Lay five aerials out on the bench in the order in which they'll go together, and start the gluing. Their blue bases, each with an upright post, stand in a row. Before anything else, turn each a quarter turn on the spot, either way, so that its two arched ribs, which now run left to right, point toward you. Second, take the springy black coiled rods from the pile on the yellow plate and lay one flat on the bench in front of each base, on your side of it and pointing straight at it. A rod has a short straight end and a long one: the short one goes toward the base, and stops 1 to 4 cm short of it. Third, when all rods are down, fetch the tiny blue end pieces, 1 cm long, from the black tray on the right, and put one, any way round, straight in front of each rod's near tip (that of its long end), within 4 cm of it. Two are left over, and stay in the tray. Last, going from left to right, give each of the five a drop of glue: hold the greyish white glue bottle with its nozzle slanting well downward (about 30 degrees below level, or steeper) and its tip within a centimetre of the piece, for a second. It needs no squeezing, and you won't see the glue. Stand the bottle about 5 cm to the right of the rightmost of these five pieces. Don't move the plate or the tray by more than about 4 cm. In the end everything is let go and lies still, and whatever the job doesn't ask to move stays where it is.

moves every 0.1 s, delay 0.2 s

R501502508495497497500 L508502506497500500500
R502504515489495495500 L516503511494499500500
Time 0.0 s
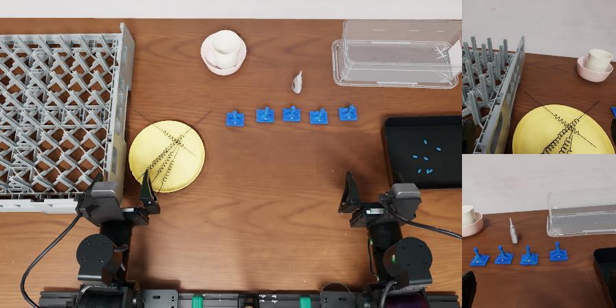C570 R563682307496512599599510503091 L444682306498514599599488504091

R502510535474487488460 L535509526485497500460
R500505552466478482460 L545507538479492500460
R499503569458470477468 L556504550475488501469
R498504576456464475486 L560500556476485499486
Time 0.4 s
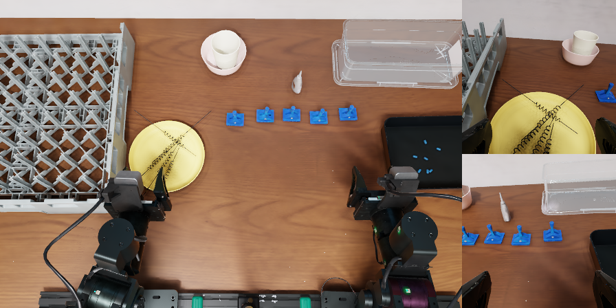C570 R566688313494537593600505504061 L456687311506529596599490497061

R502501583458461474494 L567495561478485497494
R507500587459461473500 L573494563479486495500
R509504584464463474500 L579495565479488493500
R511511580469466475500 L583499565478489492500
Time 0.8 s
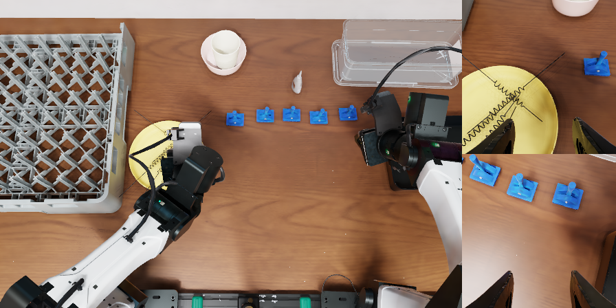C570 R567695334483588543593501536038 L478695327494565576600501507038

R511522559480475481500 L584503561478491491500
R511531543490482486500 L585507557479493490500
R508523519496489491500 L569516544485495490500
R505514511500493494500 L554525533490496491500
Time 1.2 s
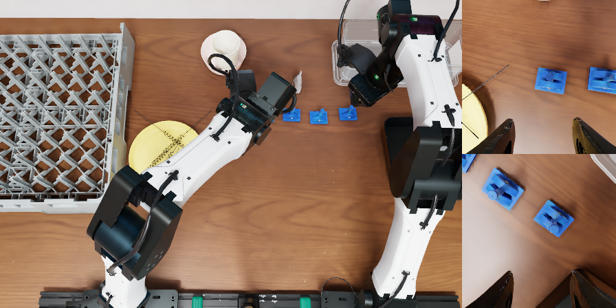C570 R569701357494600502578504562038 L502698348485586549598508517038

R502505506501495497500 L531523515494498494500
R500504505501496498500 L519518507499499495500
R499504505501497498500 L510506502501500496500
R499504505501497498500 L507501501
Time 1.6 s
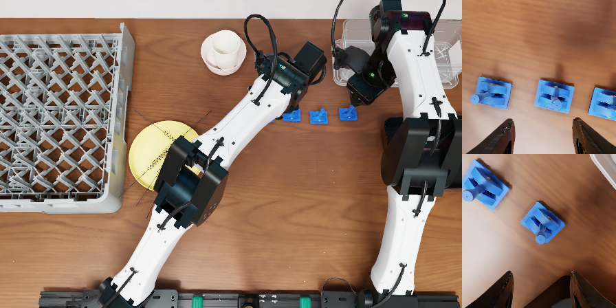C570 R570705359498600498575503566038 L516706357488592537598505520038

R499503504501497499500 L504501499
R499503504 L504499500
R499503503 L504498500
R499503502 L504498500
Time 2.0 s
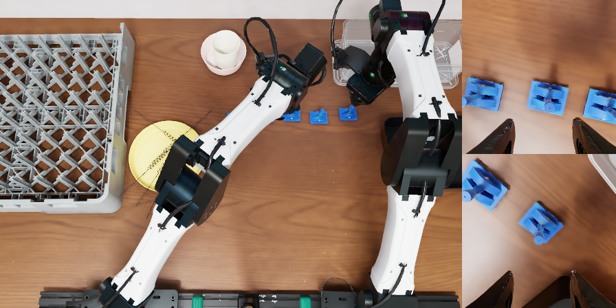C570 R570705359499600499574502567038 L518708358489592537598503520038

R499503502 L503498500
R500502502 L503498500
L502498500
hold
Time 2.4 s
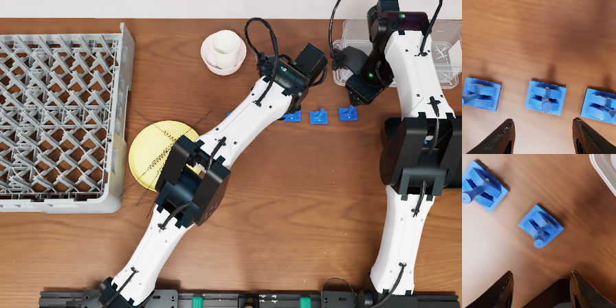C570 R570706359500600498573501568038 L518708358490592537598503520038

hold
hold
hold
hold
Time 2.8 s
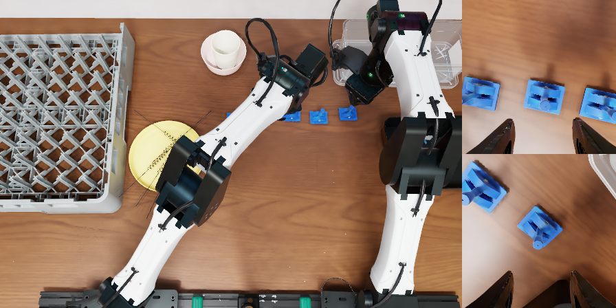C570 R570706360500600499573501569038 L519708358490592537598502520038

R500507500 L500501503
R500515500 L501503506
R500531497 L500512507
R499545491495500500500 L500520508
R499539489495500500500 L498535505
R499530488495500500500 L494550500496500503500
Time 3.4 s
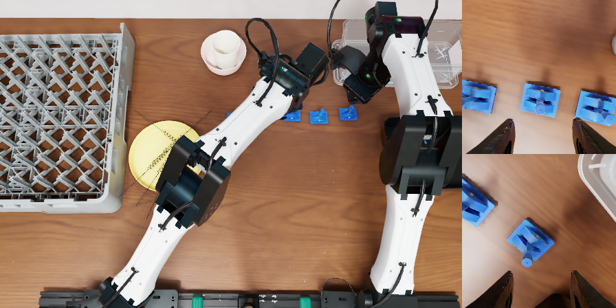C570 R570711363500600503573498568038 L520707359492591540598500520038

R499516489495500500500 L491548496494500505500
R499509491496500500500 L491537494494500505500
R499507492497500500500 L493522497496500503500
R499506492497500500500 L494515499498500502500
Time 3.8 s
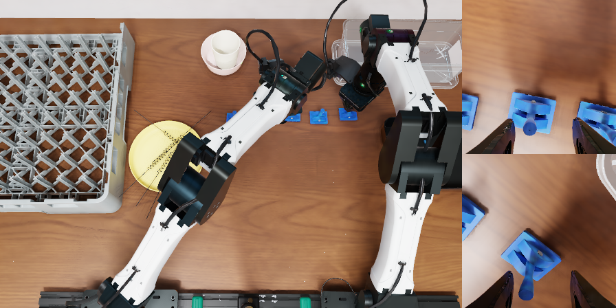C570 R570719362500600502573499568038 L521716360492591540598499520038

R499506491497500500500 L494515498497500503500
R499506491497500500500 L493514497497500503500
R499504494 L493513498497500503500
R499500497 L494513498497500503500
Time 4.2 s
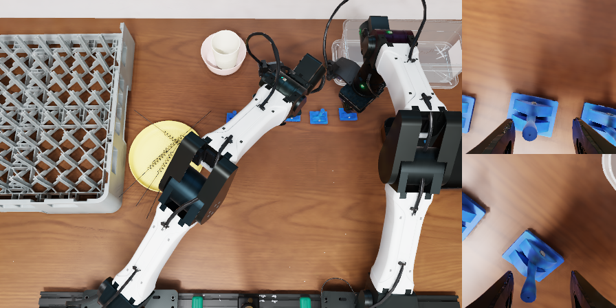C570 R570720361500600500573500568038 L521717360492591540598499520038

R500499499 L495511497498500502500
L496507498
R500498500 L498501500
R500498500 L500497503
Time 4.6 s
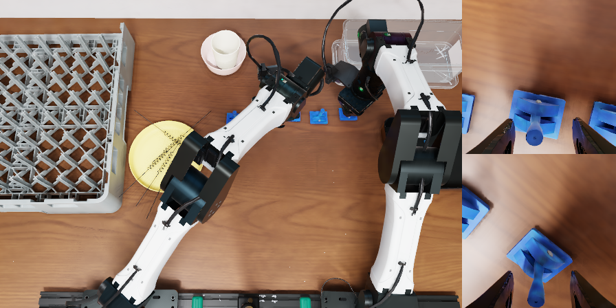C570 R570721360500600498573501569038 L520721359490592537598502520038

R500497500 L501496503
R500497501 L501496503
R500496502 L500497503
R500496501 L500497502
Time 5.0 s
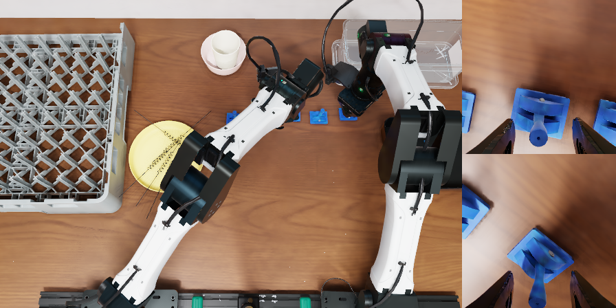C570 R570721360500600498573502569038 L519721359490592537598503520038

R500497501 L500497502
R500497501 L499497501
R500497501 L500497501
R500497501 L499497501
R500497502500501500468 L500497501500500500468
R500497501500501500468 L500497501500500500468
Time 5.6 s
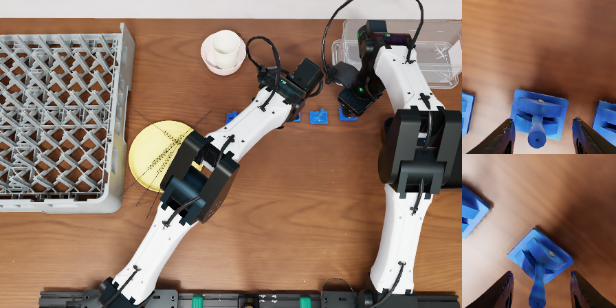C570 R570721360500600498573502569038 L519721359490592537598502520038

R500497502501500500487 L500497501500500500487
R500497502 L501497501
R500497501 L501497501
R500497501 L501498501
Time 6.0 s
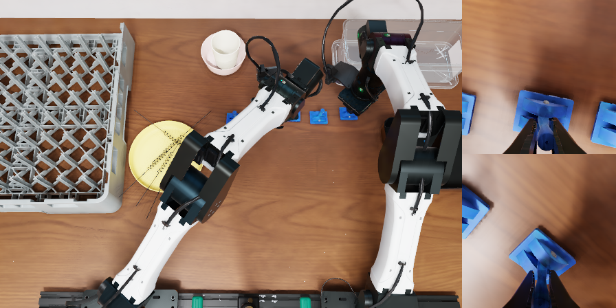C570 R570721360500600498573502569009 L519721359490592537598502520009

R500497501500507500500 L501500500500507500500
R500497501501515500500 L500500500500514500500
R500497502501534500500 L500501499499534500500
R500498500500551500500 L498498495498551501500
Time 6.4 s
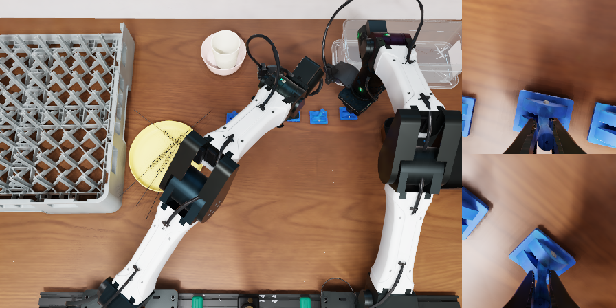C570 R570721360500600498575501566009 L520721360492592538598502517009

R500498500500567500500 L498498492498568503500
R500498501500578500500 L500498490498578503500
R501498501500584500500 L504498488498584502500
R501498501501586500500 L509498486499587500500
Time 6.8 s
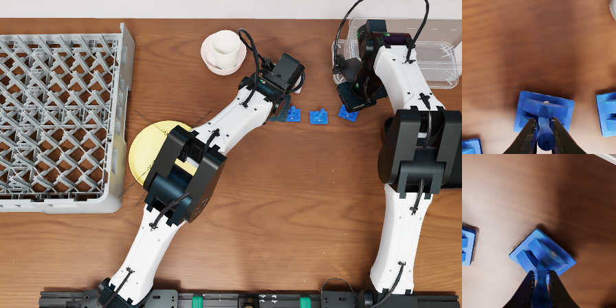C570 R569721360500600498597501525009 L518721362510592538596501472009

R501498502501576500500 L513496488500577498500
R501498500500565500500 L518500492502565495500
R501498500500545500500 L517505492502544495500
R501498500500528500500 L514505493502528494500
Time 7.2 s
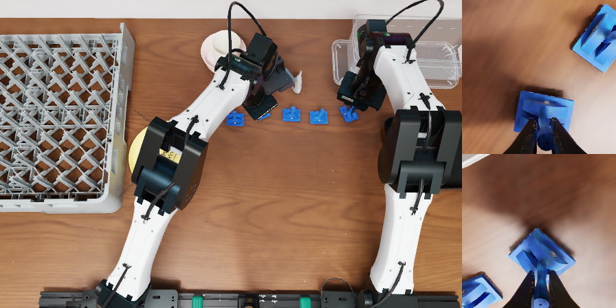C570 R569721361500600498586499449009 L515719360529594517551500414009

R501498500501515500500 L511504494500515495500
R501498500501508500500 L508503495499508496500
R501498499500504500500 L506504496498505497500
R501498499 L505504495498503497500
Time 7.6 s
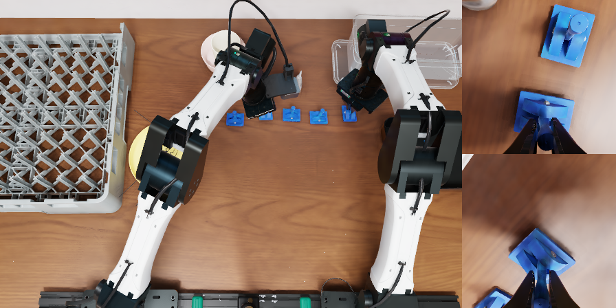C570 R569721361500600498568499427009 L517719359535593510524502403009

R501485502504501500530 L505490498500502496529
R501472504507500500530 L504475501503501496529
R497461505510499499516 L501461503506499496516
R494459505510498498500 L499447505508499497500
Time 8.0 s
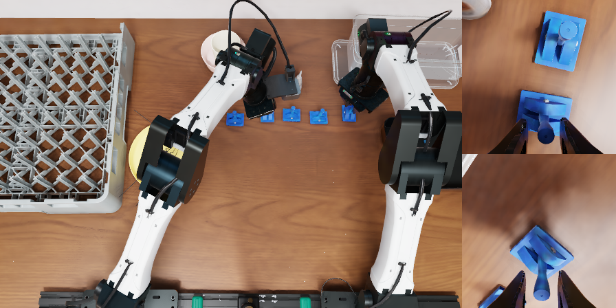C570 R569718362500600500566500425029 L518719359537592509521501402029

R472478496506492494500 L476448500503495506500
R452497488502486490500 L455456497497492516500
R448524484498485489500 L445482500497490520500
R457540486497487489500 L446506505498490521500
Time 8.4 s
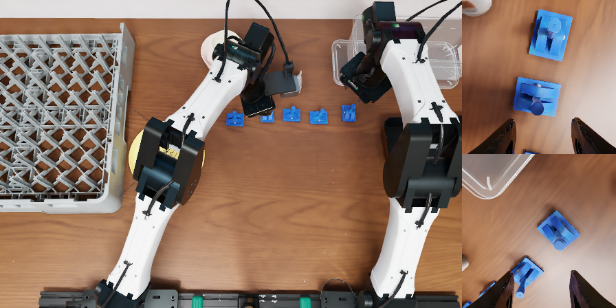C570 R564704363502599512569508428038 L514712356533594505522497403037

R483546490497494491500 L461531500497493517500
R502545493497499493500 L478543498498496512500
R510536494496501495500 L489540496498498507500
R510528493495501496500 L492529493497498506500
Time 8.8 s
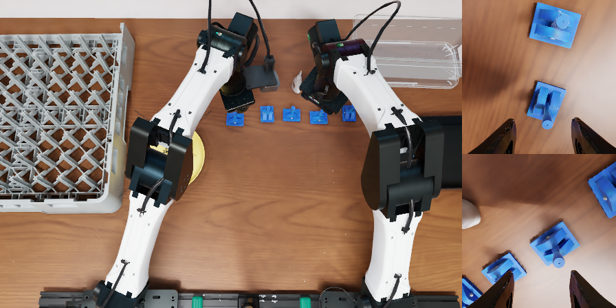C570 R548712360507599515579504439038 L500711357517598505530500405037

R508523494495500497500 L495516494498498504500
R508522495495500497500 L496509496499498503500
R507522495495500497500 L497509495498498503500
R507522495495500497500 L497507496498498503500
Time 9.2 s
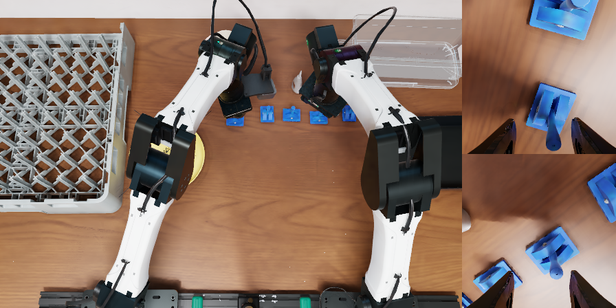C570 R548714360508598516579503439038 L499718357514599504530500405037

R507520495496500498500 L497507496499498503500
R506514496497500498500 L497507496499498502500
R504506498 L499506496
hold
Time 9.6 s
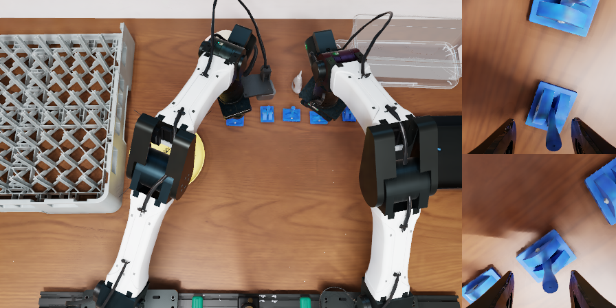C570 R549719359510599513579500438038 L498719357513599504531500405037

L501498501
L501498501
L501498501
hold
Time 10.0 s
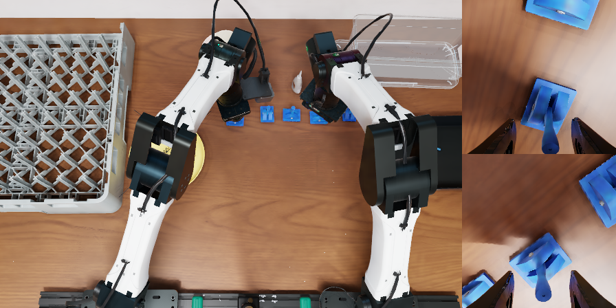C570 R550720359511599512579499438038 L497720356512599503532499405037

hold
hold
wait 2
R499500500500500500468 L500499500500501500469
R499500501500500500468 L501499500500501500469
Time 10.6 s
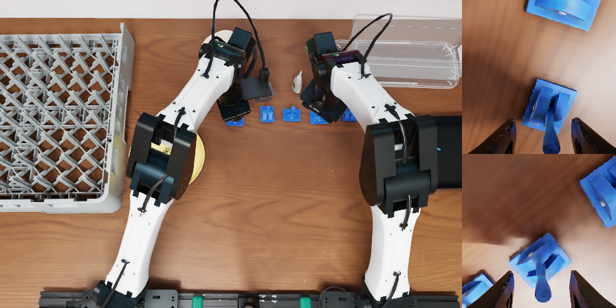C570 R550720359511599512579499439038 L497720356512599503532499405037

R499500501500500500488 L500498500500501500488
hold
hold
hold
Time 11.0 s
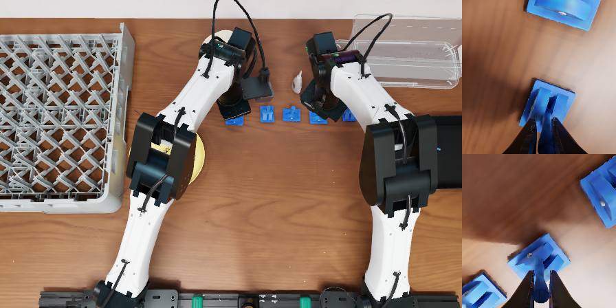C570 R550720358511599512579498439010 L497720356512599503532499405010

R499499501500493500491 L501499500500493500500
R499499501500486500491 L501499501500486500500
R499499500500466501491 L500499501500466500500
R499499498499449501491 L499499500500448500500
R500500495498433501491 L499499498499432501500
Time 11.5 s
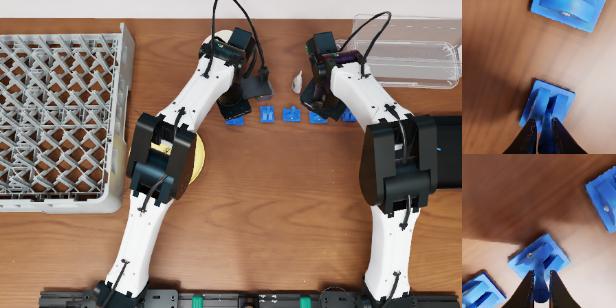C570 R550720359511598514584498445010 L498720356512599504539499408010

R500500493497422500491 L498499495498421501500
R501500492498417499491 L498499496499416501500
R499499493498414500491 L496499498500413501500
R496499492498424501491 L493499499500422501500
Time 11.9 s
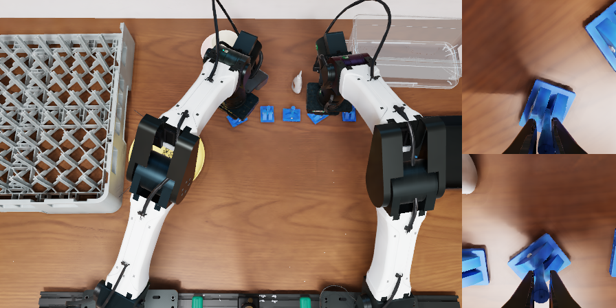C570 R550720360500599517600499504010 L500720357507599509585499447010

R494499496499434502491 L494498501501432501500
R492499500501454504491 L497499505503452501500
R491499500501470505491 L499503505503469501500
R491499499500483505491 L499505502501483502500
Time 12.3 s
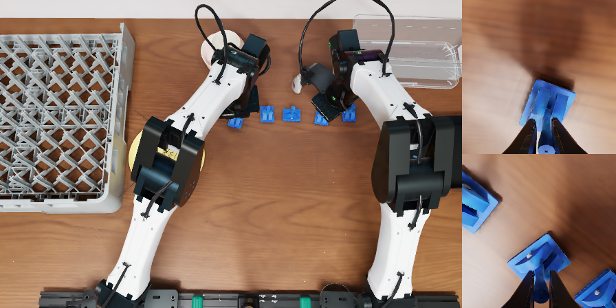C570 R552720358493599512574498568010 L499719356498600510599501517010

R492499499499491505491 L499506501500491502500
R493499499499495505491 L500504502501495502500
R493498499499498505491 L500503501501497502500
R493484502502498505529 L501490503503498501529
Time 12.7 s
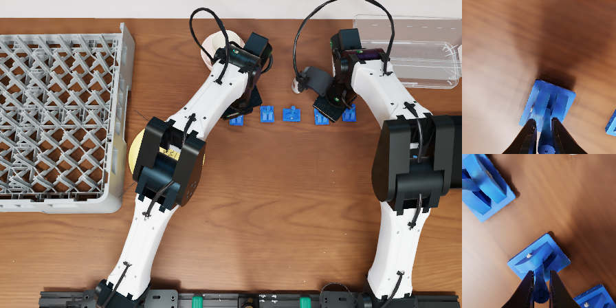C570 R552720358490599511560497580010 L499719357496599511594500535010

R494470505506499504529 L502476505506499499529
R492458510510499503520 L501453505509500497516
R489445512513499503500 L500432504511501496500
R468450510508496502500 L485425489511508497500
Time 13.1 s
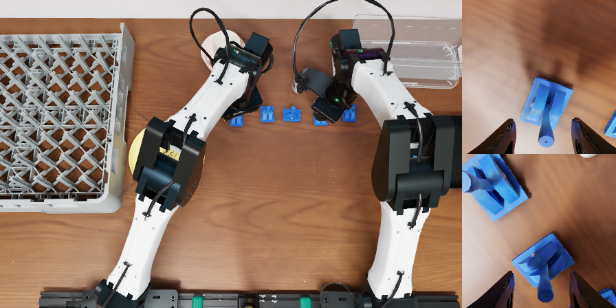C570 R551720357487599509558500581037 L499718358495599511593500536037

R449461507502494501500 L471429476511514498500
R445493505499493501500 L449454452508523502500
R455527503497496501500 L432477439505529504500
R479543497495500500500 L425492432502532506500
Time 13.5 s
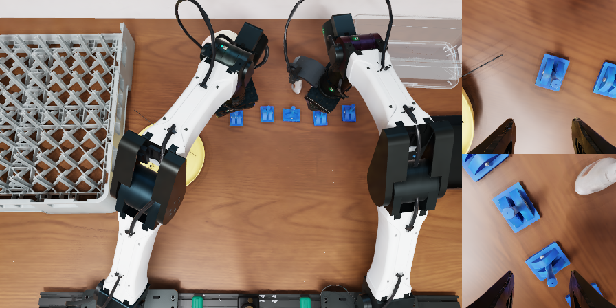C570 R542708359486598512553497585038 L494700351499598520596495529038

R493537500497503500500 L431495434502533506500
R498517498499503500500 L452498450503529504500
R499507498 L468502464503525503500
R499502498 L485507481501517501500
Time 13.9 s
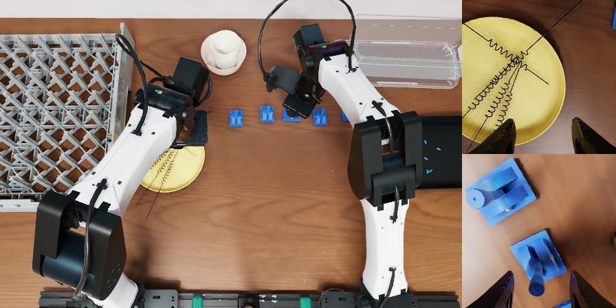C570 R533720359486599507549501587038 L470696329499598522600500504038

R499501498 L493511490500511500500
R499501498 L499507497501507499500
R499501498 L499503496500504499500
L499501497
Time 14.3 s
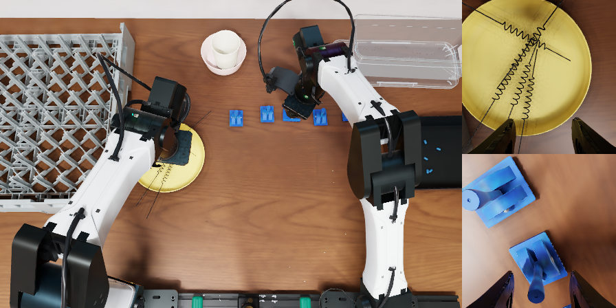C570 R533721359486599507550501587038 L464698323501597523599502488038

L499500497
R500498500 L499500497
R500497501 L499501497
R500496501 L499500497
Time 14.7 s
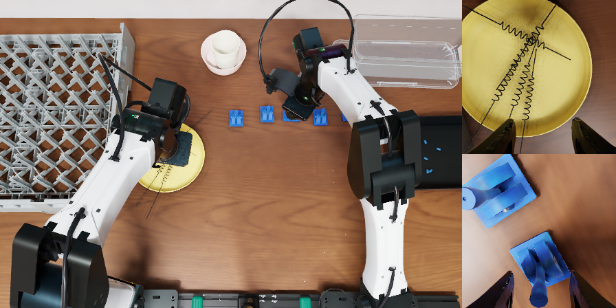C570 R533722358486599507552502586038 L464699323501597523599502487038

R500496501
R500496501 L500497500
R500496501
R500496501
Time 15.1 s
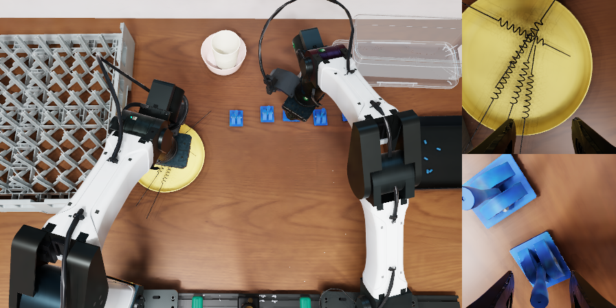C570 R533722358486599507552502585038 L464699322502597523599501486038

R500496501
R500496501
R500496501501500500468
R500496501501500500468
R500497501501500500488
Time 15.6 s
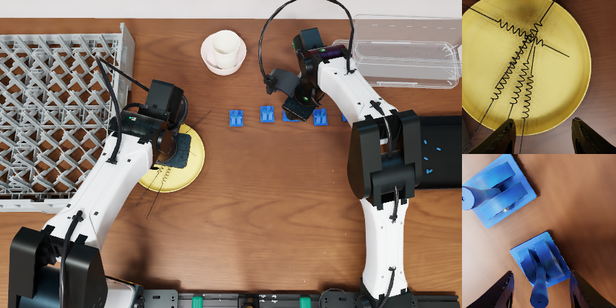C570 R533722358486599507552502585028 L464699322502597523599501485038

R500497501
R500497501
hold
R500500500500507500500
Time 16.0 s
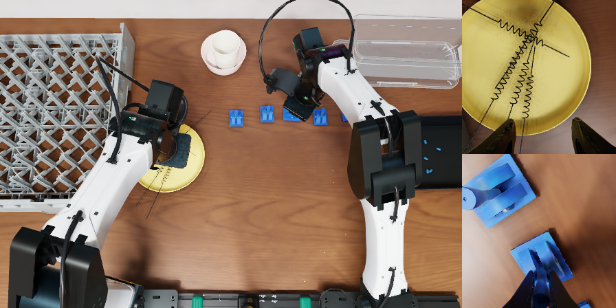C570 R533721358486599507552501585009 L464699322502597523599501485038

R500500500500514500500
R500500500500534500500
R500500500499551500500
R499500498498567500500
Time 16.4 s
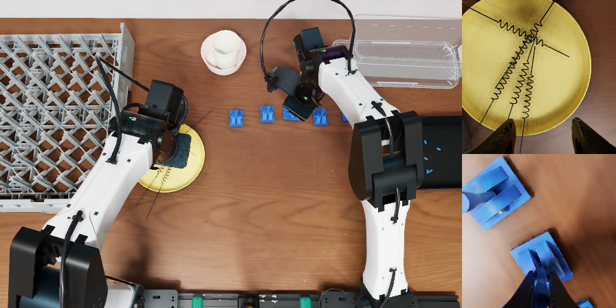C570 R534721359486599509559500581009 L464699322502597523599501485038

R500501498499577500500
R501501499499582500500
R503501500500584500500
R505500502500572500500
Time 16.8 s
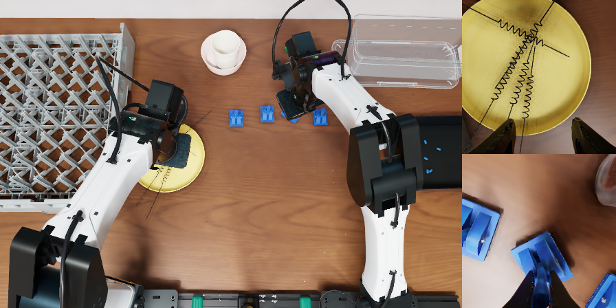C570 R532721359494599514595501532009 L464699322502597523599501485038

R504500505501560499500
R503503507502539499500
R502510504500524498500
R502514501498512497500
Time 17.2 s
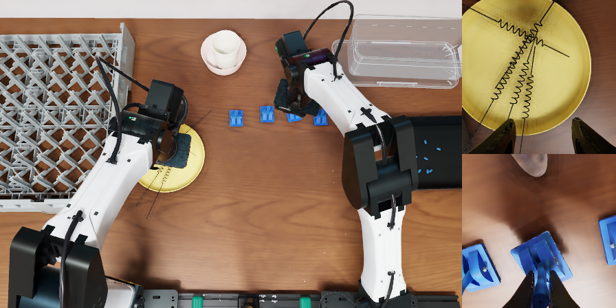C570 R533718359504599515594501466009 L464699322502597523599501485038

R501514501498507497500
R501514501498503497500
R500514500497502497500
R500499502501501499529 L500500502499502501500
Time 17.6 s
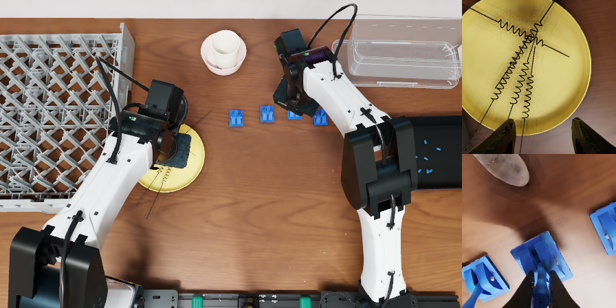C570 R533717360506599516588502453009 L464699322502597523599501485038

R499480505505500501529 L500500505497505502500
R501453507509499502516 L500500518488517506500
R503430508512499503500 L501500532481530510500
R522421500511497503500 L503505546476542512492
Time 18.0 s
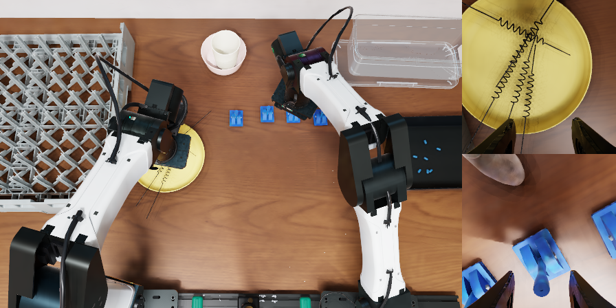C570 R533719360508599514587500451037 L464698322501598520599502483038

R540424494509496503500 L504509550473550513492
R567449478504493501500 L503526543479543510500
R585476464498491500500 L501543533487534507500
R590493456495487500500 L499544514492522505500
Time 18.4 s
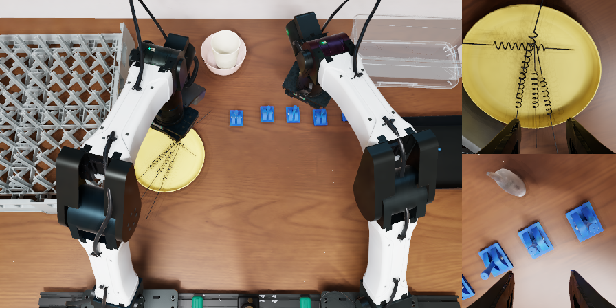C570 R540699359506597522588505452037 L464699334492599491586502449030

R587496457496484501500 L499537506496514503500
R583494458498482501500 L500523503498508502500
R582492459498481501500 L500516496496505503500
R581493459498481501500 L500513496496504502500
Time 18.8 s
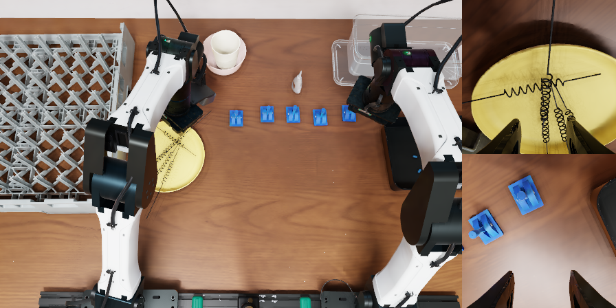C570 R573697345507599515589501454037 L463710341487598487574501432030

R580495457498480501500 L500513496496503502500
R565497461498481501500 L500512496496503502500
R550497468499482502500 L501512497496502502500
R526502481500485502500 L501510497497502502500
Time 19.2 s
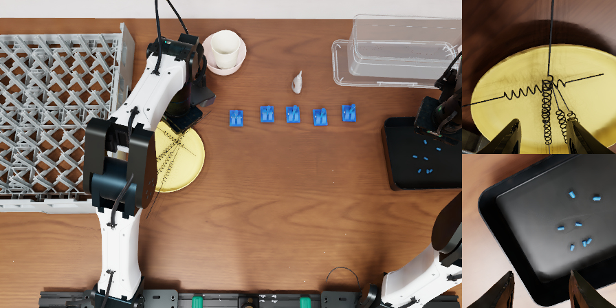C570 R604696333507599512592498461037 L463711340486598487572501431030

R510507493502487502500 L501506498
R500507499502491502500 L502501499
R496508499502493503500
R495507498501495504500
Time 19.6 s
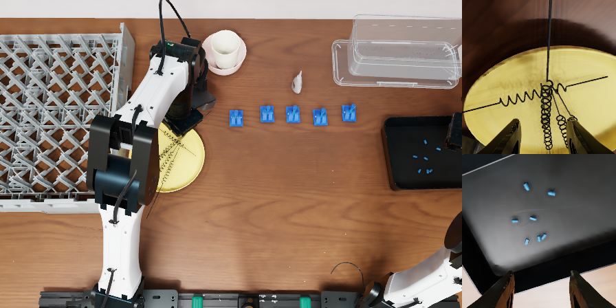C570 R615697327507599511596497471037 L463714340485598484571500430030

R495506498501496504500
R496505498501497504500
R496505498501498504500
R497504498501498503500
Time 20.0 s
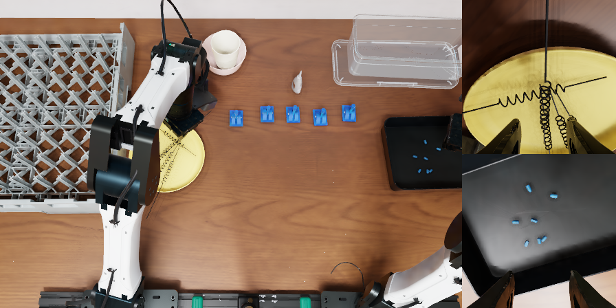C570 R615697327506599511596497474037 L463714340484598484571500430030

R498502498
hold
hold
hold
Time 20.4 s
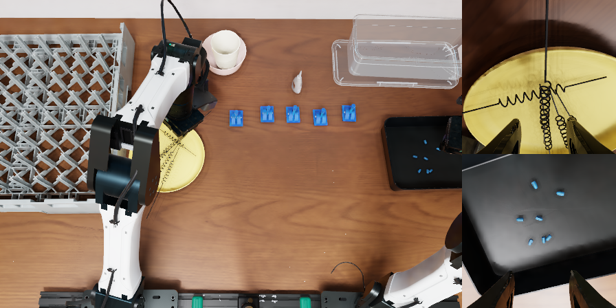C570 R614699326503599512597500476037 L463714340484598484571500429030

hold
L500503500
L500507499
L500514500
L500519500
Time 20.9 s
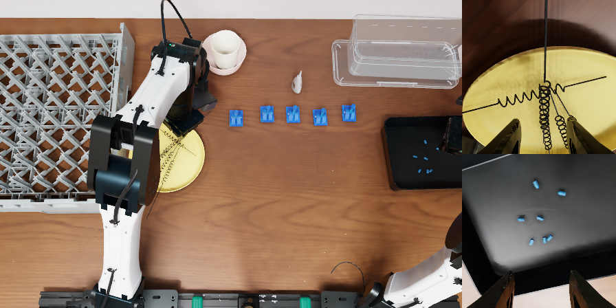C570 R614699326502599512597501476037 L463714340484597484571500429030

L500517499
L500514498
L501508499
L501504500
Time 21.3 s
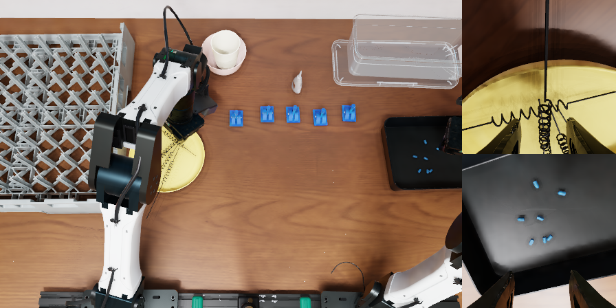C570 R614699326502599512597501476037 L463720339484597484571500429030

L500502501
hold
hold
hold
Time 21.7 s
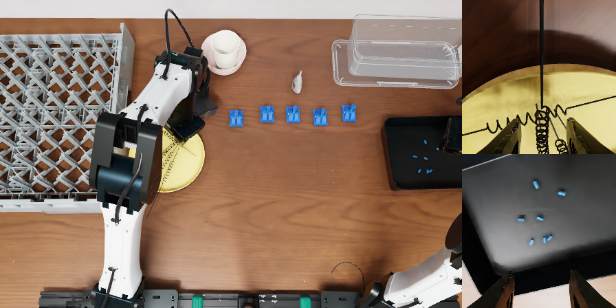C570 R614699326502599512597501476037 L463721339484597484571500429030

hold
hold
hold
L500499501500499500476
L500500501500499500476
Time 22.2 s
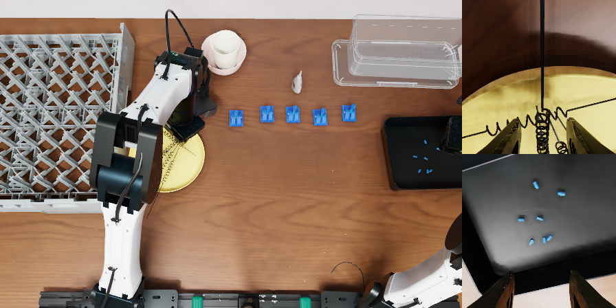C570 R614698326502599512597501476037 L463721339484597484571500429030

L501491503502500499492
L501482505505500499500
L507466508508503498500
L513451509511506498500
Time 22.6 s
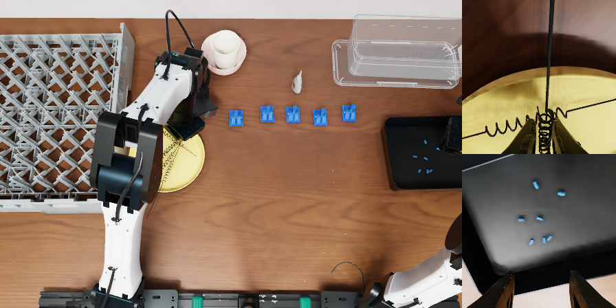C570 R614698326502599512597501476037 L463721339484597484571500429010

L536450508513519499490
L557456505513532500490
L580469498512547502490
L591478493511556504490
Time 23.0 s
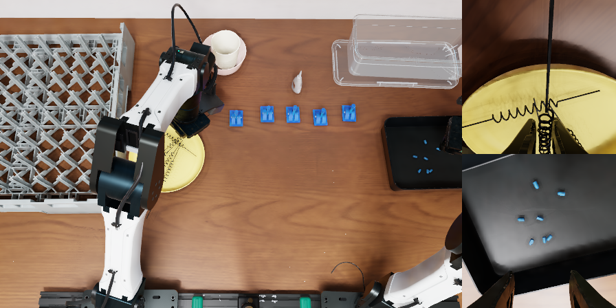C570 R614698326502599512597501476037 L469715340483598491564504423010

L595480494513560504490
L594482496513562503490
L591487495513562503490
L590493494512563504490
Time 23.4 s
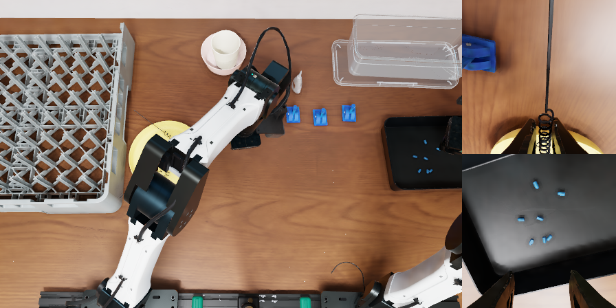C570 R614698326502599512597501476037 L501711336482598513510515402010

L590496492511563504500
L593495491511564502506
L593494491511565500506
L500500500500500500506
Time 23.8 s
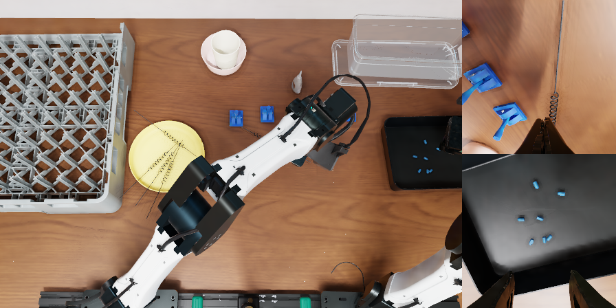C570 R614698326502599512597501476037 L532710333499594533450528418000

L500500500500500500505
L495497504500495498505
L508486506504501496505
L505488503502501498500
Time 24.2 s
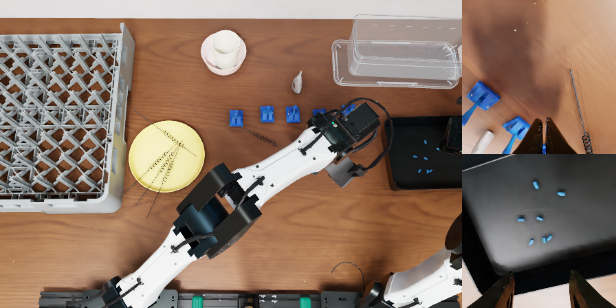C570 R614698326502599512597501476037 L542714331505594535432529433002

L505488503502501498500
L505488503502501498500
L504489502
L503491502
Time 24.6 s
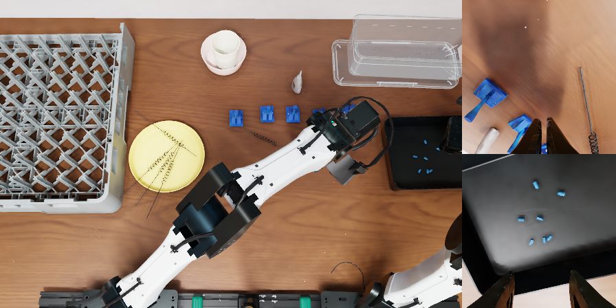C570 R614698326502599512597501476037 L543713332507593536433531433003

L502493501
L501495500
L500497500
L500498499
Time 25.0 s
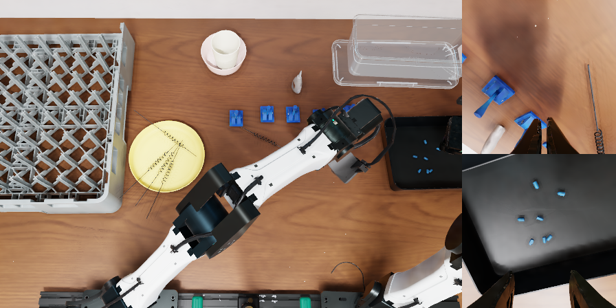C570 R614698326502599512597501476037 L544711333508593537433532434003

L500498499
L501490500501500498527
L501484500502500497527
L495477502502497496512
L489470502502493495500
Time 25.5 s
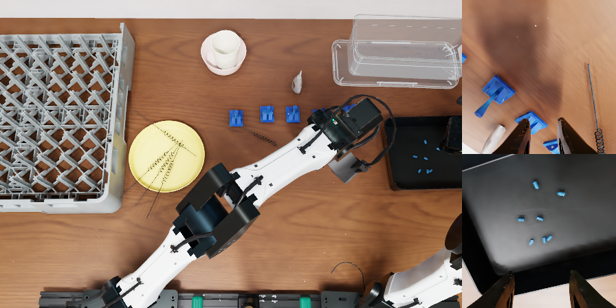C570 R614698326502599512597501476037 L544711333508593537432532434024

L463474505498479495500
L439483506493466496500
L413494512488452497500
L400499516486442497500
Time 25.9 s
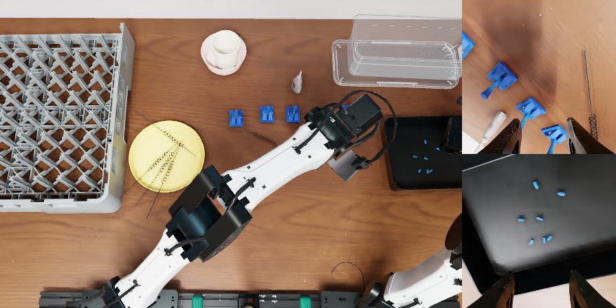C570 R614698326502599512597501476037 L540705332507593537438533429030

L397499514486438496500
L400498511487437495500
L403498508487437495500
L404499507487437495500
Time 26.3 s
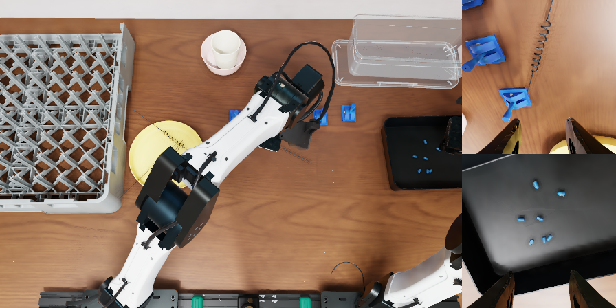C570 R614698326502599512597501476037 L507704338486597521486519403030

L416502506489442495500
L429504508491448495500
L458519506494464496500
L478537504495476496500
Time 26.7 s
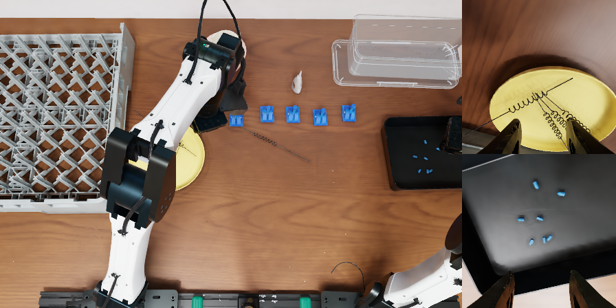C570 R614698326502599512597501476037 L474703340480598496547506412030

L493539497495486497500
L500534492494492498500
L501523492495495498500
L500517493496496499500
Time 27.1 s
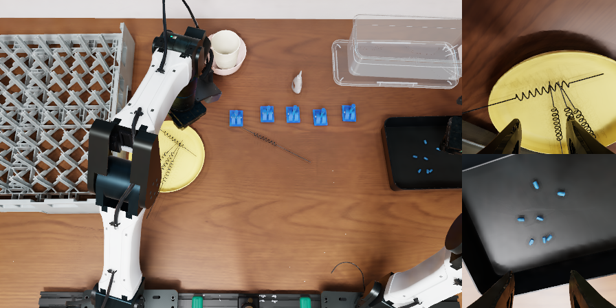C570 R614698326502599512597501476037 L465708343484598491566504425030

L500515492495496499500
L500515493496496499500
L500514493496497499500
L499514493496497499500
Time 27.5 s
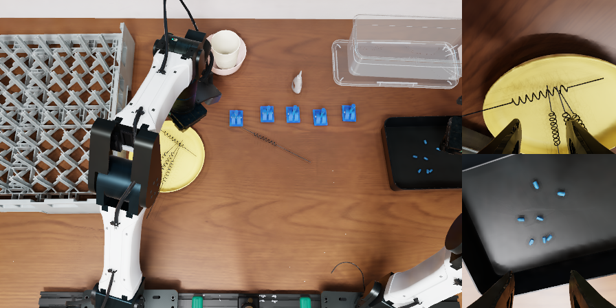C570 R614698326502599512597501476037 L465710343484598490567504426030

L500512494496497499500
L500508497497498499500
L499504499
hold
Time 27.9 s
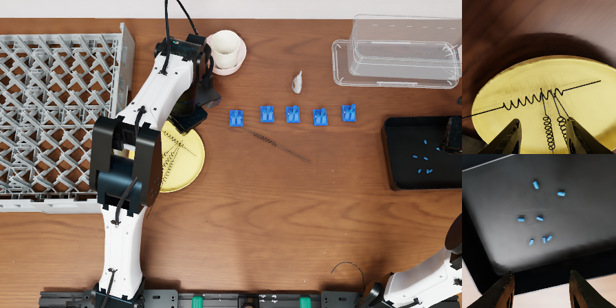C570 R614698326502599512597501476037 L466713341485598487569501427030

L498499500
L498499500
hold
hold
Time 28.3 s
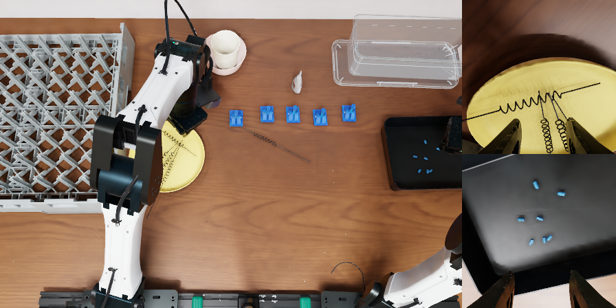C570 R614698326502599512597501476037 L465713341485598486569500428030

hold
L500492500
L500485500
L508479502501492500500
L517473507503484499500
L537480509504466499500
L553490508503451499500
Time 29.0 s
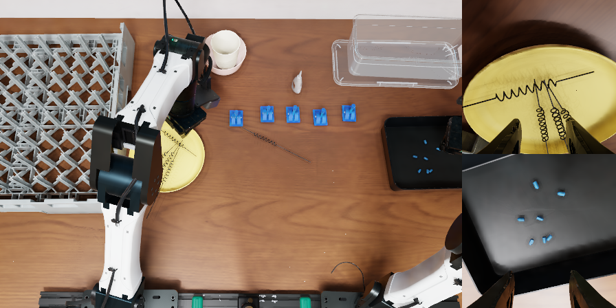C570 R614698326502599512597501476037 L465710340485597483572499431030

L570498505501438499500
L577499503500429499500
L578497503500423499500
L577495502500420498500
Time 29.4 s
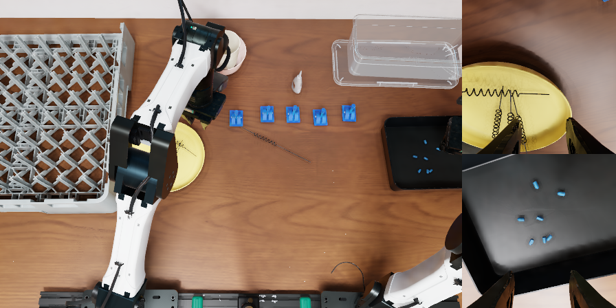C570 R614698326502599512597501476037 L480707343493598479595500470030

L575494501499420498500
L575493500498420497500
L564502500498431498500
L552510498495441499500
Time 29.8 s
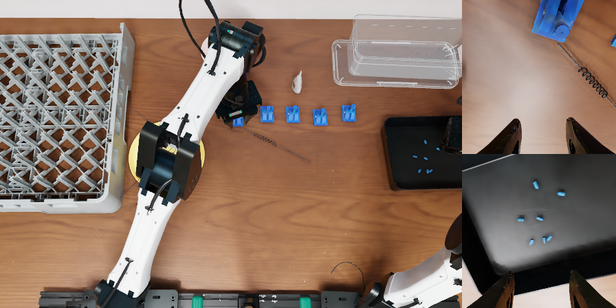C570 R614698326502599512597501476037 L503707345509598482590499543030

L531525496494460501500
L516538496494474502500
L505533495495486502500
L502520494496493502500
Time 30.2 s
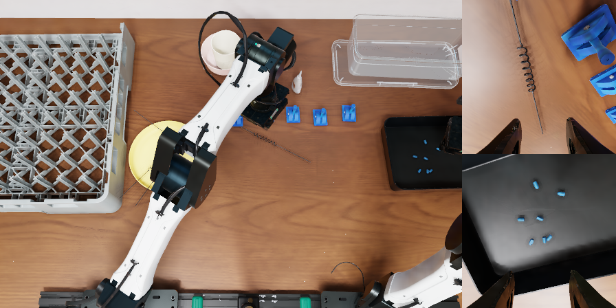C570 R614698326502599512597501476037 L519710347520598491555497583030

L504507495499497501500
L504503497
L504501496
L505497497
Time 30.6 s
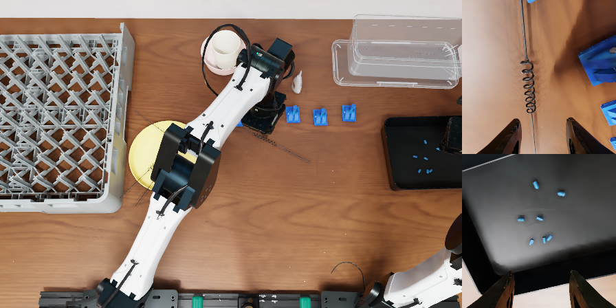C570 R614698326502599512597501476037 L519718346519598489547501588030

L505497498
L505497498
L505497498
L504497499
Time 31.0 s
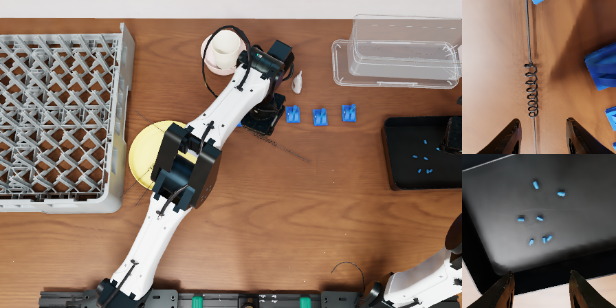C570 R614698326502599512597501476037 L519718346518598489547501588030

L502497500
L500497501
L499497502
L499497502
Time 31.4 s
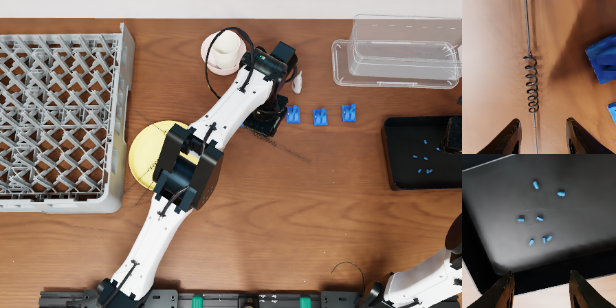C570 R614698326502599512597501476037 L520718345518598489548501588030

L500497501
L500497501
L500497501
L500497501
L500497501
L500497501
L500500501501500501500
L500503501501500502500
L500510501503500505500
L500517501505500507500
L499520499504500508500
L496517496502500509500
L496511499501500506500
L496510500500499505500
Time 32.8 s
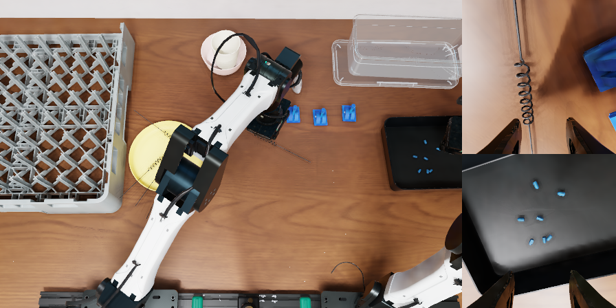C570 R614698326502599513597501476037 L521721345514599493548499588030

L496509499500499503500
L497509499
L497509498
L497507498
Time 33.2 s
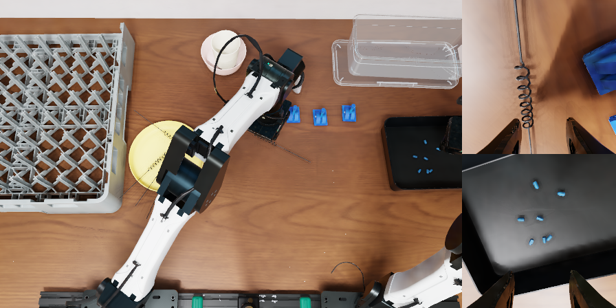C570 R614698326502599513597501476037 L521722345512599494548499588030

L498506498
L498506498
L499505498
L499505499
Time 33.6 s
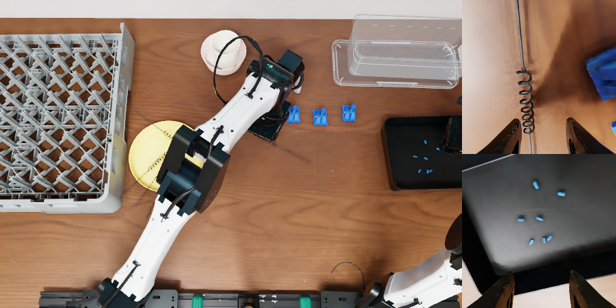C570 R614698326502599513597501476037 L520723345511599495547499588030

L500504499
L500504499
L500503499
L500503499
L500503500
L500503500
L500503500
L500502500
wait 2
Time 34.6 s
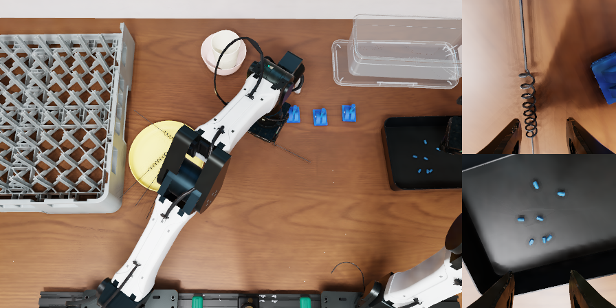C570 R614698326502599513597501476037 L520724345510599494548500588030

L500499501500500500477
L500499501500500500477
L501491502502500499490
L503482504503500498500
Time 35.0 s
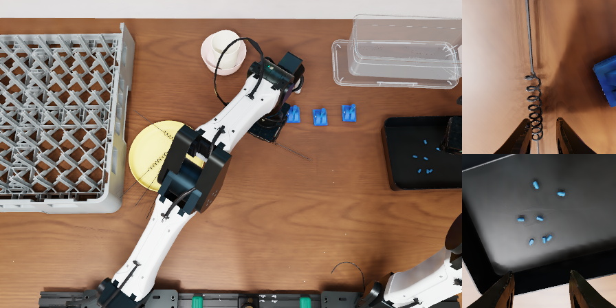C570 R614698326502599513597501476037 L520724345510599494548501588011

L504470504505503497500
L506457506508506495500
L505459499507522496500
L505459492507537497500
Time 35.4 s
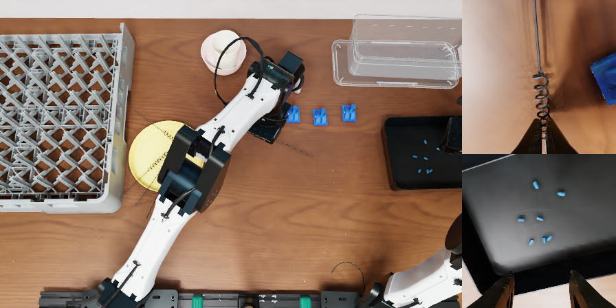C570 R614698326502599513597501476037 L520724345510599494548500588003

L506463485506556498500
L507468479505569499500
L507474481506570498500
L506481485506565498500
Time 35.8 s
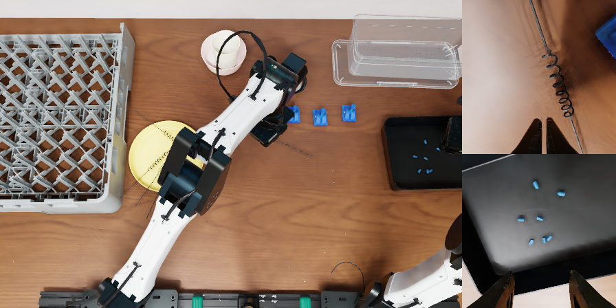C570 R614698326502599513597501476037 L520720339506599489575503566003

L502494491505548498500
L499505495504533499500
L498506500504519498500
L498501502504511498500
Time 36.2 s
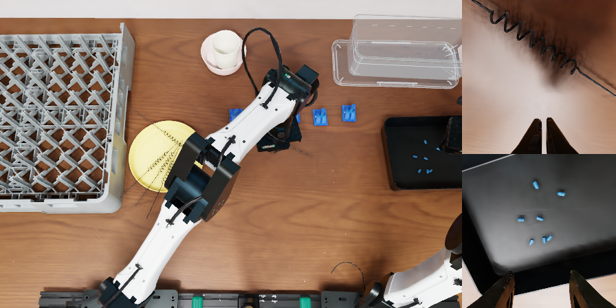C570 R614698326502599513597501476037 L522722332500599487599502515003

L499494501503506498500
L500490502503504498500
L500490502503503499500
L500490502503502499500
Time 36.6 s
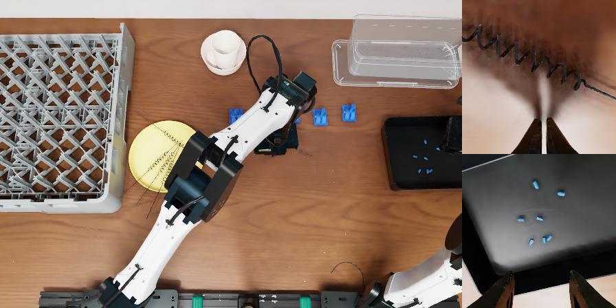C570 R614698326502599513597501476037 L521727332499599488600502504003

L500490502503502499500
L500490502503502499500
L500490502503502499500
L500490502502502499500
L500490502
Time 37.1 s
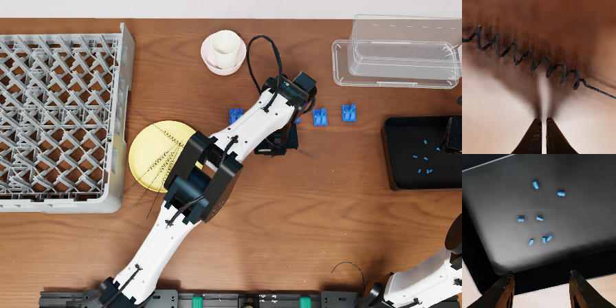C570 R614698326502599513597501476037 L521727332499599489600501504003

L500490501
L501491501
L501493501
L500497500
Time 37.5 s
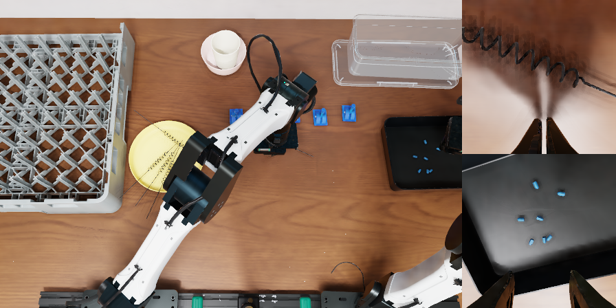C570 R614698326502599513597501476037 L521725332499599490600501502003

hold
hold
L501492501501500498527
L502484503502500497527
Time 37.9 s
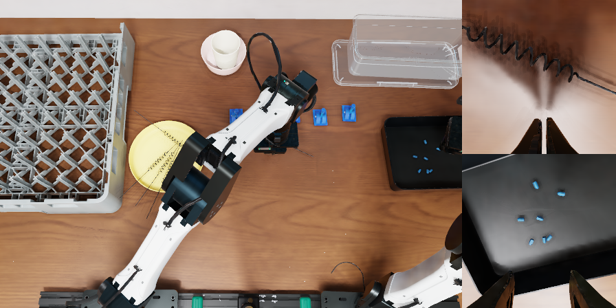C570 R614698326502599513597501476037 L521724333500600491600501502003

L494465503505502496513
L487450503508504495500
L461452500513510495500
L435463501517515496500
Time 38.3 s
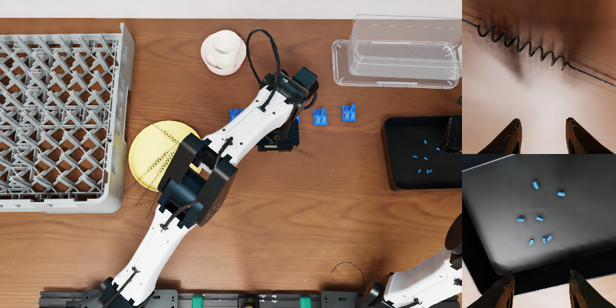C570 R614698326502599513597501476037 L521718332502600494600498500029

L408484501520520499500
L396500500521525501500
L393509495521528502500
L396510492521531503500
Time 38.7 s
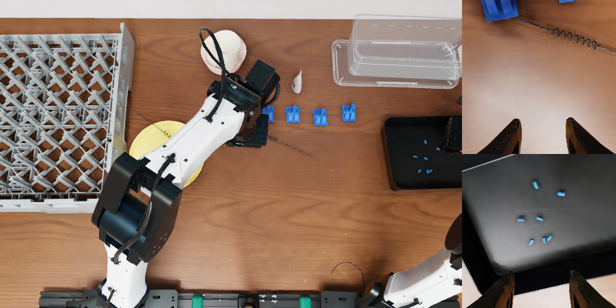C570 R614698326502599513597501476037 L501704333513598516598490486030

L419513491517529502500
L442517492513528501500
L473527493507522500500
L493533493502517499500
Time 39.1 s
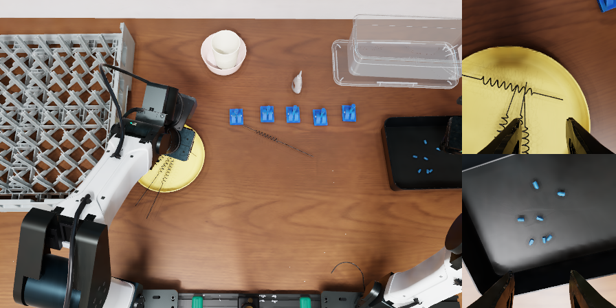C570 R614698326502599513597501476037 L465706332516591538594498466030

L504526494499511498500
L504520495497506498500
L502517495496503498500
L501515496496502498500
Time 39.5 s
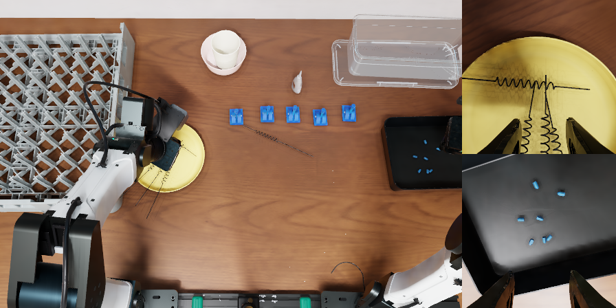C570 R614698326502599513597501476037 L461711331521589541587502451030

L501514496495501498500
L501514496495501498500
L501514496495500498500
L501511497496500498500
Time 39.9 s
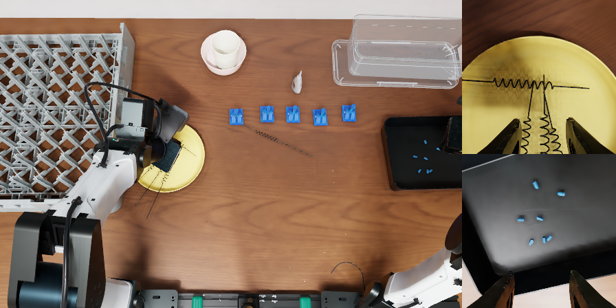C570 R614698326502599513597501476037 L461712331521589541587502450030

L501505498
L500503499
L500501500
hold
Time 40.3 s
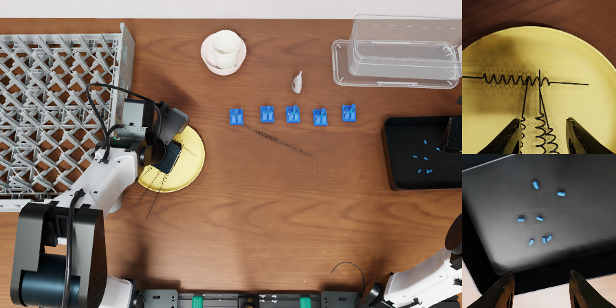C570 R614698326502599513597501476037 L461714330523590538586499450030

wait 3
L499502499
L498504498
L496508496
L494511493
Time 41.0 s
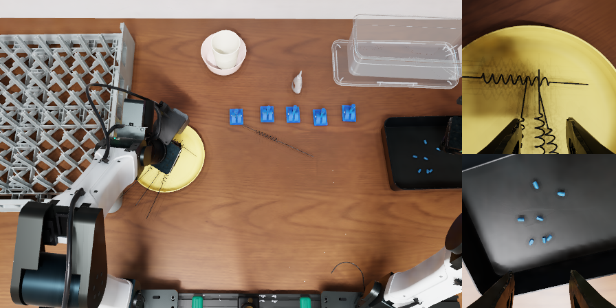C570 R614698326502599513597501476037 L461715330523590537586499450030

L495513494
L497512495
L499513498
L500514498
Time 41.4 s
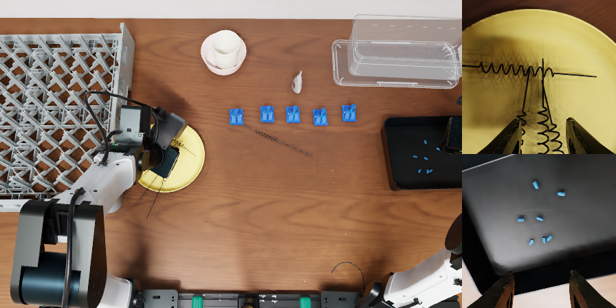C570 R614698326502599513597501476037 L459718329523590538587499451030

L500511498
L500507498
L500502499
hold
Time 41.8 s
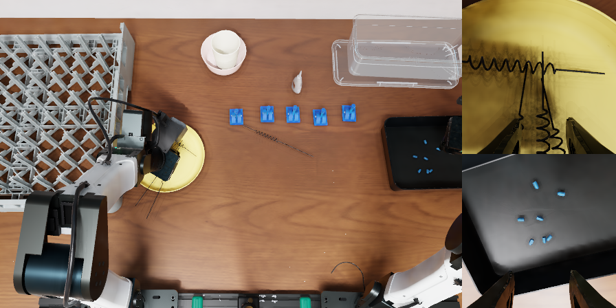C570 R614698326502599513597501476037 L459722328523590537587498450030

hold
hold
hold
hold
hold
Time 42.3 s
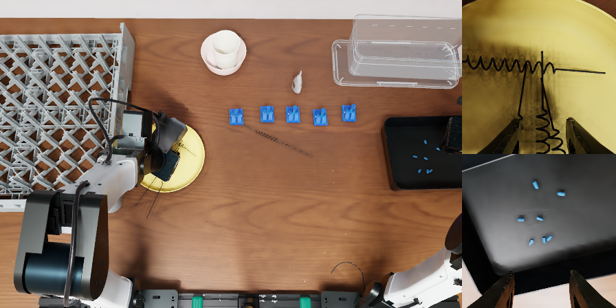C570 R614698326502599513597501476037 L459723328523590537587499450030

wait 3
L500501500
L500502500
L500502500
L500502500
L500502500500500500477
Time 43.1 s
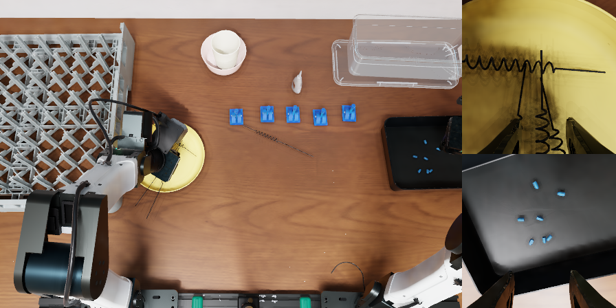C570 R614698326502599513597501476037 L459723328523590538586499450030

L500502500500500500477
L500495502502500500491
L500488504504500500500
L504470508507499499500
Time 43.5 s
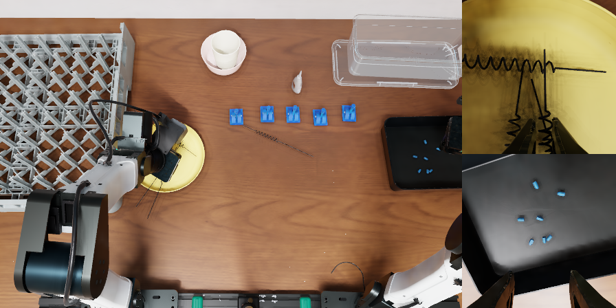C570 R614698326502599513597501476037 L459723328523590538586499450010

L509452511510499498500
L531450513509496496500
L552456517507492494500
L576470515502488491500
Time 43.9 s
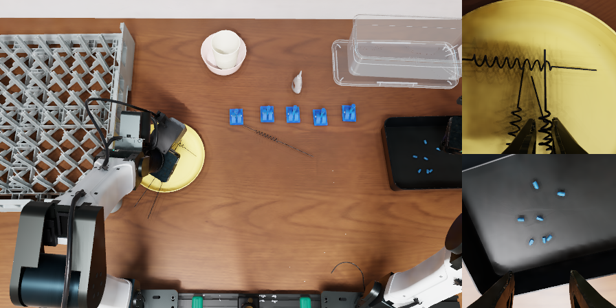C570 R614698326502599513597501476037 L460718328524589540587500450010

L586479513499482490500
L592487514496478489500
L592491514495475488500
L591490515496474487500
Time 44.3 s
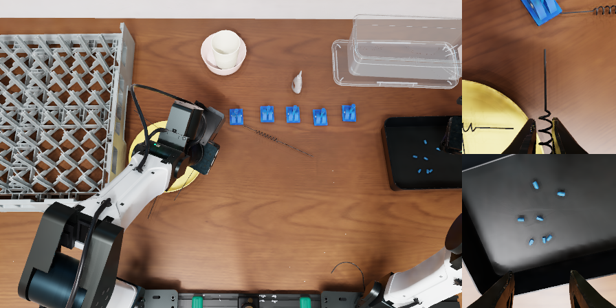C570 R614698326502599513597501476037 L487711330530586541587493452010

L592489515496474487500
L594489514496474487500
L595489514496475487500
L596489513497475487500
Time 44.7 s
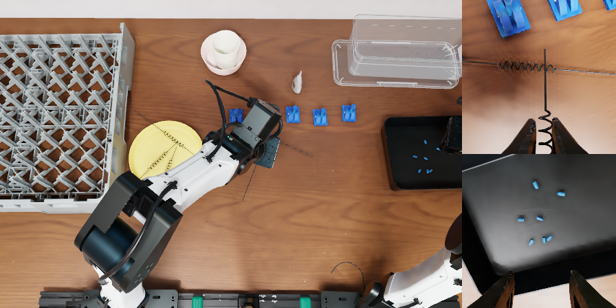C570 R614698326502599513597501476037 L520711332532586540593481468010

L596488512497476486500
L588492511498478487500
L580496510498479488500
L555512509499483491500
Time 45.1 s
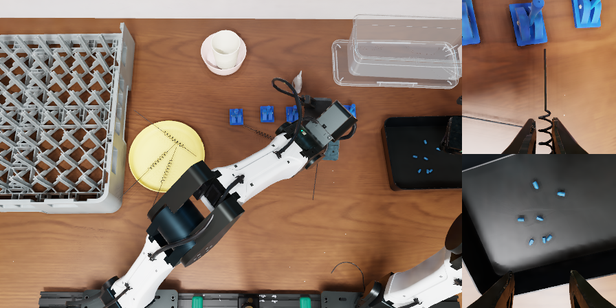C570 R614698326502599513597501476037 L552712335533585540594470486010

L536526507501487492500
L515530505501491496500
L507525505502493498500
L505511503503495499500
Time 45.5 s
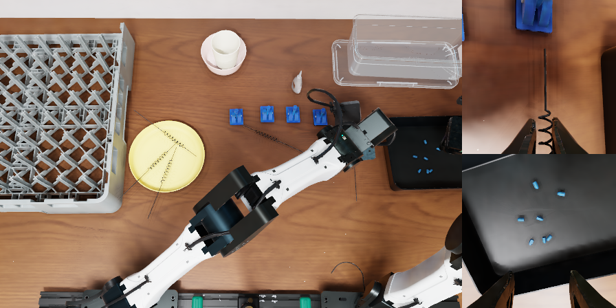C570 R614698326502599513597501476037 L570720337535584541592462499010

L503505502503496500500
L501504500502497501500
L501504499502497501500
L501504499502497501500
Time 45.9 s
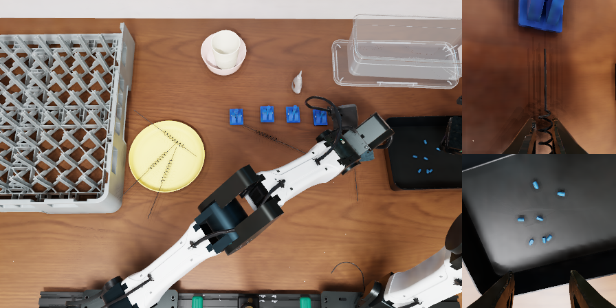C570 R614698326502599513597501476037 L571724338536583543592460502010

L501504499502497501500
L501504498502498501500
L500504498
L500504498
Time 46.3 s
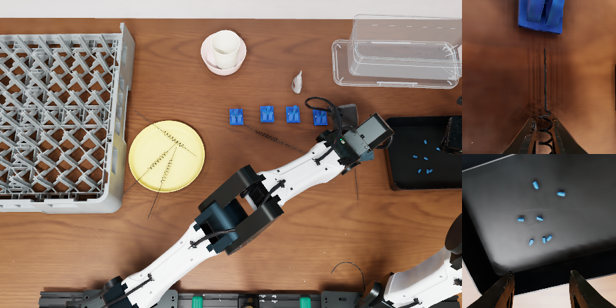C570 R614698326502599513597501476037 L571724338536583544591459502010

L501503498
hold
hold
L500498501
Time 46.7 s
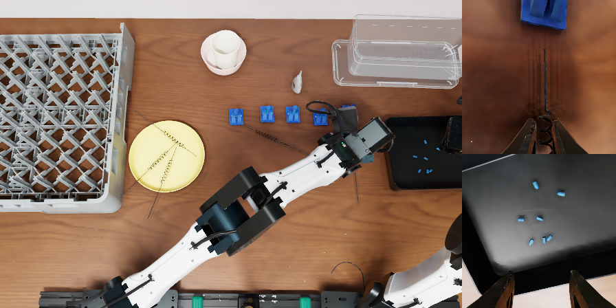C570 R614698326502599513597501476037 L571725338534583545592461503010

L500498501
hold
hold
hold
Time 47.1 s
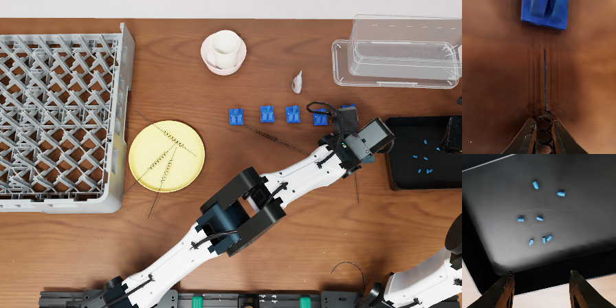C570 R614698326502599513597501476037 L571725338534582545592461503010

L500498500499500500520
L500498501500500500520
L500491501500500499512
L500485501501500498500
L498474502500498497500
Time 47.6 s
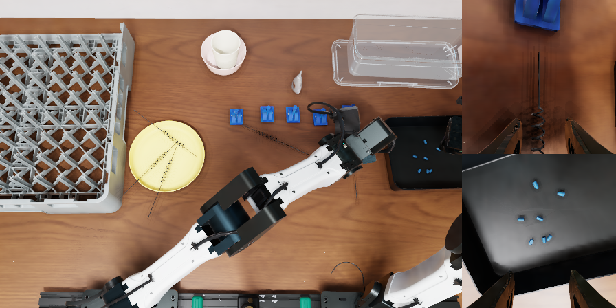C570 R614698326502599513597501476037 L572724338535582546591460502029

L496462503499496495500
L477463506490485494500
L460463510482475493500
L437464517472460491500
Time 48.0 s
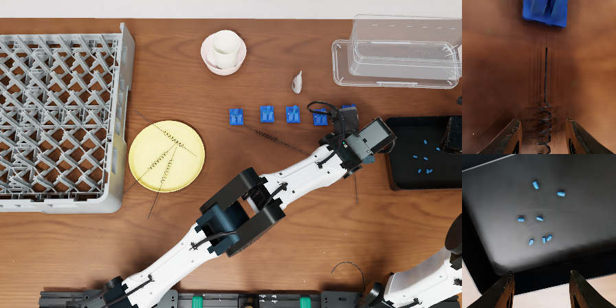C570 R614698326502599513597501476037 L570724337532584544592462506030

L424465522465449489500
L422464524463443487500
L427463523463440485500
L445468519470448485500
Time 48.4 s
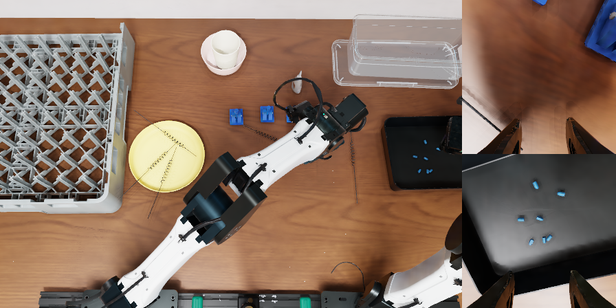C570 R614698326502599513597501476037 L544724339511597521582479553030

L460477514475457486500
L482496506483473489500
L499511501489485491500
L507514497494493494500
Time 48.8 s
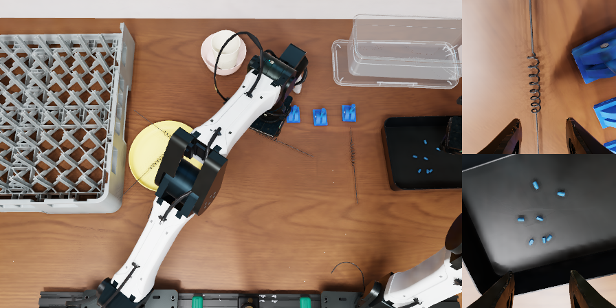C570 R614698326502599513597501476037 L519716347512599497540498592030

L506510495495496496500
L504504496496498497500
L504502497497498498500
L504502498498499498500
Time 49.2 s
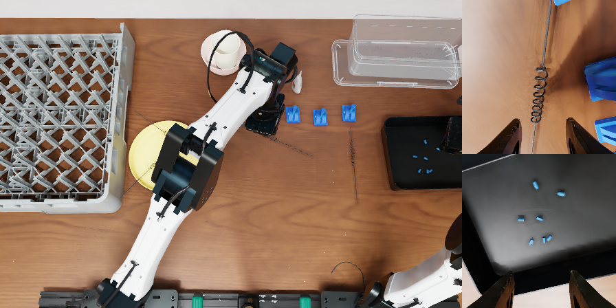C570 R614698326502599513597501476037 L519719347516598493532502595030

L503501499498499498500
L503500499
L502499500
L503498501
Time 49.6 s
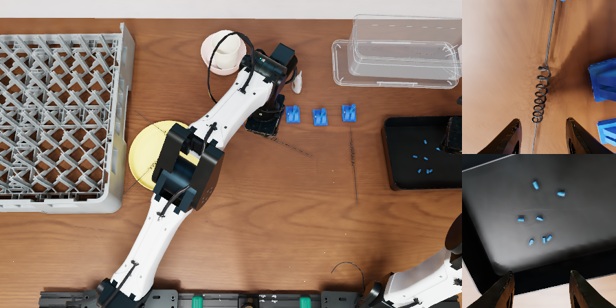C570 R614698326502599513597501476037 L519720346517598491531503595030

L502496502
L501497502
L501497502
L500498501
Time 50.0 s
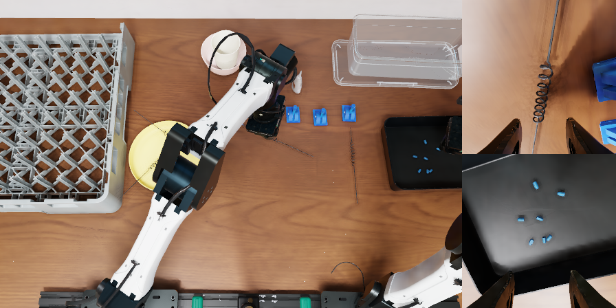C570 R614698326502599513597501476037 L520721346518598491531503595030

hold
hold
hold
L500501499502501502500
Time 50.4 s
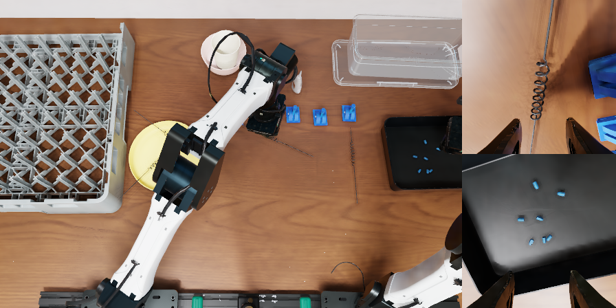C570 R614698326502599513597501476037 L520720346519598491531503595030

L500502499505503504500
L499504497510506509500
L499504494514510514500
L499498495515510514500
L499489500515509511500
L495491503511506507500
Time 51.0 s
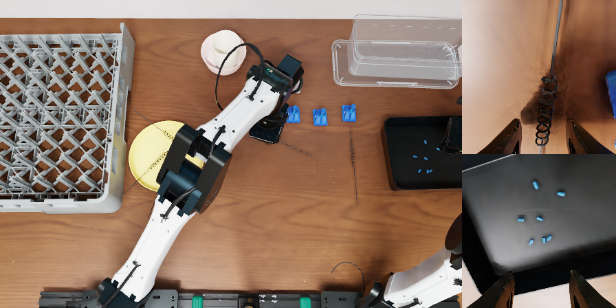C570 R614698326502599513597501476037 L521726344511599496536500593030

L493497505508504505500
L493498504505503503500
L493500503504502503500
L493500502503502503500
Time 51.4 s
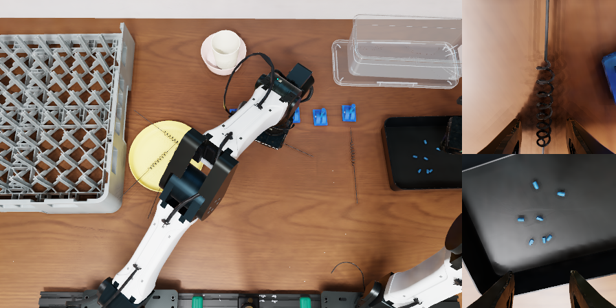C570 R614698326502599513597501476037 L522727344506600503540495591030

L493500501503502503500
L493500501503502503500
L493500501503502504500
L493500501503502504500
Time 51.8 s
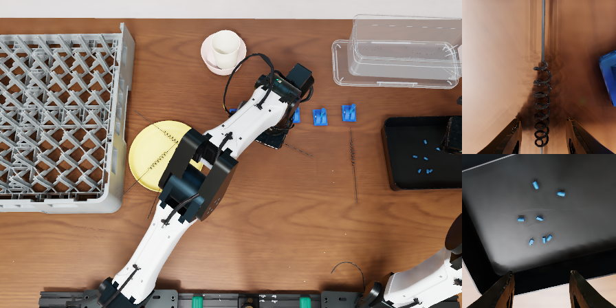C570 R614698326502599513597501476037 L522727344506600504540494591030

L493500501503502504500
L493500501502501503500
L494501501501501503500
L496500500
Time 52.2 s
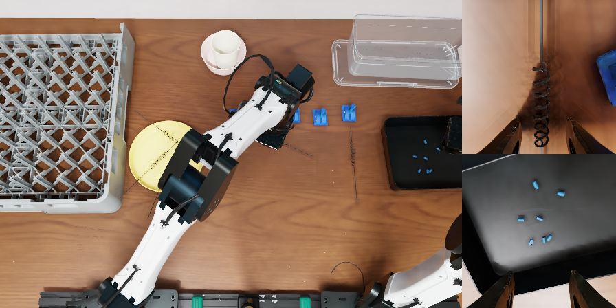C570 R614698326502599513597501476037 L522726345506600506542492591030

L497500499
hold
hold
hold
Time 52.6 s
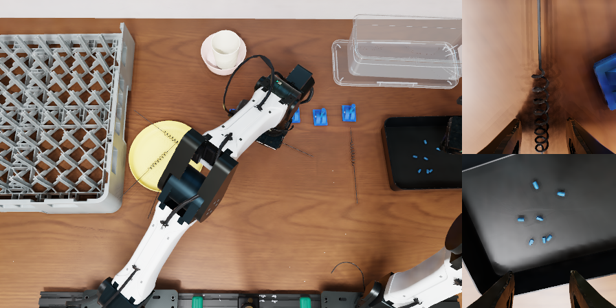C570 R614698326502599513597501476037 L521726345504600507543492590030

hold
L500500499500500500477
L500500500500500500477
L503491502502500498491
L505483504503500496500
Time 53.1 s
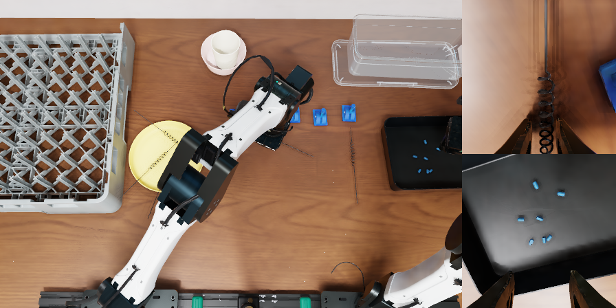C570 R614698326502599513597501476037 L520727344503600506543493590013

L506470505505502495500
L509458506507505493500
L509459499506521494500
L506467490504535496500
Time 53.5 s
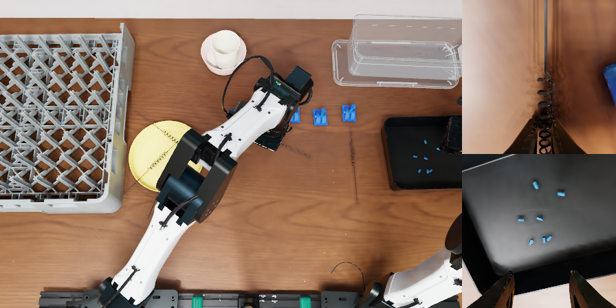C570 R614698326502599513597501476037 L520725344502600507544493590009

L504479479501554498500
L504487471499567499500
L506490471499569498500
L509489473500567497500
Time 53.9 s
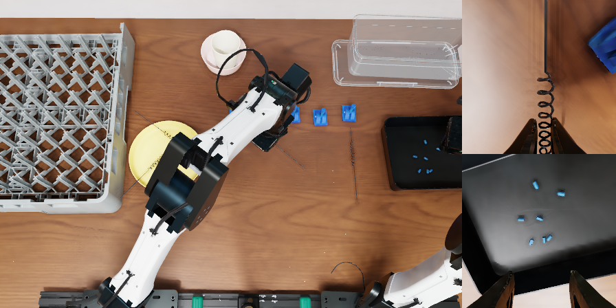C570 R614698326502599513597501476037 L518719339504600506571493570009

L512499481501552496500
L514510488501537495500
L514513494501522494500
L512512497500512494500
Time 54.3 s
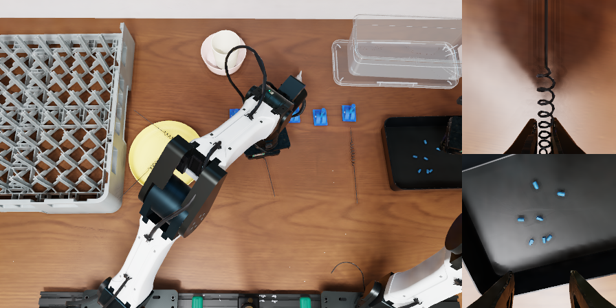C570 R614698326502599513597501476037 L516722331503600501598497518009

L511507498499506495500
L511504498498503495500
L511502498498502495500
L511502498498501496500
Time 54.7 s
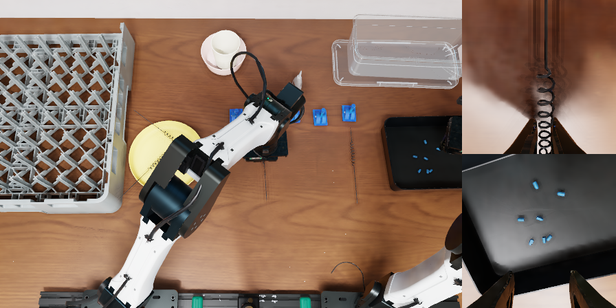C570 R614698326502599513597501476037 L516726330504600501600496505009

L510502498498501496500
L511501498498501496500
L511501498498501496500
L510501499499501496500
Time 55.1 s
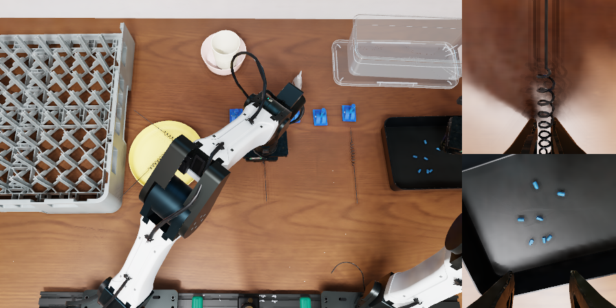C570 R614698326502599513597501476037 L516726330505600501600495504009

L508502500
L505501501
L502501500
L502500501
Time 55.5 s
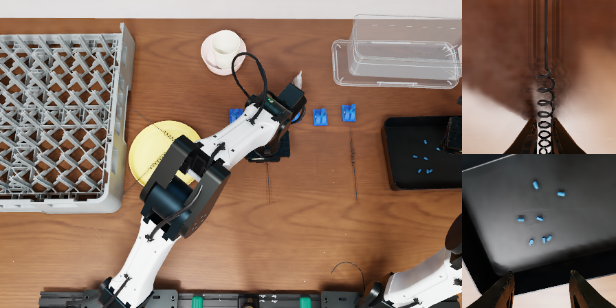C570 R614698326502599513597501476037 L518726329508600500600492503009

L502498502
L501498502
L501498502
L501499502
L500499502
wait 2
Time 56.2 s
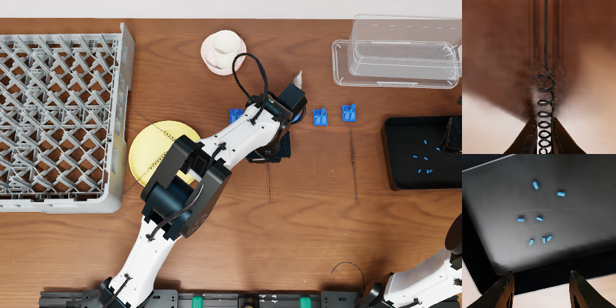C570 R614698326502599513597501476037 L519726329508600500600492503009

hold
L499500501500499500522
L500500501500499500522
L501492502501500499512
L502483503503500498500
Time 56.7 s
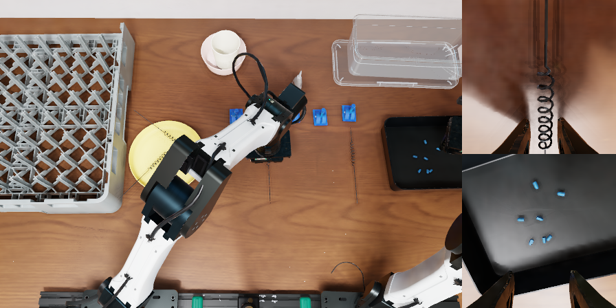C570 R614698326502599513597501476037 L519726330509600500600491503024

L499464505505503497500
L496444507506507495500
L481438511508522494500
L469441515510536493500
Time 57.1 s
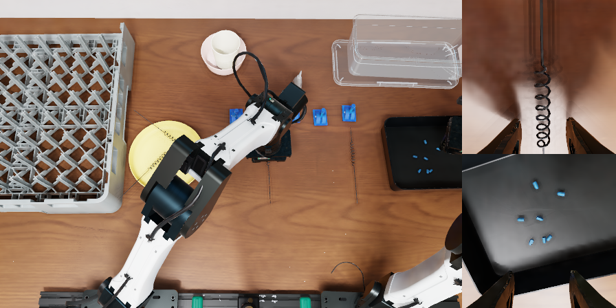C570 R614698326502599513597501476037 L519724329508600500600492502030

L447460516510553494500
L433479511509565497500
L427492505508574499500
L429494502508579499500
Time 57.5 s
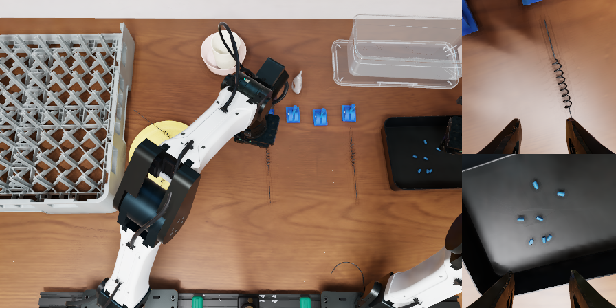C570 R614698326502599513597501476037 L508710335515599504594487467030

L432491502509583498500
L432489504510585496500
L431488505511585495500
L430488509511585495500
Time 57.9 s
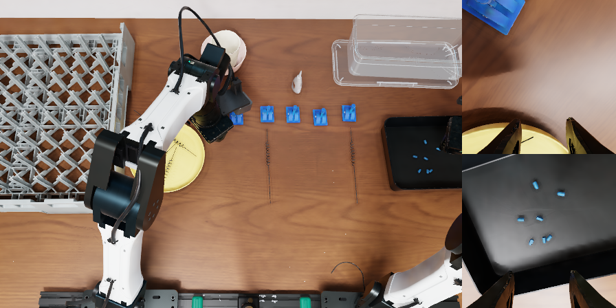C570 R614698326502599513597501476037 L484711338515599496552489415030

L442496510511575495500
L453508508509564496500
L471524501505545498500
L486532497502527499500
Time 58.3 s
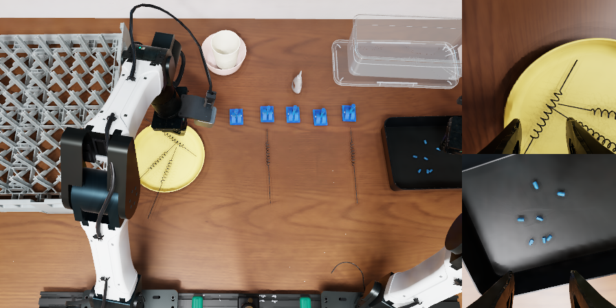C570 R614698326502599513597501476037 L464709341516599494484496401030

L494525492499514499500
L495517488496507500500
L495509490496503500500
L495507492497501500500
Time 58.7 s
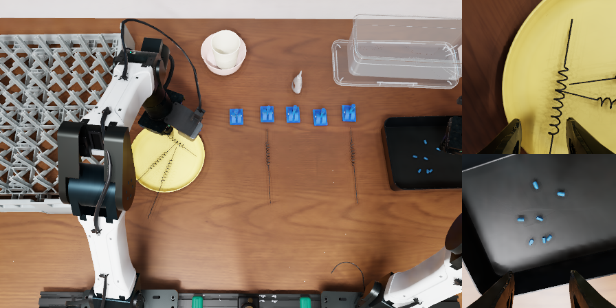C570 R614698326502599513597501476037 L459716343515599494456501410030

L495507492497500500500
L495506492497499500500
L496505493497499500500
L497503495
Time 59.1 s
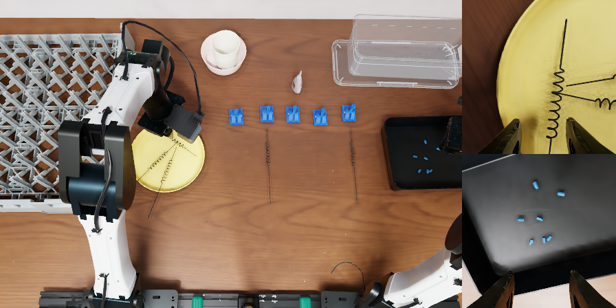C570 R614698326502599513597501476037 L459717342515599493454501411030

L499502497
L500501498
hold
hold
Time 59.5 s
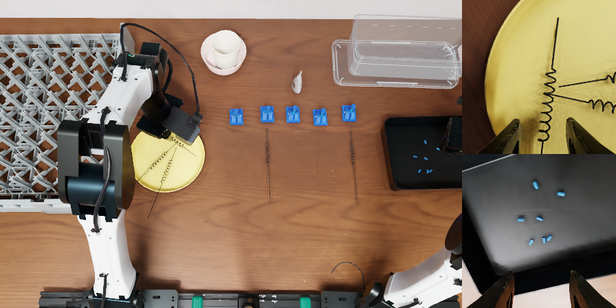C570 R614698326502599513597501476037 L458718341515598491454499411030

L500503499
L500506499
L499512499
L499517499
L499516499
L500512498
L500505500
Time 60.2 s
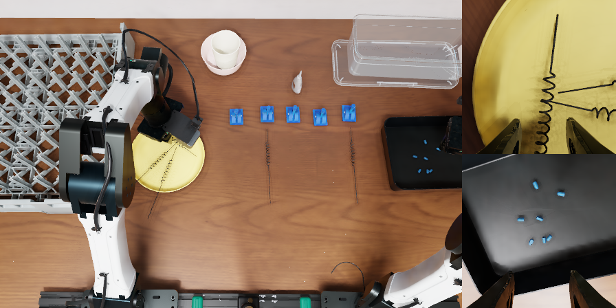C570 R614698326502599513597501476037 L458722340515598491454499411030

L500501501
hold
hold
hold
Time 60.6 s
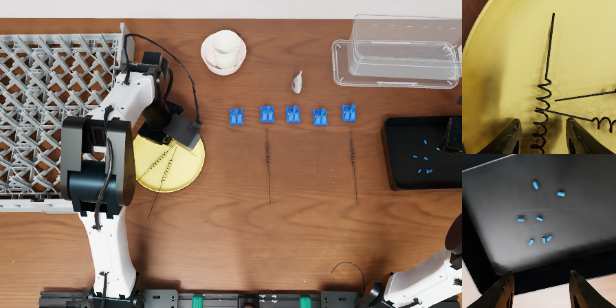C570 R614698326502599513597501476037 L457724340515598490454498411030

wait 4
L501500501500500500477
L501500501500500500477
L501492503503500500491
L501483506505500500500
L506465507507497499500
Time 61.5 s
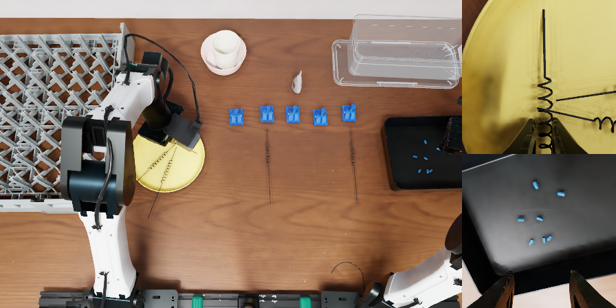C570 R614698326502599513597501476037 L457725340515598490454498411010

L512446508510494498500
L535443506510479497500
L557449504508465495500
L585466494503449492500
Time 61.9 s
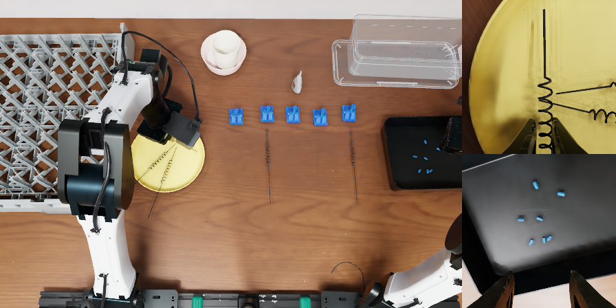C570 R614698326502599513597501476037 L458719340516599494458501409010

L598481486499437489500
L601487480496428487500
L600486480495422487500
L600483482495417487500
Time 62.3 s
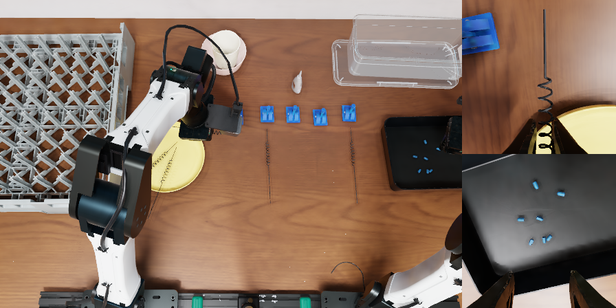C570 R614698326502599513597501476037 L485713340520598508497509400010

L604483483496413487500
L611484488498410486500
L618488490499407486500
L608500490498411487500
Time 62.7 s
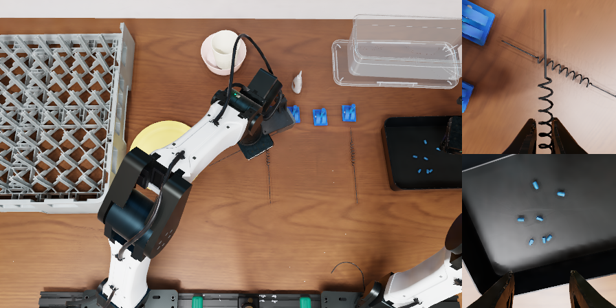C570 R614698326502599513597501476037 L514711333520597516555503416010

L600507490500415488500
L574522494502431489500
L548535499504448491500
L517533503503465495500
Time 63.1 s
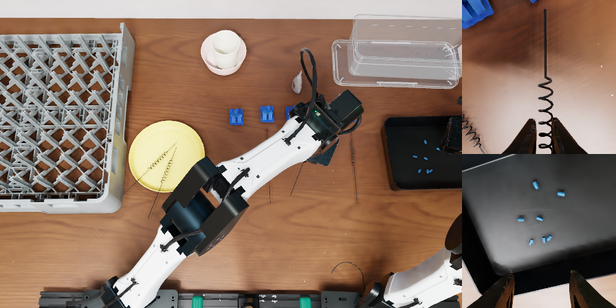C570 R614698326502599513597501476037 L545713329512596523594496466010

L503522509504479497500
L501505511506488497500
L499501507505492499500
L495501504503495501500
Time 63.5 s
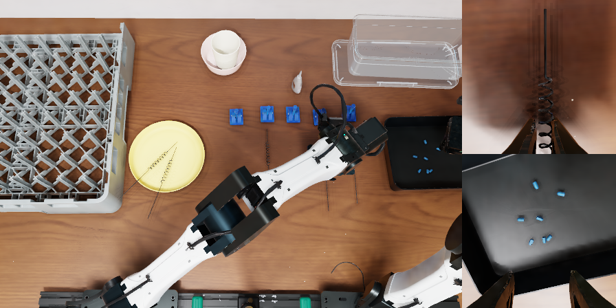C570 R614698326502599513597501476037 L554726327509596527600492497010

L496499503503496501500
L496499503503497502500
L496499502502497502500
L496499502502497502500
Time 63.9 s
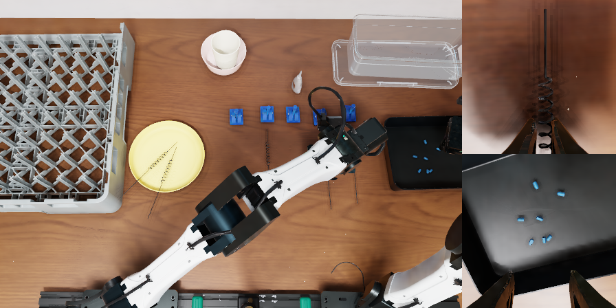C570 R614698326502599513597501476037 L555726328509595529600490500010

L496499502502497502500
L496499502502497502500
L497499501
hold
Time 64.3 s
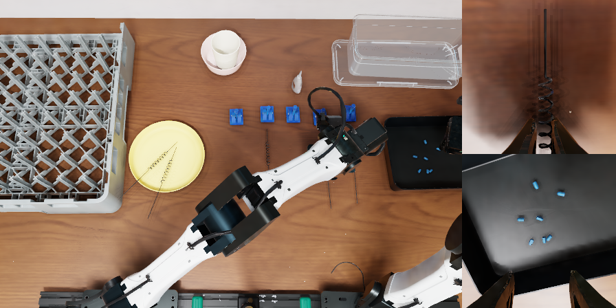C570 R614698326502599513597501476037 L554726329508595530600491502010

hold
hold
L502499499
L502499499
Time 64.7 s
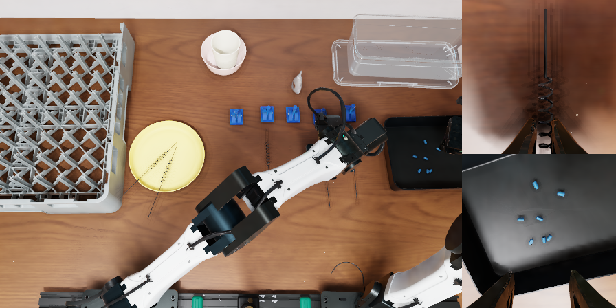C570 R614698326502599513597501476037 L553726329506595531600492503010

L502499500
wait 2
L502499500
hold
L501499501500501499520
L501499501500501499520
L503491501501501498512
L504483501502501497500
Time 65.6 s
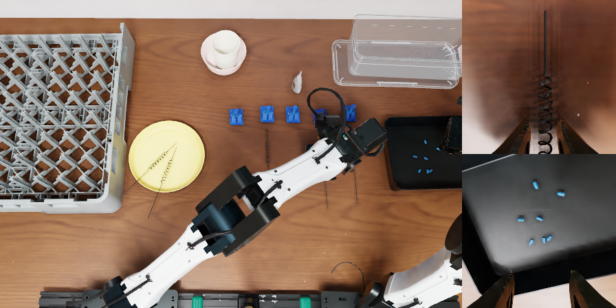C570 R614698326502599513597501476037 L553726329506595531600493503023

L501463502503501495500
L498443503504501493500
L476438500503503495500
L455441497501505496500
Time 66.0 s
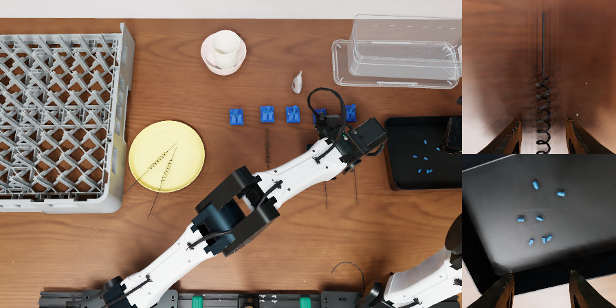C570 R614698326502599513597501476037 L553725329506595531600492503030

L428459496499508499500
L411476494497510501500
L402487489495512504500
L403489487495514503500
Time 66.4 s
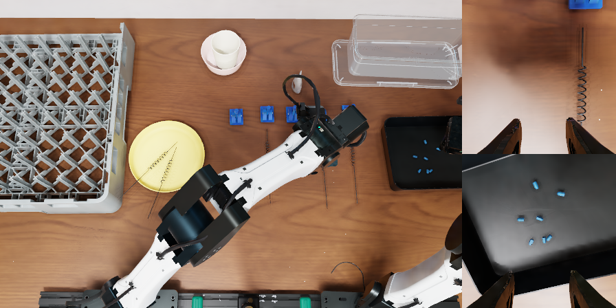C570 R614698326502599513597501476037 L537712328508595531600491501030

L407488486495515502500
L408488485496516502500
L409490486496517502500
L409492485496518502500
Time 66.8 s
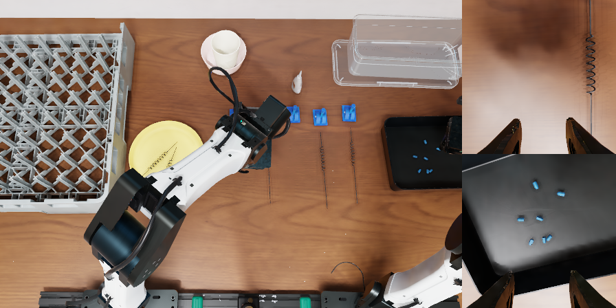C570 R614698326503599513597501476037 L501710325504597523600497496030

L416495485496518502500
L422497483496518502500
L447509486498517501500
L466521488499515500500
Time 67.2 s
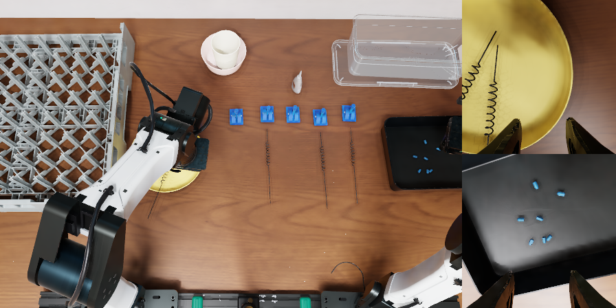C570 R614698326503599513597501476037 L469709322501599517599501488030

L487524490500512498500
L497521491499508498500
L501514492499505498500
L501509492498503498500
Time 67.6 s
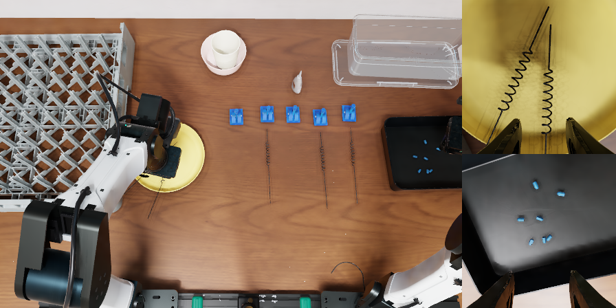C570 R614698326503599513597501476037 L457715320501599516598503478030

L502505493498503497500
L502504494499502497500
L502504494499502497500
L501503494
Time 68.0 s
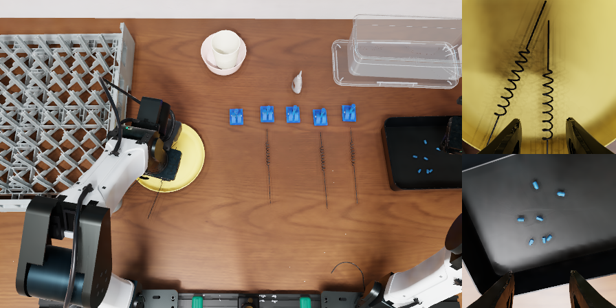C570 R614698326503599513597501476037 L457717320501599516597503476030

L501502495
L501500498
hold
L500498500
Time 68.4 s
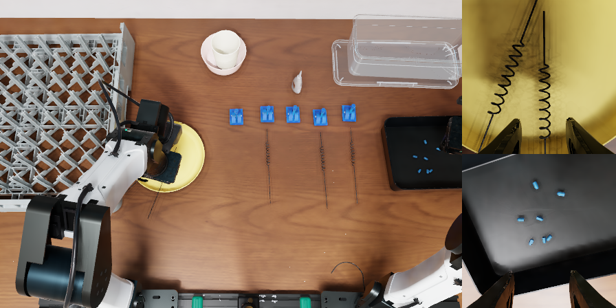C570 R614698326503599513597501476037 L457718318503599514597501475030

L500498501
L500497501
L500497501
L500497501
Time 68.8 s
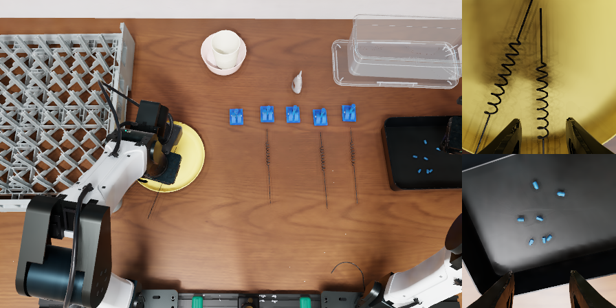C570 R614698326503599513597501476037 L457718318504599514597500474030

L500498501
hold
hold
hold
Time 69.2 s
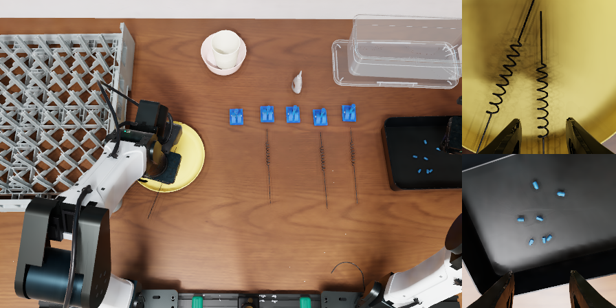C570 R614698326503599513597501476037 L457718318504599515597500474030

L500503501
L500506501
L500513501
L500520499
L500522497497500501500
L500522495495500501500
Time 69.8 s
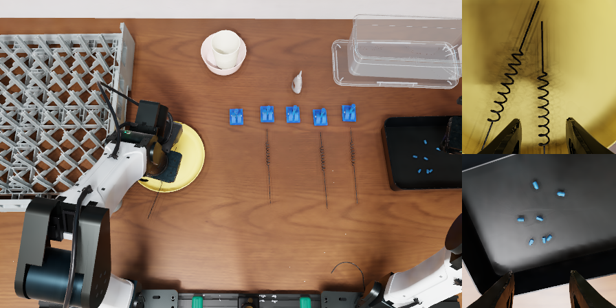C570 R614698326503599513597501476037 L457718320505598518597500474030

L499516495496499501500
L500512496496499501500
L500510495497500501500
L500509496497500501500
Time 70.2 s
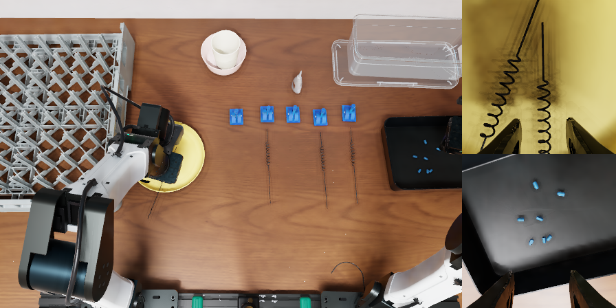C570 R614698326503599513597501476037 L457722320505598518597500474030

L500509496497500501500
L500508496497500501500
L500507496497500501500
L499504498
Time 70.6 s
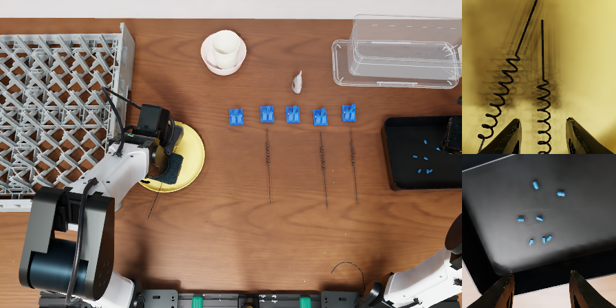C570 R614698326503599513597501476037 L457723320504598517597500474030

L499502499
hold
hold
hold
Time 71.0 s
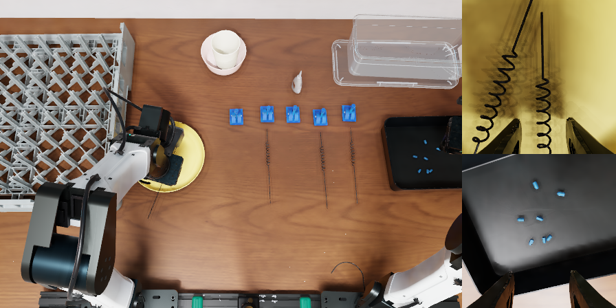C570 R614698326503599513597501476037 L457724319504599515597500474030

L500500500500499500477
L500500500500500500477
L501492503503500500491
L501484505505500499500
L508466509508499499500
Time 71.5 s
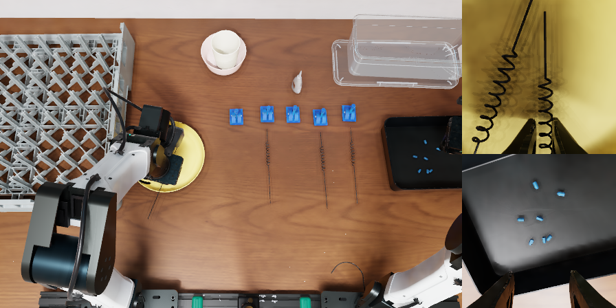C570 R614698326503599513597501476037 L457724319504599515597500474010

L514448513512498498500
L540448520513496498500
L560456524512493498500
L581473520508489499500
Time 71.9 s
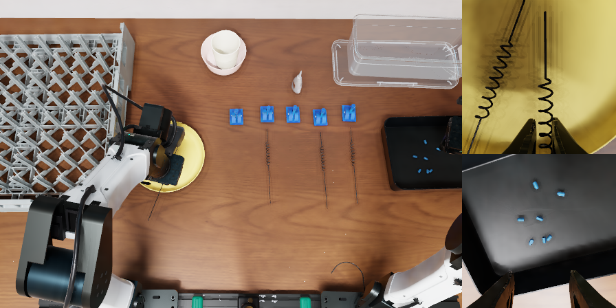C570 R614698326503599513597501476037 L460717319504598517597500474010

L589486518505485499500
L593494517504482499500
L593494518504480499500
L594492520506479498500
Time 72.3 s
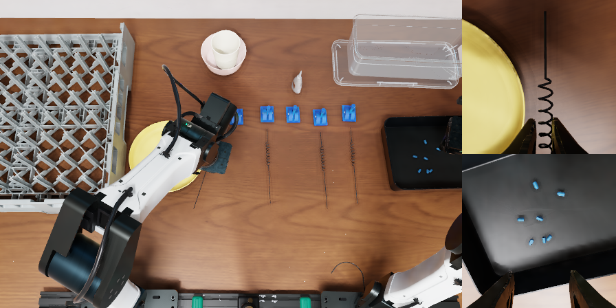C570 R614698326503599513597501476037 L488710323504597523597502476010

L595492521507480498500
L582500518507482498500
L570509517507484497500
L543524513505487498500
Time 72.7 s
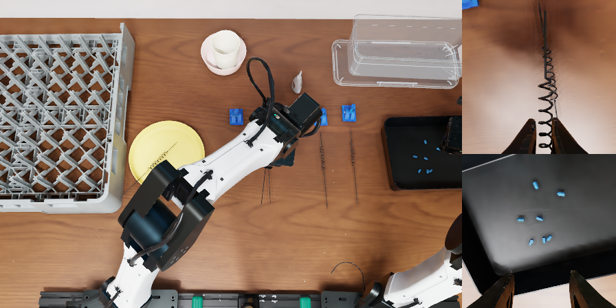C570 R614698326503599513597501476037 L521711328500597524599503489010

L523536510504491499500
L509533508504494499500
L504525506504496500500
L499515501502498501500
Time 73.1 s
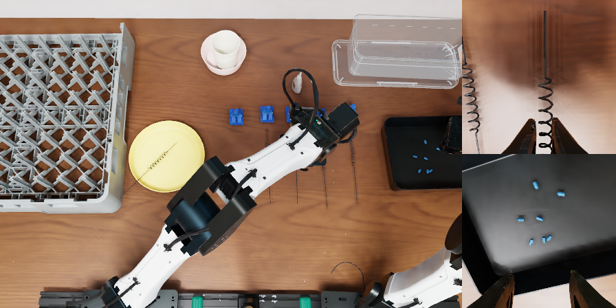C570 R614698326503599513597501476037 L535721330498596527600502500010

L499511500
L499508500
L500506500
L499505500
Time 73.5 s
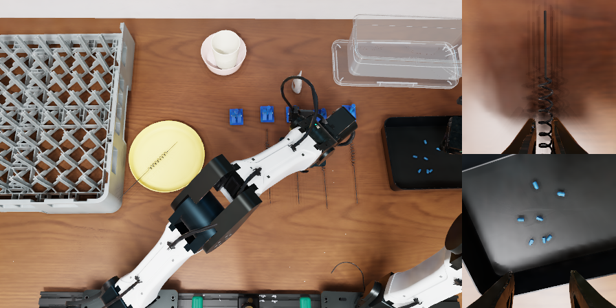C570 R614698326503599513597501476037 L536725331499596528600501502010

L499505500
L499505500
L499504499
L500502499
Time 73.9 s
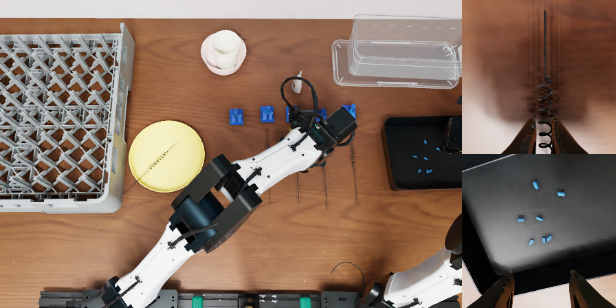C570 R614698326503599513597501476037 L536726332499596528600501502010

hold
hold
hold
L500500501500500500520
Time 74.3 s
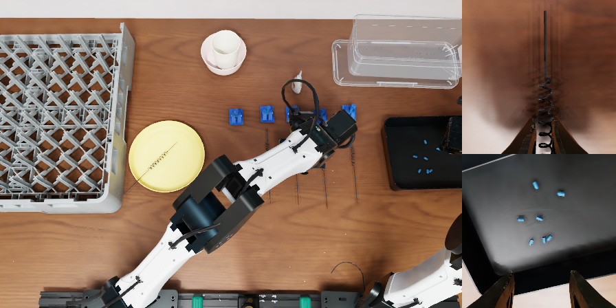C570 R614698326503599513597501476037 L536726331497596529600502502010

L500500501500500500520
L502491502501500498512
L504483502502500497500
L500463503503501495500
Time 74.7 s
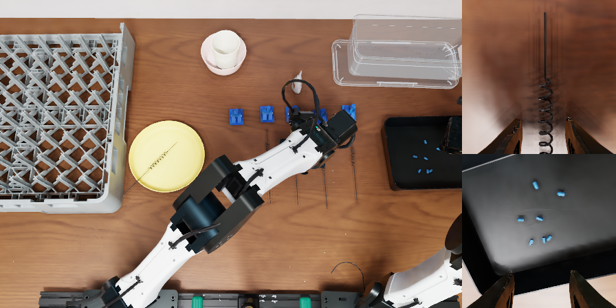C570 R614698326503599513597501476037 L536726331497596529600503502029

L497443505503502494500
L474437503500507495500
L456438502497513496500
L427455501492519499500
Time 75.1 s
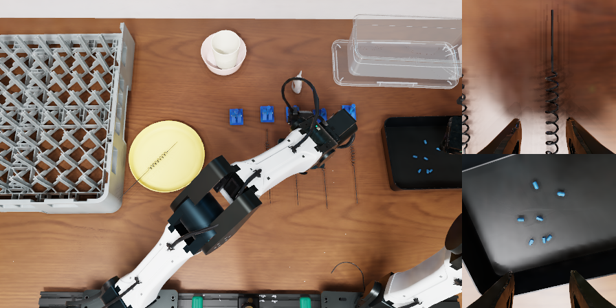C570 R614698326503599513597501476037 L534722330497596529600503501030

L411472498488523502500
L405484493486528503500
L407486490485531502500
L409484490486533501500
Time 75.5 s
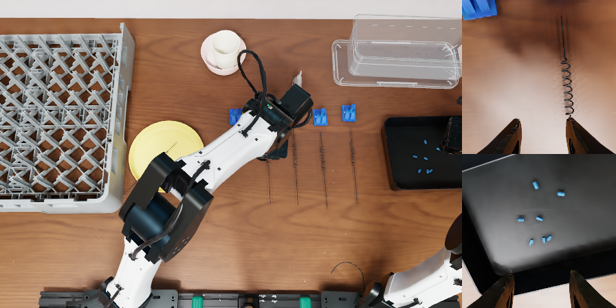C570 R614698326503599513597501476037 L509712331497598519599505490030

L410483491487534500500
L413484492488534499500
L417486492488533499500
L436497494492529498500
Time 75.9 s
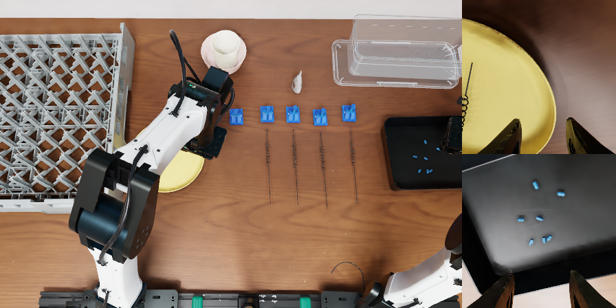C570 R614698326503599513597501476037 L474711328493600500594507466030

L453507496495525498500
L475516496497518498500
L490521499499513498500
L496516498499507498500
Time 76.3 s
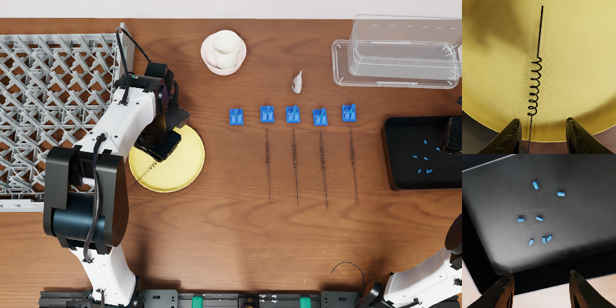C570 R614698326503599513597501476037 L453713326492599490584502446030

L497508496498504498500
L498500498
L498498500
L498498500
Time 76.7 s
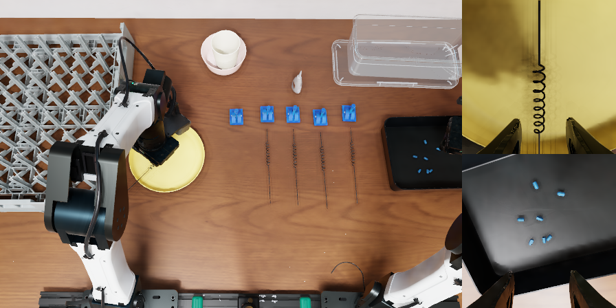C570 R614698326503599513597501476037 L451718325492599490580500440030

L498498500
L499498500
L500498499
L501498500
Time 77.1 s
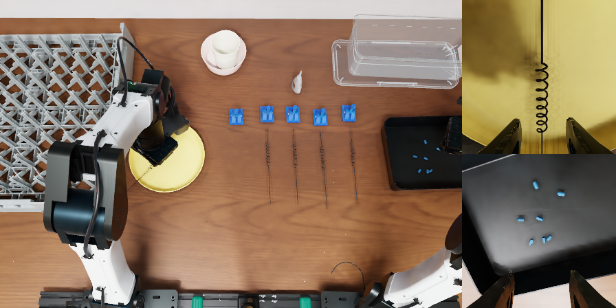C570 R614698326503599513597501476037 L451718325492599490579500439030

L501498500
L501497501
L501497501
L501497501
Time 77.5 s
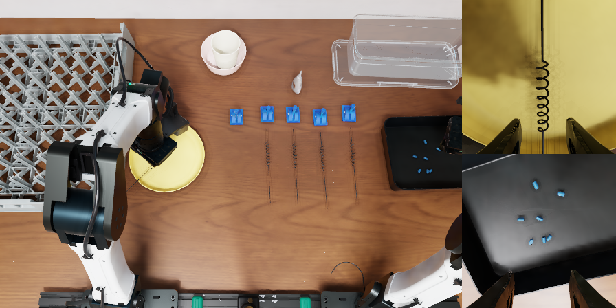C570 R614698326503599513597501476037 L450719325492599489579500439030

L501497501
L501497501
L500497501
L500500501
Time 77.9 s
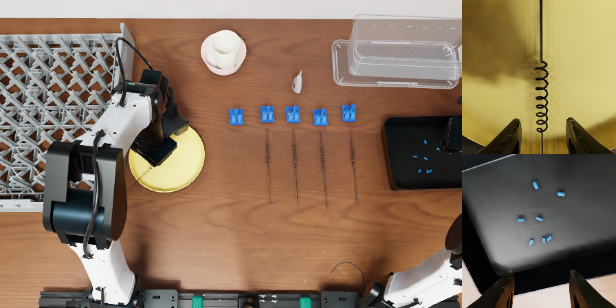C570 R614698326503599513597501476037 L450719325493599489579499439030

L500503501
L500511500
L499517499
L499517497
L499516496
L499514496497500501500
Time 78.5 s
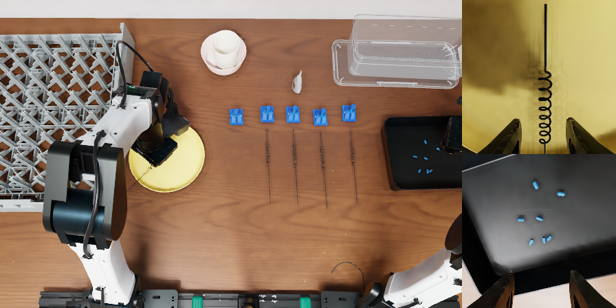C570 R614698326503599513597501476037 L451721326493599492579501439030

L499512495497500501500
L499511495496500501500
L499511495496500501500
L499510496496500501500
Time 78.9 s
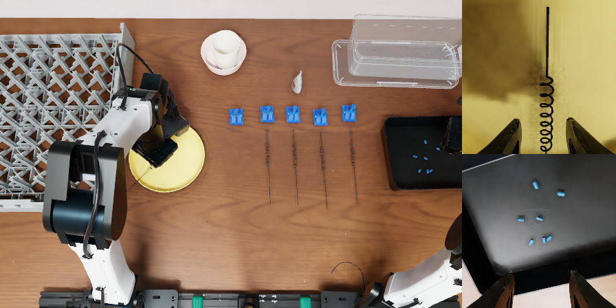C570 R614698326503599513597501476037 L451722326493600493579501439030

L499510496496500501500
L499508497
L500504498
hold
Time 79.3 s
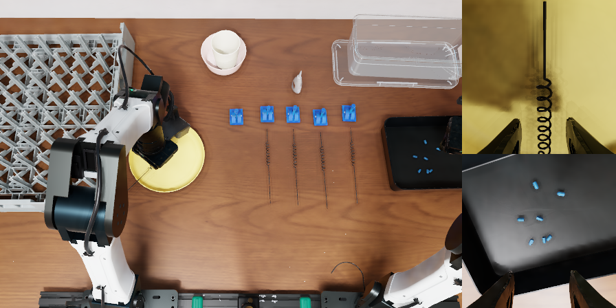C570 R614698326503599513597501476037 L450724325493599491579500439030

hold
hold
L500500501501500500477
L500500501501500500477
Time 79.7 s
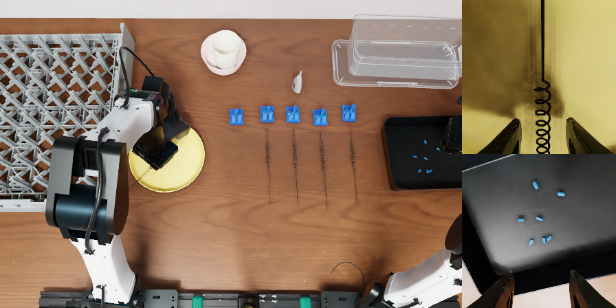C570 R614698326503599513597501476037 L450724325493599490579500439030

L500492503503500500490
L500484505505500500500
L507465508508497499500
L514447512512495499500
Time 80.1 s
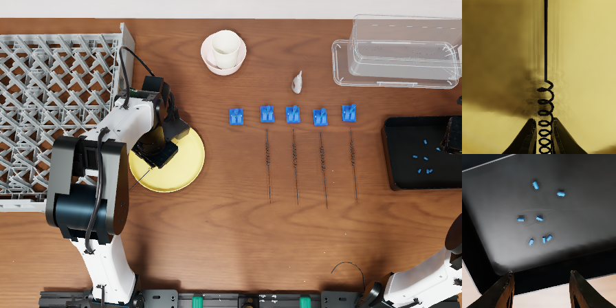C570 R614698326503599513597501476037 L450724325493599490579500439010

L539445515513484498504
L564453516512476498500
L588472509508464497500
L599485504506454495500
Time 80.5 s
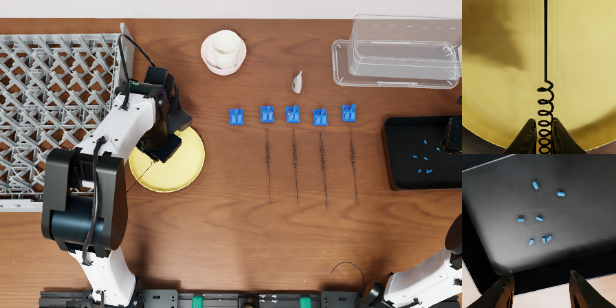C570 R614698326503599513597501476037 L457714326493600495583503444010

L593502502504452495500
L582512499502453495500
L554527500501463496500
L534537501501472497500
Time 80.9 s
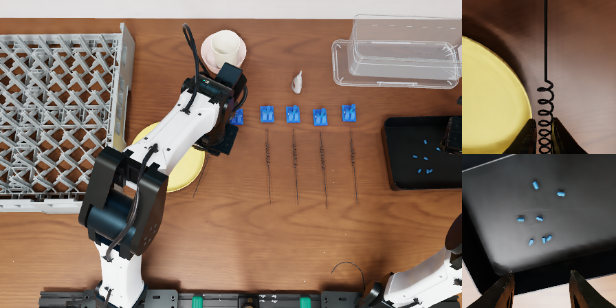C570 R614698326503599513597501476037 L488710328495600500596505474010

L516537501500483498500
L504534497499489499500
L500523495498494500500
L500514495498497500500
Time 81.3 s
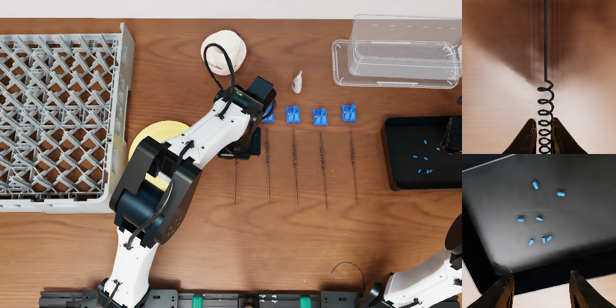C570 R614698326503599513597501476037 L500722329498600501600502499010

L501507497
L501504497
L500504497
L500504497
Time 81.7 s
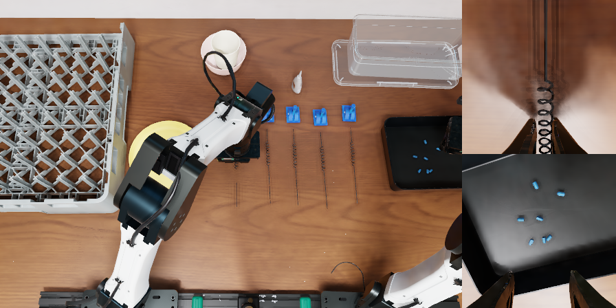C570 R614698326503599513597501476037 L499725329498600501600502502010

L500504497
L500504496
L500503497
L501502498
hold
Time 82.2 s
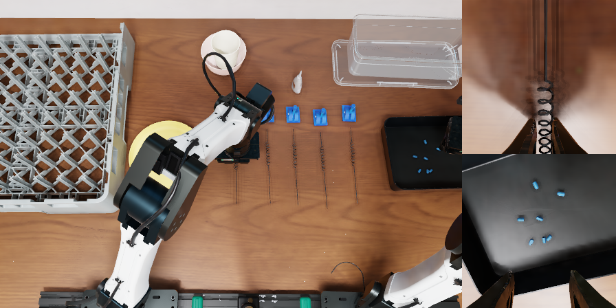C570 R614698326503599513597501476037 L499726329497600500600503502010

hold
hold
hold
R502501511498493500500 L501500500500500500521
R504500521496486499500 L501500500500500500521
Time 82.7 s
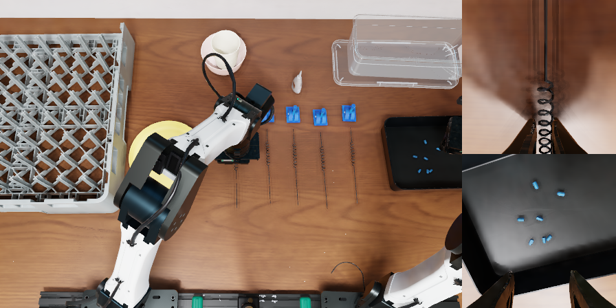C570 R614698326503599513597501476037 L499726328498600500600502503010

R508510539494474498500 L502491502502500499511
R508521550491464498500 L503483503504500498500
R505543539493469498485 L498461504507501496500
R503560523496478498485 L492440504510502495500
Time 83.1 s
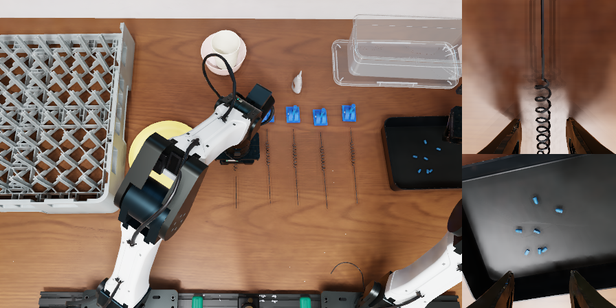C570 R616699334501600509599500489037 L499727328498600500600502503030

R501558507497487499492 L468424498515507495500
R497555497495492501500 L445421491519512496500
R495540494495495501500 L419442483520516499500
R495525494495496501500 L407463482522519501500
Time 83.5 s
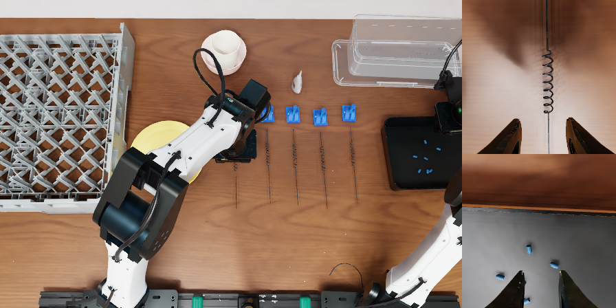C570 R618714343502600508600497509023 L495713326502600507600498500030

R496514496496497501500 L420481482518519504500
R496511498497497500500 L438489485514519506500
R496511498497498500500 L468492493509516504500
R496511498498498501500 L484493497505511503500
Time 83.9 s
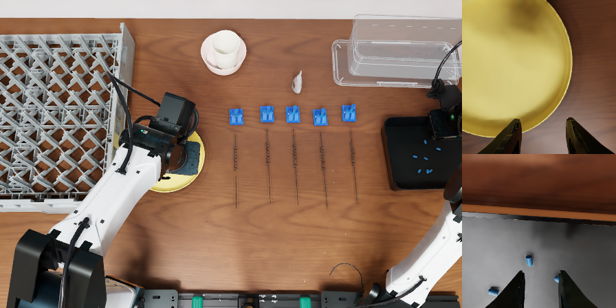C570 R618719342501600506599498511022 L468702319506596526599497489030

R496511498498498501500 L495492501504508501500
R496510498498498501500 L497491502504504500500
R497507498 L497491502504503500500
R498504499 L497491502504501500500
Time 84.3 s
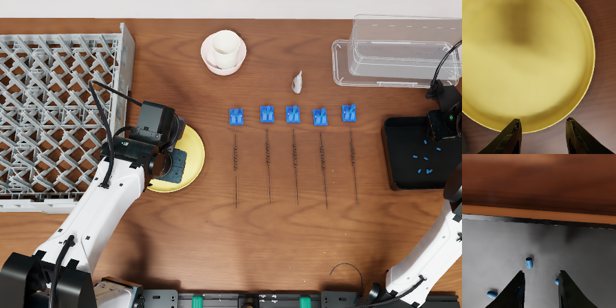C570 R618721342501600505599498512022 L462703317506596528598500479030

L497492502503501500500
L498496501
L499498500
hold
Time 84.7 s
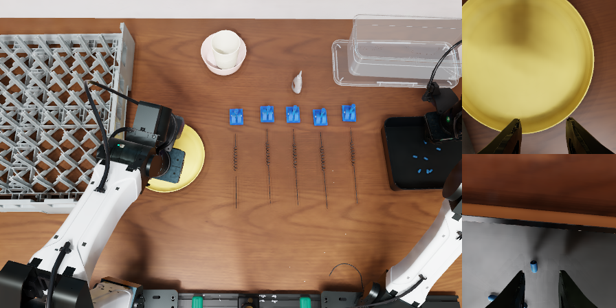C570 R617722341501600504599499513022 L462701317507595531597501477030

hold
hold
hold
hold
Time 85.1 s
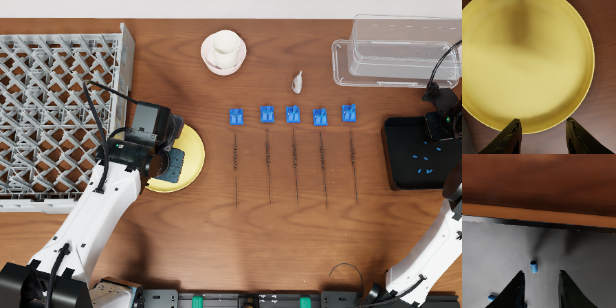C570 R617722341501600504599499513022 L462700318507595531597501477030

R500504498499500501500
R499509497497500501500
R498516495496500502500
R497520494495500502500
R498513496497500502500
R499506498
R499505499498500501478
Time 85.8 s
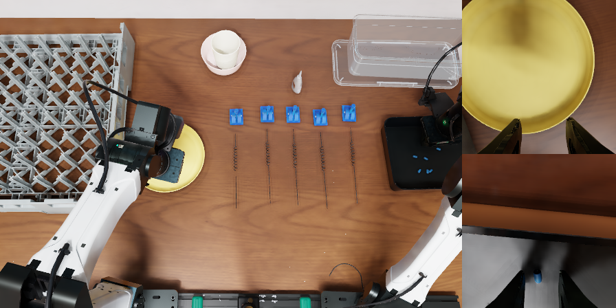C570 R616726340499600500599501513022 L462700317507595531597501477030

R500505499498500501478
R503497501500500499495
R504489502502500498500
R501467503505500497500
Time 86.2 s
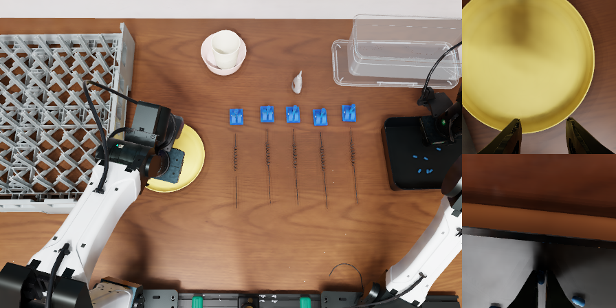C570 R615726340498600500599502514005 L462700317507595531597501477030

R498446504507500496500
R477437496507498496496
R457434491508497496496
R431453479506496498496
R417473470503497500496
R413485465502498501496
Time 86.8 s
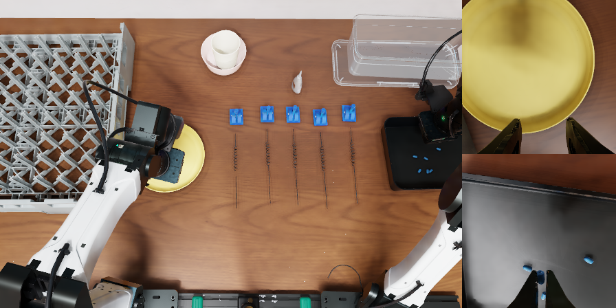C570 R606713337501600504598498519005 L462700317507595531597501477030

R414487467503500501496
R414486468504501501496
R414486469504501501496
R414488468504502501496
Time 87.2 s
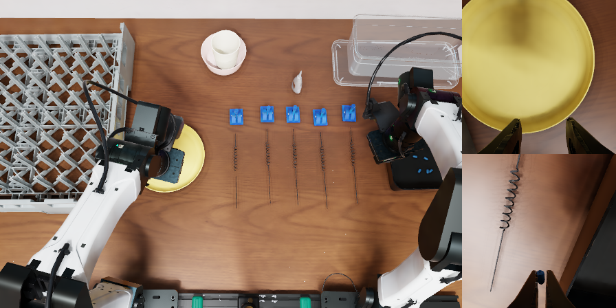C570 R576711324500600501596500529005 L462700317507595531597501477030

R415489468504503502496
R415490467504505502496
R416490468503505502496
R416490468503506503496
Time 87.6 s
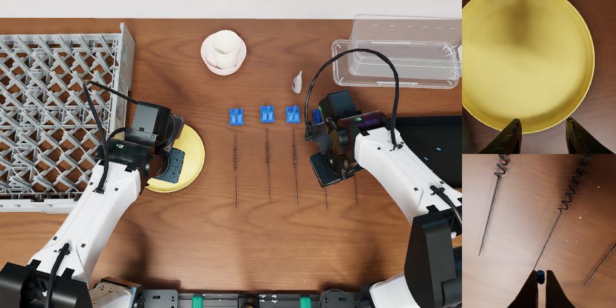C570 R545710312500600501592500539005 L462700317507595531597501477030

R415490469503506503496
R419494475503506503496
R425498478502506503496
R448516487502508503496
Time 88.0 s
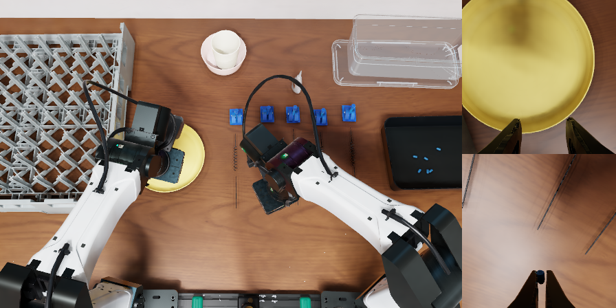C570 R516710298499600501589500545005 L462700317507595531597501477030

R464530495503508503496
R484532500502507501496
R499530498500506499496
R503516499500504499496
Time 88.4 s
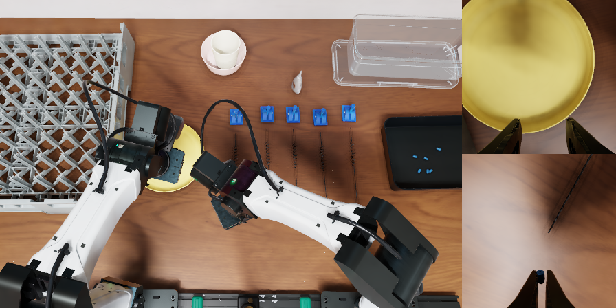C570 R497717293496600503590502544005 L462700317507595531597501477030

R502504500501503499496
R500498502
R500497502
R499497502
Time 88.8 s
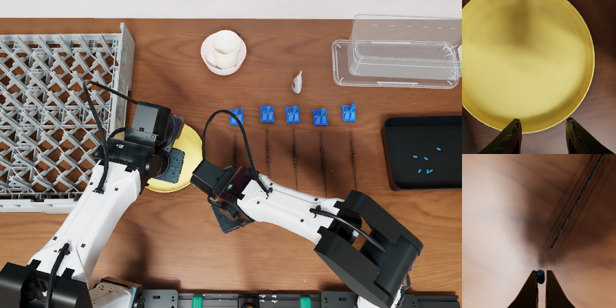C570 R498724292497600502591502542005 L462700317507595531597501477030

R499497502
R499497501
R499497501
R499497501
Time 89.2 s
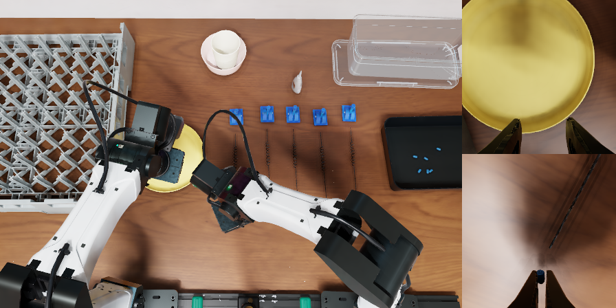C570 R498724292498600503591501541005 L462700317507595531597501477030

R499497501
R499497501
R499497501
R499497501
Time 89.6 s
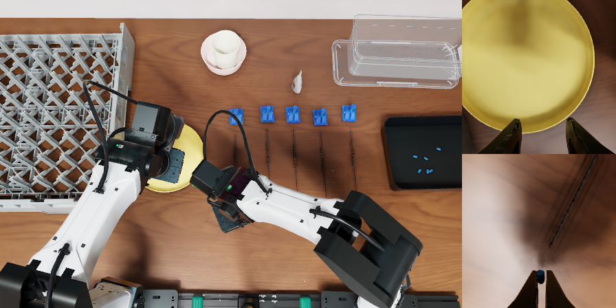C570 R498724292498600503592500540005 L462700317507595531597501477030

R499502500499500500496
R499506498498500498496
R499512497497500497496
R499517496496500496496
R499514497497500496496
R497508500
R497504501499500499518
R497504501499500499518
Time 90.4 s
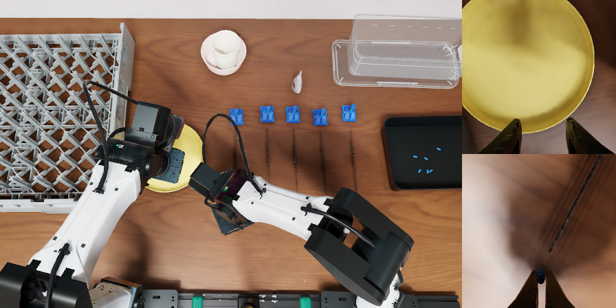C570 R498727291501600501592498540005 L462700317507595531597501477030

R495491503500500502513
R492479505502500504500
R504459509503498505500
R516440513503497506500
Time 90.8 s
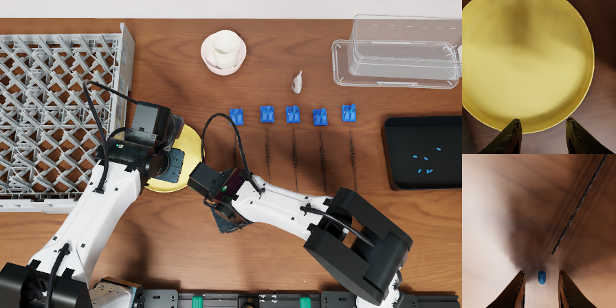C570 R498726292501600501592498540022 L462700317507595531597501477030

R540440522504492506500
R560451531503489505500
R580474530501484502500
R590493523499480499500
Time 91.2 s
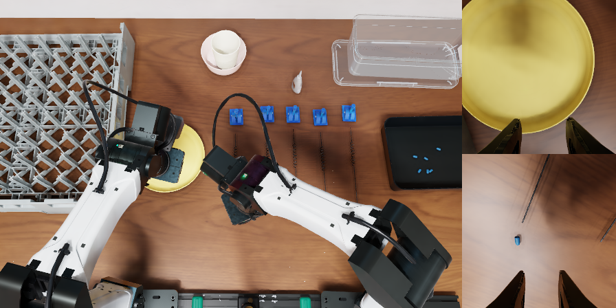C570 R506711296498600505591500541022 L462700317507595531597501477030

R592501520498477498500
R591501519498475498500
R590500519498473499500
R589499519498472500500
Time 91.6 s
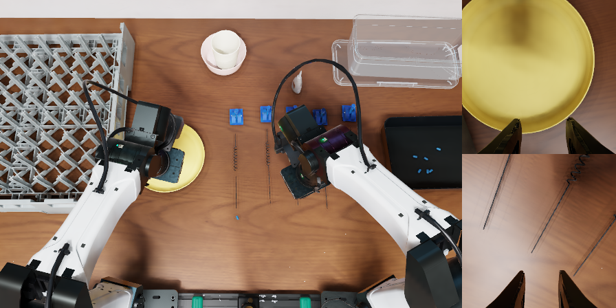C570 R537706308499600506588498547022 L462700317507595531597501477030

R587499520498472500500
R585499525499472501500
R585500528499472501500
R586500528499473501500
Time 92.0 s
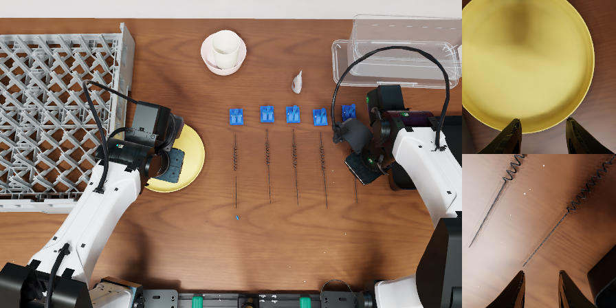C570 R570706316502600504580496559022 L462700317507595531597501477030

R582502527500474501500
R579503526500475501500
R560518519500478502500
R543533514500482502500
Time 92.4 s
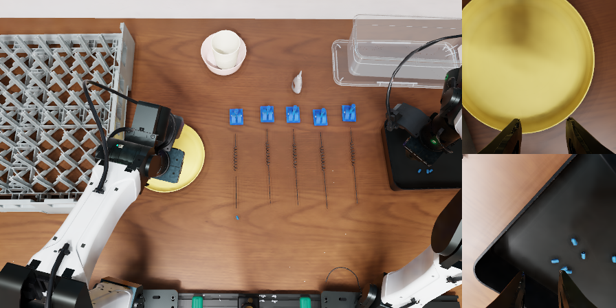C570 R601706326503600504569496572022 L462700317507595531597501477030

R520542506499487503500
R507543504500491503500
R500528499500494503500
R496519493498496504500
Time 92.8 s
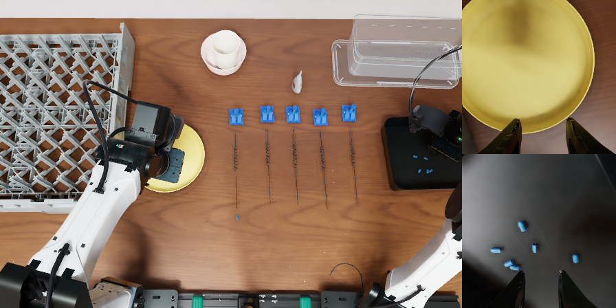C570 R615716331503600504558495581022 L462700317507595531597501477030

R496512493498498504500
R498510495499498504500
R497510494499499504500
R497510494499499504500
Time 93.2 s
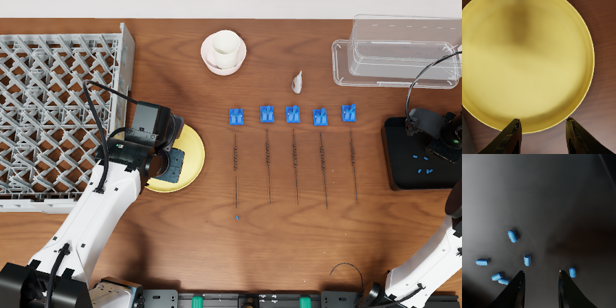C570 R615720332503600505555494583022 L462700317507595531597501477030

R497509495499499504500
R498505498
R499502500
hold
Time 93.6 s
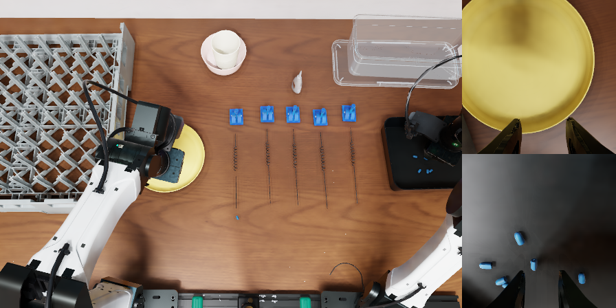C570 R615722330501600503555497584022 L462700317507595531597501477030

hold
hold
hold
R499505498498500500500
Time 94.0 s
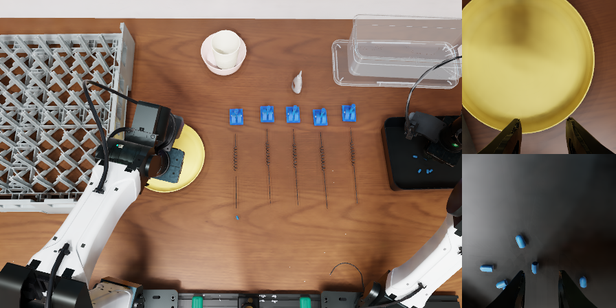C570 R614722331499600504554497584022 L462700317507595531597501477030

R498510496497500501500
R497516495496500502500
R497518494495500502500
R498512496496500502500
R499506497
R499505498498500500478
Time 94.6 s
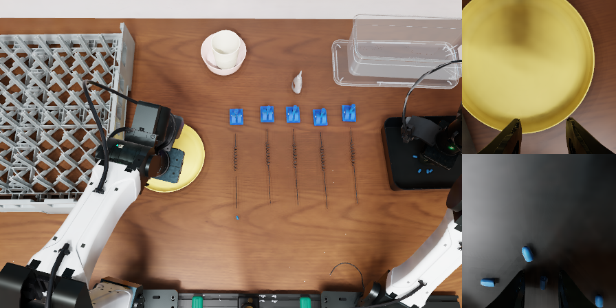C570 R614726329497600500554501584022 L462700317507595531597501477030

R499505498498500501478
R501497502501500499495
R503489504503500498500
R499468505505502497500
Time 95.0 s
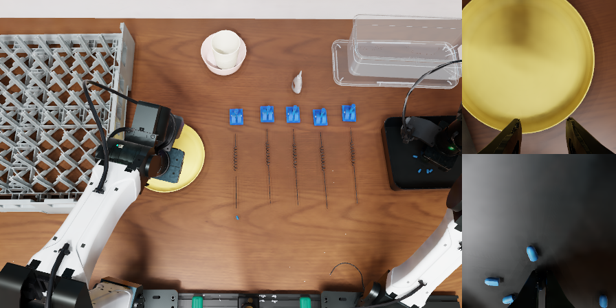C570 R613726329497600499554503584005 L462700317507595531597501477030

R495446506508503495500
R474437500508508495496
R454436493508513496496
R426457482504518499496
R413477474502523501496
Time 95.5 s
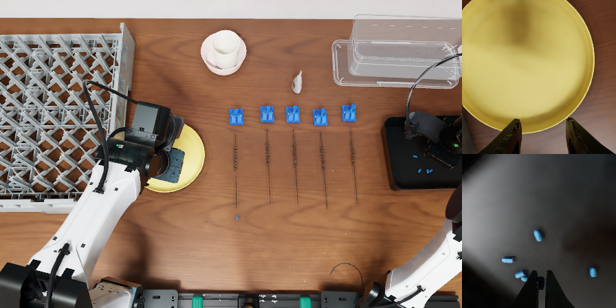C570 R610716328499600503557498582005 L462700317507595531597501477030

R408487469501527502496
R409488470502530502496
R410487473503532501496
R410488473504534501496
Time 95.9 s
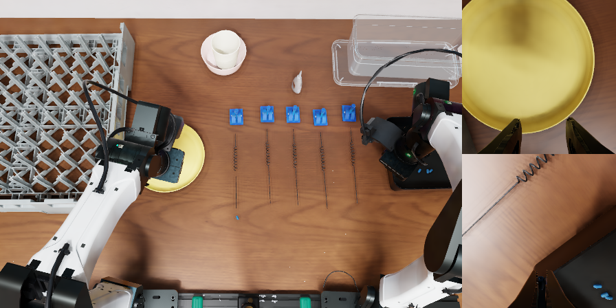C570 R580710318498600501568501574005 L462700317507595531597501477030

R410489472503535502496
R412490472503536502496
R414491473503537502496
R416492473503537503496
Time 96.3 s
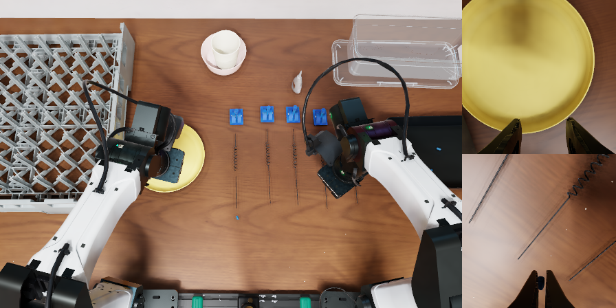C570 R548709307498600500581501558005 L462700317507595531597501477030

R433505481504533502496
R447517490504529502496
R471528497503522501496
R488535499502515500496
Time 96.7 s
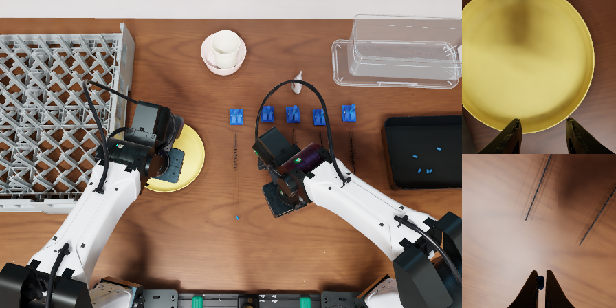C570 R521712298497600501593503537005 L462700317507595531597501477030

R501526498501510498496
R503513497501506498496
R500501500503503499496
R499497502503502499496
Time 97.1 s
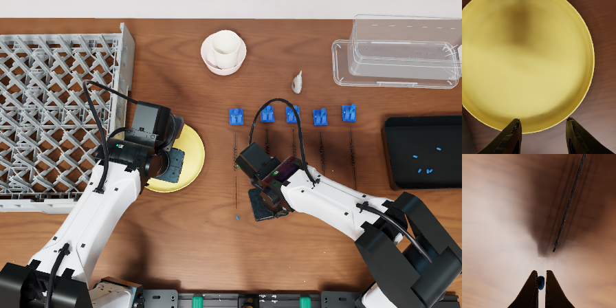C570 R516723297496600501597503524005 L462700317507595531597501477030

R500496501503501499496
R500496501503501499496
R500496501503501499496
R500496502503501499496
R500496502503501499496
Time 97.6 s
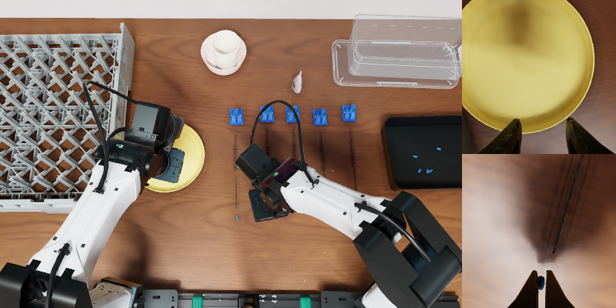C570 R516724297496600502597504523005 L462700317507595531597501477030

R500496502
R500496502
R500496502
R499496502
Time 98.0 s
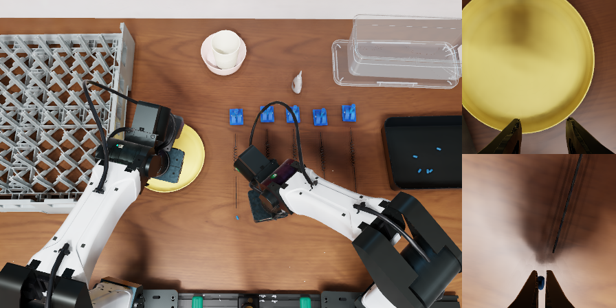C570 R516724297498600503598502522005 L462700317507595531597501477030

R499497501
hold
hold
hold
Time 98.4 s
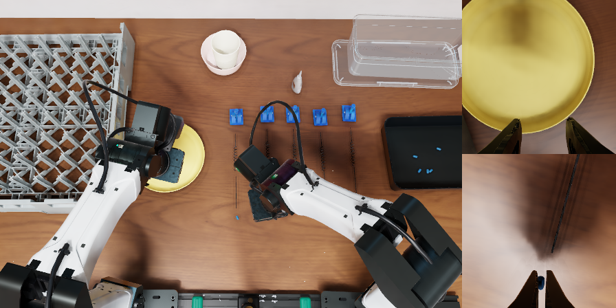C570 R516723297497600504598502522005 L462700317507595531597501477030

R501504498499500499496
R502508497497500498496
R504513495496500497496
R506518494495500495496
R506517494495500495496
R505514495496500496496
R503509496497500498518
R503508497497500498518
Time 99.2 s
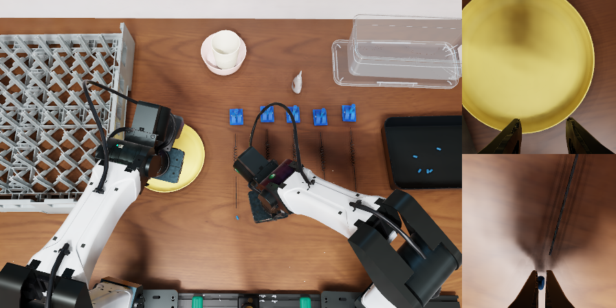C570 R517725296499600502598500522005 L462700317507595531597501477030

R500495500500500500513
R498483503502500503500
R509462509503497503500
R520443516504494504500
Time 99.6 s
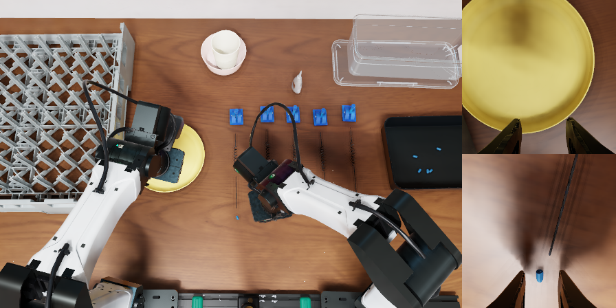C570 R517725296500600502598500522022 L462700317507595531597501477030

R542445530505487504500
R559456538505480504500
R576475537503474502500
R581487536502468501500
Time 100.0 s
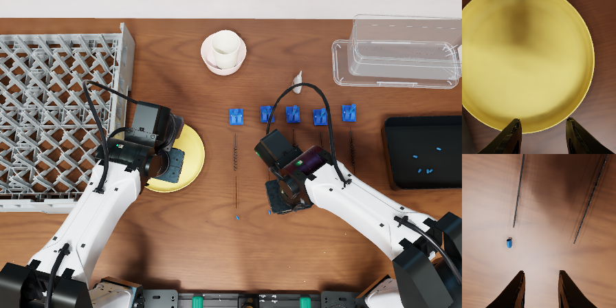C570 R528711300499600503597500524022 L462700317507595531597501477030

R583492536501465501500
R583493536501462500500
R583496536500461500500
R584499534499461500500
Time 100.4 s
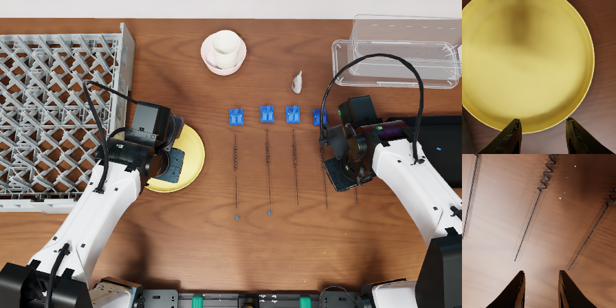C570 R559707312500600505592498540022 L462700317507595531597501477030

R585499535500462501500
R586499536500463501500
R586499536501463501500
R586500536501464500500
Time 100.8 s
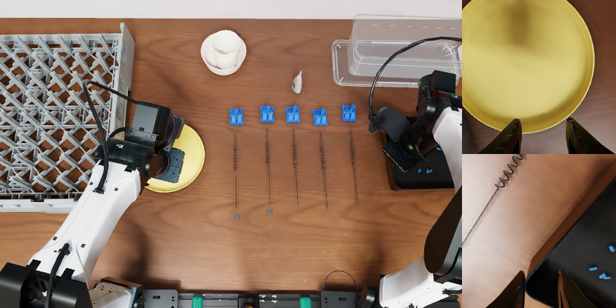C570 R590706323501600503577497563022 L462700317507595531597501477030

R572511530501468500500
R559521525501473500500
R534537514500480501500
R518547507499486502500
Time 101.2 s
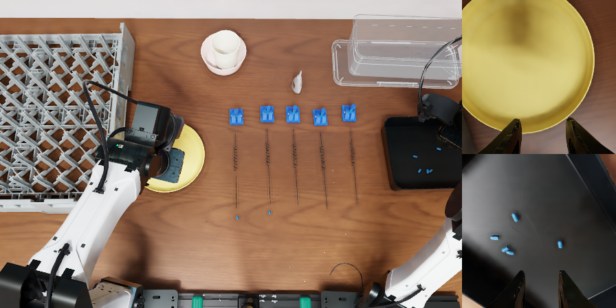C570 R618708334502600504557496582022 L462700317507595531597501477030

R507539502499491502500
R500531496498495503500
R499519495498497503500
R500512496498498503500
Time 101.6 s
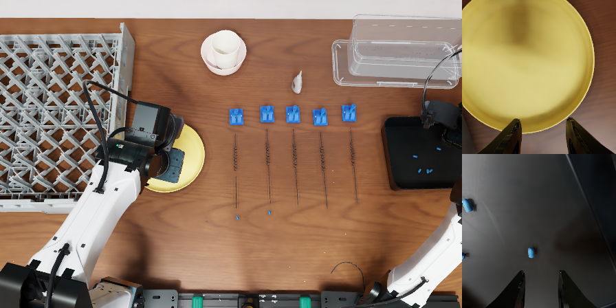C570 R624718337502600504546495589022 L462700317507595531597501477030

R500511496498499503500
R500511497499499503500
R501510497499499503500
R500511496498499503500
R500509497499499503500
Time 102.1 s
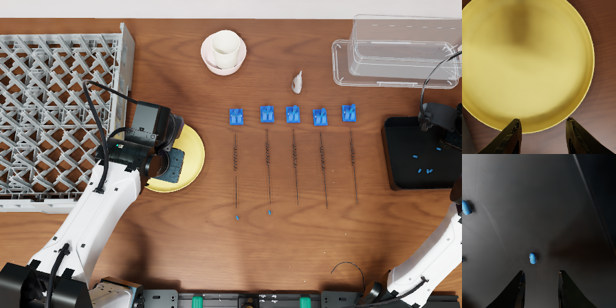C570 R624720337502600504545495589022 L462700317507595531597501477030

R500505499
hold
hold
hold
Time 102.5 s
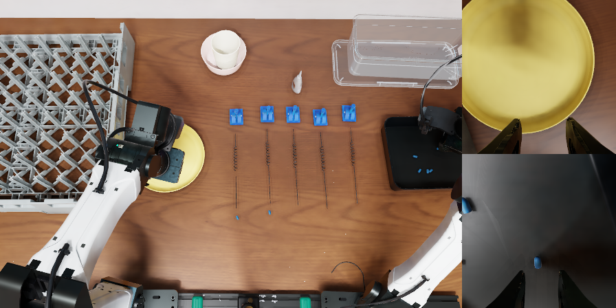C570 R624722336500600503544498590022 L462700317507595531597501477030

hold
hold
hold
R499505499499500501500
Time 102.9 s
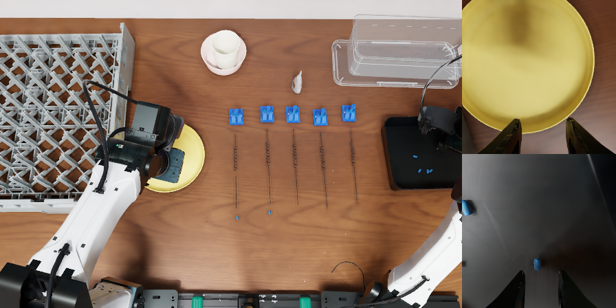C570 R624722336499600503544498590022 L462700317507595531597501477030

R498510497497500501500
R498515496496500502500
R497517495496500502500
R498511497
R499505498
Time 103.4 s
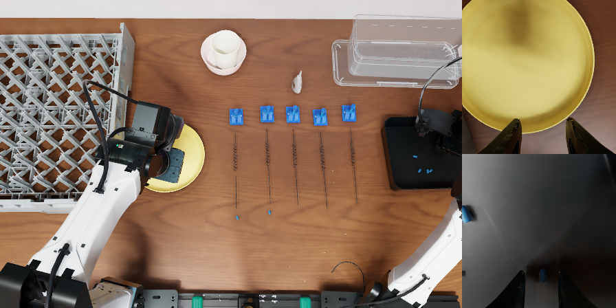C570 R623726335497600500544501590022 L462700317507595531597501477030

R499505498498500500478
R499505499498500500478
R501496501501500499495
R503488504503500498500
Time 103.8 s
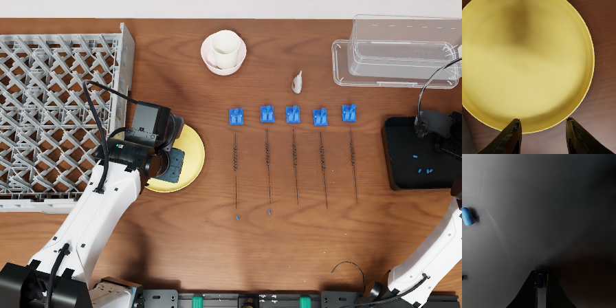C570 R623726335497600499544502590005 L462700317507595531597501477030

R499467504505502497500
R496445505507503495500
R476437497507511495496
R457437489507517496496
R430457476505525499496
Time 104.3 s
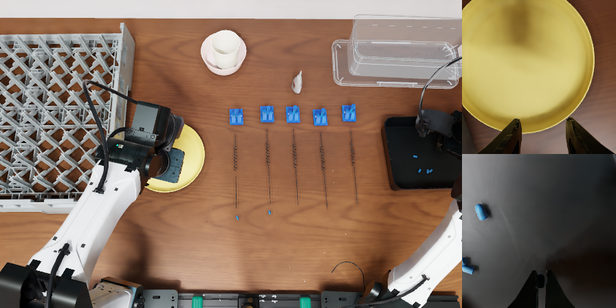C570 R622721334497600500545501589005 L462700317507595531597501477030

R415477468502531501496
R409488464502536502496
R410490465503540502496
R411489465503542502496
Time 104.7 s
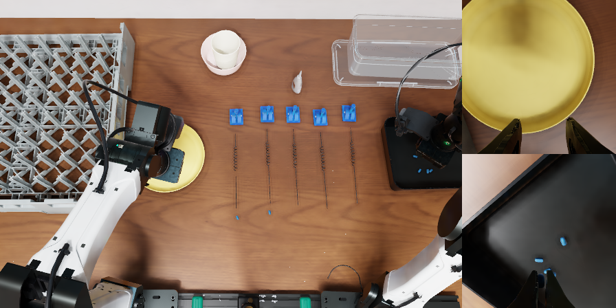C570 R599710325499600502561499579005 L462700317507595531597501477030

R412490465503543503496
R413491465503545503496
R413493464503546503496
R417495466504545503496
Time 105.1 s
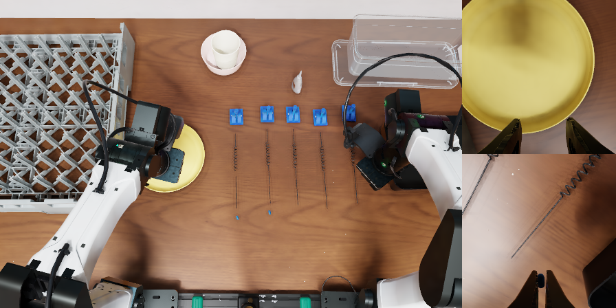C570 R568709311498600501582501557005 L462700317507595531597501477030

R422498467503545503496
R443514475503539503496
R462529483503534502496
R484536489501524500496
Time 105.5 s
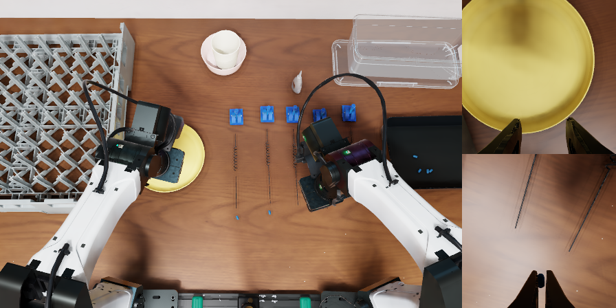C570 R539710299497600503596502529005 L462700317507595531597501477030

R497538492499516498496
R503524496500510498496
R503510498501506498496
R502501500502503498496
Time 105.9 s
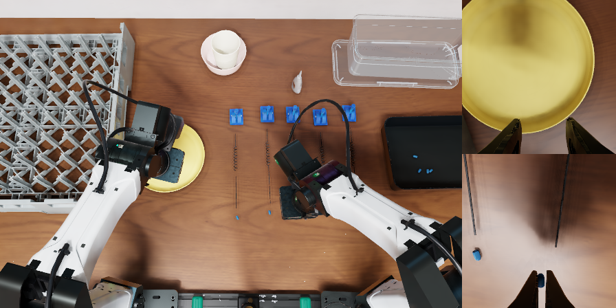C570 R532721296495600504600505508005 L462700317507595531597501477030

R501499501503502498496
R501499501503502498496
R501499501503501498496
R502499502502501498496
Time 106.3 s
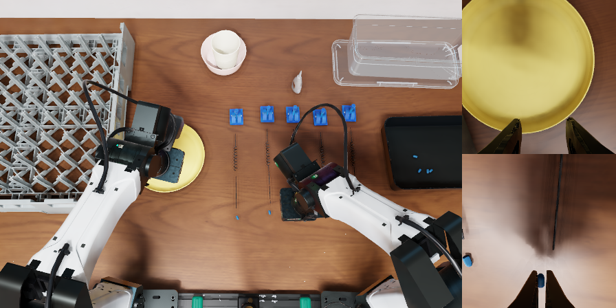C570 R532723296496600503600504505005 L462700317507595531597501477030

R502498502
R501498502
R500498501
hold
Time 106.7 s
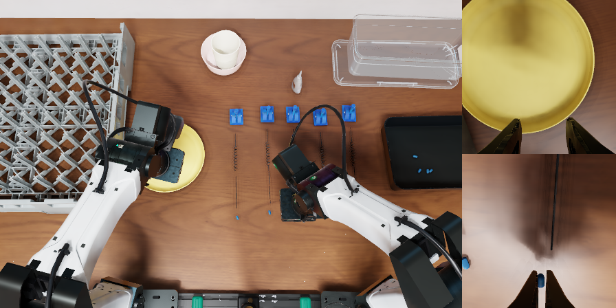C570 R532723296497600504600502504005 L462700317507595531597501477030

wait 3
R501503499499500500496
R502507496497500499496
R504512494495500497496
R505517491493500496496
R505515492494500497496
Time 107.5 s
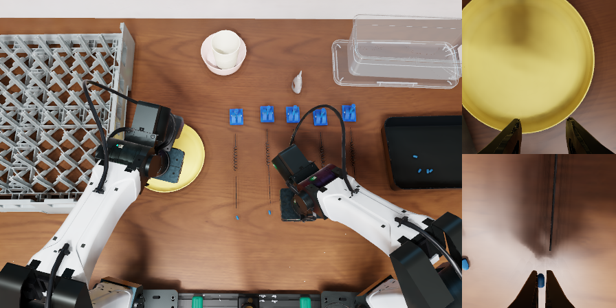C570 R532723296498600505600502504005 L462700317507595531597501477030

R503510494496500498496
R502506497498500499518
R501506498498500499518
R499493502501500501513
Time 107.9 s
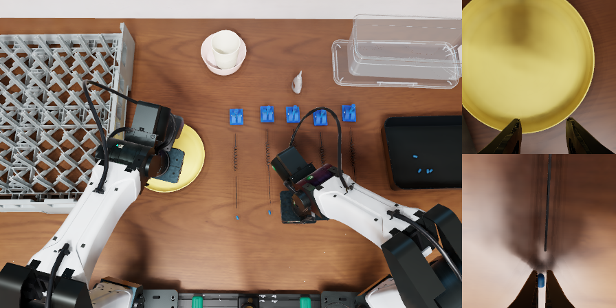C570 R533726295500600501600500504007 L462700317507595531597501477030

R498481506504499503500
R510460513505493503500
R522443521505487503500
R544446536506474503500
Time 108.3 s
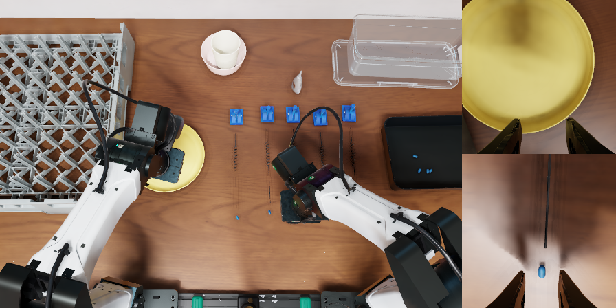C570 R534723294500600502600500504022 L462700317507595531597501477030

R562458545505461502500
R576477545502450500500
R581488543501442499500
R582497542499437498500
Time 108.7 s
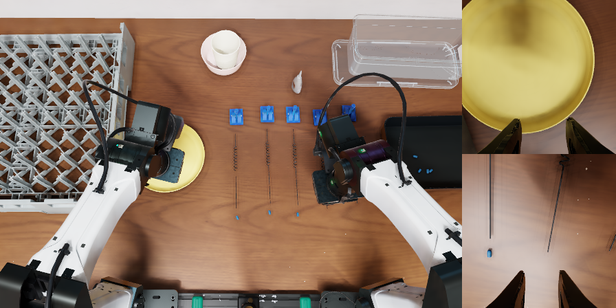C570 R552708304500600505598499519022 L462700317507595531597501477030

R585498543499435498500
R587498545500435499500
R589498545500435499500
R575508538500442499500
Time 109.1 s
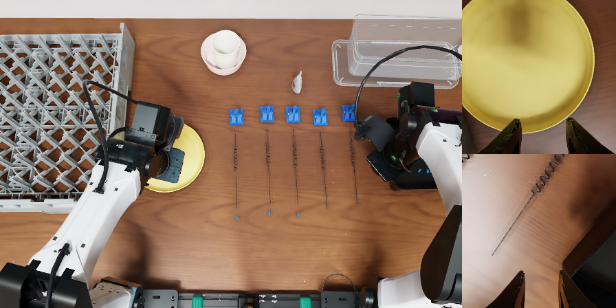C570 R581707318501600504578497562022 L462700317507595531597501477030

R560516531500449499500
R535533519500463500500
R519545511500475501500
R507538504499485502500
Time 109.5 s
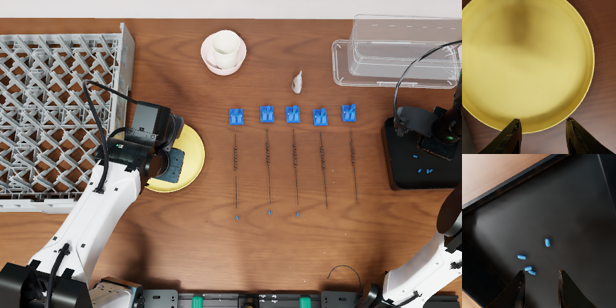C570 R606710330501600504539496592022 L462700317507595531597501477030

R500531495496491503500
R500518495497495503500
R501511496499497503500
R501509496499498503500
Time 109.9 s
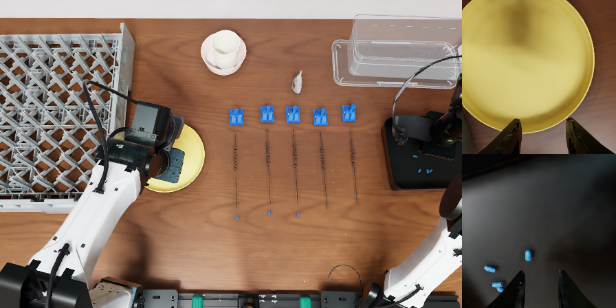C570 R609719333501600504524495597022 L462700317507595531597501477030

R500509495498499503500
R500508496498499503500
R500508496499499503500
R500507497
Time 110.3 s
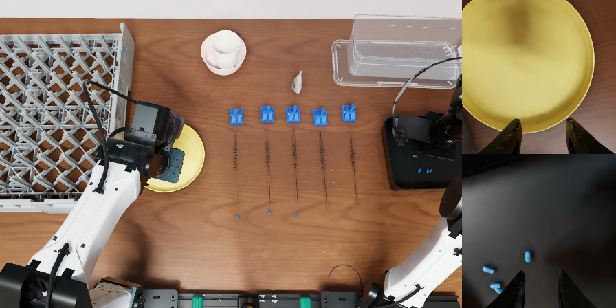C570 R609720333501600504523495597022 L462700317507595531597501477030

R498505498
R498503500
R498502501
hold
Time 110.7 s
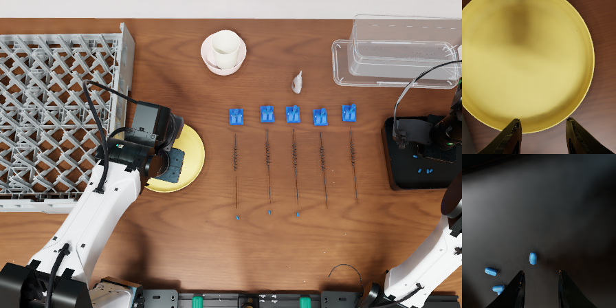C570 R610722332500600503522497597022 L462700317507595531597501477030

hold
hold
hold
R499505498498501500500
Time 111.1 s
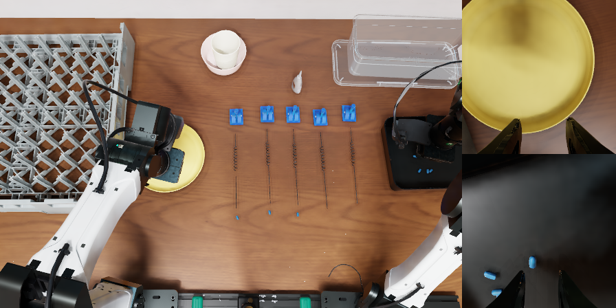C570 R609722332499600504522497597022 L462700317507595531597501477030

R498510496497501501500
R498515495495501502500
R497517494495501502500
R498511496496500501500
R499505498
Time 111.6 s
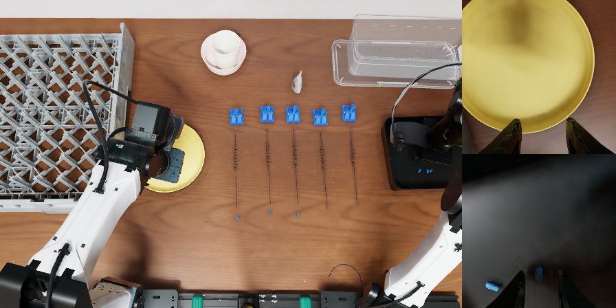C570 R609726331497600500522500598022 L462700317507595531597501477030

R499505498498501500478
R499505499498501500478
R501497502501501499495
R502489505503500498500
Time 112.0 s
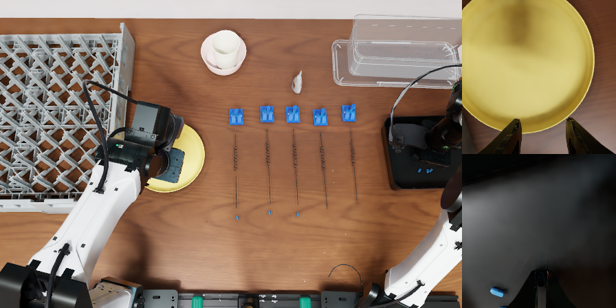C570 R608726330496600499522502598005 L462700317507595531597501477030

R499467505506503497500
R496446504508507496500
R476437492508520497496
R457437481508531498496
R432457465505545501496
R420475455504555503496
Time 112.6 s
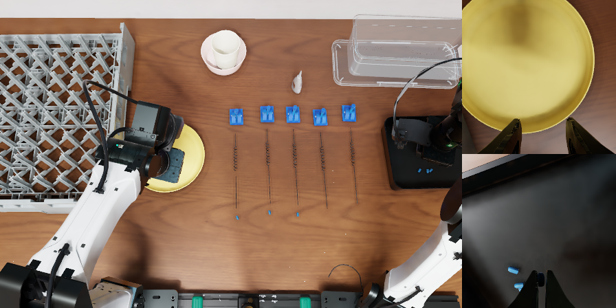C570 R605716328498600502532498595005 L462700317507595531597501477030

R415485449503563505496
R416487452504568504496
R421488456505569505496
R423491457505570505496
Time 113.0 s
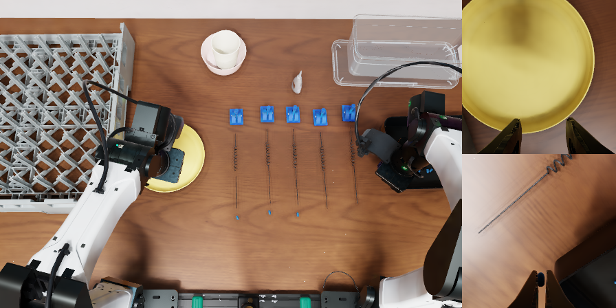C570 R578710311498600502569500572005 L462700317507595531597501477030

R439508465505561504496
R452523473505552504496
R476532482502539502496
R494532492501526501496
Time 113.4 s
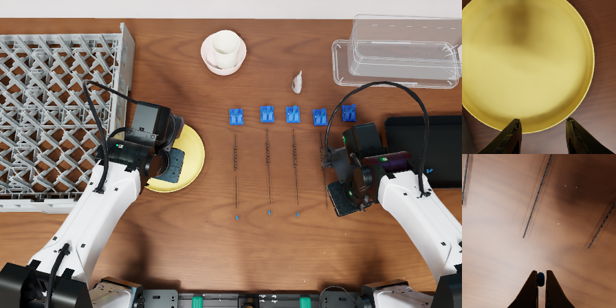C570 R554713298497600505596501529005 L462700317507595531597501477030

R501520499502515500496
R502509498501508499496
R501498502502504499496
R500496504503502499496
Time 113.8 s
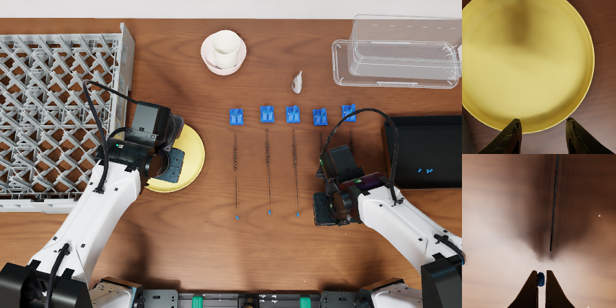C570 R550724294496600505600503504005 L462700317507595531597501477030

R500495504503501499496
R500495504503501499496
R500495504503501499496
R501495504503501499496
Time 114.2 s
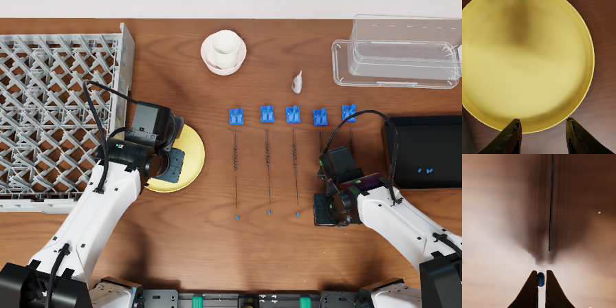C570 R550724294497600505600503502005 L462700317507595531597501477030

R501495504503501499496
R501496504503500499496
R500497503
R500498502
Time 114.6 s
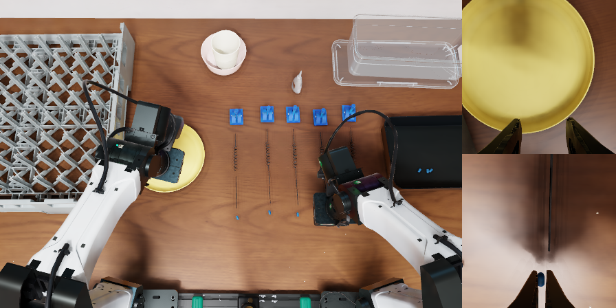C570 R550724294497600506600503501005 L462700317507595531597501477030

hold
hold
R501503498498500499496
R501507495496500499496
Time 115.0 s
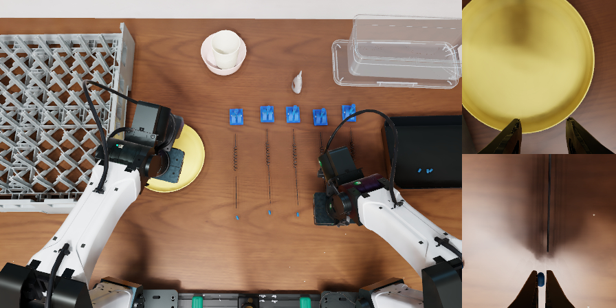C570 R550723294498600507600502501005 L462700317507595531597501477030

R502512492493500498496
R503517489491500497496
R502513491493500498496
R501508495496500499496
R501504497498500500518
R501504498498500500518
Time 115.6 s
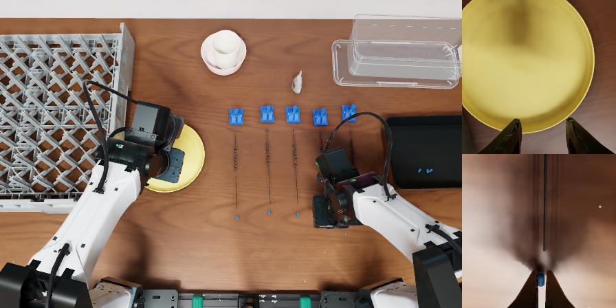C570 R551726292500600501600500501005 L462700317507595531597501477030

R500491503502500501512
R499479508506501502500
R512458516507508502500
R526443525507514502500
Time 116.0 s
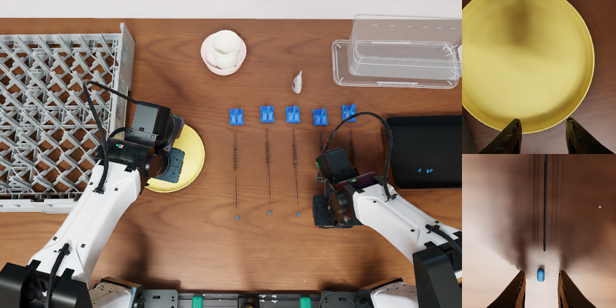C570 R550725292500600502600500501022 L462700317507595531597501477030

R551449537505526502500
R569461543504534502500
R582481543500538502500
R586494541498539502500
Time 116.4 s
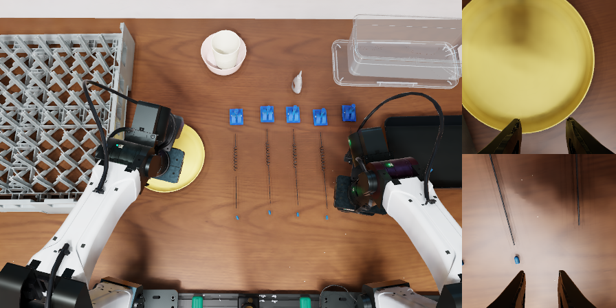C570 R562709301500600508598502479022 L462700317507595531597501477030

R585501539497540503500
R584501538498541503500
R568512532498535502500
R554524525499529502500
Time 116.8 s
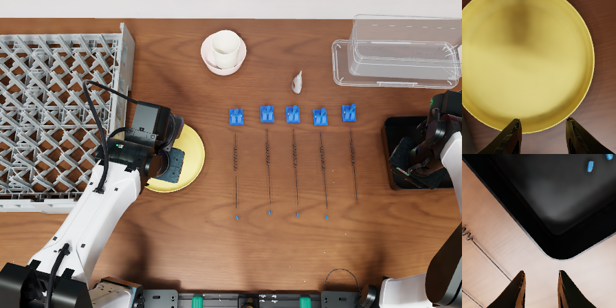C570 R592706316503600506578502437022 L462700317507595531597501477030

R529538511498519502500
R516545506499511501500
R506534500498506502500
R500526491496503503500
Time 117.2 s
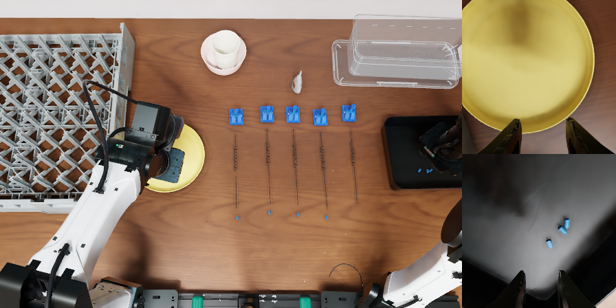C570 R609714326504600506557503418022 L462700317507595531597501477030

R500515491497502502500
R501510493498502502500
R501509493498502502500
R501508493498502502500
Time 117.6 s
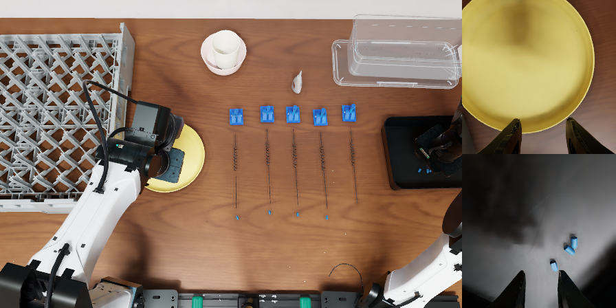C570 R609720326504600505556502417022 L462700317507595531597501477030

R501508493498502502500
R500508493497502502500
R500507495
R499506497
R499503498
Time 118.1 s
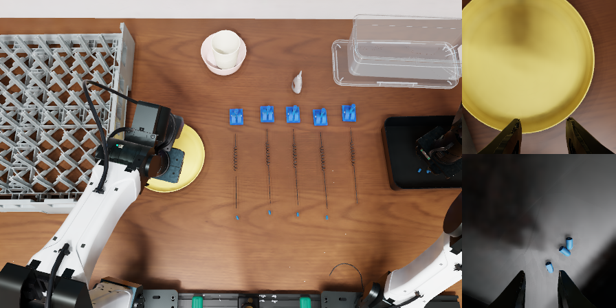C570 R610721325503600504554502416022 L462700317507595531597501477030

R499501498
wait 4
R498505498499500501500
R497510496497500502500
R496516494496500503500
R496518494495500503500
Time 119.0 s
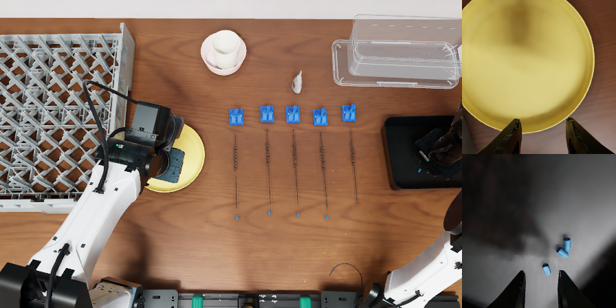C570 R609723324502600502554501416022 L462700317507595531597501477030

R498512496497499502500
R499505500
R499505500499499501479
R499505500499500501479
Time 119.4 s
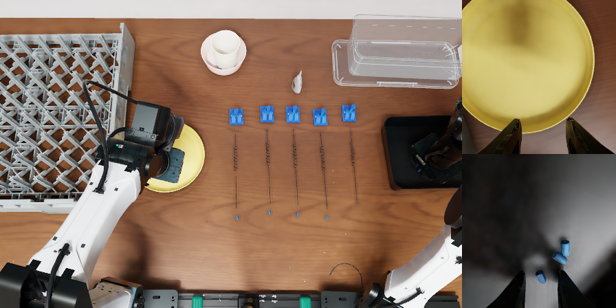C570 R609726323500600498554499416022 L462700317507595531597501477030

R502497502501500499494
R503489504503499498495
R499467503505496496495
R495446503508492495495
R475438492509477494495
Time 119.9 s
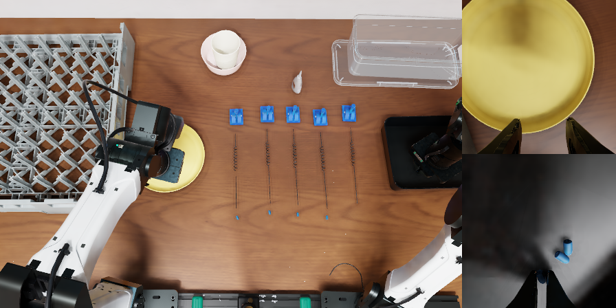C570 R608726323499600498554499416006 L462700317507595531597501477030

R456442482510462494495
R430464465506446496495
R419481456504436496495
R422495457503437497495
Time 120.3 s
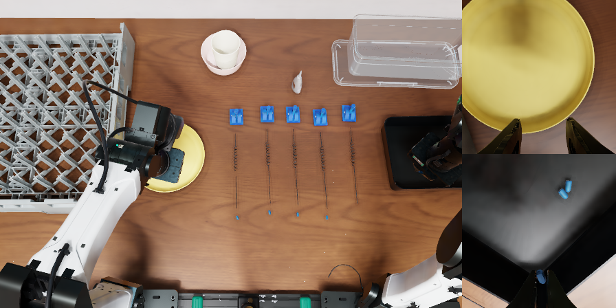C570 R599711316502600504571502429006 L462700317507595531597501477030

R431502463503442497495
R455520477503459498495
R473535489504473499495
R488533496503485499495
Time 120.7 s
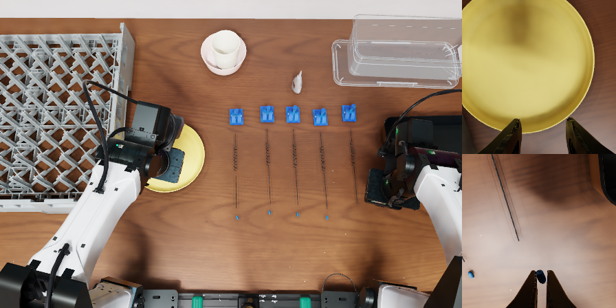C570 R573712300501600505599500483006 L462700317507595531597501477030

R493525496501491500495
R497511501502495500495
R497502503502496500495
R498498505503496500495
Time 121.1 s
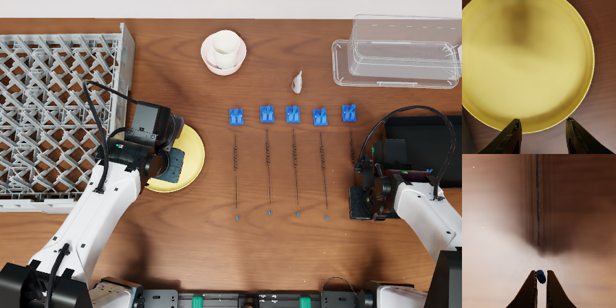C570 R569723297500600506600500497006 L462700317507595531597501477030

R498498505503496500495
R498498505503496500495
R497498504503497500495
R498497504502498500495
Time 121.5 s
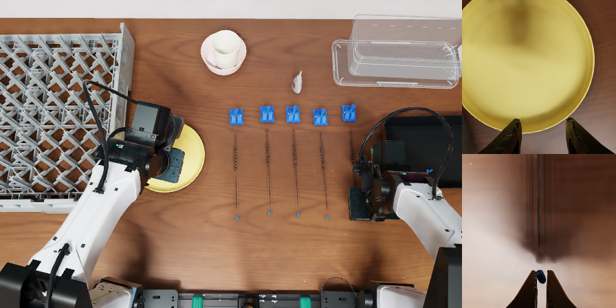C570 R569724297500600506600500499006 L462700317507595531597501477030

R498497503
R499497503
R499497503
R499497503
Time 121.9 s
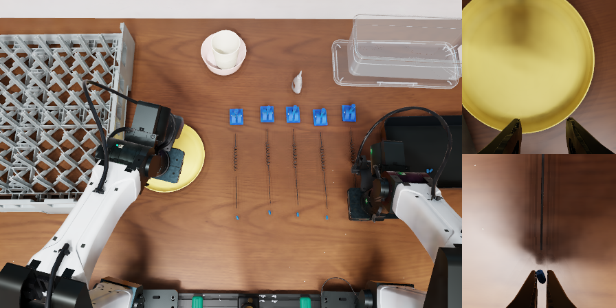C570 R569724297500600507600500500006 L462700317507595531597501477030

R499498503
R500498502
R500498502
R500499502
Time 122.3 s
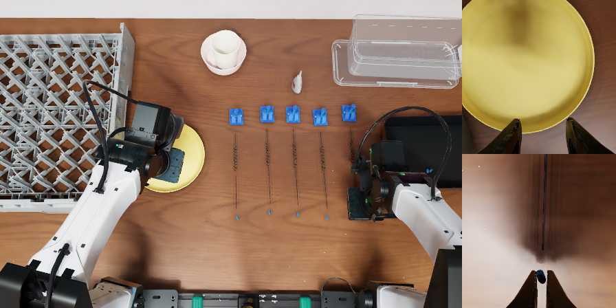C570 R569723297500600507600500501006 L462700317507595531597501477030

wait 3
R500503498498500500495
R500507496496500500495
R499512492493500500495
R499516489491500500495
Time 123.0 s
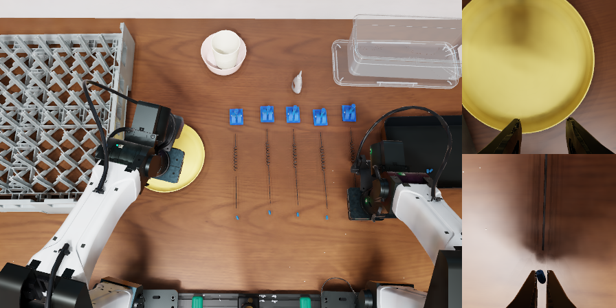C570 R569723297500600507600500501006 L462700317507595531597501477030

R500512492493500500495
R500507495496500500495
R500504498498500500517
R500503499498500500517
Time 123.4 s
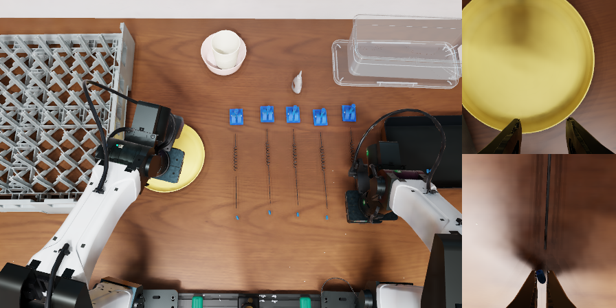C570 R568726295500600501600500501006 L462700317507595531597501477030

R500491504503500500512
R500479510507500500500
R495457525511499500500
R489440539513497501500
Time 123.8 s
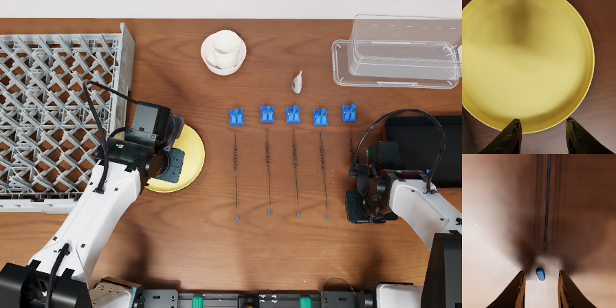C570 R568726296500600502600500501022 L462700317507595531597501477030

R479433562516495502500
R472433577518494503500
R467451585518493504500
R466472585516492504500
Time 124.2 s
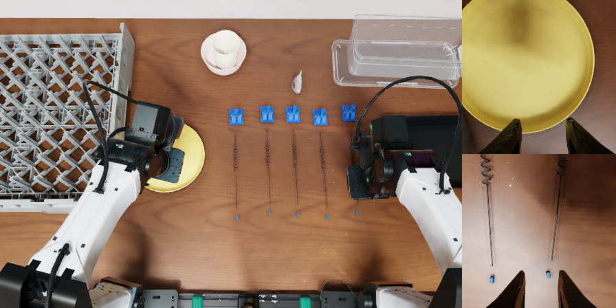C570 R564706311499598518600500507022 L462700317507595531597501477030

R465492585516492504500
R465499585516491504500
R465502585516491504500
R465503585516490503500
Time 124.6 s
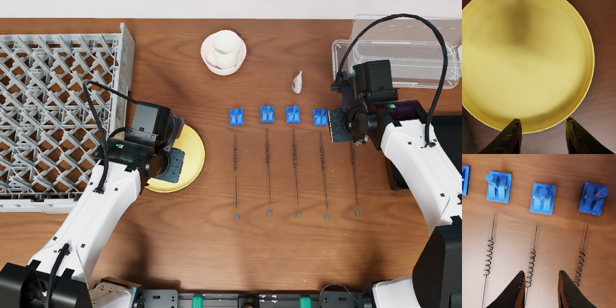C570 R552695342492591541599501517022 L462700317507595531597501477030

R469506574514490502524
R473510561511491502524
R483521538506493501511
R489529521503495500500
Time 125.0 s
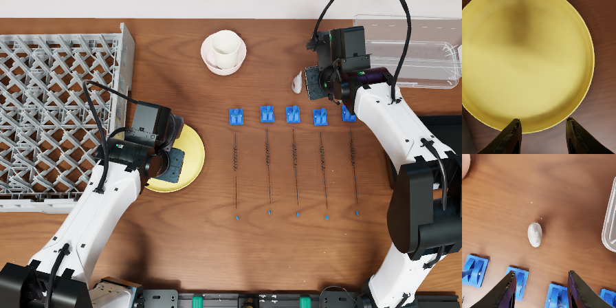C570 R541696371483580557596501526040 L462700317507595531597501477030

R495526507
R497521501
R498516497
R499515496
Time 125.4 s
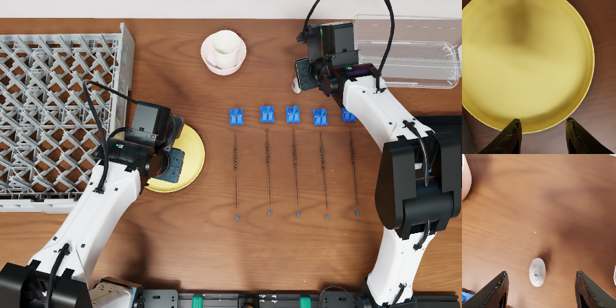C570 R538701379480576561595500530045 L462700317507595531597501477030

R499516496497499499500
R499516496497499499500
R499516495497499499500
R499517495496499499500
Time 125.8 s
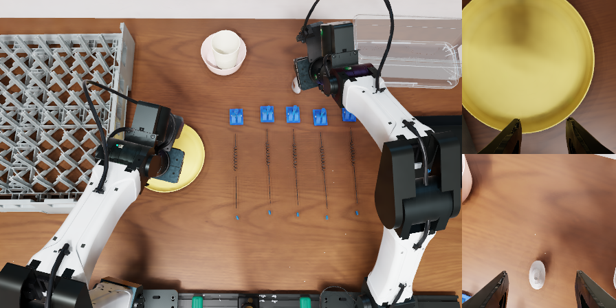C570 R538701380480576562595500531045 L462700317507595531597501477030

R499515495496500499500
R500510497
R500504497
R501501498
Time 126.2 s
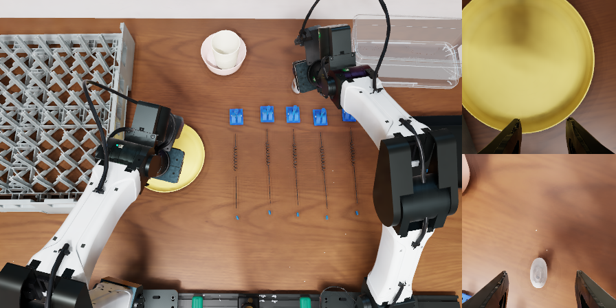C570 R537704379480577560595500531045 L462700317507595531597501477030

hold
hold
hold
hold
hold
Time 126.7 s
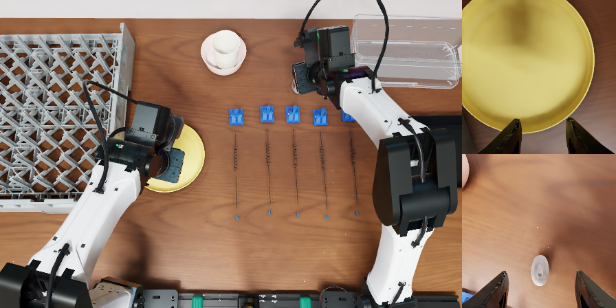C570 R537705379480578559595500531045 L462700317507595531597501477030

hold
R500503501
R500506502
R499516503
R498526505
R497530504
R498528503
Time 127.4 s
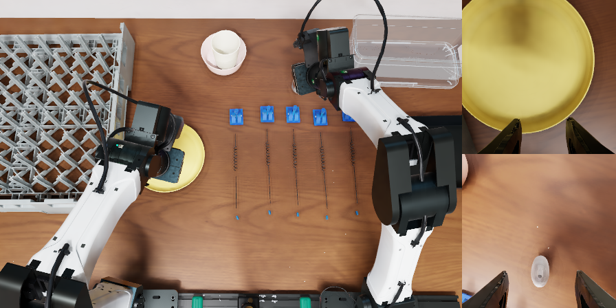C570 R537707379480578560595500531045 L462700317507595531597501477030

R498516503
R499507503
R500502503
R500501503
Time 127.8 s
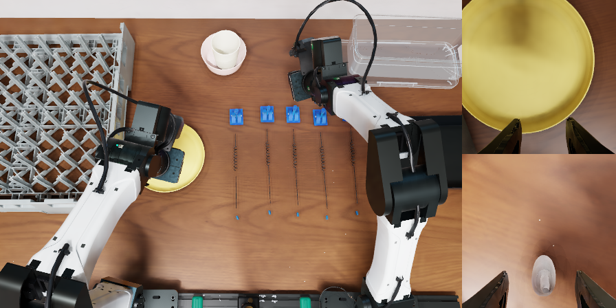C570 R536715379480579558595501532045 L462700317507595531597501477030

R500501503
R500501503
R500502502
R501502501
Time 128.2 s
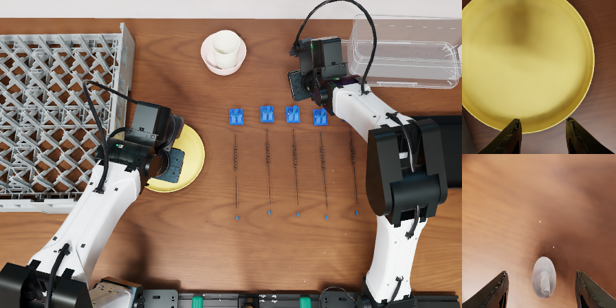C570 R536715379480578559595500532045 L462700317507595531597501477030

hold
hold
R501500501500500500462
R500500501500500500462
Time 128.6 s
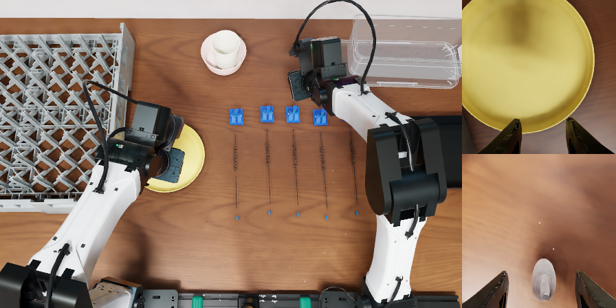C570 R536715380480578559595501532045 L462700317507595531597501477030

R500497501501500500483
R500495501
R500476503505500501500 L504499499502502500500
R500458504509500502500 L508498499505504500500
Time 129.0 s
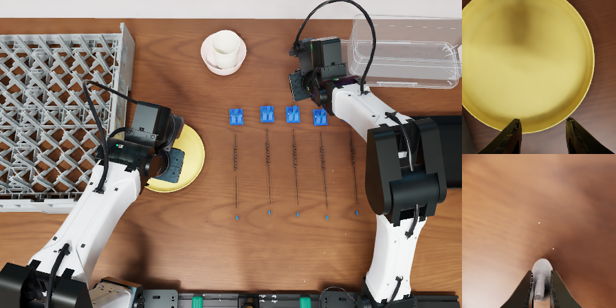C570 R536715380480578559595500531011 L462700317507595531597501477030

R500444497507502506504 L528493495516513500500
R499431490504505511500 L547489489526522500500
R500435466490512522500 L567484481536532502500
R500448446477517531500 L575482478543537504500
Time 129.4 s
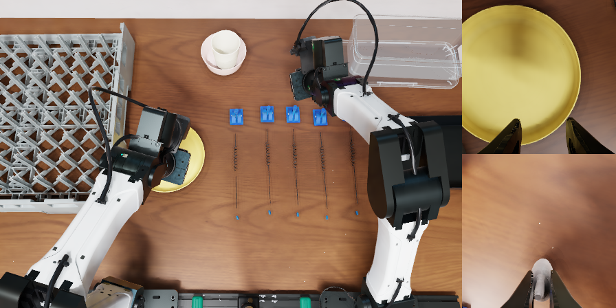C570 R536711378480577560595502530010 L468698318512590543595502469030

R498458431466523540500 L578484476547539507500
R499463424460527545500 L575488476549538509500
R496463420458529549500 L566494480545533512518
R492462418457529550500 L561503484541529515518
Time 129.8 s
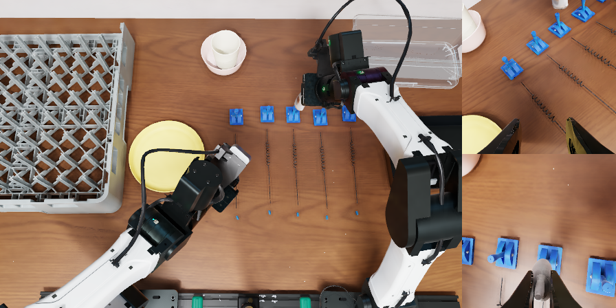C570 R538700359469587538595531506010 L499688313545552572575522437030

R489462425461527547500 L548514496529520516509
R487462434465524544500 L540520506520514516500
R487466456476517534500 L527516509511508512500
R489469474486511525500 L521503508507506506500
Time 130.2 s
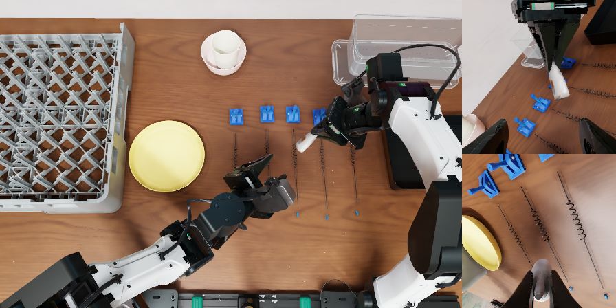C570 R540696331441580509569556453010 L520686310564524573554553435047

R491473489496506516500 L513496504504504502500
R494477494500503511500 L509496501503503500500
R497479497502502508500 L507497501502503500500
R498482498503502506500 L506499500
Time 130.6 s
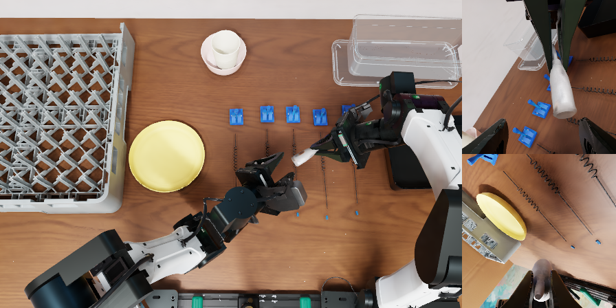C570 R538692323427568503550557435010 L524689313566524571547561436048

R499483498503501505500 L506499500
R499483497503501505500 L505499500
R499486500503501504500 L504499501
R499491501503500502500 L503499501
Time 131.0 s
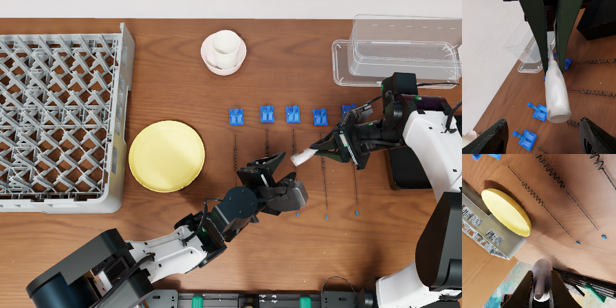C570 R537690323425565504547559434010 L525689313567524571546561436048

R499496500 L502499500
hold
hold
hold
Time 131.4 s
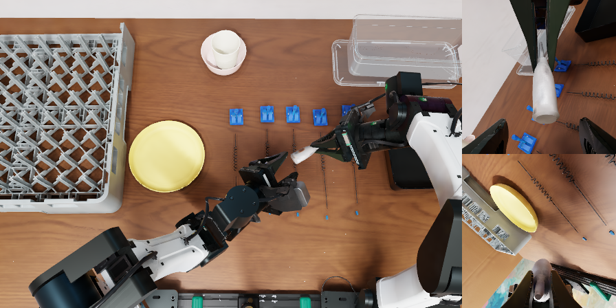C570 R537687323423563506545561435010 L526689313568523570545562436048

hold
L502500502
L505501505
L512503510
L517505514
L516505513
L513504511
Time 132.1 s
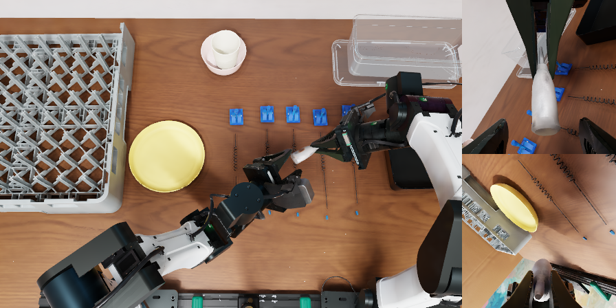C570 R537687322423563506545561435010 L529689315568523570545562436048

L507503506
L503502504
L500502502
hold
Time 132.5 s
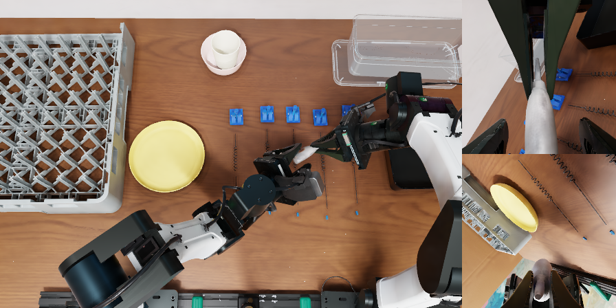C570 R537687322423563506545561435010 L533690318568523570545562436048

L499502501
L499502501
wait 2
L499500501500499500462
L499500501500499500462
L499500501500499500482
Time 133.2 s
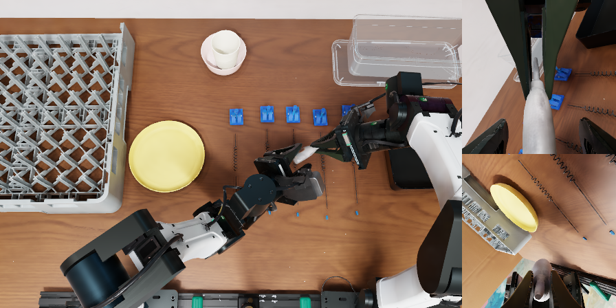C570 R537687322423563506545562436010 L534690318568523569545562435038

L500501500500500500491
L500501500500500500491
L500501500500500500491
R504496500500500501540
R508492499500500501540
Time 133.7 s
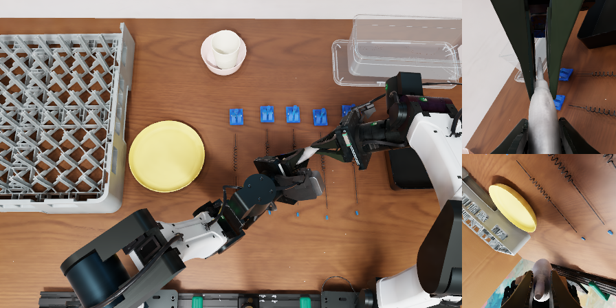C570 R537687322423564506546561435010 L533690318568523570545562436019

R523481500501500501521
R536471500502500500500
R546475508499509499500 L493501493495498502490
R550487514494516498500 L486504487491496503490
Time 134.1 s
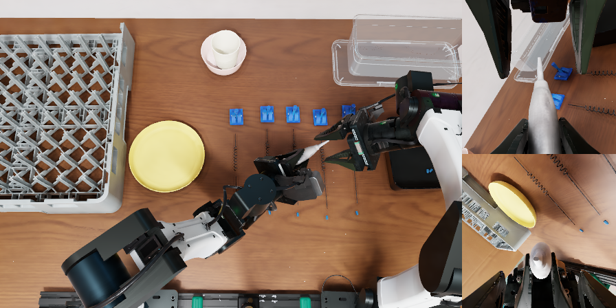C570 R542682320423564504544558432050 L533690318568523570545562436019

R562499518480532497500 L469504472480490505490
R575506523470545497500 L454503459471484506490
R571509521466547498500 L443503449463479507490
R560511516467543499500 L440502451461474506490
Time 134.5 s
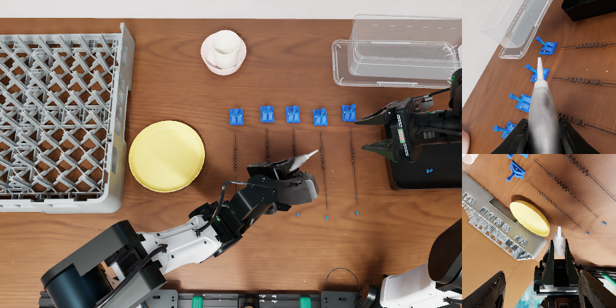C570 R561673326427566519529555421050 L527696312560544567540556427019

R536513509474530500500 L444500456460471505490
R521514504481519501500 L452497461461469503490
R510514501487510502500 L460501466463471502490
R506513501491506501500 L464506469465474502490
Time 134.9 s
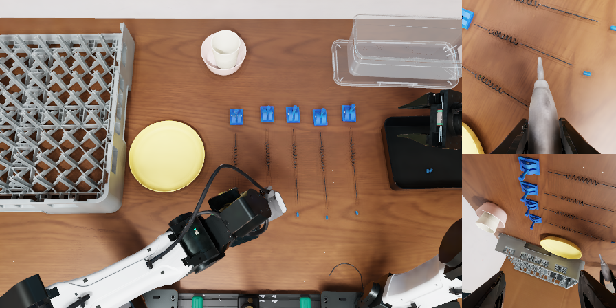C570 R578673331438573529496534406050 L503702293529583547549530418019

R505512501493504501500 L478515478474481499490
R504512501494503501500 L490525485482487498490
R504511501494502501500 L496525489489493498490
R503510501495502501500 L493524489493496500490
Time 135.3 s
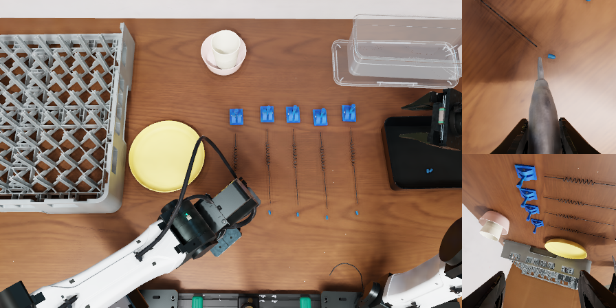C570 R579673331439574529491529405050 L491704285515596523567507426019

R503506500497501500500 L493515491495497501490
R502502500 L493510493496498501490
L494507494497498501490
L494507494498498501490
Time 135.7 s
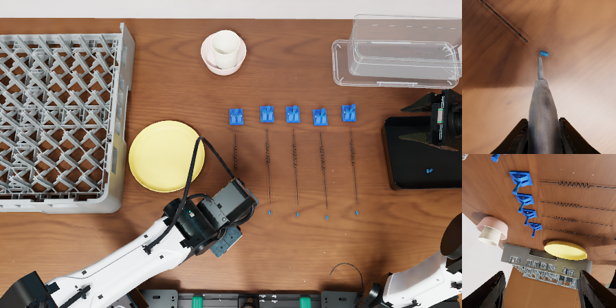C570 R580676331439575526489525404050 L491709284516597518570502428019

L494507494498498502490
L493507494498498502490
L495504495
L496503496
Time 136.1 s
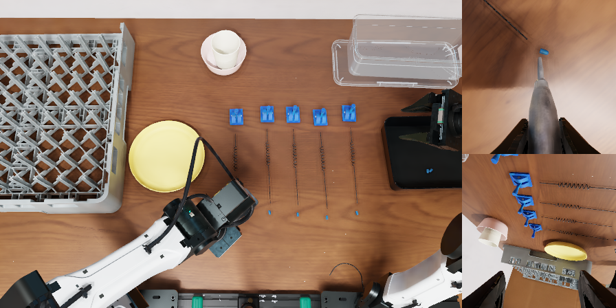C570 R580676332440575526489524404050 L491710283516597517570501429019

L498501498
L499500498
hold
hold
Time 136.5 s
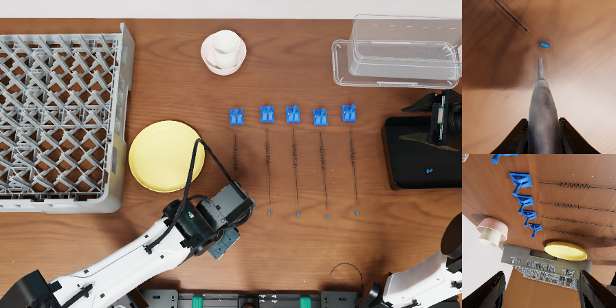C570 R580676332440575526489524404050 L490711283515598516571501430019

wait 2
L501501501
L502504501
L505510501
L509515502
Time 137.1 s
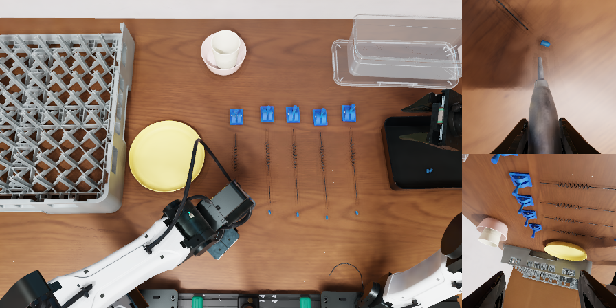C570 R580676332439575526489524404050 L490711282514598516571501430019

L508515501
L505514500
L504508500
L503505500
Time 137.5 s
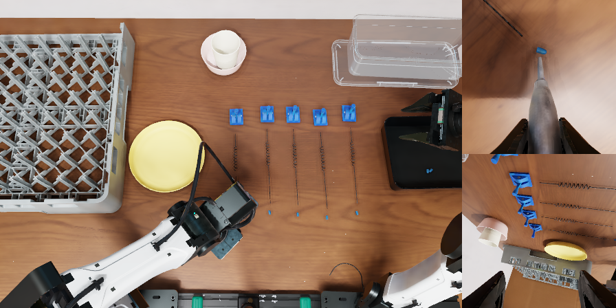C570 R580676332439575526489524404050 L492714283515597516571501430019

L502504500
L502503501
L502503501
L501503500
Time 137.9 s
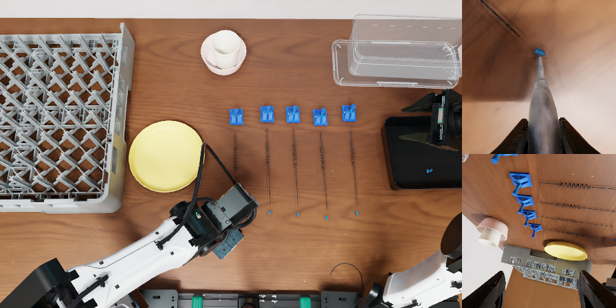C570 R580676332439575526489524404050 L492715283515598516572501430019

hold
hold
hold
hold
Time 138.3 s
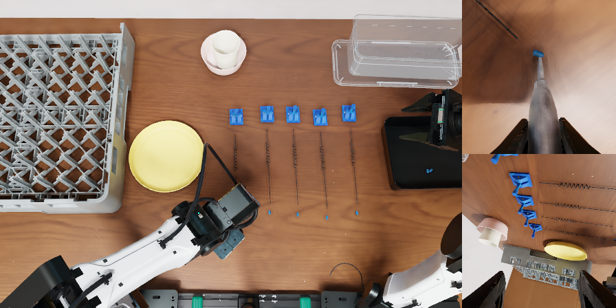C570 R580676332439575526489524404050 L492716283515598516571501430019

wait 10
L502494502502500498490
L503488503503500495490
L505481504505501493490
L507476506506501492490
L520480508503503496490
L532485509500506500490
L547491513498508502490
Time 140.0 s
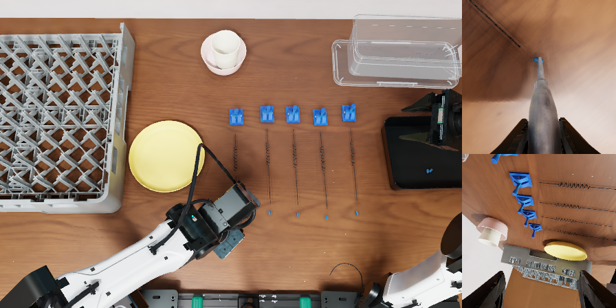C570 R580676332439575526489524404050 L494712284519596520571500430019

L553497515497509503490
L538508511498507502490
L522515507499505500490
L510509503500503499490
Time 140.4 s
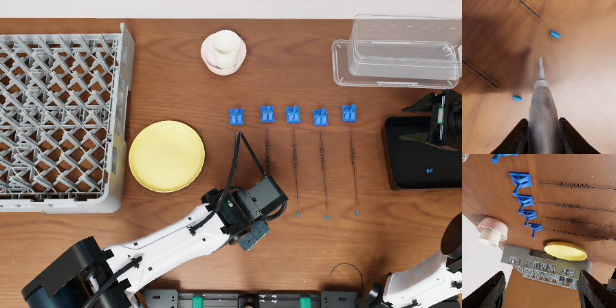C570 R580676332439575526489524404050 L506713287516598515566501425019

L506502501500503499490
L504499500
L504498500
L504498500
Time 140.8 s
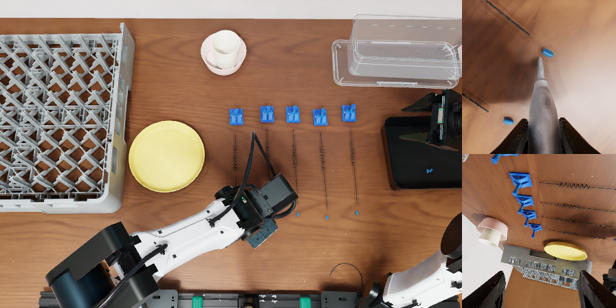C570 R580676332439575526489524404050 L509716288516598515565501424019

L504498500
L504498500
L503498500
L503498501
L503498501
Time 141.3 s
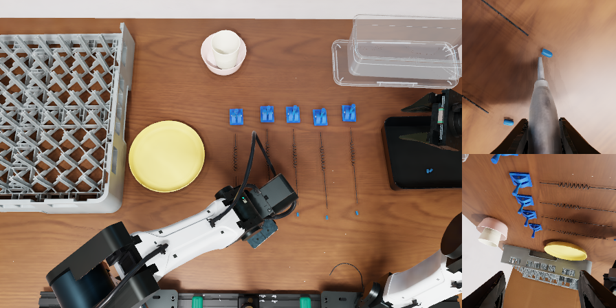C570 R580676332439575526489524404050 L509717288515598515564502423019

L503498501
L503498501
L503498501
L502498501
hold
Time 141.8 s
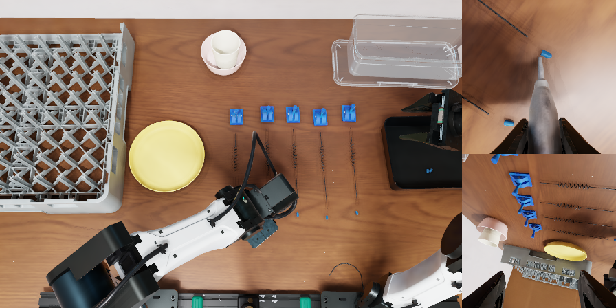C570 R580676332439575526489524404050 L510716288516598515563502422019

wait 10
L501494501501500498490
L503487502502500496490
L504480503504500494490
L506473504506500492490
L517476502504502495490
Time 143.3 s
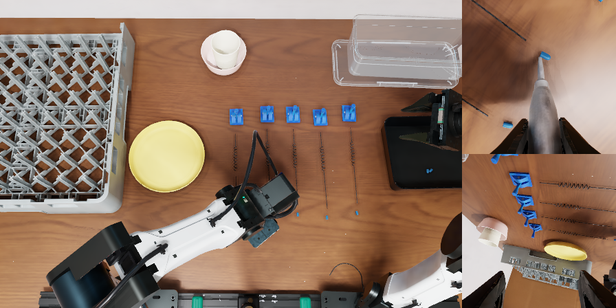C570 R580676332439575526489524404050 L510716288517597515563501422019

L528483498501505499490
L538496494498508504490
L540510492496509507490
L526521494497506506490
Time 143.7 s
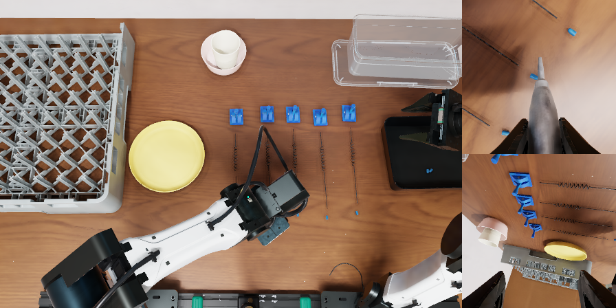C570 R580676332439575526489524404050 L518709289522596517560500420019

L512525496498503503490
L501517498
L498509497
L495506496
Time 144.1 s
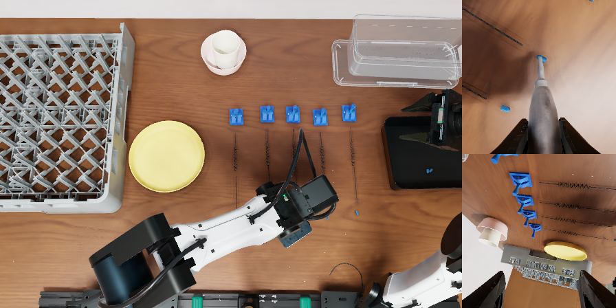C570 R580676332439575526489524404050 L527714288519597513555501416019

L495506496
L495506496
L495506496
L495506496
L495505497
L497504498
L498502499
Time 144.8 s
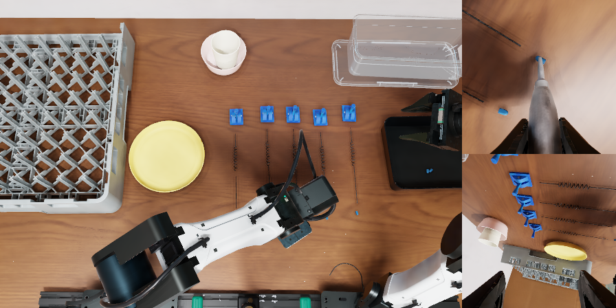C570 R580676332439575526489524404050 L527715288518598513555501416019

L498502499
L498502499
L498501499
hold
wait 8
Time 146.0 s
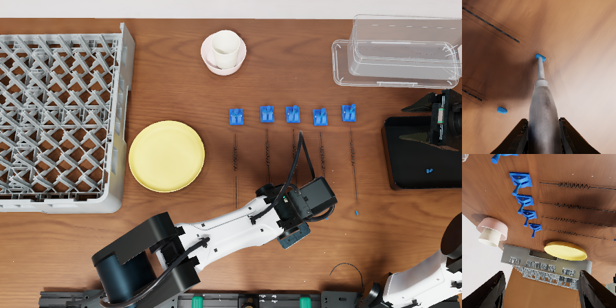C570 R580676332439575526489524404050 L526716287518598512554501416019

hold
L502493501501500498490
L503486502503500496490
L505478503504500494490
L507470504505500492490
L520470503504501494490
L531475501502503497490
L548485501501505499490
L556498502500506501490
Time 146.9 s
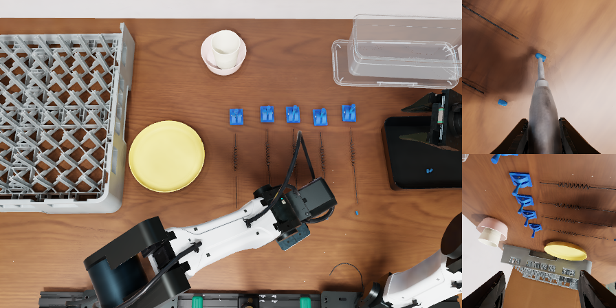C570 R580676332439575526489524404050 L527712286519597512553501415019

L541512503500504500490
L526517505501502498490
L515507506502500496490
L511501506502500497490
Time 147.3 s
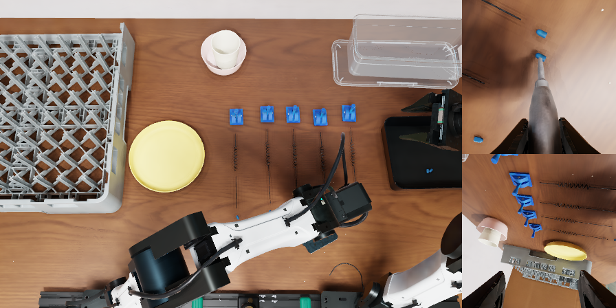C570 R580676332439575526489524404050 L539715285515598509547501412019

L507500505
L507500504
L507500504
L507500504
L507499504
L506498504
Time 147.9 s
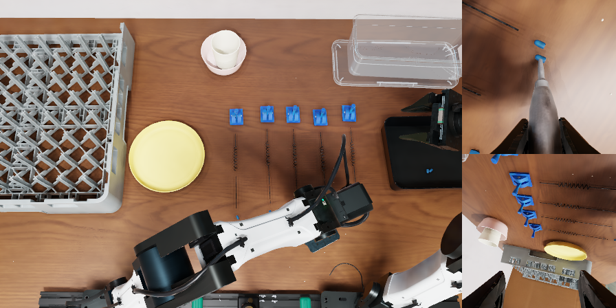C570 R580676332439575526489524404050 L541716285517598510547501412019

L504498503
L503498502
L502498501
L501498501
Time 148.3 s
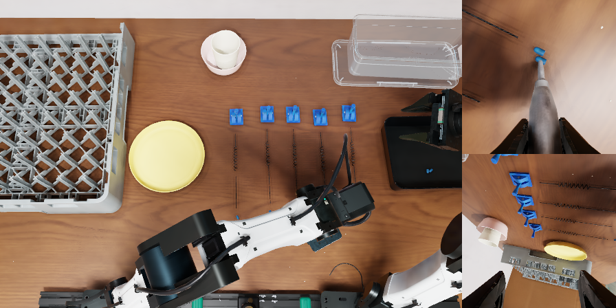C570 R580676332439575526489524404050 L542717286518598510547501412019

L501498501
L501498500
L501498500
L501498500
L501498500
L501498500
L501498500
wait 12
L501492501501500498490
L502485502502500496490
L504476502503500494490
L505467503503500492490
L516470504503500493490
L526478505502501496490
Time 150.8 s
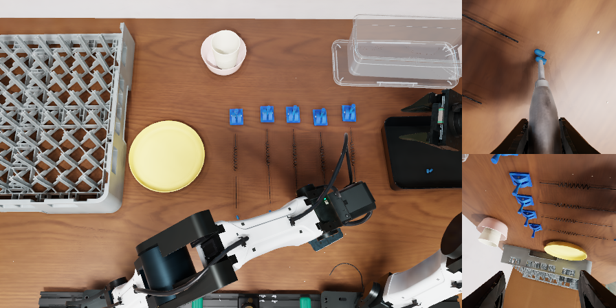C570 R580676332439575526489524404050 L543715286520597511547500412019

L538493506500502500490
L545511506498503505490
L529531503498502506490
L514537501499501504490
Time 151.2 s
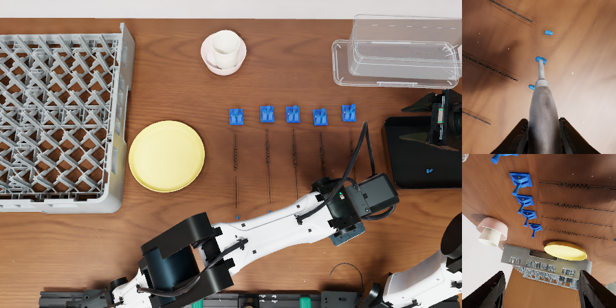C570 R580676332439575526489524404050 L554705288526596513545500411019

L501525500
L498515501
L495512500
L495512500
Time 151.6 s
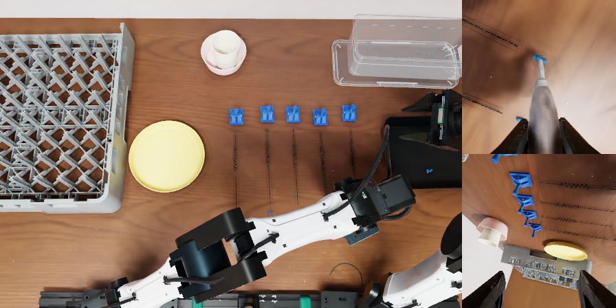C570 R580676332439575526489524404050 L561713289524596512544500410019

L495512500
L494512500499500503490
L494512499499500503490
L495510500
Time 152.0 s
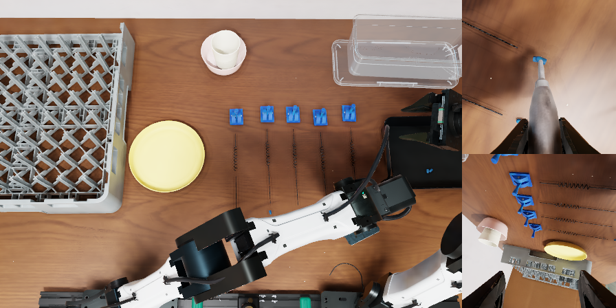C570 R580676332439575526489524404050 L561713289524596512544500410019

L496507500
L497503500
L498501501
hold
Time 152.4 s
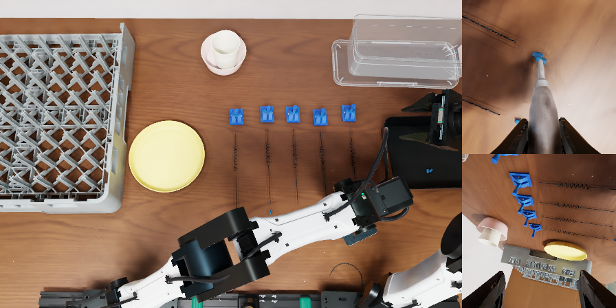C570 R580676332439575526489524404050 L560715289522597511544500410019

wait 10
L501491500501500498490
L502483501501500496490
L504470502503500493490
L505457503504500491490
L496452509512501487490
L487452516520503484490
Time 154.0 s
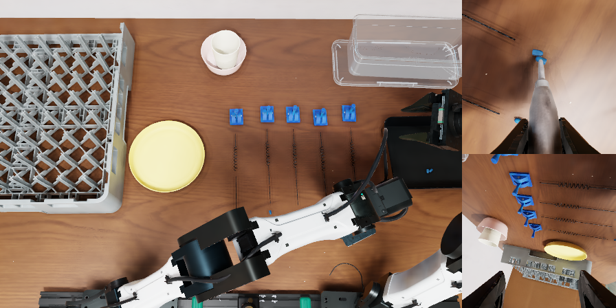C570 R580676332439575526489524404050 L560715289523597511544500410019

R494501498502496500500 L465453529535506482490
R488501496505493501500 L449455541546507481490
R464502489514477502500 L435458554554507482490
R442503481522464503500 L431461562557506484490
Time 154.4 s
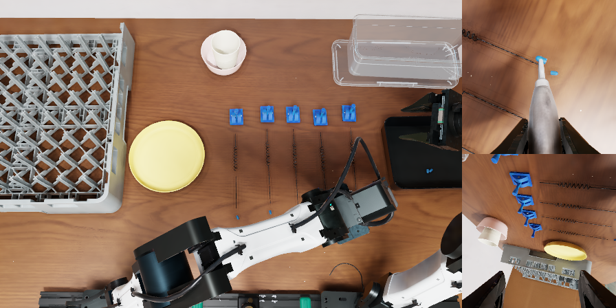C570 R580676331439575526490525404050 L557703293546583532541512409019

R425499478531452503500 L438474553549505492490
R421496477536448504500 L450487540539504499490
R430503483531458503500 L473493520524505503490
R440512489525470503500 L489498507513505504490
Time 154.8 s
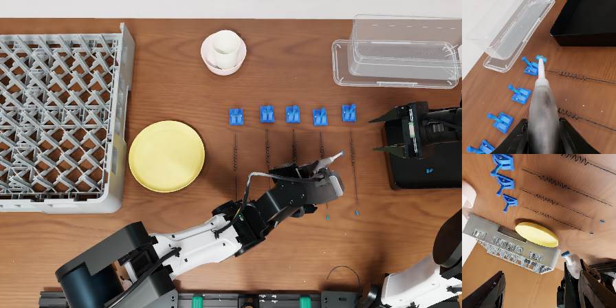C570 R562679326428568514521540411050 L539691313565536567548549427019

R452517493515484502500 L499504498505505504490
R458520494506492502500 L500503498502504502490
R471513494501498502500 L500502499
R482506493
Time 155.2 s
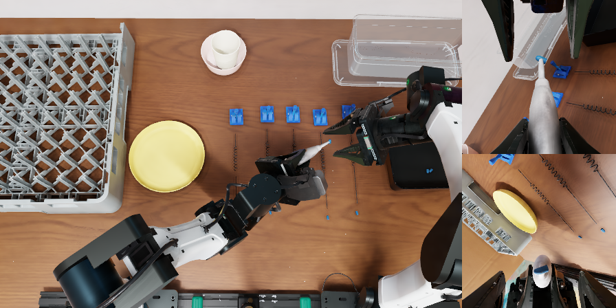C570 R543685324424564507546561435050 L534689317566526570545561435019

R492499494
R494496495
R495496495
R495496495
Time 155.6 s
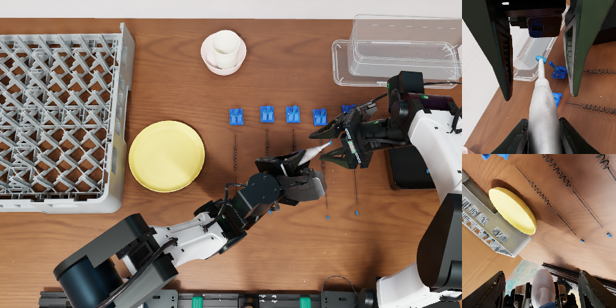C570 R539688323423564506545560434050 L534689317567527569543562434019

R495496495
R495496495
R496497496
R498499498
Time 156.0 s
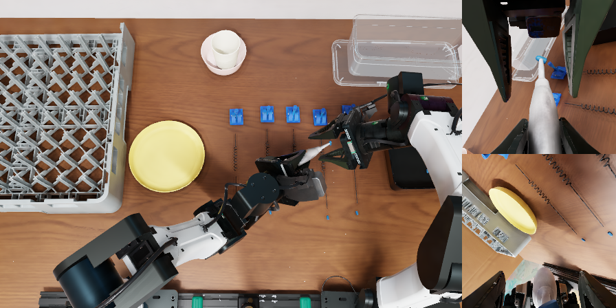C570 R538688323423564506545560434050 L534690317568527569543562434019

hold
hold
hold
R500500500500500500460
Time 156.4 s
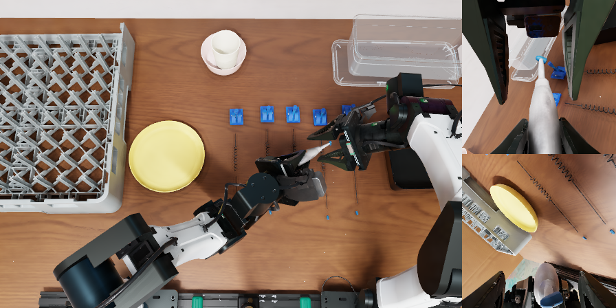C570 R537687322423563506545561435050 L534690317568527569543562434019

R500500500500500500460
R500500500500500500479
R500499501501500500495 L501501498
L501501498
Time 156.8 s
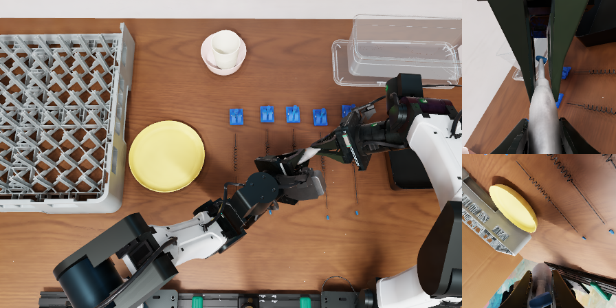C570 R537688322423563506545561434012 L534689318567526569543562434019

L500501498
R500499500500500500504 L499500497499500501531
L497500495499500501531
L485493485500500500519
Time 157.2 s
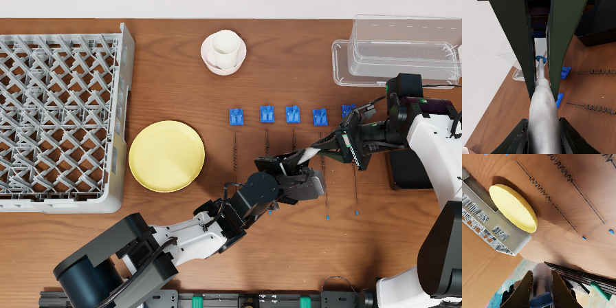C570 R537688322423563506545561434011 L533689318567526569543562434025

L473484475
R508500498504499495500 L461476475502500497500
R515501496507498490500 L457472481503500496500
R537506487517495476500 L440475488502500496500
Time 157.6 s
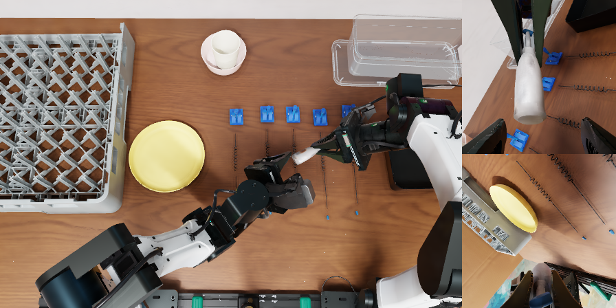C570 R537687322423563506545561435011 L526691312566531568541561433050

R555512480525492463500 L424476493502500497500
R572518473532491451500 L419474492503502497500
R580523471536489443500 L423471489505506496500
R582529465535490439500 L445475487505509497500
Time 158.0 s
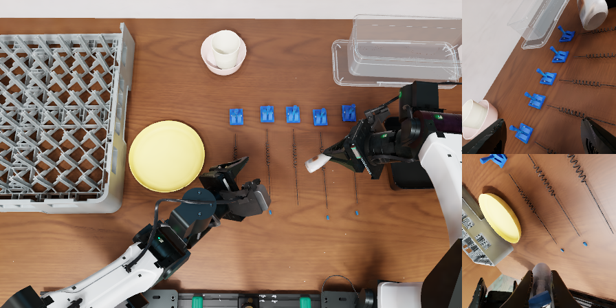C570 R546686317437575518560562450011 L502686309562532572546560434050

R584533461533490437500 L465480485505512498500
R575536462527492443500 L490486485505513499500
R565537466521493448500 L502488489505511499500
R545544476510495463500 L508489492505509499500
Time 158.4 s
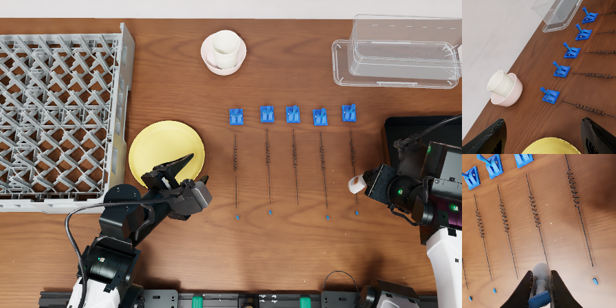C570 R567693307480581556591536480011 L479681308561529573549559436050

R528549483502496475500 L504492496503505500500
R516543489496497486500 L502493498503503500500
R510532491495499492500 L500493499503502500500
R509517494495501495500 L500493500
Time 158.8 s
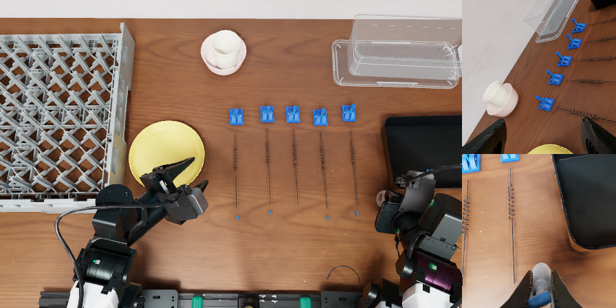C570 R579705301504570571599505489011 L480679306567527569545559433050

R507513494495502497500 L500494500
R508509494495503497500 L500495500
R508509494495503497500 L500495501
R508508495496503498500 L500496501
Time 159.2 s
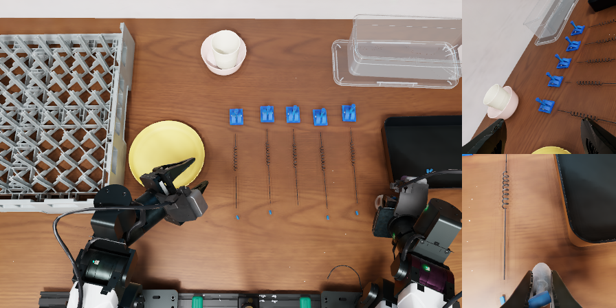C570 R580709301505570571600502491011 L481679305568526568544560433050

R507508495496503498500 L500497502
R506507495496502498500 L500497501
R504505497497502498500 L500497501
R503503498 L500498501
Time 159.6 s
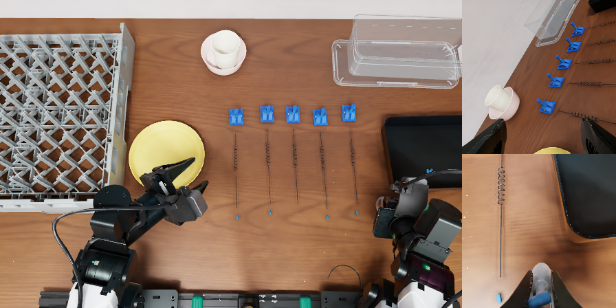C570 R581710300506571570600501490011 L481678305568526568544561434050

hold
hold
hold
hold
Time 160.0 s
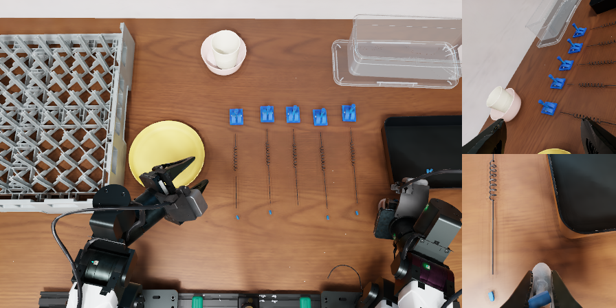C570 R582711299509572568599498489011 L481678305568525568544561434050

R498502500500499501500
R498503499499499502500
R498507497496500503500
R497510496495500503500
R497510496495500503500
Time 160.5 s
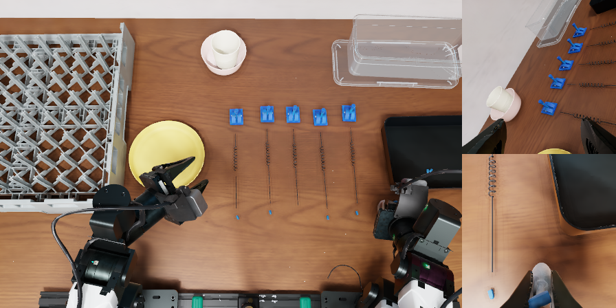C570 R582712299508574567599499489011 L481678305568525568544561434050

R497509497495500503500
R498507498497500503500
R499503499
hold
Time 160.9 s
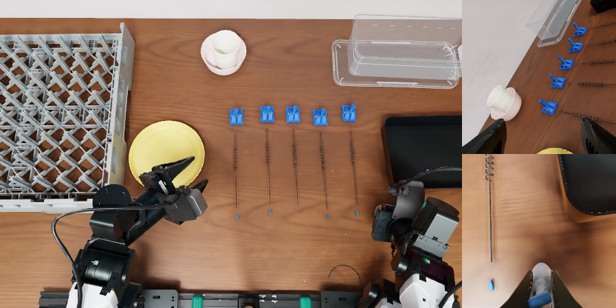C570 R581716297506578562599501489011 L480678306568525569544561434050

hold
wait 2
R498501500499500501540
R498501500499500501540
R501491504504500499523
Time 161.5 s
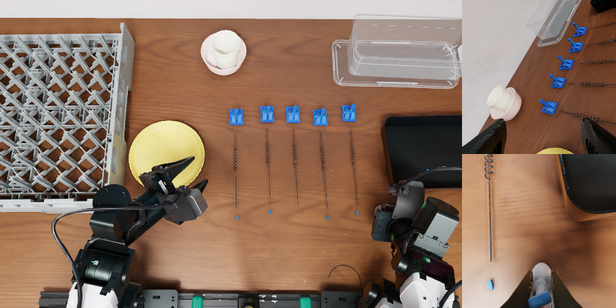C570 R581716297506578562599502488020 L480678306568525569544561434050

R503481507509500496500
R504466509514499493500
R504457509517500492500
R503446502512499494500
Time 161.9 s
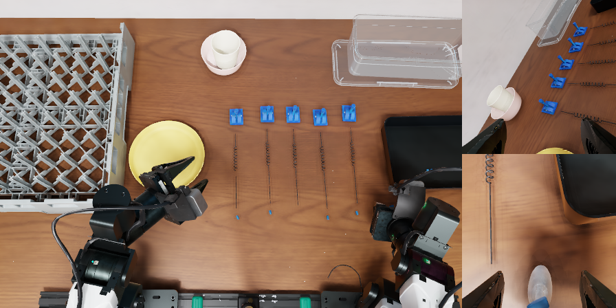C570 R582714298507576565599500488052 L480678306568525569544561434050

R501438495507499497500
R502439499507499496500
R501447503509498496500
R500468502506498497500
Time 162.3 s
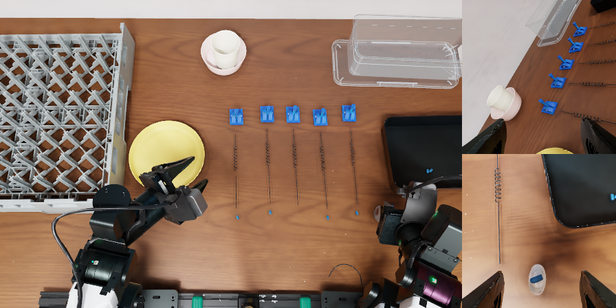C570 R582701296511571570599498487052 L480678306568525569544561434050

R500479503505498497500
R500483503504498497500
R500484503504499498500
R500484503504499498500
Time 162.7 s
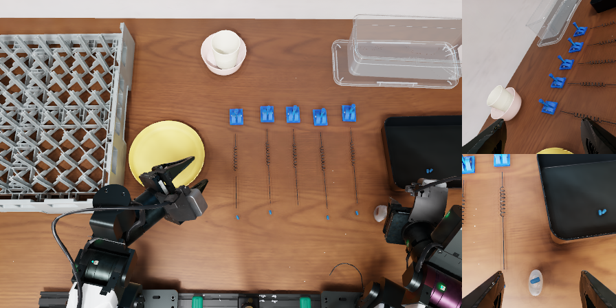C570 R582695295511569572599497488052 L480678306568525569544561434050

R500483504504499498500
R500487503504499498500
R500493502
R500497501
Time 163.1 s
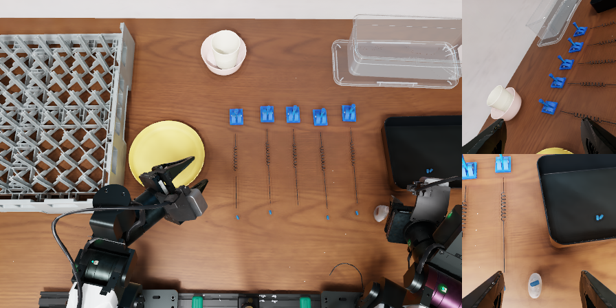C570 R582692296511567574599496488052 L480678306568525569544561434050

R500499500
hold
hold
hold
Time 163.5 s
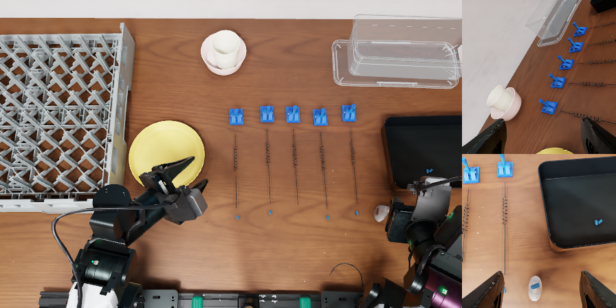C570 R582691296511566575599496489052 L480678306568525569544561434050

R500509500497502501500
R499519499495503502500
R499542498490506504500
R499564496485509507500
R499571493484510508500
R501562492487509506500
R502545493492507503500
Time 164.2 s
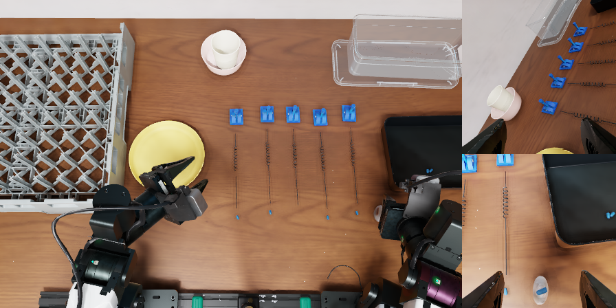C570 R581700298510570571599498488052 L480678306568525569544561434050

R501537492493505502500
R500527492494504501500
R500520491495503501500
R500516492496503501500
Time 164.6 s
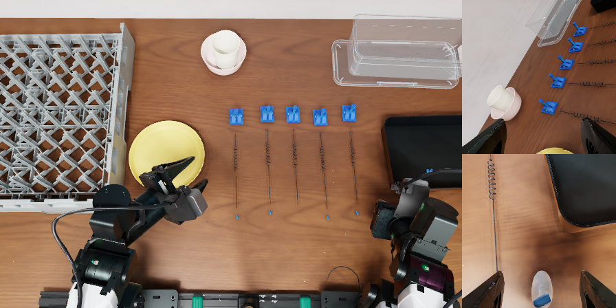C570 R581711298511574566599500484052 L480678306568525569544561434050

R500515492496503501500
R500515492496503501500
R500514492496503501500
R500511494497502500500
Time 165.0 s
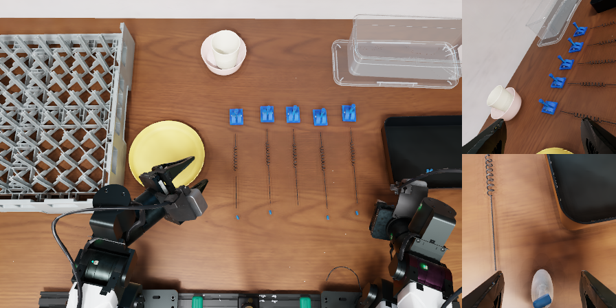C570 R581712298511575565599501483052 L480678306568525569544561434050

R500507497
R500504498
R500502499
hold
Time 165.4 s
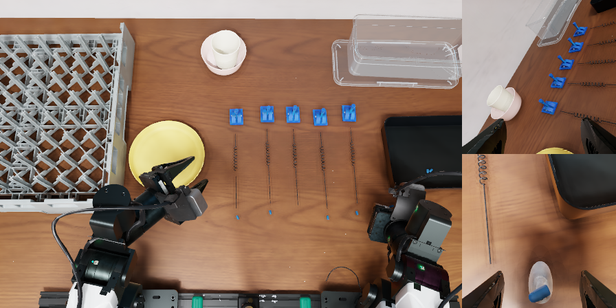C570 R581715296512577563598500481052 L480678306568525569544561434050

hold
R499500500500500500460
R499500500500500500460
R500497501501500500477
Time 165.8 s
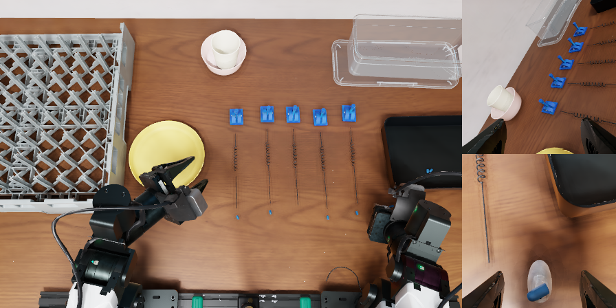C570 R581715296512577563598500481041 L480678306568525569544561434050

R501495502502500499495
R503477508511500496500
R504459513520500493500
R494455518514501501500 L507502500
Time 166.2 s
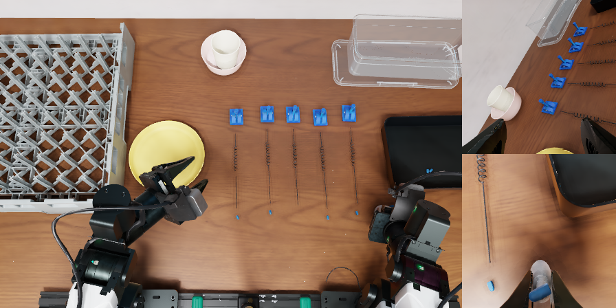C570 R581715297512576564598500481011 L480678306568525569544561434050

R483459520504502510500 L514503500
R465465526487504528500 L537508502500499499500
R454465532476508540500 L555514503500497499500
R443467536469510550500 L568526505497493499500
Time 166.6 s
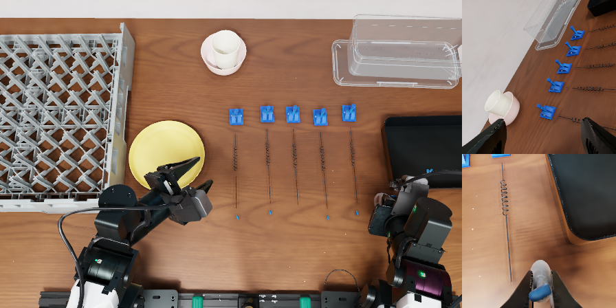C570 R577704301509571569598505483011 L485677305571523567542562434050

R434467539467511556500 L570534509495488500500
R427465540467511559500 L560531518496486501500
R423462540467510561500 L550520525498486500500
R429464534471508556500 L532509528501488499500
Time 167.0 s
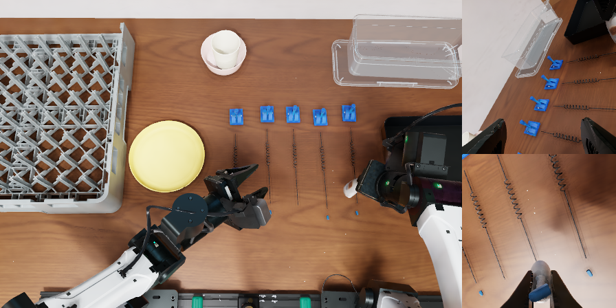C570 R562699310475591533586537463011 L513684304575523562538562431050

R438465528475507550500 L520506524500491499500
R456468519485505536500 L507503515500494500500
R471472513493503524500 L503500507501497499500
R483477508498502515500 L500499502
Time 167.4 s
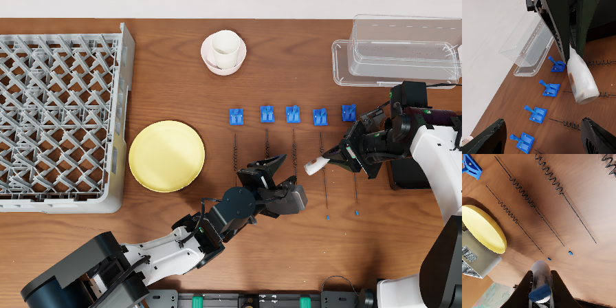C570 R543694320435576508557555439011 L526688312569524568543562434050

R489481507500501510500
R493485505501500507500
R494487505501500506500
R495488505502499505500
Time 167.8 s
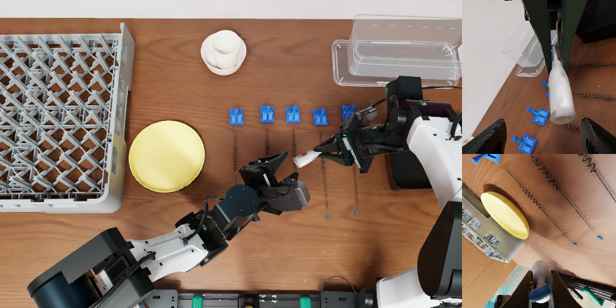C570 R539690321426567506548558434011 L526688313568523569545562435050

R495488505502499504500 L499502500
R496490504502499503500 L500502499
R497494502 L500502499
R499497501 L500502499
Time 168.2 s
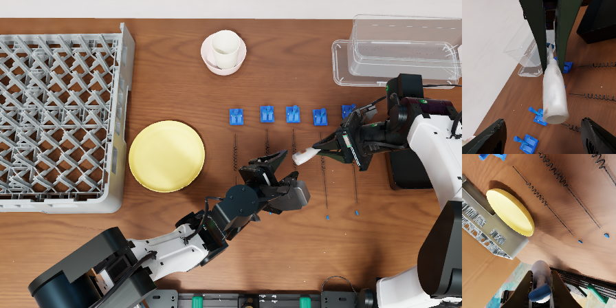C570 R538688322424565507546560435011 L526688313568523570545562436050

hold
L499502499
hold
L499502499
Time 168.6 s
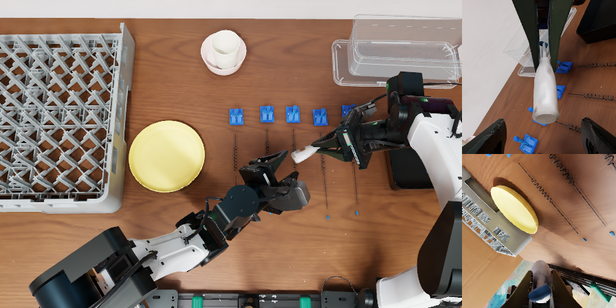C570 R538687323423564507545561435011 L526688313568523570545562436050

L502503502501500501500
L505503505502500501500
L512505511506501501500
L518502518511501501500
L519501519511501502500
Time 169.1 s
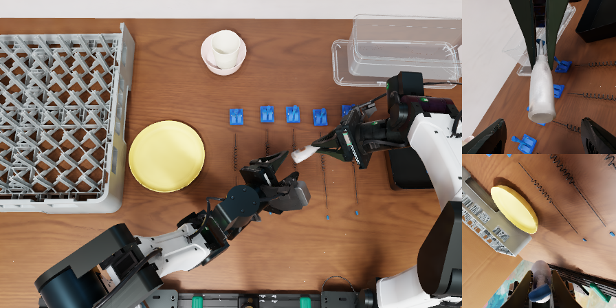C570 R538687323423564507545562436011 L527689314568522570546562436050

L515502517510501503500
L509498512508501502500
L505496508506500502500
L503495505504500502500
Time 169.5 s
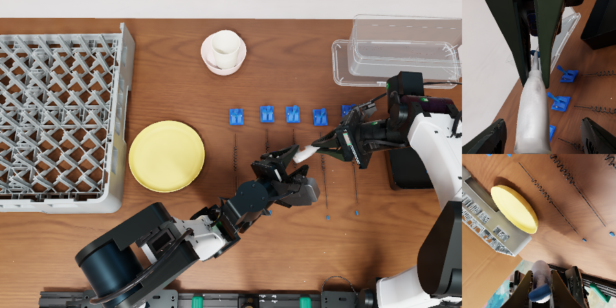C570 R538687323423564507545562436011 L533691318569516571545567441050

L502494505503500501500
L502494505
L501495505
L501496504
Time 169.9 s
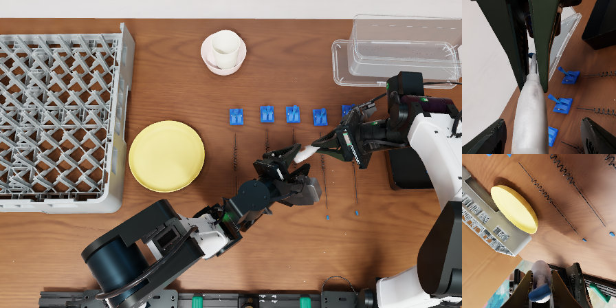C570 R538687323423564507545562436011 L533691318569515571544569443050

L500499503
L499500502
L499500501
L499500501
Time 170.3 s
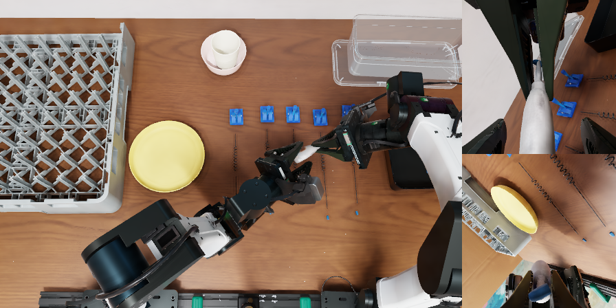C570 R538687323423564507545562436011 L534690319569514571544570444050

hold
hold
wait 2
L500499500500500500460
L500499500500500499460
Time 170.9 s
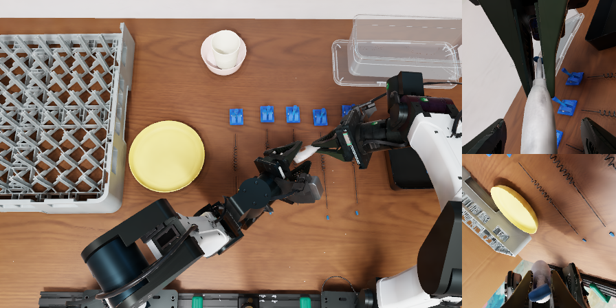C570 R538687323423564507546562436011 L534691320569514571544570444050

L500499500500500499481
L500500499500501500491
L500500499500501500491
L500500499500500500491
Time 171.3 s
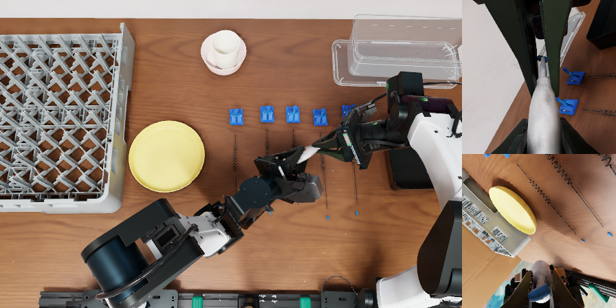C570 R538687323424564506546561435011 L534691320568514572544571444019

R501499501501502503516
R504498502503503506516
R510496504507505512509
R516497504510508517500
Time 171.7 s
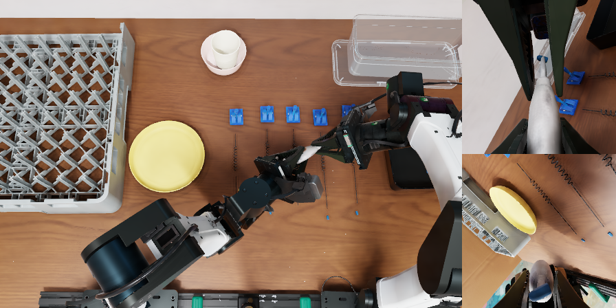C570 R538687323423564507545562436021 L534691320568514572544571444019

R516496502511508518500
R512492500510507518500
R505489498508504514500
R501490496506502510500
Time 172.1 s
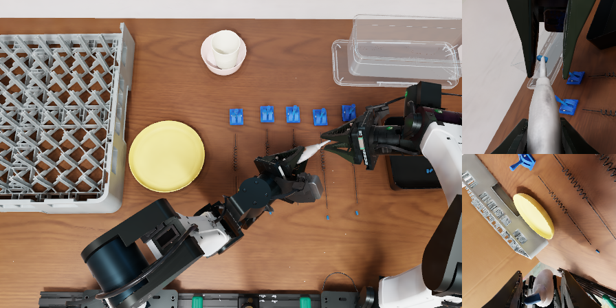C570 R544688327417551520530573438026 L534691320568514572544571444019

R499492495504500506500
R499494495503500503500
R500495495503500502500
R500496495
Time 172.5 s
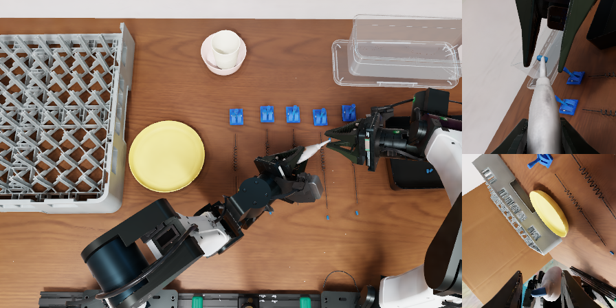C570 R544686327413543524522578441026 L534691320568514572544571444019

R500497495
R500497496
R500499498
hold
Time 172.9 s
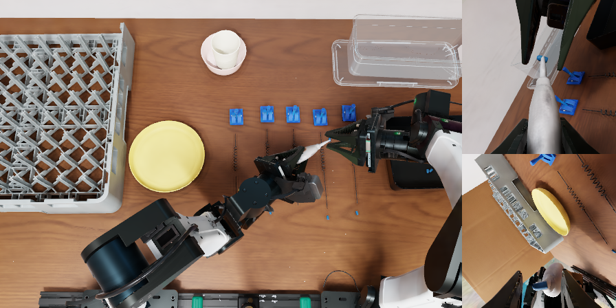C570 R544685326412541524521579442026 L534691320568514572544571444019

hold
hold
hold
hold
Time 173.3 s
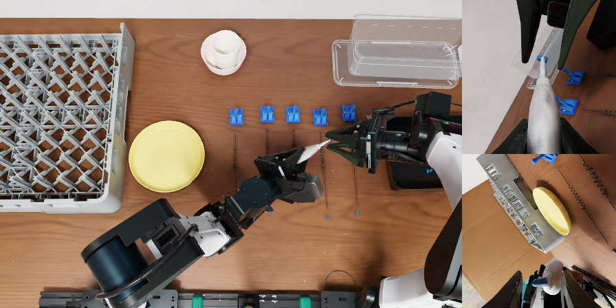C570 R544685326412541525521579443026 L534691320568514572544571444019

R500500500500500500481
R500500500500500500481
R500500500500500500493
hold
R501499500
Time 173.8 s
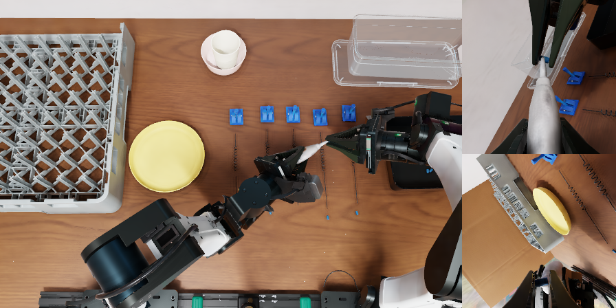C570 R544685326412541525521579443009 L534690320568514572544571444019

R502499501
R505498502
R508497504
R511496507
R512496511
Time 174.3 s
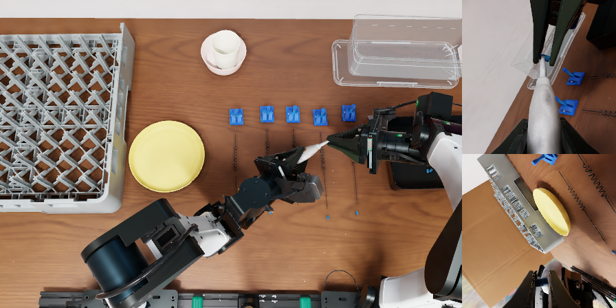C570 R545685326412541525520580443009 L534691320568514571544571444019

R511499511
R509500509
R506501507
R503501507
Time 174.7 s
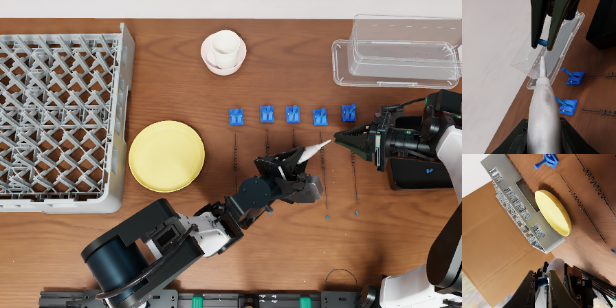C570 R549684327412541526520580443009 L534691320569514571544571444019

R502501506
R501501505
R501502505
R501502505
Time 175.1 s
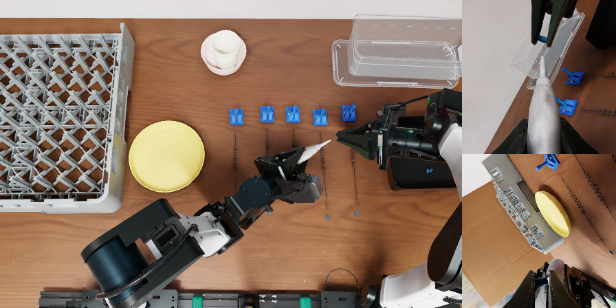C570 R550683327413541526521581445009 L534691320569514571544571444019

R501502504
R500500502
hold
hold
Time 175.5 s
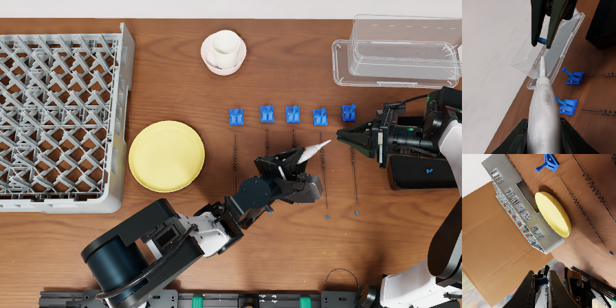C570 R550684328412541526521580444009 L534691320569514571544571444019

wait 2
L491499495495499502490
L483498490489497504490
R498500497500498497500 L462488479476493506490
R497500494501497493500 L446480472466488507490
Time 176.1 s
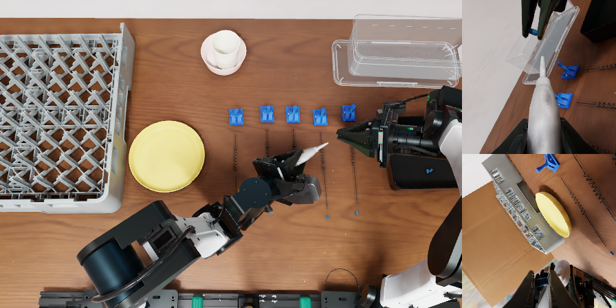C570 R550684329412541526521580444009 L532693318567521571540570441019

R491501483504489479500 L434468468459483505490
R484501471507481466500 L434462473455479504490
R478498459513472450500 L442459480455477503490
R479499453517467440500 L449463482455479502490
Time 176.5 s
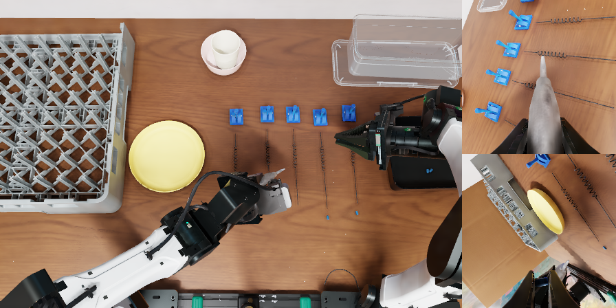C570 R547684325414548519530576443009 L507694304545568558533548419019

R483512450517466434500 L465474488463484500490
R489525452517467432500 L479483494471489499490
R501548463514476440500 L496491498483495497490
R510567472512485448500 L504493502492498496490
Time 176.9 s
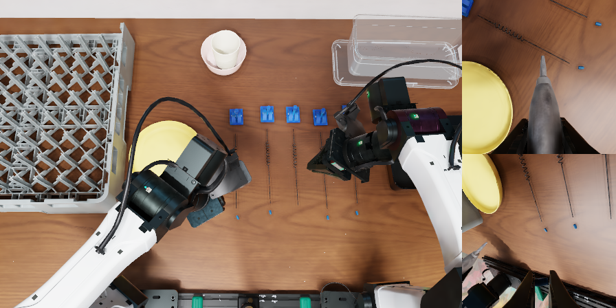C570 R532683307446584500583553480009 L485685296523594526551511415019

R519579487509496463500 L508493504497500495490
R522581496507501475500 L507494505498500496490
R523572499504504484500 L506496505499500497490
R520561497502504488500 L506496505
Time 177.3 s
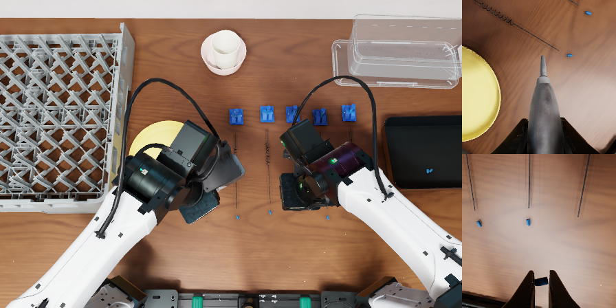C570 R527703297485599503599515507009 L484684295523596517554502416019

R515538496502503492500 L504497504
R513523495501503493500 L503497503
R510511497502503494500 L502498501
R509507498502502495500 L501499501
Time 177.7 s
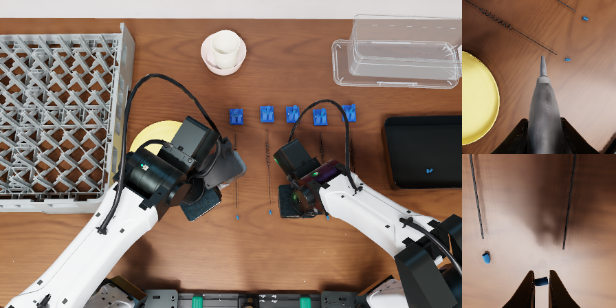C570 R530721297492600504600507505009 L485683296525595517554500416019

R509506498502502495500
R510506498502502495500
R509506498502502495500
R509506498502502495500
R508504498501502496500
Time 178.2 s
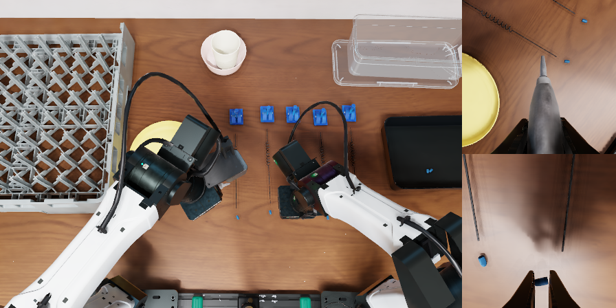C570 R530722297493600504600506505009 L485683296526595517554500416019

R505502500501501498500
R503501500
hold
hold
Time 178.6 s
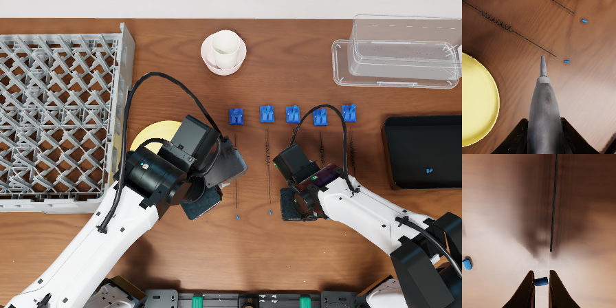C570 R532723296497600505600503504009 L485682296526595517554500416019

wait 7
R500503498499500499500
R501507496497500498500
R504511494495500497500
R505516492493500496500
R504513493494500496500
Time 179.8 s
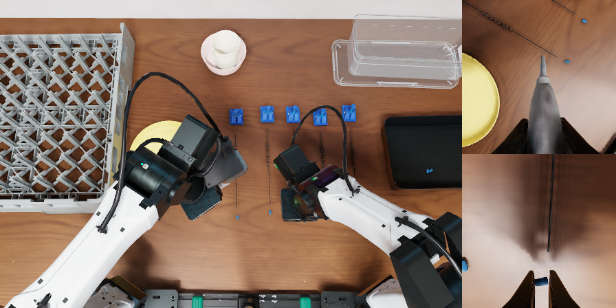C570 R533724296498600505600502504009 L485682296526595517554500416019

R502509495496500498500
R501504498498500499513
R501503498499500499513
R498491503502501501508
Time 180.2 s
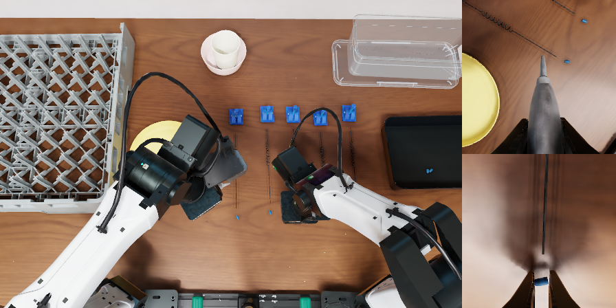C570 R534726295500600501600500504011 L485682296526595517554500416019

R496479507505501504500
R504459514504509508500
R512443521502517512500
R527429536498533520500
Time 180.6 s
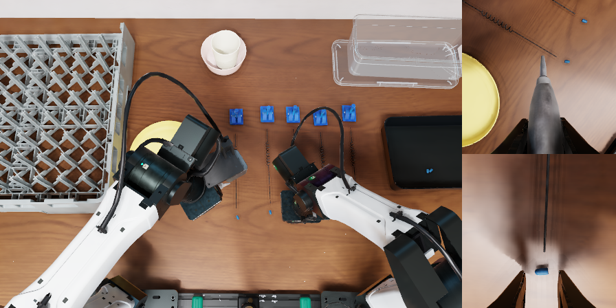C570 R534724295499600502600501503021 L485682296526595517554500416019

R537421544495544527500
R544417548492552532500 L502501499
R545417548492555535500 L504503499
R545430550491556536500 L520511494
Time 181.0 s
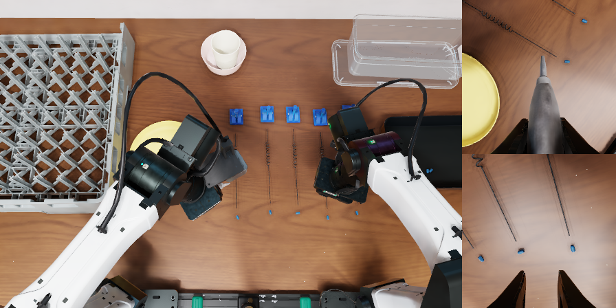C570 R548702305484599500591514462021 L485682296526595517554500416019

R546444550489557537500 L536519490
R543464547489555536500 L557534481497498501490
R541476545490553534500 L566546475495495503490
R527485533492541528500 L566552472495493504490
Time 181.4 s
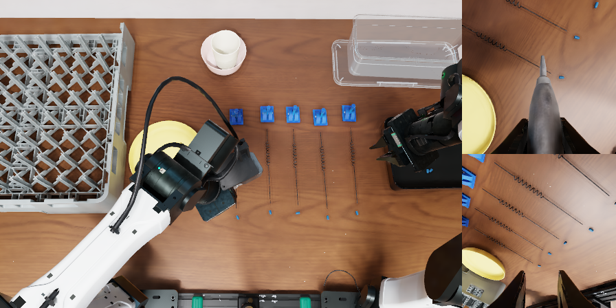C570 R569681320456589509542529414021 L495684296529594519550502414019

R516488524494530522500 L560550474496491504490
R504489515497517514500 L541546482497490504490
R500490511499509509500 L527542490499491503490
R500492509501505506500 L513530497500492501490
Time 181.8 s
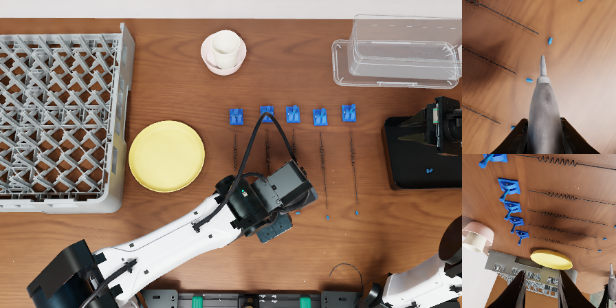C570 R580679329443579522496524403021 L519699288528595515548500412019

R501493508501503504500 L502525497500495501490
R501494507502502503500 L494519496499496503490
R501495507502501503500 L491516494499497504490
R501496505 L492512494499498504490
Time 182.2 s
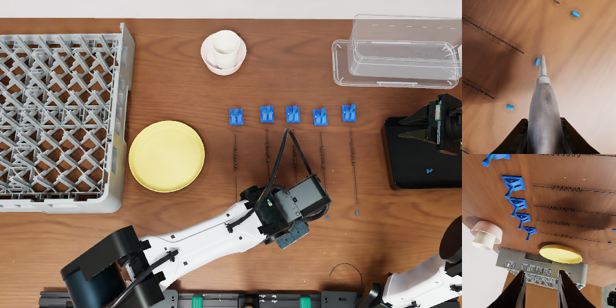C570 R580677330441577524490523403021 L527707288528594517553499415019

R500497503 L492511493499498503490
R500499501 L492511493499499503490
L492511493499499503490
L495507495
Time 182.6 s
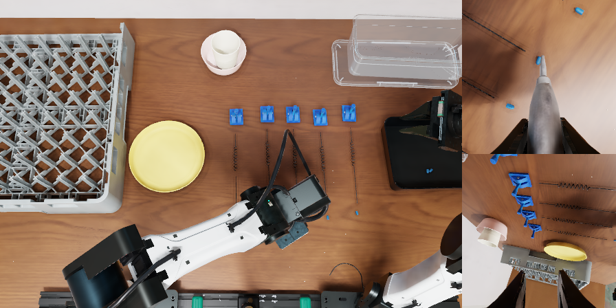C570 R580676331439575526489524404021 L526709288527595517554500416019

L497503498
L499502499
hold
hold
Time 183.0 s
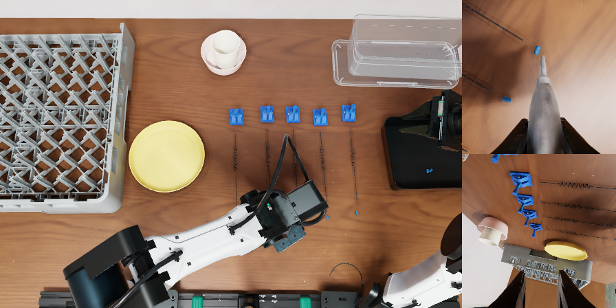C570 R580676332439575526489525404021 L524710286525595517554500416019

hold
L500502500
L500503501
L501507502
L501511502
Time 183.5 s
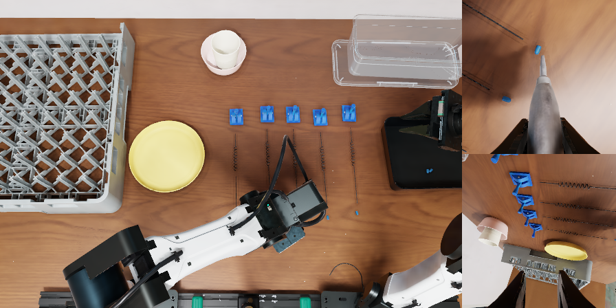C570 R580676332439575526489525404021 L525711286525595517555500416019

L500513503
L499513503
L500508503
L499505502
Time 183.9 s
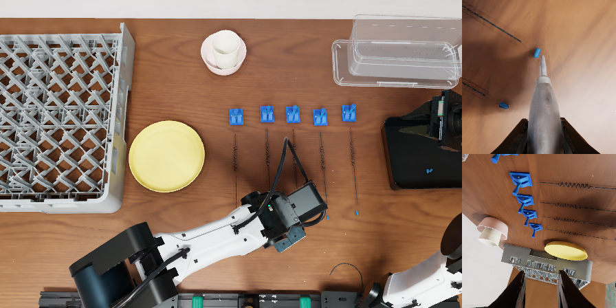C570 R580676332439575526489525404021 L525714287526595517555500416019

L499503502
L499502502
L499502502
L499501502
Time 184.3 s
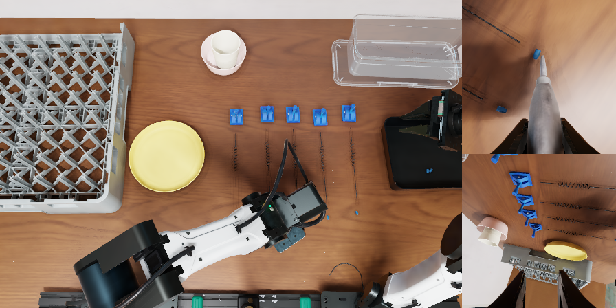C570 R580676332439575526489525404021 L526715287525595517555500416019

L499501502
hold
hold
hold
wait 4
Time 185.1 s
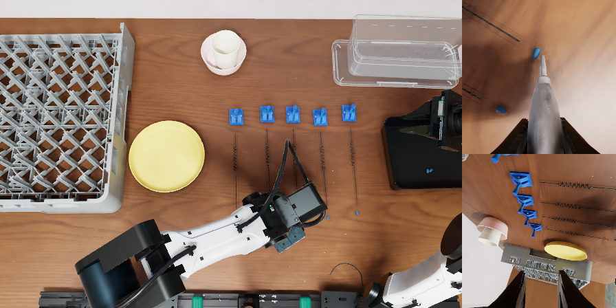C570 R580676332439575526489525404021 L525716287525595517554500416019

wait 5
L501493501501500498490
L503486501502500496490
L504478502503500494490
L506470503504500492490
L518471502503501495490
L528477501501503499490
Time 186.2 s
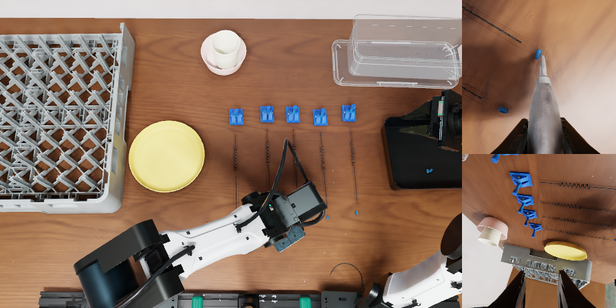C570 R580676332439575526489525404021 L526715287526595517554500416019

L542487501499505502490
L549499498498507504490
L535511495498506503490
L521515495500504500490
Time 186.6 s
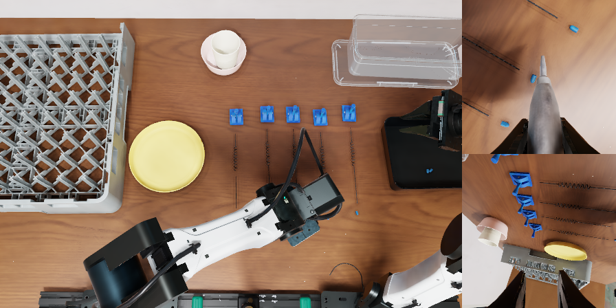C570 R580676332439575526489525404021 L534710289525595516552501415019

L510510496
L507506496
L503505494
L501506493
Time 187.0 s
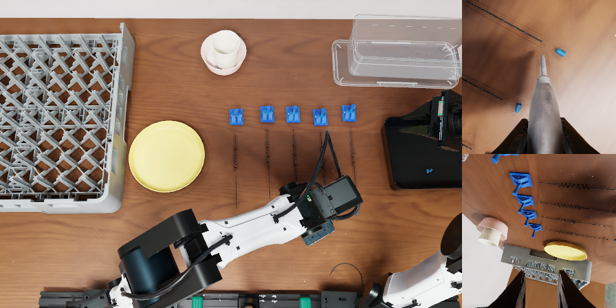C570 R580676332439575526489525404021 L540714290525596515550501413019

L500505492
L500505492
L500504493
L500504493
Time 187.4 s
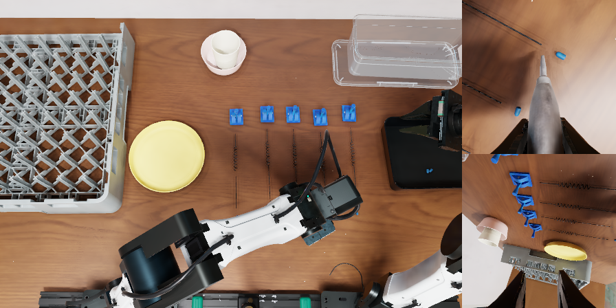C570 R580676332439575526489525404021 L540715290525596515550501413019

L500503494
L500502497
hold
hold
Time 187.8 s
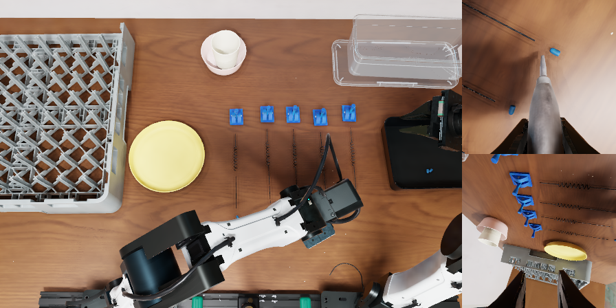C570 R580676332439575526489525404021 L540716288525596515549501413019

hold
L501500499
L502500498
L503500496
L504499494
L504499496
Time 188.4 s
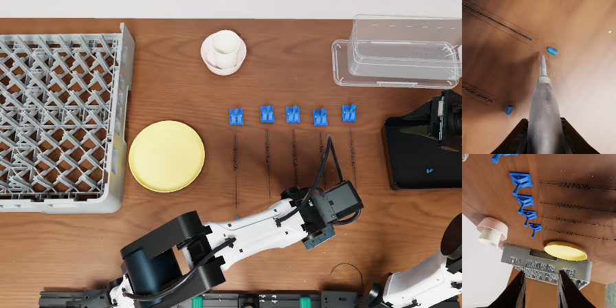C570 R580676332439575526489525404021 L540716287525596514548501412019

L503498498
L502498500
L502498501
L502498501
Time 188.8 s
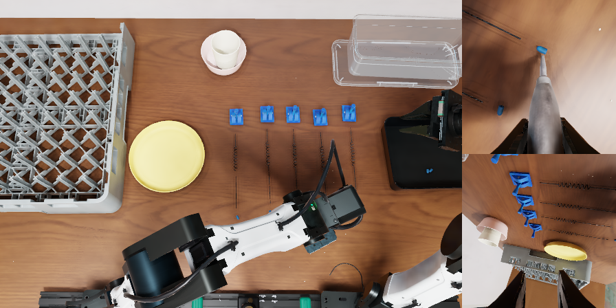C570 R580676332439575526489525404021 L541716286525596514547501412019

L502498501
L502498501
L502497501
L502497501
L502498501
L502498501
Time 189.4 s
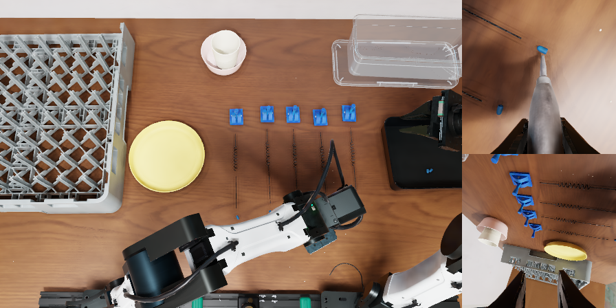C570 R580676332439575526489525404021 L541716286524596514548500412019

L502498501
L501498501
L501498502
L501498501
L501498501
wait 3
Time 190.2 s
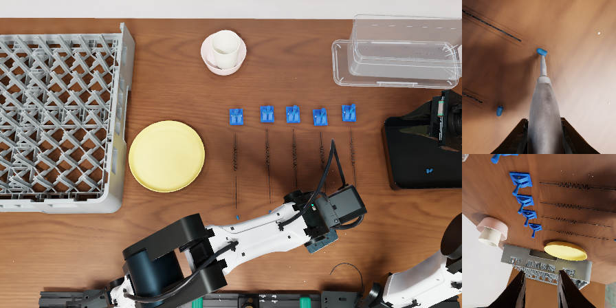C570 R580676332439575526489525404021 L542716286525596514548500413019

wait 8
L501492501500500498490
L502485501501500497490
L504476502502500494490
L507468503503500492490
L517469505503501493490
L528474507501502497490
L541487509500503501490
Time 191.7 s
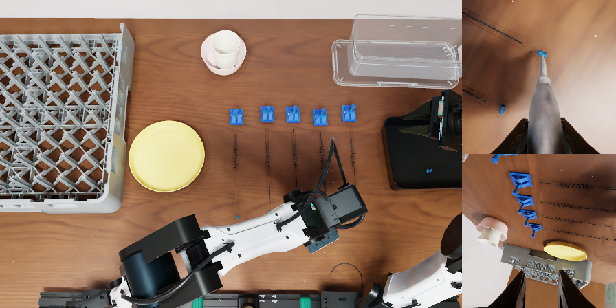C570 R580676331439575526489525404021 L542713286527595515549500413019

L549505508498505504490
L533524504498504505490
L517530501499503503490
L505523499499503501490
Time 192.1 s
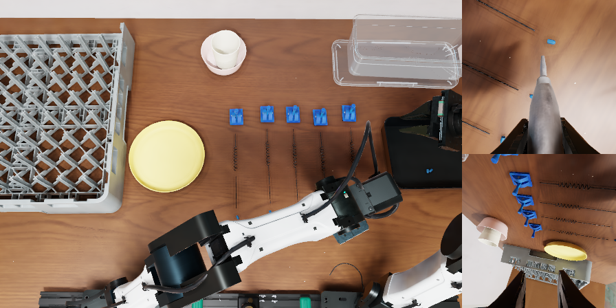C570 R580676331439575526489525404021 L556708290527595515547500412019

L504515499
L500511498
L497512497
L496513496498502502490
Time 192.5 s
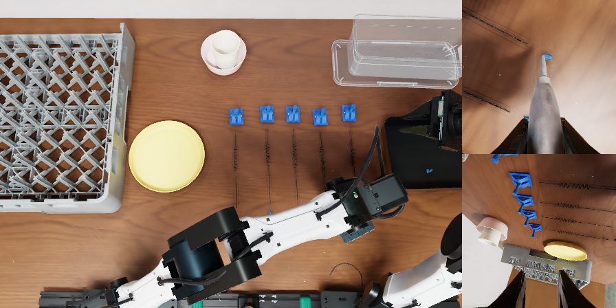C570 R580676331439575526489525404021 L559713291527595514546501411019

L495513496498502503490
L495513496498502503490
L496512496498502502490
L496511496499501502490
L496510496
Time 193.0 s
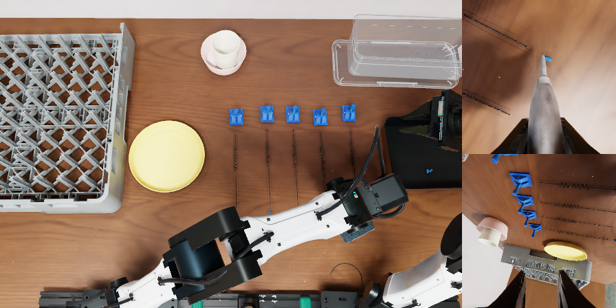C570 R580676331439575526489525404021 L560713291527595514546501411019

L497508497
L498505498
L500502498
L500500499
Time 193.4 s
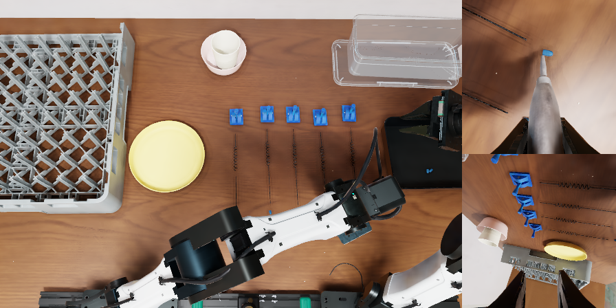C570 R580676331439575526489525404021 L558716290525596514545501411019

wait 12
L501491501500500498490
L502483501501500496490
L504470502503500494490
L505457504504500491490
L497451511514502488490
L488453517522504486490
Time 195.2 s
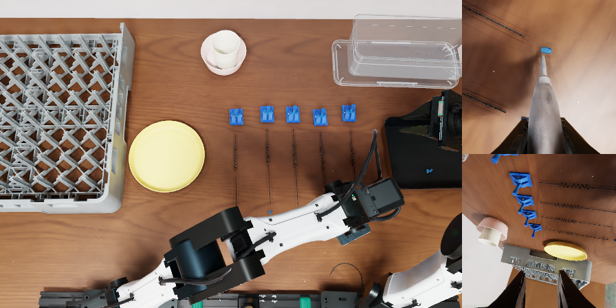C570 R580676331439575526489525404021 L558715290525596514545501411019

R494500498502497500529 L467457531539507486490
R489500497504493501529 L451460544553509486490
R465501489512478502513 L437461557563508488490
R444502481521464503500 L431463565567506491490
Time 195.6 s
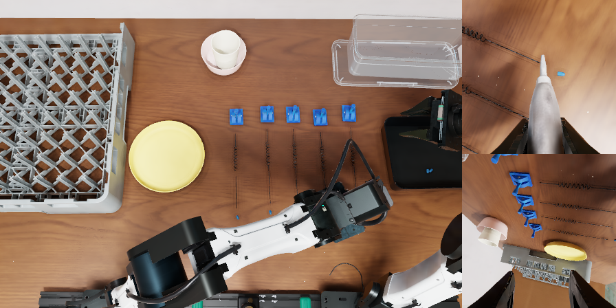C570 R580676331439575526489525404043 L556704295548580535541515410019

R423501476529453505500 L436475562558503498490
R417495476536448506500 L446490549547501505490
R426500483532458506500 L470498528529502508490
R437508489525469505500 L486510513514503511490
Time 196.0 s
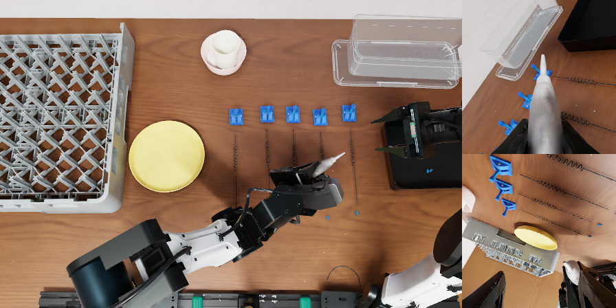C570 R564680326430570514521538410050 L539690314565526571549558434019

R449515493515483504500 L497507503506504508490
R455518494507492504500 L500499503504502503490
R468511493502497504500 L499500503
R479503492498500504500 L498501504
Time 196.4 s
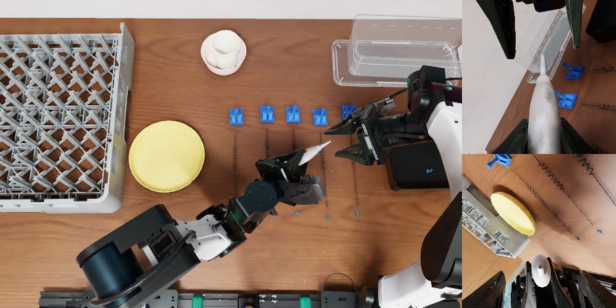C570 R544685324425566507546560435050 L534691319565517574543572445019

R488496494499501503500 L498501504
R492494494 L498501503
R493494494 L499500502
R493494494
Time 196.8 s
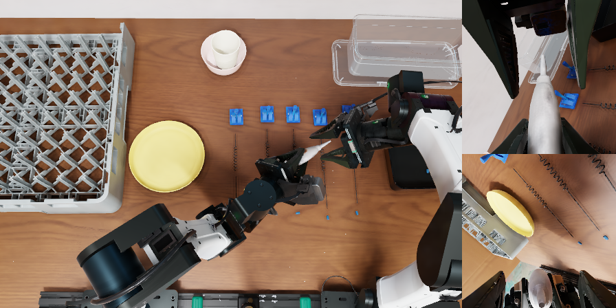C570 R539689324424565506547560435050 L533691319565517574542573446019

R493494494
R493494494
R494495496
R496497498
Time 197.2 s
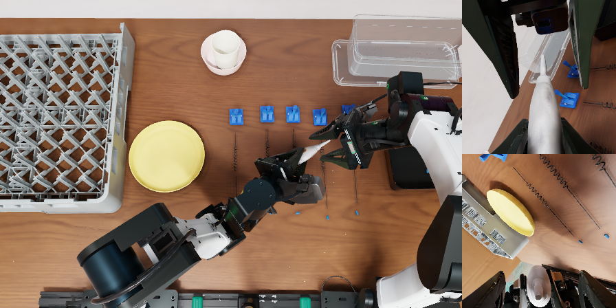C570 R538688323424565506546560434050 L533691320565517574542573446019

R498499499
hold
hold
hold
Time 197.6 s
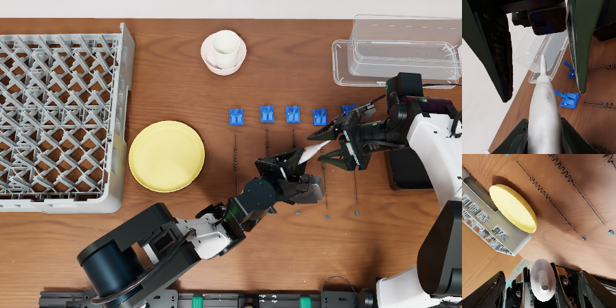C570 R537687322423564506545561435050 L533691320565517574542573446019

R500500500500500500460
R500500500500500500460
R500500500500500500479
hold
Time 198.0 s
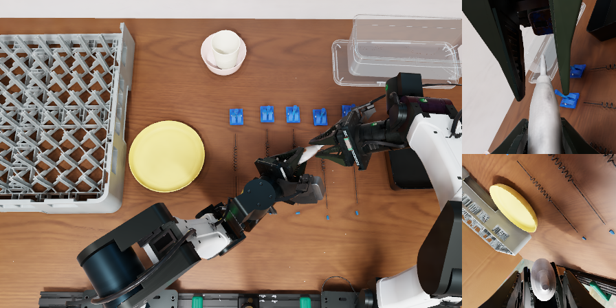C570 R537687322423563506545561435020 L533691320565517574542573446019

hold
hold
L499500497500501500532
R500500500500500500504 L498499496500501500532
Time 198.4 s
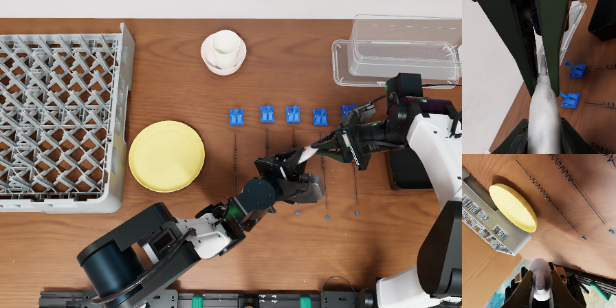C570 R537687322423563506545561435011 L533691320565517574542573446019

L486496483500501500519
L474493472
R508501498504499495500 L461484472
R516501495507498490500 L455477477502500497500
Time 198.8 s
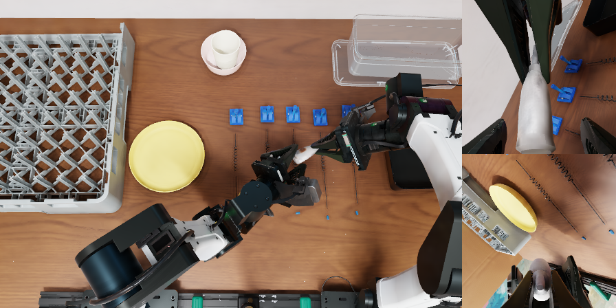C570 R537687322423563506545561435011 L530693317565520573540573445050

R537505487518496476500 L439478484
R554510479526493463500 L423480490
R571516473533491451500 L417478491502502498500
R579521469536490444500 L421477487503505498500
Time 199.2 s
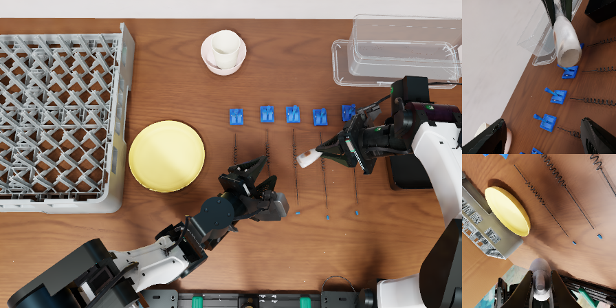C570 R541686319430570512553563443011 L511688311563520575542573445050

R582529464536490439500 L444480484504508498500
R583532460535491437500 L466483483505511498500
R574535462528492443500 L490491484503513499500
R565536465521493449500 L502499487501511500500
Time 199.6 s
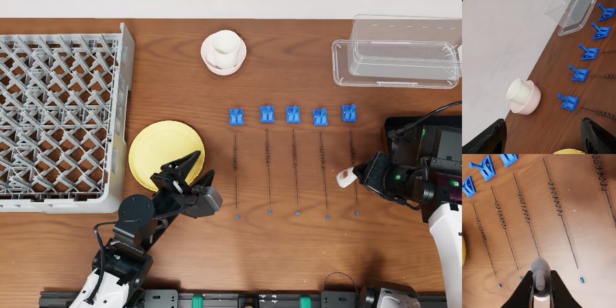C570 R562691309469583547585546475010 L481682311558518580548572450050

R545542476511494463500 L507501489501509500500
R527548484503495475500 L505501493500505500500
R513541490497496486500 L502502495
R509530492496499492500 L501502496
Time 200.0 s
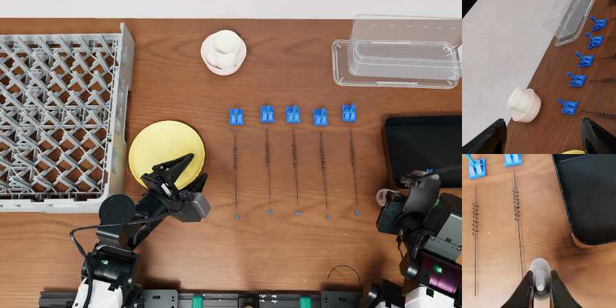C570 R579701300503570572599509487010 L480680308564516575544572447050

R508516495496501495500 L500502498
R508511495496502497500 L500502499
R508509496496502497500
R507508496496503498500
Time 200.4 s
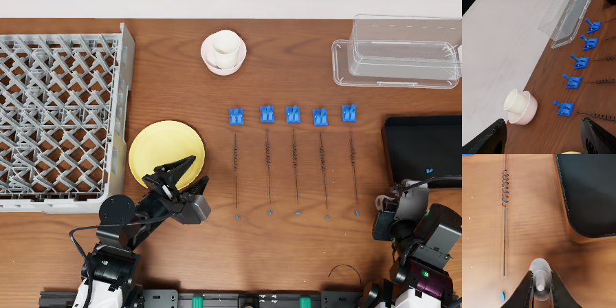C570 R580709299505569572600502491010 L481681308566517573543572445050

R506508495496503498500
R506508495496503498500
R505506496496502499500
R504504497497501499500
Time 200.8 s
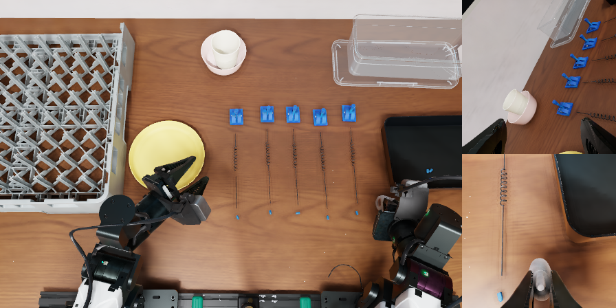C570 R580710299506569572600501491010 L481681307566517573543572445050

R503501499
hold
hold
hold
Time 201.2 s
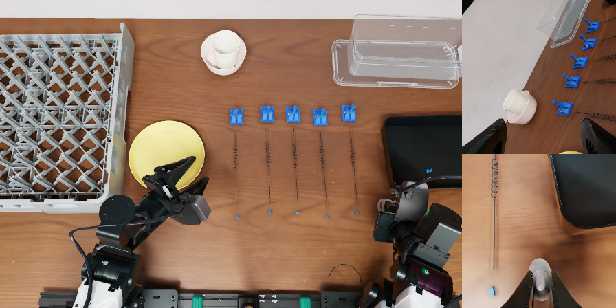C570 R582711298508571570599499489010 L481681307566517573543572445050

R500500500
R499502499499500501500
R498507497496500502500
R497511496494500503500
R497511495494500503500
R497510496495500503500
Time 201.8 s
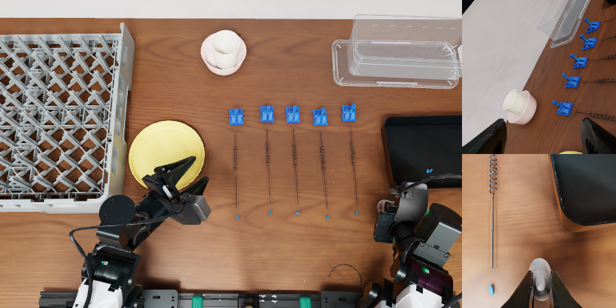C570 R582713297508573568599500489010 L481681307566517573543572445050

R498506498497500502500
R498504499
hold
hold
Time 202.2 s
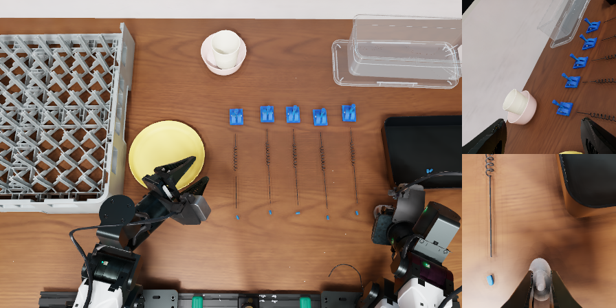C570 R581716296506577563599502489010 L481681307566517573543572445050

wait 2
R499500500500500501540
R499500500500500501540
R501491503504500499523
R502482507509500496500
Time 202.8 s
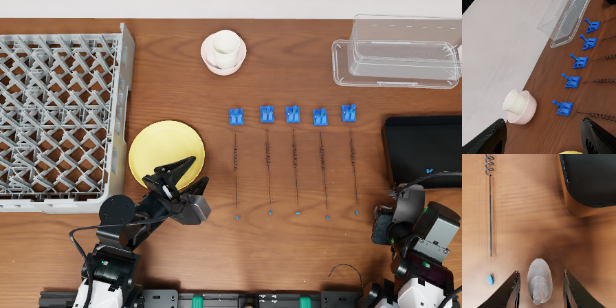C570 R581716296506578563599502489039 L481681307566517573543572445050

R504468509514500494500
R504459508516500493500
R502450499511500495500
R500438494507500497500
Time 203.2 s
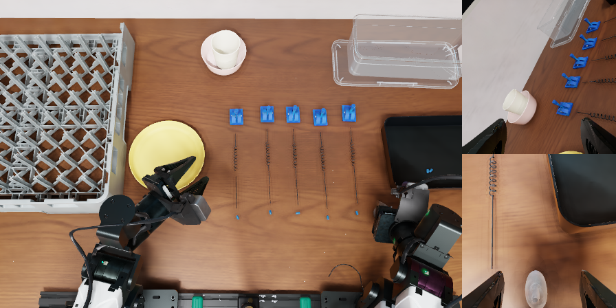C570 R582710298509570570599498489052 L481681307566517573543572445050

R501441496507499498500
R500453499507498497500
R497474500504497498500
R496484501504496499500
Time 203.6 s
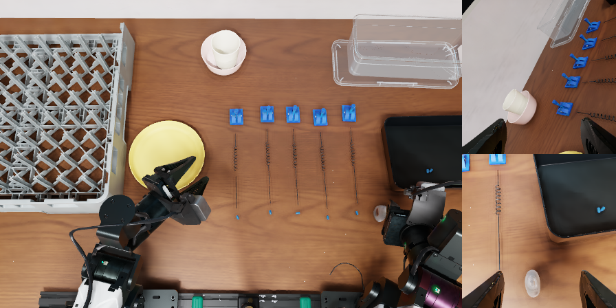C570 R583696295513567573599496486052 L481681307566517573543572445050

R497487502503497499500
R497488502503497499500
R497488502503497499500
R497489502503497499500
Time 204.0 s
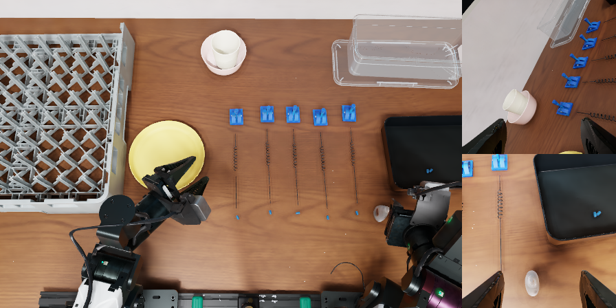C570 R583694295513566574599496486052 L481681307566517573543572445050

R497491502503498499500
R498495501
R499497500
hold
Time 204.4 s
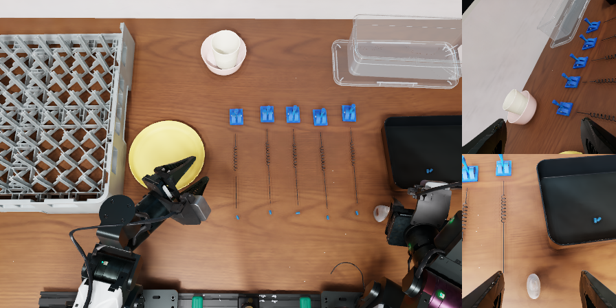C570 R582691295512565575599496488052 L481681307566517573543572445050

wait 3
R501498500
R501496501
R499495515499500501500
R497496528497500501500
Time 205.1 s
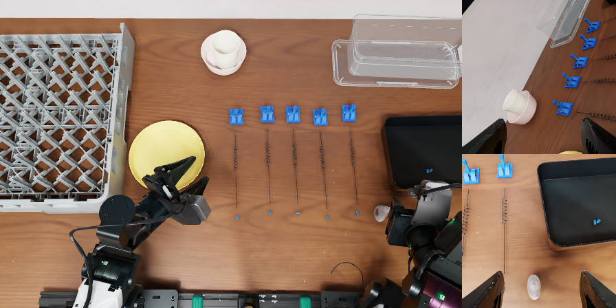C570 R582690295512564576599495488052 L481681307566517573543572445050

R496501553494501502500
R499504570493505502500
R500507583491507502500
R501508587491508502500
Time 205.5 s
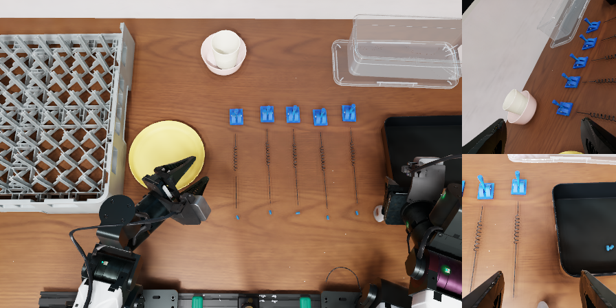C570 R578687308505564576600496497052 L481681307566517573543572445050

R500504591493507501500
R498501593494506500500
R497500595495505500500
R496502594495504500500
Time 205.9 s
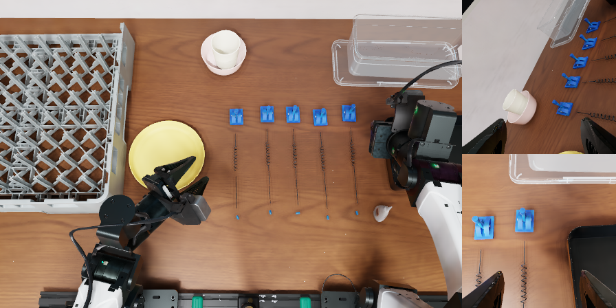C570 R576690340503573568600499497052 L481681307566517573543572445050

R495505593494503501500
R494506593494503501500
R494507583495502500500
R494509572496502500500
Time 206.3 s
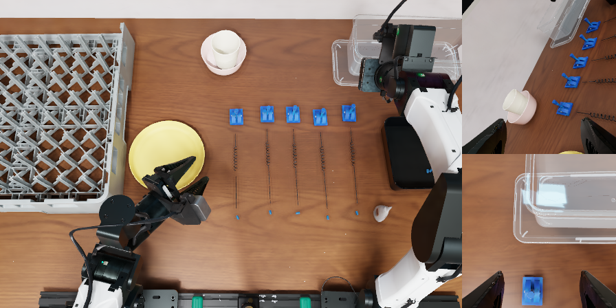C570 R573688373502578562600500497052 L481681307566517573543572445050

R497518546498503500500
R499527528499503499500
R500528510497503499500
R500523506498503499500
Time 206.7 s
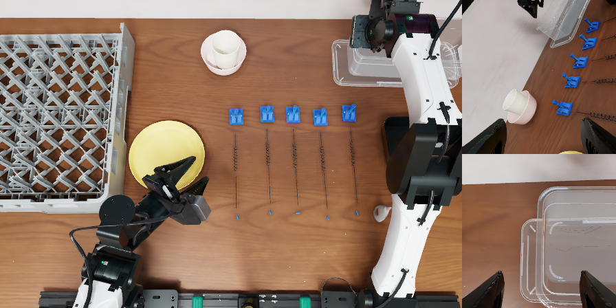C570 R571690395501580560600502497052 L481681307566517573543572445050

R500517503499502499500
R501514503
R501516500498502498500
R500516499497502498500
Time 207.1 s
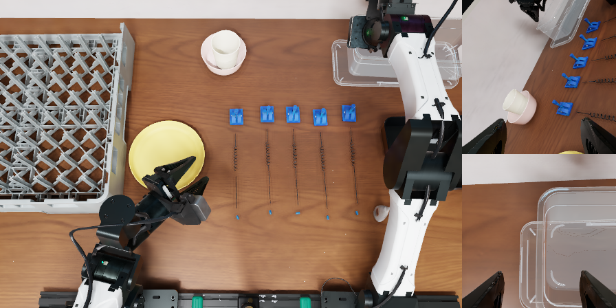C570 R571692397501580560600502497052 L481681307566517573543572445050

R500516499497502498500
R501516499497502498500
R501516499497502499500
R501514499
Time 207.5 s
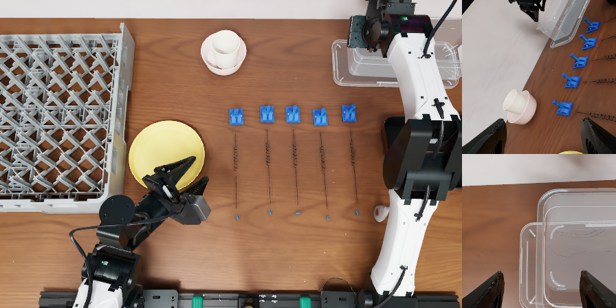C570 R571692397501580560600501496052 L481681307566517573543572445050

R501510499
R500505499
R500503499
R499502499
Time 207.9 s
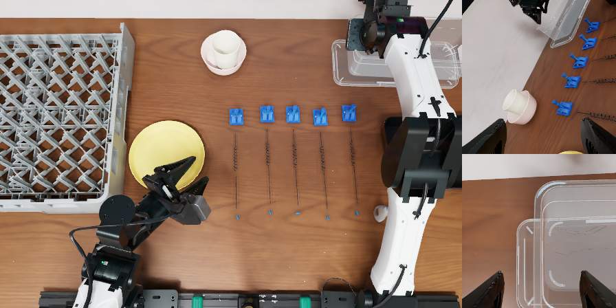C570 R571696397503581559600500495052 L481681307566517573543572445050

hold
hold
hold
hold
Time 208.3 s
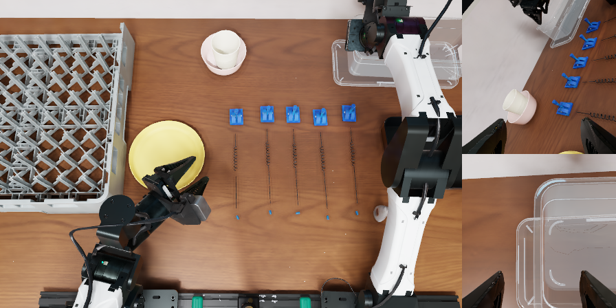C570 R571696397503581558600500495052 L481681307566517573543572445050

R500505500500500500495
R499509500500500500495
R498519499500500500494
R498526499500500500494
R498524498499500500494
R499517498499500500494
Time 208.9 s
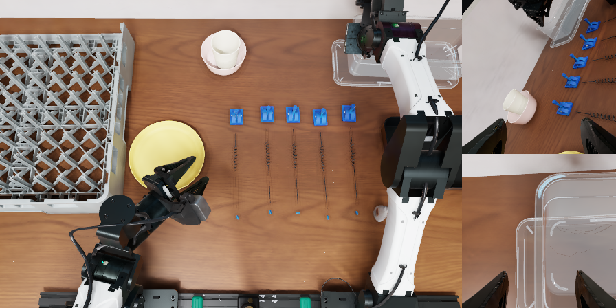C570 R571701398503581559600500495044 L481681307566517573543572445050

R500508500500500500494
R500504499499500500494
R500503498499500500494
R499503498499500500494
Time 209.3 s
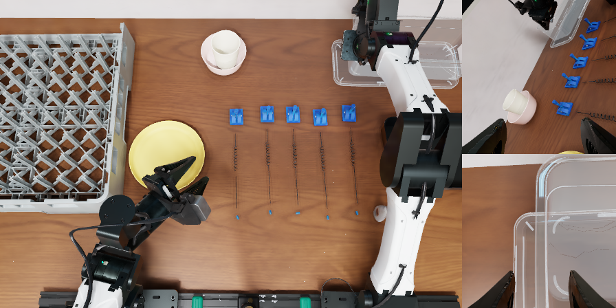C570 R570705398503580559600500495035 L481681307566517573543572445050

R499503498499500500494
R499503498499500500494
R496503497499499501494
R494503496499499501494
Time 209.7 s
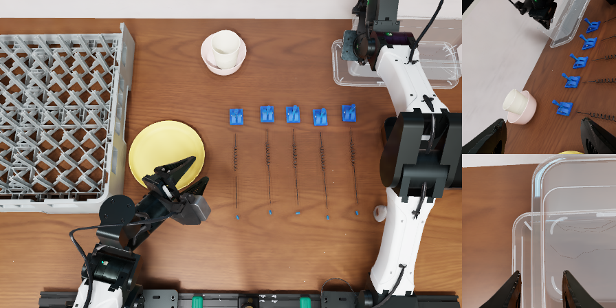C570 R571706398504581559600500494026 L481681307566517573543572445050

R490501494499499501494
R487499493500498501494
R483498491499497501494
R480497490499497501494
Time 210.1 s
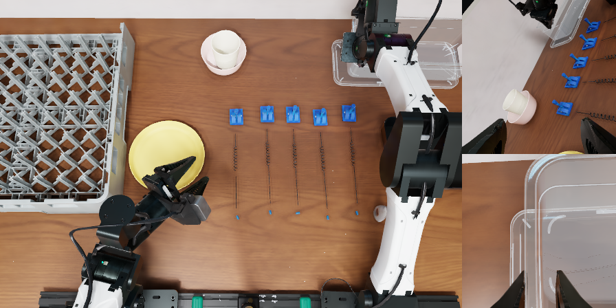C570 R571707397505581559600499494018 L481681307566517573543572445050

R482496492500497502495
R484495492500497502495
R488495494500498502495
R490495495500498502495
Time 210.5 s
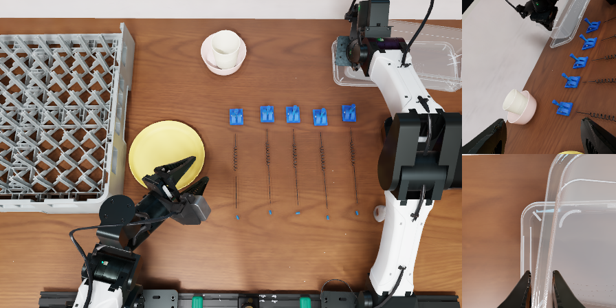C570 R567707395504581559600498495013 L481681307566517573543572445050

R491495496500498502507
R491495496
R491495496499498503500
R491495496
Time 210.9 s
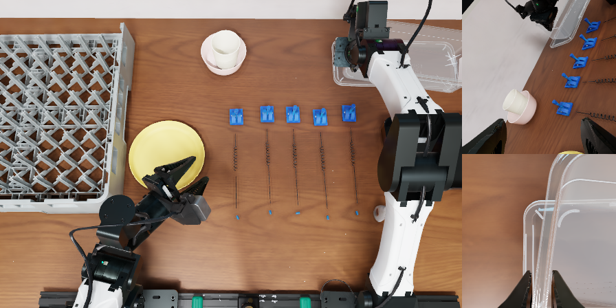C570 R567707395505581559600498496013 L481681307566517573543572445050

R492495497
R494495498
R496495499
R498495500
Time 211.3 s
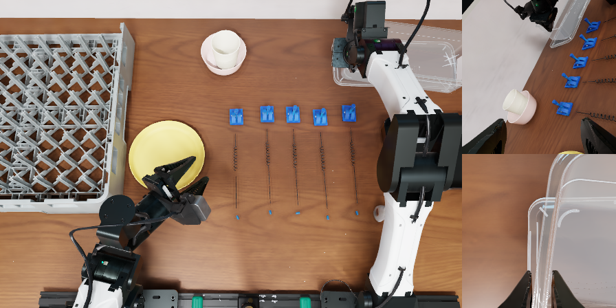C570 R565707394504581558600498497013 L481681307566517573543572445050

R498495501
R499495501
R500495502
R500495502
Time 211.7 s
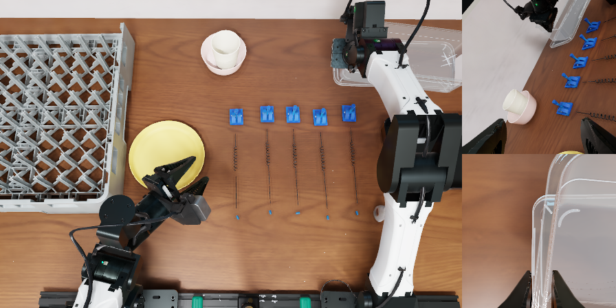C570 R564707393502582557600499498013 L481681307566517573543572445050

R501496502
R501496502
R501496502
R501497502
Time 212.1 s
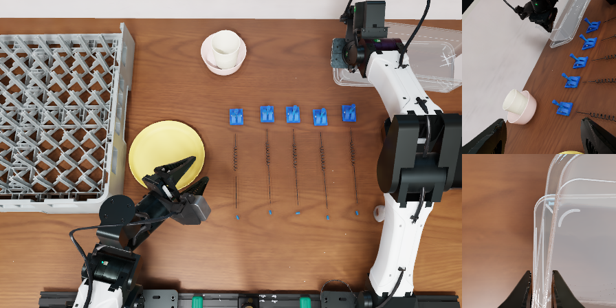C570 R564707393501582557600500498013 L481681307566517573543572445050

R502497502
R502497502
R502497502
R502497502
R501497502
R502497501
R502497502
R501498501
R501498501
R501498501
R501498501
R500498501
R500498502
R501499502500499499500
R501499504498498499500
R501500506496496499500
R502503509494495498500
R503515509492494497500
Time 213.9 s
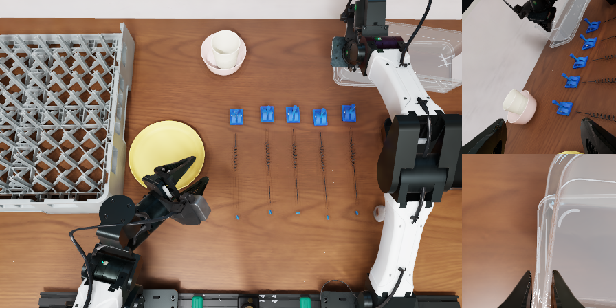C570 R563705393499582557600502498013 L481681307566517573543572445050

R506525506490493497500
R507527505490493496500
R508524505493494497500
R507523505495495497500
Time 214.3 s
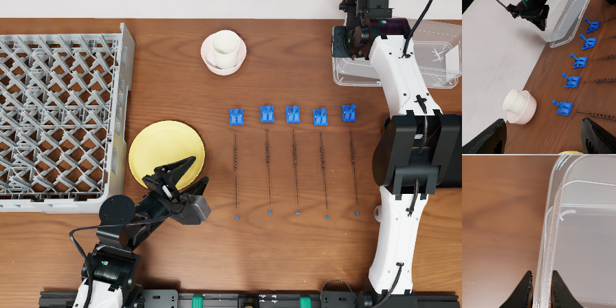C570 R562702396496586552600503503012 L481681307566517573543572445050

R506523502495496497500
R505523500495497497500
R505523499496498497500
R506523499496498497500
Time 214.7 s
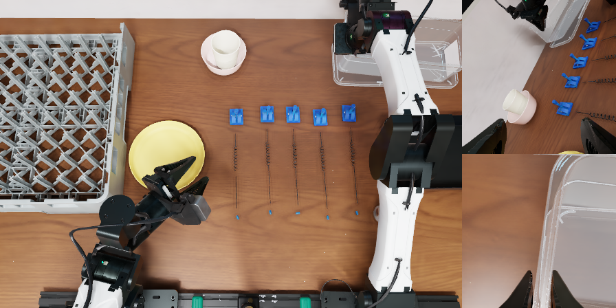C570 R562702397494587550600503506012 L481681307566517573543572445050

R506523499496498497500
R505522499496499497500
R505516499497500498500
R504508499
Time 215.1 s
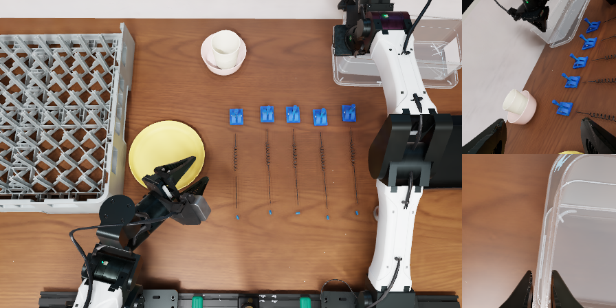C570 R563704397494587548600502509012 L481681307566517573543572445050

R503501500
R502499500
hold
hold
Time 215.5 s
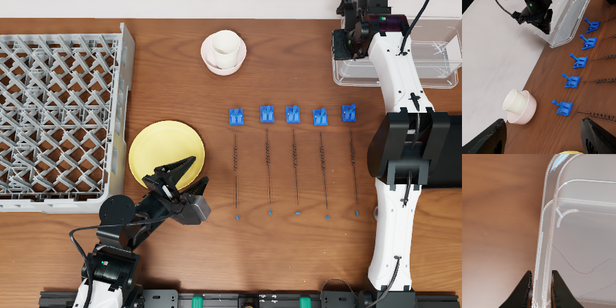C570 R563708397495588546600501509012 L481681307566517573543572445050

hold
R501500499
R502500497
R502500495
R503501492
R502498492
R502499492
R502499493
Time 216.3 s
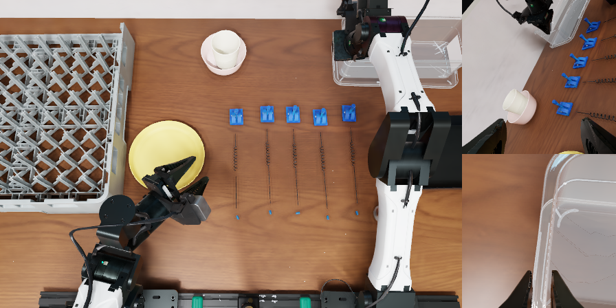C570 R564708397495588547600501509012 L481681307566517573543572445050

R502499493
R502499493499500500524
R502499493499501500524
R501494496500500500513
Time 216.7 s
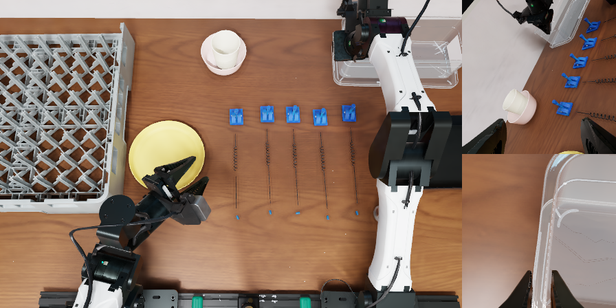C570 R564709396495588547600501509018 L481681307566517573543572445050

R498483500
R497464503507500500500
R497447504510500500500
R497440502512499500500
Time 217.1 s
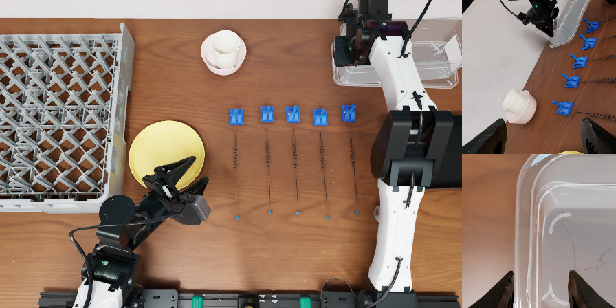C570 R565711394496590544600501508036 L481681307566517573543572445050

R497442498511499500500
R498456476507499500500
R498468456504499500500
R498473445
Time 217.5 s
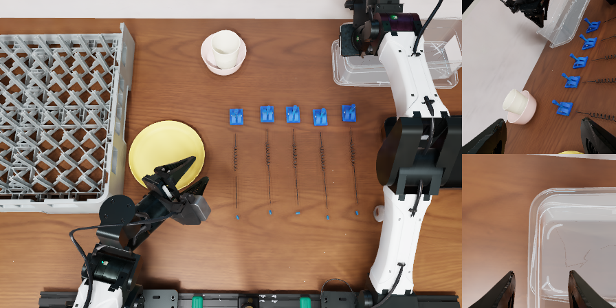C570 R565697393496585552600500508036 L481681307566517573543572445050

R498471448503499500500
R498476468504499500500
R498485485504499500500
R498494497
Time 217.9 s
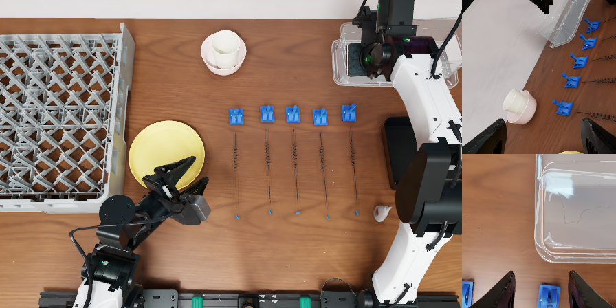C570 R565690375496585552600500508036 L481681307566517573543572445050

R498499499
R498495501
R498494502
R498494501
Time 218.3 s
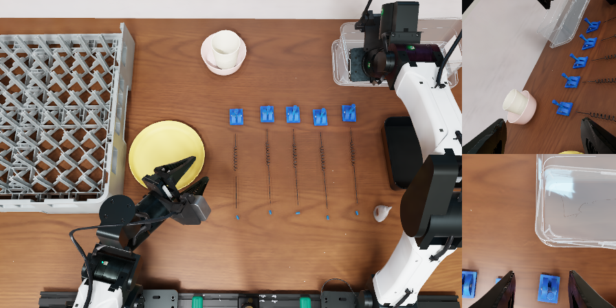C570 R565688373496584553600500508036 L481681307566517573543572445050

R498495501
R498496500
R499497500
hold
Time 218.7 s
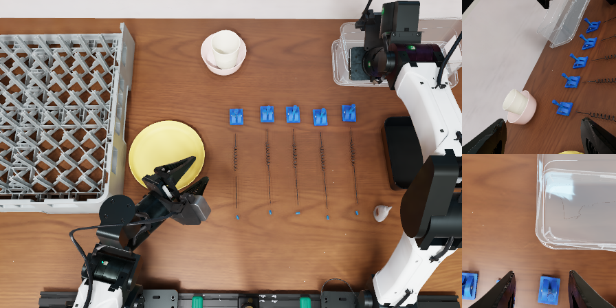C570 R565687373495584555600500508036 L481681307566517573543572445050

hold
hold
hold
hold
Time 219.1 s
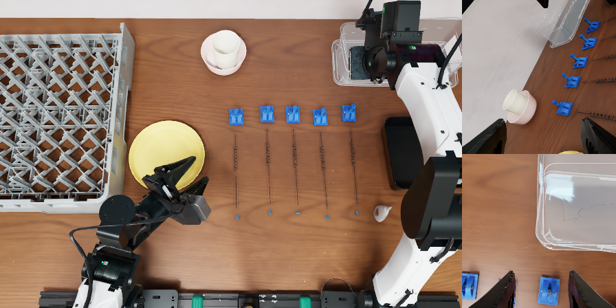C570 R565687373495583555600500508036 L481681307566517573543572445050

hold
hold
hold
hold
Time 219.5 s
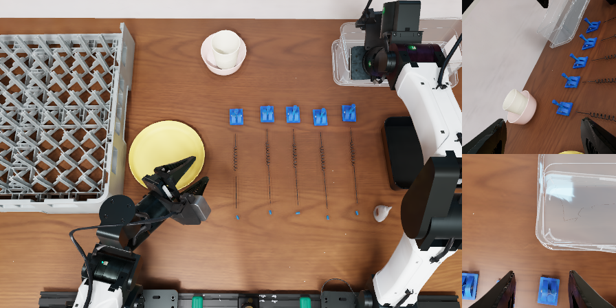C570 R565687373495583555600500508036 L481681307566517573543572445050

hold
hold
hold
hold
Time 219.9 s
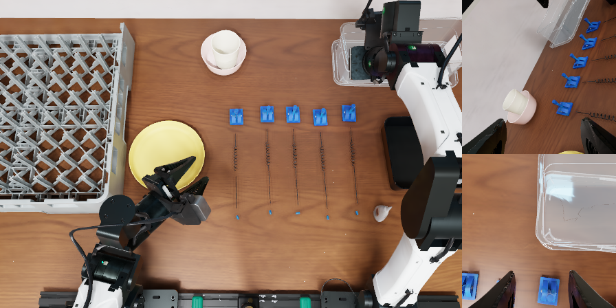C570 R565687373495583555600500508036 L481681307566517573543572445050

hold
hold
hold
hold
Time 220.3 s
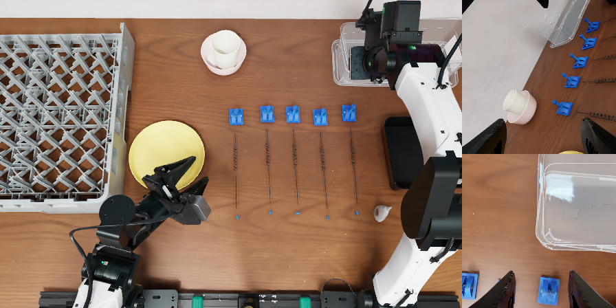C570 R565687373495583555600500508036 L481681307566517573543572445050

done
